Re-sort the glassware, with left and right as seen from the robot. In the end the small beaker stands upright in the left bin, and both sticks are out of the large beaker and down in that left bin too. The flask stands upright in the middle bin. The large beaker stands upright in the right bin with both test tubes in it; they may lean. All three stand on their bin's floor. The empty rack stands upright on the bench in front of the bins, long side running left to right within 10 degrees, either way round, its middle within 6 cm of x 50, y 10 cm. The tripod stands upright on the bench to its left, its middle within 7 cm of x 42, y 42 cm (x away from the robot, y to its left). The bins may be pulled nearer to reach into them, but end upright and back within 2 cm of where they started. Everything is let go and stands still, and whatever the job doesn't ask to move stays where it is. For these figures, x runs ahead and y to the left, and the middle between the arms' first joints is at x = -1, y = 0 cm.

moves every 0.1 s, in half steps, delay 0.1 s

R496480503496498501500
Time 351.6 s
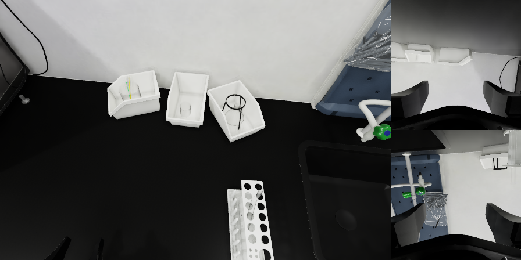C556 R584647252517515597402494518086 L430654272507525597400508505086

R493460507494496499500
R489422520490492500493
R485378531489490498493
R484358547489488498492
R482360558487486496495
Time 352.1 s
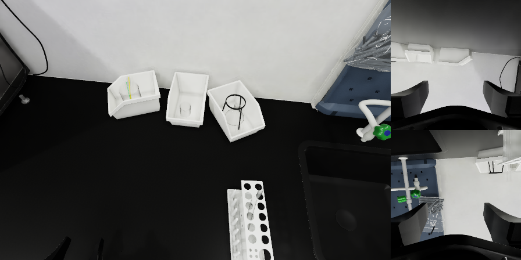C556 R582638255513524596401495515079 L430654272507525597400508505086

R484380560489488496495
R486398557491488497500
R483404566493488497494
R479398577491486497495
R474394594491486495493
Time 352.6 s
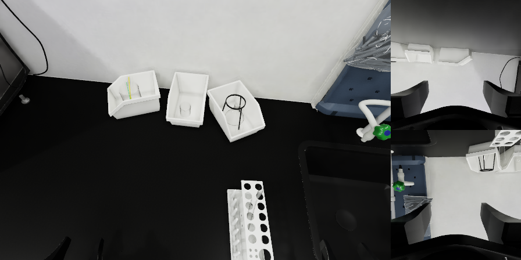C556 R579620267506535594400497507070 L430654272507525597400508505086

R470394605491484495495
R467406613491484497493
R466412616493484497495
R460424617493482497493
R456432617495482497495
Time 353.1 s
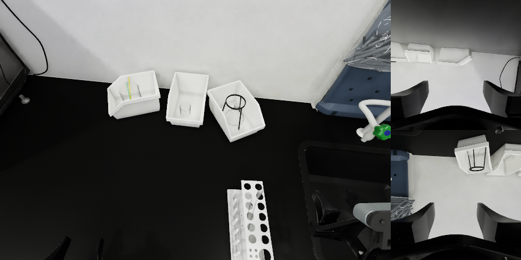C556 R573607291497546589400499497060 L430654272507525597400508505086

R451442614495482497493
R448446611497482496495
R446456607497482496493
R443462601499482496500
R442470596500482498494
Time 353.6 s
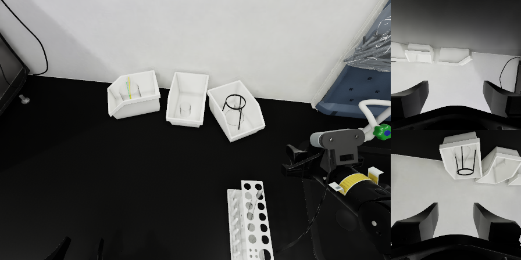C556 R564607318488557581401501485049 L430654272507525597400508505086

R439474590502482498500
R437478582502482498494
R436480574504480499500
R435484566504480499494
R433484560504480499500
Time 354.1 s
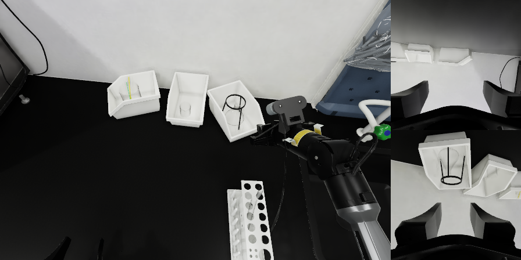C556 R551619340480566573404501473040 L430654272507525597400508505086

R437480548506482499495
R443474534508484501500
R456454518511486502500
R467436506513490504500
R481412493515494503500
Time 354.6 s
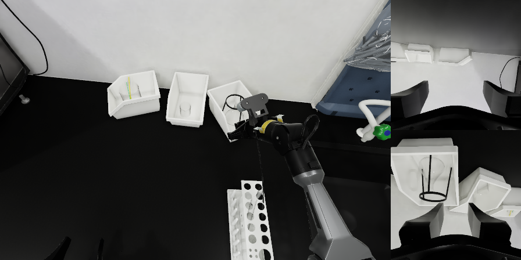C556 R540636353475572565407501463035 L430654272507525597400508505086

R489396484519496505500
R495388481519496505500
R497386480519498505500
R499382480521498504500
R499386480519498505500
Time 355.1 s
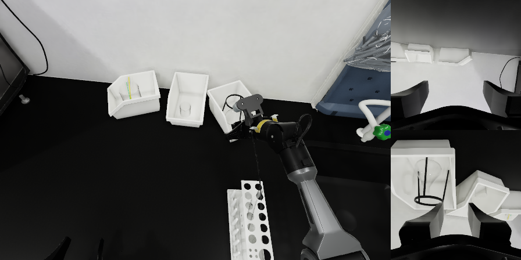C556 R538638354474573564407501462035 L430654272507525597400508505086

R499388480519498505500
R499386480519498505500
R499386480519498505500
R499386480519498505500
R499388480519498505500
R498390478519498505500
R499398480517498505500
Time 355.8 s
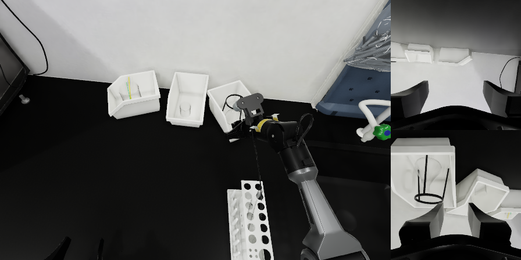C556 R538637354474572564408501462035 L430654272507525597400508505086

R499402480517498505500
R499406482517498505500
R499406482517498505500
R499408482517498503500
R499408482517498503500
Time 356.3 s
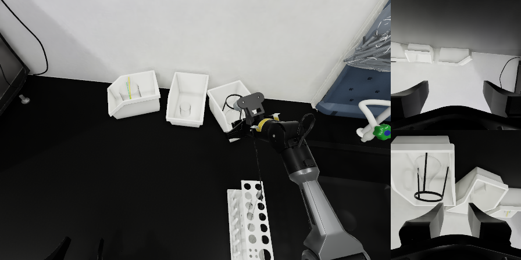C556 R538636354474572565408501462035 L430654272507525597400508505086

R499408484517498503500
R499408484517498503500
R499408482517498505500
R499408484517498505500
R499408484517498503500
R501406484517500503500
R501406484517500505500
R501408484517500505500
R501408484517498503500
R499406484517498503500
R502406486517500505500
R501406484517500505500
R501410484515500503500
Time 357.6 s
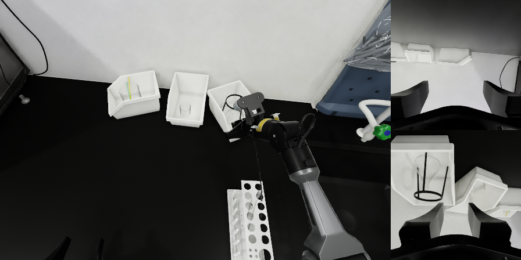C556 R538636353474572565408501461035 L430654272507525597400508505086

R501410484515498503500
R501410484517498503500
R501414484515500503500
R501416484515500503500
R502414486515500503500
R502414486517498503500
R502414486517498503500
R501416484515500503500
R502414486515500505500
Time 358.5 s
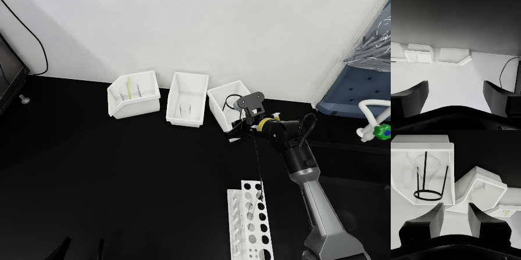C556 R538635353473572565408501461035 L430654272507525597400508505086

R502414486515500505500
R502414486517500503500
R502414486517500503500
R502414486517500503500
R500410486517500505500
R500410486517500505500
R502410486517500503500
R497430496517498503500
R495448507517498505500
R491472520515500505500
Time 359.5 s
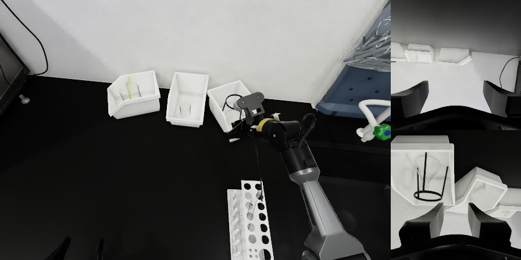C556 R538636354473571565408501461035 L430654272507525597400508505086

R489492528513500506500
R487496531513498504500
R485484531515498503500
R487452521519498505500
R487438519519498505500
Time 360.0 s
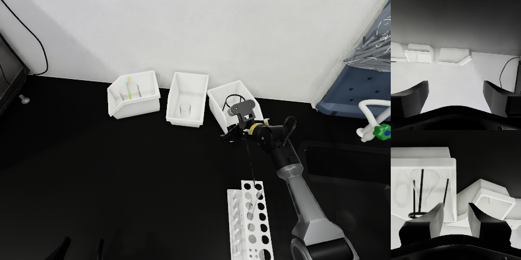C556 R537652360474573563408500461035 L430654272507525597400508505086

R489434516519498507500
R488432514519498505500
R488432512519498505500
R490426512519498505500
R490420512519500505500
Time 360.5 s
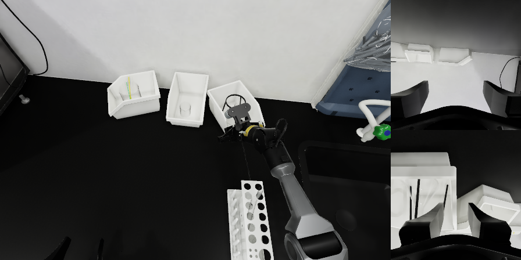C556 R536658363474573563408500461035 L430654272507525597400508505086

R492414510519500505500
R492412510519500505500
R492412510519498505500
R492414510519500505500
R492414510519500505500
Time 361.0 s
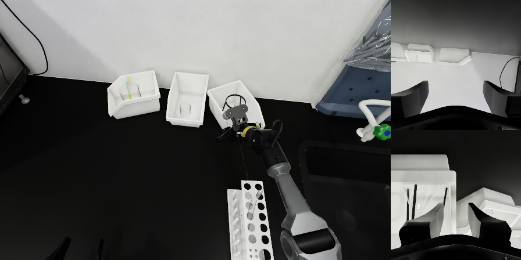C556 R535662365473572564408501461035 L430654272507525597400508505086

R493408507519500505500
R495402505519500505500
R496398503519500505500
R496396503519500505500
R496396503517500505500
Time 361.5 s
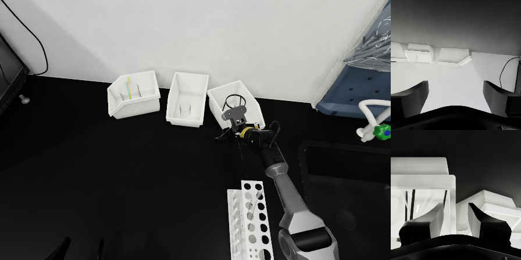C556 R534664366473572564408501461035 L430654272507525597400508505086

R496396503517500505500
R498398500517500505500
R497402496515500505500
R497402496515500503500
R498400498517500505500
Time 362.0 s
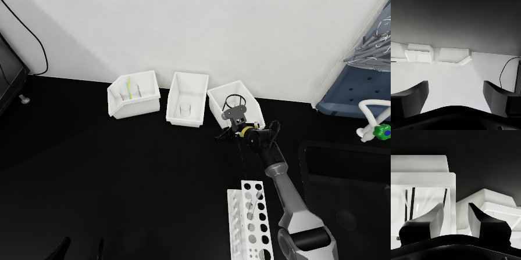C556 R534663366473572564408501461035 L430654272507525597400508505086

R498400498517500505500
R498400498517500505500
R498394498517500505500
R498392500517500505500
R498392500519500505500
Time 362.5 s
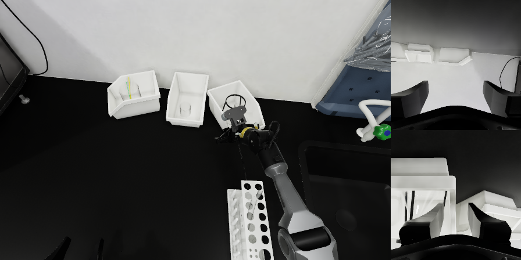C556 R534664366473572564408501461035 L430654272507525597400508505086

R498394498517500505500
R498398498517500505500
R498394498517500505500
R498394498517500505500
R498394498517500505500
R498394498517500505500
R498394498517500505500
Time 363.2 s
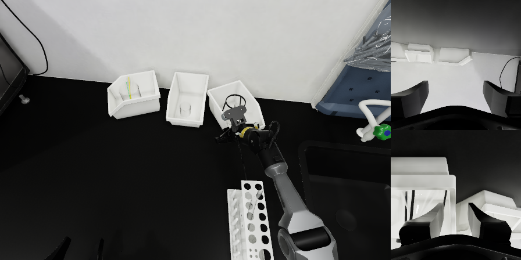C556 R534664366473572564408501461035 L430654272507525597400508505086

R498402498517500505500
R498420498513500504500
R498450500509500503500
R498474500
R500480498
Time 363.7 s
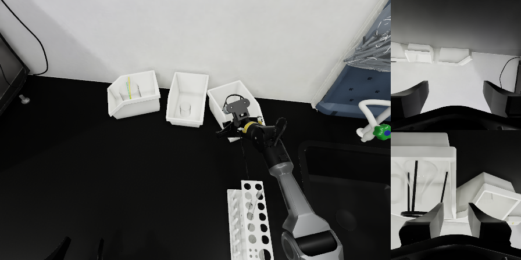C556 R534653366472567568408502461035 L430654272507525597400508505086

R500482498
R500482498
R500482498
R500482498
R500482498
R500484498
R500488500
R500494500
R500508500
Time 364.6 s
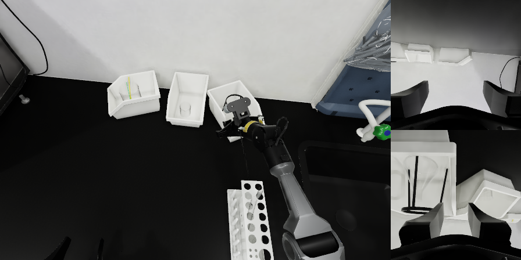C556 R534651366472567569408502461035 L430654272507525597400508505086

R500518500496500501500
R500524502
R501528504496500499500
R501538504
R501544504493500497500
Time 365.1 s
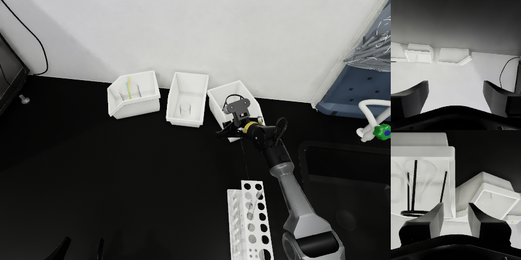C556 R534653366472568568408501461035 L430654272507525597400508505086

R503542504493500497500
R501540504494500499500
R502534502
R502530502496500499500
R502530502
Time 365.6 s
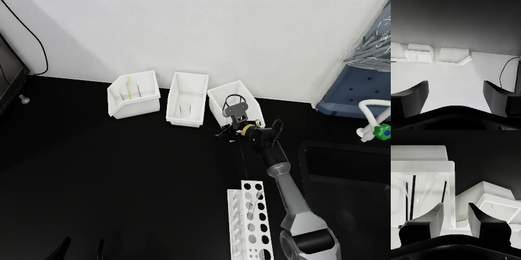C556 R534659366472570566408500461035 L430654272507525597400508505086

R502530502496500499500
R502530502
R502524502
R500518502
R500516502
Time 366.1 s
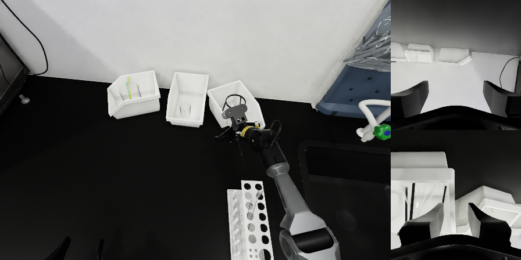C556 R534661366473571565408500461035 L430654272507525597400508505086

R501514504
R501514504
R500514502
R502512502
R500512502
R500510502
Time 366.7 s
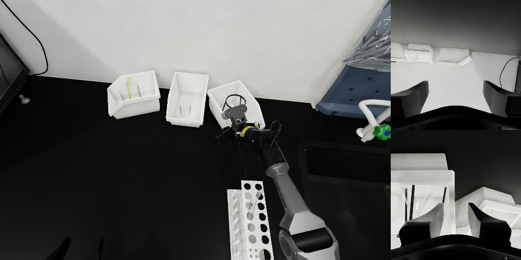C556 R534662366473571564408500461035 L430654272507525597400508505086

R500510502
R500510502
R500510502
R502510502
R500510502
R500510502
R500510502
R500510502
R500510502
R500510502
R500508502
R500504502
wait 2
R500496502
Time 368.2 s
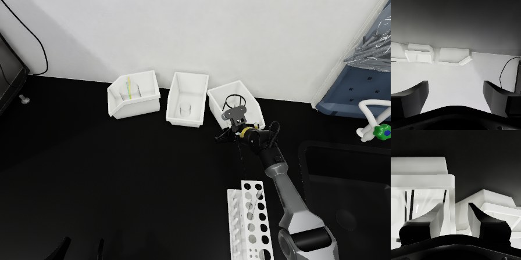C556 R534664366473572564408500461035 L430654272507525597400508505086

R500496502
R500496500500500500465
R502498500500500500465
R500498500500500500479
R500498498500500500494
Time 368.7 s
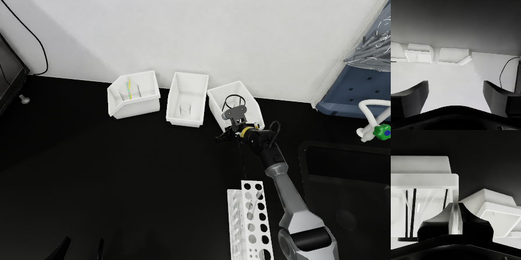C556 R534663366473572564408500461007 L430654272507525597400508505086

R500498498500500500494
R500498498500500500494
R501502482
R502506465
R504514442498502500494
R502520429496504501494
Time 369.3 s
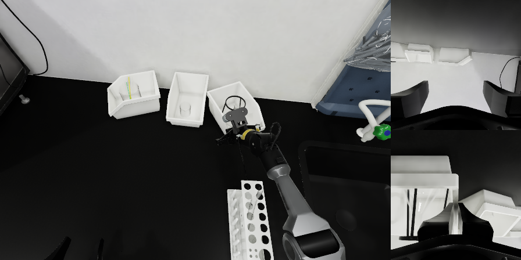C556 R535663363473571565408501461005 L430654272507525597400508505086

R501522423494504501500
R502520431496504499500
R500502455
R500500500500500500500
R500500500
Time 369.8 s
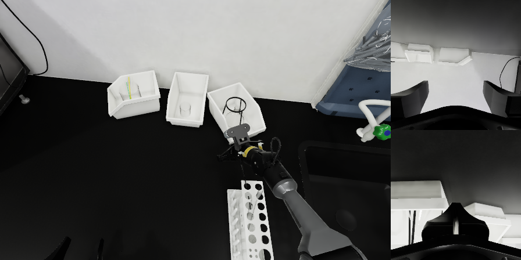C556 R535667350475573564407500463000 L430654272507525597400508505086

R502504498
R505512491
R503508495
R502502500
R500498502502500500500
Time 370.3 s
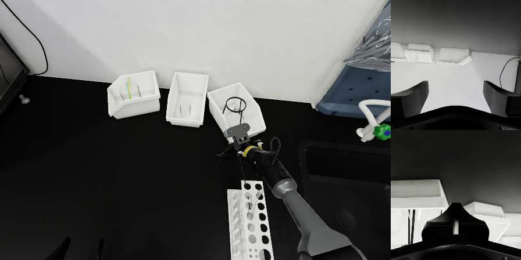C556 R535667351474573564407499464000 L430654272507525597400508505086

R500496502
R500496502
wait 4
R500498500500500500534
R500498500500500500534
R500498500500500500524
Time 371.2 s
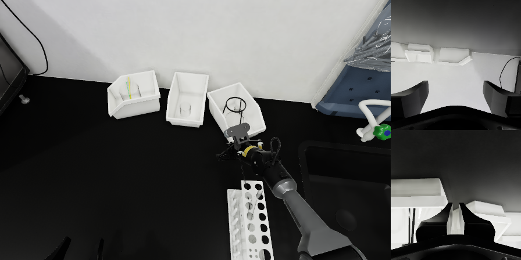C556 R535666351474572564407499464019 L430654272507525597400508505086

R500498500500500500505
hold
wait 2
R502484510500498498500
R503468520
R507452529500496498500
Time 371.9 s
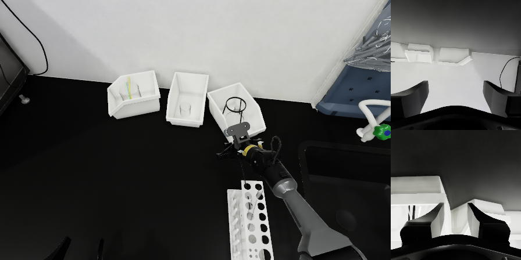C556 R535664352474571565407499463033 L430654272507525597400508505086

R514454534
R520480533495496497500
R519504529493498497500
R514534522493498497500
R507548517493498497500
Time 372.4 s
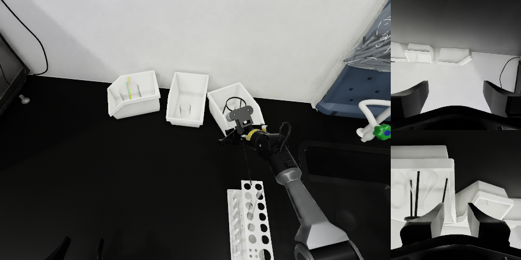C556 R536654359472570566408500461033 L430654272507525597400508505086

R504546511
R500536512
R498526514
R497520515
R498516511
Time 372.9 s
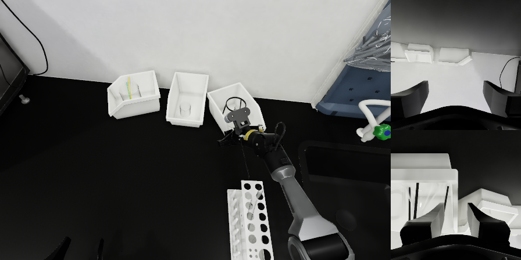C556 R536661362473572564408501460033 L430654272507525597400508505086

R497518509
R497518509
R495520509
R497520507
R498516502
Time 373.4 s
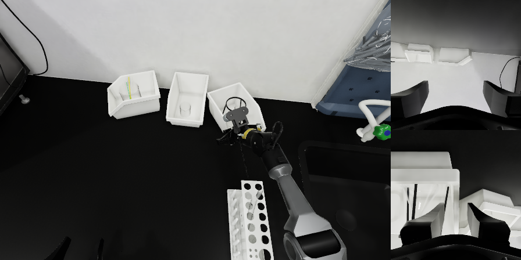C556 R535663364472571564408501460033 L430654272507525597400508505086

R498510500
R498508498
R498506498
R498508498
R498508498
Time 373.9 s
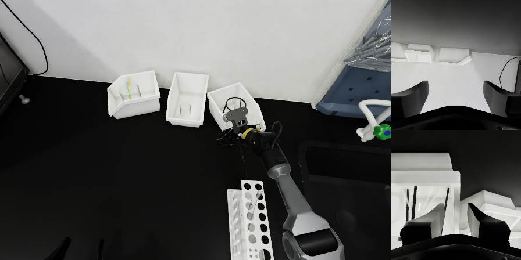C556 R535663365473572564408501460033 L430654272507525597400508505086

R498508498
R498508498
R498508498
R497508496
R499508496
R497508496
R497508496
R499508496
R499508496
R497508496
R500508498
R500506498
R499506496
R497508496
R500508498
R500506498
R497506496
R497508496
R500508498
R500506498500500500467
R500506498500500500467
R500506498500500500480
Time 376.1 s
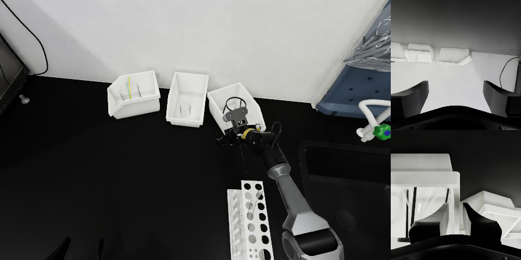C556 R535664365473572564408501460014 L430654272507525597400508505086

R500502498500500500492
R500502498500500500492
R500502498498500500492
R499506482498502500492
R500512467
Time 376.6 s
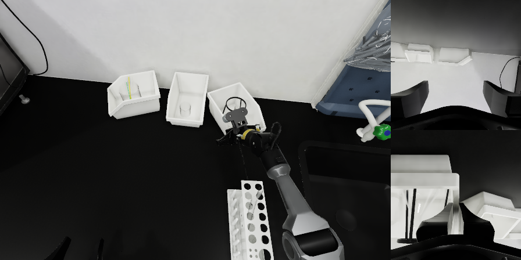C556 R535664364473572564408501460008 L430654272507525597400508505086

R501518447498504500492
R501524435496504501492
R500526429496504501492
R500530431494504501492
R499528447494502501492
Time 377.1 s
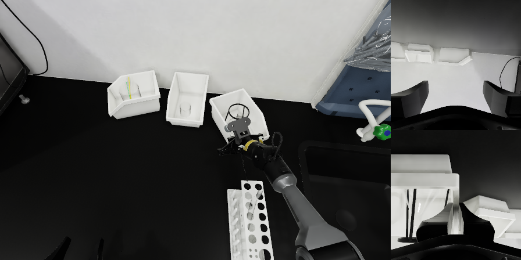C556 R536664354475571566407502463008 L430654272507525597400508505086

R498530454492502499492
R499532458492502499492
R499532458492502499492
R499532462490502500492
R499532470490502500492
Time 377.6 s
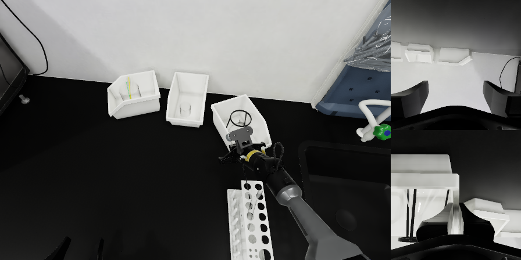C556 R537664347476570567407502464008 L430654272507525597400508505086

R499534472490502500492
R499534472490502500492
R501534469490502500492
R501534469490502500492
R499534474490502500492
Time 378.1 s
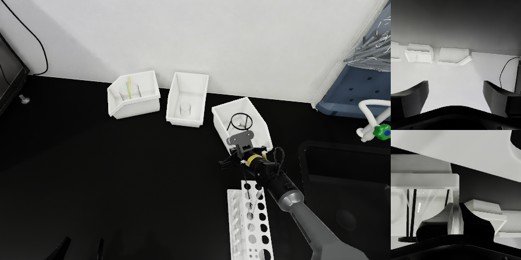C556 R537664344476570567406502465008 L430654272507525597400508505086

R499534480490502500492
R499534484490502500492
R500534486490502500492
R500534486490502500492
R500534486490502500526
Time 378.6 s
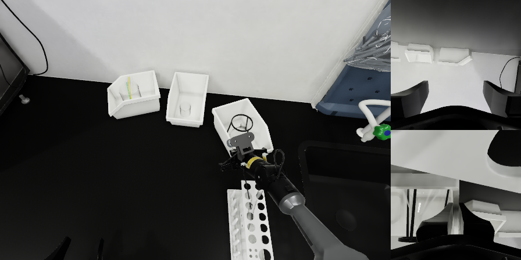C556 R537664342476570567406502465008 L430654272507525597400508505086

R500534486490502500526
R500534486490500500520
R498526490494498499500
R499524492493498497500
R499522494493498497500
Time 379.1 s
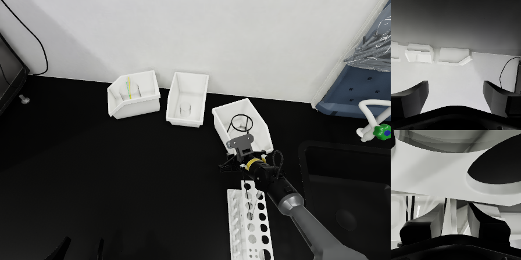C556 R536666341476571566406500466033 L430654272507525597400508505086

R499520496493500497500
R499520496
R499518496
R499518496
R499518496
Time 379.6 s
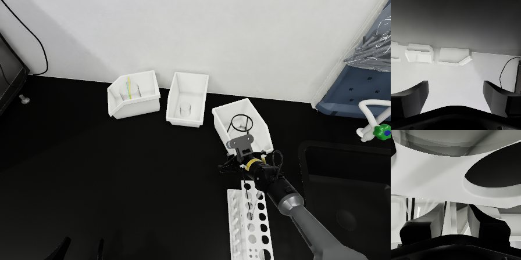C556 R536666341477572565406500467033 L430654272507525597400508505086

R500518498
R499518496
R499518496
R498518498
R497518496
R499518496
R499518496
R500518498
R500518498
R500518498
R500518498
R500518498
R500518498
R500516498
R500510498
R500508498
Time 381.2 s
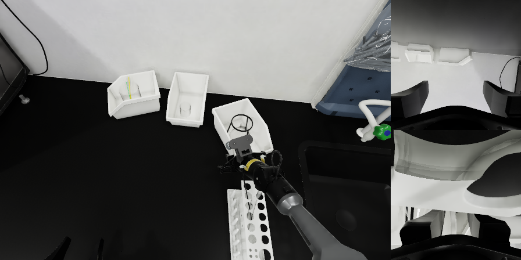C556 R536667341477573565406500466033 L430654272507525597400508505086

R498508498
R498506498
R500506498
R500508498
R500506500
R503490491
R505474485500498500500
R506456479
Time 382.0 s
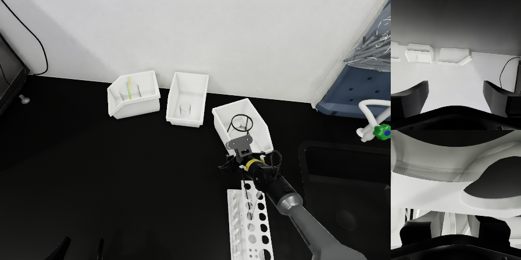C556 R536667340477573564406500466033 L430654272507525597400508505086

R510442476
R519436478504502501500
R527436479506504499500
R549444489512510500500
R566452496516516499500
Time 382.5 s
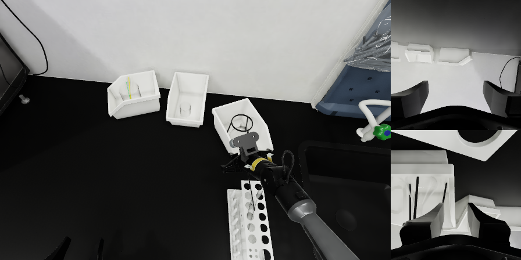C556 R538655336476571566406501465033 L430654272507525597400508505086

R578456505522518500500
R581456510526520499500
R571460510524516500500
R561464510520514500500
R538478508514510500500
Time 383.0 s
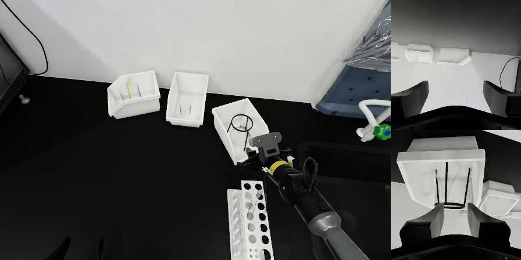C556 R551647336484562577403505476033 L430654272507525597400508505086

R523488506508506499500
R511494504506504499500
R509496505
R509498505
R507496505
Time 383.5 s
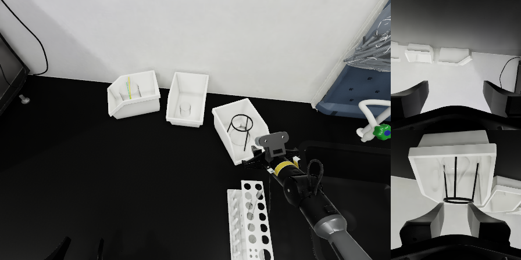C556 R554645337487560579402506479033 L430654272507525597400508505086

R507496505
R507496505
R507496505
R507496505
R507496505
R507498503
R507498503
R507498503
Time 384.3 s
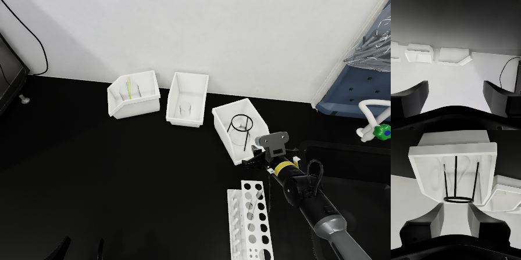C556 R554645337487559580402506479033 L430654272507525597400508505086

R505498503
R505498503
R505498503
R505498503
R505498503
R505498503
R504500501
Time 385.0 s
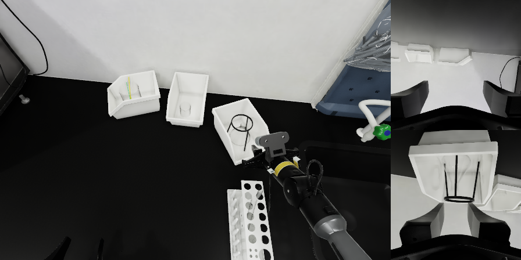C556 R554645337487558580402506479033 L430654272507525597400508505086

R504500501
R504500501
R504500501
hold
R500510514494500499500
R499524529486500498500
R495540543477500498500
R493556550469500495500
R493560550469500495500
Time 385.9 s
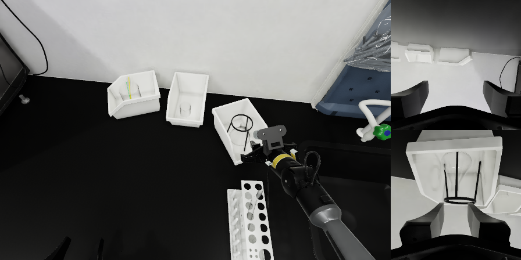C556 R553646343487563577402506479033 L430654272507525597400508505086

R494556548469500495500
R495538529479500496500
R496534523483500497500
R496528521486500498500
R495524519487500498500
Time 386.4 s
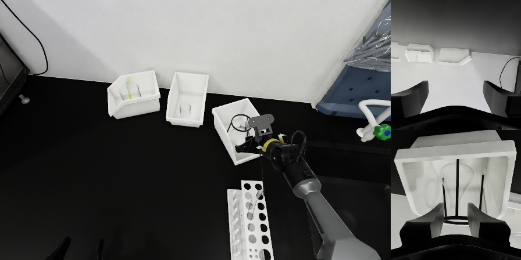C556 R552655352489573567403505478033 L430654272507525597400508505086

R497524515489500498500
R496520511492500499500
R495516509494500499500
R497512507
R497510505
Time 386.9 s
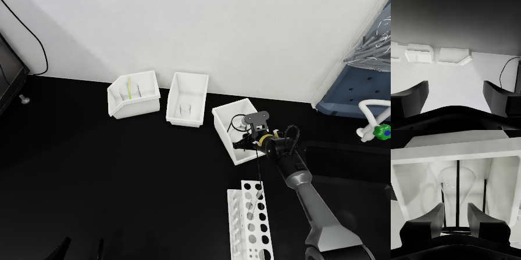C556 R552660356489576564403505478033 L430654272507525597400508505086

R495508505
R495510505
R496508503
R496504499
R495498497
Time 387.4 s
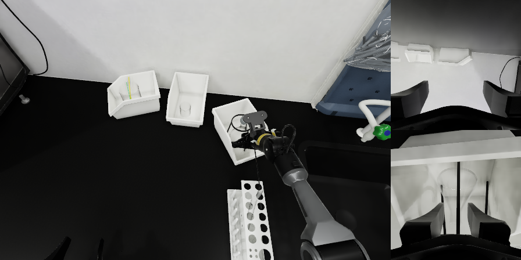C556 R552663358489576564402505478033 L430654272507525597400508505086

R497494494
R497494494
R497494492
R497496492
R497496492
R497494492
R497494492
R497496492
R497496492
R497496492
R497496492
R497496492
R497496492
R497494494
R495494497
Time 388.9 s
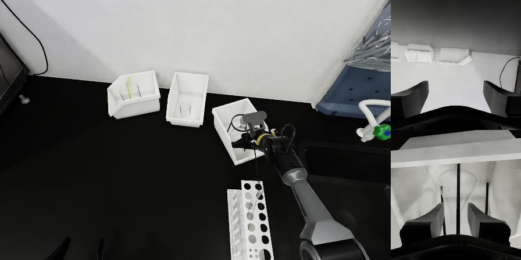C556 R552663358490577563402505478033 L430654272507525597400508505086

R496492499
R496492499
R496494499
R496492499
R496492499
R496492499
R496492499
R496492499
R498492500500500500466
R496494499500500500466
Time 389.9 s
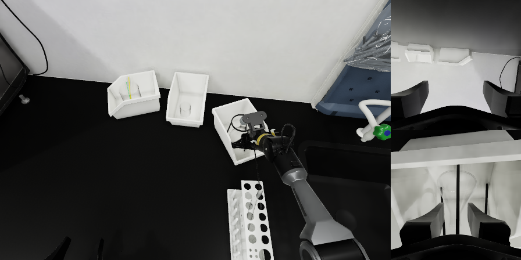C556 R552663357490577562402505478027 L430654272507525597400508505086

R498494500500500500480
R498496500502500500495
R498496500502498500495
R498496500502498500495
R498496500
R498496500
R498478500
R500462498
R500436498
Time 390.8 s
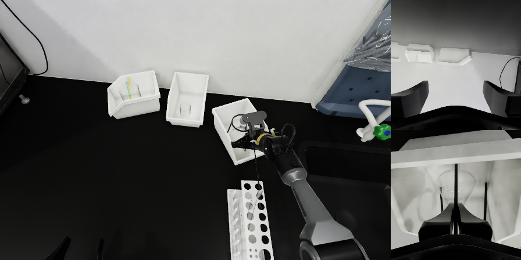C556 R551663357490578562402504479005 L430654272507525597400508505086

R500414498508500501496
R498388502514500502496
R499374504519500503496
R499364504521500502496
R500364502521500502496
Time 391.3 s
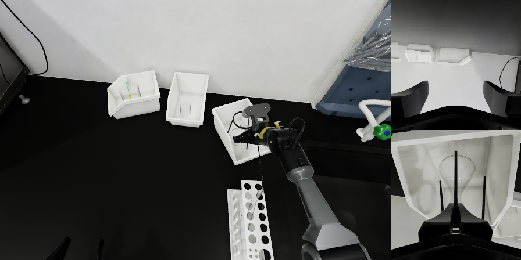C556 R551649357489576564402504478002 L430654272507525597400508505086

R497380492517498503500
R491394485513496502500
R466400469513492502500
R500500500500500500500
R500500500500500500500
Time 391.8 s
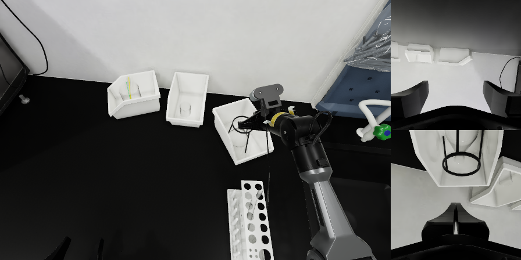C556 R550627356487569572403505478000 L430654272507525597400508505086

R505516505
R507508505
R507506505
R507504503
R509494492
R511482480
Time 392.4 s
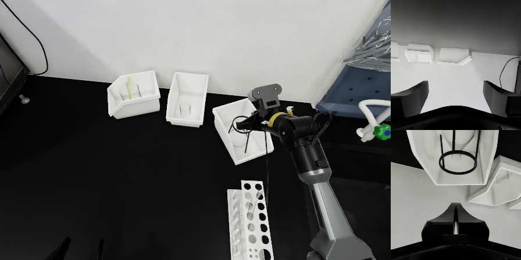C556 R549627355487569571403505477000 L430654272507525597400508505086

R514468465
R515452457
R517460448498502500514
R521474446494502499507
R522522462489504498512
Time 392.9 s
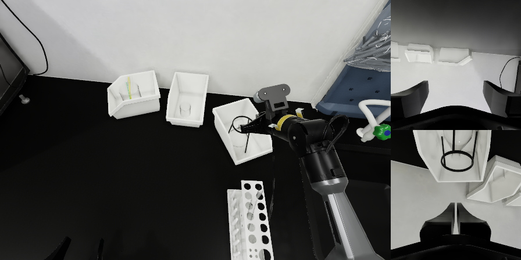C556 R550620347487569571403505477006 L430654272507525597400508505086

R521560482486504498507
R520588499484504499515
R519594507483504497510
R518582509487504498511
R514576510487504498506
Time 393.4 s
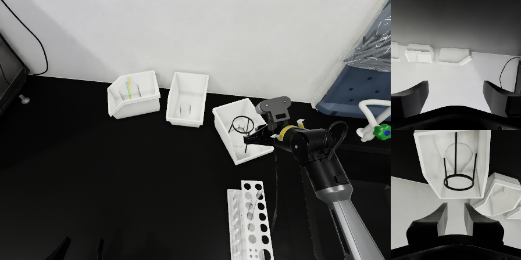C556 R553630342489576565403505478025 L430654272507525597400508505086

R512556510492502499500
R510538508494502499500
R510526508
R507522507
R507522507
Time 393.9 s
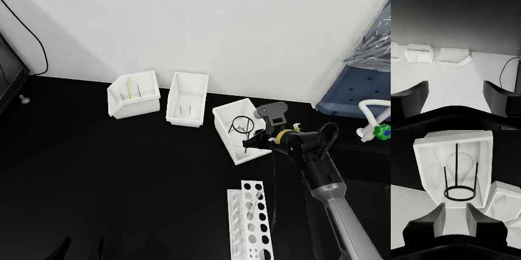C556 R554635342490577562402504478029 L430654272507525597400508505086

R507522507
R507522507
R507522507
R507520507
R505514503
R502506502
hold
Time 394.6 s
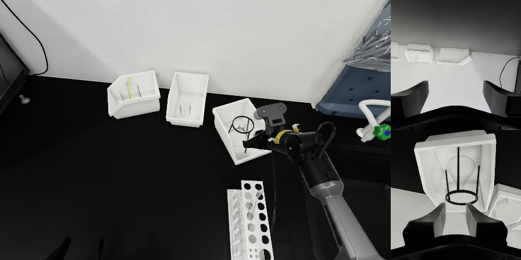C556 R554638343490578561402504479029 L430654272507525597400508505086

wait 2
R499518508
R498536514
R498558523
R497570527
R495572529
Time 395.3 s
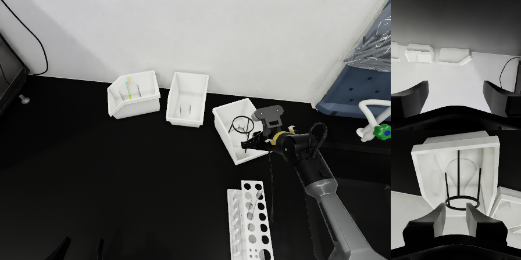C556 R554644345490578561402504479029 L430654272507525597400508505086

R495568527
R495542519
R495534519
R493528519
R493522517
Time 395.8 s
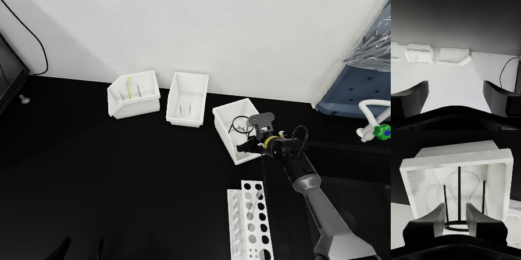C556 R554657350491579560402504480029 L430654272507525597400508505086

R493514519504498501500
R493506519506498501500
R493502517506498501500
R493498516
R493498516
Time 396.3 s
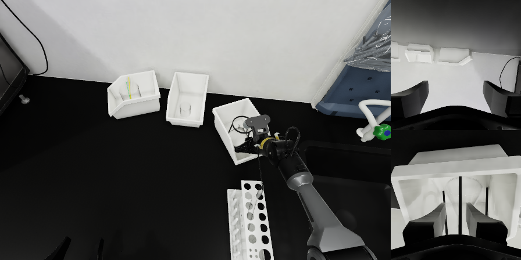C556 R554663353491579560402505479029 L430654272507525597400508505086

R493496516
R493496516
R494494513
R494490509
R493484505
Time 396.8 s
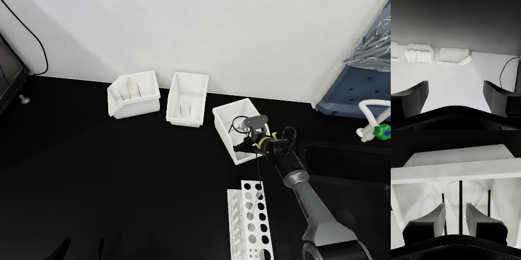C556 R554666355491579560402505479029 L430654272507525597400508505086

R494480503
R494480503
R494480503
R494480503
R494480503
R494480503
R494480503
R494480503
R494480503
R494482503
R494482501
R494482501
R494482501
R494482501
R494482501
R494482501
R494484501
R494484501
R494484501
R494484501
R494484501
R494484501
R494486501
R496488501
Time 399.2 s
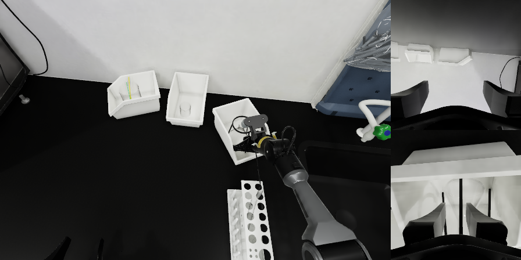C556 R553666356491579561402505479029 L430654272507525597400508505086

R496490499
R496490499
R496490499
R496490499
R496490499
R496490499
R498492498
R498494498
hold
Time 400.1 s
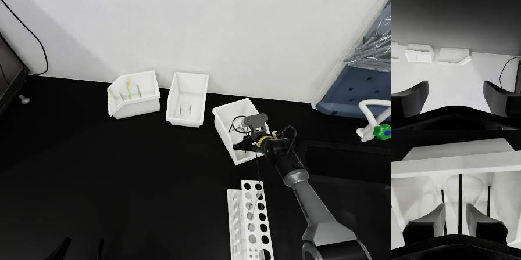C556 R553665356490578562402505479029 L430654272507525597400508505086

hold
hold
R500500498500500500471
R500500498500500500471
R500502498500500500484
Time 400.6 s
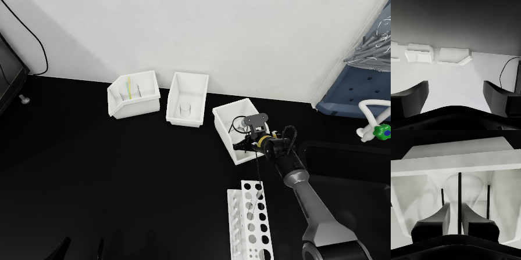C556 R553664356490578562402505479010 L430654272507525597400508505086

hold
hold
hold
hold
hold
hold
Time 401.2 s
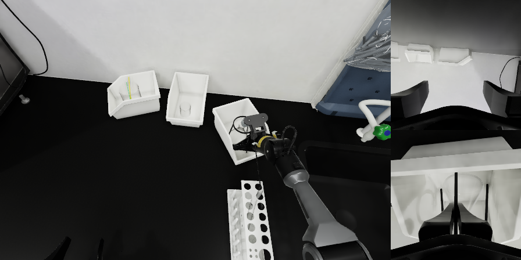C556 R553664356490578562402504479005 L430654272507525597400508505086

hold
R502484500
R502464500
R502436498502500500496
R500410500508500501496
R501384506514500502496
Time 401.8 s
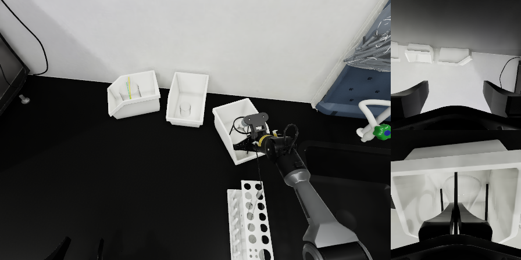C556 R553662354490580559402504478005 L430654272507525597400508505086

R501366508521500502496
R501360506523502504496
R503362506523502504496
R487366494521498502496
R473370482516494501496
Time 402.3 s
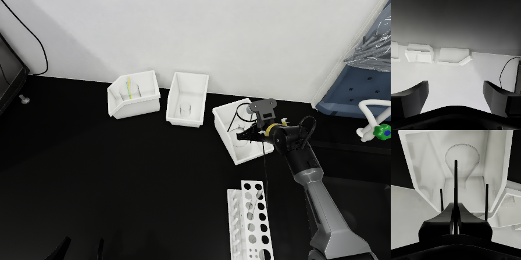C556 R552642355489575565403505478005 L430654272507525597400508505086

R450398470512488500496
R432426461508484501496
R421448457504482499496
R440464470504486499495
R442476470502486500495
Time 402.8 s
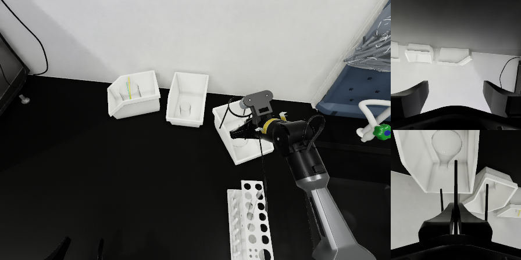C556 R542629348484574566405506470005 L430654272507525597400508505086

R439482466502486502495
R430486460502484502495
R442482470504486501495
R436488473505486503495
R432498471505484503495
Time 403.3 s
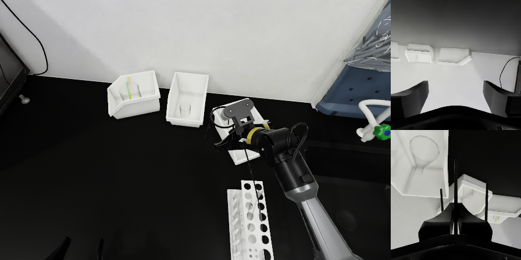C556 R529630339478577560409506460005 L430654272507525597400508505086

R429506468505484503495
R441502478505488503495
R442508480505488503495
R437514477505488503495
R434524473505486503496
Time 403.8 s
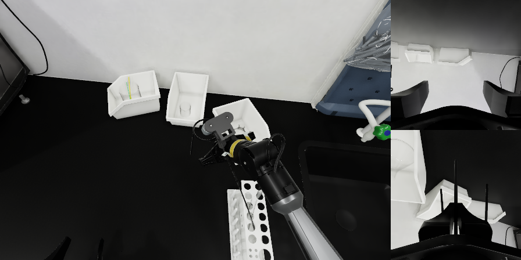C556 R518635332473579556413506451005 L430654272507525597400508505086

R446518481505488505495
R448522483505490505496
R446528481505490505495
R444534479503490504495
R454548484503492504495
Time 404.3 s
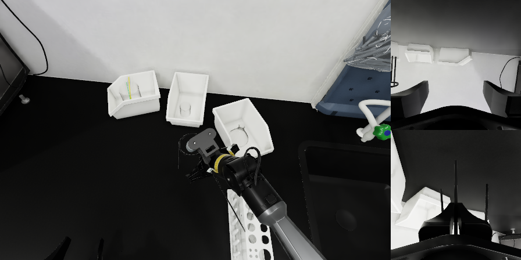C556 R508644325469580552418505443005 L430654272507525597400508505086

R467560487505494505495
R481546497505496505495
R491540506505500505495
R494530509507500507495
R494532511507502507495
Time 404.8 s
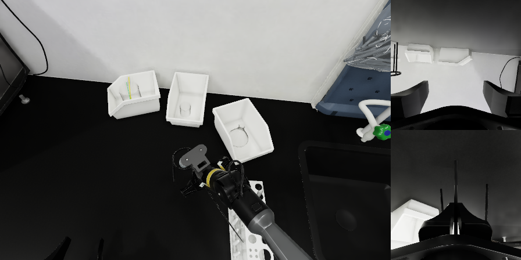C556 R504657320467581549420505440005 L430654272507525597400508505086

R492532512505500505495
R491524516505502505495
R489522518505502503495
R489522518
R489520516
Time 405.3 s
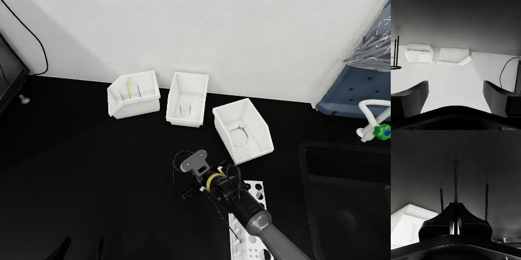C556 R504662320466580550420505440005 L430654272507525597400508505086

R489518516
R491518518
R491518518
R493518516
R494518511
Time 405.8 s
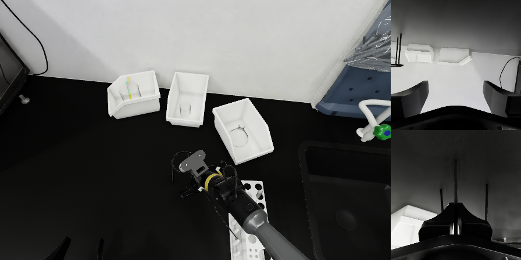C556 R502665322466579552420505440005 L430654272507525597400508505086

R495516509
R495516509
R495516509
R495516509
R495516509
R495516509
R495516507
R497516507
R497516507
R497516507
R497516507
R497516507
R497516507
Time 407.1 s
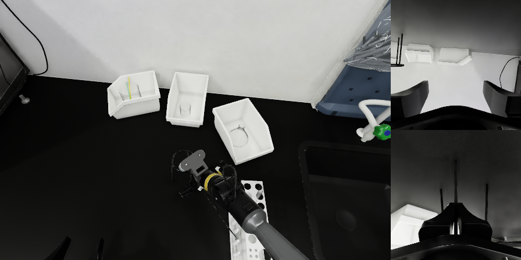C556 R502665323465578552420505440005 L430654272507525597400508505086

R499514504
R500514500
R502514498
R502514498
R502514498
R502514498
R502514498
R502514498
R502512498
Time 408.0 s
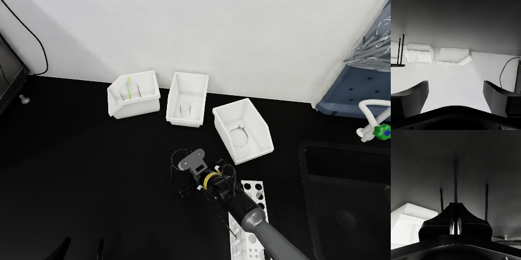C556 R502665324465577553420505440005 L430654272507525597400508505086

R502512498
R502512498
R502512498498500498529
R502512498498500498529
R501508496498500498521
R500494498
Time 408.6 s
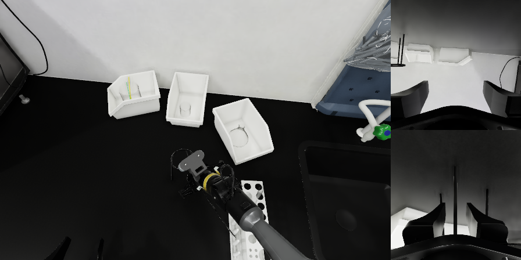C556 R502668323466579552420505440031 L430654272507525597400508505086

R500486500
R500484500
R500486500
R507472493 L509484506489508508494
R513456483 L521466513480514516494
R522440474 L535446528472524523489
R527424469 L543432539470530528491
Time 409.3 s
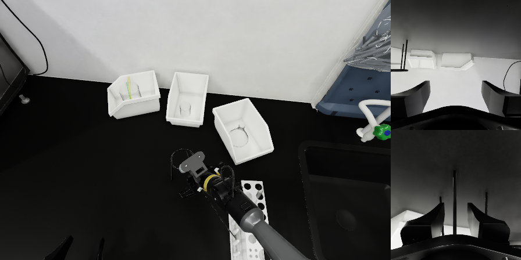C556 R503667322466579551420504440032 L432652273510533594400505508079

R536422463505502503500 L539446538476526523493
R546426459 L528462530482520515500
R573426463505512503500 L523476524488516512495
R594424469507520503500 L525478524488518510500
R614424480507528505500 L538470544484526513491
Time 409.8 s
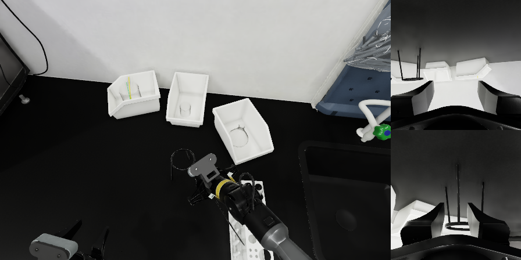C556 R510655315466577554418504443032 L438645280518549585403493524068

R626426488509532505500 L554462562478534516492
R630430491509532503500 L573464583476544516487
R632432491509534503500 L585470593476548516491
R632434489509534503500 L596484595478552514488
R632436489509534503500 L601494592480552512492
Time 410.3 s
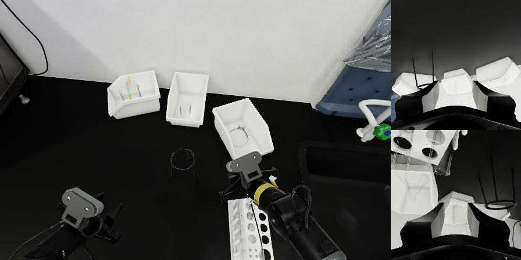C556 R534640313476572565407504463032 L449641296530565570414486550050

R630438489507534503500 L604506583483550507489
R630440491507534503500 L605512577484550503492
R630442489507534503500 L598514562488546500491
R630442489507534503500 L592510549491544495495
R618444491507532503500 L576498525495534493495
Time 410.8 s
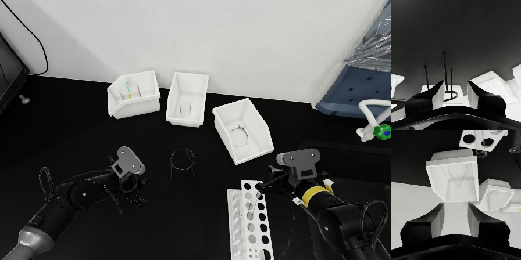C556 R560628311491568573401502486032 L466649316542577548436487576034

R608446493507528503500 L561488510496526490500
R582456496507522503500 L543472492498516490500
R564466497505516503500 L530460485498510490500
R536478500502508502500 L524452477500508490500
R518488501 L522452476500506488500
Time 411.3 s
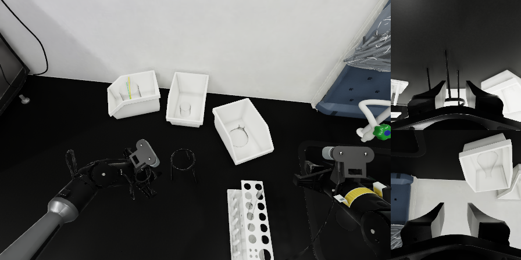C556 R578619310502565576400499504032 L473655322546579541445489583031

R507492503 L520454474500506490500
R505494503 L520454474500506490500
R505494503 L520454474500506490500
R505494503 L518454475500506490500
R505494503 L518454475500506490500
R505496503 L517458479500504490500
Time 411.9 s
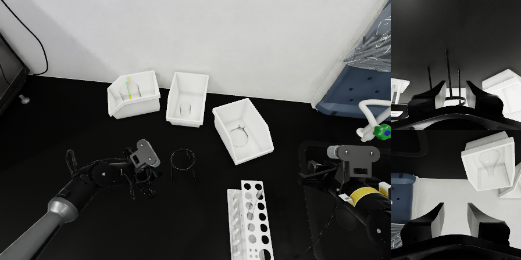C556 R580618310503564576400499504032 L473655321547579541446489583031

R504500501 L515458481500504490500
L515458481500504490500
L513460481501504492500
L513460483501504492500
L513460483503504491500
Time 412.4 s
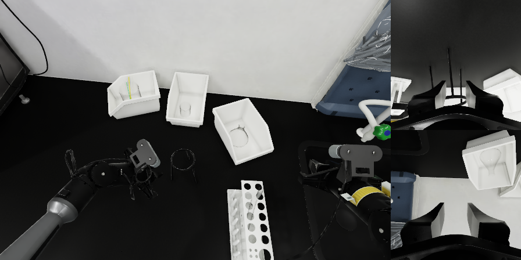C556 R580618310503564577400500504032 L474654321547578540446490583031

L513462483501504492500
L511464482501504492500
L511464482501504492500
L511464482501504492500
L511464482501504492500
L511464482501504492500
L510468486501502494500
L507478493
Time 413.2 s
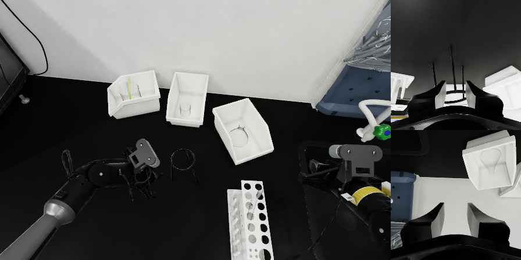C556 R580618310503564577400500504032 L475651319550577540447491584031

L504490497
L504496497
L504498497
L504498497
L516518507496498499500
L529538517493496497500
L537556524491496497500
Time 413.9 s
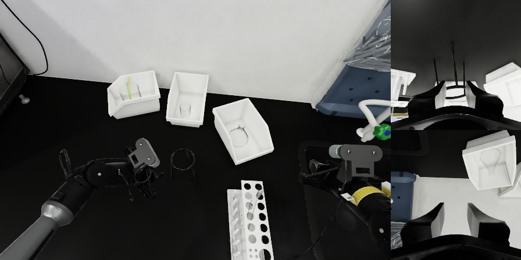C556 R580618310503564577400500504032 L476650319550577539447491585031

L535560526493494497500
L529550525496494499500
L524538522
L522528519
L517522515500498500500
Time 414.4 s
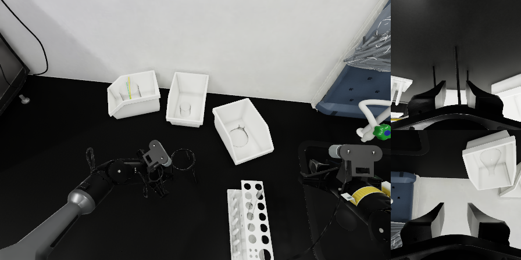C556 R580618310503564577400500504032 L482661323550579536446496584031

L515516514
L510510510
L510510510
L510510510
L512510512
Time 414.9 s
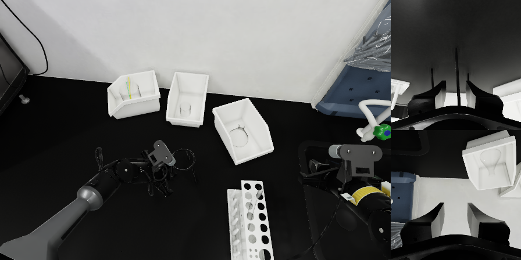C556 R580618310503564577400500504032 L484665324550579536445497584031

L512510510
L510506508
L505502505
L503498504
L503496504
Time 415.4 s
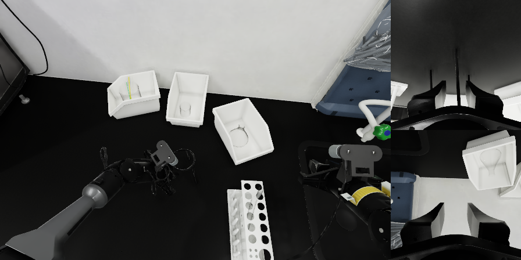C556 R580618310503564577400500504032 L486667326550579536445497583031

L503496504
L503496504
L503496504
L503498504
L501498504
hold
L500496502
L500496502
L500498502
hold
L500496502
L500498502
L501498504
L501496504
L500496502
L500498502
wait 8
L500500500500500500470
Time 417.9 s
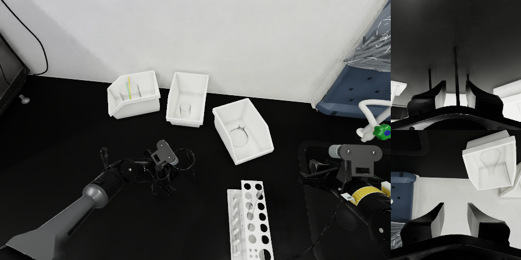C556 R580618310503564577400499504032 L486666326550579537445496583031

L500500500500500500470
L500500500500500500484
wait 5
L495484495
L488466490
L490446492
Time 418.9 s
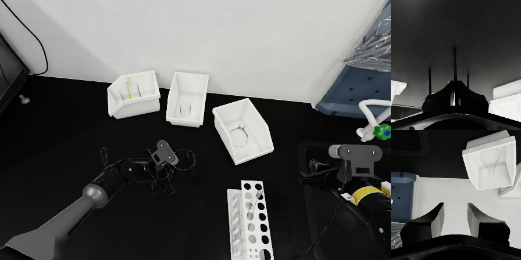C556 R580618310503564577400499504033 L486666326550579537445496583005

L495428497
L470430503500484498496
L440438506501470496496
L444456506503472495496
L430474504504468497496
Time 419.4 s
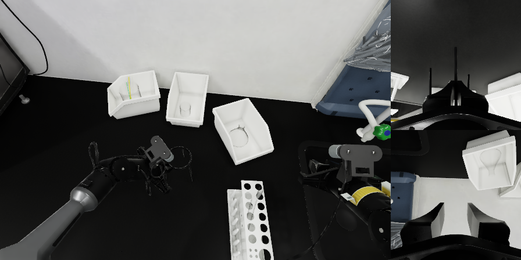C556 R580618310503564577400499504033 L481658324547580538440497580005

L421484504504466497496
L419486504504464497496
L412484509506460497496
L408484510508458499496
L412484509508462499496
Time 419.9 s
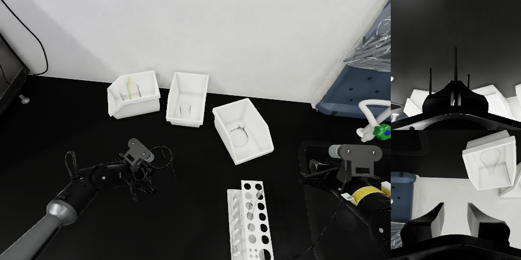C556 R580618310503564577400499504033 L467657322538581545425499566005

L408486510508462499496
L406486510508460501496
L413486511508462501496
L408486510508462501496
L404488511508460501496
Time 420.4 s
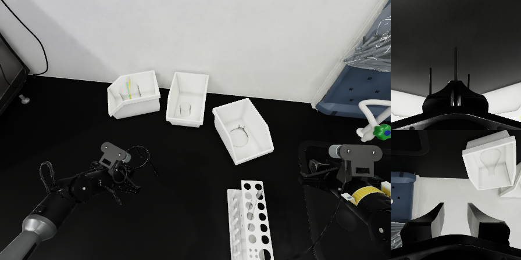C556 R580618310503564577400499504033 L450657320526581552411498546005

L408488510508462501496
L406488510509462503496
L404488511511462502496
L409488512511464502496
L406486510511462502496
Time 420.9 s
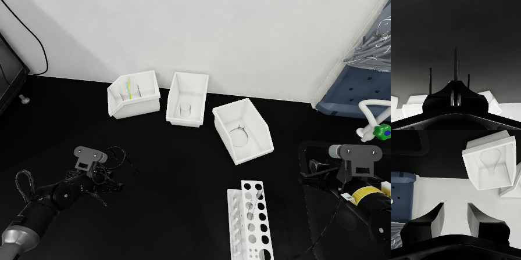C556 R580618310503564577400499504033 L434657319513581557403499524005

L402486509509462505496
L406486510509464505496
L404486511509464505496
L402488509509464505496
L406486508509466506496
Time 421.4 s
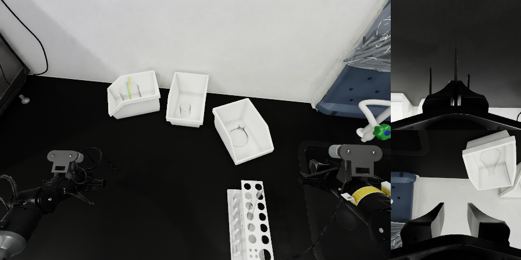C556 R580618310503564577400499504033 L418657317499582557400499500005

L424504505511472506496
L442518504511480506496
L456524504511486506496
L469524509509492506496
L477522518509496506496
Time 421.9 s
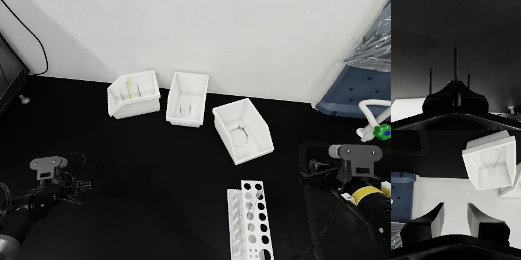C556 R580618310503564577400499504033 L407661314489581557401499483005

L482520524507500507496
L482516524507500507496
L482512524507500507496
L484512523507500507496
L484512523507500507496
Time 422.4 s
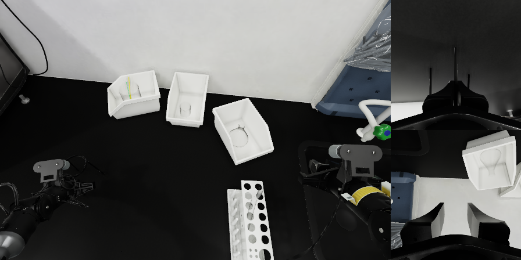C556 R580618310503564577400499504033 L406665315488581557402498482005

L484514523507500507496
L485514519505502505496
L488512514503502506496
L489512508501502506496
L489512508
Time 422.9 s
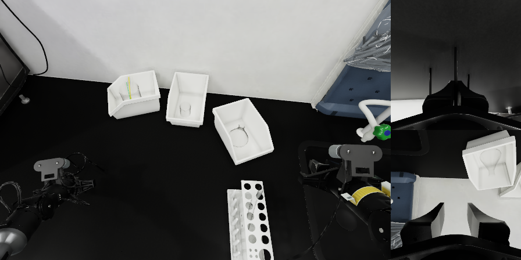C556 R580618310503564577400499504033 L406666317488579559402499481005

L489510508
L489510508501502506496
L489510508501502506496
L489510506501502506496
L489510506501504506496
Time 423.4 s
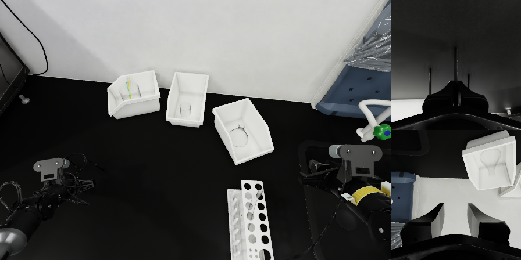C556 R580618310503564577400499504033 L405666317487579559402499481005

L489510508501504506496
L491510508501504506496
L491512506
L491512506
L491512506
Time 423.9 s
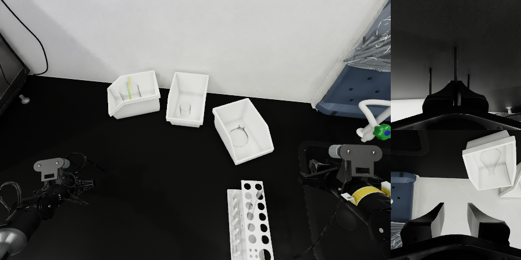C556 R580618310503564577400499504033 L405666317487579560402499481005

L491510506
L491510506
L490510504
L492510503
L492510503
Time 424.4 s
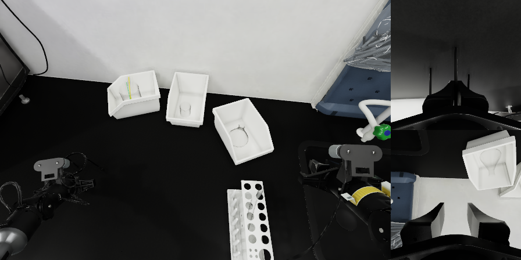C556 R580618310503564577400499504033 L405666318487579560402498482005

L492510503
L492510503
L492510501
L492510501
L492510501
L492510501
L492510501
L494510501
L496508499
L498508498
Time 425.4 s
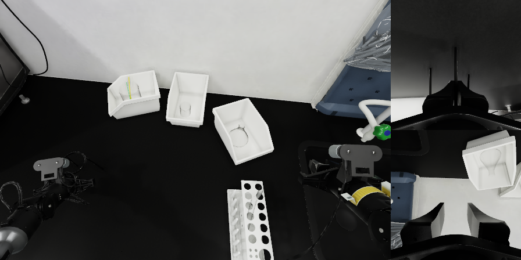C556 R580618310503564577400499504033 L405666319487578561402498481005

L499508496
L499508496
L499508496496502503530
L499508496496502503530
L499506496496500501522
hold
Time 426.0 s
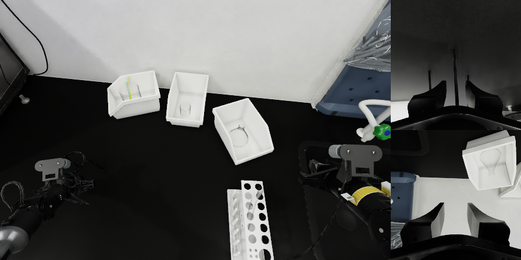C556 R580618310503564577400499504033 L404667318486579560402496483032

hold
hold
hold
L502482489
L502466479
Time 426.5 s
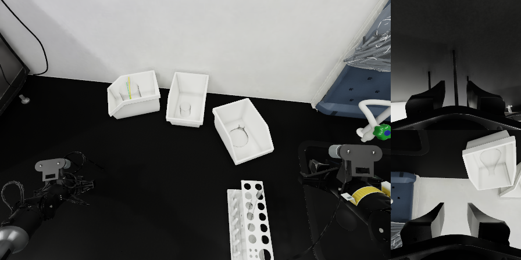C556 R580618310503564577400499504033 L404668318486579560402496482034

L505446469504500497500
L506432464
L513420461
L519414458
L524412500508510497500
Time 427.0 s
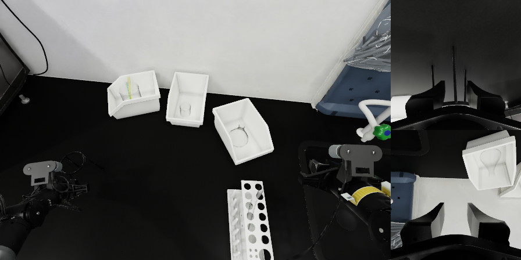C556 R580618310503564577400499504033 L405657311487579560402497482034

L529414540513520496500
L532436590520534497505
L533456618524540496505
L530472635523542494506
L525470644527540493500
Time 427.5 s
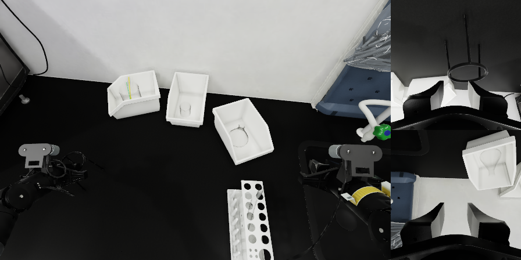C556 R580618310503564577400499504033 L411645323501574568400501500039

L524462646530540495505
L525458642529540493500
L530456637529542491505
L536452634529542489500
L541442629530544489505
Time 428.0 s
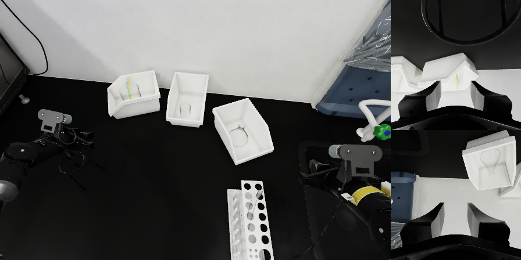C556 R580618310503564577400499504033 L413644353522563575404501528046

L545432626530544489500
L544422612530544489500
L544414598529542489500
L542416568524534488500
L540416542520528488500
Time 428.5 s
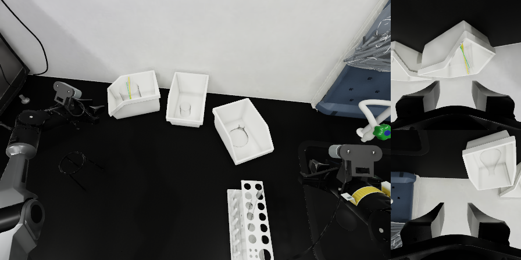C556 R580618310503564577400499504033 L417642381543551575414497551050

L533422513516518489500
L527422493512512490500
L524422486510508490500
L524418484513506492500
L524418484513506492500
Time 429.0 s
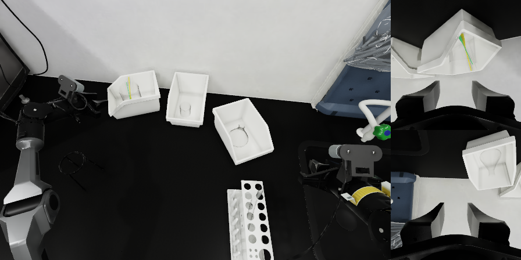C556 R580618310503564577400499504033 L418642386548549573418497557050

L522420484513506492500
L522414484515506491500
L522414484515506491500
L522414486515506491500
L522414486515506491500
L522414484515506491500
L522414484515506491500
L522416486515506491500
L522416486515506491500
L522414486515506491500
L522414484515506491500
L522414486515506491500
L522416486515506491500
L522414484515506491500
L522416484515506491500
L522416486515506491500
L524414486515506491500
L522412486515506491500
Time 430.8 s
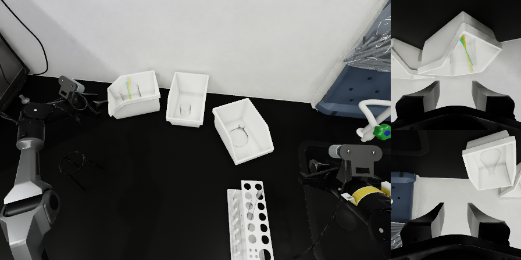C556 R580618310503564577400499504033 L418643386548550572418498557050

L522412486515506491500
L522412486515506491500
L522416484513506492500
L522420484513506492500
L522420484513506492500
L522420484513508492500
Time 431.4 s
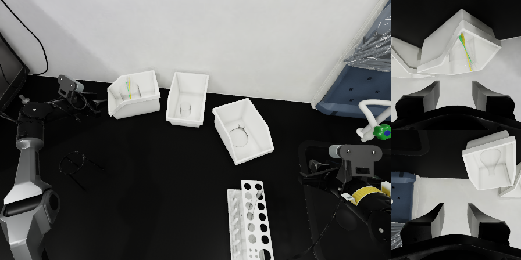C556 R580618310503564577400499504033 L418642386548549573417497556050

L522420484513508492500
L524420484513506492500
L524420484513506492500
L522420484513506492500
L520414484515506491500
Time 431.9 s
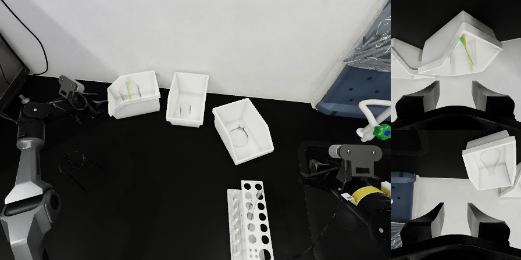C556 R580618310503564577400499504033 L418643386549550572418498557050

L520414484515506491500
L522414486515506491500
L524414486515506491500
L528422487517508491500
L534430488520508488500
L539436491522510486500
L542434497525510483500
L541444501525510483500
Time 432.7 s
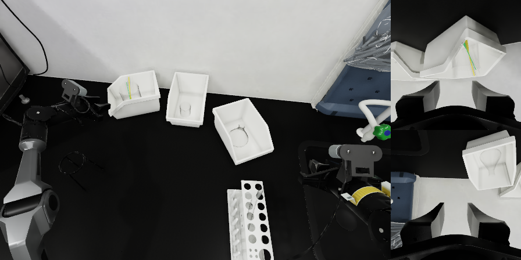C556 R580618310503564577400499504033 L419647386551548571419499558050

L540458505522508486500
L537450502520508488500
L538454508516506489500
L540454509514506487500
L540448509514508487500
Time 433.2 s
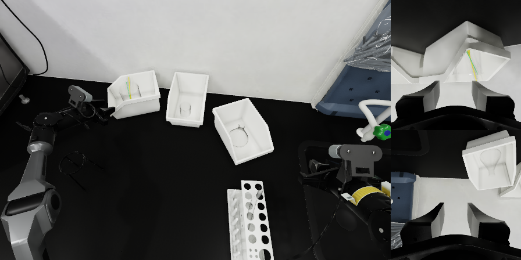C556 R580618310503564577400499504033 L421654388552544573420497559050

L543438511516508489500
L543426511518508489500
L543418511518506489500
L540416509516506489500
L538412508516506487500
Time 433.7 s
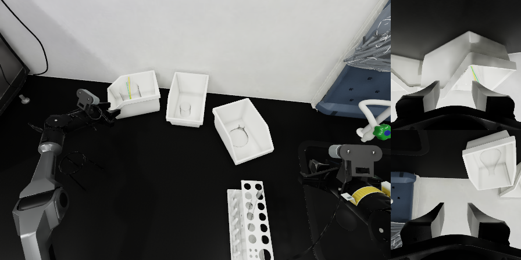C556 R580618310503564577400499504033 L424661391552544573420497560050

L538412508516506487500
L538414506514508489500
L540414505514508489500
L536412498512508490500
L535410492512510490500
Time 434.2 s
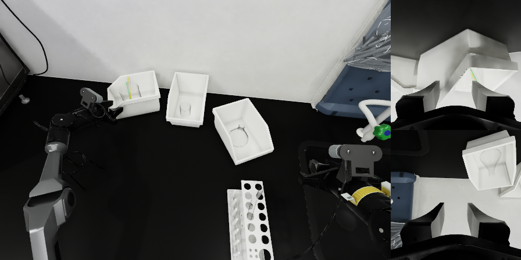C556 R580618310503564577400499504033 L425662395552543574419497558050

L534406488512510490500
L532406488514510489500
L532406488514510489500
L532406488514510489500
L532404488514510489500
L532404488514510489500
L532404488514510489500
L532404488514508489500
L532404488514508489500
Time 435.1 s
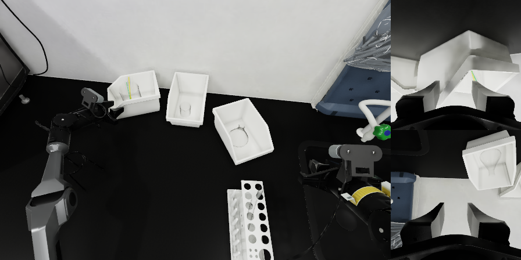C556 R580618310503564577400499504033 L426662395552543574419498559050

L529412491513508492500
L523422494511506492500
L523426492511506492500
L521434492509506492500
L521438492509506492500
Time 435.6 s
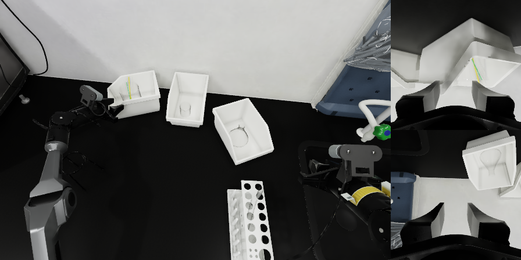C556 R580618310503564577400499504033 L427658395553541574420497559050

L521436492509506492500
L521438492509506492500
L521436492509506492500
L521436492509506492500
L521436492509506492500
L519438493509506492500
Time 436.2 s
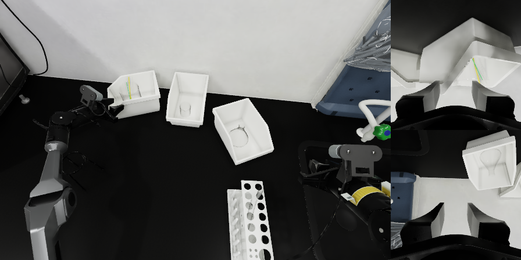C556 R580618310503564577400499504033 L427658395554541574420497560050

L519438493509506492500
L519440493509506492500
L519440493509506492500
L519438493509504494500
L519438493509504494500
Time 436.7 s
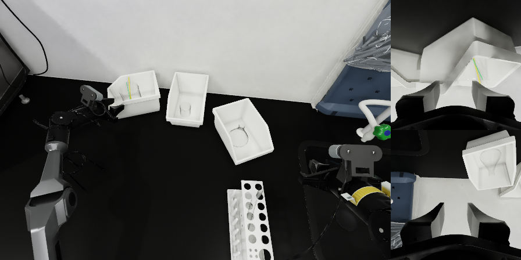C556 R580618310503564577400499504033 L427658395554541573420498560050

L519438493509504494500
L517432495511504494500
L517428495513504494500
L517426495513504494500
L517426495513504494500
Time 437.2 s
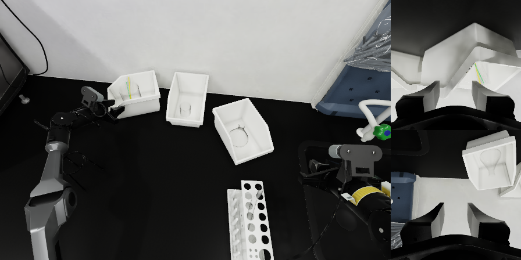C556 R580618310503564577400499504033 L427660394554542573420499560050

L516424497513504492500
L516424497513504492500
L518426497513504492500
L517434493511504492500
L517436493509504492500
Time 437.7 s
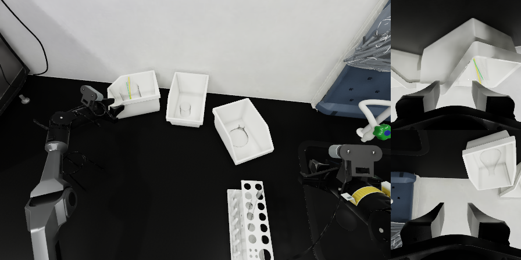C556 R580618310503564577400499504033 L427659395554541573420497560050

L517434495509504492500
L517428495511504492500
L517432495511504492500
L519438493509504492500
L519438493509504492500
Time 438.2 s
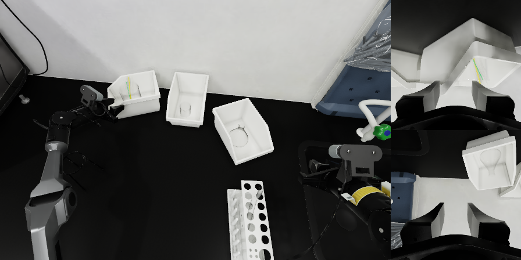C556 R580618310503564577400499504033 L427659395554541573420497560050

L517436493511504492500
L517428495513504492500
L518424497513504494500
L516422497513502492500
L516422497513504492500
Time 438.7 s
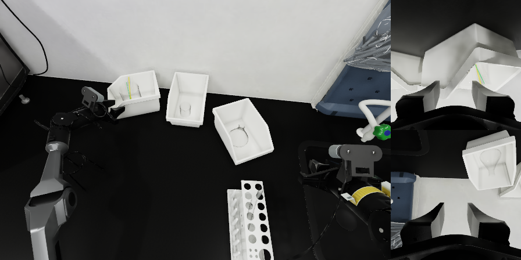C556 R580618310503564577400499504033 L427660394554542573421498561050

L515428495511504492500
L517428495511504492500
L517436493509504492500
L517436493509504492500
L517436493509504494500
L517436493509504492500
L517436493509504492500
L517436493509504494500
L517436493509504494500
L517434493509504492500
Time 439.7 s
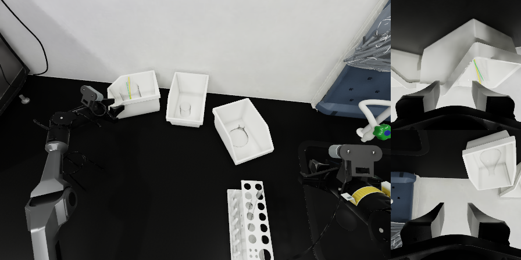C556 R580618310503564577400499504033 L427659395554541573420498560050

L517434493511504492500
L517432493511504492500
L517432495511504494500
L515426495511504494500
L515426495513504494500
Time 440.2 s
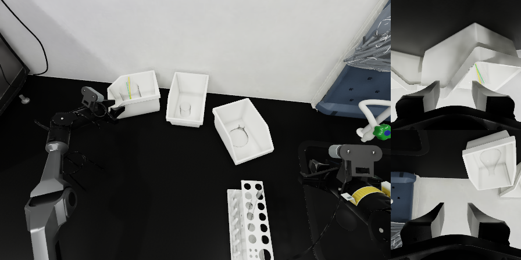C556 R580618310503564577400499504033 L427660394554542573420498560050

L516434497511504492500
L516446497509502492500
L516450497507502493500
L516452497507502493500
L516444499509502492500
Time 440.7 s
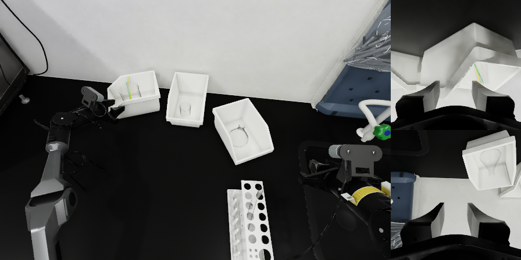C556 R580618310503564577400499504033 L427660394554542573420498560050

L516444499509502494500
L516442499509502494500
L516440497509502494500
L516436499509502492500
L516436499511502492500
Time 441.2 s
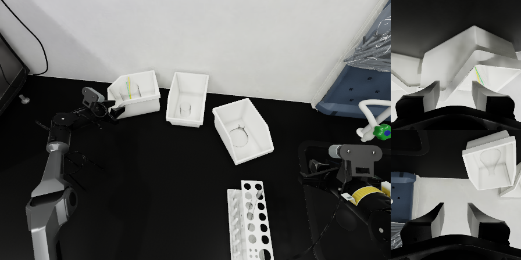C556 R580618310503564577400499504033 L427661394554543573420498560050

L516436497511502492500
L518438497509504494500
L516434497511504492500
L518428497511504492500
L519434495511504492500
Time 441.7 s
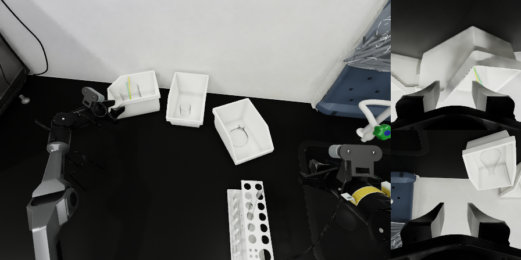C556 R580618310503564577400499504033 L427661395553543573420498560050

L519436495509504492500
L517436495509504492500
L518430497511504492500
L518432497511504494500
L517436495511504494500
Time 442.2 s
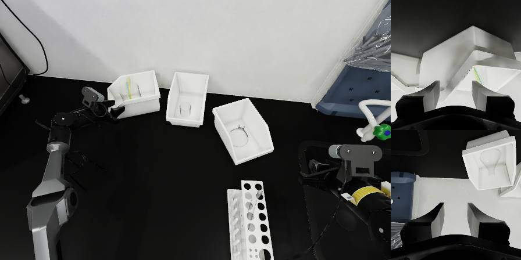C556 R580618310503564577400499504033 L427661395553543573420498559050

L517438495509504494500
L519436495509504492500
L518430497511504492500
L518430497511504492500
L517432495511504492500
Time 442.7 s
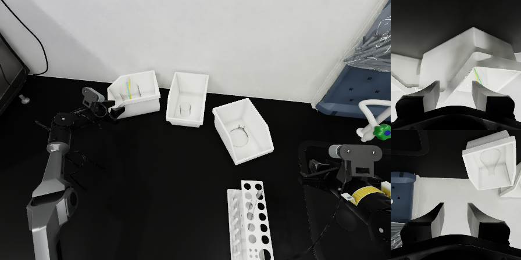C556 R580618310503564577400499504033 L427661395553543573420499560050

L519436495509504494500
L519438495509504494500
L517434495511504494500
L517434495511504494500
L517432495511504494500
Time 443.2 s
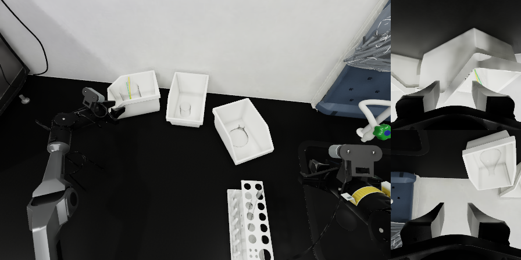C556 R580618310503564577400499504033 L427662395553544572420499560050

L516426497513504492500
L518424497513504492500
L518424497513504492500
L518426497513504494500
L518426497513504494500
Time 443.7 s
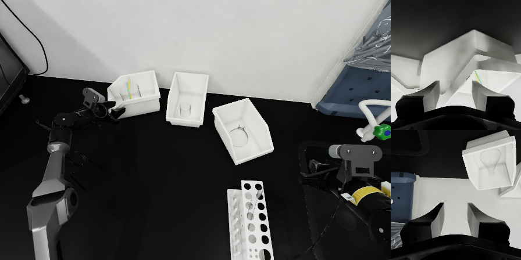C556 R580618310503564577400499504033 L427663395553544572420499560050

L516426497513504492494
L516426497513504492494
L519430482509502494488
L521438470506502497488
L524440461504500499488
L525440459504500499491
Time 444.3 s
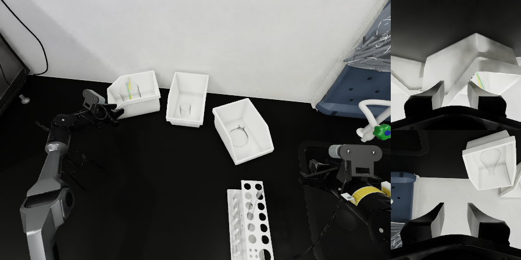C556 R580618310503564577400499504033 L427663392552546572420499559034

L531446458502500498491
L537452455500500498495
L541456456499500496494
L543460456497502496500
L547464455497502496494
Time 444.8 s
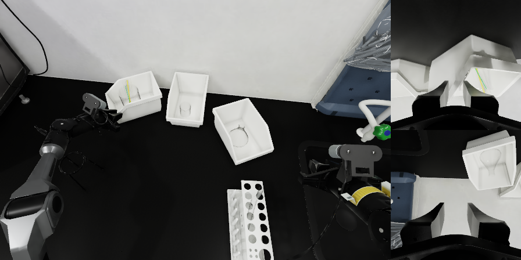C556 R580618310503564577400499504033 L429662384547551572418498557021

L547466455495502497500
L543460458498500498494
L542456460498500500500
L542460462498500500492
L542462464496500499494
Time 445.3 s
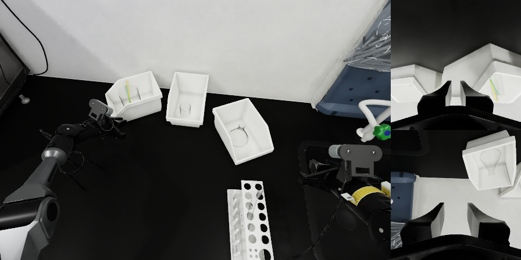C556 R580618310503564577400499504033 L435663376545557568417499556011

L534464474
L532464476499494496496
L529466479499492496500
L529468481499490496500
L527468483499492496500
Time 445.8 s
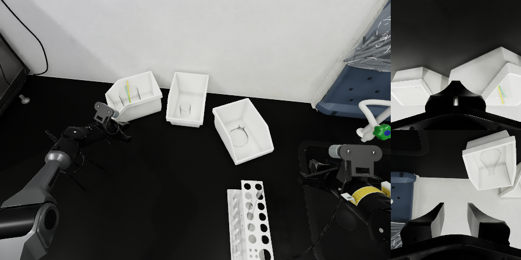C556 R580618310503564577400499504033 L439663371542561567415500553000

L526470485499490496500
L524470486499488496504
L524470486499486496500
L520470488501488496500
L513468492504494497500
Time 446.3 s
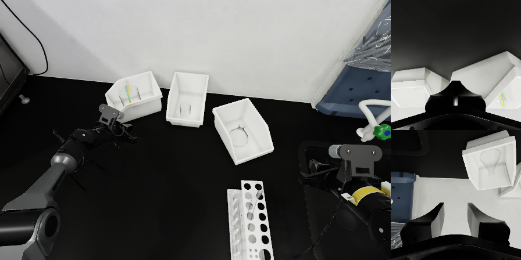C556 R580618310503564577400499504033 L443663369536564568411501546000

L508468497
L506470497
L506470497
L506470497504500497534
L506468499504500497534
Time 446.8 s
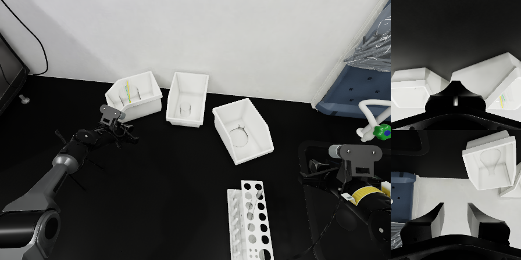C556 R580618310503564577400499504033 L443663368535564568410502544005

L506468499506500497523
L508468499506500497505
L508466499506500497500
L508466499506500497500
L508466499506500497500
L508466499506500497500
L508466499506500497500
L508466499506502497500
L508466499506502497500
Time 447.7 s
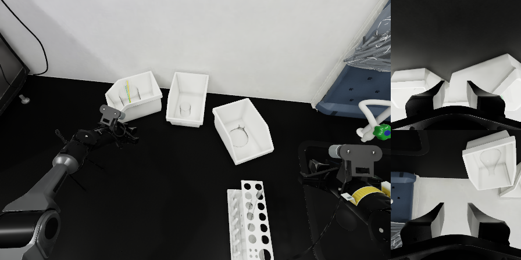C556 R580618310503564577400499504033 L443663368534565568410502544034

L508472499
L508478499
L508478499
L508482499
L508484499
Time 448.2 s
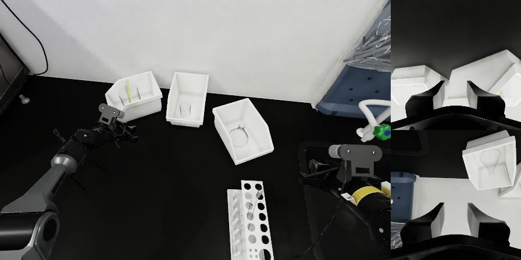C556 R580618310503564577400499504033 L443661368534564569410501544034

L508484499
L508484499
L508486499
L508484499
L506486499
L506490499
L506490499
L506490499
L506490499
L506490499
L506490499
L506490499
L506492499
L506492499
L506492499
L506492499
L492484514506508497500
L478478526511516496500
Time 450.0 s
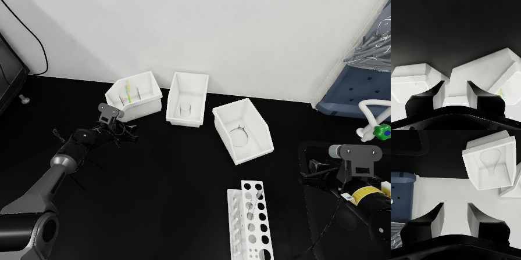C556 R580618310503564577400499504033 L444660368535563569410502544034

L463468543517526493500
L442470553519528493500
L454478541513524492500
L458472540515528491505
L461462543516532489505
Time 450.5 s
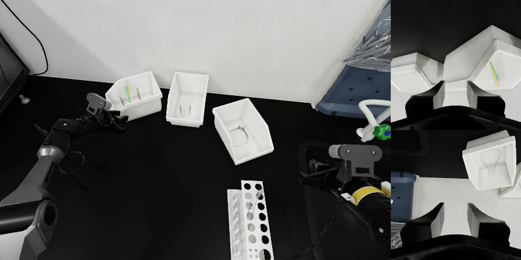C556 R580618310503564577400499504033 L435654378547554570418498557035

L467468540516532487500
L469482530514528487500
L485510517508518488500
L499524508503510491500
L509520505501504492500
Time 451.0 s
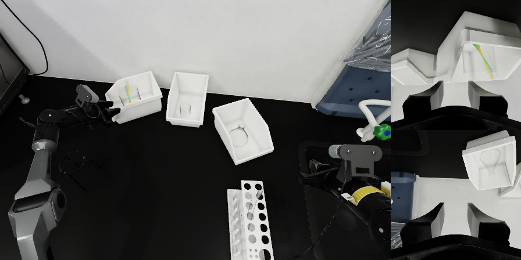C556 R580618310503564577400499504033 L428654386560546565428495570038

L515508505503504491500
L520496509505502491500
L520492511505502491500
L518488509505502493500
L516486509505500493500
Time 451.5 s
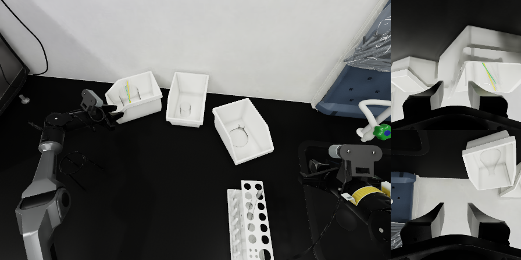C556 R580618310503564577400499504033 L429660387562546564430496571038

L514488510505500491500
L514490512505500491500
L514490510503500491500
L513486506503500491500
L511480504503500491500
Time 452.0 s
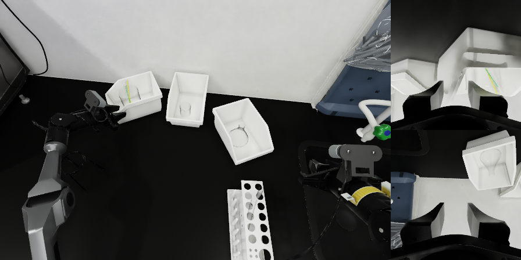C556 R580618310503564577400499504033 L431662389562546564430496571038

L509478503503500493500
L508478501503500493500
L508478499503500493500
L508478501503500493500
L508476501503500493500
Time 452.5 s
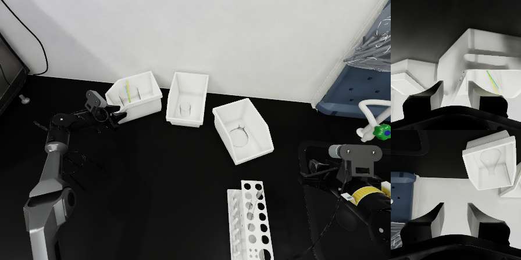C556 R580618310503564577400499504033 L431663389562546564430496571038

L506472501503500493500
L506472501505500493500
L506474501503500493500
L508476501503500493500
L508476501503500493500
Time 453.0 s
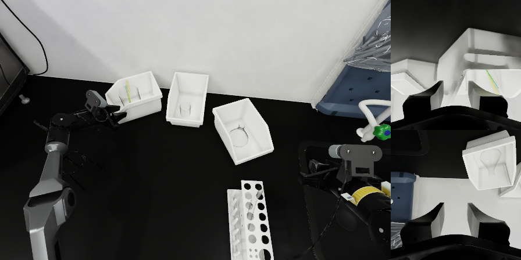C556 R580618310503564577400499504033 L431663389562546564430496571038

L508478499503500493500
L508476499503500493500
L506476501503500493500
L506472501505500493500
L506470501505500493500
L506474501505500493500
L506474501503500493500
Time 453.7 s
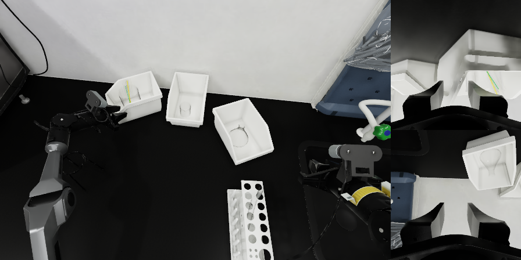C556 R580618310503564577400499504033 L431663389562546564430496571038

L506474501503500493500
L506472501505500493500
L508476499503500493500
L508478499503500493500
L508476501503500493500
L506470501505500493500
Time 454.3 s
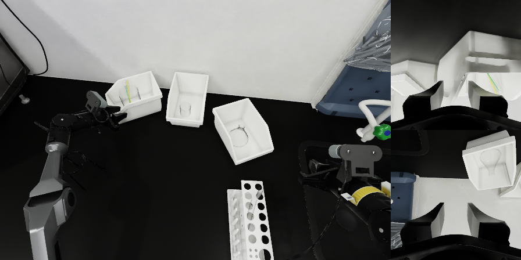C556 R580618310503564577400499504033 L431664389562546563430497571038

L506468501505500493500
L506468501505500495500
L506468501505500493500
L506468501505500493493
L506468501505500493493
L506468501505500493486
L506468501505500493486
L506468501505500493489
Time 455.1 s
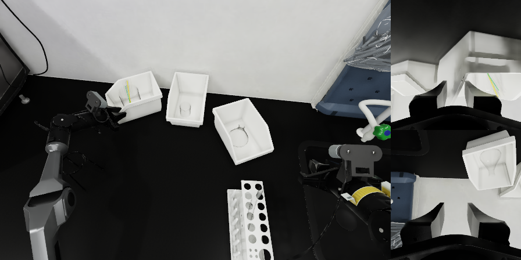C556 R580618310503564577400499504033 L431664389562546563430497571024

L506470501505500495495
L504476501
L504482501
L504486499
L502488500
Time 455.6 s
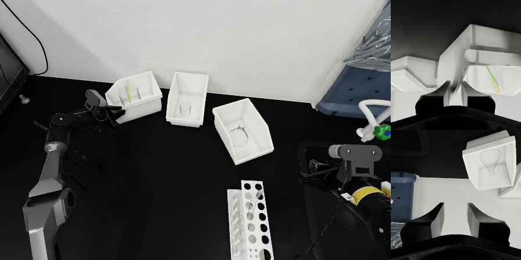C556 R580618310503564577400499504033 L432661389563544564430497571017

L513494496500498498495
L525502492498496500495
L535504490498496500494
L541508489498496498495
L540510485496494499494
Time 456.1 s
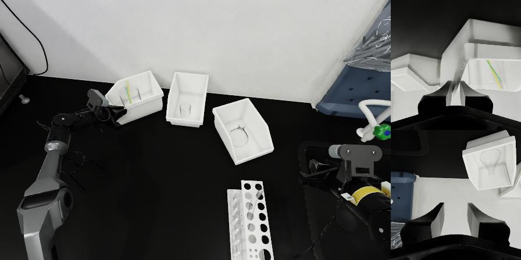C556 R580618310503564577400499504033 L435660388561544565429495570012

L536512484493492497495
L527518469489484498493
L518526454484478499494
L508528444480472501495
L500530443478470502495
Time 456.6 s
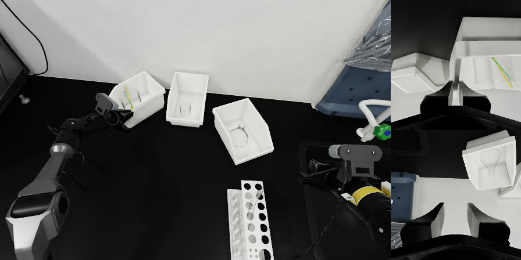C556 R580618310503564577400499504033 L442659382554547569423494564008

L494528456482476501493
L491530463482480501493
L492530465484482501493
L492532465484482501493
L491534469484486503493
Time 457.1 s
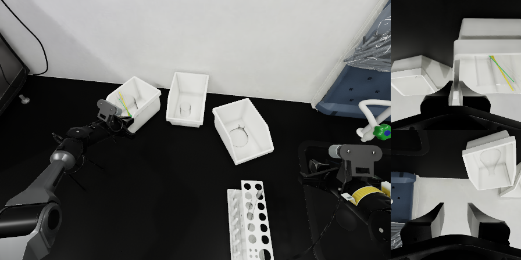C556 R580618310503564577400499504033 L443659375543553573415497552008

L490534477486490502493
L492536477486490502493
L492538477487490504493
L492540475485490505493
L492540475485490505493
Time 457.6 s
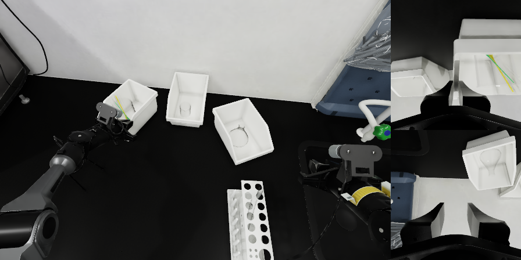C556 R580618310503564577400499504033 L443659371537555575411498546008

L490540479487494504493
L489540486489496504493
L490540490489498504493
L490540490490498504493
L490540490490498504527
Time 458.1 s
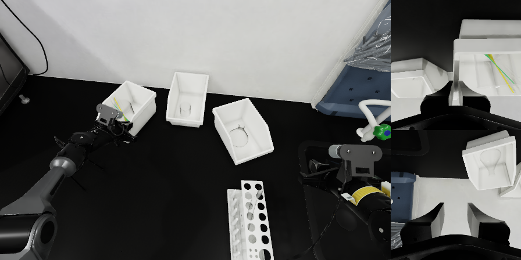C556 R580618310503564577400499504033 L443659369535557574410498543008

L490540492490498504527
L491536494490500504520
L491532495493500505500
L491532495493502505500
L491532495495502507500
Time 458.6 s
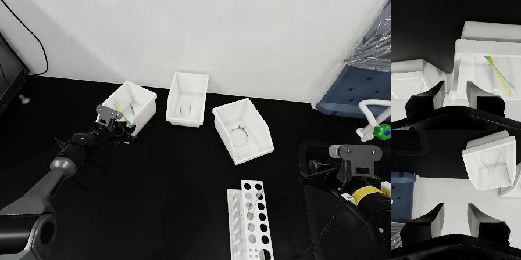C556 R580618310503564577400499504033 L443660369534558574409501541033

L491532495495504507500
L491532495493504507500
L491532495493502507500
L493532495493502507500
L491532495495504507500
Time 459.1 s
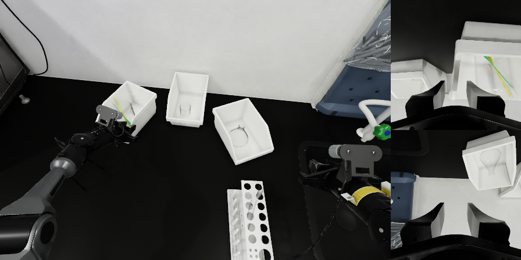C556 R580618310503564577400499504033 L443660369534558574409501541033

L491532495495504507500
L491530495495504509500
L493532495493504507500
L491532495493502507500
L491532495493502507500
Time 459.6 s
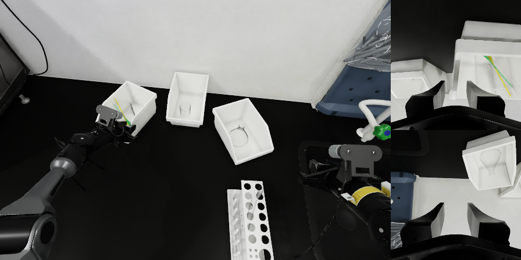C556 R580618310503564577400499504033 L443660369534558574409501541033

L491532495493504507500
L491532495495504507500
L491532495495504507500
L493530495495504507500
L493532495493504507500
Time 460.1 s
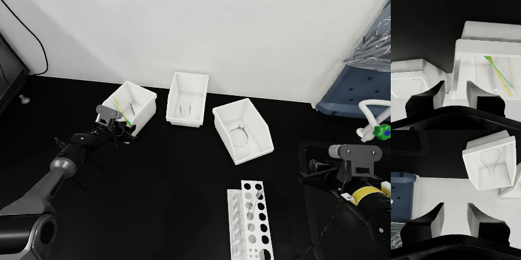C556 R580618310503564577400499504033 L443660369534558574409501541033

L493532495493504507500
L493532495493504507500
L493532495495504507500
L493532495495504507500
L491532495493504507500
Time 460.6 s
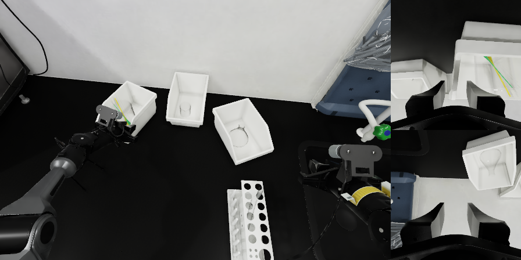C556 R580618310503564577400499504033 L443660369534558574409501541033

L491532495493502507500
L491532495493502507500
L493532495493504507500
L491532495495504507500
L491532495495504507500
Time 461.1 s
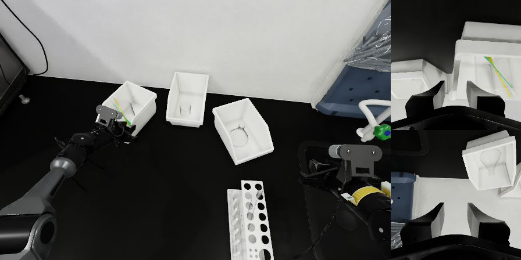C556 R580618310503564577400499504033 L443660369534558574409501541033

L491532495495504507500
L493532495493504507500
L493532495493504507500
L489516482495502507500
L482498469497502505500
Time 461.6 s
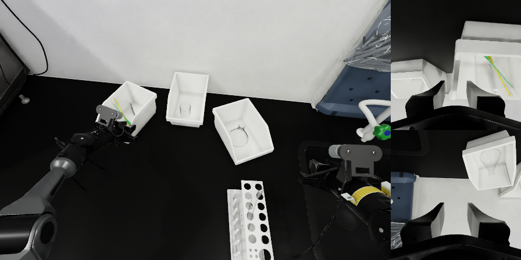C556 R580618310503564577400499504033 L443659369534558574409501541033

L482474465
L482456469498502502500
L483450493492504503500
L482452513485510509500
L468468538478514516500
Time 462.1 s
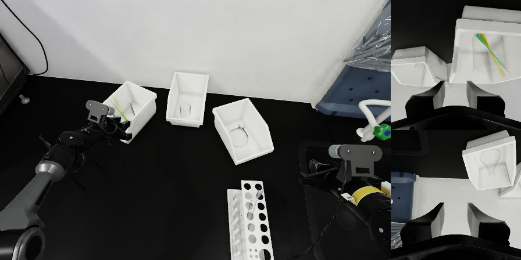C556 R580618310503564577400499504033 L441646366535555575409501542033

L454490553471516521500
L448516550469512522500
L446530542469510522500
L458534526478504516500
L470532511486498511500
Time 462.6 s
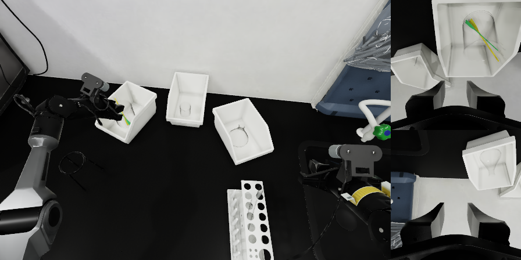C556 R580618310503564577400499504033 L437638375539568562415500552033

L475530506493496507500
L475524510497494507500
L476522512499494506500
L478522512499494506500
L478524512499494506500
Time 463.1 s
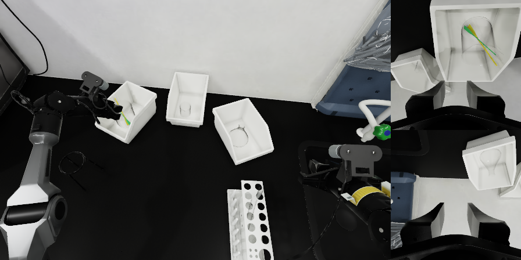C556 R580618310503564577400499504033 L435639375538571559415501553033

L478524512499494506500
L476524512499494506500
L475524510499494506500
L475524510499494506500
L476524512499494506500
L478524512499494506500
L478524512499494506500
L478524512499494506500
L475524510499494506500
L475524510499494506500
L480520512499494504500
L484518511501496504500
L484518511
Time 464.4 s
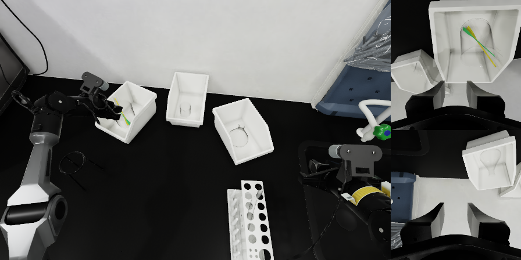C556 R580618310503564577400499504033 L435640375537572559415501553033

L483514509501496504500
L485514509501496504500
L485514509
L485514509
L483514509501496504500
L485514509
L485514509
L485514509
L485514509
L483514509501496504500
L485514509
L489512506
L493510505
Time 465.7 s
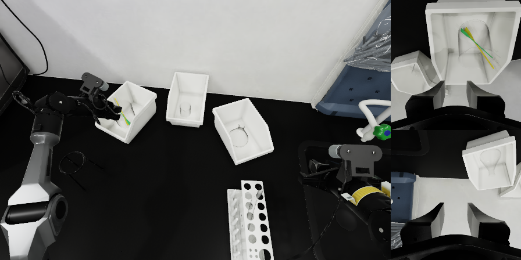C556 R580618310503564577400499504033 L434641375536572559415500552033

L493506505
L495506505
L494506503
L494504503
L494504503
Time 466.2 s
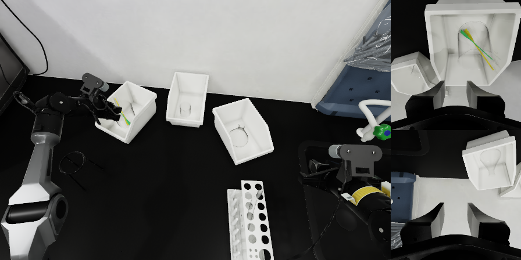C556 R580618310503564577400499504033 L434642375536572559415500552033

L494500503
L494500503
L494500503
L503512518504498501500
L510526533506498499500
L519542549508500499500
L528548558510500496500
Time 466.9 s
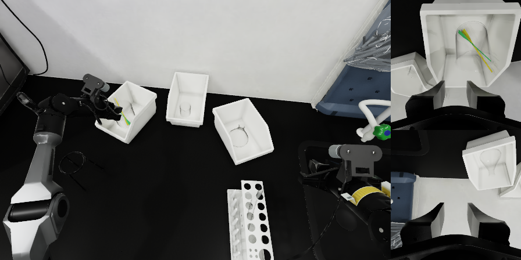C556 R580618310503564577400499504033 L433645378535572560414500551033

L530530543508502497500
L529524536510502496500
L524518530510500496500
L521514527510500498500
L518516523508500499500
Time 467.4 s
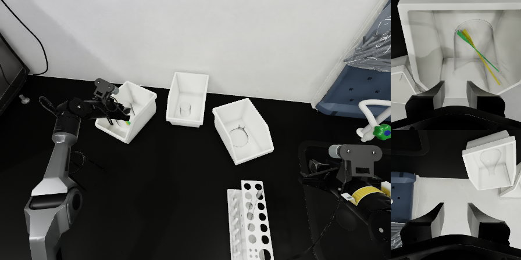C556 R580618310503564577400499504033 L437655385537570562414500551033

L516514520508502499500
L513508518508502499500
L513502514508500501500
L510500510506500501500
L512498510506500501500
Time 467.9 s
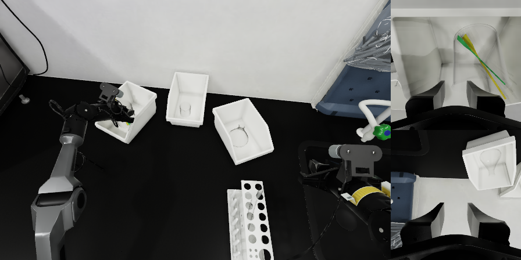C556 R580618310503564577400499504033 L438661388537569563414500551033

L511500506
L509506506
L509504506
L509496505
L509492505
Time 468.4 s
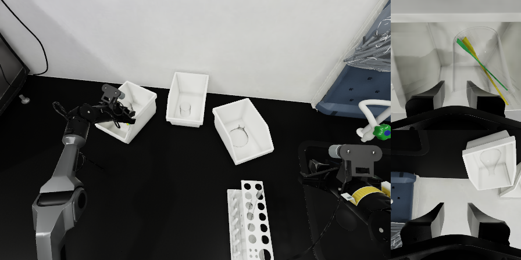C556 R580618310503564577400499504033 L439663388537568563414500550033

L509490503
L509488503
L509488503
L509484503
L509484503
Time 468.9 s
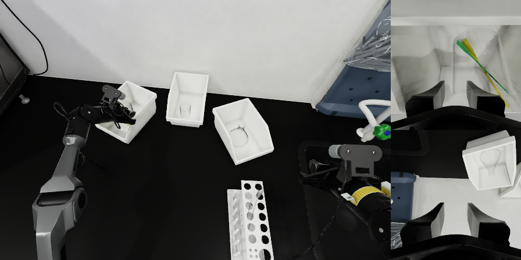C556 R580618310503564577400499504033 L439664389537568563414500550033

L509486503
L509484503
L509484503
L509484503
L509484503
L509484503
L509484503
L509484503
L509486503
L507486503
L507486503
L505486503
L507486503
L505486503
L505486503
L505486503
L505486503
L505486503
L505486503504502499466
L504488501504502499466
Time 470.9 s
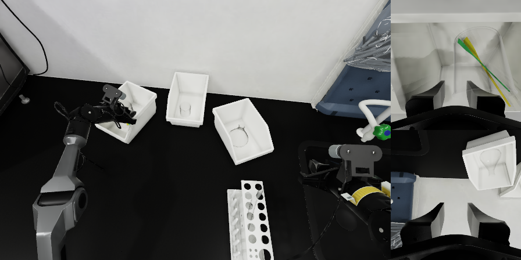C556 R580618310503564577400499504033 L440663389537568563414499551027

L502492502502500500481
L500498500500500500492
L500498500500500500492
L500498500500500500492
hold
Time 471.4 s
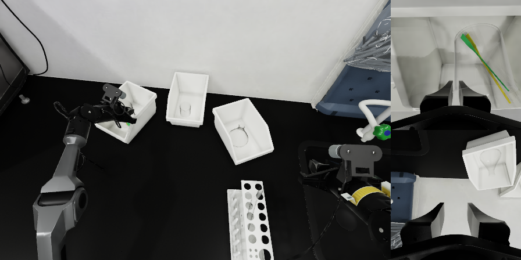C556 R580618310503564577400499504033 L440662389537567564414499551009

hold
L497480492
L494462487
L485440474
L477422463
L467412453
L460412448
L465414439502500502492
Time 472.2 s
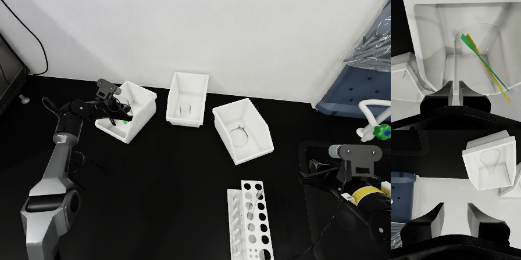C556 R580618310503564577400499504033 L439651384538567563414500552009

L474414432502504502492
L502416416502512502492
L521418403504516501492
L542424393506522501492
L554430391507524503492
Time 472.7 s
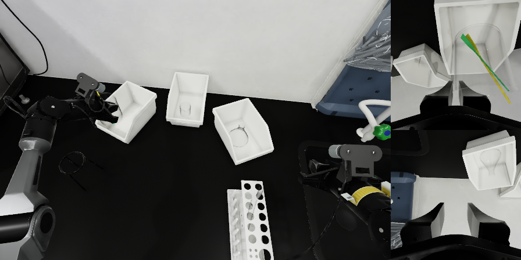C556 R580618310503564577400499504033 L437633368540566564417497556009

L554444405506524501492
L554458415502522502492
L548472425500520500492
L534492449498514498492
L538500449496514499492
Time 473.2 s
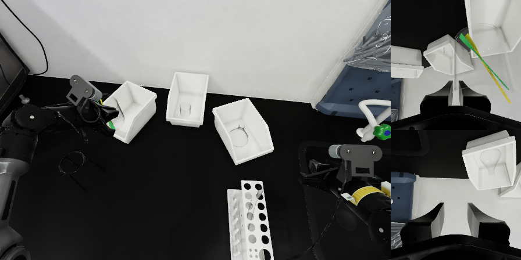C556 R580618310503564577400499504033 L446618350547562562425491566009

L543506444496516499492
L551506432496520499492
L540508448496518499492
L544522450494518499492
L549536447490518500492
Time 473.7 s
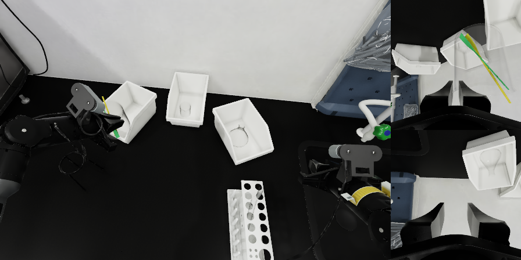C556 R580618310503564577400499504033 L453613339552561559432488573009

L558546439490522500492
L545542457489518498492
L544552464489516498492
L546566463487516498492
L553578456487518498492
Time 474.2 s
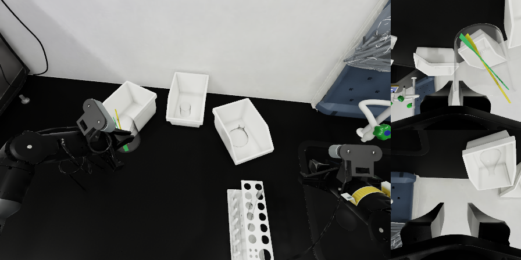C556 R580618310503564577400499504033 L462616327558563552441488580009

L541566470489514498492
L541570477487514498492
L543578476487514498492
L550592471486516498492
L539580477486512498492
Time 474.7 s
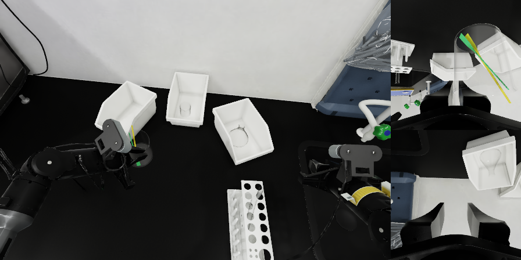C556 R580618310503564577400499504033 L470626319563564545450489586009

L539580477486512498492
L542584474484514499492
L549596467484516499492
L540584473484514499492
L540590473482514499492
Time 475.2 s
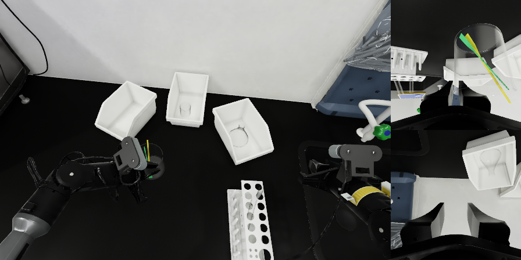C556 R580618310503564577400499504033 L477636313566565538458490590009

L541596470480514500492
L548608461478516500492
L537592467478514500492
L520590474480510501492
L508588478482508501492
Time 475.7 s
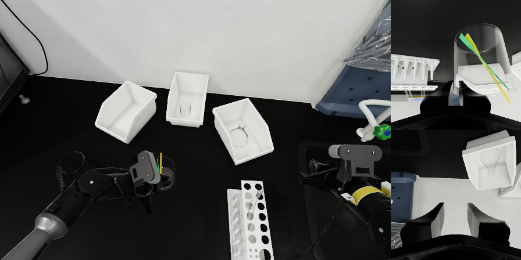C556 R580618310503564577400499504033 L484647309568566532464493593009

L504592477484508501492
L504578479482508499492
L507568481481506497492
L509564484481506497492
L511566482481506497492
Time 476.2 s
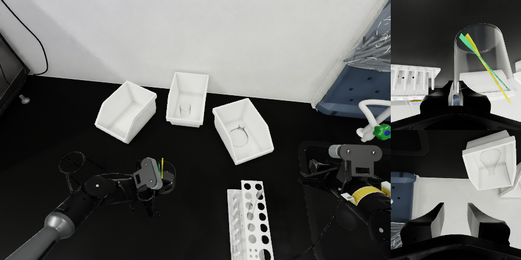C556 R580618310503564577400499504033 L484655309568567532465492593009

L511562480482506499492
L513558479481506497492
L514556477481508497492
L518556476481508497492
L518556475481508497492
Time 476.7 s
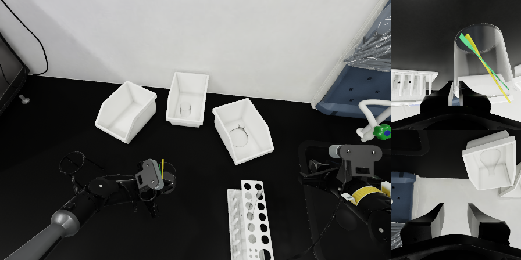C556 R580618310503564577400499504033 L484659310567567533463491593009

L518552475481510497492
L516546473481510497492
L513542471481510497492
L513538471481510497492
L513538471481510497492
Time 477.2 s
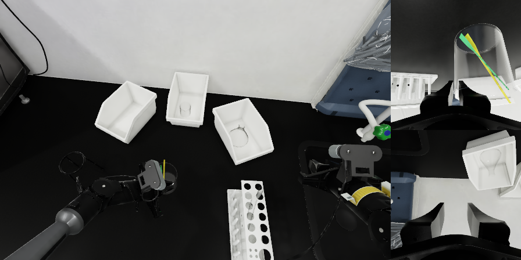C556 R580618310503564577400499504033 L485661310567567533463491593009

L513538471481510497492
L513538471481510497492
L513538469481510497492
L513538471481510497492
L513530471483508497492
L513522471485508497492
L512520474485508495492
L510522474487508496492
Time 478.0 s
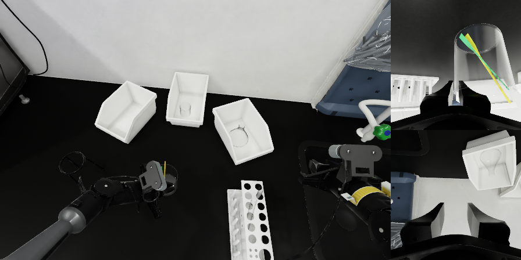C556 R580618310503564577400499504033 L485663310567568531464493593009

L510520474487508496492
L510522474485508497492
L510520476487508496492
L510520476487508496492
L510520476487508496492
L510520476487508496492
L510520476487508496492
L510520476487508496492
L510520476487508496492
L510520476487508496492
L508516478487508496492
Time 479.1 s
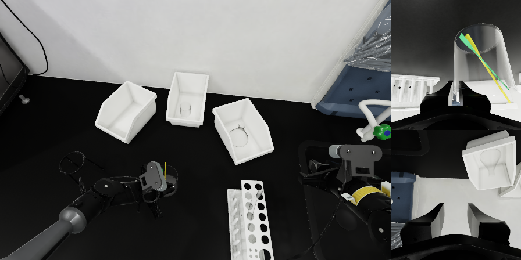C556 R580618310503564577400499504033 L485664309567568530464494593009

L505516481489506498492
L502516486492504499492
L500516490494502499492
L500516490494502501492
L498516490494502501528
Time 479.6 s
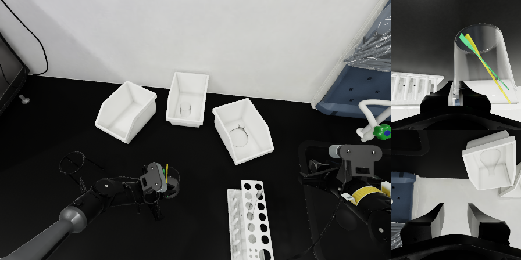C556 R580618310503564577400499504033 L486664308569567527466496594009

L498516490492502501528
L498516490494502501521
L499512492
L499510492
L499508494
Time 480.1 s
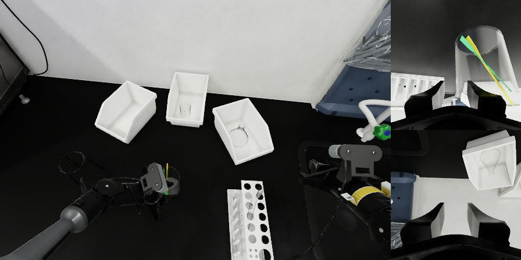C556 R580618310503564577400499504033 L486665308569567527466497594035

L499510494
L490490492
L482472491
L478448490500500500500
L473430495
L476430504500486502500
L481436509496476503500
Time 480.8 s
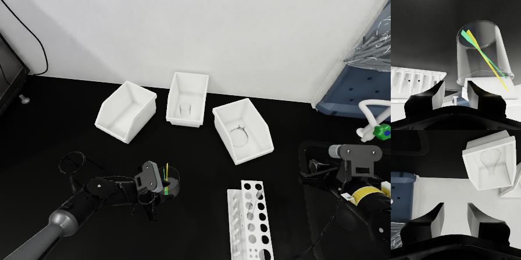C556 R580618310503564577400499504033 L484657306569568526467497594035

L485456521489456504500
L489472530485442505500
L489482539485434505500
L486482545487434504500
L486480547490438504495
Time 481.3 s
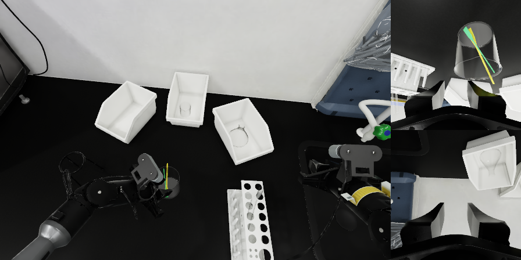C556 R580618310503564577400499504033 L482652307557574535442507581035

L486476549495440505495
L487474551497438507495
L489474555499438506500
L490476557497436505500
L490476557495434505500
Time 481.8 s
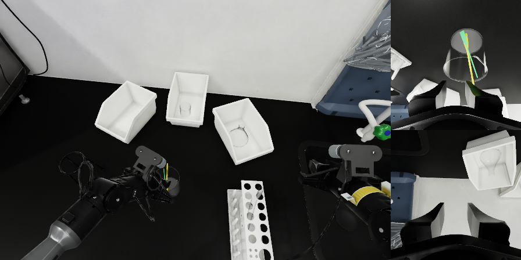C556 R580618310503564577400499504033 L480650311536583543414511550030

L490474557495432507500
L490472557495432507500
L491474550499444508495
L492476546503456508500
L492478538509476506500
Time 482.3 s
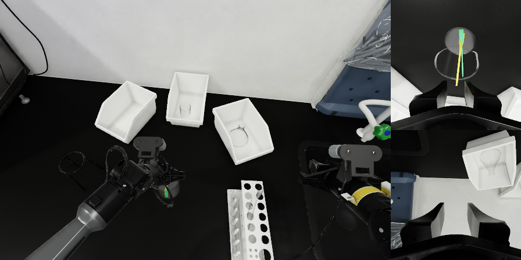C556 R580618310503564577400499504033 L479648316511590542401510505026

L494480534513490506500
L493480532517498505500
L495480531517500505500
L495480531517502505500
L495480531517502505500
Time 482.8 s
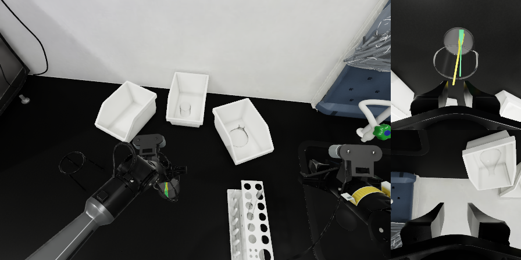C556 R580618310503564577400499504033 L479648317507591540400509497025

L495480531519502505500
L495480531519502505500
L495480531519502505500
L495480531517504505500
L495482531517504503500
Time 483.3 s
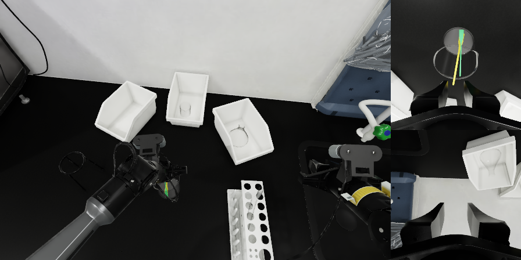C556 R580618310503564577400499504033 L479648317506591540400509496025

L497482529517504503500
L497484527517502503500
L497484527515502503500
L496484525515502503500
L496484525514504502500
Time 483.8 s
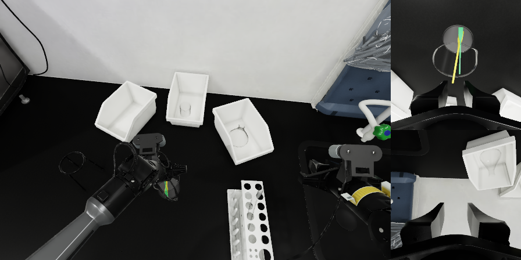C556 R580618310503564577400499504033 L478647318506591541400508497025

L496484525515504503500
L496484525515504503500
L496486525514502502500
L496484525515504503500
L496484525515504503500
L496486523513504504500
L496486523513504504500
L496486523515502503500
L496486523513502504500
L496500525509504506500
L496514525506504511500
L496530525501506518500
L496538525500506520500
L494526523501506518500
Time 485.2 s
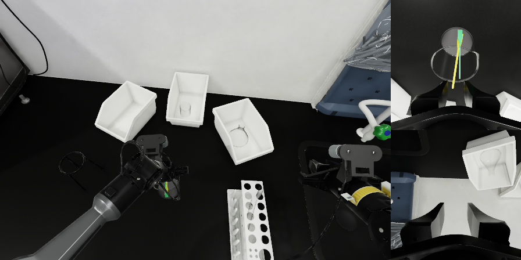C556 R580618310503564577400499504033 L479652318503592538400505497025

L493520519503504516500
L493514517503504516500
L491514518503504516500
L491512518502504514500
L489506518504504511500
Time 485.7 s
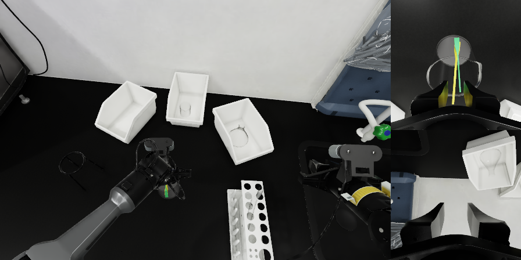C556 R580618310503564577400499504033 L480659318497595532400497498025

L491502516506504511500
L490502514506504511500
L490502514504504511500
L490504514504504511500
L488498514506504509500
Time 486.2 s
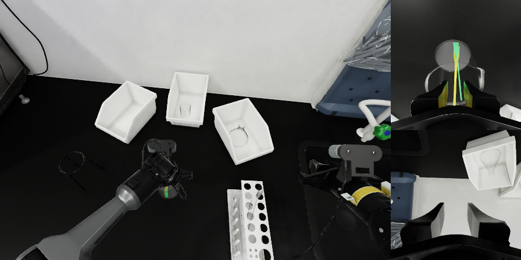C556 R580618310503564577400499504033 L480663318494596528400494498025

L488492514508504509500
L489488516508504509500
L489488516507504507500
L489488516509504506500
L489488516509504506500
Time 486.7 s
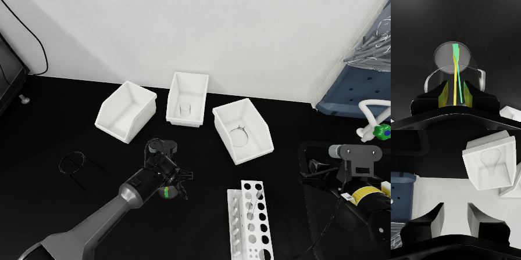C556 R580618310503564577400499504033 L480664318493596527400493499025

L489488516509504506500
L489488516509502506500
L489488516509502506500
L489488516509504506500
L489488516509504506500
L489488516509504506500
L489488516509502506500
L489488516509502506500
L490490514507502505500
L492490512507502505500
L492490512507502505500
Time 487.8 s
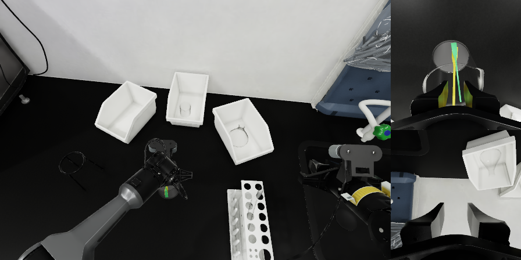C556 R580618310503564577400499504033 L479663318492596528400492499025

L494490511507502505500
L494490511507502505500
L494490511507502505500
L492490512507502505500
L492490512507502503500
L494492509507500503500
L495492509
L495492509
L495492509
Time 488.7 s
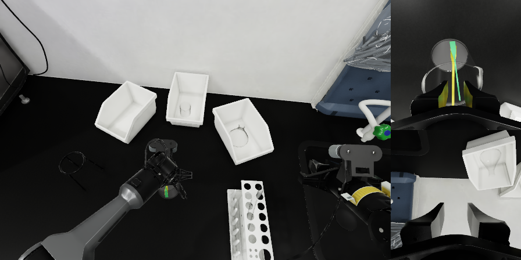C556 R580618310503564577400499504033 L479663319491595529400491500025

L496494503502500500500
L495496497498500500500
L495496495
L495496495
L496494499
L496494501
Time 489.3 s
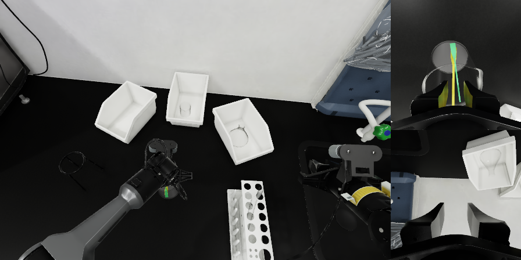C556 R580618310503564577400499504033 L479663318491596528400491500025

L496494501
L496494501
L496494501
L496494501
L496494501
L496494501
L496494501
L496494501
L496496501
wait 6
L499506496496498501500
L501510492494498499500
L501510492494498499500
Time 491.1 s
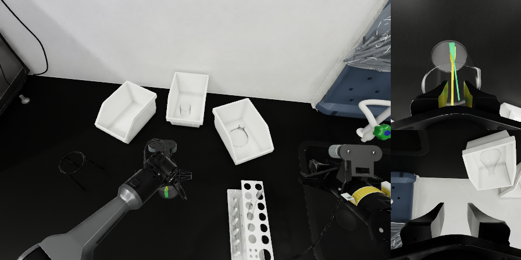C556 R580618310503564577400499504033 L478663318491596528400490500025

L503510493
L505510493
L503510495
L503508495
L503508495
L503508495
L503508495
L503508495
L503508495
L502506498
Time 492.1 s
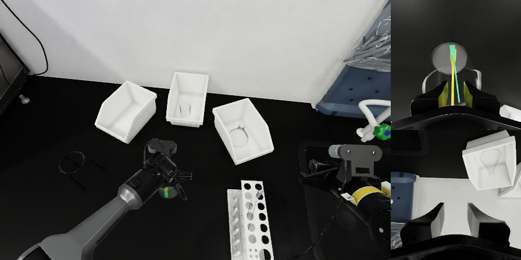C556 R580618310503564577400499504033 L479663317491596527400491500025

L502506498
L502506498
L502506500
L500506500
L500506500
L502506500
L502506498
L502506498
L502506500
L500506500
L500504500
L502504500
L502504500
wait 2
L500514502
L499526506
L499522506
L502522510
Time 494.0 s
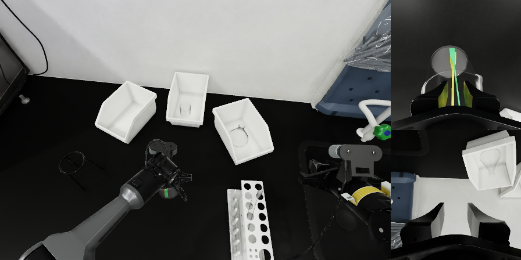C556 R580618310503564577400499504033 L479665316490596525401490500025

L500520512
L500520512
L500516510
L500514510
L500514510
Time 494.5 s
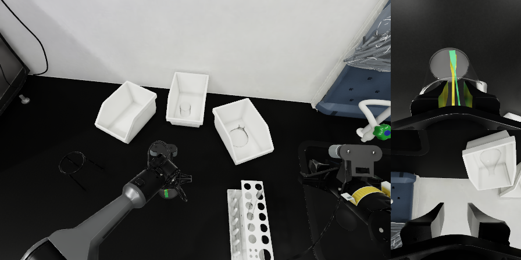C556 R580618310503564577400499504033 L478669317490597524400490500025

L500518512
L498516513
L500510510
L499506508
L499504506
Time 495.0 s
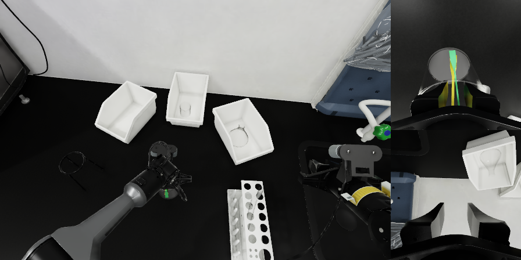C556 R580618310503564577400499504033 L478672318491597525400491500025

L499504506
L499502506
L499502504
L499502504
L499502506
L499502504
L499502506
L499502504
L499502504
L499502506
L499504506
L499502504
L499502504
L499502504
L499502504
L499502504
L499502504
L499502504
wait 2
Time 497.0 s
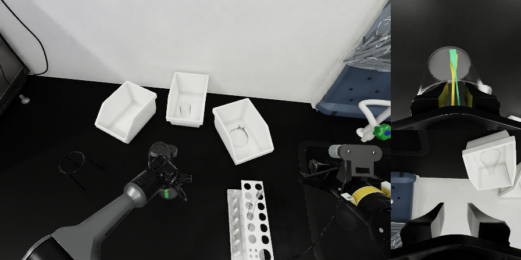C556 R580618310503564577400499504033 L478672318491596525400491500025

L498500502500500500475
L498500502500500500475
L500500502500500500489
L500498502500500500493
L500498502500500500493
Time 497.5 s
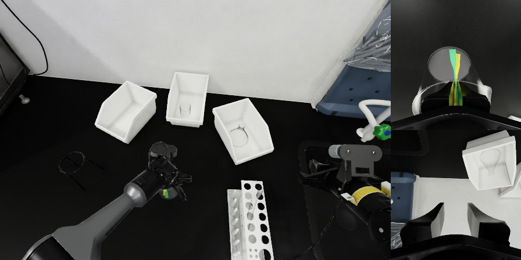C556 R580618310503564577400499504033 L478672318491596525400491500008

L500498502500500500493
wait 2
L501484504
L501468504502500500493
L503452504504500497493
L502442502
L505432503505502495493
L507426503507502495493
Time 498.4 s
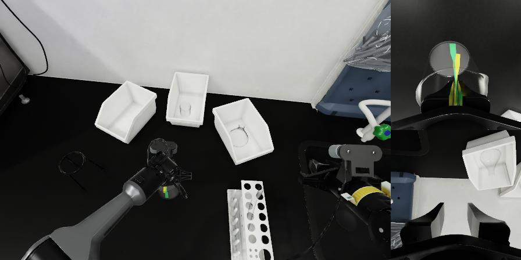C556 R580618310503564577400499504033 L479668320491596526400491499008

L509420506511502492493
L512412510514500487493
L515406514520502484493
L515404516521502482493
L513416514520502484493
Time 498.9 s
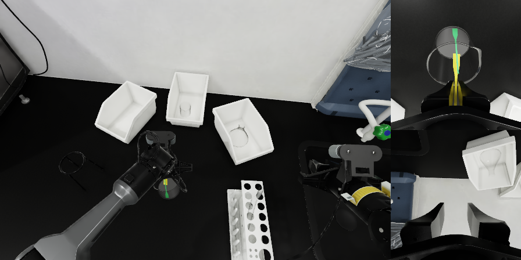C556 R580618310503564577400499504033 L480654322496594533400496499008

L513428514518502487493
L510450508512502490493
L507466505507502493493
L507474503505502495493
L507478503505502495493
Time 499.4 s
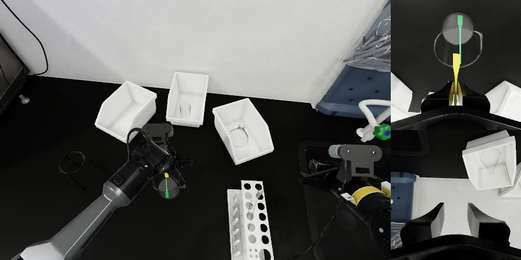C556 R580618310503564577400499504033 L481646324500592539400501498008

L507480503505502495493
L507480503505502495493
L507480503505502495493
L507480503505502495493
L507480503505502495493
L507480503505502495493
L507482503505502495493
L506486501
L504492501
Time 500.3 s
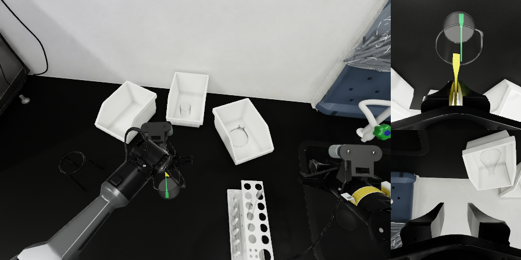C556 R580618310503564577400499504033 L481644324502591540400503498008

L505496503
L505496503
L505498503
L505498503
L505496503
L505498503
L505498503
L505498503
L505498503
L505498503
L505498503
L504498501
hold
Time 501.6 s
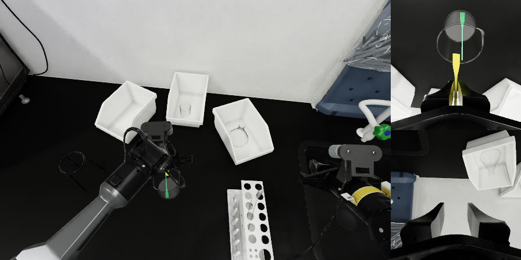C556 R580618310503564577400499504033 L482644324503591541400503499008

hold
L484496515504502501493
L469492532506504501493
L437488558511506502493
L416484576515506503493
L402480590519508503493
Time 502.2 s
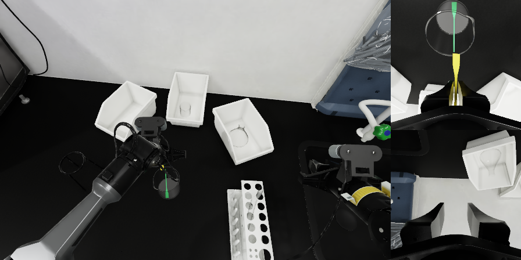C556 R580618310503564577400499504033 L475643330503590544400503501008

L399478597523510502493
L398482601523512502493
L401490605523512504493
L401498605523512504493
L403502606523512502493
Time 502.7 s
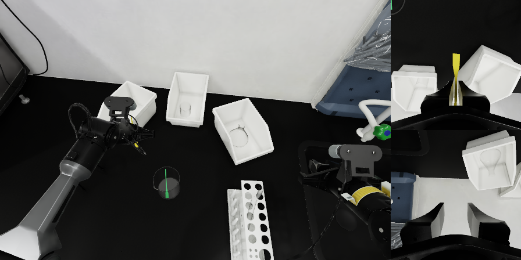C556 R580618310503564577400499504033 L453640349504583555400500507008

L403502606525512502493
L403502606526512499493
L405500606528510499493
L407496606528510499493
L426512588520508499493
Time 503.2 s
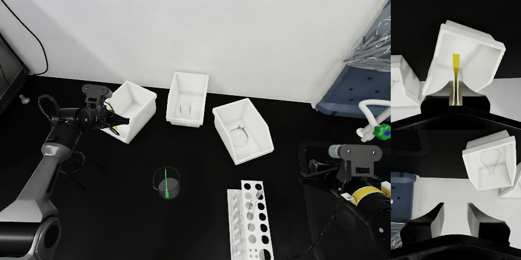C556 R580618310503564577400499504033 L431645368506577564401496514008

L445528569511506496493
L473542543503504493493
L496548525497502492493
L509540515495502493493
L512528510495500493493
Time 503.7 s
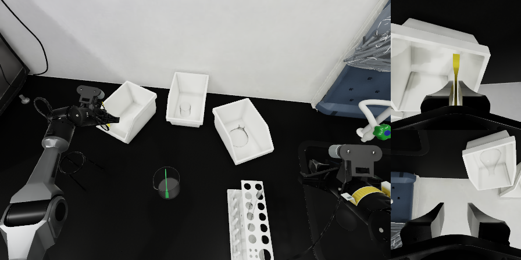C556 R580618310503564577400499504033 L420658378508578563402496518008

L512504508501500494493
L511484506505500493493
L509472506507500495493
L509470506507498495493
L509470506507498493493
L509470506507498495493
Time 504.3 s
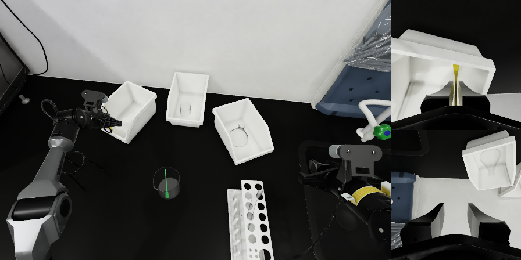C556 R580618310503564577400499504033 L420664378508580559402497518008

L511472506507500495493
L509472506507498493493
L509472506507498495493
L511472504507498495493
L511472504507498493493
L509472506507498493493
L509472505507498495493
L509472505507498495493
L509472505507498495493
L511472504507500495493
L509472505507498493493
L509472505507498495493
L509472505507500495493
L509472505507500495493
L509472505507500495493
L509474505507498495493
L509474505507498495493
L509474505507500495493
L507472505507500495493
L507472505507500495493
L507472505507498495493
L507472505507498495493
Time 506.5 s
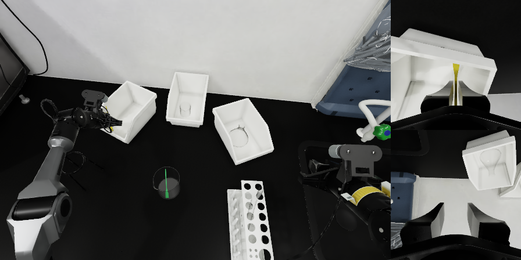C556 R580618310503564577400499504033 L420664378509580559402498518008

L507472505508500497493
L507472505508500497493
L507472505508500497493
L507472505508500497493
L507472505508500497493
L507476505508498497493
L505484505
L505492503
L504500501
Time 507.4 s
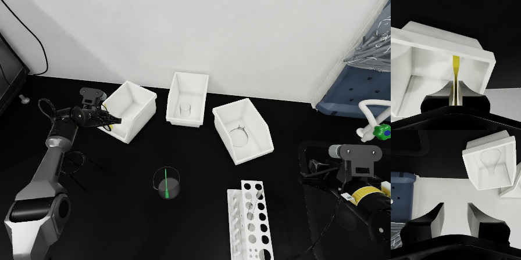C556 R580618310503564577400499504033 L421660379509578562402498518008

L504500501
L504498501
L504498501
L504516501500500498509
L505534503
L505550503
L503558506
L505554517
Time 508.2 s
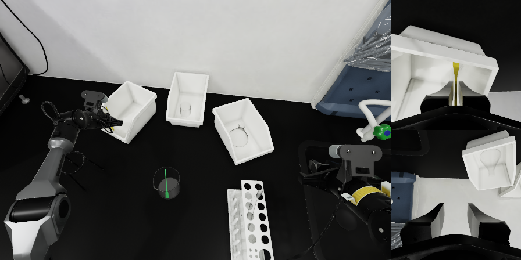C556 R580618310503564577400499504033 L421664379510578562402498517008

L507546527498500498500
L506530523
L510518523
L511522518
L511526518
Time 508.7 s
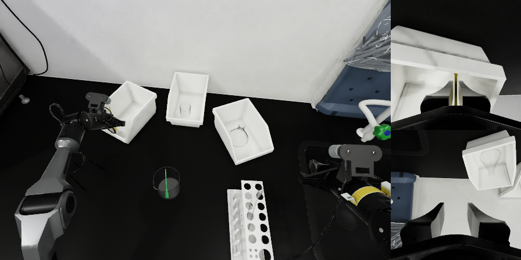C556 R580618310503564577400499504033 L421670384510577563402499517008

L510526510494502499500
L510530508492502499500
L509532506492500499500
L508534509492500501500
L510536508494500501500
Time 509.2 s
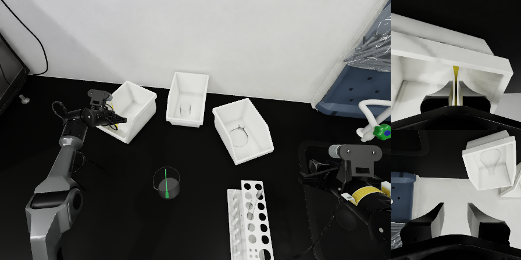C556 R580618310503564577400499504033 L422670388511576564402499518008

L509536503492500501500
L506536497492500499500
L505534493490500500500
L505534493490500500500
L505534493490500500500
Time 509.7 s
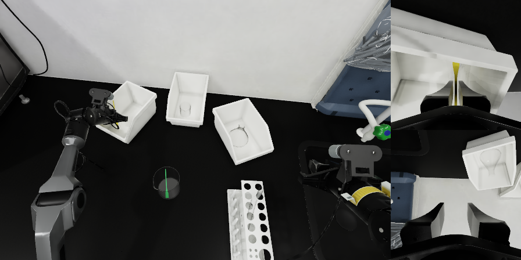C556 R580618310503564577400499504033 L422670389510576565402498517008

L505534491492500499500
L505534491492500499500
L505534491492500499500
L505534491490502500500
L505536491490502500500
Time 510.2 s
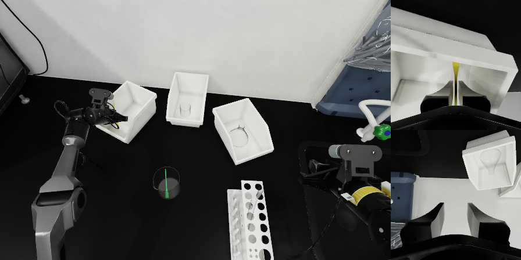C556 R580618310503564577400499504033 L422670389510576565402498517008

L505534491490502500500
L505534491492500499500
L505534491492500499500
L505534491490500500500
L505534491490500500500
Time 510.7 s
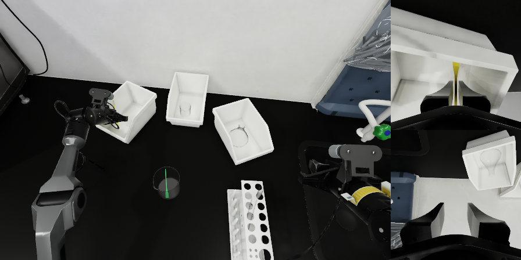C556 R580618310503564577400499504033 L422670390510576565402498517008

L505534491490500500500
L505534491492500499500
L505534491492500499500
L505534491490500500500
L505534491490502500500
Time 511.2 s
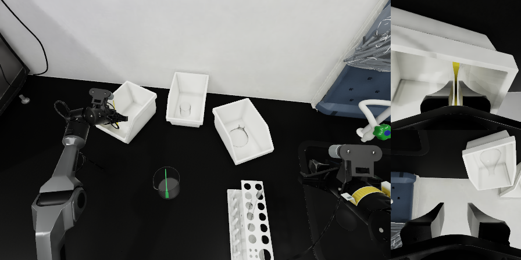C556 R580618310503564577400499504033 L422670390510576565402498517008

L505534491490502500500
L505534491490500500500
L505534491492500499500
L505534491492500499500
L505534491492500499500
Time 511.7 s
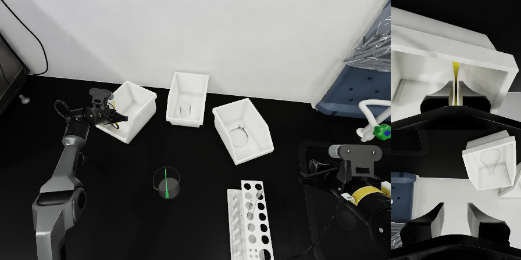C556 R580618310503564577400499504033 L422670390510576565402498517008

L505534491490500500500
L505534491490500500500
L503518493490500500500
L503500495492500499500
L500490488492500499500
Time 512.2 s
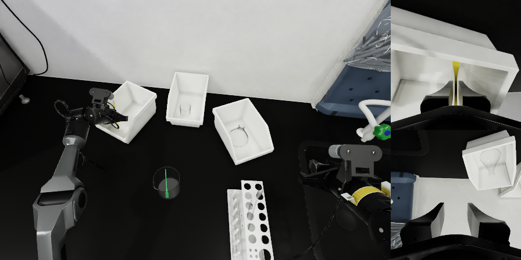C556 R580618310503564577400499504033 L422670390510576564402498518008

L499478482492500499500
L497482470
L495486462
L492490469
L495500481
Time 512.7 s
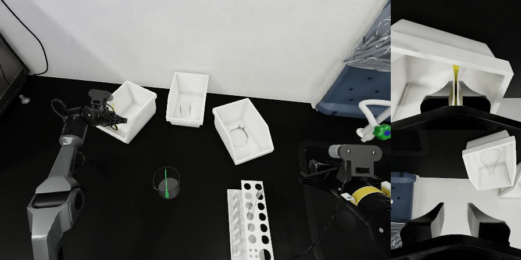C556 R580618310503564577400499504033 L423669384511580559402500518008

L496506489
L496510490
L495508493
L495508497
L496514499
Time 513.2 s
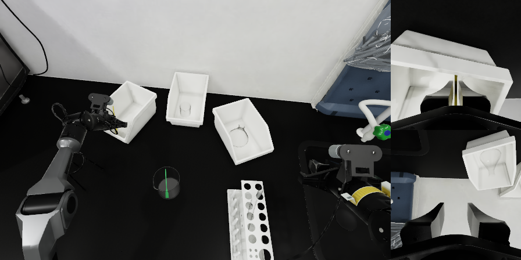C556 R580618310503564577400499504033 L423670382511579561402499518008

L496520499
L496524499
L495524497
L495524497
L495524495
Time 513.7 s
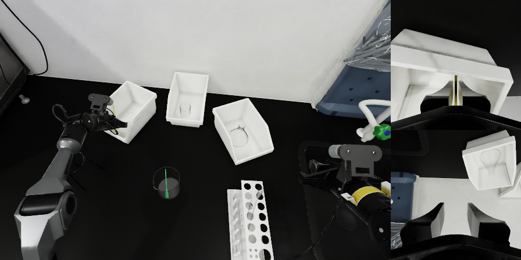C556 R580618310503564577400499504033 L423670382511577562402499518008

L495524495
L495524495
L495524495
L497524494
L495524495
L495524495
L497522494
L497522494
L497522494
L497522494
L497522494
L497522494
L497520494
L497520494
L497520494
L497520494
L497520494
L497520494
L497520494
L497520494
L497518494
L497518494
L499520504496500501514
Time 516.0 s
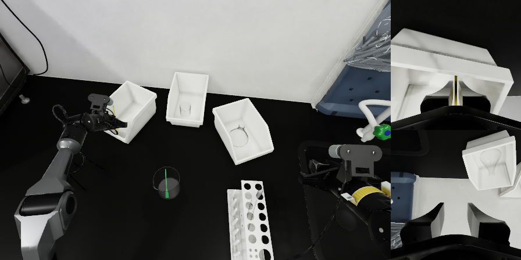C556 R580618310503564577400499504033 L423670382511577563402499518008

L500522512496500501495
L502514512496500501495
L505492515500500500495
L507492515
L500500500
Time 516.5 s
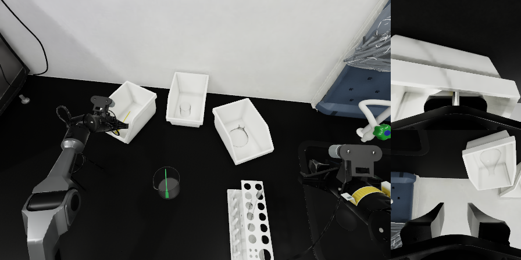C556 R580618310503564577400499504033 L422676384511579561402499518001

L500500500
hold
hold
hold
L500484488
L498472476
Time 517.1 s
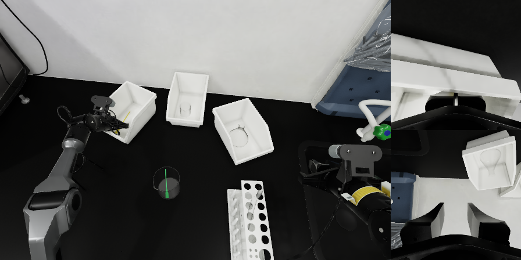C556 R580618310503564577400499504033 L422676385511578561402499518000

L497452470
L495430470
L502400477
L509372482506498499500
L539372467506494499506
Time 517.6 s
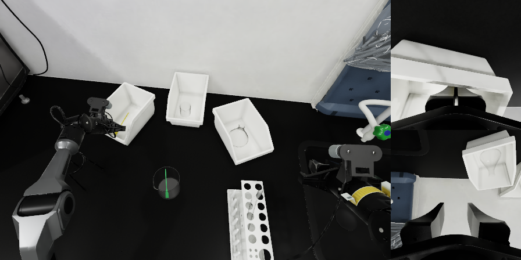C556 R580618310503564577400499504033 L421672378511582557402501518000

L564384446506492499506
L594412424504490499508
L609436414502490500507
L611448413504488499506
L607452416506486499500
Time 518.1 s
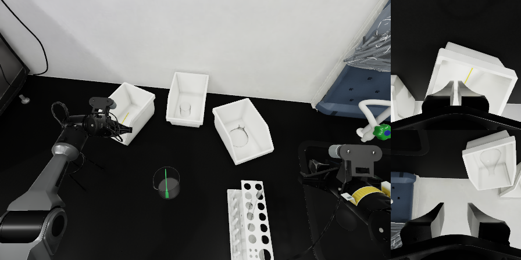C556 R580618310503564577400499504033 L434660363507585553401502510006

L603454417506486499500
L603456415504486499500
L603460415502488500506
L602466411500488500506
L599470407498488502506
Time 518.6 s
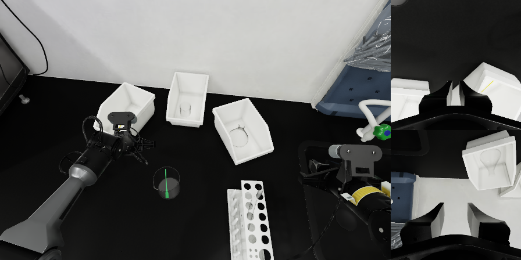C556 R580618310503564577400499504033 L455655344503586551400504500012

L597474406496486503500
L588476411496486503505
L581480417496488503500
L560484435499490504500
L542486452501494506500
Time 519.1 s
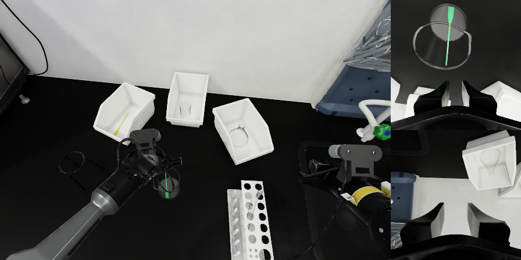C556 R580618310503564577400499504033 L475652325501588547401506490020

L516488477501496508500
L501490492504498510500
L494492501504500510500
L494490503506502509500
L494490503506502509500
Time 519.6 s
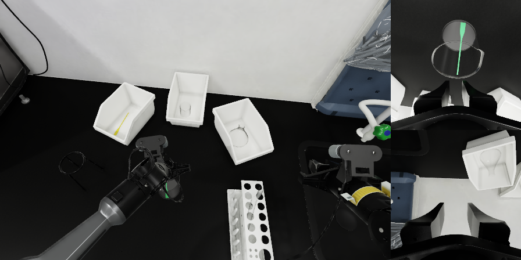C556 R580618310503564577400499504033 L479651320500589546401507487020

L494490503506502509500
L495492505504502510500
L495492505504502510500
L495492505504502510500
L495492505504502510500
L495492505504502510500
L495492505506502509500
L495492505506502509500
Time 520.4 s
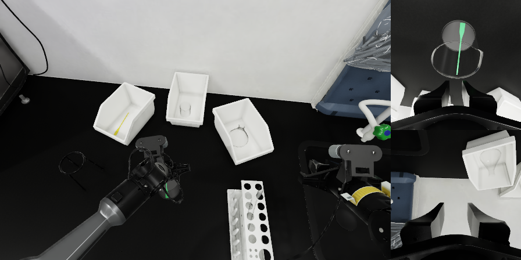C556 R580618310503564577400499504033 L479651320499589546401506487020

L495492505506502509500
L495492505504504510500
L497492505504504510500
L497492505504504510500
L495492505506502509500
L497492505506502509500
L497492505504504510500
L495492505504504510500
L495492505504504510500
L495492505504502510500
L495492505504502510500
L495492505503502508500
L498508500500504512500
L499526496495504515500
L501546492491504520500
L500562488488504522500
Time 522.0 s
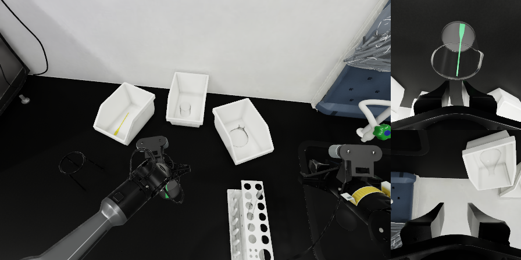C556 R580618310503564577400499504033 L480653319498589545401505487020

L496548490491502518500
L493544497493502517500
L492538503497502515500
L492534503497502515500
L493532507498502513500
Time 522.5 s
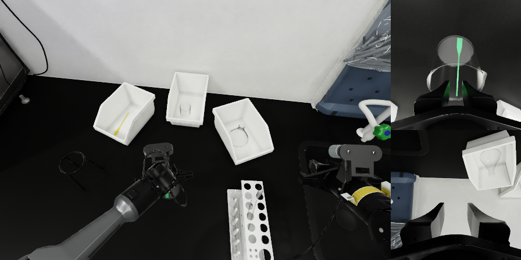C556 R580618310503564577400499504033 L480662317494592538401498487020

L494526511502502512500
L492524512502504510500
L492520512502504510500
L490518512502504512500
L490518512502504512500
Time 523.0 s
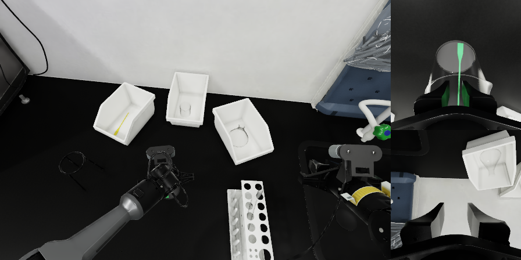C556 R580618310503564577400499504033 L481667318493593537401497487020

L488520514504502511500
L488516514504502510500
L488510512504502510500
L488504510502502510500
L489502508502502510500
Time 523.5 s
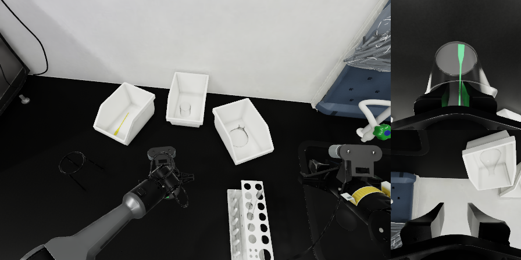C556 R580618310503564577400499504033 L481669319493593537401497488020

L489502508502502510500
L489500506504502510500
L491500506504504510500
L491500508504502510500
L491500508504502510500
L491500506502502510500
L491500506502504510500
L491498508504504510500
L491498508502504510500
L491500506502504510500
L491500506504504510500
L491498508504502510500
L491498508502504510500
L491498506502504510500
L491498508504504510500
L491498508504502510500
L491498508502502510500
L491498508502504510500
L489498508502504510500
L491498508502504510500
L491498506504502510500
L491498506504502510500
L491498506502502510500
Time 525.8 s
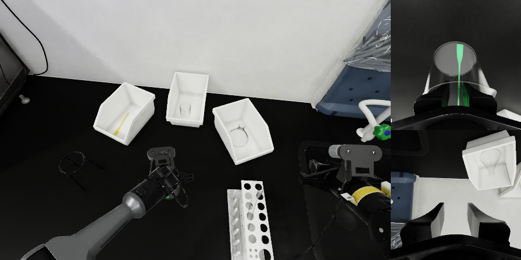C556 R580618310503564577400499504033 L480670319492593537401497488020

L491498506502502510500
L491498506504504510500
L491498506504504510500
L491498506502502510500
L491498508502502510500
L491498508504504510500
L491496508504504510500
L491498508504502510500
L491498508504502510500
L491496508504502510500
L491498508502504510500
L488500510504504513500
L484500513505506519500
L486500511505506517500
L488500510505504515500
L489498508504502511500
L491498506502502512500
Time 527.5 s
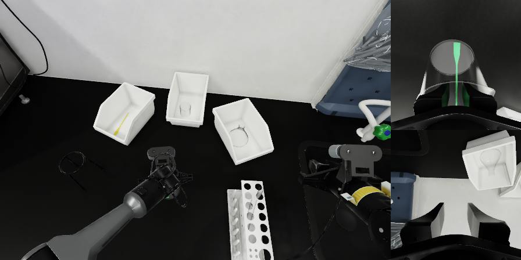C556 R580618310503564577400499504033 L479670320490592538401494488020

L491498506502502512500
L491498506502504512500
L491496506502504512500
L491496506504504511500
L491496506504504511500
L491496506502502512500
L491496506502502510500
L491496506502502510500
L491496506502502512500
L493496505502504512500
L493496505502502510500
L491496506502502510500
L491494506504502510500
L493494505504502510500
L493496505502502510500
L491496506502502510500
L491494506502504512500
L491494506502504512500
L493494505504504510500
L491496506502502510500
L491496506502502510500
L493494505504502510480
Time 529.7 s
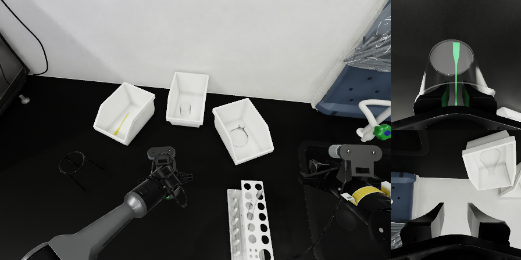C556 R580618310503564577400499504033 L479671320490592538401494489020

L493494505504502510480
L491496506502502510493
L493496505502504510500
L491494506502504512500
L493496505502504512500
L493494505504502510496
L491494506504502510496
L495476505502502510496
L497458507501502508496
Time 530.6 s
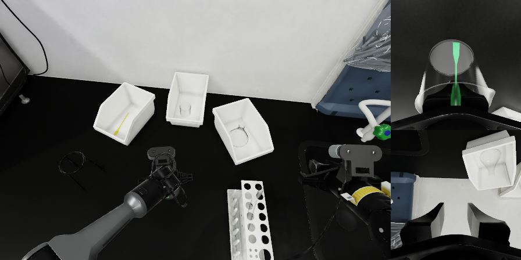C556 R580618310503564577400499504033 L479671320490592538401494488005

L497440507501502506496
L497430505501502504496
L494416503506500501496
L494404501513500496496
L486392502521500492496
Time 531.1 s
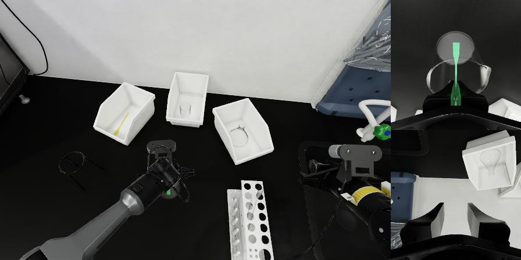C556 R580618310503564577400499504033 L481661320493592538401497489005

L482384503529502489496
L456390528531506492496
L436402554534512498496
L413426582532518507496
L404444598531522513496
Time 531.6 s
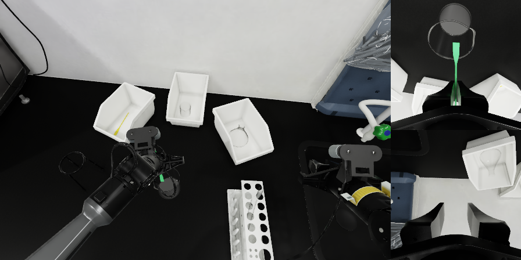C556 R580618310503564577400499504033 L474641324502585553401508490005

L401458607531524515496
L402460611531524515496
L404466614533526514496
L405472618533526514496
L405482620535526514496
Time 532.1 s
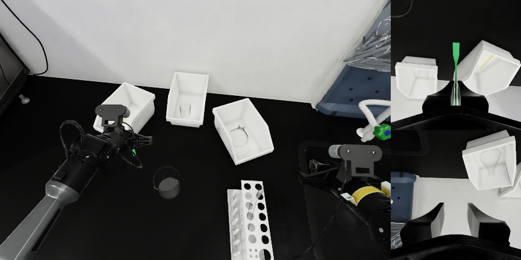C556 R580618310503564577400499504033 L452636343505576564400503505005

L407486620535526514496
L409492620537526512496
L409494620537524512496
L414494613537522512496
L419494606536520510496
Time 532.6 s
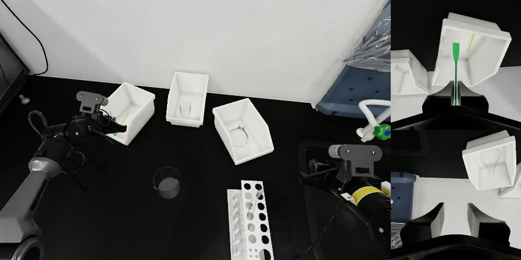C556 R580618310503564577400499504033 L432642364513567573403496522005

L438484584532516509496
L455476567528510507496
L477464543523504504496
L497454527518502501496
L503450518516500499496
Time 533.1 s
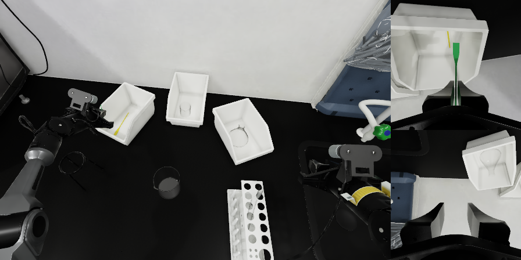C556 R580618310503564577400499504033 L420648376518560578405489531005

L502450514514500500496
L504452513514498500496
L504452513512498498496
L504452513512498498496
L502454512512498498496
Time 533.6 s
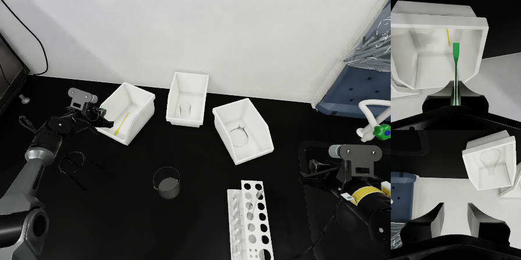C556 R580618310503564577400499504033 L420648377519559578406489531005

L504456510512500500496
L504458510512500500496
L504458510512500500496
L506458509510498498496
L506458509510498498496
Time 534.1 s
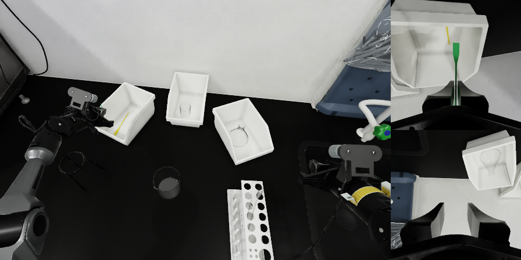C556 R580618310503564577400499504033 L420647377519559579406488531005

L504458510510498498496
L504458510512498498496
L504458510512498500496
L504458510510500500496
L504458510510498500496
L504458510510500500496
L504458510510500498496
L504458510512500498496
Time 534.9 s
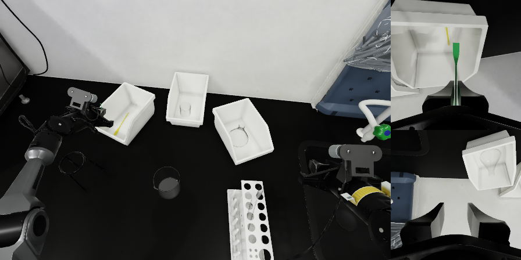C556 R580618310503564577400499504033 L420647377518559579406489531005

L506458509512500498496
L508458509510500498496
L506460509510500500496
L506460509510498498496
L506460509510498498496
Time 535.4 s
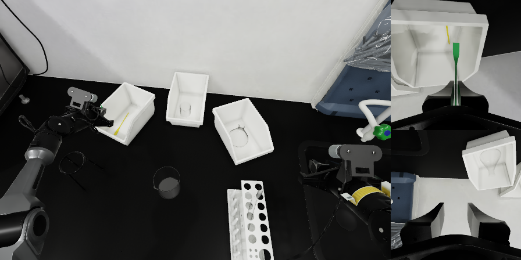C556 R580618310503564577400499504033 L420647377519559579406489531005

L505460507510498498496
L503460508510500500496
L503460508510500500496
L503460508510500500496
L504460510510500500496
L506460509510500500496
L506460509510500500496
L506460509510500500496
L503460508510500500496
L507472515502498500508
L510484521494498499500
L511498527483496497500
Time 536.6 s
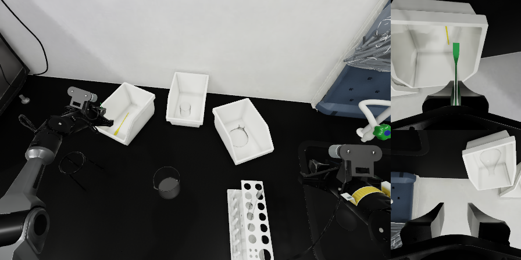C556 R580618310503564577400499504033 L420648378518560578405489530005

L517504529477496496500
L521514527475496496500
L522524522473496497500
L519520515483498497500
L518514509494500499500
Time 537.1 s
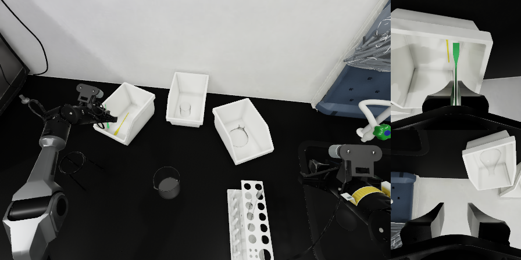C556 R580618310503564577400499504033 L419659382516575564404497528005

L516502509
L517492513510502500500
L518484521512502500500
L519480529512502500500
L521468527512502500500
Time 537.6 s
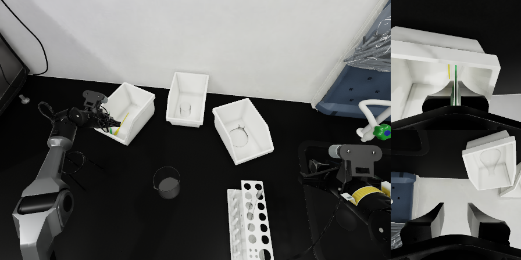C556 R580618310503564577400499504033 L419668382516579559404499527005

L523464526512502500500
L522468522510502500500
L522468522510502500500
L522470522508502499500
L522472522508502499500
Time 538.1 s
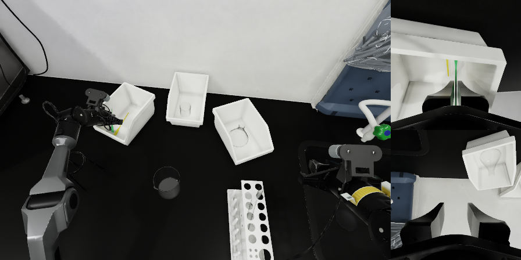C556 R580618310503564577400499504033 L420668386516577562404498527005

L522474521506502499500
L521472515506502501500
L520472509506502501500
L519470507506502501500
L519470507506502499500
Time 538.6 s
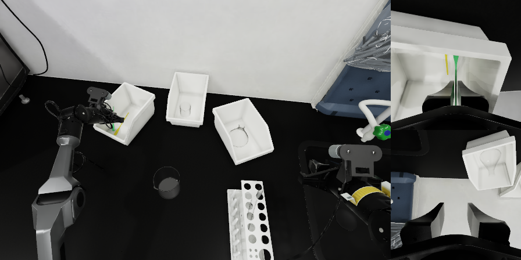C556 R580618310503564577400499504033 L421669388516577562404498527005

L519470505506502499500
L519470505506502499500
L517470505506502501500
L517470505506502501500
L519470505508502499500
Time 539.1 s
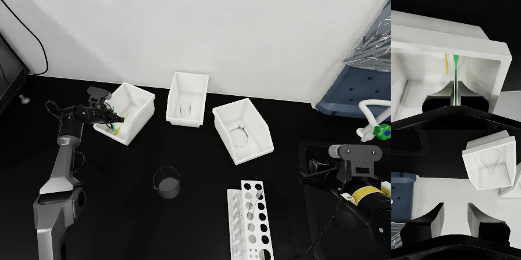C556 R580618310503564577400499504033 L421669389516577562404498527005

L517470505508502499500
L517470505506502499500
L517470505506502499500
L517470503506502499500
L517470503506502499500
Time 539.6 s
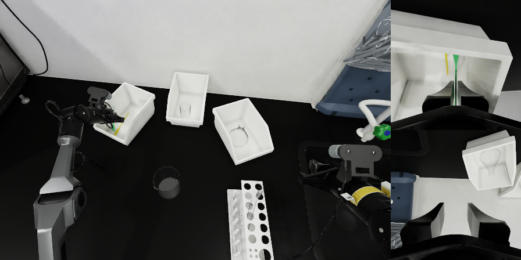C556 R580618310503564577400499504033 L421669389516577562404498527005

L517470503506502499500
L517470503506502499500
L517470503506502499500
L517470503506502499500
L517470503506502499500
L517470503506502499500
L517470503506502499500
L515472503506502499500
L509474505506500499500
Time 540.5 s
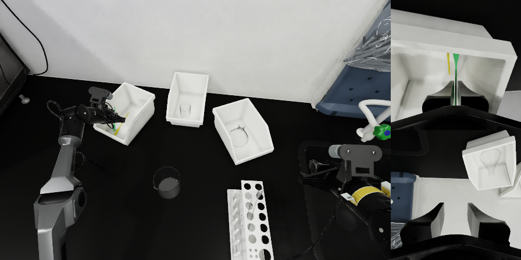C556 R580618310503564577400499504033 L422669389517577562404498528005

L501476504
L496478503
L497478505
L497478505506498501500
L495476507506498501500
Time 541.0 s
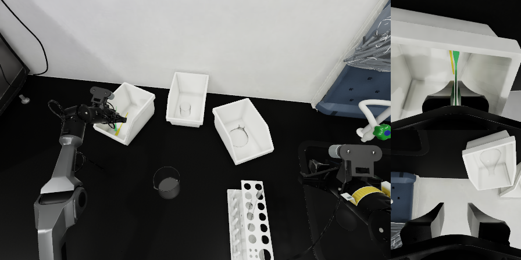C556 R580618310503564577400499504033 L424669388517577561404499529005

L495476507506498501500
L495476507508498501500
L495482505506500501500
L495482507506500501500
L495476509508500501500
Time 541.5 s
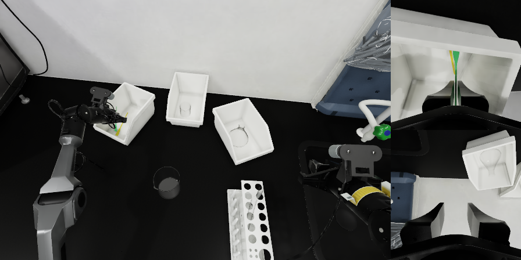C556 R580618310503564577400499504033 L424669388517577561404499528005

L495478509508500501500
L495480507506500501500
L495480507506500501500
L493486507
L493494505504500501500
L492498503
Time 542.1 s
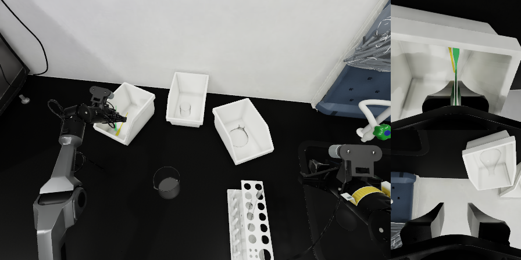C556 R580618310503564577400499504033 L424668388517577561404499528005

L490500504502500502500
L490500504
L488502502502498502500
L488502502
L490502504
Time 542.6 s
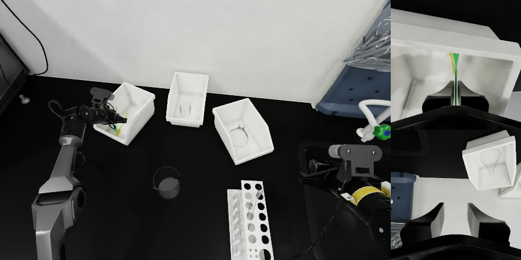C556 R580618310503564577400499504033 L424669388517577561404499528005

L490502504
L490502504
L490502504
L490502504
L490502504
L490502504
L490502504
L490502504
L490502504
L490502504
L492502503
L494502501
L494502501
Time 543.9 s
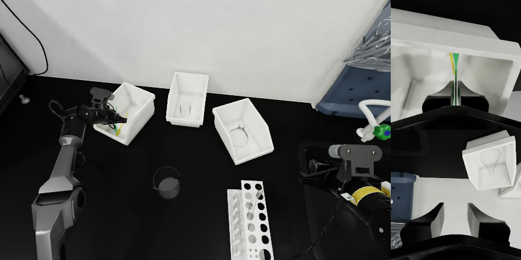C556 R580618310503564577400499504033 L424669388517577561404499528005

L496502501
L496502501
L496502501
L496502501
L496502501
L496502501
L496502501
L496502501
L496502501
L496502501
L496502501500500500520
L496502501500500500520
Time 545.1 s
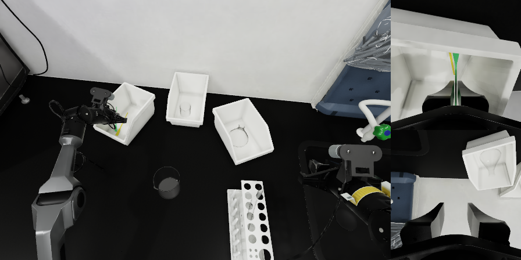C556 R580618310503564577400499504033 L424669388517577562404499528009

L496498501500500500511
L498488500
L498482500
L498482500
L496468489
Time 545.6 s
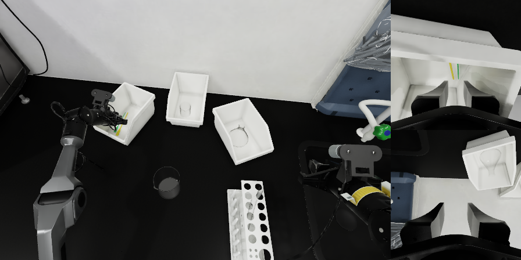C556 R580618310503564577400499504033 L423672388517578561404499528024

L494454479
L492436469
L492420467
L493406463506500499500
L495398458506500497500
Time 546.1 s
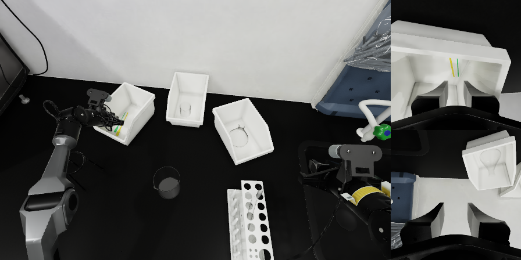C556 R580618310503564577400499504033 L422666383516579560404498528024

L525400457508498497500
L553406456509496494500
L594428469513492492500
L627444486519492493500
L643456493521490492505
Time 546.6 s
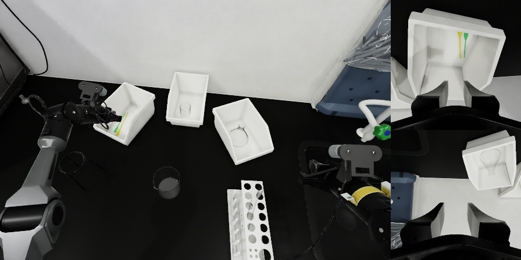C556 R580618310503564577400499504033 L429649375515575564403498525024

L643462495523490492505
L637458496523488492505
L634454499525488492500
L624454499523488494500
L616456500523490494500
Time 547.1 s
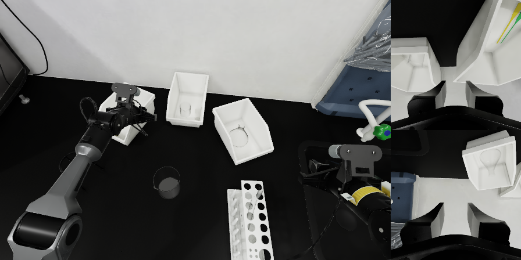C556 R580618310503564577400499504033 L458644374514566574402500518030

L587462501520492497500
L566466505518494497500
L536474508514498500500
L516482509511500502500
L506484509509502503500
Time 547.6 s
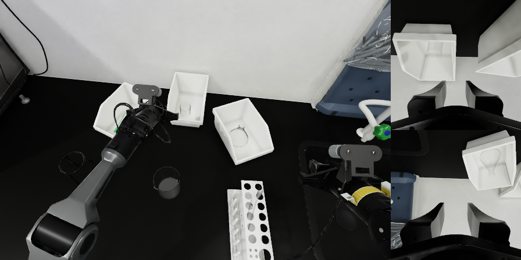C556 R580618310503564577400499504033 L473640373511560579401502513030

L504484510509502503500
L504484510509502503500
L504484510509502503500
L504484510507502503500
L504486510507502503500
L503488508507500503500
L503492504505500503500
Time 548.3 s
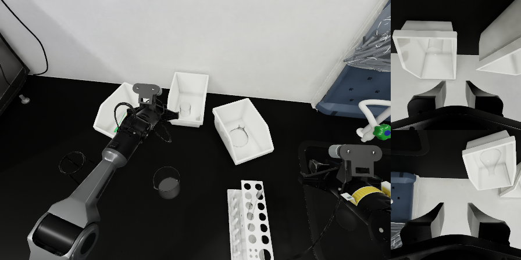C556 R580618310503564577400499504033 L473639373512559580401502513030

L503492504505502503500
L505492503505502503500
L505492503505502503500
L505492503505502503500
L505492503505502503500
L505492503505502503500
L505492503505502503500
L505492503505502503500
L505492503505502503500
L505492503
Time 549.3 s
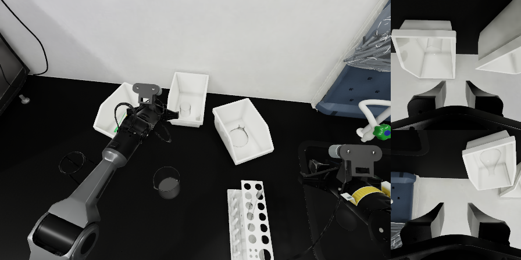C556 R580618310503564577400499504033 L473639374511559580401501513030

L502496502
L502496502
hold
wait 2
L503512516
L503528530
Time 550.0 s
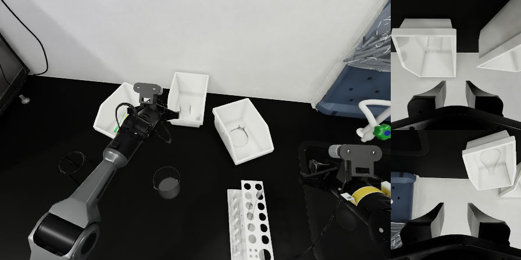C556 R580618310503564577400499504033 L473638374511558581401500513030

L506546548
L504558558
L502554557
L500554555
L497546551
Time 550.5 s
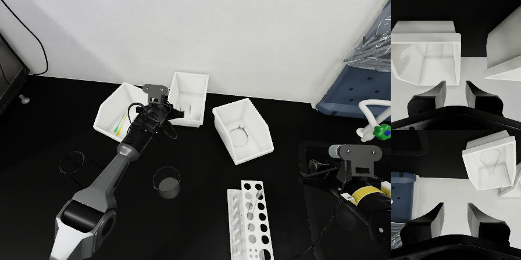C556 R580618310503564577400499504033 L477649384512558581401500514030

L496540545
L493526530
L491520518
L490514512
L490510512
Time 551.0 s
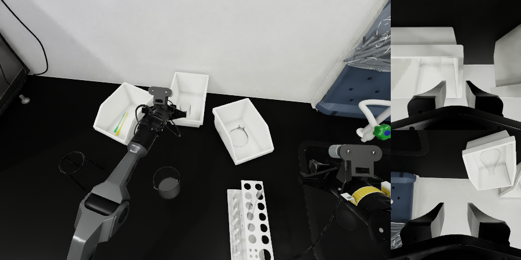C556 R580618310503564577400499504033 L478659391512558581401500514030

L490508512502498498500
L489500508
L489496506
L489492508
L489494508
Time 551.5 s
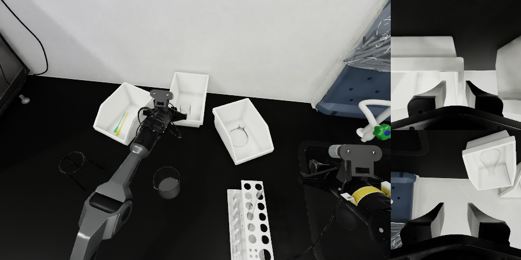C556 R580618310503564577400499504033 L478664393511559580401500514030

L489498508
L489492506
L489486504
L489482504
L488482502
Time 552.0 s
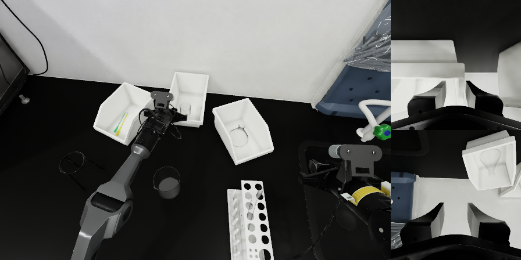C556 R580618310503564577400499504033 L479666393512558580401500514030

L488482502
L488482502
L488482502
L488482502
L488482502
L488482502
L488484502
L488484502
L492482501
L496480501
L498480500
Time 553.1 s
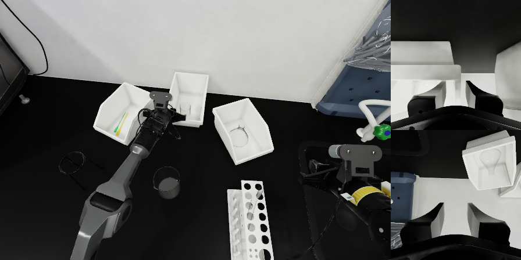C556 R580618310503564577400499504033 L477667393511558580401500514030

L498480500
L498480500
L498480500
L498480500
L498482500
L498488500
L498496500
hold
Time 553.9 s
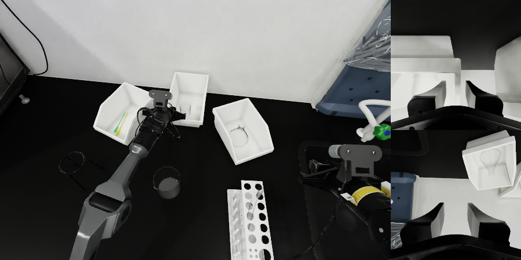C556 R580618310503564577400499504033 L477665394512557581401500514030

hold
L498504500
L498508500
L498508500500500500493
L498506500500500500493
L498502500500500502486
L498500500500500500486
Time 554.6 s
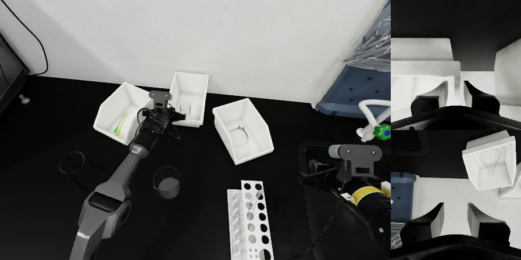C556 R580618310503564577400499504033 L477666393512558581401501514022

L500500500500500500488
L500500500500500500492
L500500500500500500493
L500500500500500500495
L500500500500500500495
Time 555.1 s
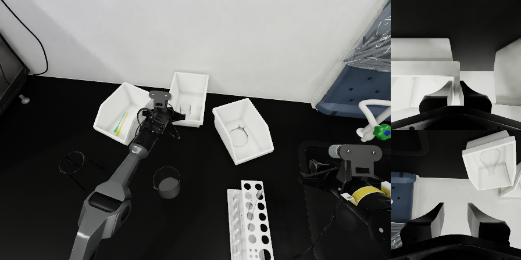C556 R580618310503564577400499504033 L477666394511558581401500514010

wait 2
L499502482
L498506466496500501491
L496510444492500501491
L494516432490500504491
L497520423489502504491
L500524419489502504491
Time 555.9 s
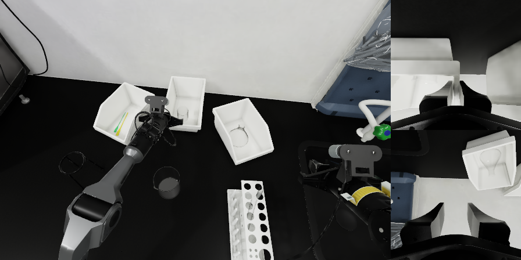C556 R580618310503564577400499504033 L474666385511560580401502512010

L502526418487504506491
L504528416487504506491
L502530416485504507491
L502532420485502507491
L501532439487502508491
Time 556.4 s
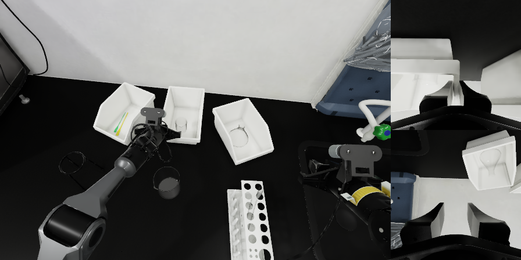C556 R580618310503564577400499504033 L473665370511564576401503512010

L501534447489502508491
L500536453489502508491
L498536456489502508491
L499536462487502508491
L501536469490502510491
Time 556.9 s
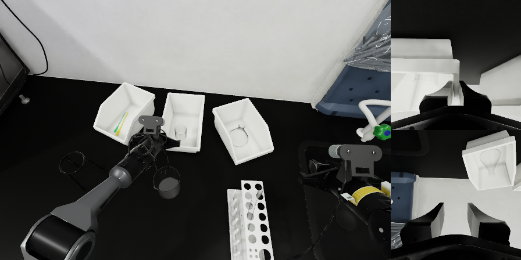C556 R580618310503564577400499504033 L473665361512566575401503513010

L499538472490502510491
L499538472489500508491
L499538470487500508491
L497540470488500510491
L497540472488500510491
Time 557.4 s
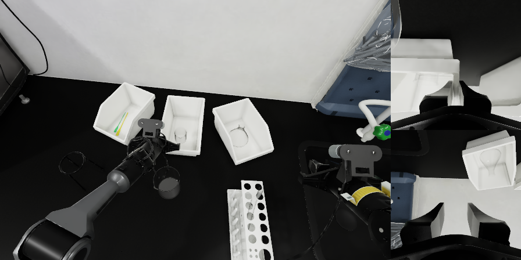C556 R580618310503564577400499504033 L473665357512566574401503513010

L498540478490500510491
L497540482490500510491
L495540485490500510491
L496540487490500510491
L496540487490500510525
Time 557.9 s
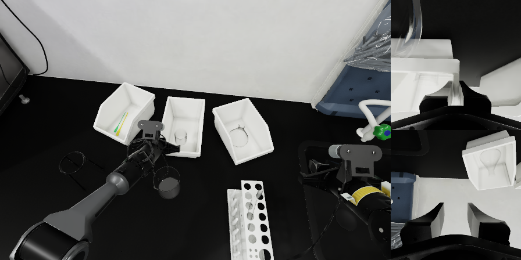C556 R580618310503564577400499504033 L473665356512567573401503513010

L496540487490500510525
L496540489490500510519
L496540489490500510500
L496542489490500510500
L494542489489498508500
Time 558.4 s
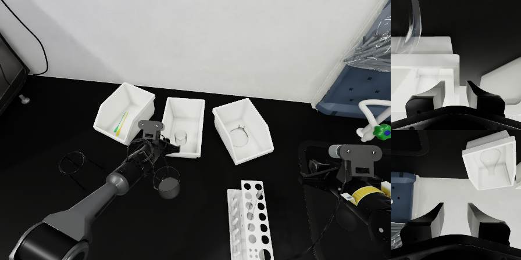C556 R580618310503564577400499504033 L473664356512567574401503514033

L494542489489498508500
L494542489489498508500
L494542489489498508500
L496542489489498508500
L494542489489498508500
L494542489489498508500
L494540489489498508500
L494542489489498508500
L496542489489498508500
L494542489489498508500
L494542489489498508500
L494542489489498508500
L494542489489498508500
L494542489489498508500
L494538489489498508500
L494534491491498508500
L495524495495500505500
L497516496
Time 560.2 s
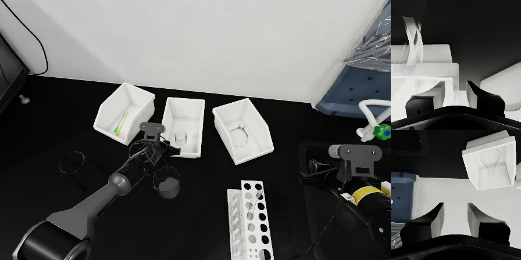C556 R580618310503564577400499504033 L473667355510569572401501513033

L498514498
L498512498
L498512498
L498512498
L498510500
L498510500
L498508500
L498508500
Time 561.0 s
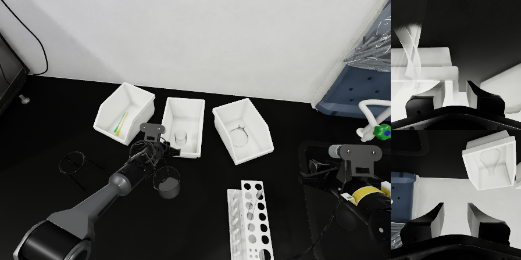C556 R580618310503564577400499504033 L473668354510570571401500514033

L498508500
L497490492
L495472485
L494452477
L495438472
L505434481500496498500
L514436489
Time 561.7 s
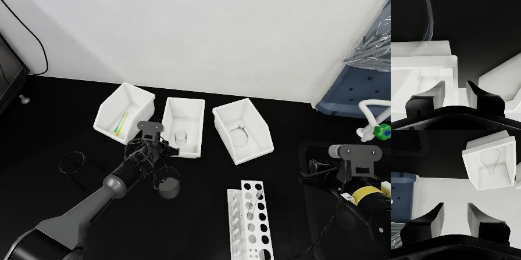C556 R580618310503564577400499504033 L472661351510570571401499514033

L536450510494494499514
L555458525492492499514
L567472535488490500517
L571488534484490501511
L560492528486490500511
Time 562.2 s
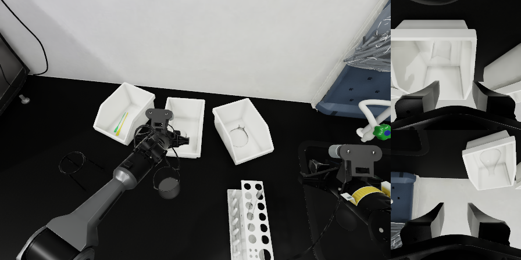C556 R580618310503564577400499504033 L482652355506573569400500509054

L547492522488492500507
L526492512494496501500
L511492504
L502490502
L500488502
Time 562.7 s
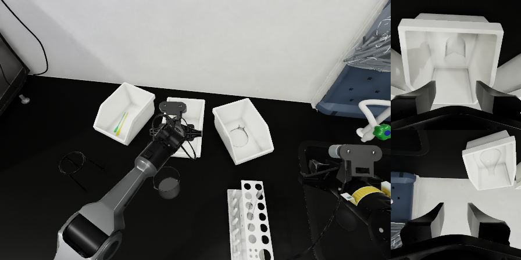C556 R580618310503564577400499504033 L489653358503577563400500504063

L500488502
L500488502
L500488502
L500488502
L500488502
L500488502
L500488502
L500488502
L500490502
L500492502
L500494500
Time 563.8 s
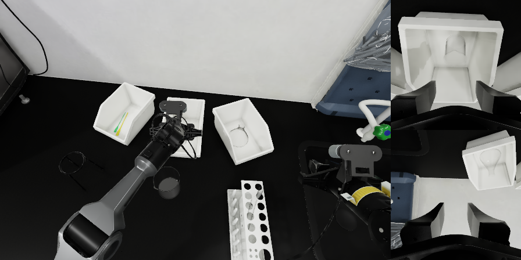C556 R580618310503564577400499504033 L489652359503577564400500505063

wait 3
L501516506
L502534510
L503554516
L504568522
L499552518
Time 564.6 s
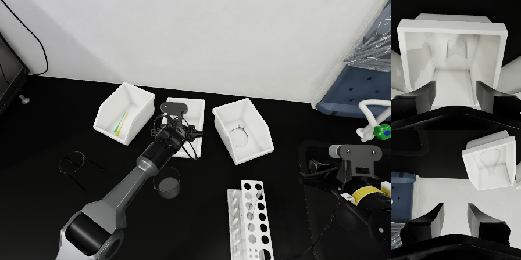C556 R580618310503564577400499504033 L490656359503577564400500505063

L497546519
L495538519
L495532519
L493532517
L493528517
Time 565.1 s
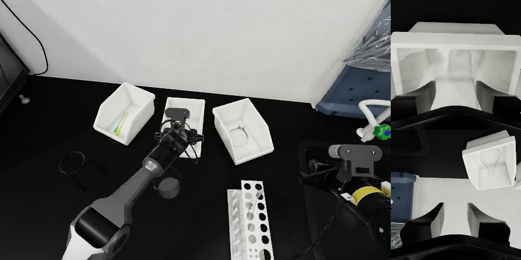C556 R580618310503564577400499504033 L491664361504577563400500506063

L493524517
L493520516
L493514516
L493510517
L493510517
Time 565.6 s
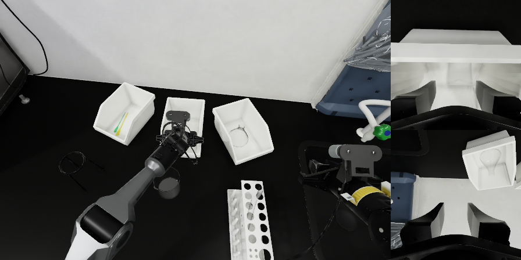C556 R580618310503564577400499504033 L491669363503578563400499506063

L493508517
L495502515
L494496513
L494492511506498497500
L494490511506498497500
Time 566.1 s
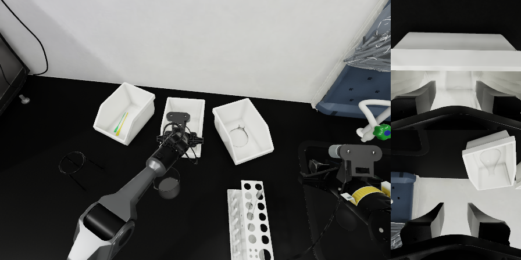C556 R580618310503564577400499504033 L491672364503578562400499506063

L494492509
L494492509
L493492507
L493494507
L491494508
L491494508
L493494507
L493494507
L493494507
L493494507
L493494507
L491494508
L493496505
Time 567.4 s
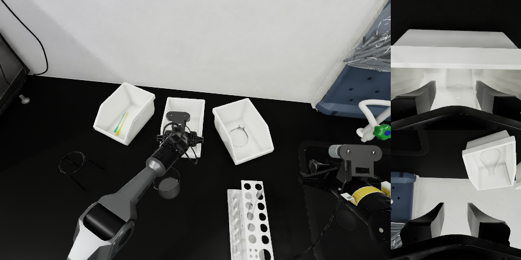C556 R580618310503564577400499504033 L491672364503577563400500506063

L494496503
L496496503
L496496501
L496496501
L496496501
L498496500
L496496501
L496496503
L498496502
L498494502
L498494500
L498494500
L498494500500500500460
L498494500500500500460
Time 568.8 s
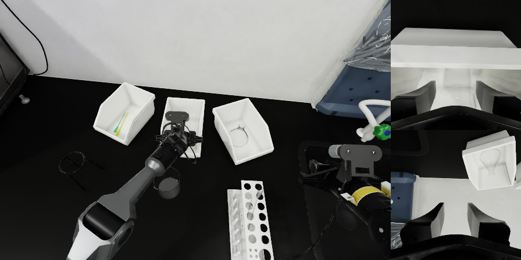C556 R580618310503564577400499504033 L491672365503577564400500505057

L498494500500500500460
L500494500500500500460
L498494500500500500460
L500494502
L500494502
L499476494
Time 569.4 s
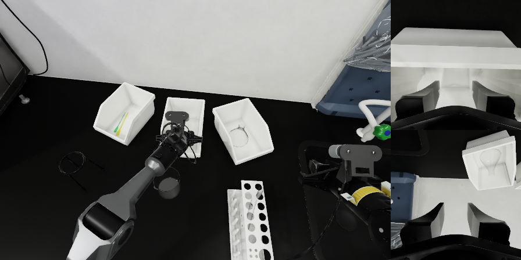C556 R580618310503564577400499504033 L491672365503577564400500505051

L497464484
L497440474
L496420466
L497412458
L500410451
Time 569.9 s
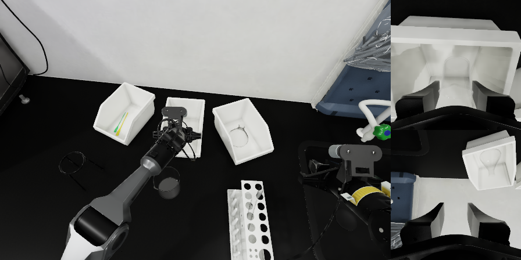C556 R580618310503564577400499504033 L489662363503576565400500504051

L503410449
L503412449
L496408454
L491402459500506500490
L451424488507518505490
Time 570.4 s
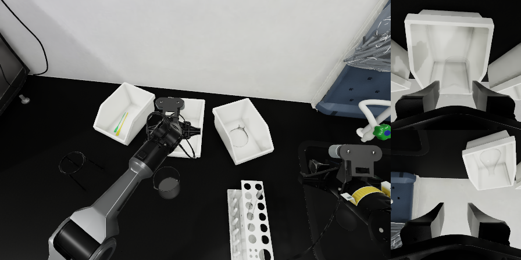C556 R580618310503564577400499504033 L488643355503576564400500504051

L418450517512530508490
L386480546514538512490
L373500565516540511490
L380506566518544511490
L389502564520544509490
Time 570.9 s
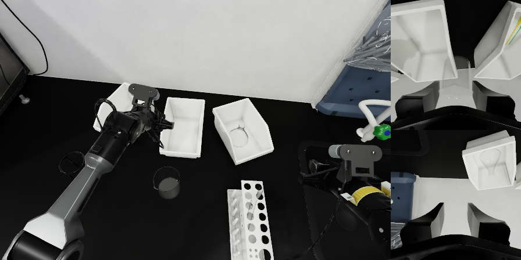C556 R580618310503564577400499504033 L467634359512573567403493524051

L394498565521544506490
L394494567521544504490
L400498568521542502490
L406498563518540501490
L433498548514532498490
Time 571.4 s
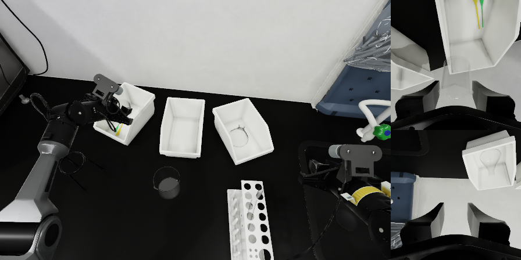C556 R580618310503564577400499504033 L441635372526567569416481550051

L458496536509526494490
L491494520506516491490
L516490509504512487490
L527488503503506485490
L527486503503504485490
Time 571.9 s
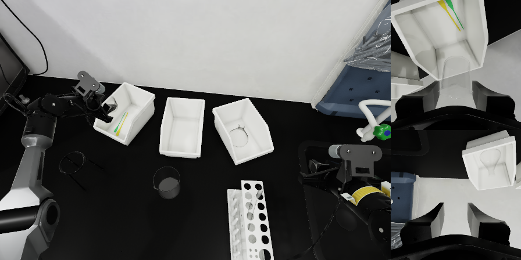C556 R580618310503564577400499504033 L429636377531566568423475559051

L525486504503504485490
L525486504503504485490
L525486504503504483490
L525486504503502483490
L525486504503502483490
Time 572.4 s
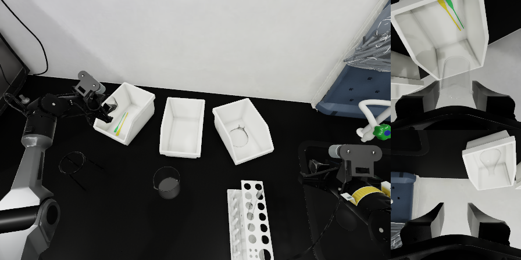C556 R580618310503564577400499504033 L429636377532566568424475560051

L525488504501502484490
L525488504501502484490
L525488504501502484490
L523488504501502484490
L525488504501502484490
L523490504501502484490
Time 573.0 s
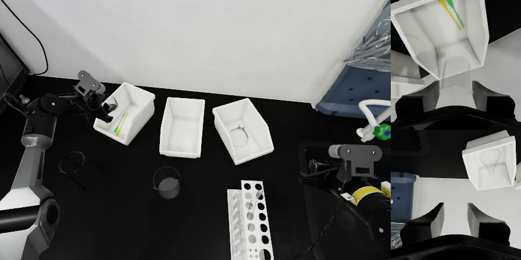C556 R580618310503564577400499504033 L429636377532566568424475560051

L523490504501502484490
L523488504503502485490
L523488504503502485490
L523488504503502485490
L523488504503502485490
L523488504503502483490
L521488504502500486490
L519488505502500487490
L517490505502500487490
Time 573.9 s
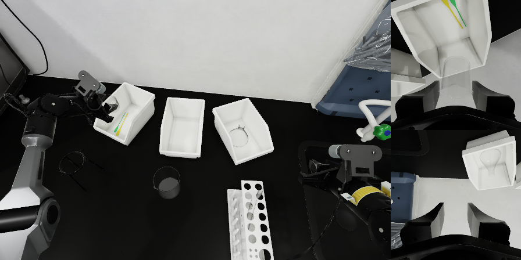C556 R580618310503564577400499504033 L430636377534565568424476561051

L517490505502500489490
L521508504500500486490
L523526506495498483490
L528552507488498478490
L532570511484496476490
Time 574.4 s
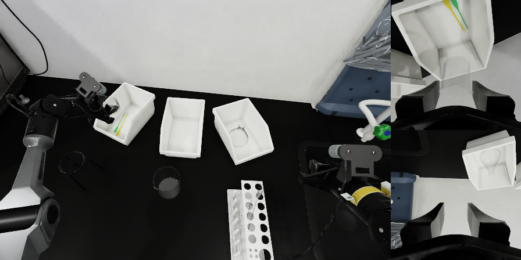C556 R580618310503564577400499504033 L430639377534566567423479560051

L532568509484496476490
L530576507482496479490
L530576507480496479490
L528574507480496481490
L527556505485496482490
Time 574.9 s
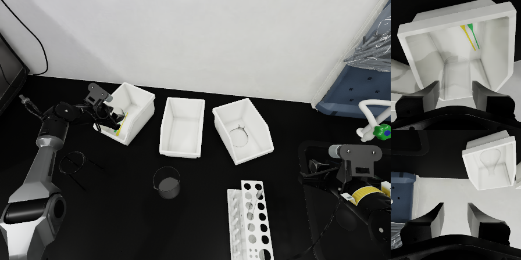C556 R580618310503564577400499504033 L431655377536572559420491560051

L527542501489498486490
L527530501492500487490
L527530501494500489490
L525532502494500489490
L525524502494500489490
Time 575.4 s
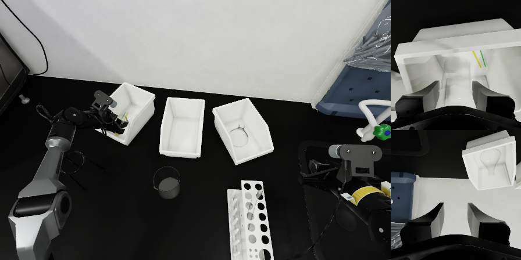C556 R580618310503564577400499504033 L432664378537575555419497558051

L524514500496500489490
L524510500498500488490
L524508500498500490490
L525512502500500490490
L525514502500502488490
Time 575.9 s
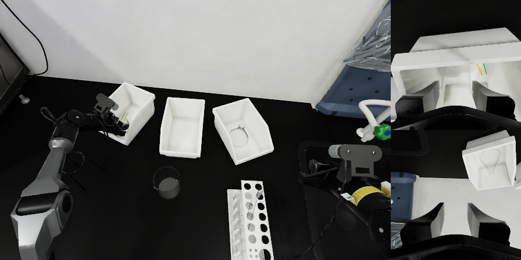C556 R580618310503564577400499504033 L432668378536576554418498558051

L524514500498502488490
L526508499498502488490
L524502500498500488490
L524498500500500488490
L524498500500500488490
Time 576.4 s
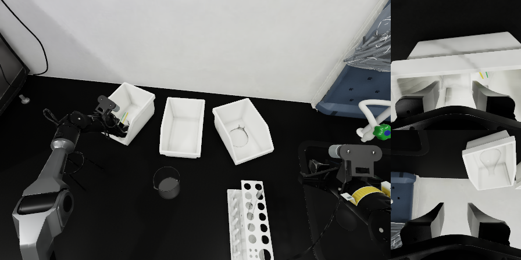C556 R580618310503564577400499504033 L432671378536576553419498558051

L524496500500500488490
L524494500500502488490
L524492500500502488490
L524492500500502488490
L524492500500500488490
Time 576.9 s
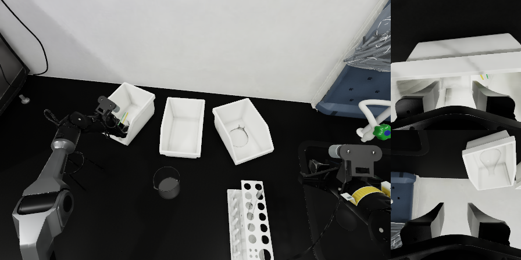C556 R580618310503564577400499504033 L432671378537576554419498558051

L524494500498500488490
L524494500498500488490
L524492500500502488490
L524492500500502490490
L524492500500502490490
L524492500500500488490
L524492500500500488490
L524492500500500488490
L524492498500502488490
L524492500500502490490
L520492499499502492490
L518494499499502492490
L518492499499502492490
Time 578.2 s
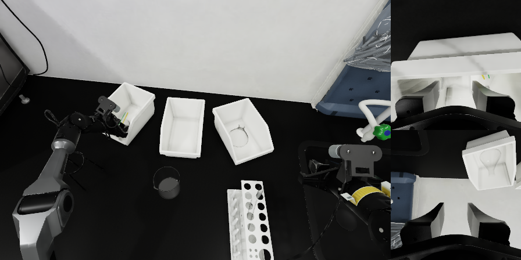C556 R580618310503564577400499504033 L432671378538576554418500558051

L518494499499502492490
L518494499499502492490
L518494499499502492490
L518494499499502492490
L518494499499502492514
L516494497499502494509
L512496498499502496507
L508498497
L506498497
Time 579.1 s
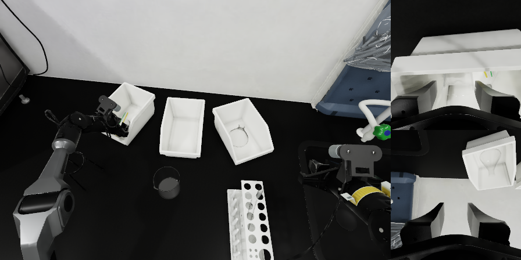C556 R580618310503564577400499504033 L434671378540575554419501558060

L506500497
L504484497
L502468500498500500500
L492452491
L483448483499498504500
L478440467
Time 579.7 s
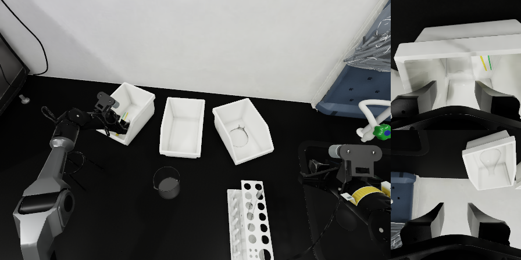C556 R580618310503564577400499504033 L434666378540574553419502558059

L472428458505496503500
L489410449511492496490
L501400447517490491490
L519420448528486485484
L531446444533482480488
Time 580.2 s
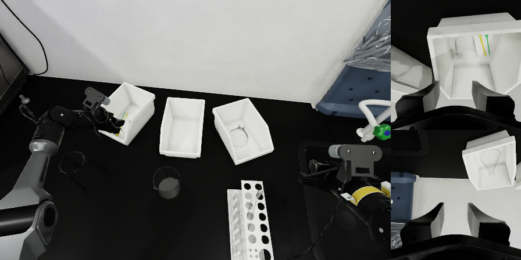C556 R580618310503564577400499504033 L434649369540571558417501556048

L528486452529484483489
L524512465524486488494
L513518483515492493500
L503518493508494497500
L500514498
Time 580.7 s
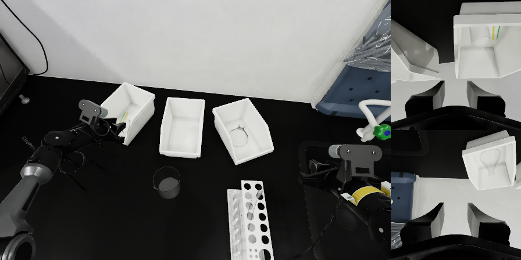C556 R580618310503564577400499504033 L439644361541554573413499549034

L502514498
L503516495
L503516495
L503518495
L503518495
L503518495
L503518495
L503518495
L504516497
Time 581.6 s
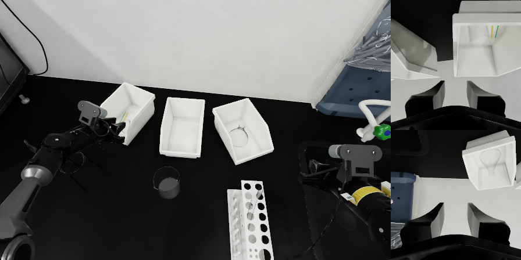C556 R580618310503564577400499504033 L439644361540553575412499547034

L502512498
L502508500
L502508500
L502508500
L502508500
L502508500
L502508500
L502508500
L502506500
L502504500
hold
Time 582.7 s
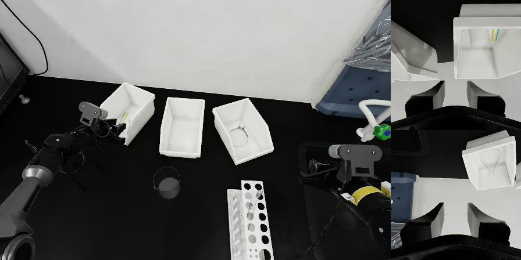C556 R580618310503564577400499504033 L439645360540554574412500547034

hold
L502520500
L502536500
L502556502
L501566506
L499546506
L503540508
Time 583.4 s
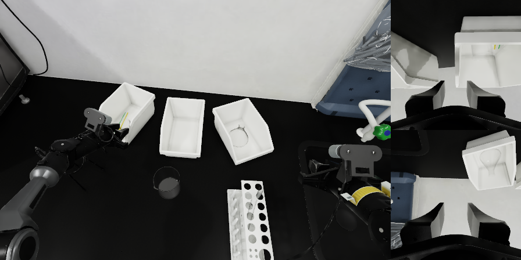C556 R580618310503564577400499504033 L440654361540554574412499548034

L506534509
L509530506
L511528506
L511524506
L511520506
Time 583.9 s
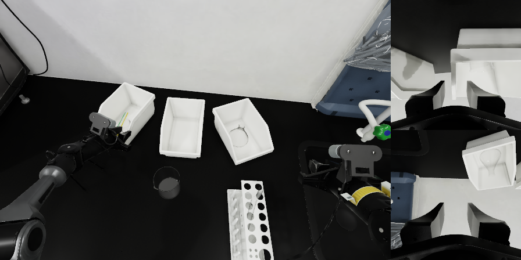C556 R580618310503564577400499504033 L439661363539554575411499546034

L511514504
L511510504
L513506506
L513506506
L513502506
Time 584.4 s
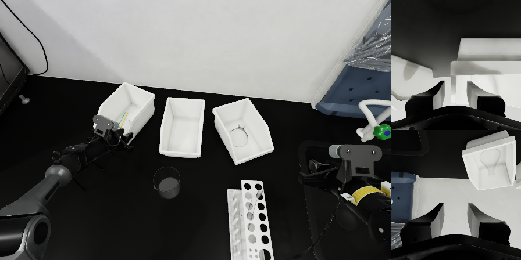C556 R580618310503564577400499504033 L440666364538555574411499546034

L511494506502506498500
L511488504504506497500
L511486502504506497500
L510486500504506499500
L512486500504506497500
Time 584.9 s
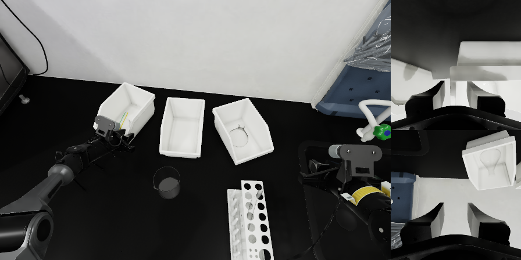C556 R580618310503564577400499504033 L440667365538556574411499546034

L510486500504504497500
L510486500
L512486498
L512488498502506498500
L512488498502506498500
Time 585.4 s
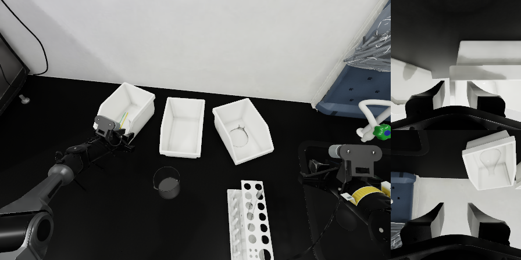C556 R580618310503564577400499504033 L440667365538555575411499546034

L512488498502506498500
L512488498502506498500
L512488498502506498500
L512488498502506498500
L512488498502506500500
L512486498502506500500
L512486498502506498500
L510486498504506497500
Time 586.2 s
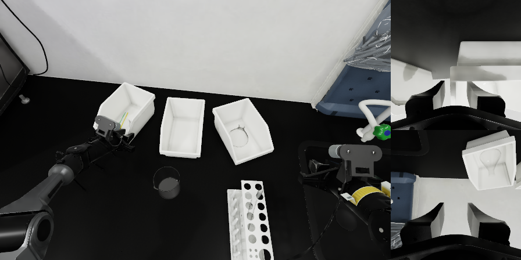C556 R580618310503564577400499504033 L440667365538556574411499546034

L510486500504506497500
L510486500504506497500
L510486498504506497500
L510486498502506498500
L510486498502506498500
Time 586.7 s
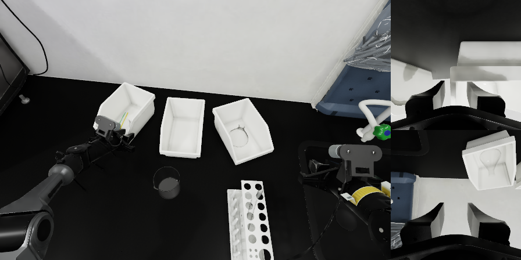C556 R580618310503564577400499504033 L440667365538555574411499546034

L510486498502506498500
L510486498504506497500
L510484500504506497500
L510484500504506497466
L510486498504506497466
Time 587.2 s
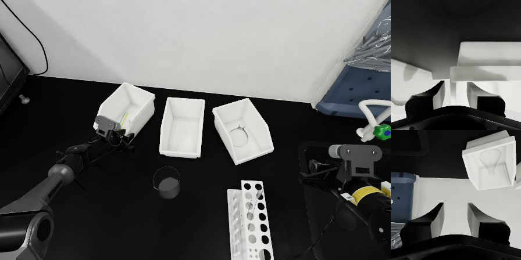C556 R580618310503564577400499504033 L440667365538556574411499546027

L510486498504506497481
L510486498502504498491
L510486498501504496491
L510486498501504496491
L510486510501512496491
L510486523501522496491
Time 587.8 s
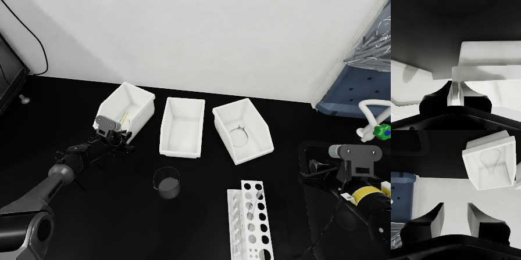C556 R580618310503564577400499504033 L440667365538556574412497547010

L512484532501532496491
L514484534501540496491
L514480534499542494491
L511478530499540494491
L511480516497528494491
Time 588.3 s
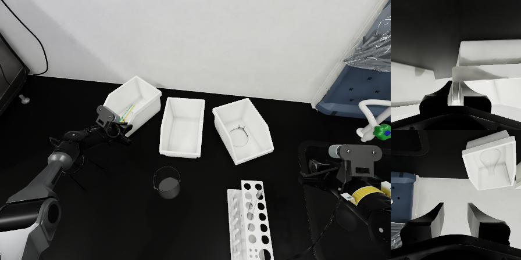C556 R580618310503564577400499504033 L440667374551555567422495563010

L512480512497524496491
L512480512497522494491
L512478510497520494491
L509478506497518494491
L508478501497512494491
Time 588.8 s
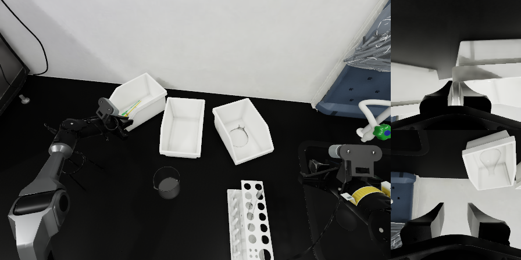C556 R580618310503564577400499504033 L440666380560555558433495574010

L509478503497512494492
L509478505499512494492
L509476506499514494492
L509476503497510494492
L508476499497506494492
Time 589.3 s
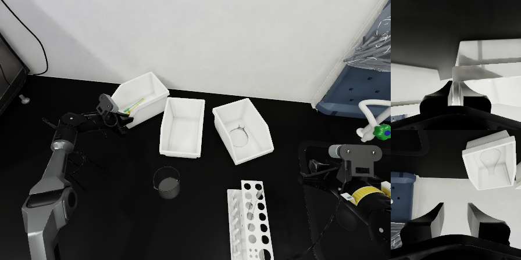C556 R580618310503564577400499504033 L440666382564555553439495579009

L507478495497502492492
L507478493497502494492
L509480492499502494492
L509478492499500494526
L509480492499500494526
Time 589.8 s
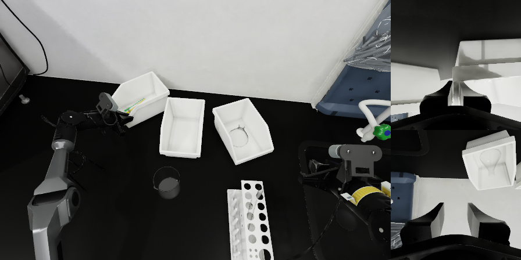C556 R580618310503564577400499504033 L440666383565556552440496580012

L507476495499500494519
L506462499503500495500
L506458501505500495500
L506462501505500495500
L506464501505500495500
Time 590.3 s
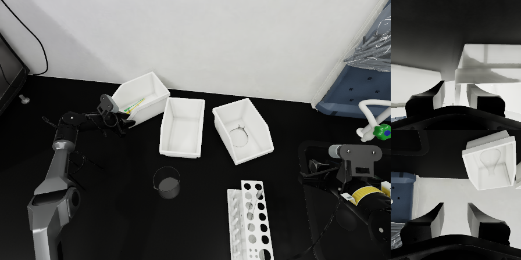C556 R580618310503564577400499504033 L441668382566557550440499580034

L506464501505500495500
L504464501505500495500
L506464501505500495500
L504466501505500495500
L504468501
L504468501
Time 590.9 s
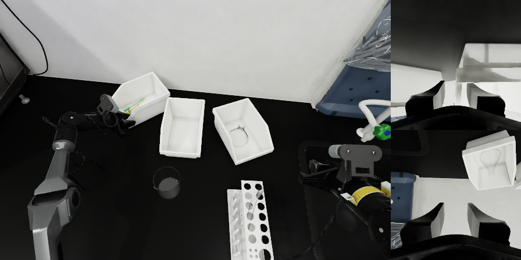C556 R580618310503564577400499504033 L441668381566557549441499581034

L504468501
L504468501
L504468501
L504470499
L502476500
L500482500
L500488500
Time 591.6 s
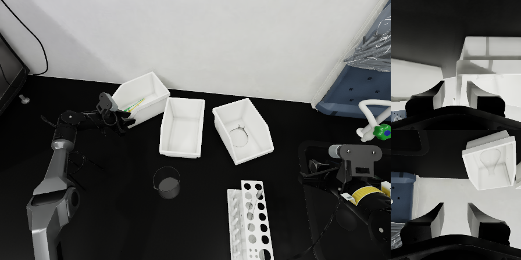C556 R580618310503564577400499504033 L441665382567555550441498581034

L500490500
L500490500
L500490500
L500490500
L500490500
L500490500
L500490500
L500490500
L500490500
L500490500
L500492500
L500490500
L508478509503492495500
L513464518506486491500
L513456530510478488500
L511454537512474486500
L492468536508476490500
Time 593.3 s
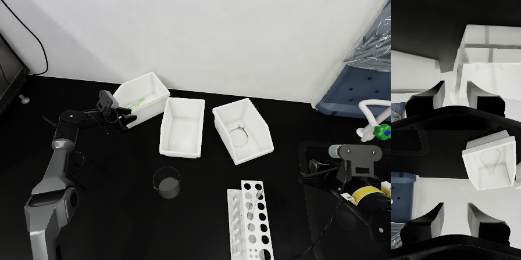C556 R580618310503564577400499504033 L443661384566551556436499577034

L475480531507480493500
L462488527504482497500
L454490526504482497500
L448494527504480497505
L440496529504478499505
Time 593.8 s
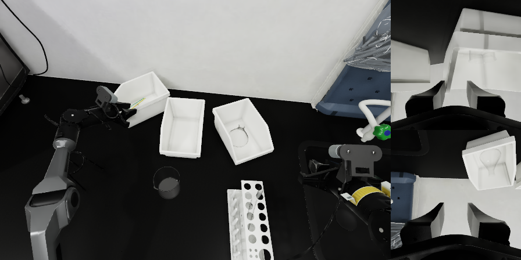C556 R580618310503564577400499504033 L442658388563546563429500571035

L448498525504480501500
L450498525504482501500
L453500522504482501500
L453502522504484501500
L457502520505484503500
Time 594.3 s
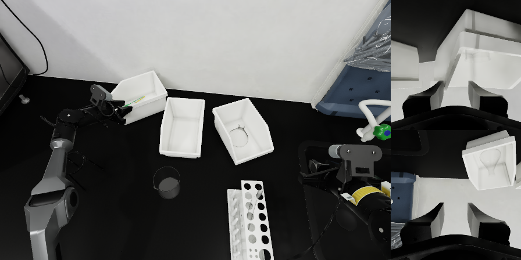C556 R580618310503564577400499504033 L437657391559544568424500565038

L459502519503486504500
L459502519503484504500
L457502520502484502500
L457502520503484504500
L458502517503486504500
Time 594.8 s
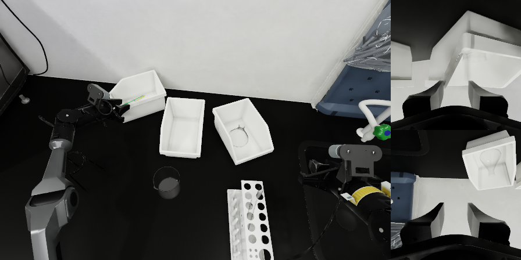C556 R580618310503564577400499504033 L434657393556543570422501562039

L464504514503488504500
L468504512503490504500
L470504511503490506500
L471504511503490506500
L471504511503490506500
L471504511503490506500
L473504511503492506500
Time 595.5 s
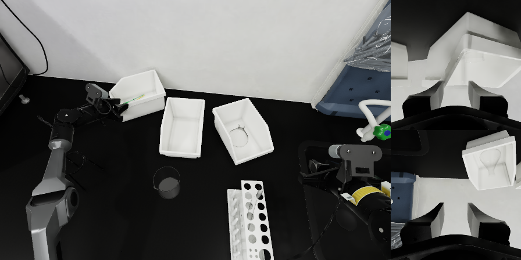C556 R580618310503564577400499504033 L433657394555543571420501561039

L473504509503492506500
L475504508503492504500
L477504508503494504500
L481504507503494504500
L483502505503494504500
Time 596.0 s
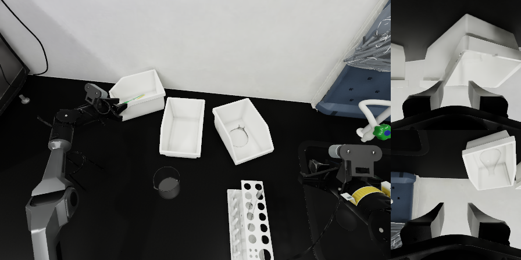C556 R580618310503564577400499504033 L432657394554543572420500559039

L483502505501494504500
L485500505
L485498505
L485498507
L485496505
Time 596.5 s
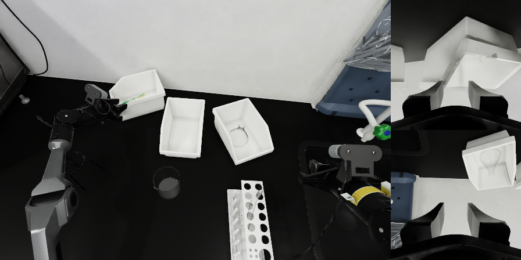C556 R580618310503564577400499504033 L431657394553544573419500559039

L487498504
L487498504
L487498504
L487498504
L487498504
L487498504
L487498504
L487498504
L495500507497490505516
L504502510493484507516
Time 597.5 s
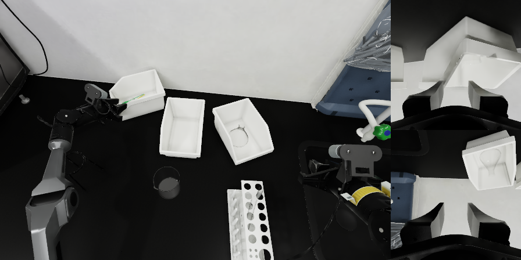C556 R580618310503564577400499504033 L431658394552544573419500559042

L508502511490478510522
L522494510488478510515
L526496512488476512521
L524496512488476512515
L512496512496480511511
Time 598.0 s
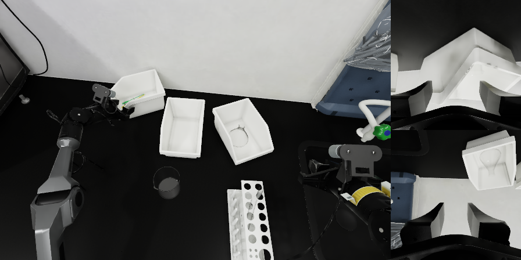C556 R580618310503564577400499504033 L434662395541556572413502548078

L502498514502484510500
L492498514505490507500
L488498512507492507500
L488498512507494507500
L488504512507494507500
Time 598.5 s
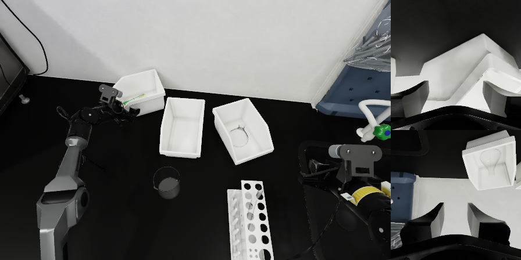C556 R580618310503564577400499504033 L437665395536560572410502543085

L490500512509496506500
L490504512509496506500
L492502512509496506500
L492496512509496506500
L492490512509496506500
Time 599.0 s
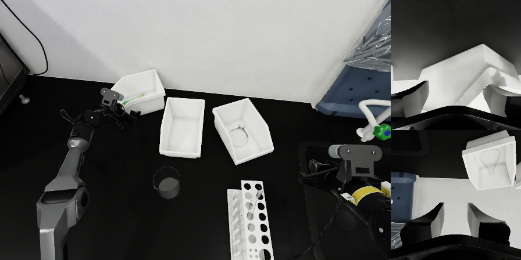C556 R580618310503564577400499504033 L436669395535560572410502543085

L492488510509496506500
L491488508507496505500
L491486508507496505500
L491486508507496505500
L491486508505496505500
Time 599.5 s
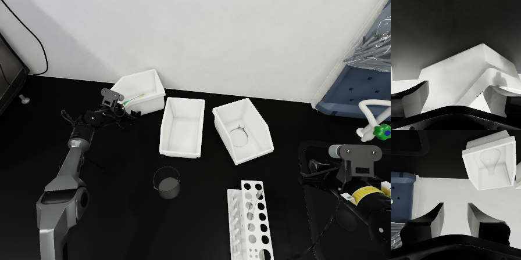C556 R580618310503564577400499504033 L437669396535559573410501543085

L489488508505496505500
L491486508505496505500
L491488508507498507500
L491488508507498507500
L489488508505498507500
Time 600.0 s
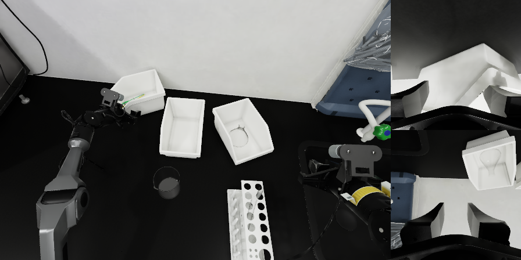C556 R580618310503564577400499504033 L437669396535559573409502542085

L489486508505496507500
L489486508505496507500
L491488508505498507500
L491488508507498507500
L491488508507498507500
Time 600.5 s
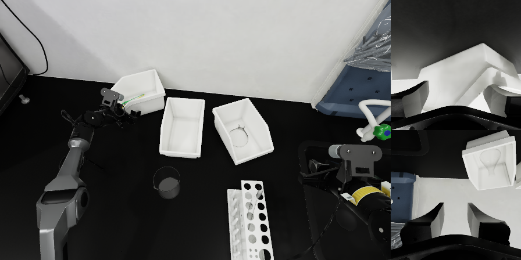C556 R580618310503564577400499504033 L437669396535559573409502542085

L491488508505498507500
L491486508505498507500
L491486508507498507500
L491488506505498507500
L491490506505498507500
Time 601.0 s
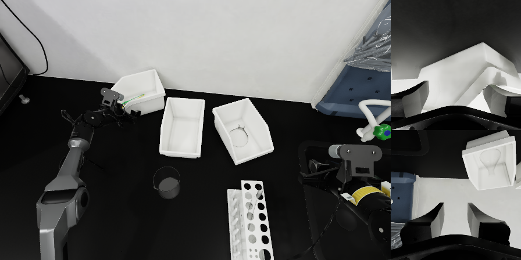C556 R580618310503564577400499504033 L437669396535559573409502542085

L491488508505496505500
L491488508507498507500
L491488508505498507500
L491488508505498507500
L483488509507496505500
L475488510507498507500
L468490512507498507500
L464490512507498507500
L462490513507496505500
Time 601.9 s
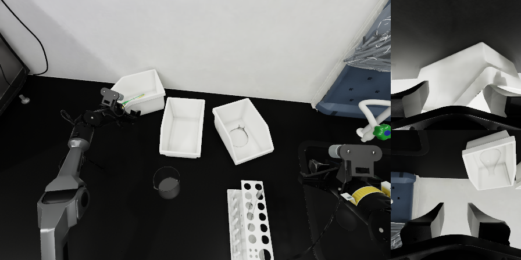C556 R580618310503564577400499504033 L436669396535558573410501543085

L464490512507496505500
L467492510505496505500
L467494510505498505500
L465496510505498505500
L463498509505496505500
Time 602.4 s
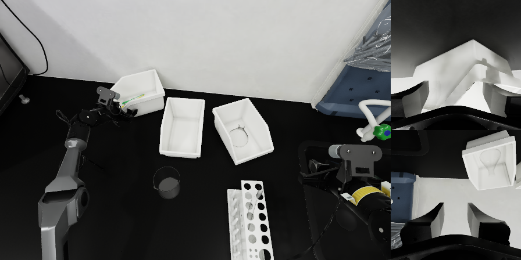C556 R580618310503564577400499504033 L433668398536557574410500543085

L467498508503494506500
L471500507503494506500
L473500507503494506500
L474500505503494506500
L474500505503494506500
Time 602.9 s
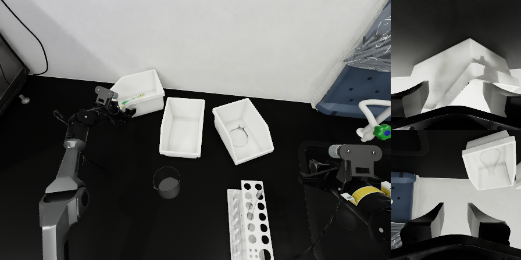C556 R580618310503564577400499504033 L432667398536556574410500544085

L474500505503494506500
L475500506503494504500
L475500506503494504500
L475500506503494504500
L474500505501494504500
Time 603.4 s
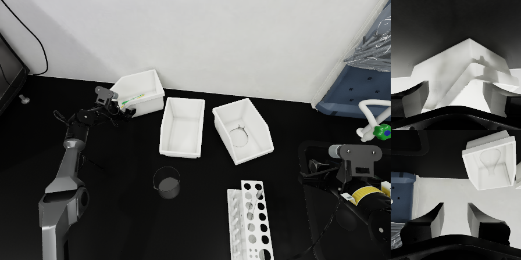C556 R580618310503564577400499504033 L432667398536556574410500544085

L474500505501494504500
L474500505503494504500
L474500505503494506500
L475502506503494506500
L475502506501494506500
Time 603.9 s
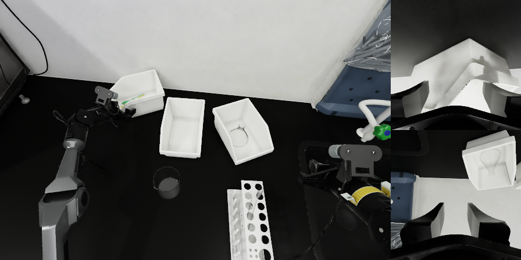C556 R580618310503564577400499504033 L432667398536556574410500544085

L475500506501494506500
L476500504501494506500
L476500504503494506500
L476502504503494506500
L477502506503494506500
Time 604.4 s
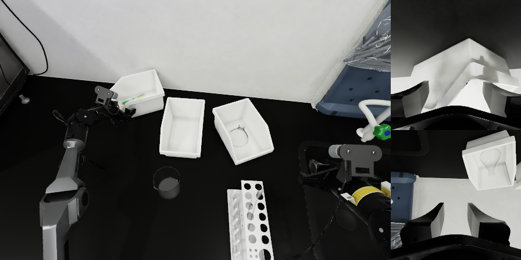C556 R580618310503564577400499504033 L432667398536557574410500544085

L477500506503494504500
L477500506503494504500
L477500506503494504500
L477500506503494504500
L477500506503494504500
L469502509505492503500
L461502511509492503500
L460504513510494500500
L461506511508494501500
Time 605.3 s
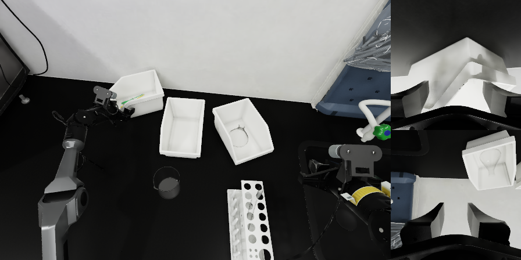C556 R580618310503564577400499504033 L430667399536555576410499543085

L465506510506494501500
L467508510506494501500
L468510512508494499500
L468510512508494499500
L473510509504494499500
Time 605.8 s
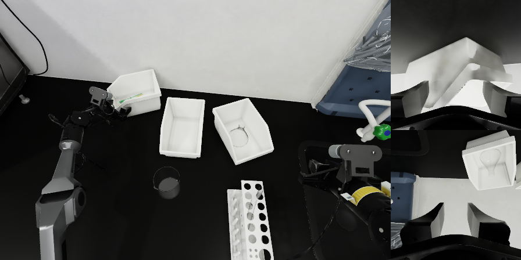C556 R580618310503564577400499504033 L426667400536551578410498543085

L479512506
L482512503
L484512503
L484512503
L484512503
L484512503
L484512503
L484512503
L484512503
L484512503
L484512503
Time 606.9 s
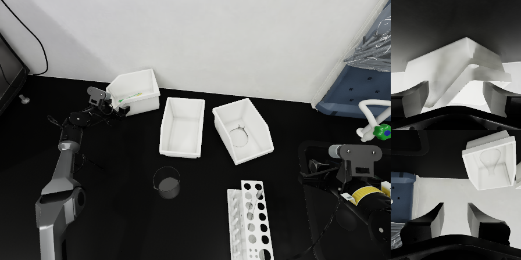C556 R580618310503564577400499504033 L425667401536549579409497542085

L486512502
L486512502
L486512502
L486512502
L486512502
L486512502
L486512502
L486512502
L486512502
L486512502
L486512502
L486512502
L486512502
R489508518502496500500 L499492494
R478516538502492500500 L514474487
R462526570506486499500 L518444475498494498500
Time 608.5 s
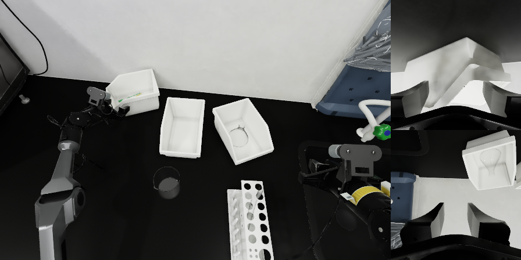C556 R580618311503564577400499504033 L424666400534550580409497541085

R445534593508480501500 L522416466500494498500
R436534609510476500505 L519394458502492498500
R431532616512474500505 L518378454506490499500
R429526616514472500505 L517386434504488501500
R429522616516472501500 L515400414500486502500
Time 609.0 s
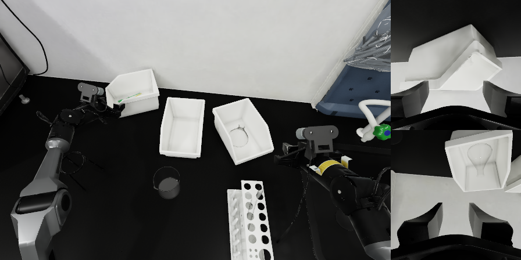C556 R570628330492562578401500490038 L424654392529552580406502533085

R429516614516472501500 L514420394497484505500
R427510614516474501500 L514432382495484505500
R431504606516476501500 L513442376495484507500
R434496597515476503500 L510448374493482507500
R446486573513480504500 L507452377493482507500
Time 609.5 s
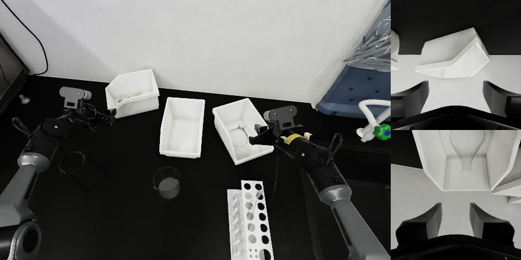C556 R556638355478557579404501472039 L424638369518556581402503519085

R456476550511484504500 L505456377491482506500
R469466522509490503500 L503460378491482508500
R478456504509494503500 L503466378489482508500
R484452493507496505500 L504474386487484508500
R488450490507496505500 L502482396487486508500
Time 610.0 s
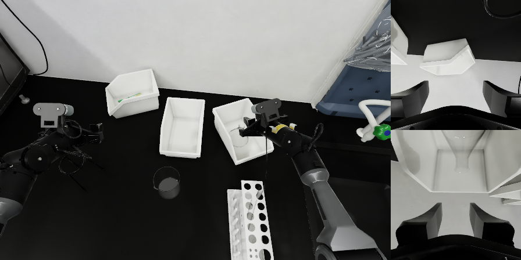C556 R551643364472555579406502465039 L423625342505560580400504503085

R488450490507496505500 L501492425489490508500
R488450490507498505500 L501502447490494510500
R490452492507498503500 L502514477492500510500
R490450492507498505500 L502522498492502510500
R490450490507498503500 L502526510494504511500
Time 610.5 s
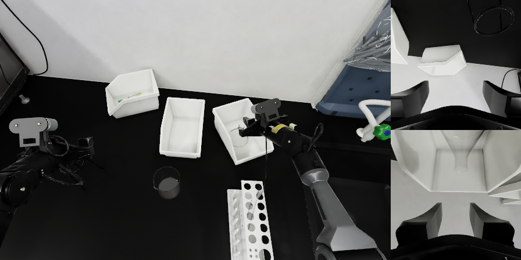C556 R551643364471555579406502465039 L423619326498563578400504494085

R490452490507498503500 L502528514494506511500
R490452490507498503500 L503526516496506511500
R490452490507498503500 L503526516496506511500
R490452490507498503500 L503524516496506511500
R490452490507498503500 L503524516496506511500
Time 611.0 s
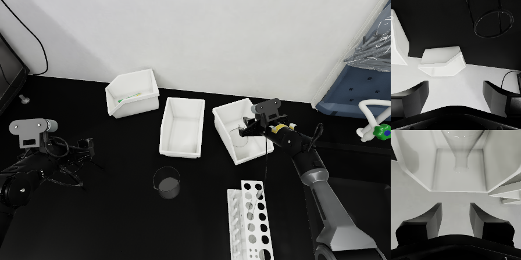C556 R551643364471555579406502465039 L423619326498564577400505493085

R490452490507498503500 L503522518496506511500
R490452490507498503500 L503522518496506511500
R492454491507498503500 L503522518496506511500
R493462493505498503500 L503522518496506511500
R495476495 L503522518496506511500
R495488497 L501522516496506511500
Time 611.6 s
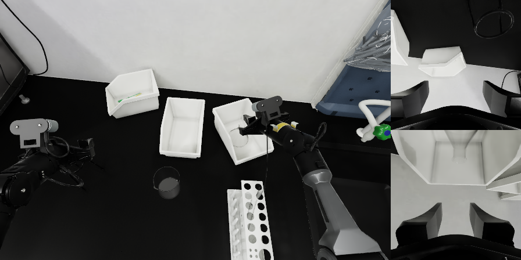C556 R550638364471553579407502464039 L423620326498564577400504494085

R498488498 L500516514497504509500
R498486498 L499506508
R498486498 L499500506
R498486498 L499500506
R498486498 L499500506
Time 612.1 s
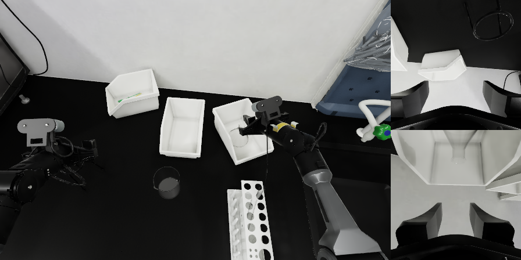C556 R550638364470554579407502464039 L423622327497566575400501496085

R498486498 L499500506
R498488500 L499500506
R498492500 L501500506
R500496500
hold
hold
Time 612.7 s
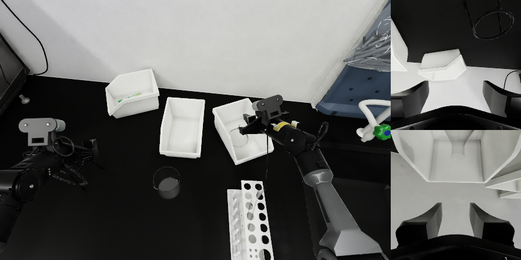C556 R550637364470553580407502464039 L423623328497566575400500496085

hold
R499524506
R497548515498500500500
R496576521496500499500
R496596525493500497500
R496586521493500497500
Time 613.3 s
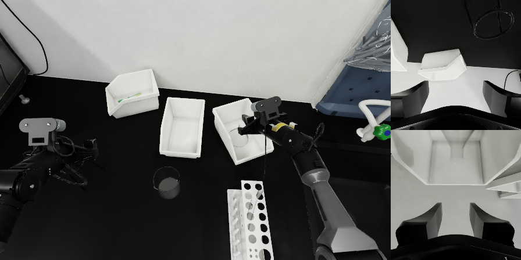C556 R549641365469552579407500464039 L423623328497565576400500496085

R497576517
R496562513
R498556511
R497554509
R499550506
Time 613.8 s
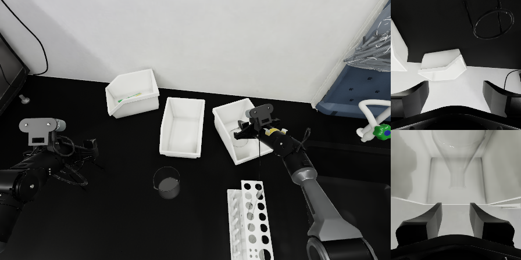C556 R548652368469554579407500464039 L423622328497565576400500496085

R499544504
R500538502
R498536502
R498538502
R498540502
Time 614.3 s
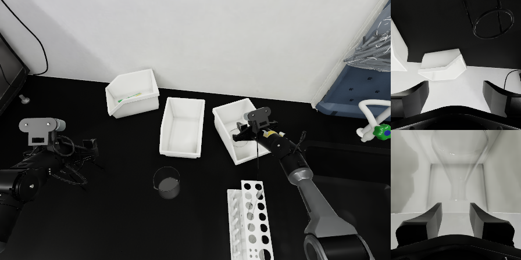C556 R548657369470553579407500464039 L423622328497565576400500496085

R498538500
R500532498
R500526498
R500522498
R500522498
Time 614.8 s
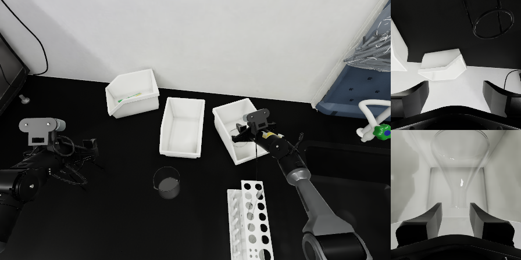C556 R548659369470553579407500464039 L423622328497565576400500496085

R500520498
R499520496
R500520498
R500520498
R500520498
R499520496
R500520498
R500520498
R499520496
R499520496
R497520496
R500518498
R500518498
R497518496
R498518498
R500520498
R500518498
R500518498
R500518498
R500518498
R500518498
R500516498
R500512498
R500506498
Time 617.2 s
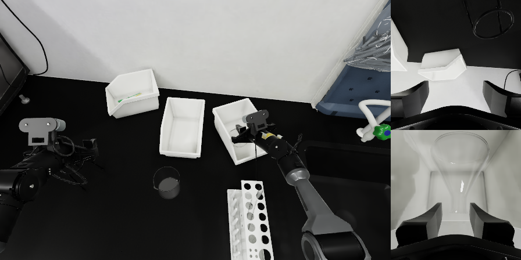C556 R548661369470554579407500464039 L423622328497565576400500496085

R500504498
R500504498
R497510496498498498500
R495516495
R493520493495498497500
R493518493
R495512497
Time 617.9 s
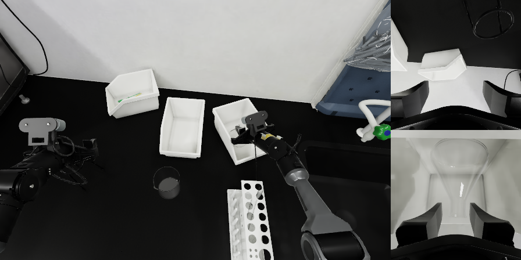C556 R547662369470555578407501463039 L423622328497565576400500496085

R497506496
R500506498
R502504498
R500504498
R500504498
R500504498
R500504498
R500504498
R500504498
R500504498
R500504498
R500504498
R500504498
R500504498
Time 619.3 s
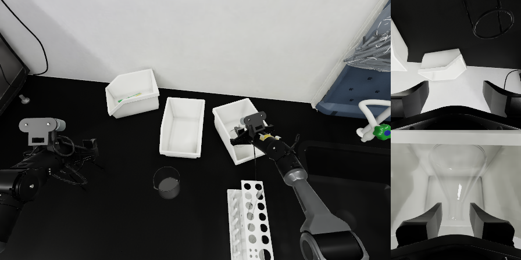C556 R547663369470556577407501463039 L423622328497565576400500496085

hold
hold
R500494500
R500488500500500502500
R500488500
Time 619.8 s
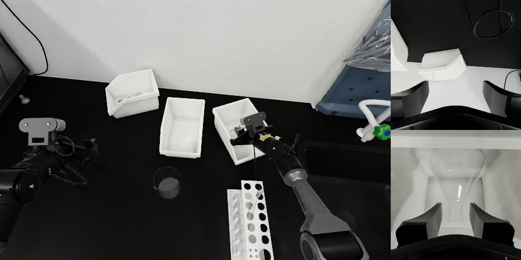C556 R547664368470556577407501463039 L423622328497565576400500496085

R498488500
R500488500
R500488500
R500488500
R500486502
R500488502
R500486500
R500486502
R500486502
R500488502
R500486502
R500486502
R500486502
R500486502
R500488502
R500488502
R500490502
R500490502
R500490502
R502490502
R502490500
R500490500
R500490500
R502490502
R502490502
R502490500
R502490502
R502490502
R502490502
R502490502
R502490502
R500490502
R500490502
R502490500
R502492500
R502488502502500502500
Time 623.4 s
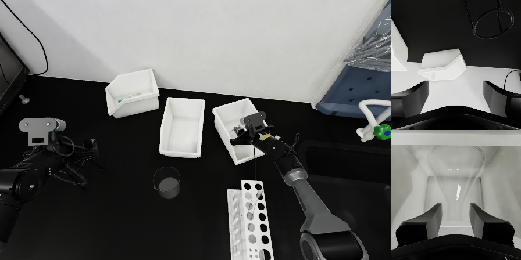C556 R547663368470556577407500463039 L423622328497565576400500496085

R502484502505500503500
R502484502
R504486501
R508490501
R508490501
R508492501
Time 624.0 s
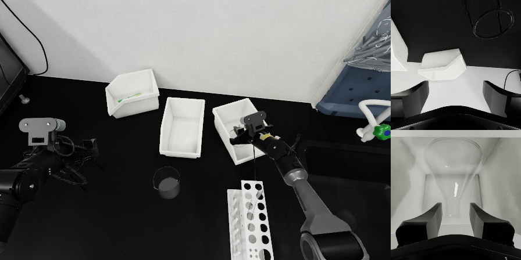C556 R546662369468555577407499462039 L423622328497565576400500496085

R508492501
R508492501
R508492501
R508492501
R508492501
R506494501
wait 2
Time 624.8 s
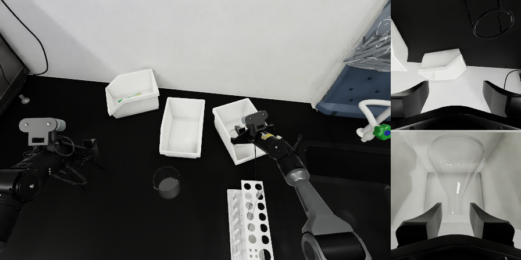C556 R547661369468554578407499463039 L423622328497565576400500496085

hold
hold
R500500500500500500460
R500500500500500500460
R500500500500500500474
R500500500500500500474
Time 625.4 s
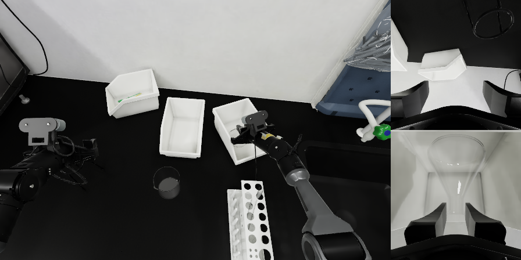C556 R547661369469554578407499463026 L423622328497565576400500496085

R500500500500500500474
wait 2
R503486493
R506470489
R509448484500502498490
R511430482
R511414482
R509406482
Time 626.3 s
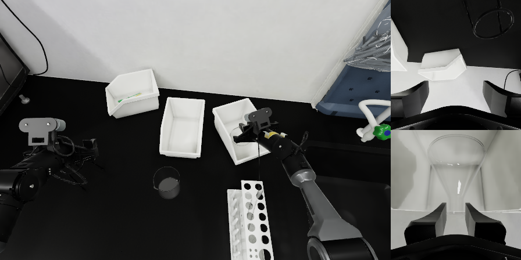C556 R548654366470555578407500463026 L423622328497565576400500496085

R509398484
R507394484
R497392482
R489392482
R460414483505502505490
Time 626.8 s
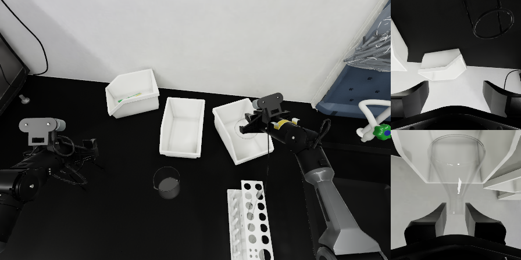C556 R549634363469556577407500463026 L423622328497565576400500496085

R434434483509502506490
R402456487514502510490
R384468490516502511490
R371476496521504513490
R362478502523506514490
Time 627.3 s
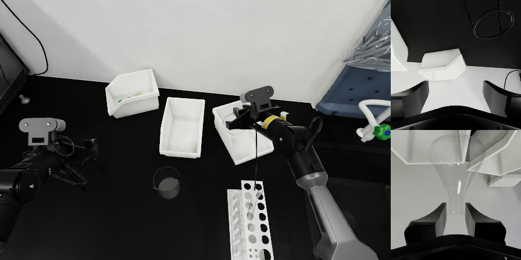C556 R534624359468551580407497464026 L423622328497565576400500496085

R357480509525506514490
R354486515527506514490
R362496522526504512490
R372498523526504512490
R400492522524502510490
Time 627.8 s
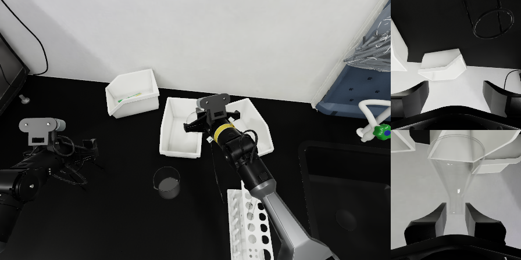C556 R506624359467540586406493467026 L423622328497565576400500496085

R424484517522500508490
R455478512519498503490
R479476508514500500490
R491476506512500498490
R494478503512500498490
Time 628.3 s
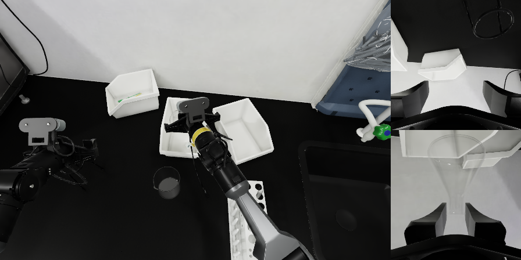C556 R495626361466534588406490468026 L423622328497565576400500496085

R492478503512498498490
R492480501512498498490
R490476502512498498490
R490476502512498498490
R492474501512498498490
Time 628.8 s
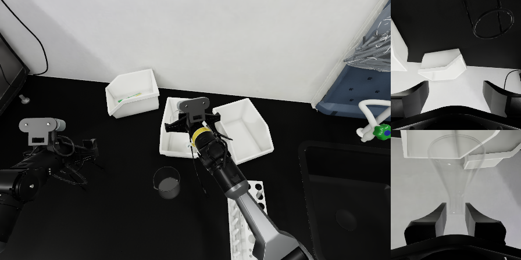C556 R495626361467534588406490468026 L423622328497565576400500496085

R492476501512498498490
R492478501512498498490
R492478501512498498490
R490478502512498498490
R490476502512496498490
R490474502514496498490
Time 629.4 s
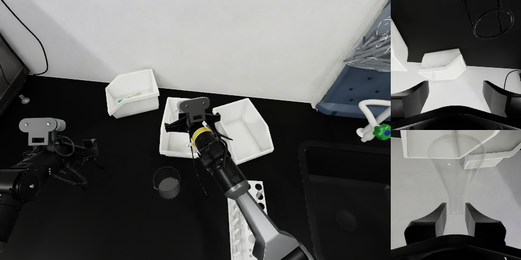C556 R495626361467534588406490469026 L423622328497565576400500496085

R492474501514498498490
R492474501514498498490
R492474501514498498490
R490470502514496498490
R490468502514496498490
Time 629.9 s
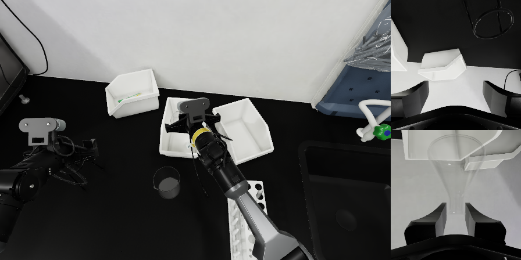C556 R495627361467535588405490469026 L423622328497565576400500496085

R490466502514496498490
R490468502514496498490
R490472502512498498490
R492478501512498498490
R492478501512498498490
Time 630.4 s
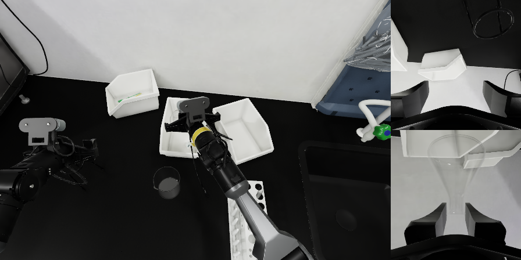C556 R495626361467534588406490468026 L423622328497565576400500496085

R490480502512498498490
R490474502514498498490
R490472502514496498490
R490472502514496498490
R490474502512496498490
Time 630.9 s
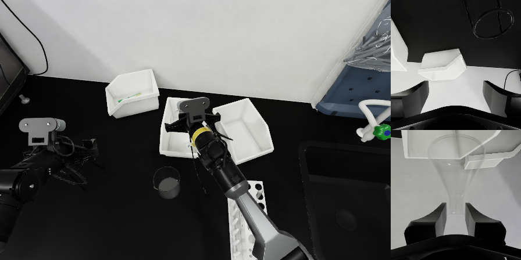C556 R495626361467534588406490469026 L423622328497565576400500496085

R484492503511494494490
R480512503509492492490
R477540506506492487490
R471562509503490485490
R471562509503490485490
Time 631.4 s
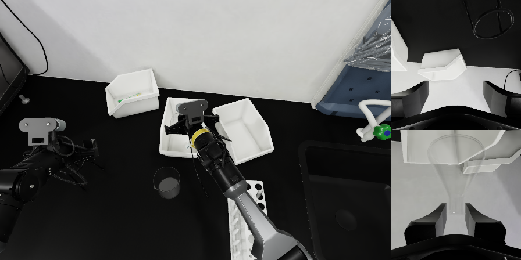C556 R494631361467537587406493467026 L423622328497565576400500496085

R473566509500490486490
R475564508498490486490
R479558508498490488490
R485536507500492490490
R487526506503494491490
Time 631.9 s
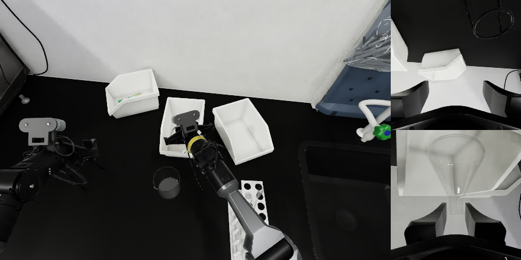C556 R491649362466547581407497463026 L423622328497565576400500496085

R491516508505496493490
R491512508505496495490
R491510508505496495490
R493506507505498495490
R495496507508498497490
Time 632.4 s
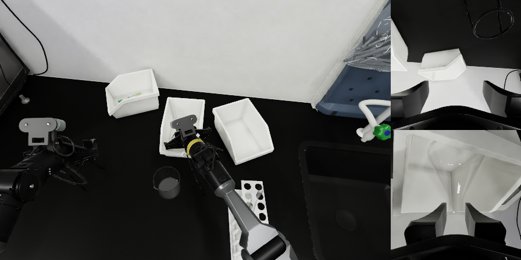C556 R490657362466552578408499461026 L423622328497565576400500496085

R495492507508498497490
R493490507510498496490
R495496507508498497490
R495498507508498497490
R495496507508498497490
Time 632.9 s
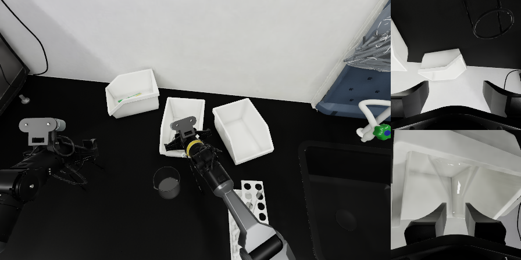C556 R490660362466554577408499461026 L423622328497565576400500496085

R495488507510498498490
R495488507510498498490
R495488505508498499490
R497488505508498497490
R497488505508498497490
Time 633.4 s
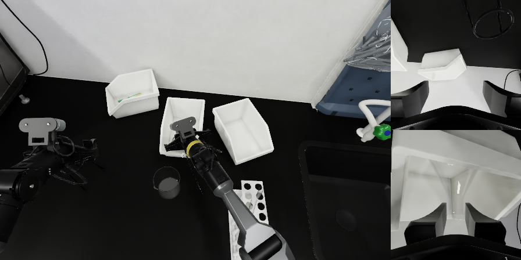C556 R490661362466553578408499460026 L423622328497565576400500496085

R497488505508500499490
R497488505508500499490
R497488505508500499490
R497488505508498497490
R497488505508498497490
R497488507508498497490
R497488507508500499490
R497488505508500499490
R497488505508500499490
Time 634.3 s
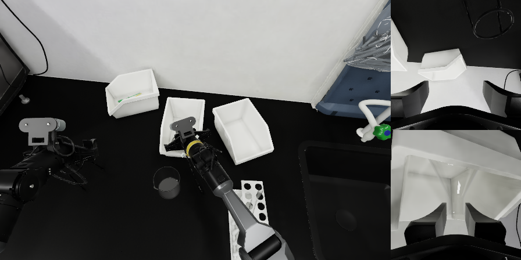C556 R490661362466554577408499460026 L423622328497565576400500496085

R497488505508500499490
R497488505508500499490
R497488505508500499490
R497488505508500497490
R497488505508498497490
R497488505508498497490
R497488507510498498490
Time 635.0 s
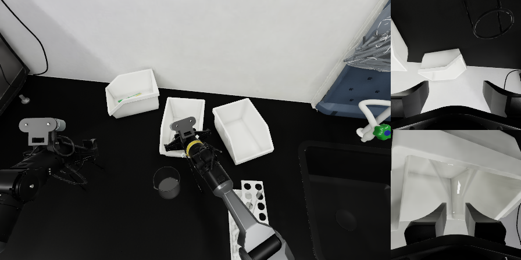C556 R490661362466554577408499460026 L423622328497565576400500496085

R497488505508500499490
R497488505508500499490
R497488505508500497490
R497488505508500497490
R497488505508500497520
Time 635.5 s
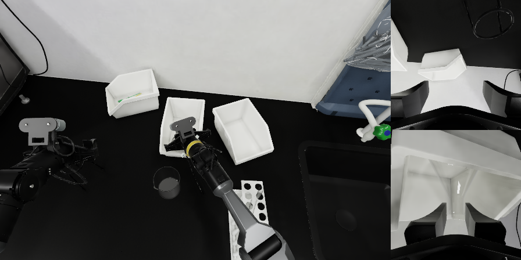C556 R490661362466553577408499460026 L423622328497565576400500496085

R497488505508500499520
R497488505508498499517
R497488505510498496500
R497482507510498498500
R495478507510500498500
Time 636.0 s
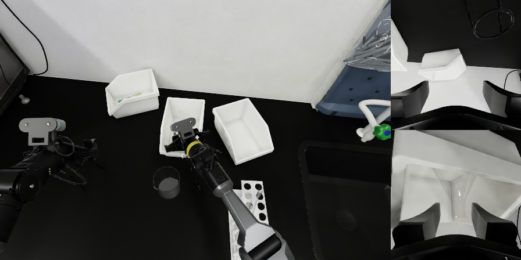C556 R490662362466555577408499461045 L423622328497565576400500496085

R495476507512498498500
R503472493510500498500
R511474480506500499500
R514454475506500501500
R512434476509498503500
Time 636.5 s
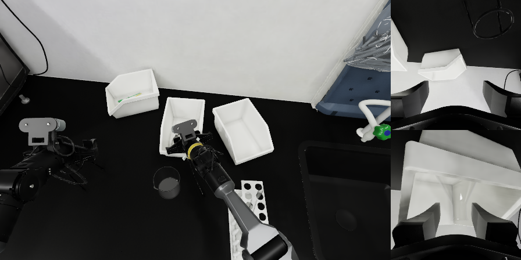C556 R492663359467556576408499461045 L423622328497565576400500496085

R504420479506496499500
R499416480502496498500
R494434444490488490496
R490452408481482483500
R485464379476476480493
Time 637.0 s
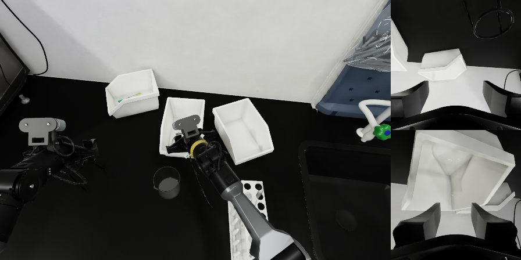C556 R493651352466561572409497459043 L423622328497565576400500496085

R479476368474474478495
R479486372474476478494
R483492381476478478500
R488500409480484481500
R494506432485488484500
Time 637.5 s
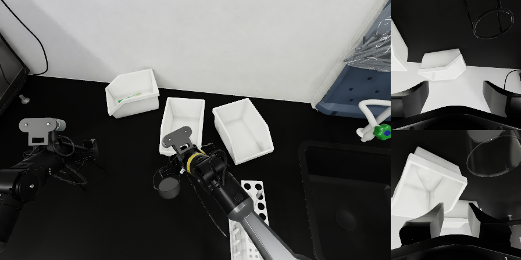C556 R490643327464576554416498446034 L423622328497565576400500496085

R498512464490492490500
R501518484495496493500
R499520496497498494500
R500518500499498494500
R500516502501498494500
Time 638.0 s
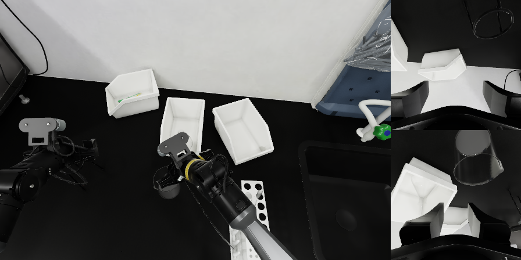C556 R490642320464580548418497443034 L423622328497565576400500496085

R500516502501498494500
R500518502499498494500
R500516502499500494500
R500516502501500494500
R501516504501500494500
R500516502
R500516502
R500516502
R499516504
R499516504
R499514504
R499514504
R499514504
R499514504
R499514504
R499514504
R501512504
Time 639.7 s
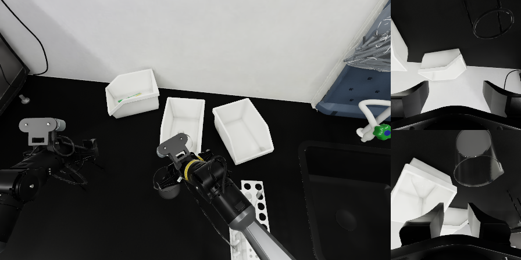C556 R490643320465580548418499442034 L423622328497565576400500496085

R500508502
hold
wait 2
R498518502
R498536502
R498556502
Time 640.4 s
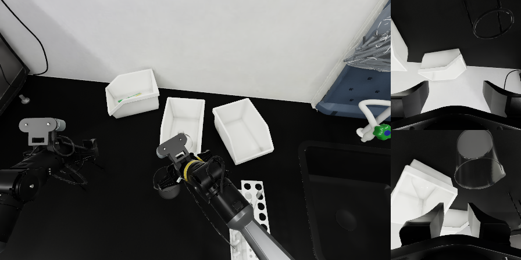C556 R490645320466580548418500442034 L423622328497565576400500496085

R499566504
R499548504
R495542507
R494538509
R494534509
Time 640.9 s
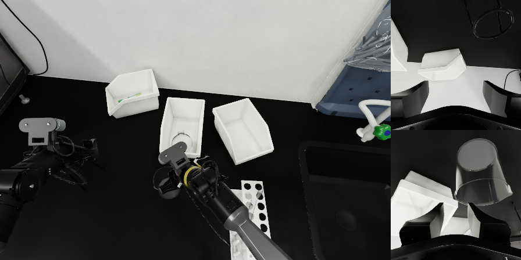C556 R489655321466581548418500442034 L423622328497565576400500496085

R494532509
R495528507
R495522507
R495518507
R495516507
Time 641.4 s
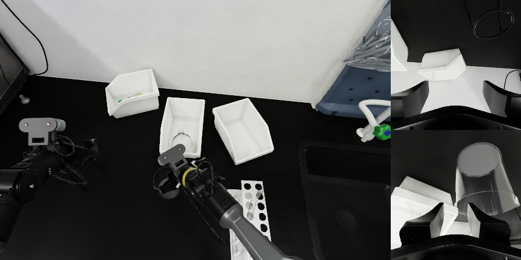C556 R488661323466581548418500442034 L423622328497565576400500496085

R494514509
R492510512
R494504509
R495500507
R497496505
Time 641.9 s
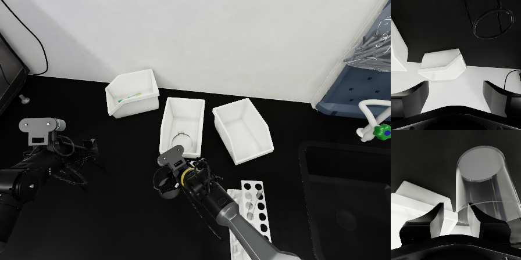C556 R487664324466581548418500442034 L423622328497565576400500496085

R498494502
R498492502
R498492502
R498494502
R498492502
R498492502
R498492502
R500494502
R500494500
R500494500
R500494500
R500494500
R500494500
R500496500
R500496500
R500496500
hold
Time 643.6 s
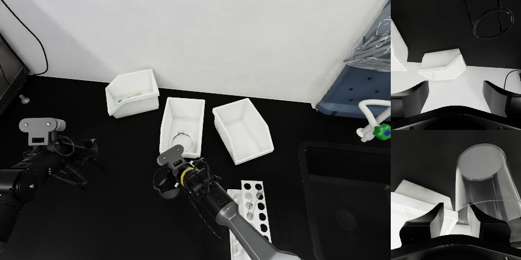C556 R487664324466581548418500442034 L423622328497565576400500496085

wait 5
R500498500500500500466
R500496500500500500466
R500498500500500500480
R502498500500500500493
R502498500500500500493
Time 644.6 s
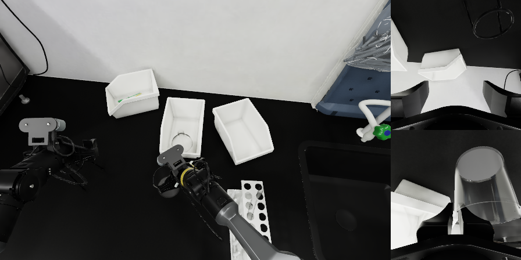C556 R487664324466581548418500442008 L423622328497565576400500496085

R502498500500500500493
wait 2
R505482495
R508464490
R507442493
R504426497
R514414512505504503493
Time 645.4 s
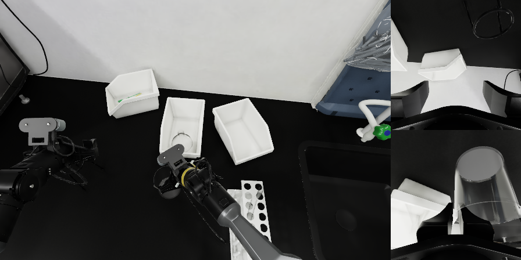C556 R488660323467582547418500442008 L423622328497565576400500496085

R529408525507508505493
R562408540509516505493
R590408549509522505493
R609410554511526506493
R613410555511528506493
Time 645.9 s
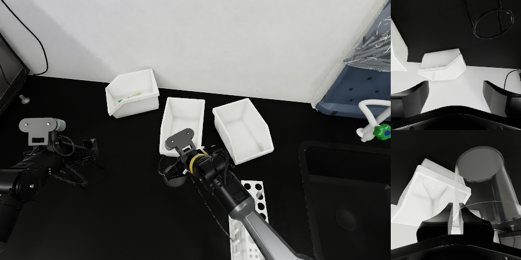C556 R496645328469579553414500448008 L423622328497565576400500496085

R616416557514530508493
R616422557514530508493
R620434560514530508493
R623440562516530507492
R627448563516532507493
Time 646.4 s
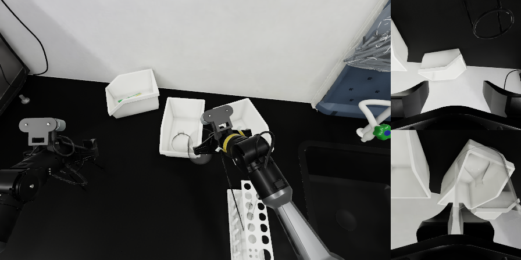C556 R519632340477574563406500466008 L423622328497565576400500496085

R627454563517532507493
R628460567520532509493
R628468569520532509493
R622476568519532507493
R615488567519530507493
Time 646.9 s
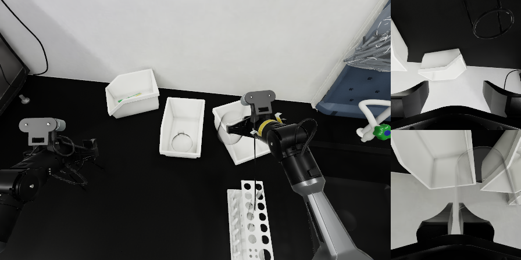C556 R544627351489568572401498487008 L423622328497565576400500496085

R589496555517522505493
R567496545515516503493
R538490530511510502493
R518486521509506503493
R509484515508502501493
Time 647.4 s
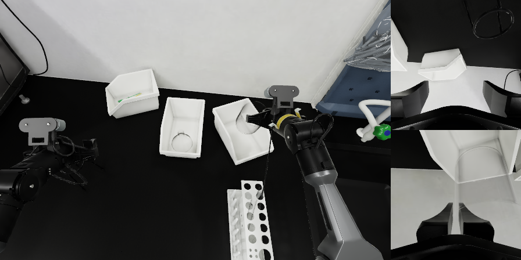C556 R559628358498564576400496500008 L423622328497565576400500496085

R506484511508502501493
R506488511506502501493
R508488511506502501493
R506488511508502501493
R506486509508500501493
R506486511506500501493
R506484509508500501493
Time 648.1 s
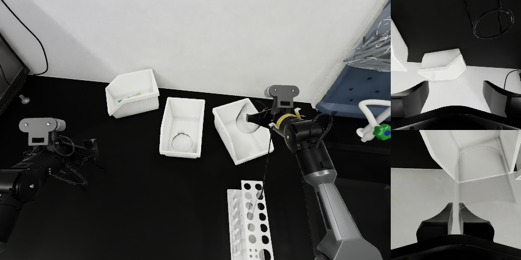C556 R559628358498564577400496501008 L423622328497565576400500496085

R506482509508502501493
R508484509506502501493
R506480509508500501493
R506480509508500501493
R506482509508500501493
R506480509508502501493
R506482509508502501493
R506482509508500501493
R506480509508500501493
R506480509508500501493
R506480509508500501493
R506480509508500501493
R506480509508500501493
R506480509508502501493
R506480509508502501493
R506482509508500501493
R506482509508500501493
R506482509506500499493
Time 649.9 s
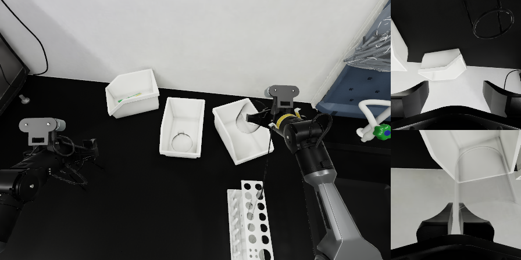C556 R559628359498564577400496501008 L423622328497565576400500496085

R505484507
R505486505
R505492505
R505494505
R505494505
R503516508498502500493
R504538510492504499493
R502566512486506498493
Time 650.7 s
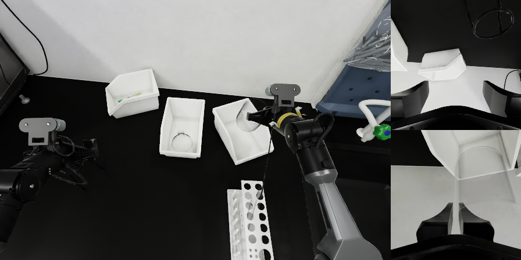C556 R559628359498563577400496501008 L423622328497565576400500496085

R500584512479506498493
R498582511479506498493
R493582507479506498493
R493580507479506498493
R493574505481506497493
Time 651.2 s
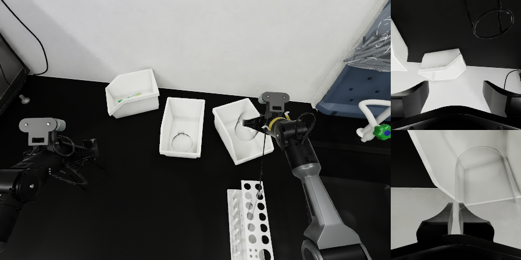C556 R560644361502573568400497505008 L423622328497565576400500496085

R494554503486504498493
R494544501489504498493
R496534501494504499493
R498532500494504499493
R498530500
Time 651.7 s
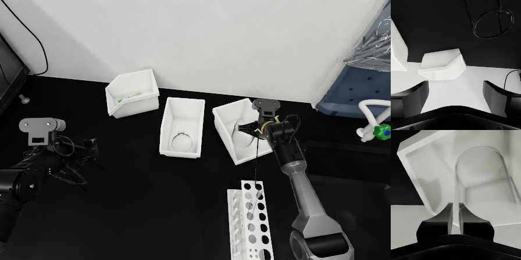C556 R559656362503579561400498508008 L423622328497565576400500496085

R496526499
R496514499
R496510499
R496508501
R498512500500500498493
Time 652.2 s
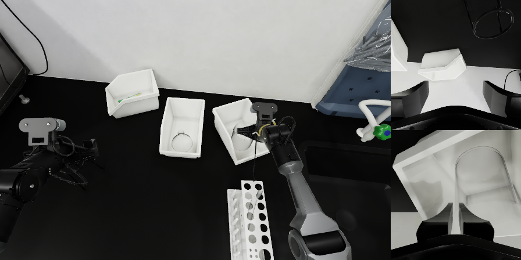C556 R559661362504580560400498509008 L423622328497565576400500496085

R498510500
R498510498
R498510498
R498506498
hold
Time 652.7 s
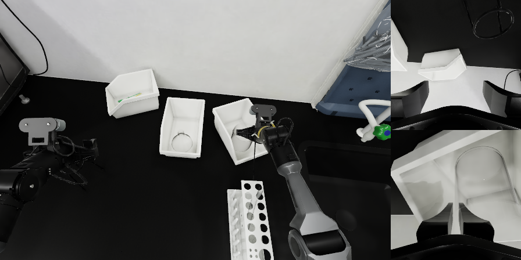C556 R559663362504580560400498509008 L423622328497565576400500496085

hold
hold
hold
hold
hold
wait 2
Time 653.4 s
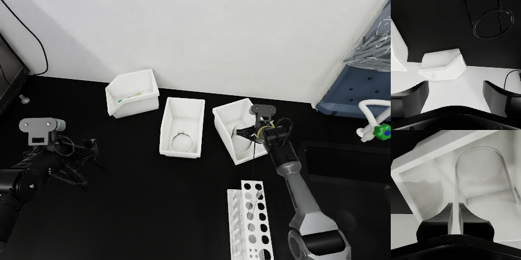C556 R559663363504580560400499509008 L423622328497565576400500496085

hold
R500500498498500498525
R500502498498500498525
R502500498498500500518
hold
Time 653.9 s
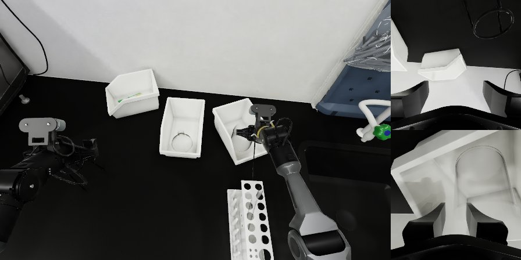C556 R559663362505580560400499509030 L423622328497565576400500496085

hold
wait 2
R504490489
R506476479
R508458474
R508440476
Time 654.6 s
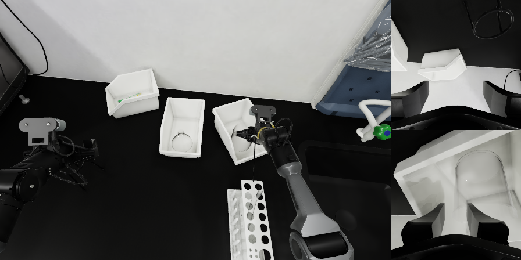C556 R559662360505581559400500509031 L423622328497565576400500496085

R501434469
R497438458502498502500
R487444427503492504500
R476448401505486503500
R468448388507480505500
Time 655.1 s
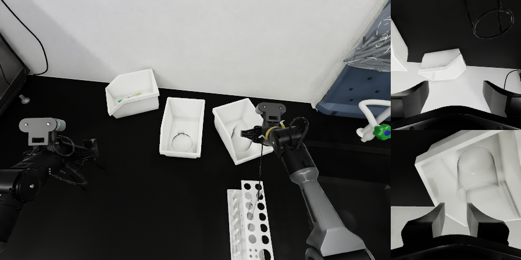C556 R559649350503580559400498508031 L423622328497565576400500496085

R463448385509478505500
R463452383509478505500
R463456383509478505500
R463460383507478505505
R463464385505480505505
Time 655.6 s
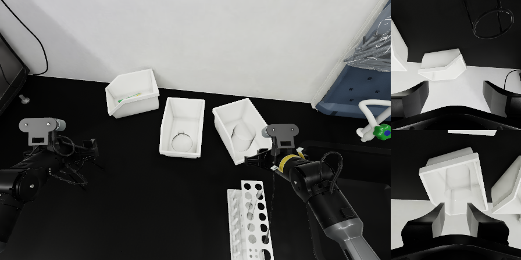C556 R554635324493577564400496494032 L423622328497565576400500496085

R463466385503480506500
R464470387503480506500
R467478392501480504500
R468486398499482504500
R473498426494486503500
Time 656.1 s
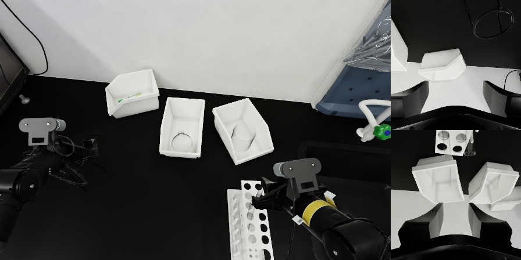C556 R549621298482571568402494480035 L423622328497565576400500496085

R475508450492488501500
R480522479490492500500
R486532498490496500500
R488536512490498500500
R487538517490498500500
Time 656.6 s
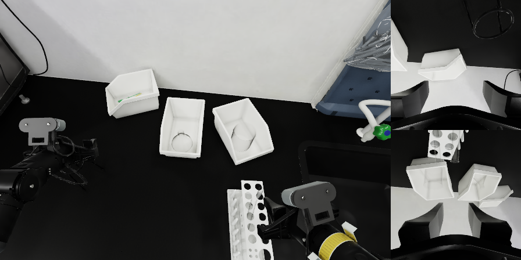C556 R547616287477569569404493474035 L423622328497565576400500496085

R487536517490498500500
R487536519490498500500
R487536519490500500500
R487536519490500500500
R487536519490500500500
R489534518490500500500
R489536518490500500500
R489536518490500500500
R489534518490500500500
R489534518490500500500
R489536518490500500500
R489536518490500500500
R489536518490500500500
R489534518490500500500
R489536518490500500500
R491534518490500500500
R491532518492500499500
R489532518492500499500
R489532518492500499500
R491530518492500499500
R491530518492500499500
R491530518492500499500
R491530518492500499500
R491530518492500499500
R491530518492500499500
R493524516494500501500
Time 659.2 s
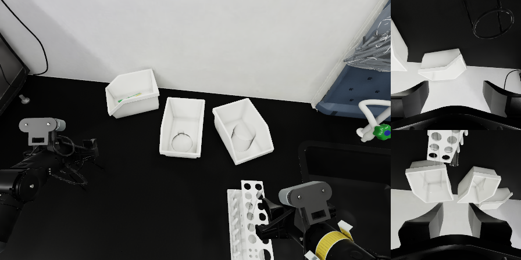C556 R546618288477571567404493474035 L423622328497565576400500496085

R495512509
R497504505
hold
hold
R498520500
R498538500
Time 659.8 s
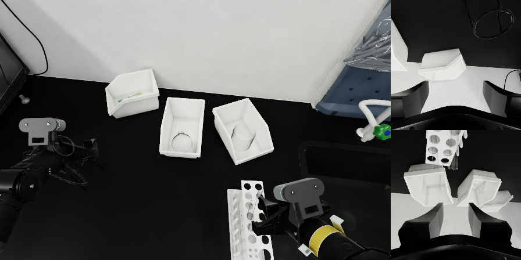C556 R545621289477572566404492474035 L423622328497565576400500496085

R498560500
R500568500
R498570500
R498568502
R498544502
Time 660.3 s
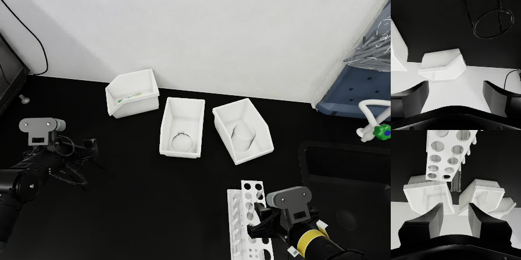C556 R546634289477572565404492475035 L423622328497565576400500496085

R497540507
R496538511
R494534511
R494530511
R494524511
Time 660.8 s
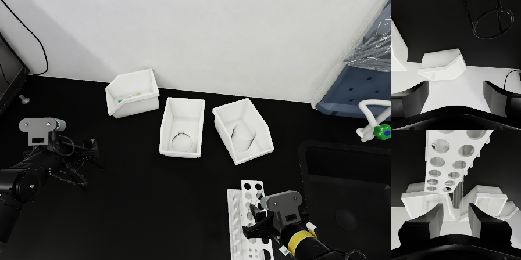C556 R545642290477572565404491475035 L423622328497565576400500496085

R494522511
R495518509
R495514509
R496514511
R494514511
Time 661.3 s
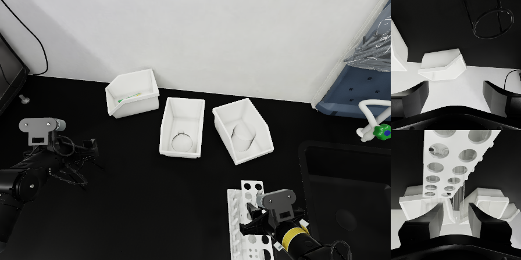C556 R544647292477572565404491475035 L423622328497565576400500496085

R495512509
R497506505
hold
hold
hold
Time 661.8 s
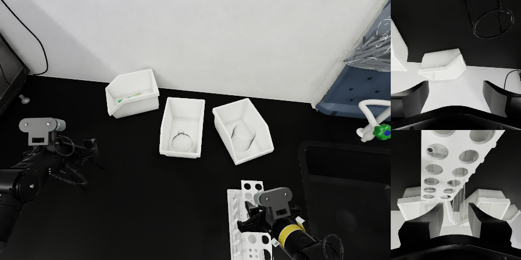C556 R544648294477572565404491475035 L423622328497565576400500496085

R498500500500498498464
R500500500500498498464
R500500500500498498478
R502500498500498498485
R502500500500500498485
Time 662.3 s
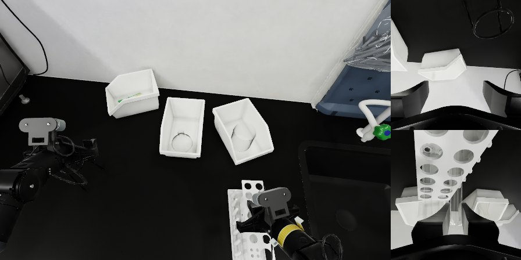C556 R543648294476572565404491474015 L423622328497565576400500496085

R502500500500500498485
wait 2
R503482504
R504464510
R502448514
R503440518
R505438517
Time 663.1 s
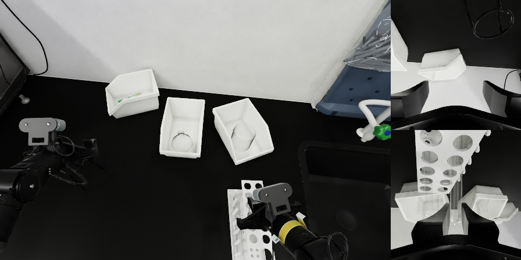C556 R542643295476572565404492474015 L423622328497565576400500496085

R507438515
R507438515
R507438515500500500490
R507436515
R507434515
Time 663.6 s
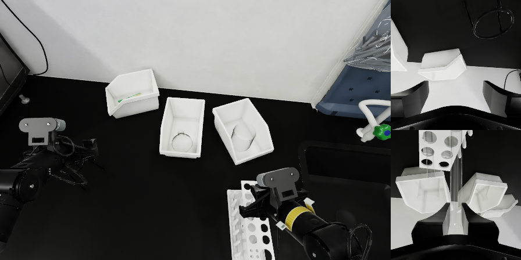C556 R542631300476572566404492473015 L423622328497565576400500496085

R505418519502502500490
R506406523
R512390534506506501490
R521380541513508502490
R529374552519514503490
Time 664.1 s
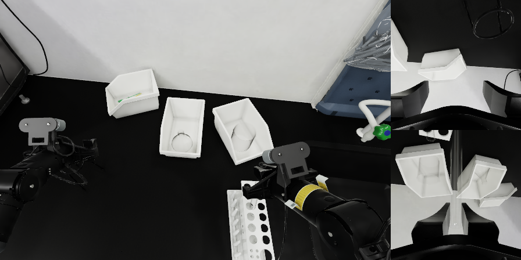C556 R542614306476570567404493473015 L423622328497565576400500496085

R535370561525518502490
R538378577529522503490
R540388588531524503490
R539428605529524503490
R538462613527524501490
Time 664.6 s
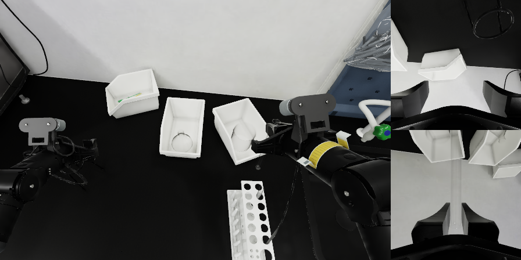C556 R546593323483558580402495483015 L423622328497565576400500496085

R532502612522522500490
R527520607520518500490
R524528599520516500490
R523524595520516500490
R523514587522516500490
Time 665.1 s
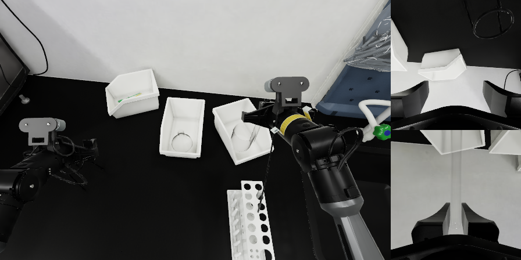C556 R549605347493554584400496494015 L423622328497565576400500496085

R522504579522514500490
R523482559522512500490
R521462541522510500490
R521438517520506500490
R518422501520504500490
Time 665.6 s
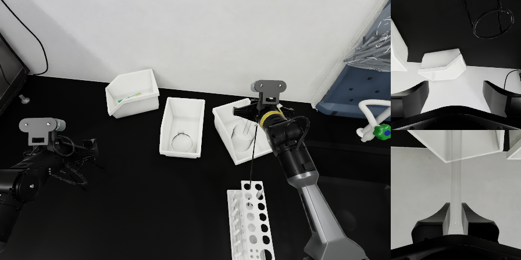C556 R549621363500552585400497501015 L423622328497565576400500496085

R519414493520502500490
R518414489518502501490
R518416489518502499490
R518416487518502499490
R516418487516502499490
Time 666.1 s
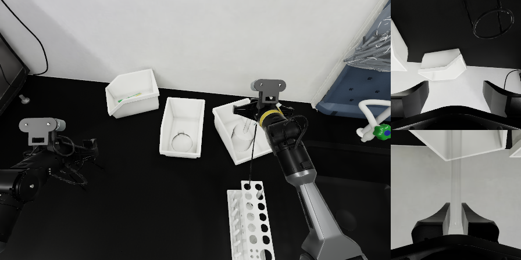C556 R550621364500551586400497502015 L423622328497565576400500496085

R516420487516502499490
R518420487516502499490
R518422485516502499490
R518424485516502499490
R518424485516502499490
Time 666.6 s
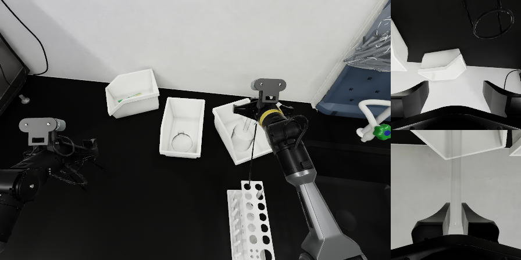C556 R550621364500550586400497502015 L423622328497565576400500496085

R518422485516502499490
R518416485516502499490
R518416485518502499490
R518416485516502501490
R518418485516504501490
R518416485516502499490
R518416485516502499490
R518416485516502499490
R518420485516504499490
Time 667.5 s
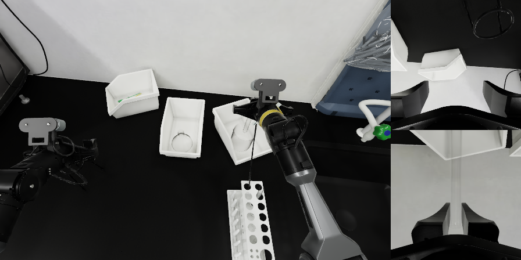C556 R550621364500550586400497502015 L423622328497565576400500496085

R518422485516504499490
R518422485516502499490
R516424485514502500490
R516424485514502500490
R516422485514502502490
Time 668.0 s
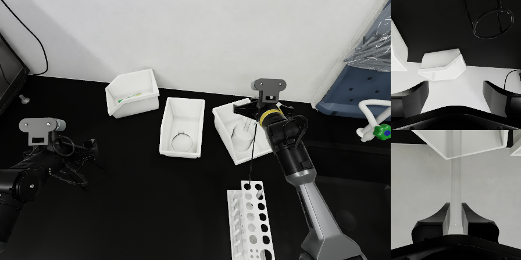C556 R550620365500550587400497502015 L423622328497565576400500496085

R515424483514502502490
R515424483514502500490
R515424483514502500490
R515424483514502500490
R515424483514502500490
R515424483514502500490
R515424483514502500490
R516430485514502500490
R514442487512502500490
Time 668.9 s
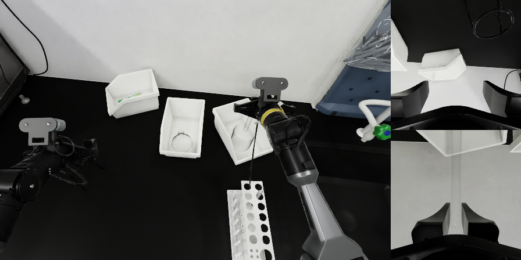C556 R550617364500548588400497502015 L423622328497565576400500496085

R509466494508502501490
R504486499
R502492502
R502492500
R502492500
R502492500
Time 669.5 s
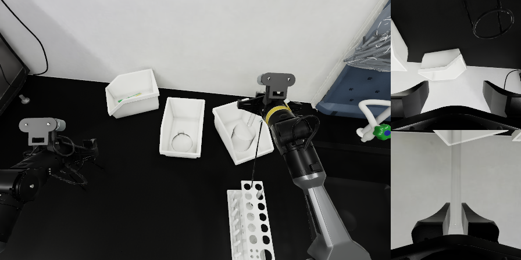C556 R552612363501546589400497503015 L423622328497565576400500496085

R502490502
R502488502
R502486500
R502486500
R502486500
R502488500
R502488502
R502488502
R502492502
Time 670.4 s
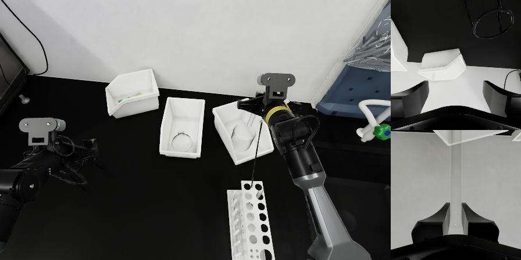C556 R552612363501545589400497503015 L423622328497565576400500496085

R502492500
R493520507497496492490
R486550515491492485490
R484560515491490483490
R479580518486488478490
R473590517484486476490
R470584515486486478490
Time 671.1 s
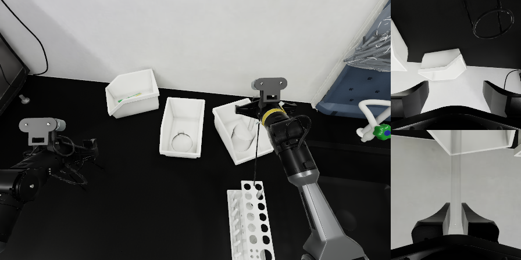C556 R551620365501550587400505499015 L423622328497565576400500496085

R470580513486486476490
R468576512487484474490
R469568509487484474490
R472562505488484476490
R478552504488486480490
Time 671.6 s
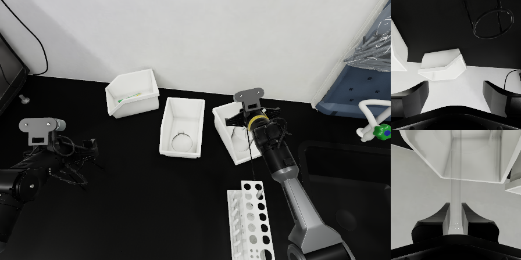C556 R546636367501557582403520487015 L423622328497565576400500496085

R482544501491488483490
R486528500492492489490
R486526498492494491490
R486526498492494491490
R483526497493494493490
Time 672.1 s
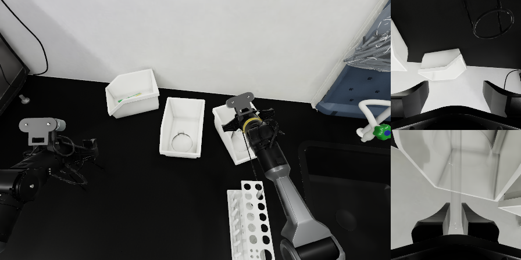C556 R544642368502560580406528480015 L423622328497565576400500496085

R485522497493494495490
R485520497493494495490
R487520496493494495490
R485522497493494495490
R485524497493494495490
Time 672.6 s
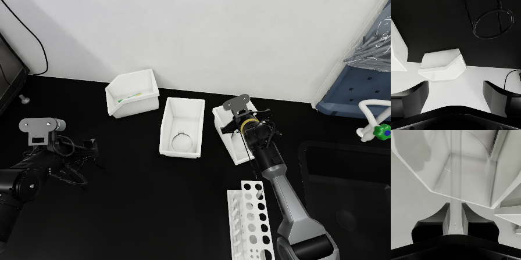C556 R543645369501562578408531477015 L423622328497565576400500496085

R485518495495496497490
R487512494
R489506494
R491504495
R491504495
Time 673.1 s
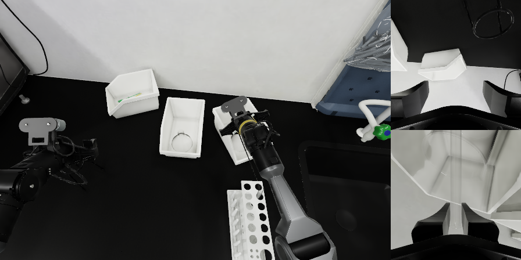C556 R542648369501563577409533475015 L423622328497565576400500496085

R491504495
R491504495
R491504495
R491504495
R493504495
R495504497
R497504496
R499504496
R499504496
R499504496
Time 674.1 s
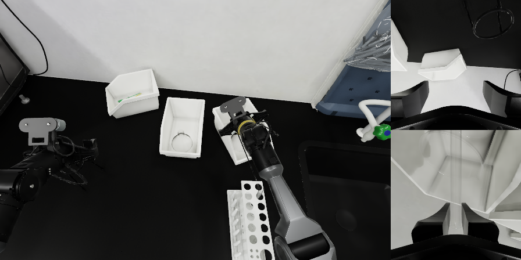C556 R542648369501564577409533474015 L423622328497565576400500496085

hold
hold
R498496498
R498494500
R498494500
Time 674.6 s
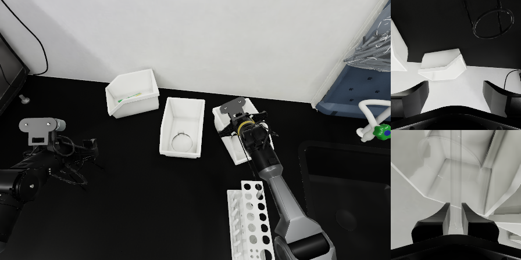C556 R542649368501564577409533474015 L423622328497565576400500496085

R498494500
hold
hold
hold
hold
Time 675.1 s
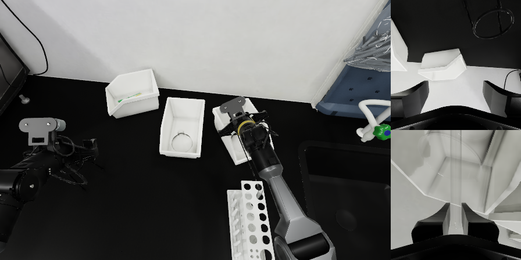C556 R541648368501564577409533474015 L423622328497565576400500496085

hold
hold
hold
R500504500
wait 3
R500502500498500500525
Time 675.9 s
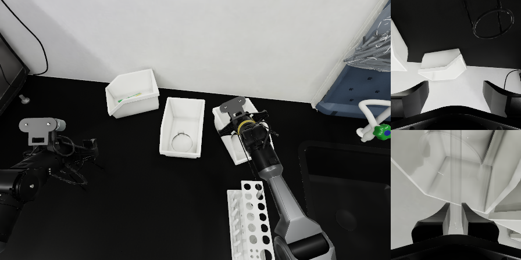C556 R541648368501564577409533474015 L423622328497565576400500496085

R500502500498500500525
R500502498498500500520
hold
hold
hold
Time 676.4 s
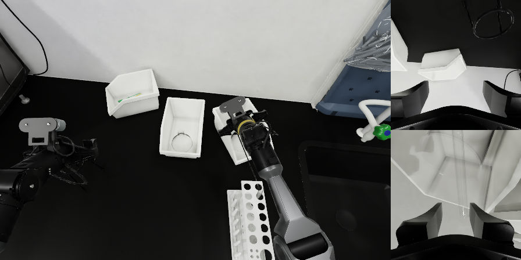C556 R541648368501564577409533474039 L423622328497565576400500496085

hold
R500494486
R497486474
R499464470
R499438474506502501500
R508424474507502503500
R516422473
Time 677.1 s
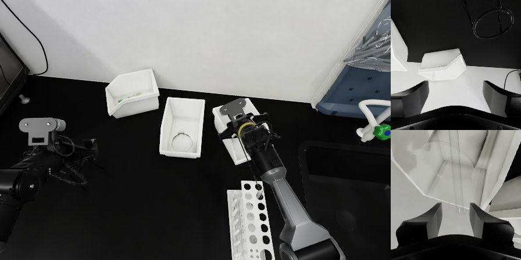C556 R541645363501566575409532473039 L423622328497565576400500496085

R523444437499502506500
R528464406495500509500
R531476385494500511500
R530476381497500515500
R527480377497502517500
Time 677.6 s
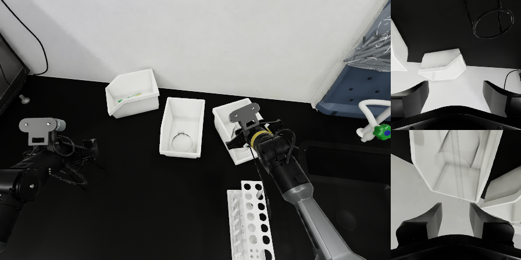C556 R544635346498568573409528471039 L423622328497565576400500496085

R527486375495502517500
R527490377495502515500
R527496377493500516500
R525498378491500516500
R524502380490500514500
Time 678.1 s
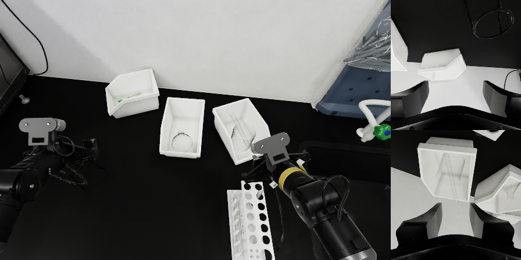C556 R550627318490569572406518471039 L423622328497565576400500496085

R521508389488500512500
R520516395486500511500
R517522422485500509500
R510528443485500507500
R504532477487500504500
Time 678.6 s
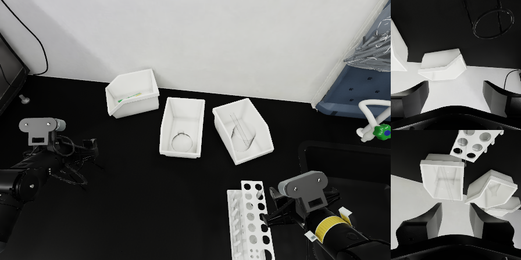C556 R554622294484568571405510469039 L423622328497565576400500496085

R501536496486500502500
R499538508488502502500
R498540513488502502500
R498540514488502502500
R498536514488502500500
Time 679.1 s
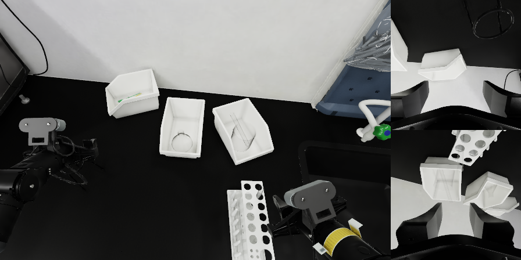C556 R555621291483569571405509469039 L423622328497565576400500496085

R497536517488502502500
R497536517488502502500
R497536515488502502500
R499536516488502502500
R497536517488502502500
R497536517488502500500
R497536515488502500500
R497536515488502500500
R497536515488502500500
R497536515488502500500
R497534517488502502500
R497534517490502502500
R497534515490500500500
R497534517490502500500
R497536517488502502500
R497536517488502502500
R497534517490500500500
R497534517490502500500
R497536517488502502500
R497536517488502502500
R497534517490502500500
R497534517490502502500
R497536517488502502500
R497534517488502502500
R497534517490502500500
R497534517490502500500
R497534517490502500500
R495534515488502502500
R495534515488502502500
R495536515488500502500
R495534515490500502500
R497534517490502500500
R497534517488502502500
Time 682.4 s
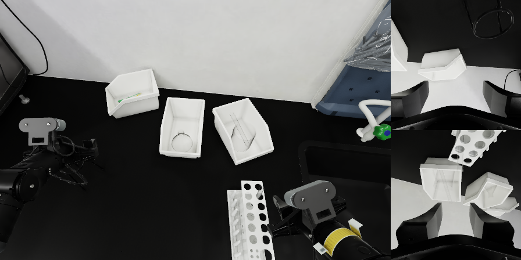C556 R555622290483569570405509469039 L423622328497565576400500496085

R497534517488502502500
R497536517490502502500
R497536517490502502500
R497534517488502502500
R497534517490502500500
R497534517490502502500
R494558525488502502500
R492582534486502502500
R489606541484504503500
R488624545480504503500
R489610539482504503500
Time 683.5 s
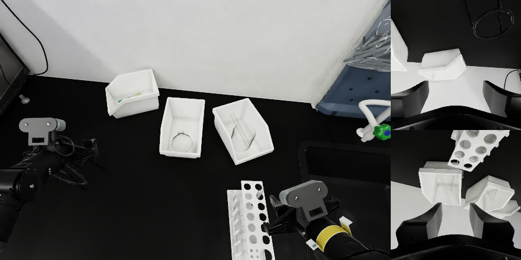C556 R555628293483570570405508469039 L423622328497565576400500496085

R488606537485504505500
R488604535489504504500
R489588528489502504500
R491586528489502504500
R491580530490502504500
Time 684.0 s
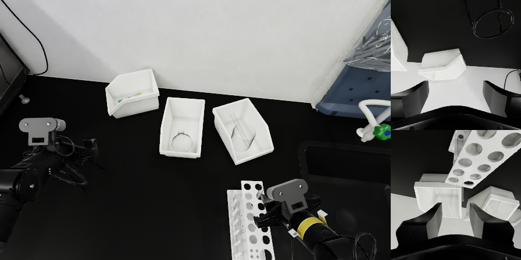C556 R554641297483572568405506470039 L423622328497565576400500496085

R490576526490502502500
R492572526490502502500
R494566523490502502500
R494564521490502502500
R495560519490502500500
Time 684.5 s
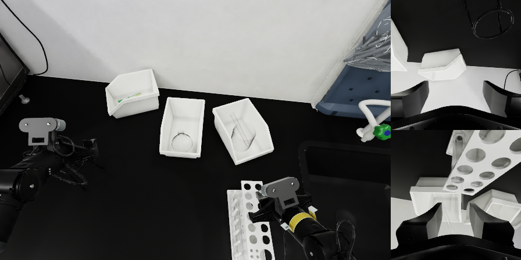C556 R553648301483571568405505470039 L423622328497565576400500496085

R495556517490502500500
R495556517490502502500
R495554517490502502500
R495554517490502500500
R496550513490502500500
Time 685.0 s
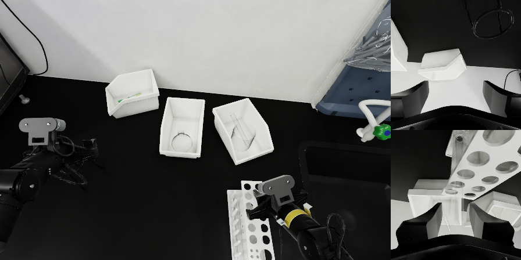C556 R552651304483571568405505470039 L423622328497565576400500496085

R498544511490502502500
R497538509490502502500
R497538509490502502500
R497538507490502502500
R497538507492502499500
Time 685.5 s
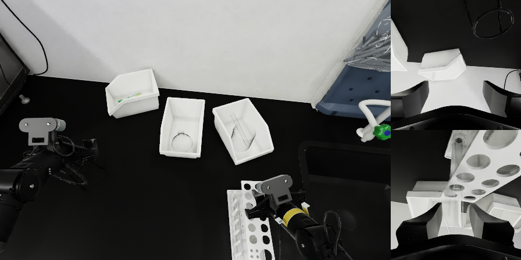C556 R552652304482572568405505470039 L423622328497565576400500496085

R497536507492502499500
R497536509492504501500
R499536506490504502500
R499536506490502502500
R499538506490502500500
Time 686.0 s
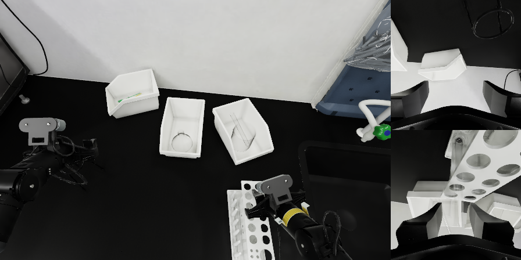C556 R552652304483571568405505471039 L423622328497565576400500496085

R497538507490502500500
R497536507490502500500
R499538506490502502500
R499538506490502502500
R497538507490502500500
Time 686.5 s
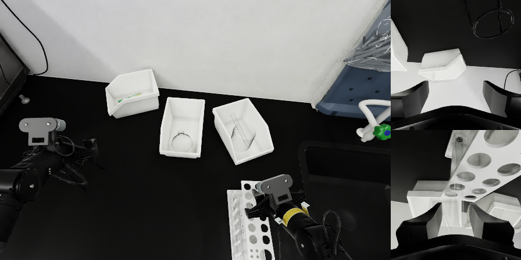C556 R552652304483571568405505470039 L423622328497565576400500496085

R497538507490502500500
R499538506490502500500
R499538506490502502500
R499538506490502502500
R497538505490502500500
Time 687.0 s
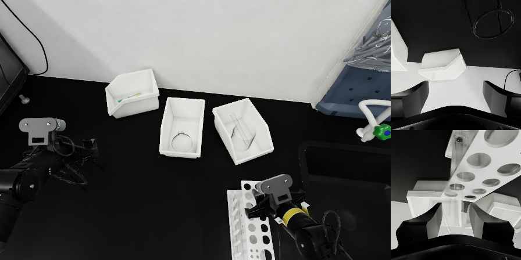C556 R552652304483571568405505470039 L423622328497565576400500496085

R497538505490502500500
R499538506490502500500
R499538506490502502500
R499538506490502502500
R497538505490502502460
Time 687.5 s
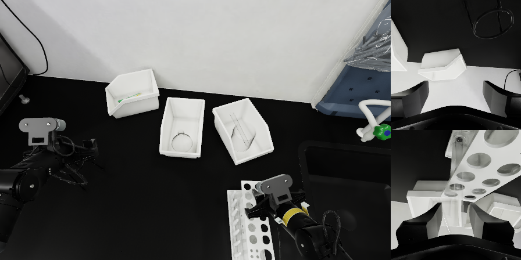C556 R552652304483571568405505470039 L423622328497565576400500496085

R497538505490502500460
R499538506490502500475
R499538506490502500487
R499538506490502502487
R499538506490502502487
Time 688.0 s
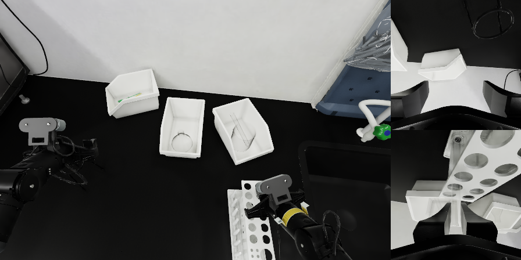C556 R551652304482571568405505470013 L423622328497565576400500496085

R501538506490504500490
R501538506490504500490
R499516506492504499490
R497494509494502501490
R497474509494502501490
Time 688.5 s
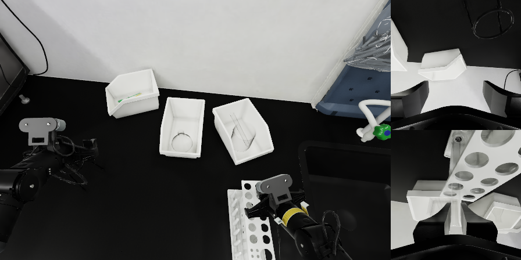C556 R552651304483572568405505471013 L423622328497565576400500496085

R497458509
R497454509496502501490
R497458507
R495464507
R494468509494502499490
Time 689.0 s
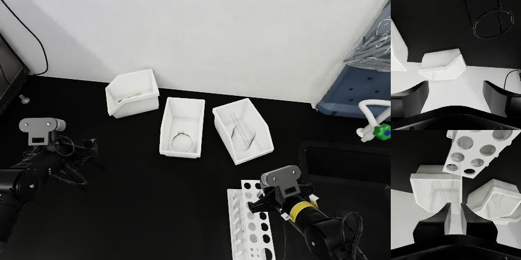C556 R551638305483570569405506471013 L423622328497565576400500496085

R494468509492502499490
R494468511492502499490
R492454514492502501490
R491444518492502501490
R490434534494504503490
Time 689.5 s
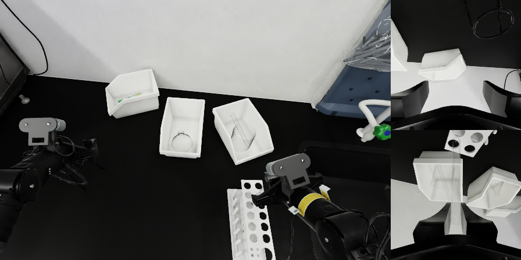C556 R550624306483569570405506471013 L423622328497565576400500496085

R491432552496504503490
R492442583499506504490
R492450605501508506490
R496468627503510508490
R498484640503512508490
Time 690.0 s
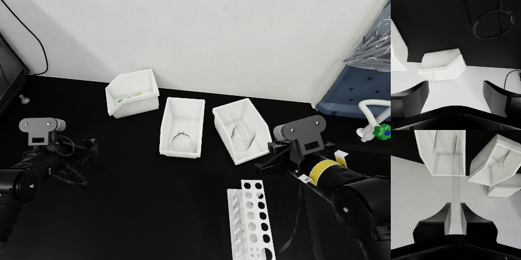C556 R548602317483564575404506473013 L423622328497565576400500496085

R501522646499512508490
R501554646497512507490
R503590633493512505490
R501610622491512506490
R503612607491510506490
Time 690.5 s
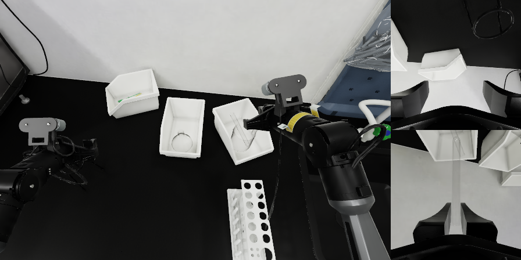C556 R547606343485562577402503479013 L423622328497565576400500496085

R505604597495510505490
R507578574497508505490
R508556557499506504490
R508528535
R509512517
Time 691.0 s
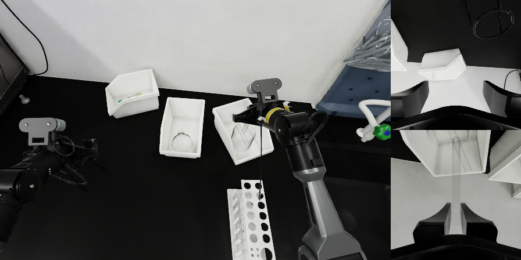C556 R546623358487565575401500483013 L423622328497565576400500496085

R508504509
R507500507
R507502507
R507504507
R507506507
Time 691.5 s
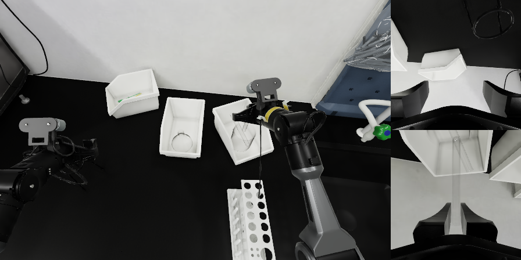C556 R546624359487565575401500483013 L423622328497565576400500496085

R507506505
R507506505
R507506507
R507500507
R507498507
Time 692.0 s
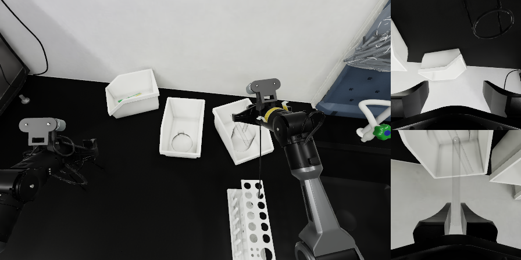C556 R546625359487566575401500483013 L423622328497565576400500496085

R507500507
R507502507
R507502507
R507502507
R507502507
R507504507
R507504505
R507504505
R507504507
R507500507
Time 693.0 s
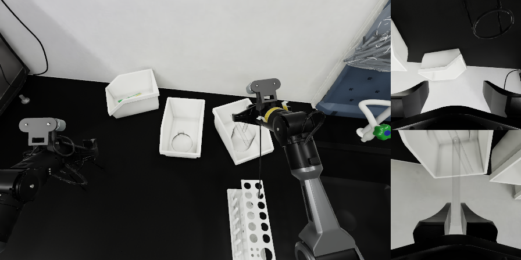C556 R546625359488565575401500483013 L423622328497565576400500496085

R507498507
R507500507
R507502505
R507504505
R507504505
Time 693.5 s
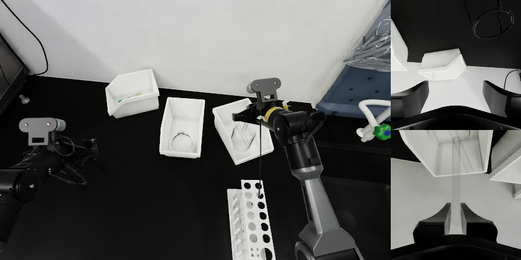C556 R546624359487565575401500483013 L423622328497565576400500496085

R507498507
R507498507
R504520510500500498490
R500544512497498494490
R497566517494494491490
R493576517492490489490
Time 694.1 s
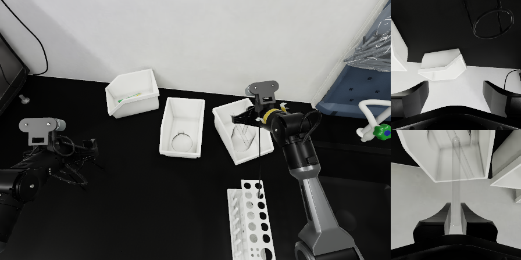C556 R547629360488567573401501483013 L423622328497565576400500496085

R489578516492488487490
R488578514492490487490
R490558510495492493490
R492546510497494494490
R492540510497494494490
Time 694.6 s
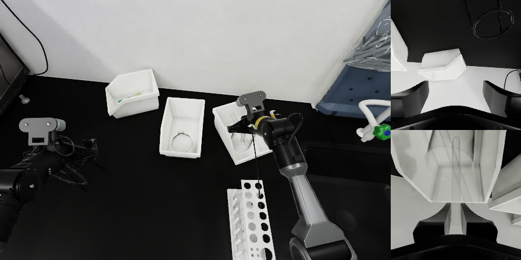C556 R545642361489573568403507477013 L423622328497565576400500496085

R494532509499496496490
R494532509497496496490
R495528507499496496490
R495526507499496496490
R497520505
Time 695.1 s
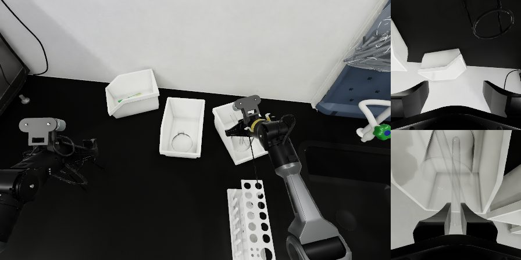C556 R544648362489574566404510474013 L423622328497565576400500496085

R497518507500496498490
R497522507497496496490
R495522507
R494522503
R496516501498498498490
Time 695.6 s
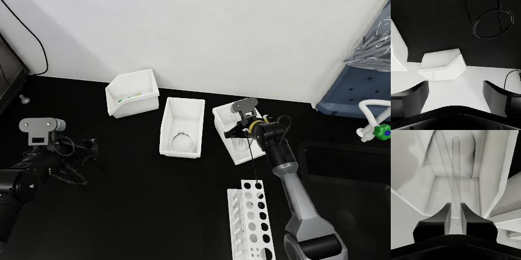C556 R544652363490575565405511472013 L423622328497565576400500496085

R498510500
R498506502
R500506502
R500506502
R500506502
R500506502
R500506502
R498506502
R500506502
R498506502
R500506502
R500506502
R498506502
R498506502
R500506502
R500506502
R500506502
R500506502
R500506502
R500506502
R500506502
R500506502
R500506502
R500504502
R500504500
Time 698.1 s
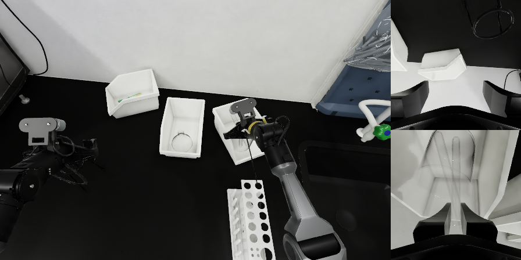C556 R544652363490575565405512471013 L423622328497565576400500496085

R500504500
R500504500
R500504500498500500526
R500504500498500500525
R500504498498500500519
R499498496
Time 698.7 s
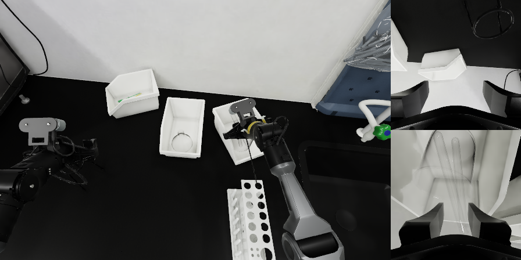C556 R544654363490576565405512471036 L423622328497565576400500496085

R501494496
R501494496
R500492498
R501472492
R499456484
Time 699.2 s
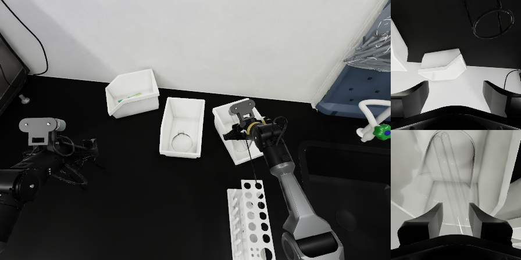C556 R544655363490576564405512471037 L423622328497565576400500496085

R502442475
R501428471
R504430465
R505440460503500506500
R495466446504496511500
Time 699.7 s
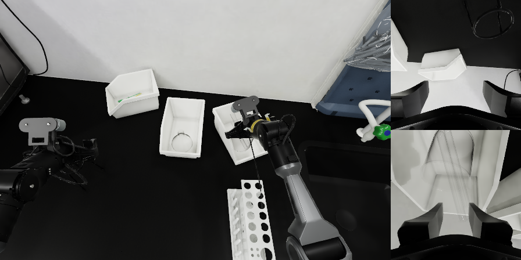C556 R544647359490576564405512471037 L423622328497565576400500496085

R485490438507494515500
R480504430509492519500
R477510429512492520500
R479506439512494520496
R481504451509496519500
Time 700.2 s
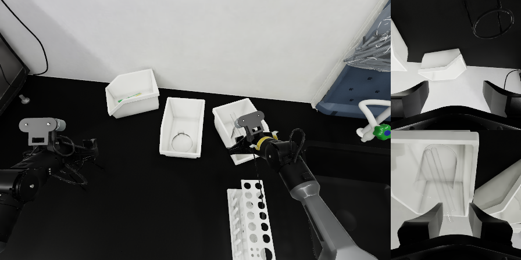C556 R542647345481574565406505466036 L423622328497565576400500496085

R487500472506498513500
R492498487503500508500
R493496497503500506500
R496498499
R496498499
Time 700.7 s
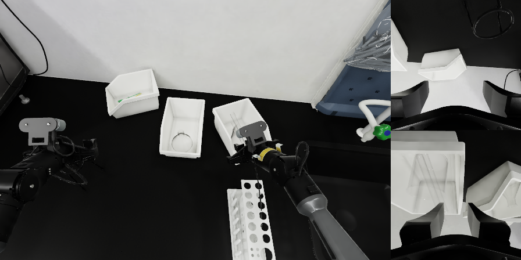C556 R541648340476570567407502464033 L423622328497565576400500496085

R496498499
R496498499
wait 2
R498498498
R496498499
hold
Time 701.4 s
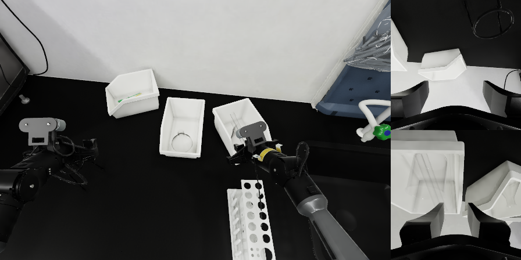C556 R540647340475570567407501464033 L423622328497565576400500496085

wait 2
R498518498
R498536498
R500556498
R500566500
R498554502
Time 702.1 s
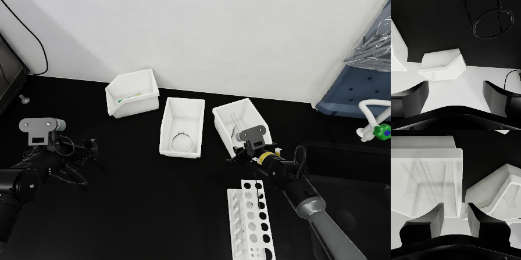C556 R540652340474569568406500465033 L423622328497565576400500496085

R497554507
R496552511
R494548509
R494546511
R494540511
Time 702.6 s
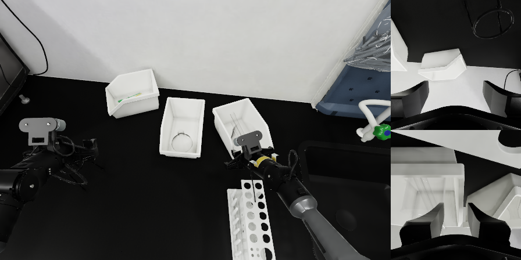C556 R540659341474568569406500465033 L423622328497565576400500496085

R494536511
R494526511
R492520514
R492518514
R491518516
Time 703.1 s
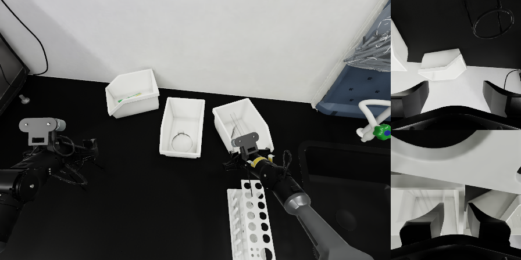C556 R539664343475569568406500465033 L423622328497565576400500496085

R492518512
R495514507
R497510505
R499506504
R496506503
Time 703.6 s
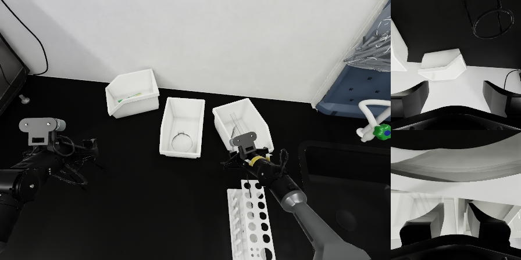C556 R538666344474569568406500465033 L423622328497565576400500496085

R498508502
R498508502
R498508502
R498508502
R498506502
R498506502
R498506500
R498506500
R498506500
R498506500
R498504500
R498504500
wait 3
R498504498
hold
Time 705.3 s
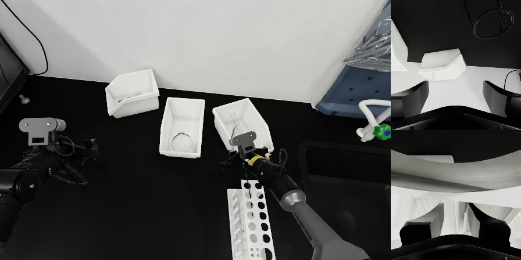C556 R538666345474569568406500465033 L423622328497565576400500496085

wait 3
R502502500500500500466
R500502500500500500466
R500502500500500500481
R502502500498502502490
R504502499498502502490
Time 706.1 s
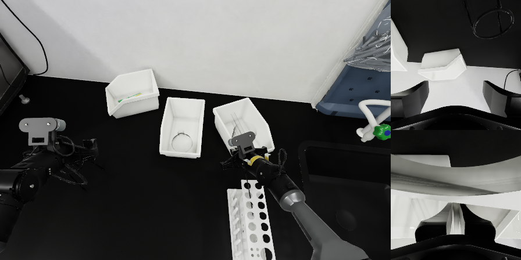C556 R538666345474569568407501464010 L423622328497565576400500496085

R504502499498502502490
R503502516
R502502534
R501500555500500502490
R504498566
R506494570500498500490
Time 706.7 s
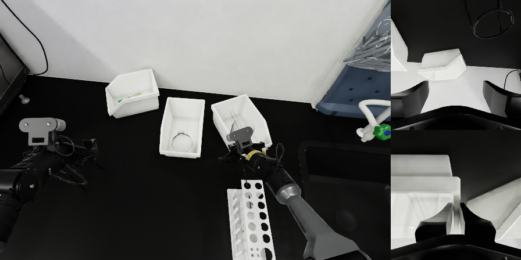C556 R536666351473568568407501463010 L423622328497565576400500496085

R509492563
R512494543
R510492535
R510490533498502502490
R511488530
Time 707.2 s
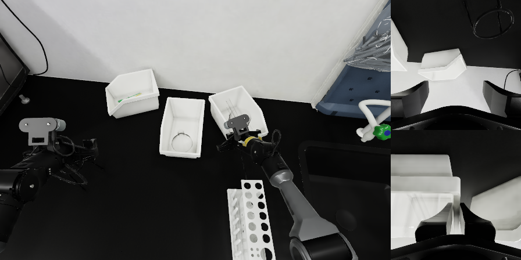C556 R535666362472568568408501461010 L423622328497565576400500496085

R513488526
R513488518
R513488516500502502490
R513486516
R511486518
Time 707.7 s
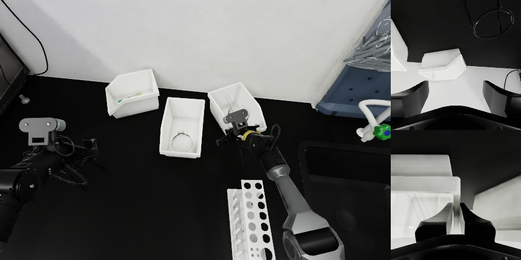C556 R535666367471568567409501460010 L423622328497565576400500496085

R511486518
R513484514
R514484508
R513484504
R513486502
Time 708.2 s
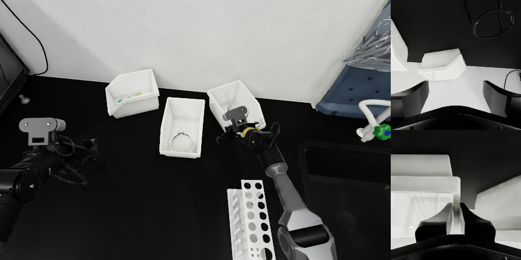C556 R535666370471568567409502459010 L423622328497565576400500496085

R513486502
R513484502500504502524
R513486502500504502524
R512484500500504502519
R513478502
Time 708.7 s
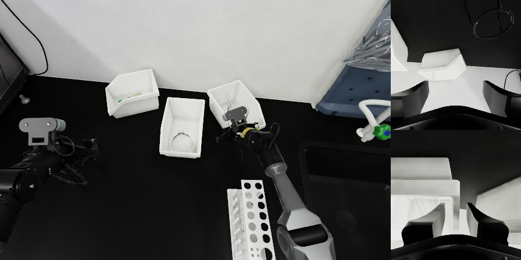C556 R535667370471569566409501460032 L423622328497565576400500496085

R513476502
R513476502
R513474502
R513474502
R513474502
R513474502
R513474502
R511476502
R508476501
R502480502
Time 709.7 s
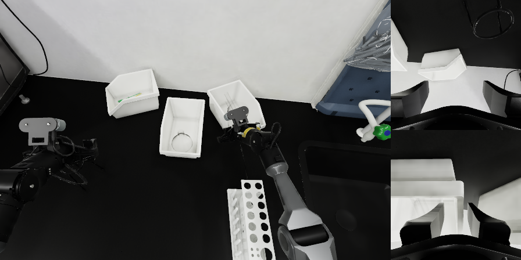C556 R536667370472569567408500461033 L423622328497565576400500496085

R500484500
R500488500
R500488500
R500488500
R500488500
R500488500
R500488500
R500490500
R500494500
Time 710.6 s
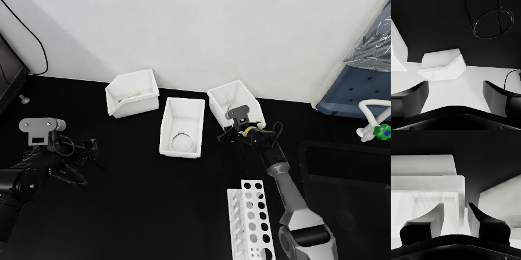C556 R537665370472569567408501461033 L423622328497565576400500496085

hold
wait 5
R502488489 L519506503500502500495
R506478477 L538512506500504498495
R509460472 L571526512498506498486
R512448474 L595538518496506499489
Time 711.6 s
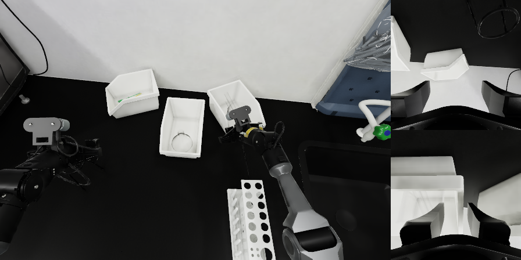C556 R538663367472569567408500461033 L427623328498565576400500498079

R518440476500504502500 L611548521494508499482
R524438475500506502500 L620550522494508499487
R541450444498514500500 L622548521494508501482
R556464415496520501500 L624542523496508501488
R567470399498524500500 L614532523498508500484
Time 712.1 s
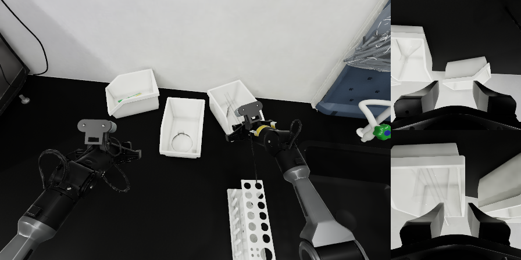C556 R543650359475568569406500465033 L451633332504569572400501504050

R571468396502526500500 L603526520500508502490
R573470396502528500500 L576516515500506502491
R571474396502528500500 L555506511502504502495
R571478398500528500500 L525496506
R574482400498526498500 L506490501
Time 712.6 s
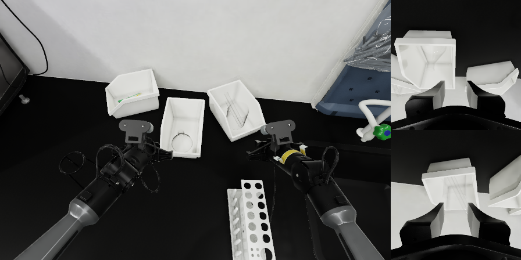C556 R557638335487567574401500483033 L470640336508571570400502509034

R574484400498526498500 L496488501
R574488400497526496500 L494486499
R574492400493526497500 L494486499
R574498400491526497500 L494486499
R574500400489526498500 L494486499
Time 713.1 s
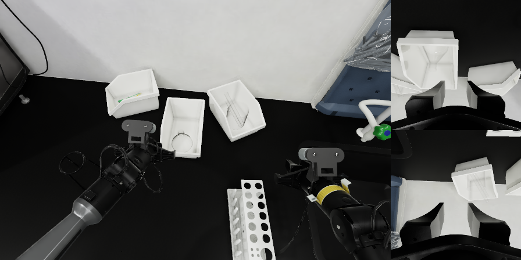C556 R571627312500563578400499502033 L471640336508570570400502509034

R576502399489528498500 L492486499
R576502401487528496500 L494488499
R576502403487528496500 L494490499
R576504403485526497500 L494492499
R577504405483526497500 L495492497
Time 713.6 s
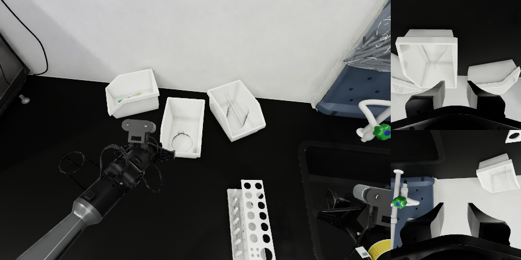C556 R586616288515560579402497521033 L471639336508570571400501510034

R572508414483524497500 L493492497
R566510423482522499500 L495492497
R554518448482516499500 L495492497
R543524470480510501500 L493492497
R528528499482504501500 L493492497
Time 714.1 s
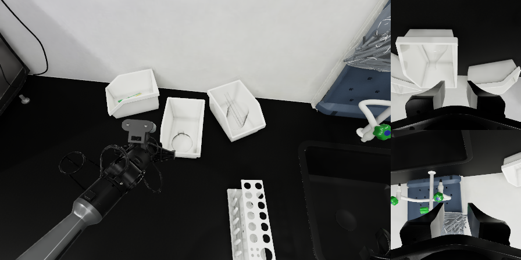C556 R598610266529559576407498537033 L471639336508570571400501510034

R519532517482500503500 L493492497
R515534526483500505500 L493492497
R515534528483500505500 L493492497
R515534530485500505500 L493492497
R515534530485500505500 L495492497
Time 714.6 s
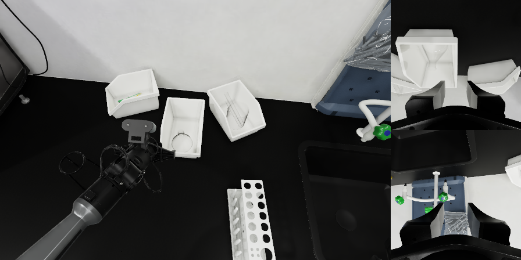C556 R599609263530559575408499538033 L471639336508570571400501510034

R515536530485500505500 L496494499
R516536532482498503500 L496498499
R516536532482498503500 L496500499
R514536532483500505500 L496500499
R514536532485500505500 L496500499
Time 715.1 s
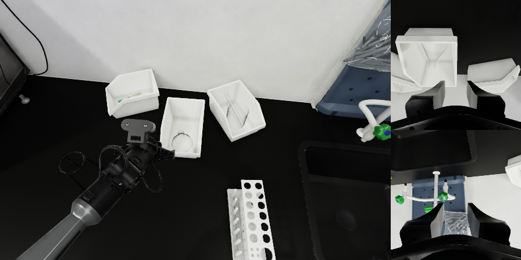C556 R599609263530559575408499538033 L471638336508569572400501510034

R514536532485500505500 L496500499
R514536532483500505500 L496500499
R514536532483500505500 L496500499
R516536532483500505500
R516538532483500505500
R516538532483500505500
R514538532483500505500
R514538532483498505500
R514538532483498505500
R514538532483498505500
R516538532483500505500
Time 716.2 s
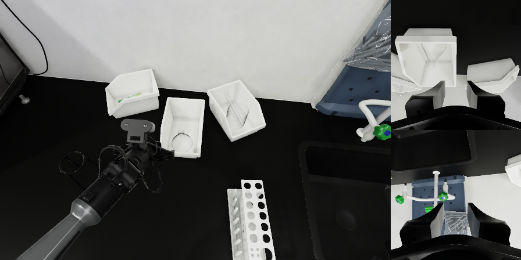C556 R599608263530559575408499538033 L470638336507569572400501509034

R516538532483500505500
R516538532483500505500
R514538532483500505500
R514538532483500505500 L502518512
R514538532483500505500 L504536522
R516538532483500505500 L507558537
R516538532482500503500 L508578547
R516538532482500503500 L508582547
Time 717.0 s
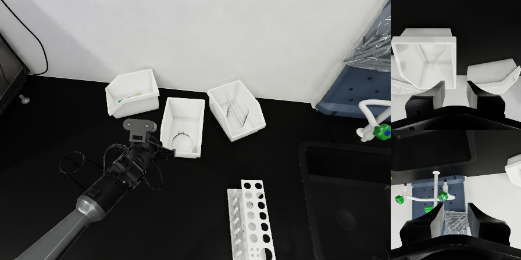C556 R599608263530559575408499538033 L471642339507569572400500509034

R516538532483500505500 L509580549
R516538532483500505500 L510572547
R514538532483500505500 L508562543
R514538532483500505500 L508540533
R514538532483498505500 L508524531
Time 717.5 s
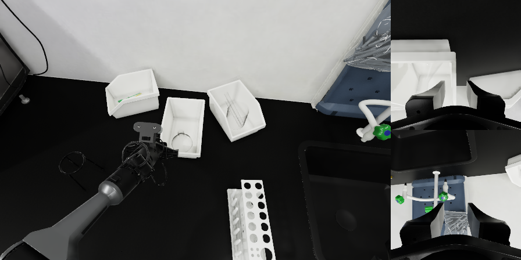C556 R599608263530559575408499538033 L471658347506570571400499510034

R516538532483500505500 L507516529
R514538532483498505500 L507514527
R514538532483500505500 L504512524
R514538532483500505500 L503508520
R516538532483500505500 L503506518
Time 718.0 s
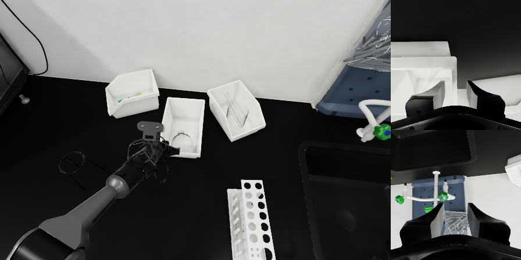C556 R599608263530559575408499538033 L472663352506570571401499510034

R516538532483500505500 L505504517
R514538532482500503500 L505504517
R514538532483498505500 L505504517
R516538532483500505500 L502500514
R514538532483498505500 L502494510
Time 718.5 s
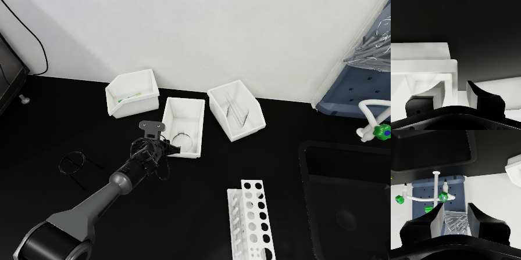C556 R599608263530559575408499538033 L472666355506570571401499510034

R514538532483500505500 L501490506
R514538532483500505500 L503490506
R516538532483500505500 L503490506
R516538532483500505500 L503490506
R516538532482498503500 L503492504
R514538532483498505500 L503492504
R514538532483500505500 L503492504
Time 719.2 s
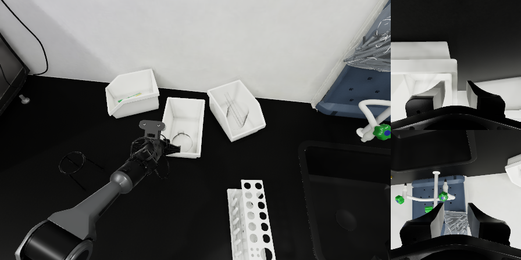C556 R599608263530559575408499538033 L472666355506570571401499510034

R516538532483500505500 L503492504
R516538532483500505500 L503492504
R514538532483500505500 L503492504
R514538532483500505500 L502492502
R514538532483500505500 L500494502
R516538532483500505500 L500496500
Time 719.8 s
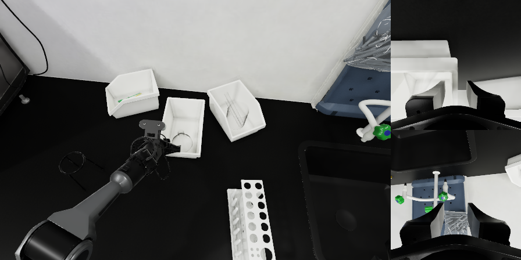C556 R599608263530559575408499538033 L473666356507570571401499510034

R516538532483500505500
R516538532482500503500
R514538532482498503500
R514538532483500505500
R516538532483500505500
R516538532483500505500
R514538532483500505500
R514538532483498505500
R514538532483498505500
R514538532482498503500
R514538532483500505500
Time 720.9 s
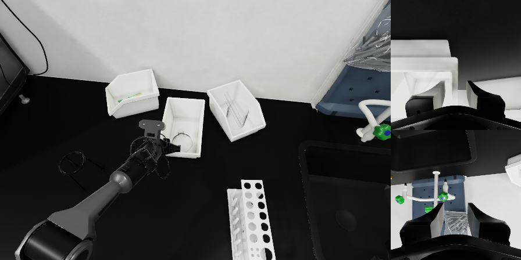C556 R599608263530559575408499538033 L473666356507570571400500510034

R514538532483500505500
R516538532483500505500
R516538532483500505500
R516538532482500503500
R514538532482498503500 L500506500
R514538532483500505500 L500510500
R516538532483500505500 L500510500500500502495
R514538532483500505500 L500510500500500502495
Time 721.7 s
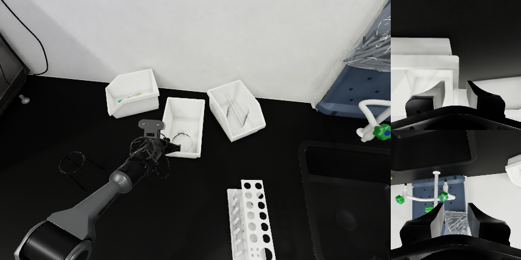C556 R599608263530559575408499538033 L473665356508569572400502509033

R514538532483500505500 L498510498499502504490
R514538532483498505500 L500512498499502504490
R516538532482500503500 L500512498499502504490
R514538532482498503500 L500512498499502504490
R514538532483500505500 L499512496499502504491
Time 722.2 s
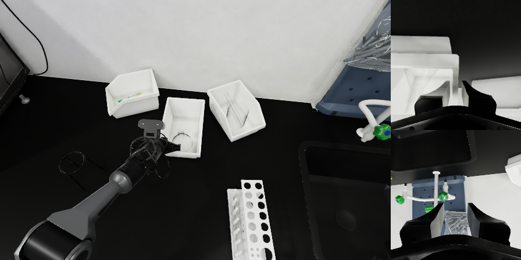C556 R599608263530559575408499539033 L473665356507568573400502509016

R516538532483500505500 L499512496499502504493
R514538532483500505500 L499514496497502505495
R514538532483498505500 L497514496497502505495
R514538532483498505500 L497512496497502505495
R514538532483498505500 L497514496497500505495
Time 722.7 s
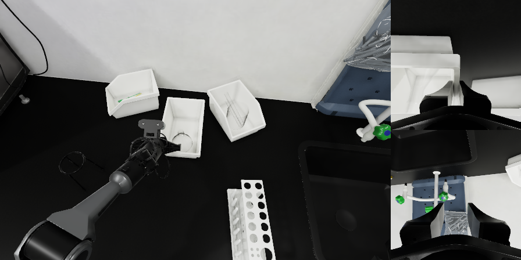C556 R599608263530559575408499538033 L473665356508568573400502509010

R516538532483500505500 L497514496497500505505
R516538532483500505500 L497512496
R516538532483500505500 L497512515499502504500
R514538532483500505500 L495512531501502504500
R514538532483500505500 L493508554503502504500
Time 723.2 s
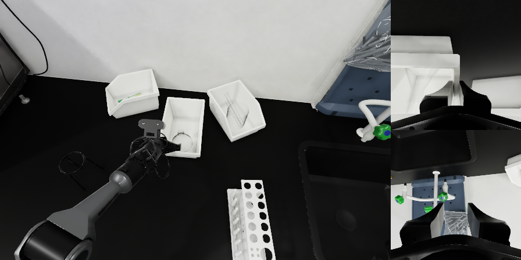C556 R599608263530559575408499538033 L473665357508568573400502509010

R514538532483500505500 L492506568505502503500
R516538532482500503500 L493504576507502503500
R516538532482500503500 L495502578507502503500
R516538532482500503500 L497498578507502503500
R516538532483500505500 L499496575507502503500
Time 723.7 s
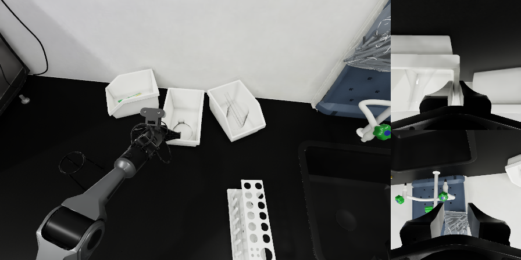C556 R599608263530559575408499538033 L473665371509565576401502511010

R516538532483500505500 L501494575506504501500
R516538532483500505500 L504492568508504501500
R514538532483500505500 L503492550506504501500
R514538532483498505500 L505490542506502501500
R514538532483498505500 L507490537
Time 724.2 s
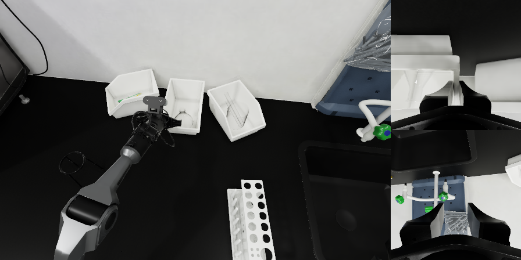C556 R599608263530559575408499538033 L473665385510562578401501512010

R514538532483500505500 L506488533506502501500
R516538532483500505500 L507488527
R514538532483500505500 L506488521
R514538532483500505500 L505488519
R514538532483500505500 L505486519
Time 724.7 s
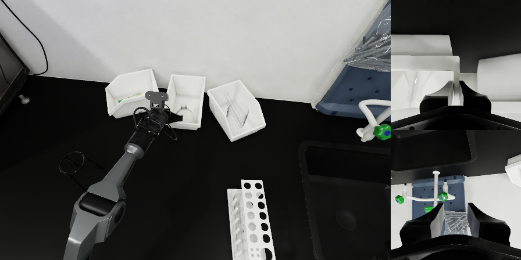C556 R599608263530559575408499538033 L474664390510561579401501512009

R516538532483500505500 L503486520506504499500
R516538532482500503500 L503486520506504499500
R516538532482500503500 L505484515506504501500
R514538532483500505500 L504486510
R516538532483500505500 L503486506
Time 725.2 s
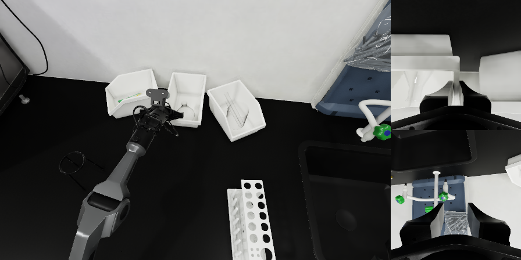C556 R599608263531559575408499539033 L475664393511560579401501513009

R516538532483500505500 L503486504
R514538532483498505500 L503486504
R514538532483498505500 L502486502504502499525
R514538532483500505500 L502486502504502499525
R516538532483500505500 L503484504504502499516
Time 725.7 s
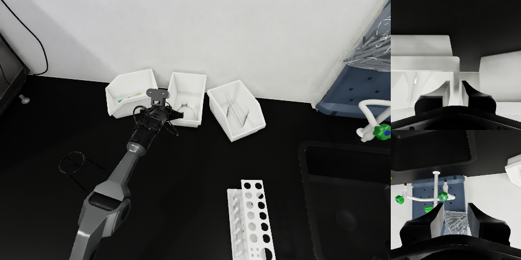C556 R599608263530559575408499538033 L475665394511560579401501513025

R516538532483500505500 L503480504
R516538532482500503500 L503476504506502499500
R514538532483500505500 L503472504506502499500
R514538532483500505500 L505472503506502499500
R516538532483500505500 L505472503506502499500
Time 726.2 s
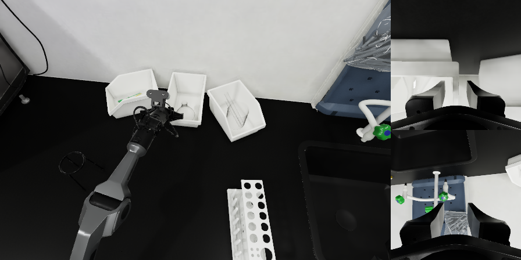C556 R599608263530559575408499538033 L475667393511561578401501513034

R516538532483500505500 L505470503508502499500
R514538532483498505500 L505470503508502501500
R514538532483498505500 L505468503508502501500
R514538532482500503500 L505464505510502498500
R516538532483500505500 L505464505510502498500
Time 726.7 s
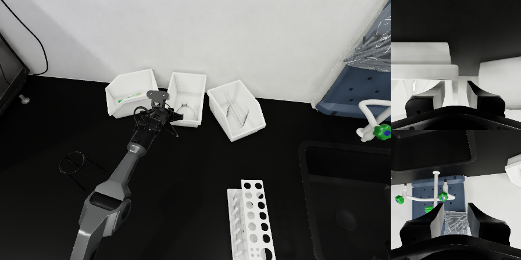C556 R599608263530559575408499538033 L475667393510562578401501513034

R516538532483500505500 L505464505510502498500
R514538532483500505500 L505462505510502498500
R516538532483500505500 L505460505510502498500
R514538532483500505500 L505464505508502499500
R514538532483498505500 L505468505508502501500
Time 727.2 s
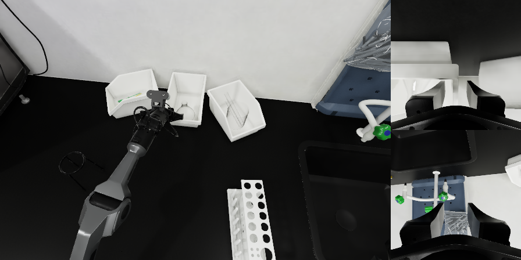C556 R599608263530559575408499538033 L475667393511561578401501513034

R514538532483498505500 L505468505508502501500
R514538532483500505500 L502476502506502499500
R516538532483500505500 L502478502506502501500
R516538532483500505500 L503478504506502501500
R516538532483500505500 L505472503506502501500
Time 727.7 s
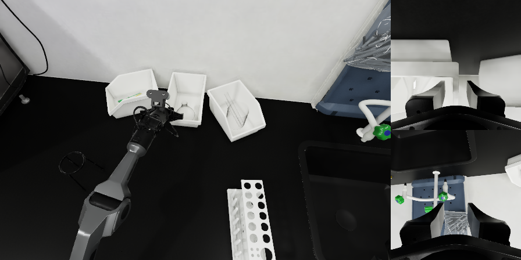C556 R599608263530559575408499538033 L475667393511561578401501513034

R514538532483500505500 L503470504508502499500
R514538532483500505500 L503474504506502499500
R514538532483500505500 L503476504506502501500
R516538532483500505500 L505474503506502501500
R516538532482500503500 L505474503506502499500
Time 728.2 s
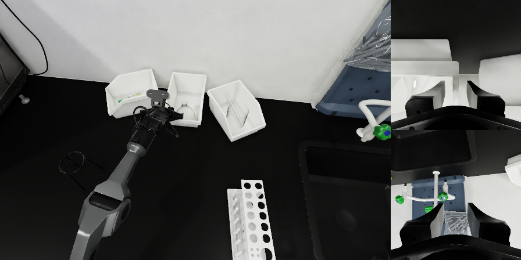C556 R599608263530559575408499538033 L475666393511561579401501513034

R516538532482500503500 L503476504506502499500
R516538532482500503500 L503478504
R516538532483500505500 L505478503
R516538532483500505500 L505476503
R514538532483498505500 L502470489
R514538532483498505500 L497466474504500499500
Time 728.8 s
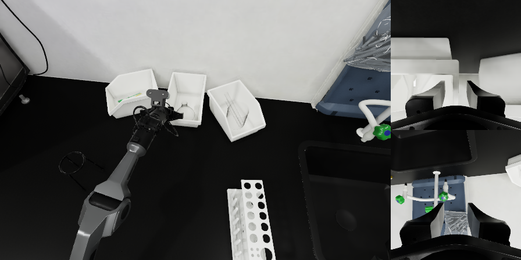C556 R599608263531559575408499539033 L475666393511561579401501513034

R514538532483500505500 L496452468502500500500
R516538532483500505500 L497434470
R516538532483500505500 L507424470504508499500
R516538532483500505500 L516424467502514502500
R514538532483500505500 L537448435499530506506
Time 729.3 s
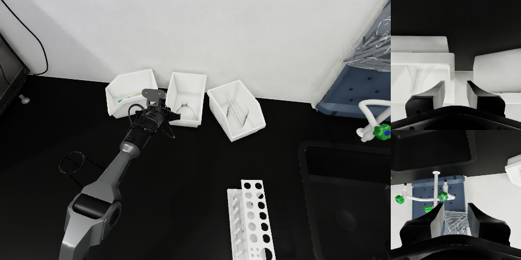C556 R599608263530559575408499538033 L473659387511562578401501513034

R514538532483500505500 L552474402494542511506
R514538532483500505500 L566492379492552514508
R516538532483500505500 L575494375494558511506
R516538532482500503500 L577494373496558511508
R516538532482500503500 L575496373495558509505
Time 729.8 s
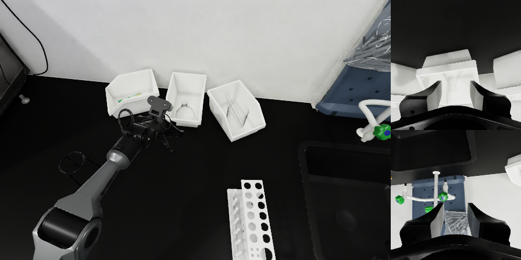C556 R599608263530559575408499538033 L481655366527569567409495542045

R516538532482498503500 L573500371494556509507
R516538532483500505500 L573504371492554510505
R514538532483498505500 L572510366490554510508
R514538532483500505500 L571518362486556511506
R514538532483500505500 L570522358484556511508
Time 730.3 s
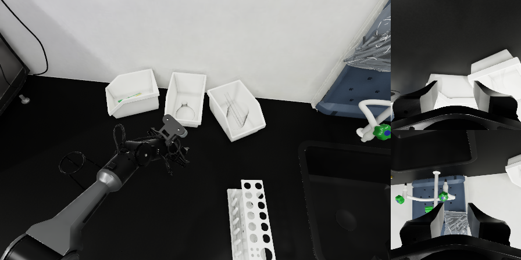C556 R599608263530559575408499538033 L493652341544574551432490573057

R514538532483500505500 L570524356482556511505
R516538532483500505500 L570524354480556512507
R516538532483500505500 L569526352478556512505
R516538532483500505500 L567528350478556512507
R514538532483498505500 L567530348476556512505
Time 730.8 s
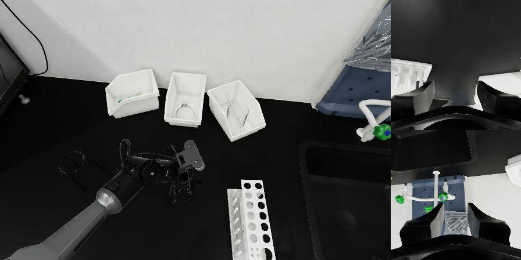C556 R599608263530559575408499538033 L504652315552580529465488593068

R514538532483498505500 L561530353476552512507
R514538532483500505500 L557530360476548512505
R516538532483500505500 L545528385477538510500
R516538532483500505500 L534530405477530508500
R516538532483500505500 L521528437481520505500
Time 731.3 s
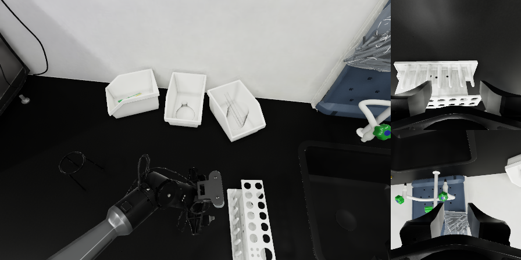C556 R599608263530559575408499538033 L514652293551585509496492600076

R514538532483500505500 L513524457482512503500
R514538532483500505500 L511522468482506503500
R514538532483500505500 L509522470482504503500
R516538532482500503500 L509522470482504503500
R516538532482500503500 L509522472482504501500
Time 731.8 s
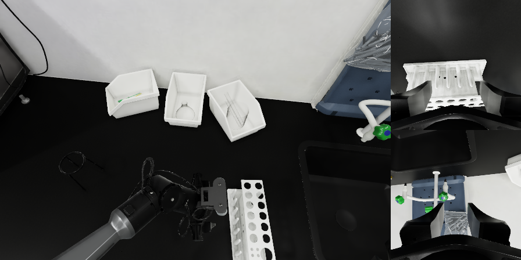C556 R599608263530559575408499538033 L515653290550586506501493600076

R516538532482500503500 L509522472482504501500
R516538532483500505500 L509522472482504501500
R516538532483500505500 L509522472482504501500
R514538532483500505500 L509522472482504503500
R514538532483498505500 L509522472482504503500
R514538532483498505500 L509522472482504501500
R514538532483498505500 L510522474484504501500
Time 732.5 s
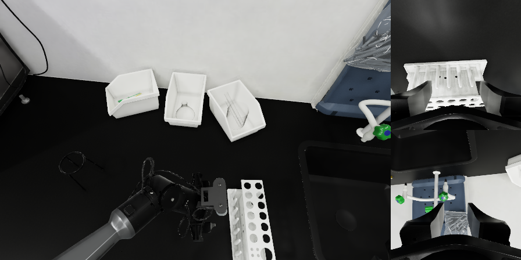C556 R599608263530559575408499538033 L515653290550586505501493600076

R514538532483500505500 L510522474484504501500
R516538532483500505500 L510522474482504501500
R516538532483500505500 L510522474482504501500
R516538532483500505500 L510522474482504501500
R514538532483500505500 L510522474484504501500
R514538532483500505500 L510522474484502501500
R514538532483500505500 L510522474482502503500
R516538532483500505500 L510522474482502501500
R516538532482500503500 L510522474482502501500
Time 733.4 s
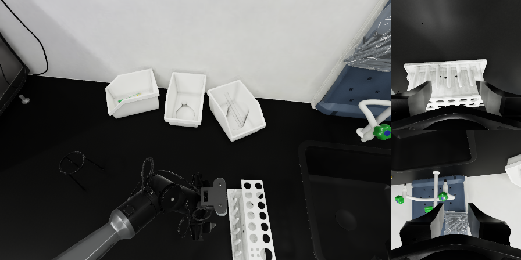C556 R599608263530559575408499538033 L515653290550586505501493600076

R516538532482500503500 L510522474484504503500
R516538532483500505500 L510524474482504503500
R516538532483500505500 L510522474482504501500
R514538532483500505500 L510522474482504501500
R514538532483498505500 L510524474484504503500
R514538532483498505500 L510524474484504503500
R514538532483498505500 L510524474482504501500
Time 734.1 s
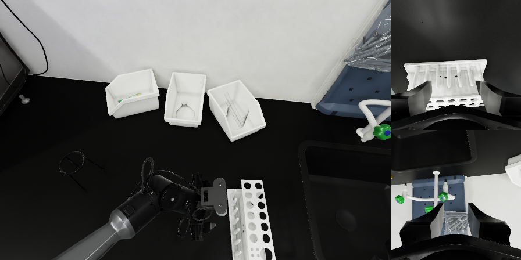C556 R599608263530559575408499538033 L515653290550586505501493600076

R516538532483500505500 L510524474482504501500
R516538532483500505500 L510522474484504503500
R516538532483500505500 L510524474482502503500
R514538532483500505500 L510524474482502501500
R514538532483500505500 L510524474482502501500
R514538532483500505500 L510524474484504503500
R516538532483500505500 L510524474484504503500
R516538532483500505500 L510524474482504501500
R516538532482500503500 L510524474482504501500
R514538532482500503500 L510524474484504503500
R516538532483500505500 L508524474484502503500
R516538532483500505500 L510524474482502503500
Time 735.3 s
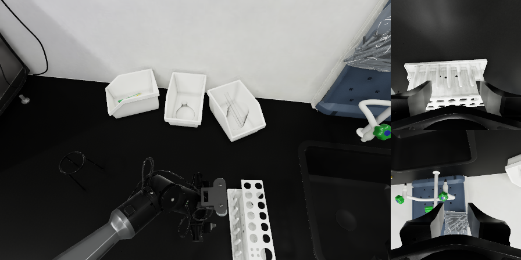C556 R599608263530559575408499538033 L515652290550586505502493600076

R516538532483498505500 L510524474482502501500
R516538532483500505500 L510524474484504503500
R516538532483500505500 L510524474484504503500
R514538532483500505500 L508524474484504503500
R514538532483498505500 L508524474484504503500
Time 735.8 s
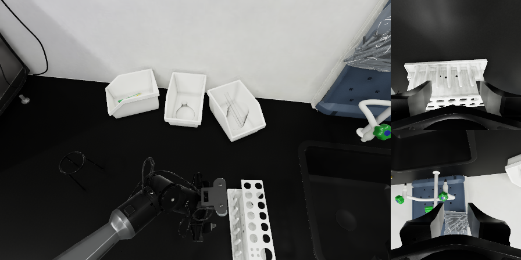C556 R599608263530559575408499538033 L515652290550586505501493600076

R514538532483500505500 L533534468480504501500
R514538532483500505500 L556544462476506502500
R514538532483500505500 L553542464476504504500
R516538532483500505500 L554546462476504504500
R516538532482500503500 L550544463476502502500
R516538532482500503500 L550544463476504504500
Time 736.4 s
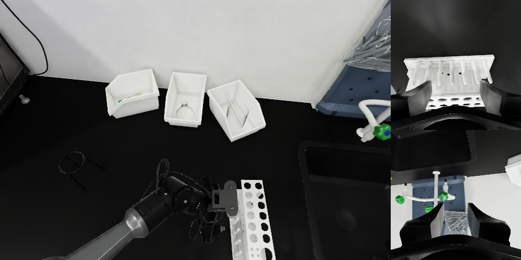C556 R599608263530559575408499538033 L522655288550586502503496600076

R514538532483500505500 L546542463478504504500
R514538532483500505500 L540536464478502502500
R514538532483500505500 L533534466480502503500
R516538532483498505500 L529530470482502503500
R516538532483498505500 L530528472482502503500
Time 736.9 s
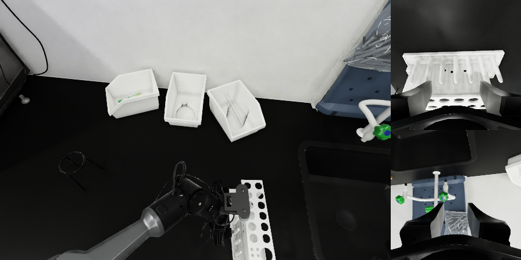C556 R599608263531559575408499539033 L529658286550587499504499600076

R514538532482498503500 L528528473484502503500
R514538532483500505500 L526528473484502503500
R514538532483500505500 L523528472484502503500
R516538532483500505500 L518526475484502503500
R516538532482500503500 L512524476484502503500
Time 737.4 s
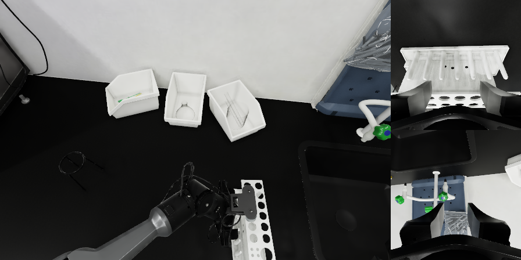C556 R599608263530559575408499538033 L533659286550586498504500600076

R516538532482500503500 L508524476485502505500
R516538532483500505500 L508524476487502504500
R516538532483500505500 L508524476485502505500
R514538532483500505500 L506524475485504505500
R514538532483500505500 L506524475484504503500
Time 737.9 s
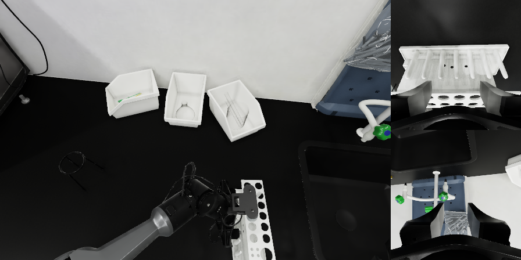C556 R599608263530559575408499538033 L534659286551586499503500600076

R514538532483500505500 L505524473485504505500
R516538532483500505500 L505526473485504505500
R516538532483500505500 L505526473485504505500
R514538532482498503500 L503526473485504505500
R514538532482498503500 L505524473485504505500
R514538532483498505500 L505524473485504505500
R514538532483500505500 L505524473485504505500
R514538532483500505500 L503526473485504505500
R514538532483500505500 L503526473485504505500
R516538532483500505500 L504520475486502502500
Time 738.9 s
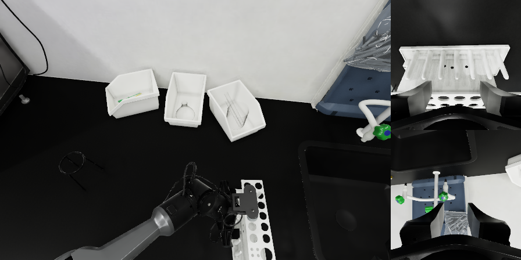C556 R599608263530559575408499538033 L534660286550587498503500600076

R516538532483500505500 L504516477488502502500
R514538532482498503500 L504516477488502502500
R514538532482498503500 L504516479488502502500
R514538532483498505500 L504516479488502502500
R514538532483500505500 L504514479488502502500
R514538532483500505500 L504516479488502502500
R514538532483500505500 L504516479488502502500
R516538532483500505500 L504516479488502502500
R516538532483500505500 L508526478488502502500
R514538532482498503500 L510538478488502502500
R514538532482498503500 L509534482490502502500
R514538532483498505500 L510534486494502501500
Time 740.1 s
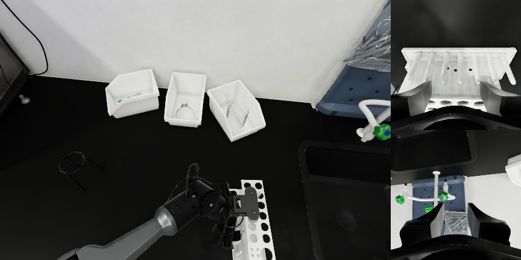C556 R599608263530559575408499538033 L535662284549587495504504600076

R514538532483500505500 L510532488
R514538532483500505500 L510532488
R514538532483500505500 L508534486494500501500
R516538532483500505500 L505538485492502501500
R516538532483500505500 L505542485492502503500
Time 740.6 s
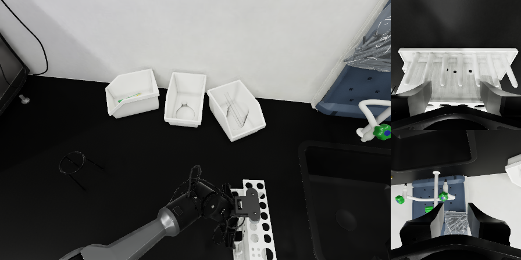C556 R599608263530559575408499538033 L536664285551586496504502600076

R514538532482500503500 L503548483490502504500
R514538532483498505500 L503550483491500506500
R514538532483500505500 L499550482489500506500
R514538532483498505500 L499538480491502506500
R514538532483500505500 L501520484492502503500
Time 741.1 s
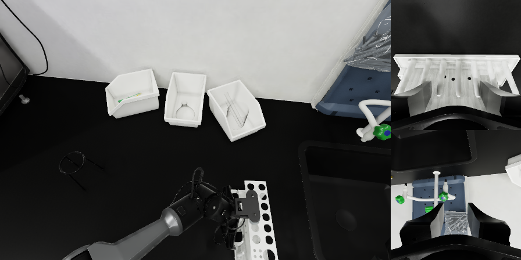C556 R599608263531559575408499539033 L537668284550586496504503600076

R514538532483498505500 L502512486494502501500
R514538532483500505500 L502512486494502501500
R514538532483498505500 L502512486494502501500
R514538532483500505500 L502512486494500501500
R514538532483498505500 L502512486494500501500
R514538532483500505500 L502512486494502501500
R514538532482498503500 L500512488
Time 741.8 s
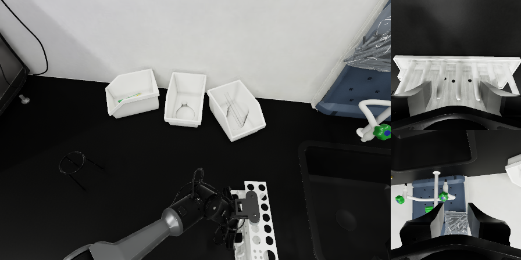C556 R599608263530559575408499539033 L537669284550586495504504600076

R514538532483498505500 L500512488
R514538532483498505500 L500510488
R514538532483500505500 L500510488
R516538532483500505500 L498510488
R516538532483500505500 L498510490
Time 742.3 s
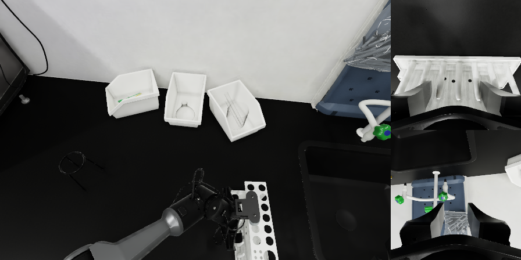C556 R599608263530559575408499538033 L537669284550586495504504600076

R516538532482500503500 L498510488
R514538532483500505500 L498510488
R514538532483500505500 L498510490
R516538532483500505500 L498510490
R516538532483500505500 L500510488
R516538532482500503500 L498510488
R514538532483498505500 L498510488
R514538532483498505500 L498510488
R514538532483498505500 L498510488
R514538532483500505500 L500510490
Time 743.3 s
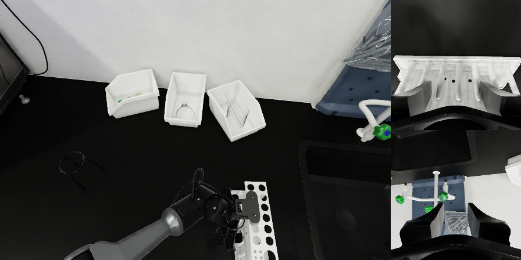C556 R599608263530559575408499538033 L537669284550586495504504600076

R516538532483500505500 L498510490
R516538532483500505500 L499508492
R516538532483500505500 L499506492
R514538532483500505500 L499504494
R514538532483500505500 L499504494
R514538532483500505500 L499504494
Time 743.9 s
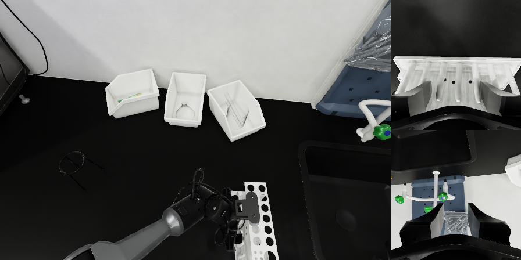C556 R599608263530559575408499538033 L537670283550586494504505600076

R516538532482500503500 L499504494
R516538532482500503500 L499504494
R513532528486500502500 L499504492
R513532528487500504500 L499504492
R513532528487500504500 L499504494
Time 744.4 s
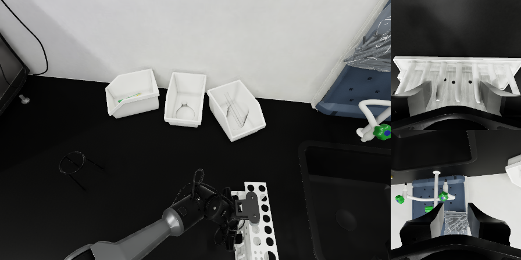C556 R599608263531559575408499538033 L537670283550586494504505600076

R513532528487500504500 L499504494
R511532529487498504500 L499504494
R511532529487498504500 L499504494
R513532528487500504500 L499504494
R513532528487500504500 L499502494
R513532528487500504500 L499502494
R513532528487500504500 L499502496
R513532528487500504500 L496498501502500502500
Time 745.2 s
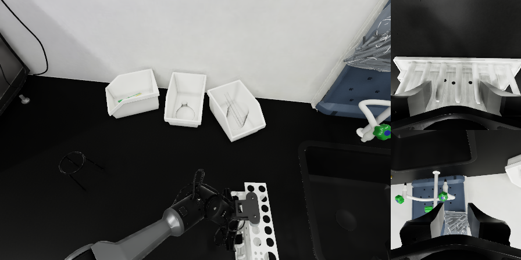C556 R599608263530559575408499538033 L537670283550586493504505600076

R513532528487500504500 L495494507504498501500
R513532528487500504500 L494492511506498501500
R513532528487500504500 L493488516508498501500
R510528525487500504500 L495486515508498501500
R509522519490500502500 L496486513508496499500
R506512511 L498486513506496499500
R505508507 L498484511506498497500
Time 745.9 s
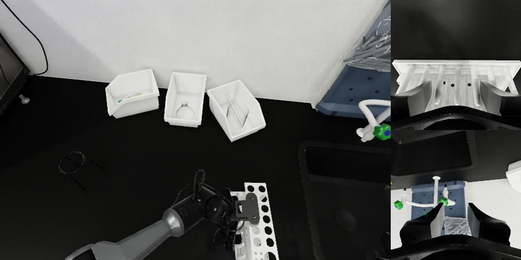C556 R600611266530563572408500538033 L536671283548587494505504600076

R503508508 L500484512506498497500
R503508508 L500484512508498497500
R503508508 L500484512508498497500
R503508508 L500484512506498497500
R503508508 L500486514506498497500
R503508508 L500484514506498497500
R503506506 L500484514508498497500
R501504504 L500486514506498497500
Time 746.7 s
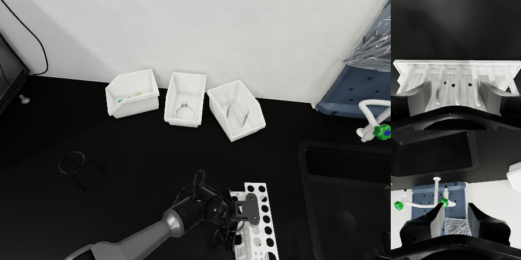C556 R601612266530564571408500538033 L536671283548587494504504600076

L500486514506498497500
L500484514508498497500
L500484514508498497500
L500486514506498497500
L500486514506498497500
L500484514508498497500
L500484514508498497500
L500484514506498497500
L500484514506498497500
L500486514508498497500
L500484514508498497500
L500486514506498497500
L500484514506498497500
L499480518510498496500
L500476522511496496500
L499474527513496496500
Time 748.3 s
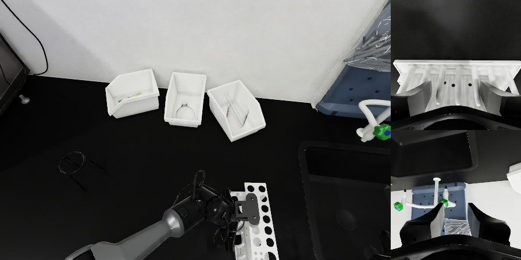C556 R601612267530564571408500538033 L536671283548587494504504600076

L499470531513494494500
L501474528511496494500
L503476526511496494500
L502478522509496494500
L502478522509496494500
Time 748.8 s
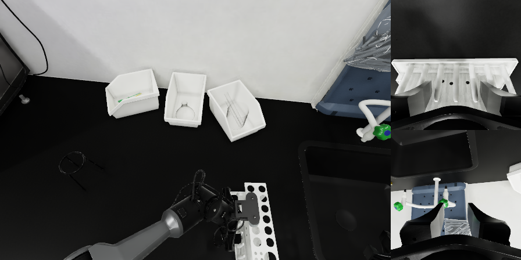C556 R601612267530564571408500538033 L536669284549587496504502600076

L502478522509496494500
L502480522509496494500
L502480522509496494500
L502480522509496494500
L501480520510496496500
L500480520510496496500
L501484516508496497500
L501486516506496497500
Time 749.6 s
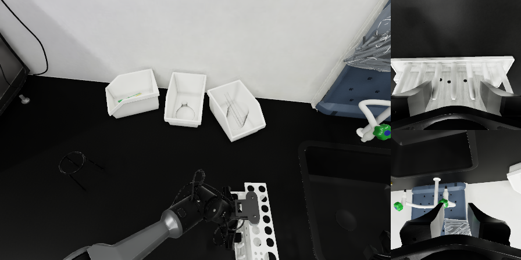C556 R601612267530564571408500538033 L536669285549587498504500600076

L500488514506496497500
L500488514504498497500
L500488514504498497500
L500488514506498497500
L502488512506498497500
L502488512506498497500
L500488512506498497500
L500488514506498497500
L500488514506498497500
L500488514
L500488512
L500488514506498497500
L502488512
L499488504
L498488498
L498488500
L501490504
L501490506
L501492508
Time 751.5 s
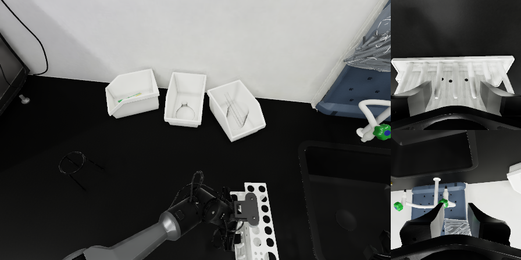C556 R601612267530564571408500538033 L536668284549587499504499600076

L501492508
L508492509
L514492508
L518494509
L522494510
L518496511
L512496510
L506496511
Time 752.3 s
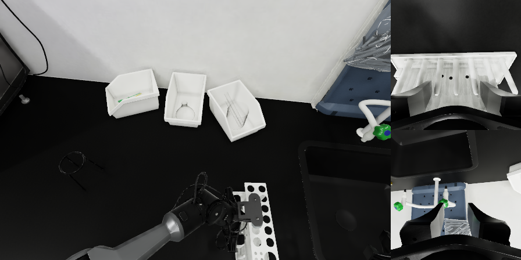C556 R601612267530564571408500538033 L538668284550587499503499600076

L504496511
L504494511
L504494511
L504494511
L504496511
L504494511
L504496510
L504496510
L504496510
L503496508
L503498508
L503498508
L503498508
L503498508
L503498508
L503496508
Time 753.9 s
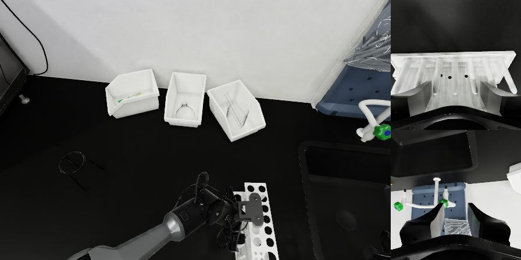C556 R601612267530564571408500538033 L538668284550587500503498600076

L503496506
L503496504
L501498504
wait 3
L502504502
L502510500
L500510498
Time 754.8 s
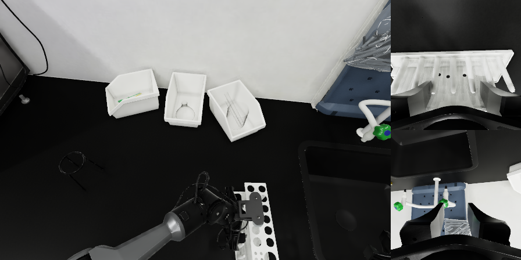C556 R601612267530564571408500538033 L539667285550586501502497600076

L500508498
L497508496498500500460
L497508496498500500460
L497508496498500500460
L497508496498500500460
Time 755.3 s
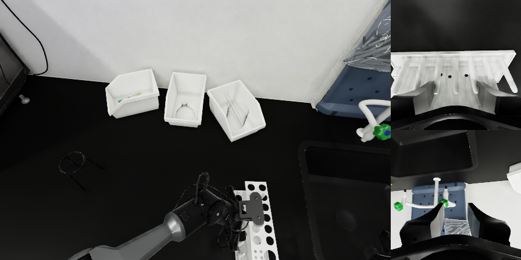C556 R601612267530564571408500538033 L539668285551586502502497600067

L497508496498500500460
L498508498
L498506498
L496506499
L495506497
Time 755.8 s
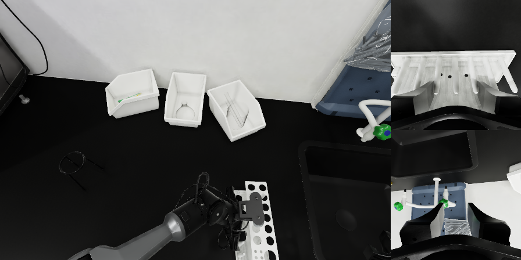C556 R601612267530564571408500538033 L539668285551586502502497600067

L497506496
L497506496
L495508497
L496506499
L496506499
L497506496
L497508496
L497506496
L496506499
L496506499
L497506496
L497506496
L495506497
L495508497
L498506498
L496506499
L496506499
L495506497
L497506496
L497506496
L496506499
L489486498
L484466499
L489440498
L496416499
L487412521499482496490
L475418541503466493490
L455440559503454493490
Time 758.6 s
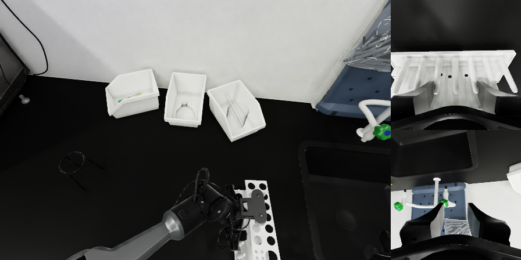C556 R601612267530564571408500538033 L538661285548588501500499600067

L445458567503450493490
L439470572505448495490
L442474573505446495490
L444470573507446493490
L442468575509446492490
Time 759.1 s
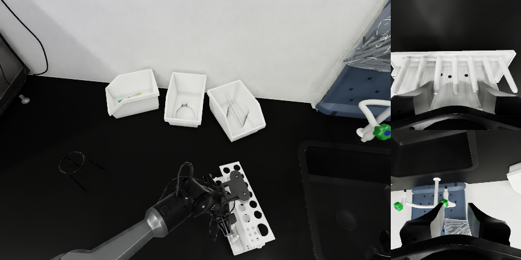C556 R601612267530564571408500538033 L526659295544589515467500594067

L442468575509446492490
L443468577509446494490
L441468577509448494490
L441470577511448494490
L439470578511448496490
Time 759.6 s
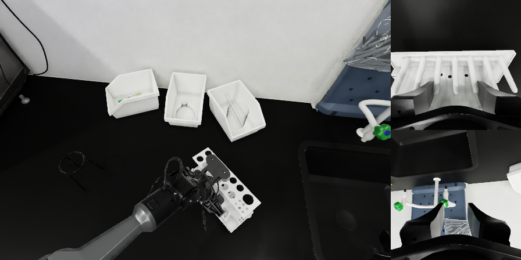C556 R601612267530564571408500538033 L515659307535589530435500576067

L439468580513448496490
L437468580513448496490
L435468580512448498490
L435468580512450498490
L435472580512450500490
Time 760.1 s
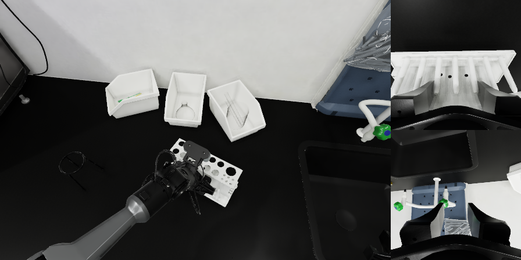C556 R601612267530564571408500538033 L503659319522589541412500548067

L433474579511450502490
L431474579511450502490
L448472560511466504490
L457490542513476504490
L466504528513482506490
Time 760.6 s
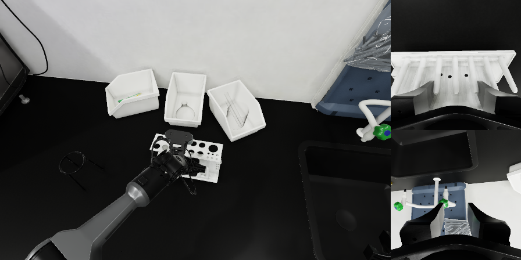C556 R601612267530564571408500538033 L492659329509589545402500518067

L471508521511486506490
L480510524511492504490
L488506524513498504490
L490502526513502504490
L492498526513502506490
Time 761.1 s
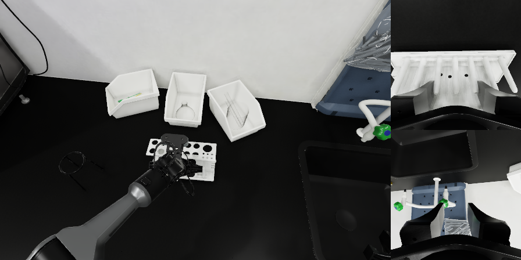C556 R601612267530564571408500538033 L490665330505589546401500510067

L492496526513502506490
L490500524511502506490
L490504524509502506490
L490508522509502506490
L487508521507500505490
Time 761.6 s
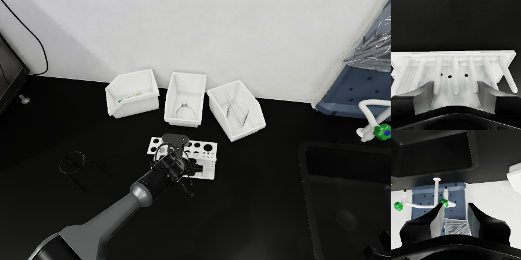C556 R601612267530564571408500538033 L490667332505587548401500511067

L487506519507500505490
L486504515505498505490
L486504513503498506490
L486504513503498506490
L486504513503500506490
L486504513503498506490
L486504513503498506490
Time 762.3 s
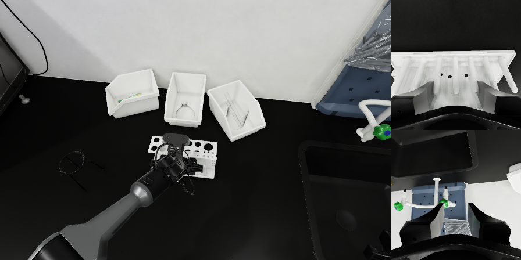C556 R601612267530564571408500538033 L490667333506587550401500512067

L486504511503498506490
L486504511503498506490
L486504513503498506490
L486504513503498506490
L486504513503498506490
L488504510503498506490
L486504511503498506490
L488502510503498506490
L488502510
L490502510
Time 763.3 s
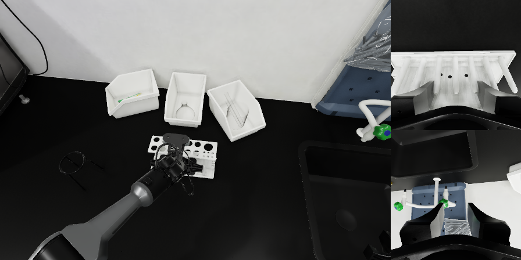C556 R601612267530564571408500538033 L490667333505587550401499513067

L489502508
L489502508
L489502508
L489500508
L489500508
L489500508
L491500508
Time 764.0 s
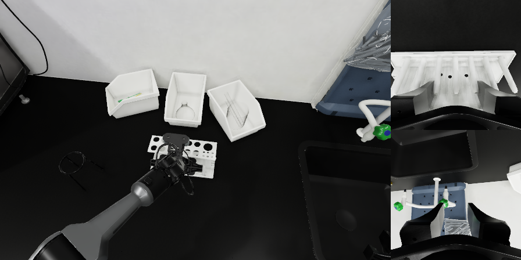C556 R601612267530564571408500538033 L490667333505586550401498512067

L491500508
L491500508502498502514
L491500508502498502512
L491500508502498502510
L493496505
L494494503
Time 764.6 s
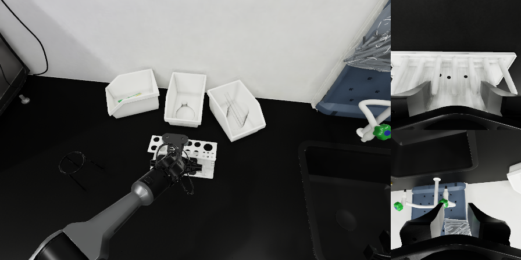C556 R601612267530564571408500538033 L490668334504587550401499510077

L494494503
L497476496
L500460490
L503440481501504504500
L504424475
L493418471
L478422469502504502500
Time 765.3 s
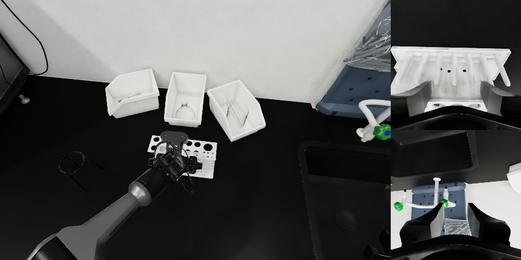C556 R601612267530564571408500538033 L489662332504587549400499510077

L439426478508500501500
L406430486514498502500
L379436493517494503500
L372434500521494504500
L370432503523496504500
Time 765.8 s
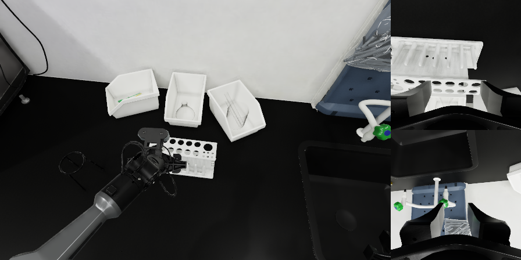C556 R601612267530564571408500538033 L475648328504584554400501506077

L372432502523496506500
L373434504523498506500
L375436504523498506500
L377438503523498504500
L381438503523498504500
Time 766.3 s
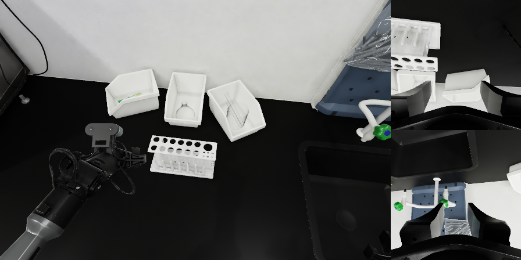C556 R601612267530564571408500538033 L448635327500575566400500500077

L391442505521498502500
L399444506519498503500
L424456507517500503500
L445466510514502502500
L472478513511502502500
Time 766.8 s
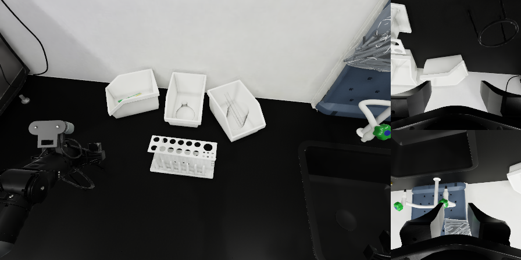C556 R601612267530564571408500538033 L426625326496568573400500495077

L493486516508504501500
L501490516506502501500
L503490516506502501500
L505490515506502501500
L503490516506504501500
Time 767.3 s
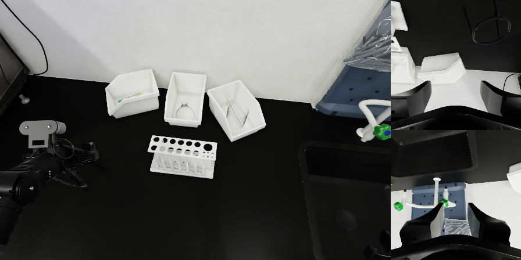C556 R601612267530564571408500538033 L423624326497567574400500495077

L503490516506502501500
L503490516506502501500
L505490515506502501500
L503490516506502501500
L503490516506502501500
L503490516506502501500
L503490516506502501500
L503490516506502501500
L503490516506502501500
L500492514506502501500
L500492514506502501500
L502492514506502501500
L504492513
L504494513
L502494512
L502494512
L502494512
L502494512
L502494512
L502496512
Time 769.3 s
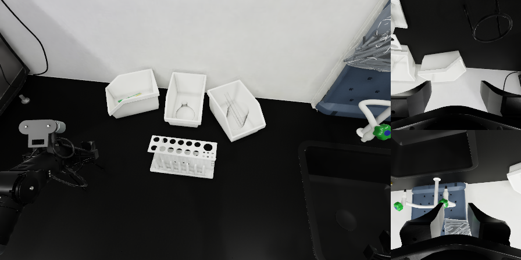C556 R601612267530564571408500538033 L423623326497566575400500496077

L502496510
L504496510
L504498510
L502498510
L502498510
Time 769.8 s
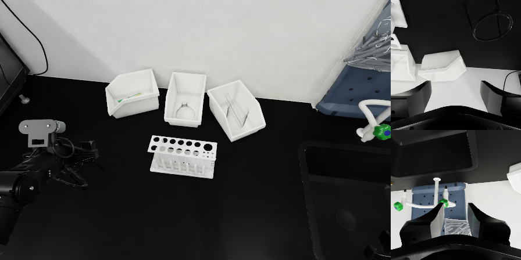C556 R601612267530564571408500538033 L423623327497566575400500496077

L502498510
L502498510
L501498508
L502498510
L504498510
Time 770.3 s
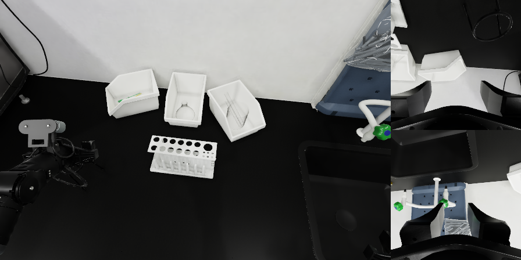C556 R601612267530564571408500538033 L423623327497566575400500496077

L504498510
L502498510
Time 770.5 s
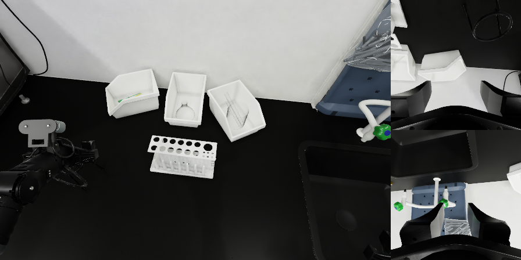C556 R601612267530564571408500538033 L423623327497566575400500496077

done
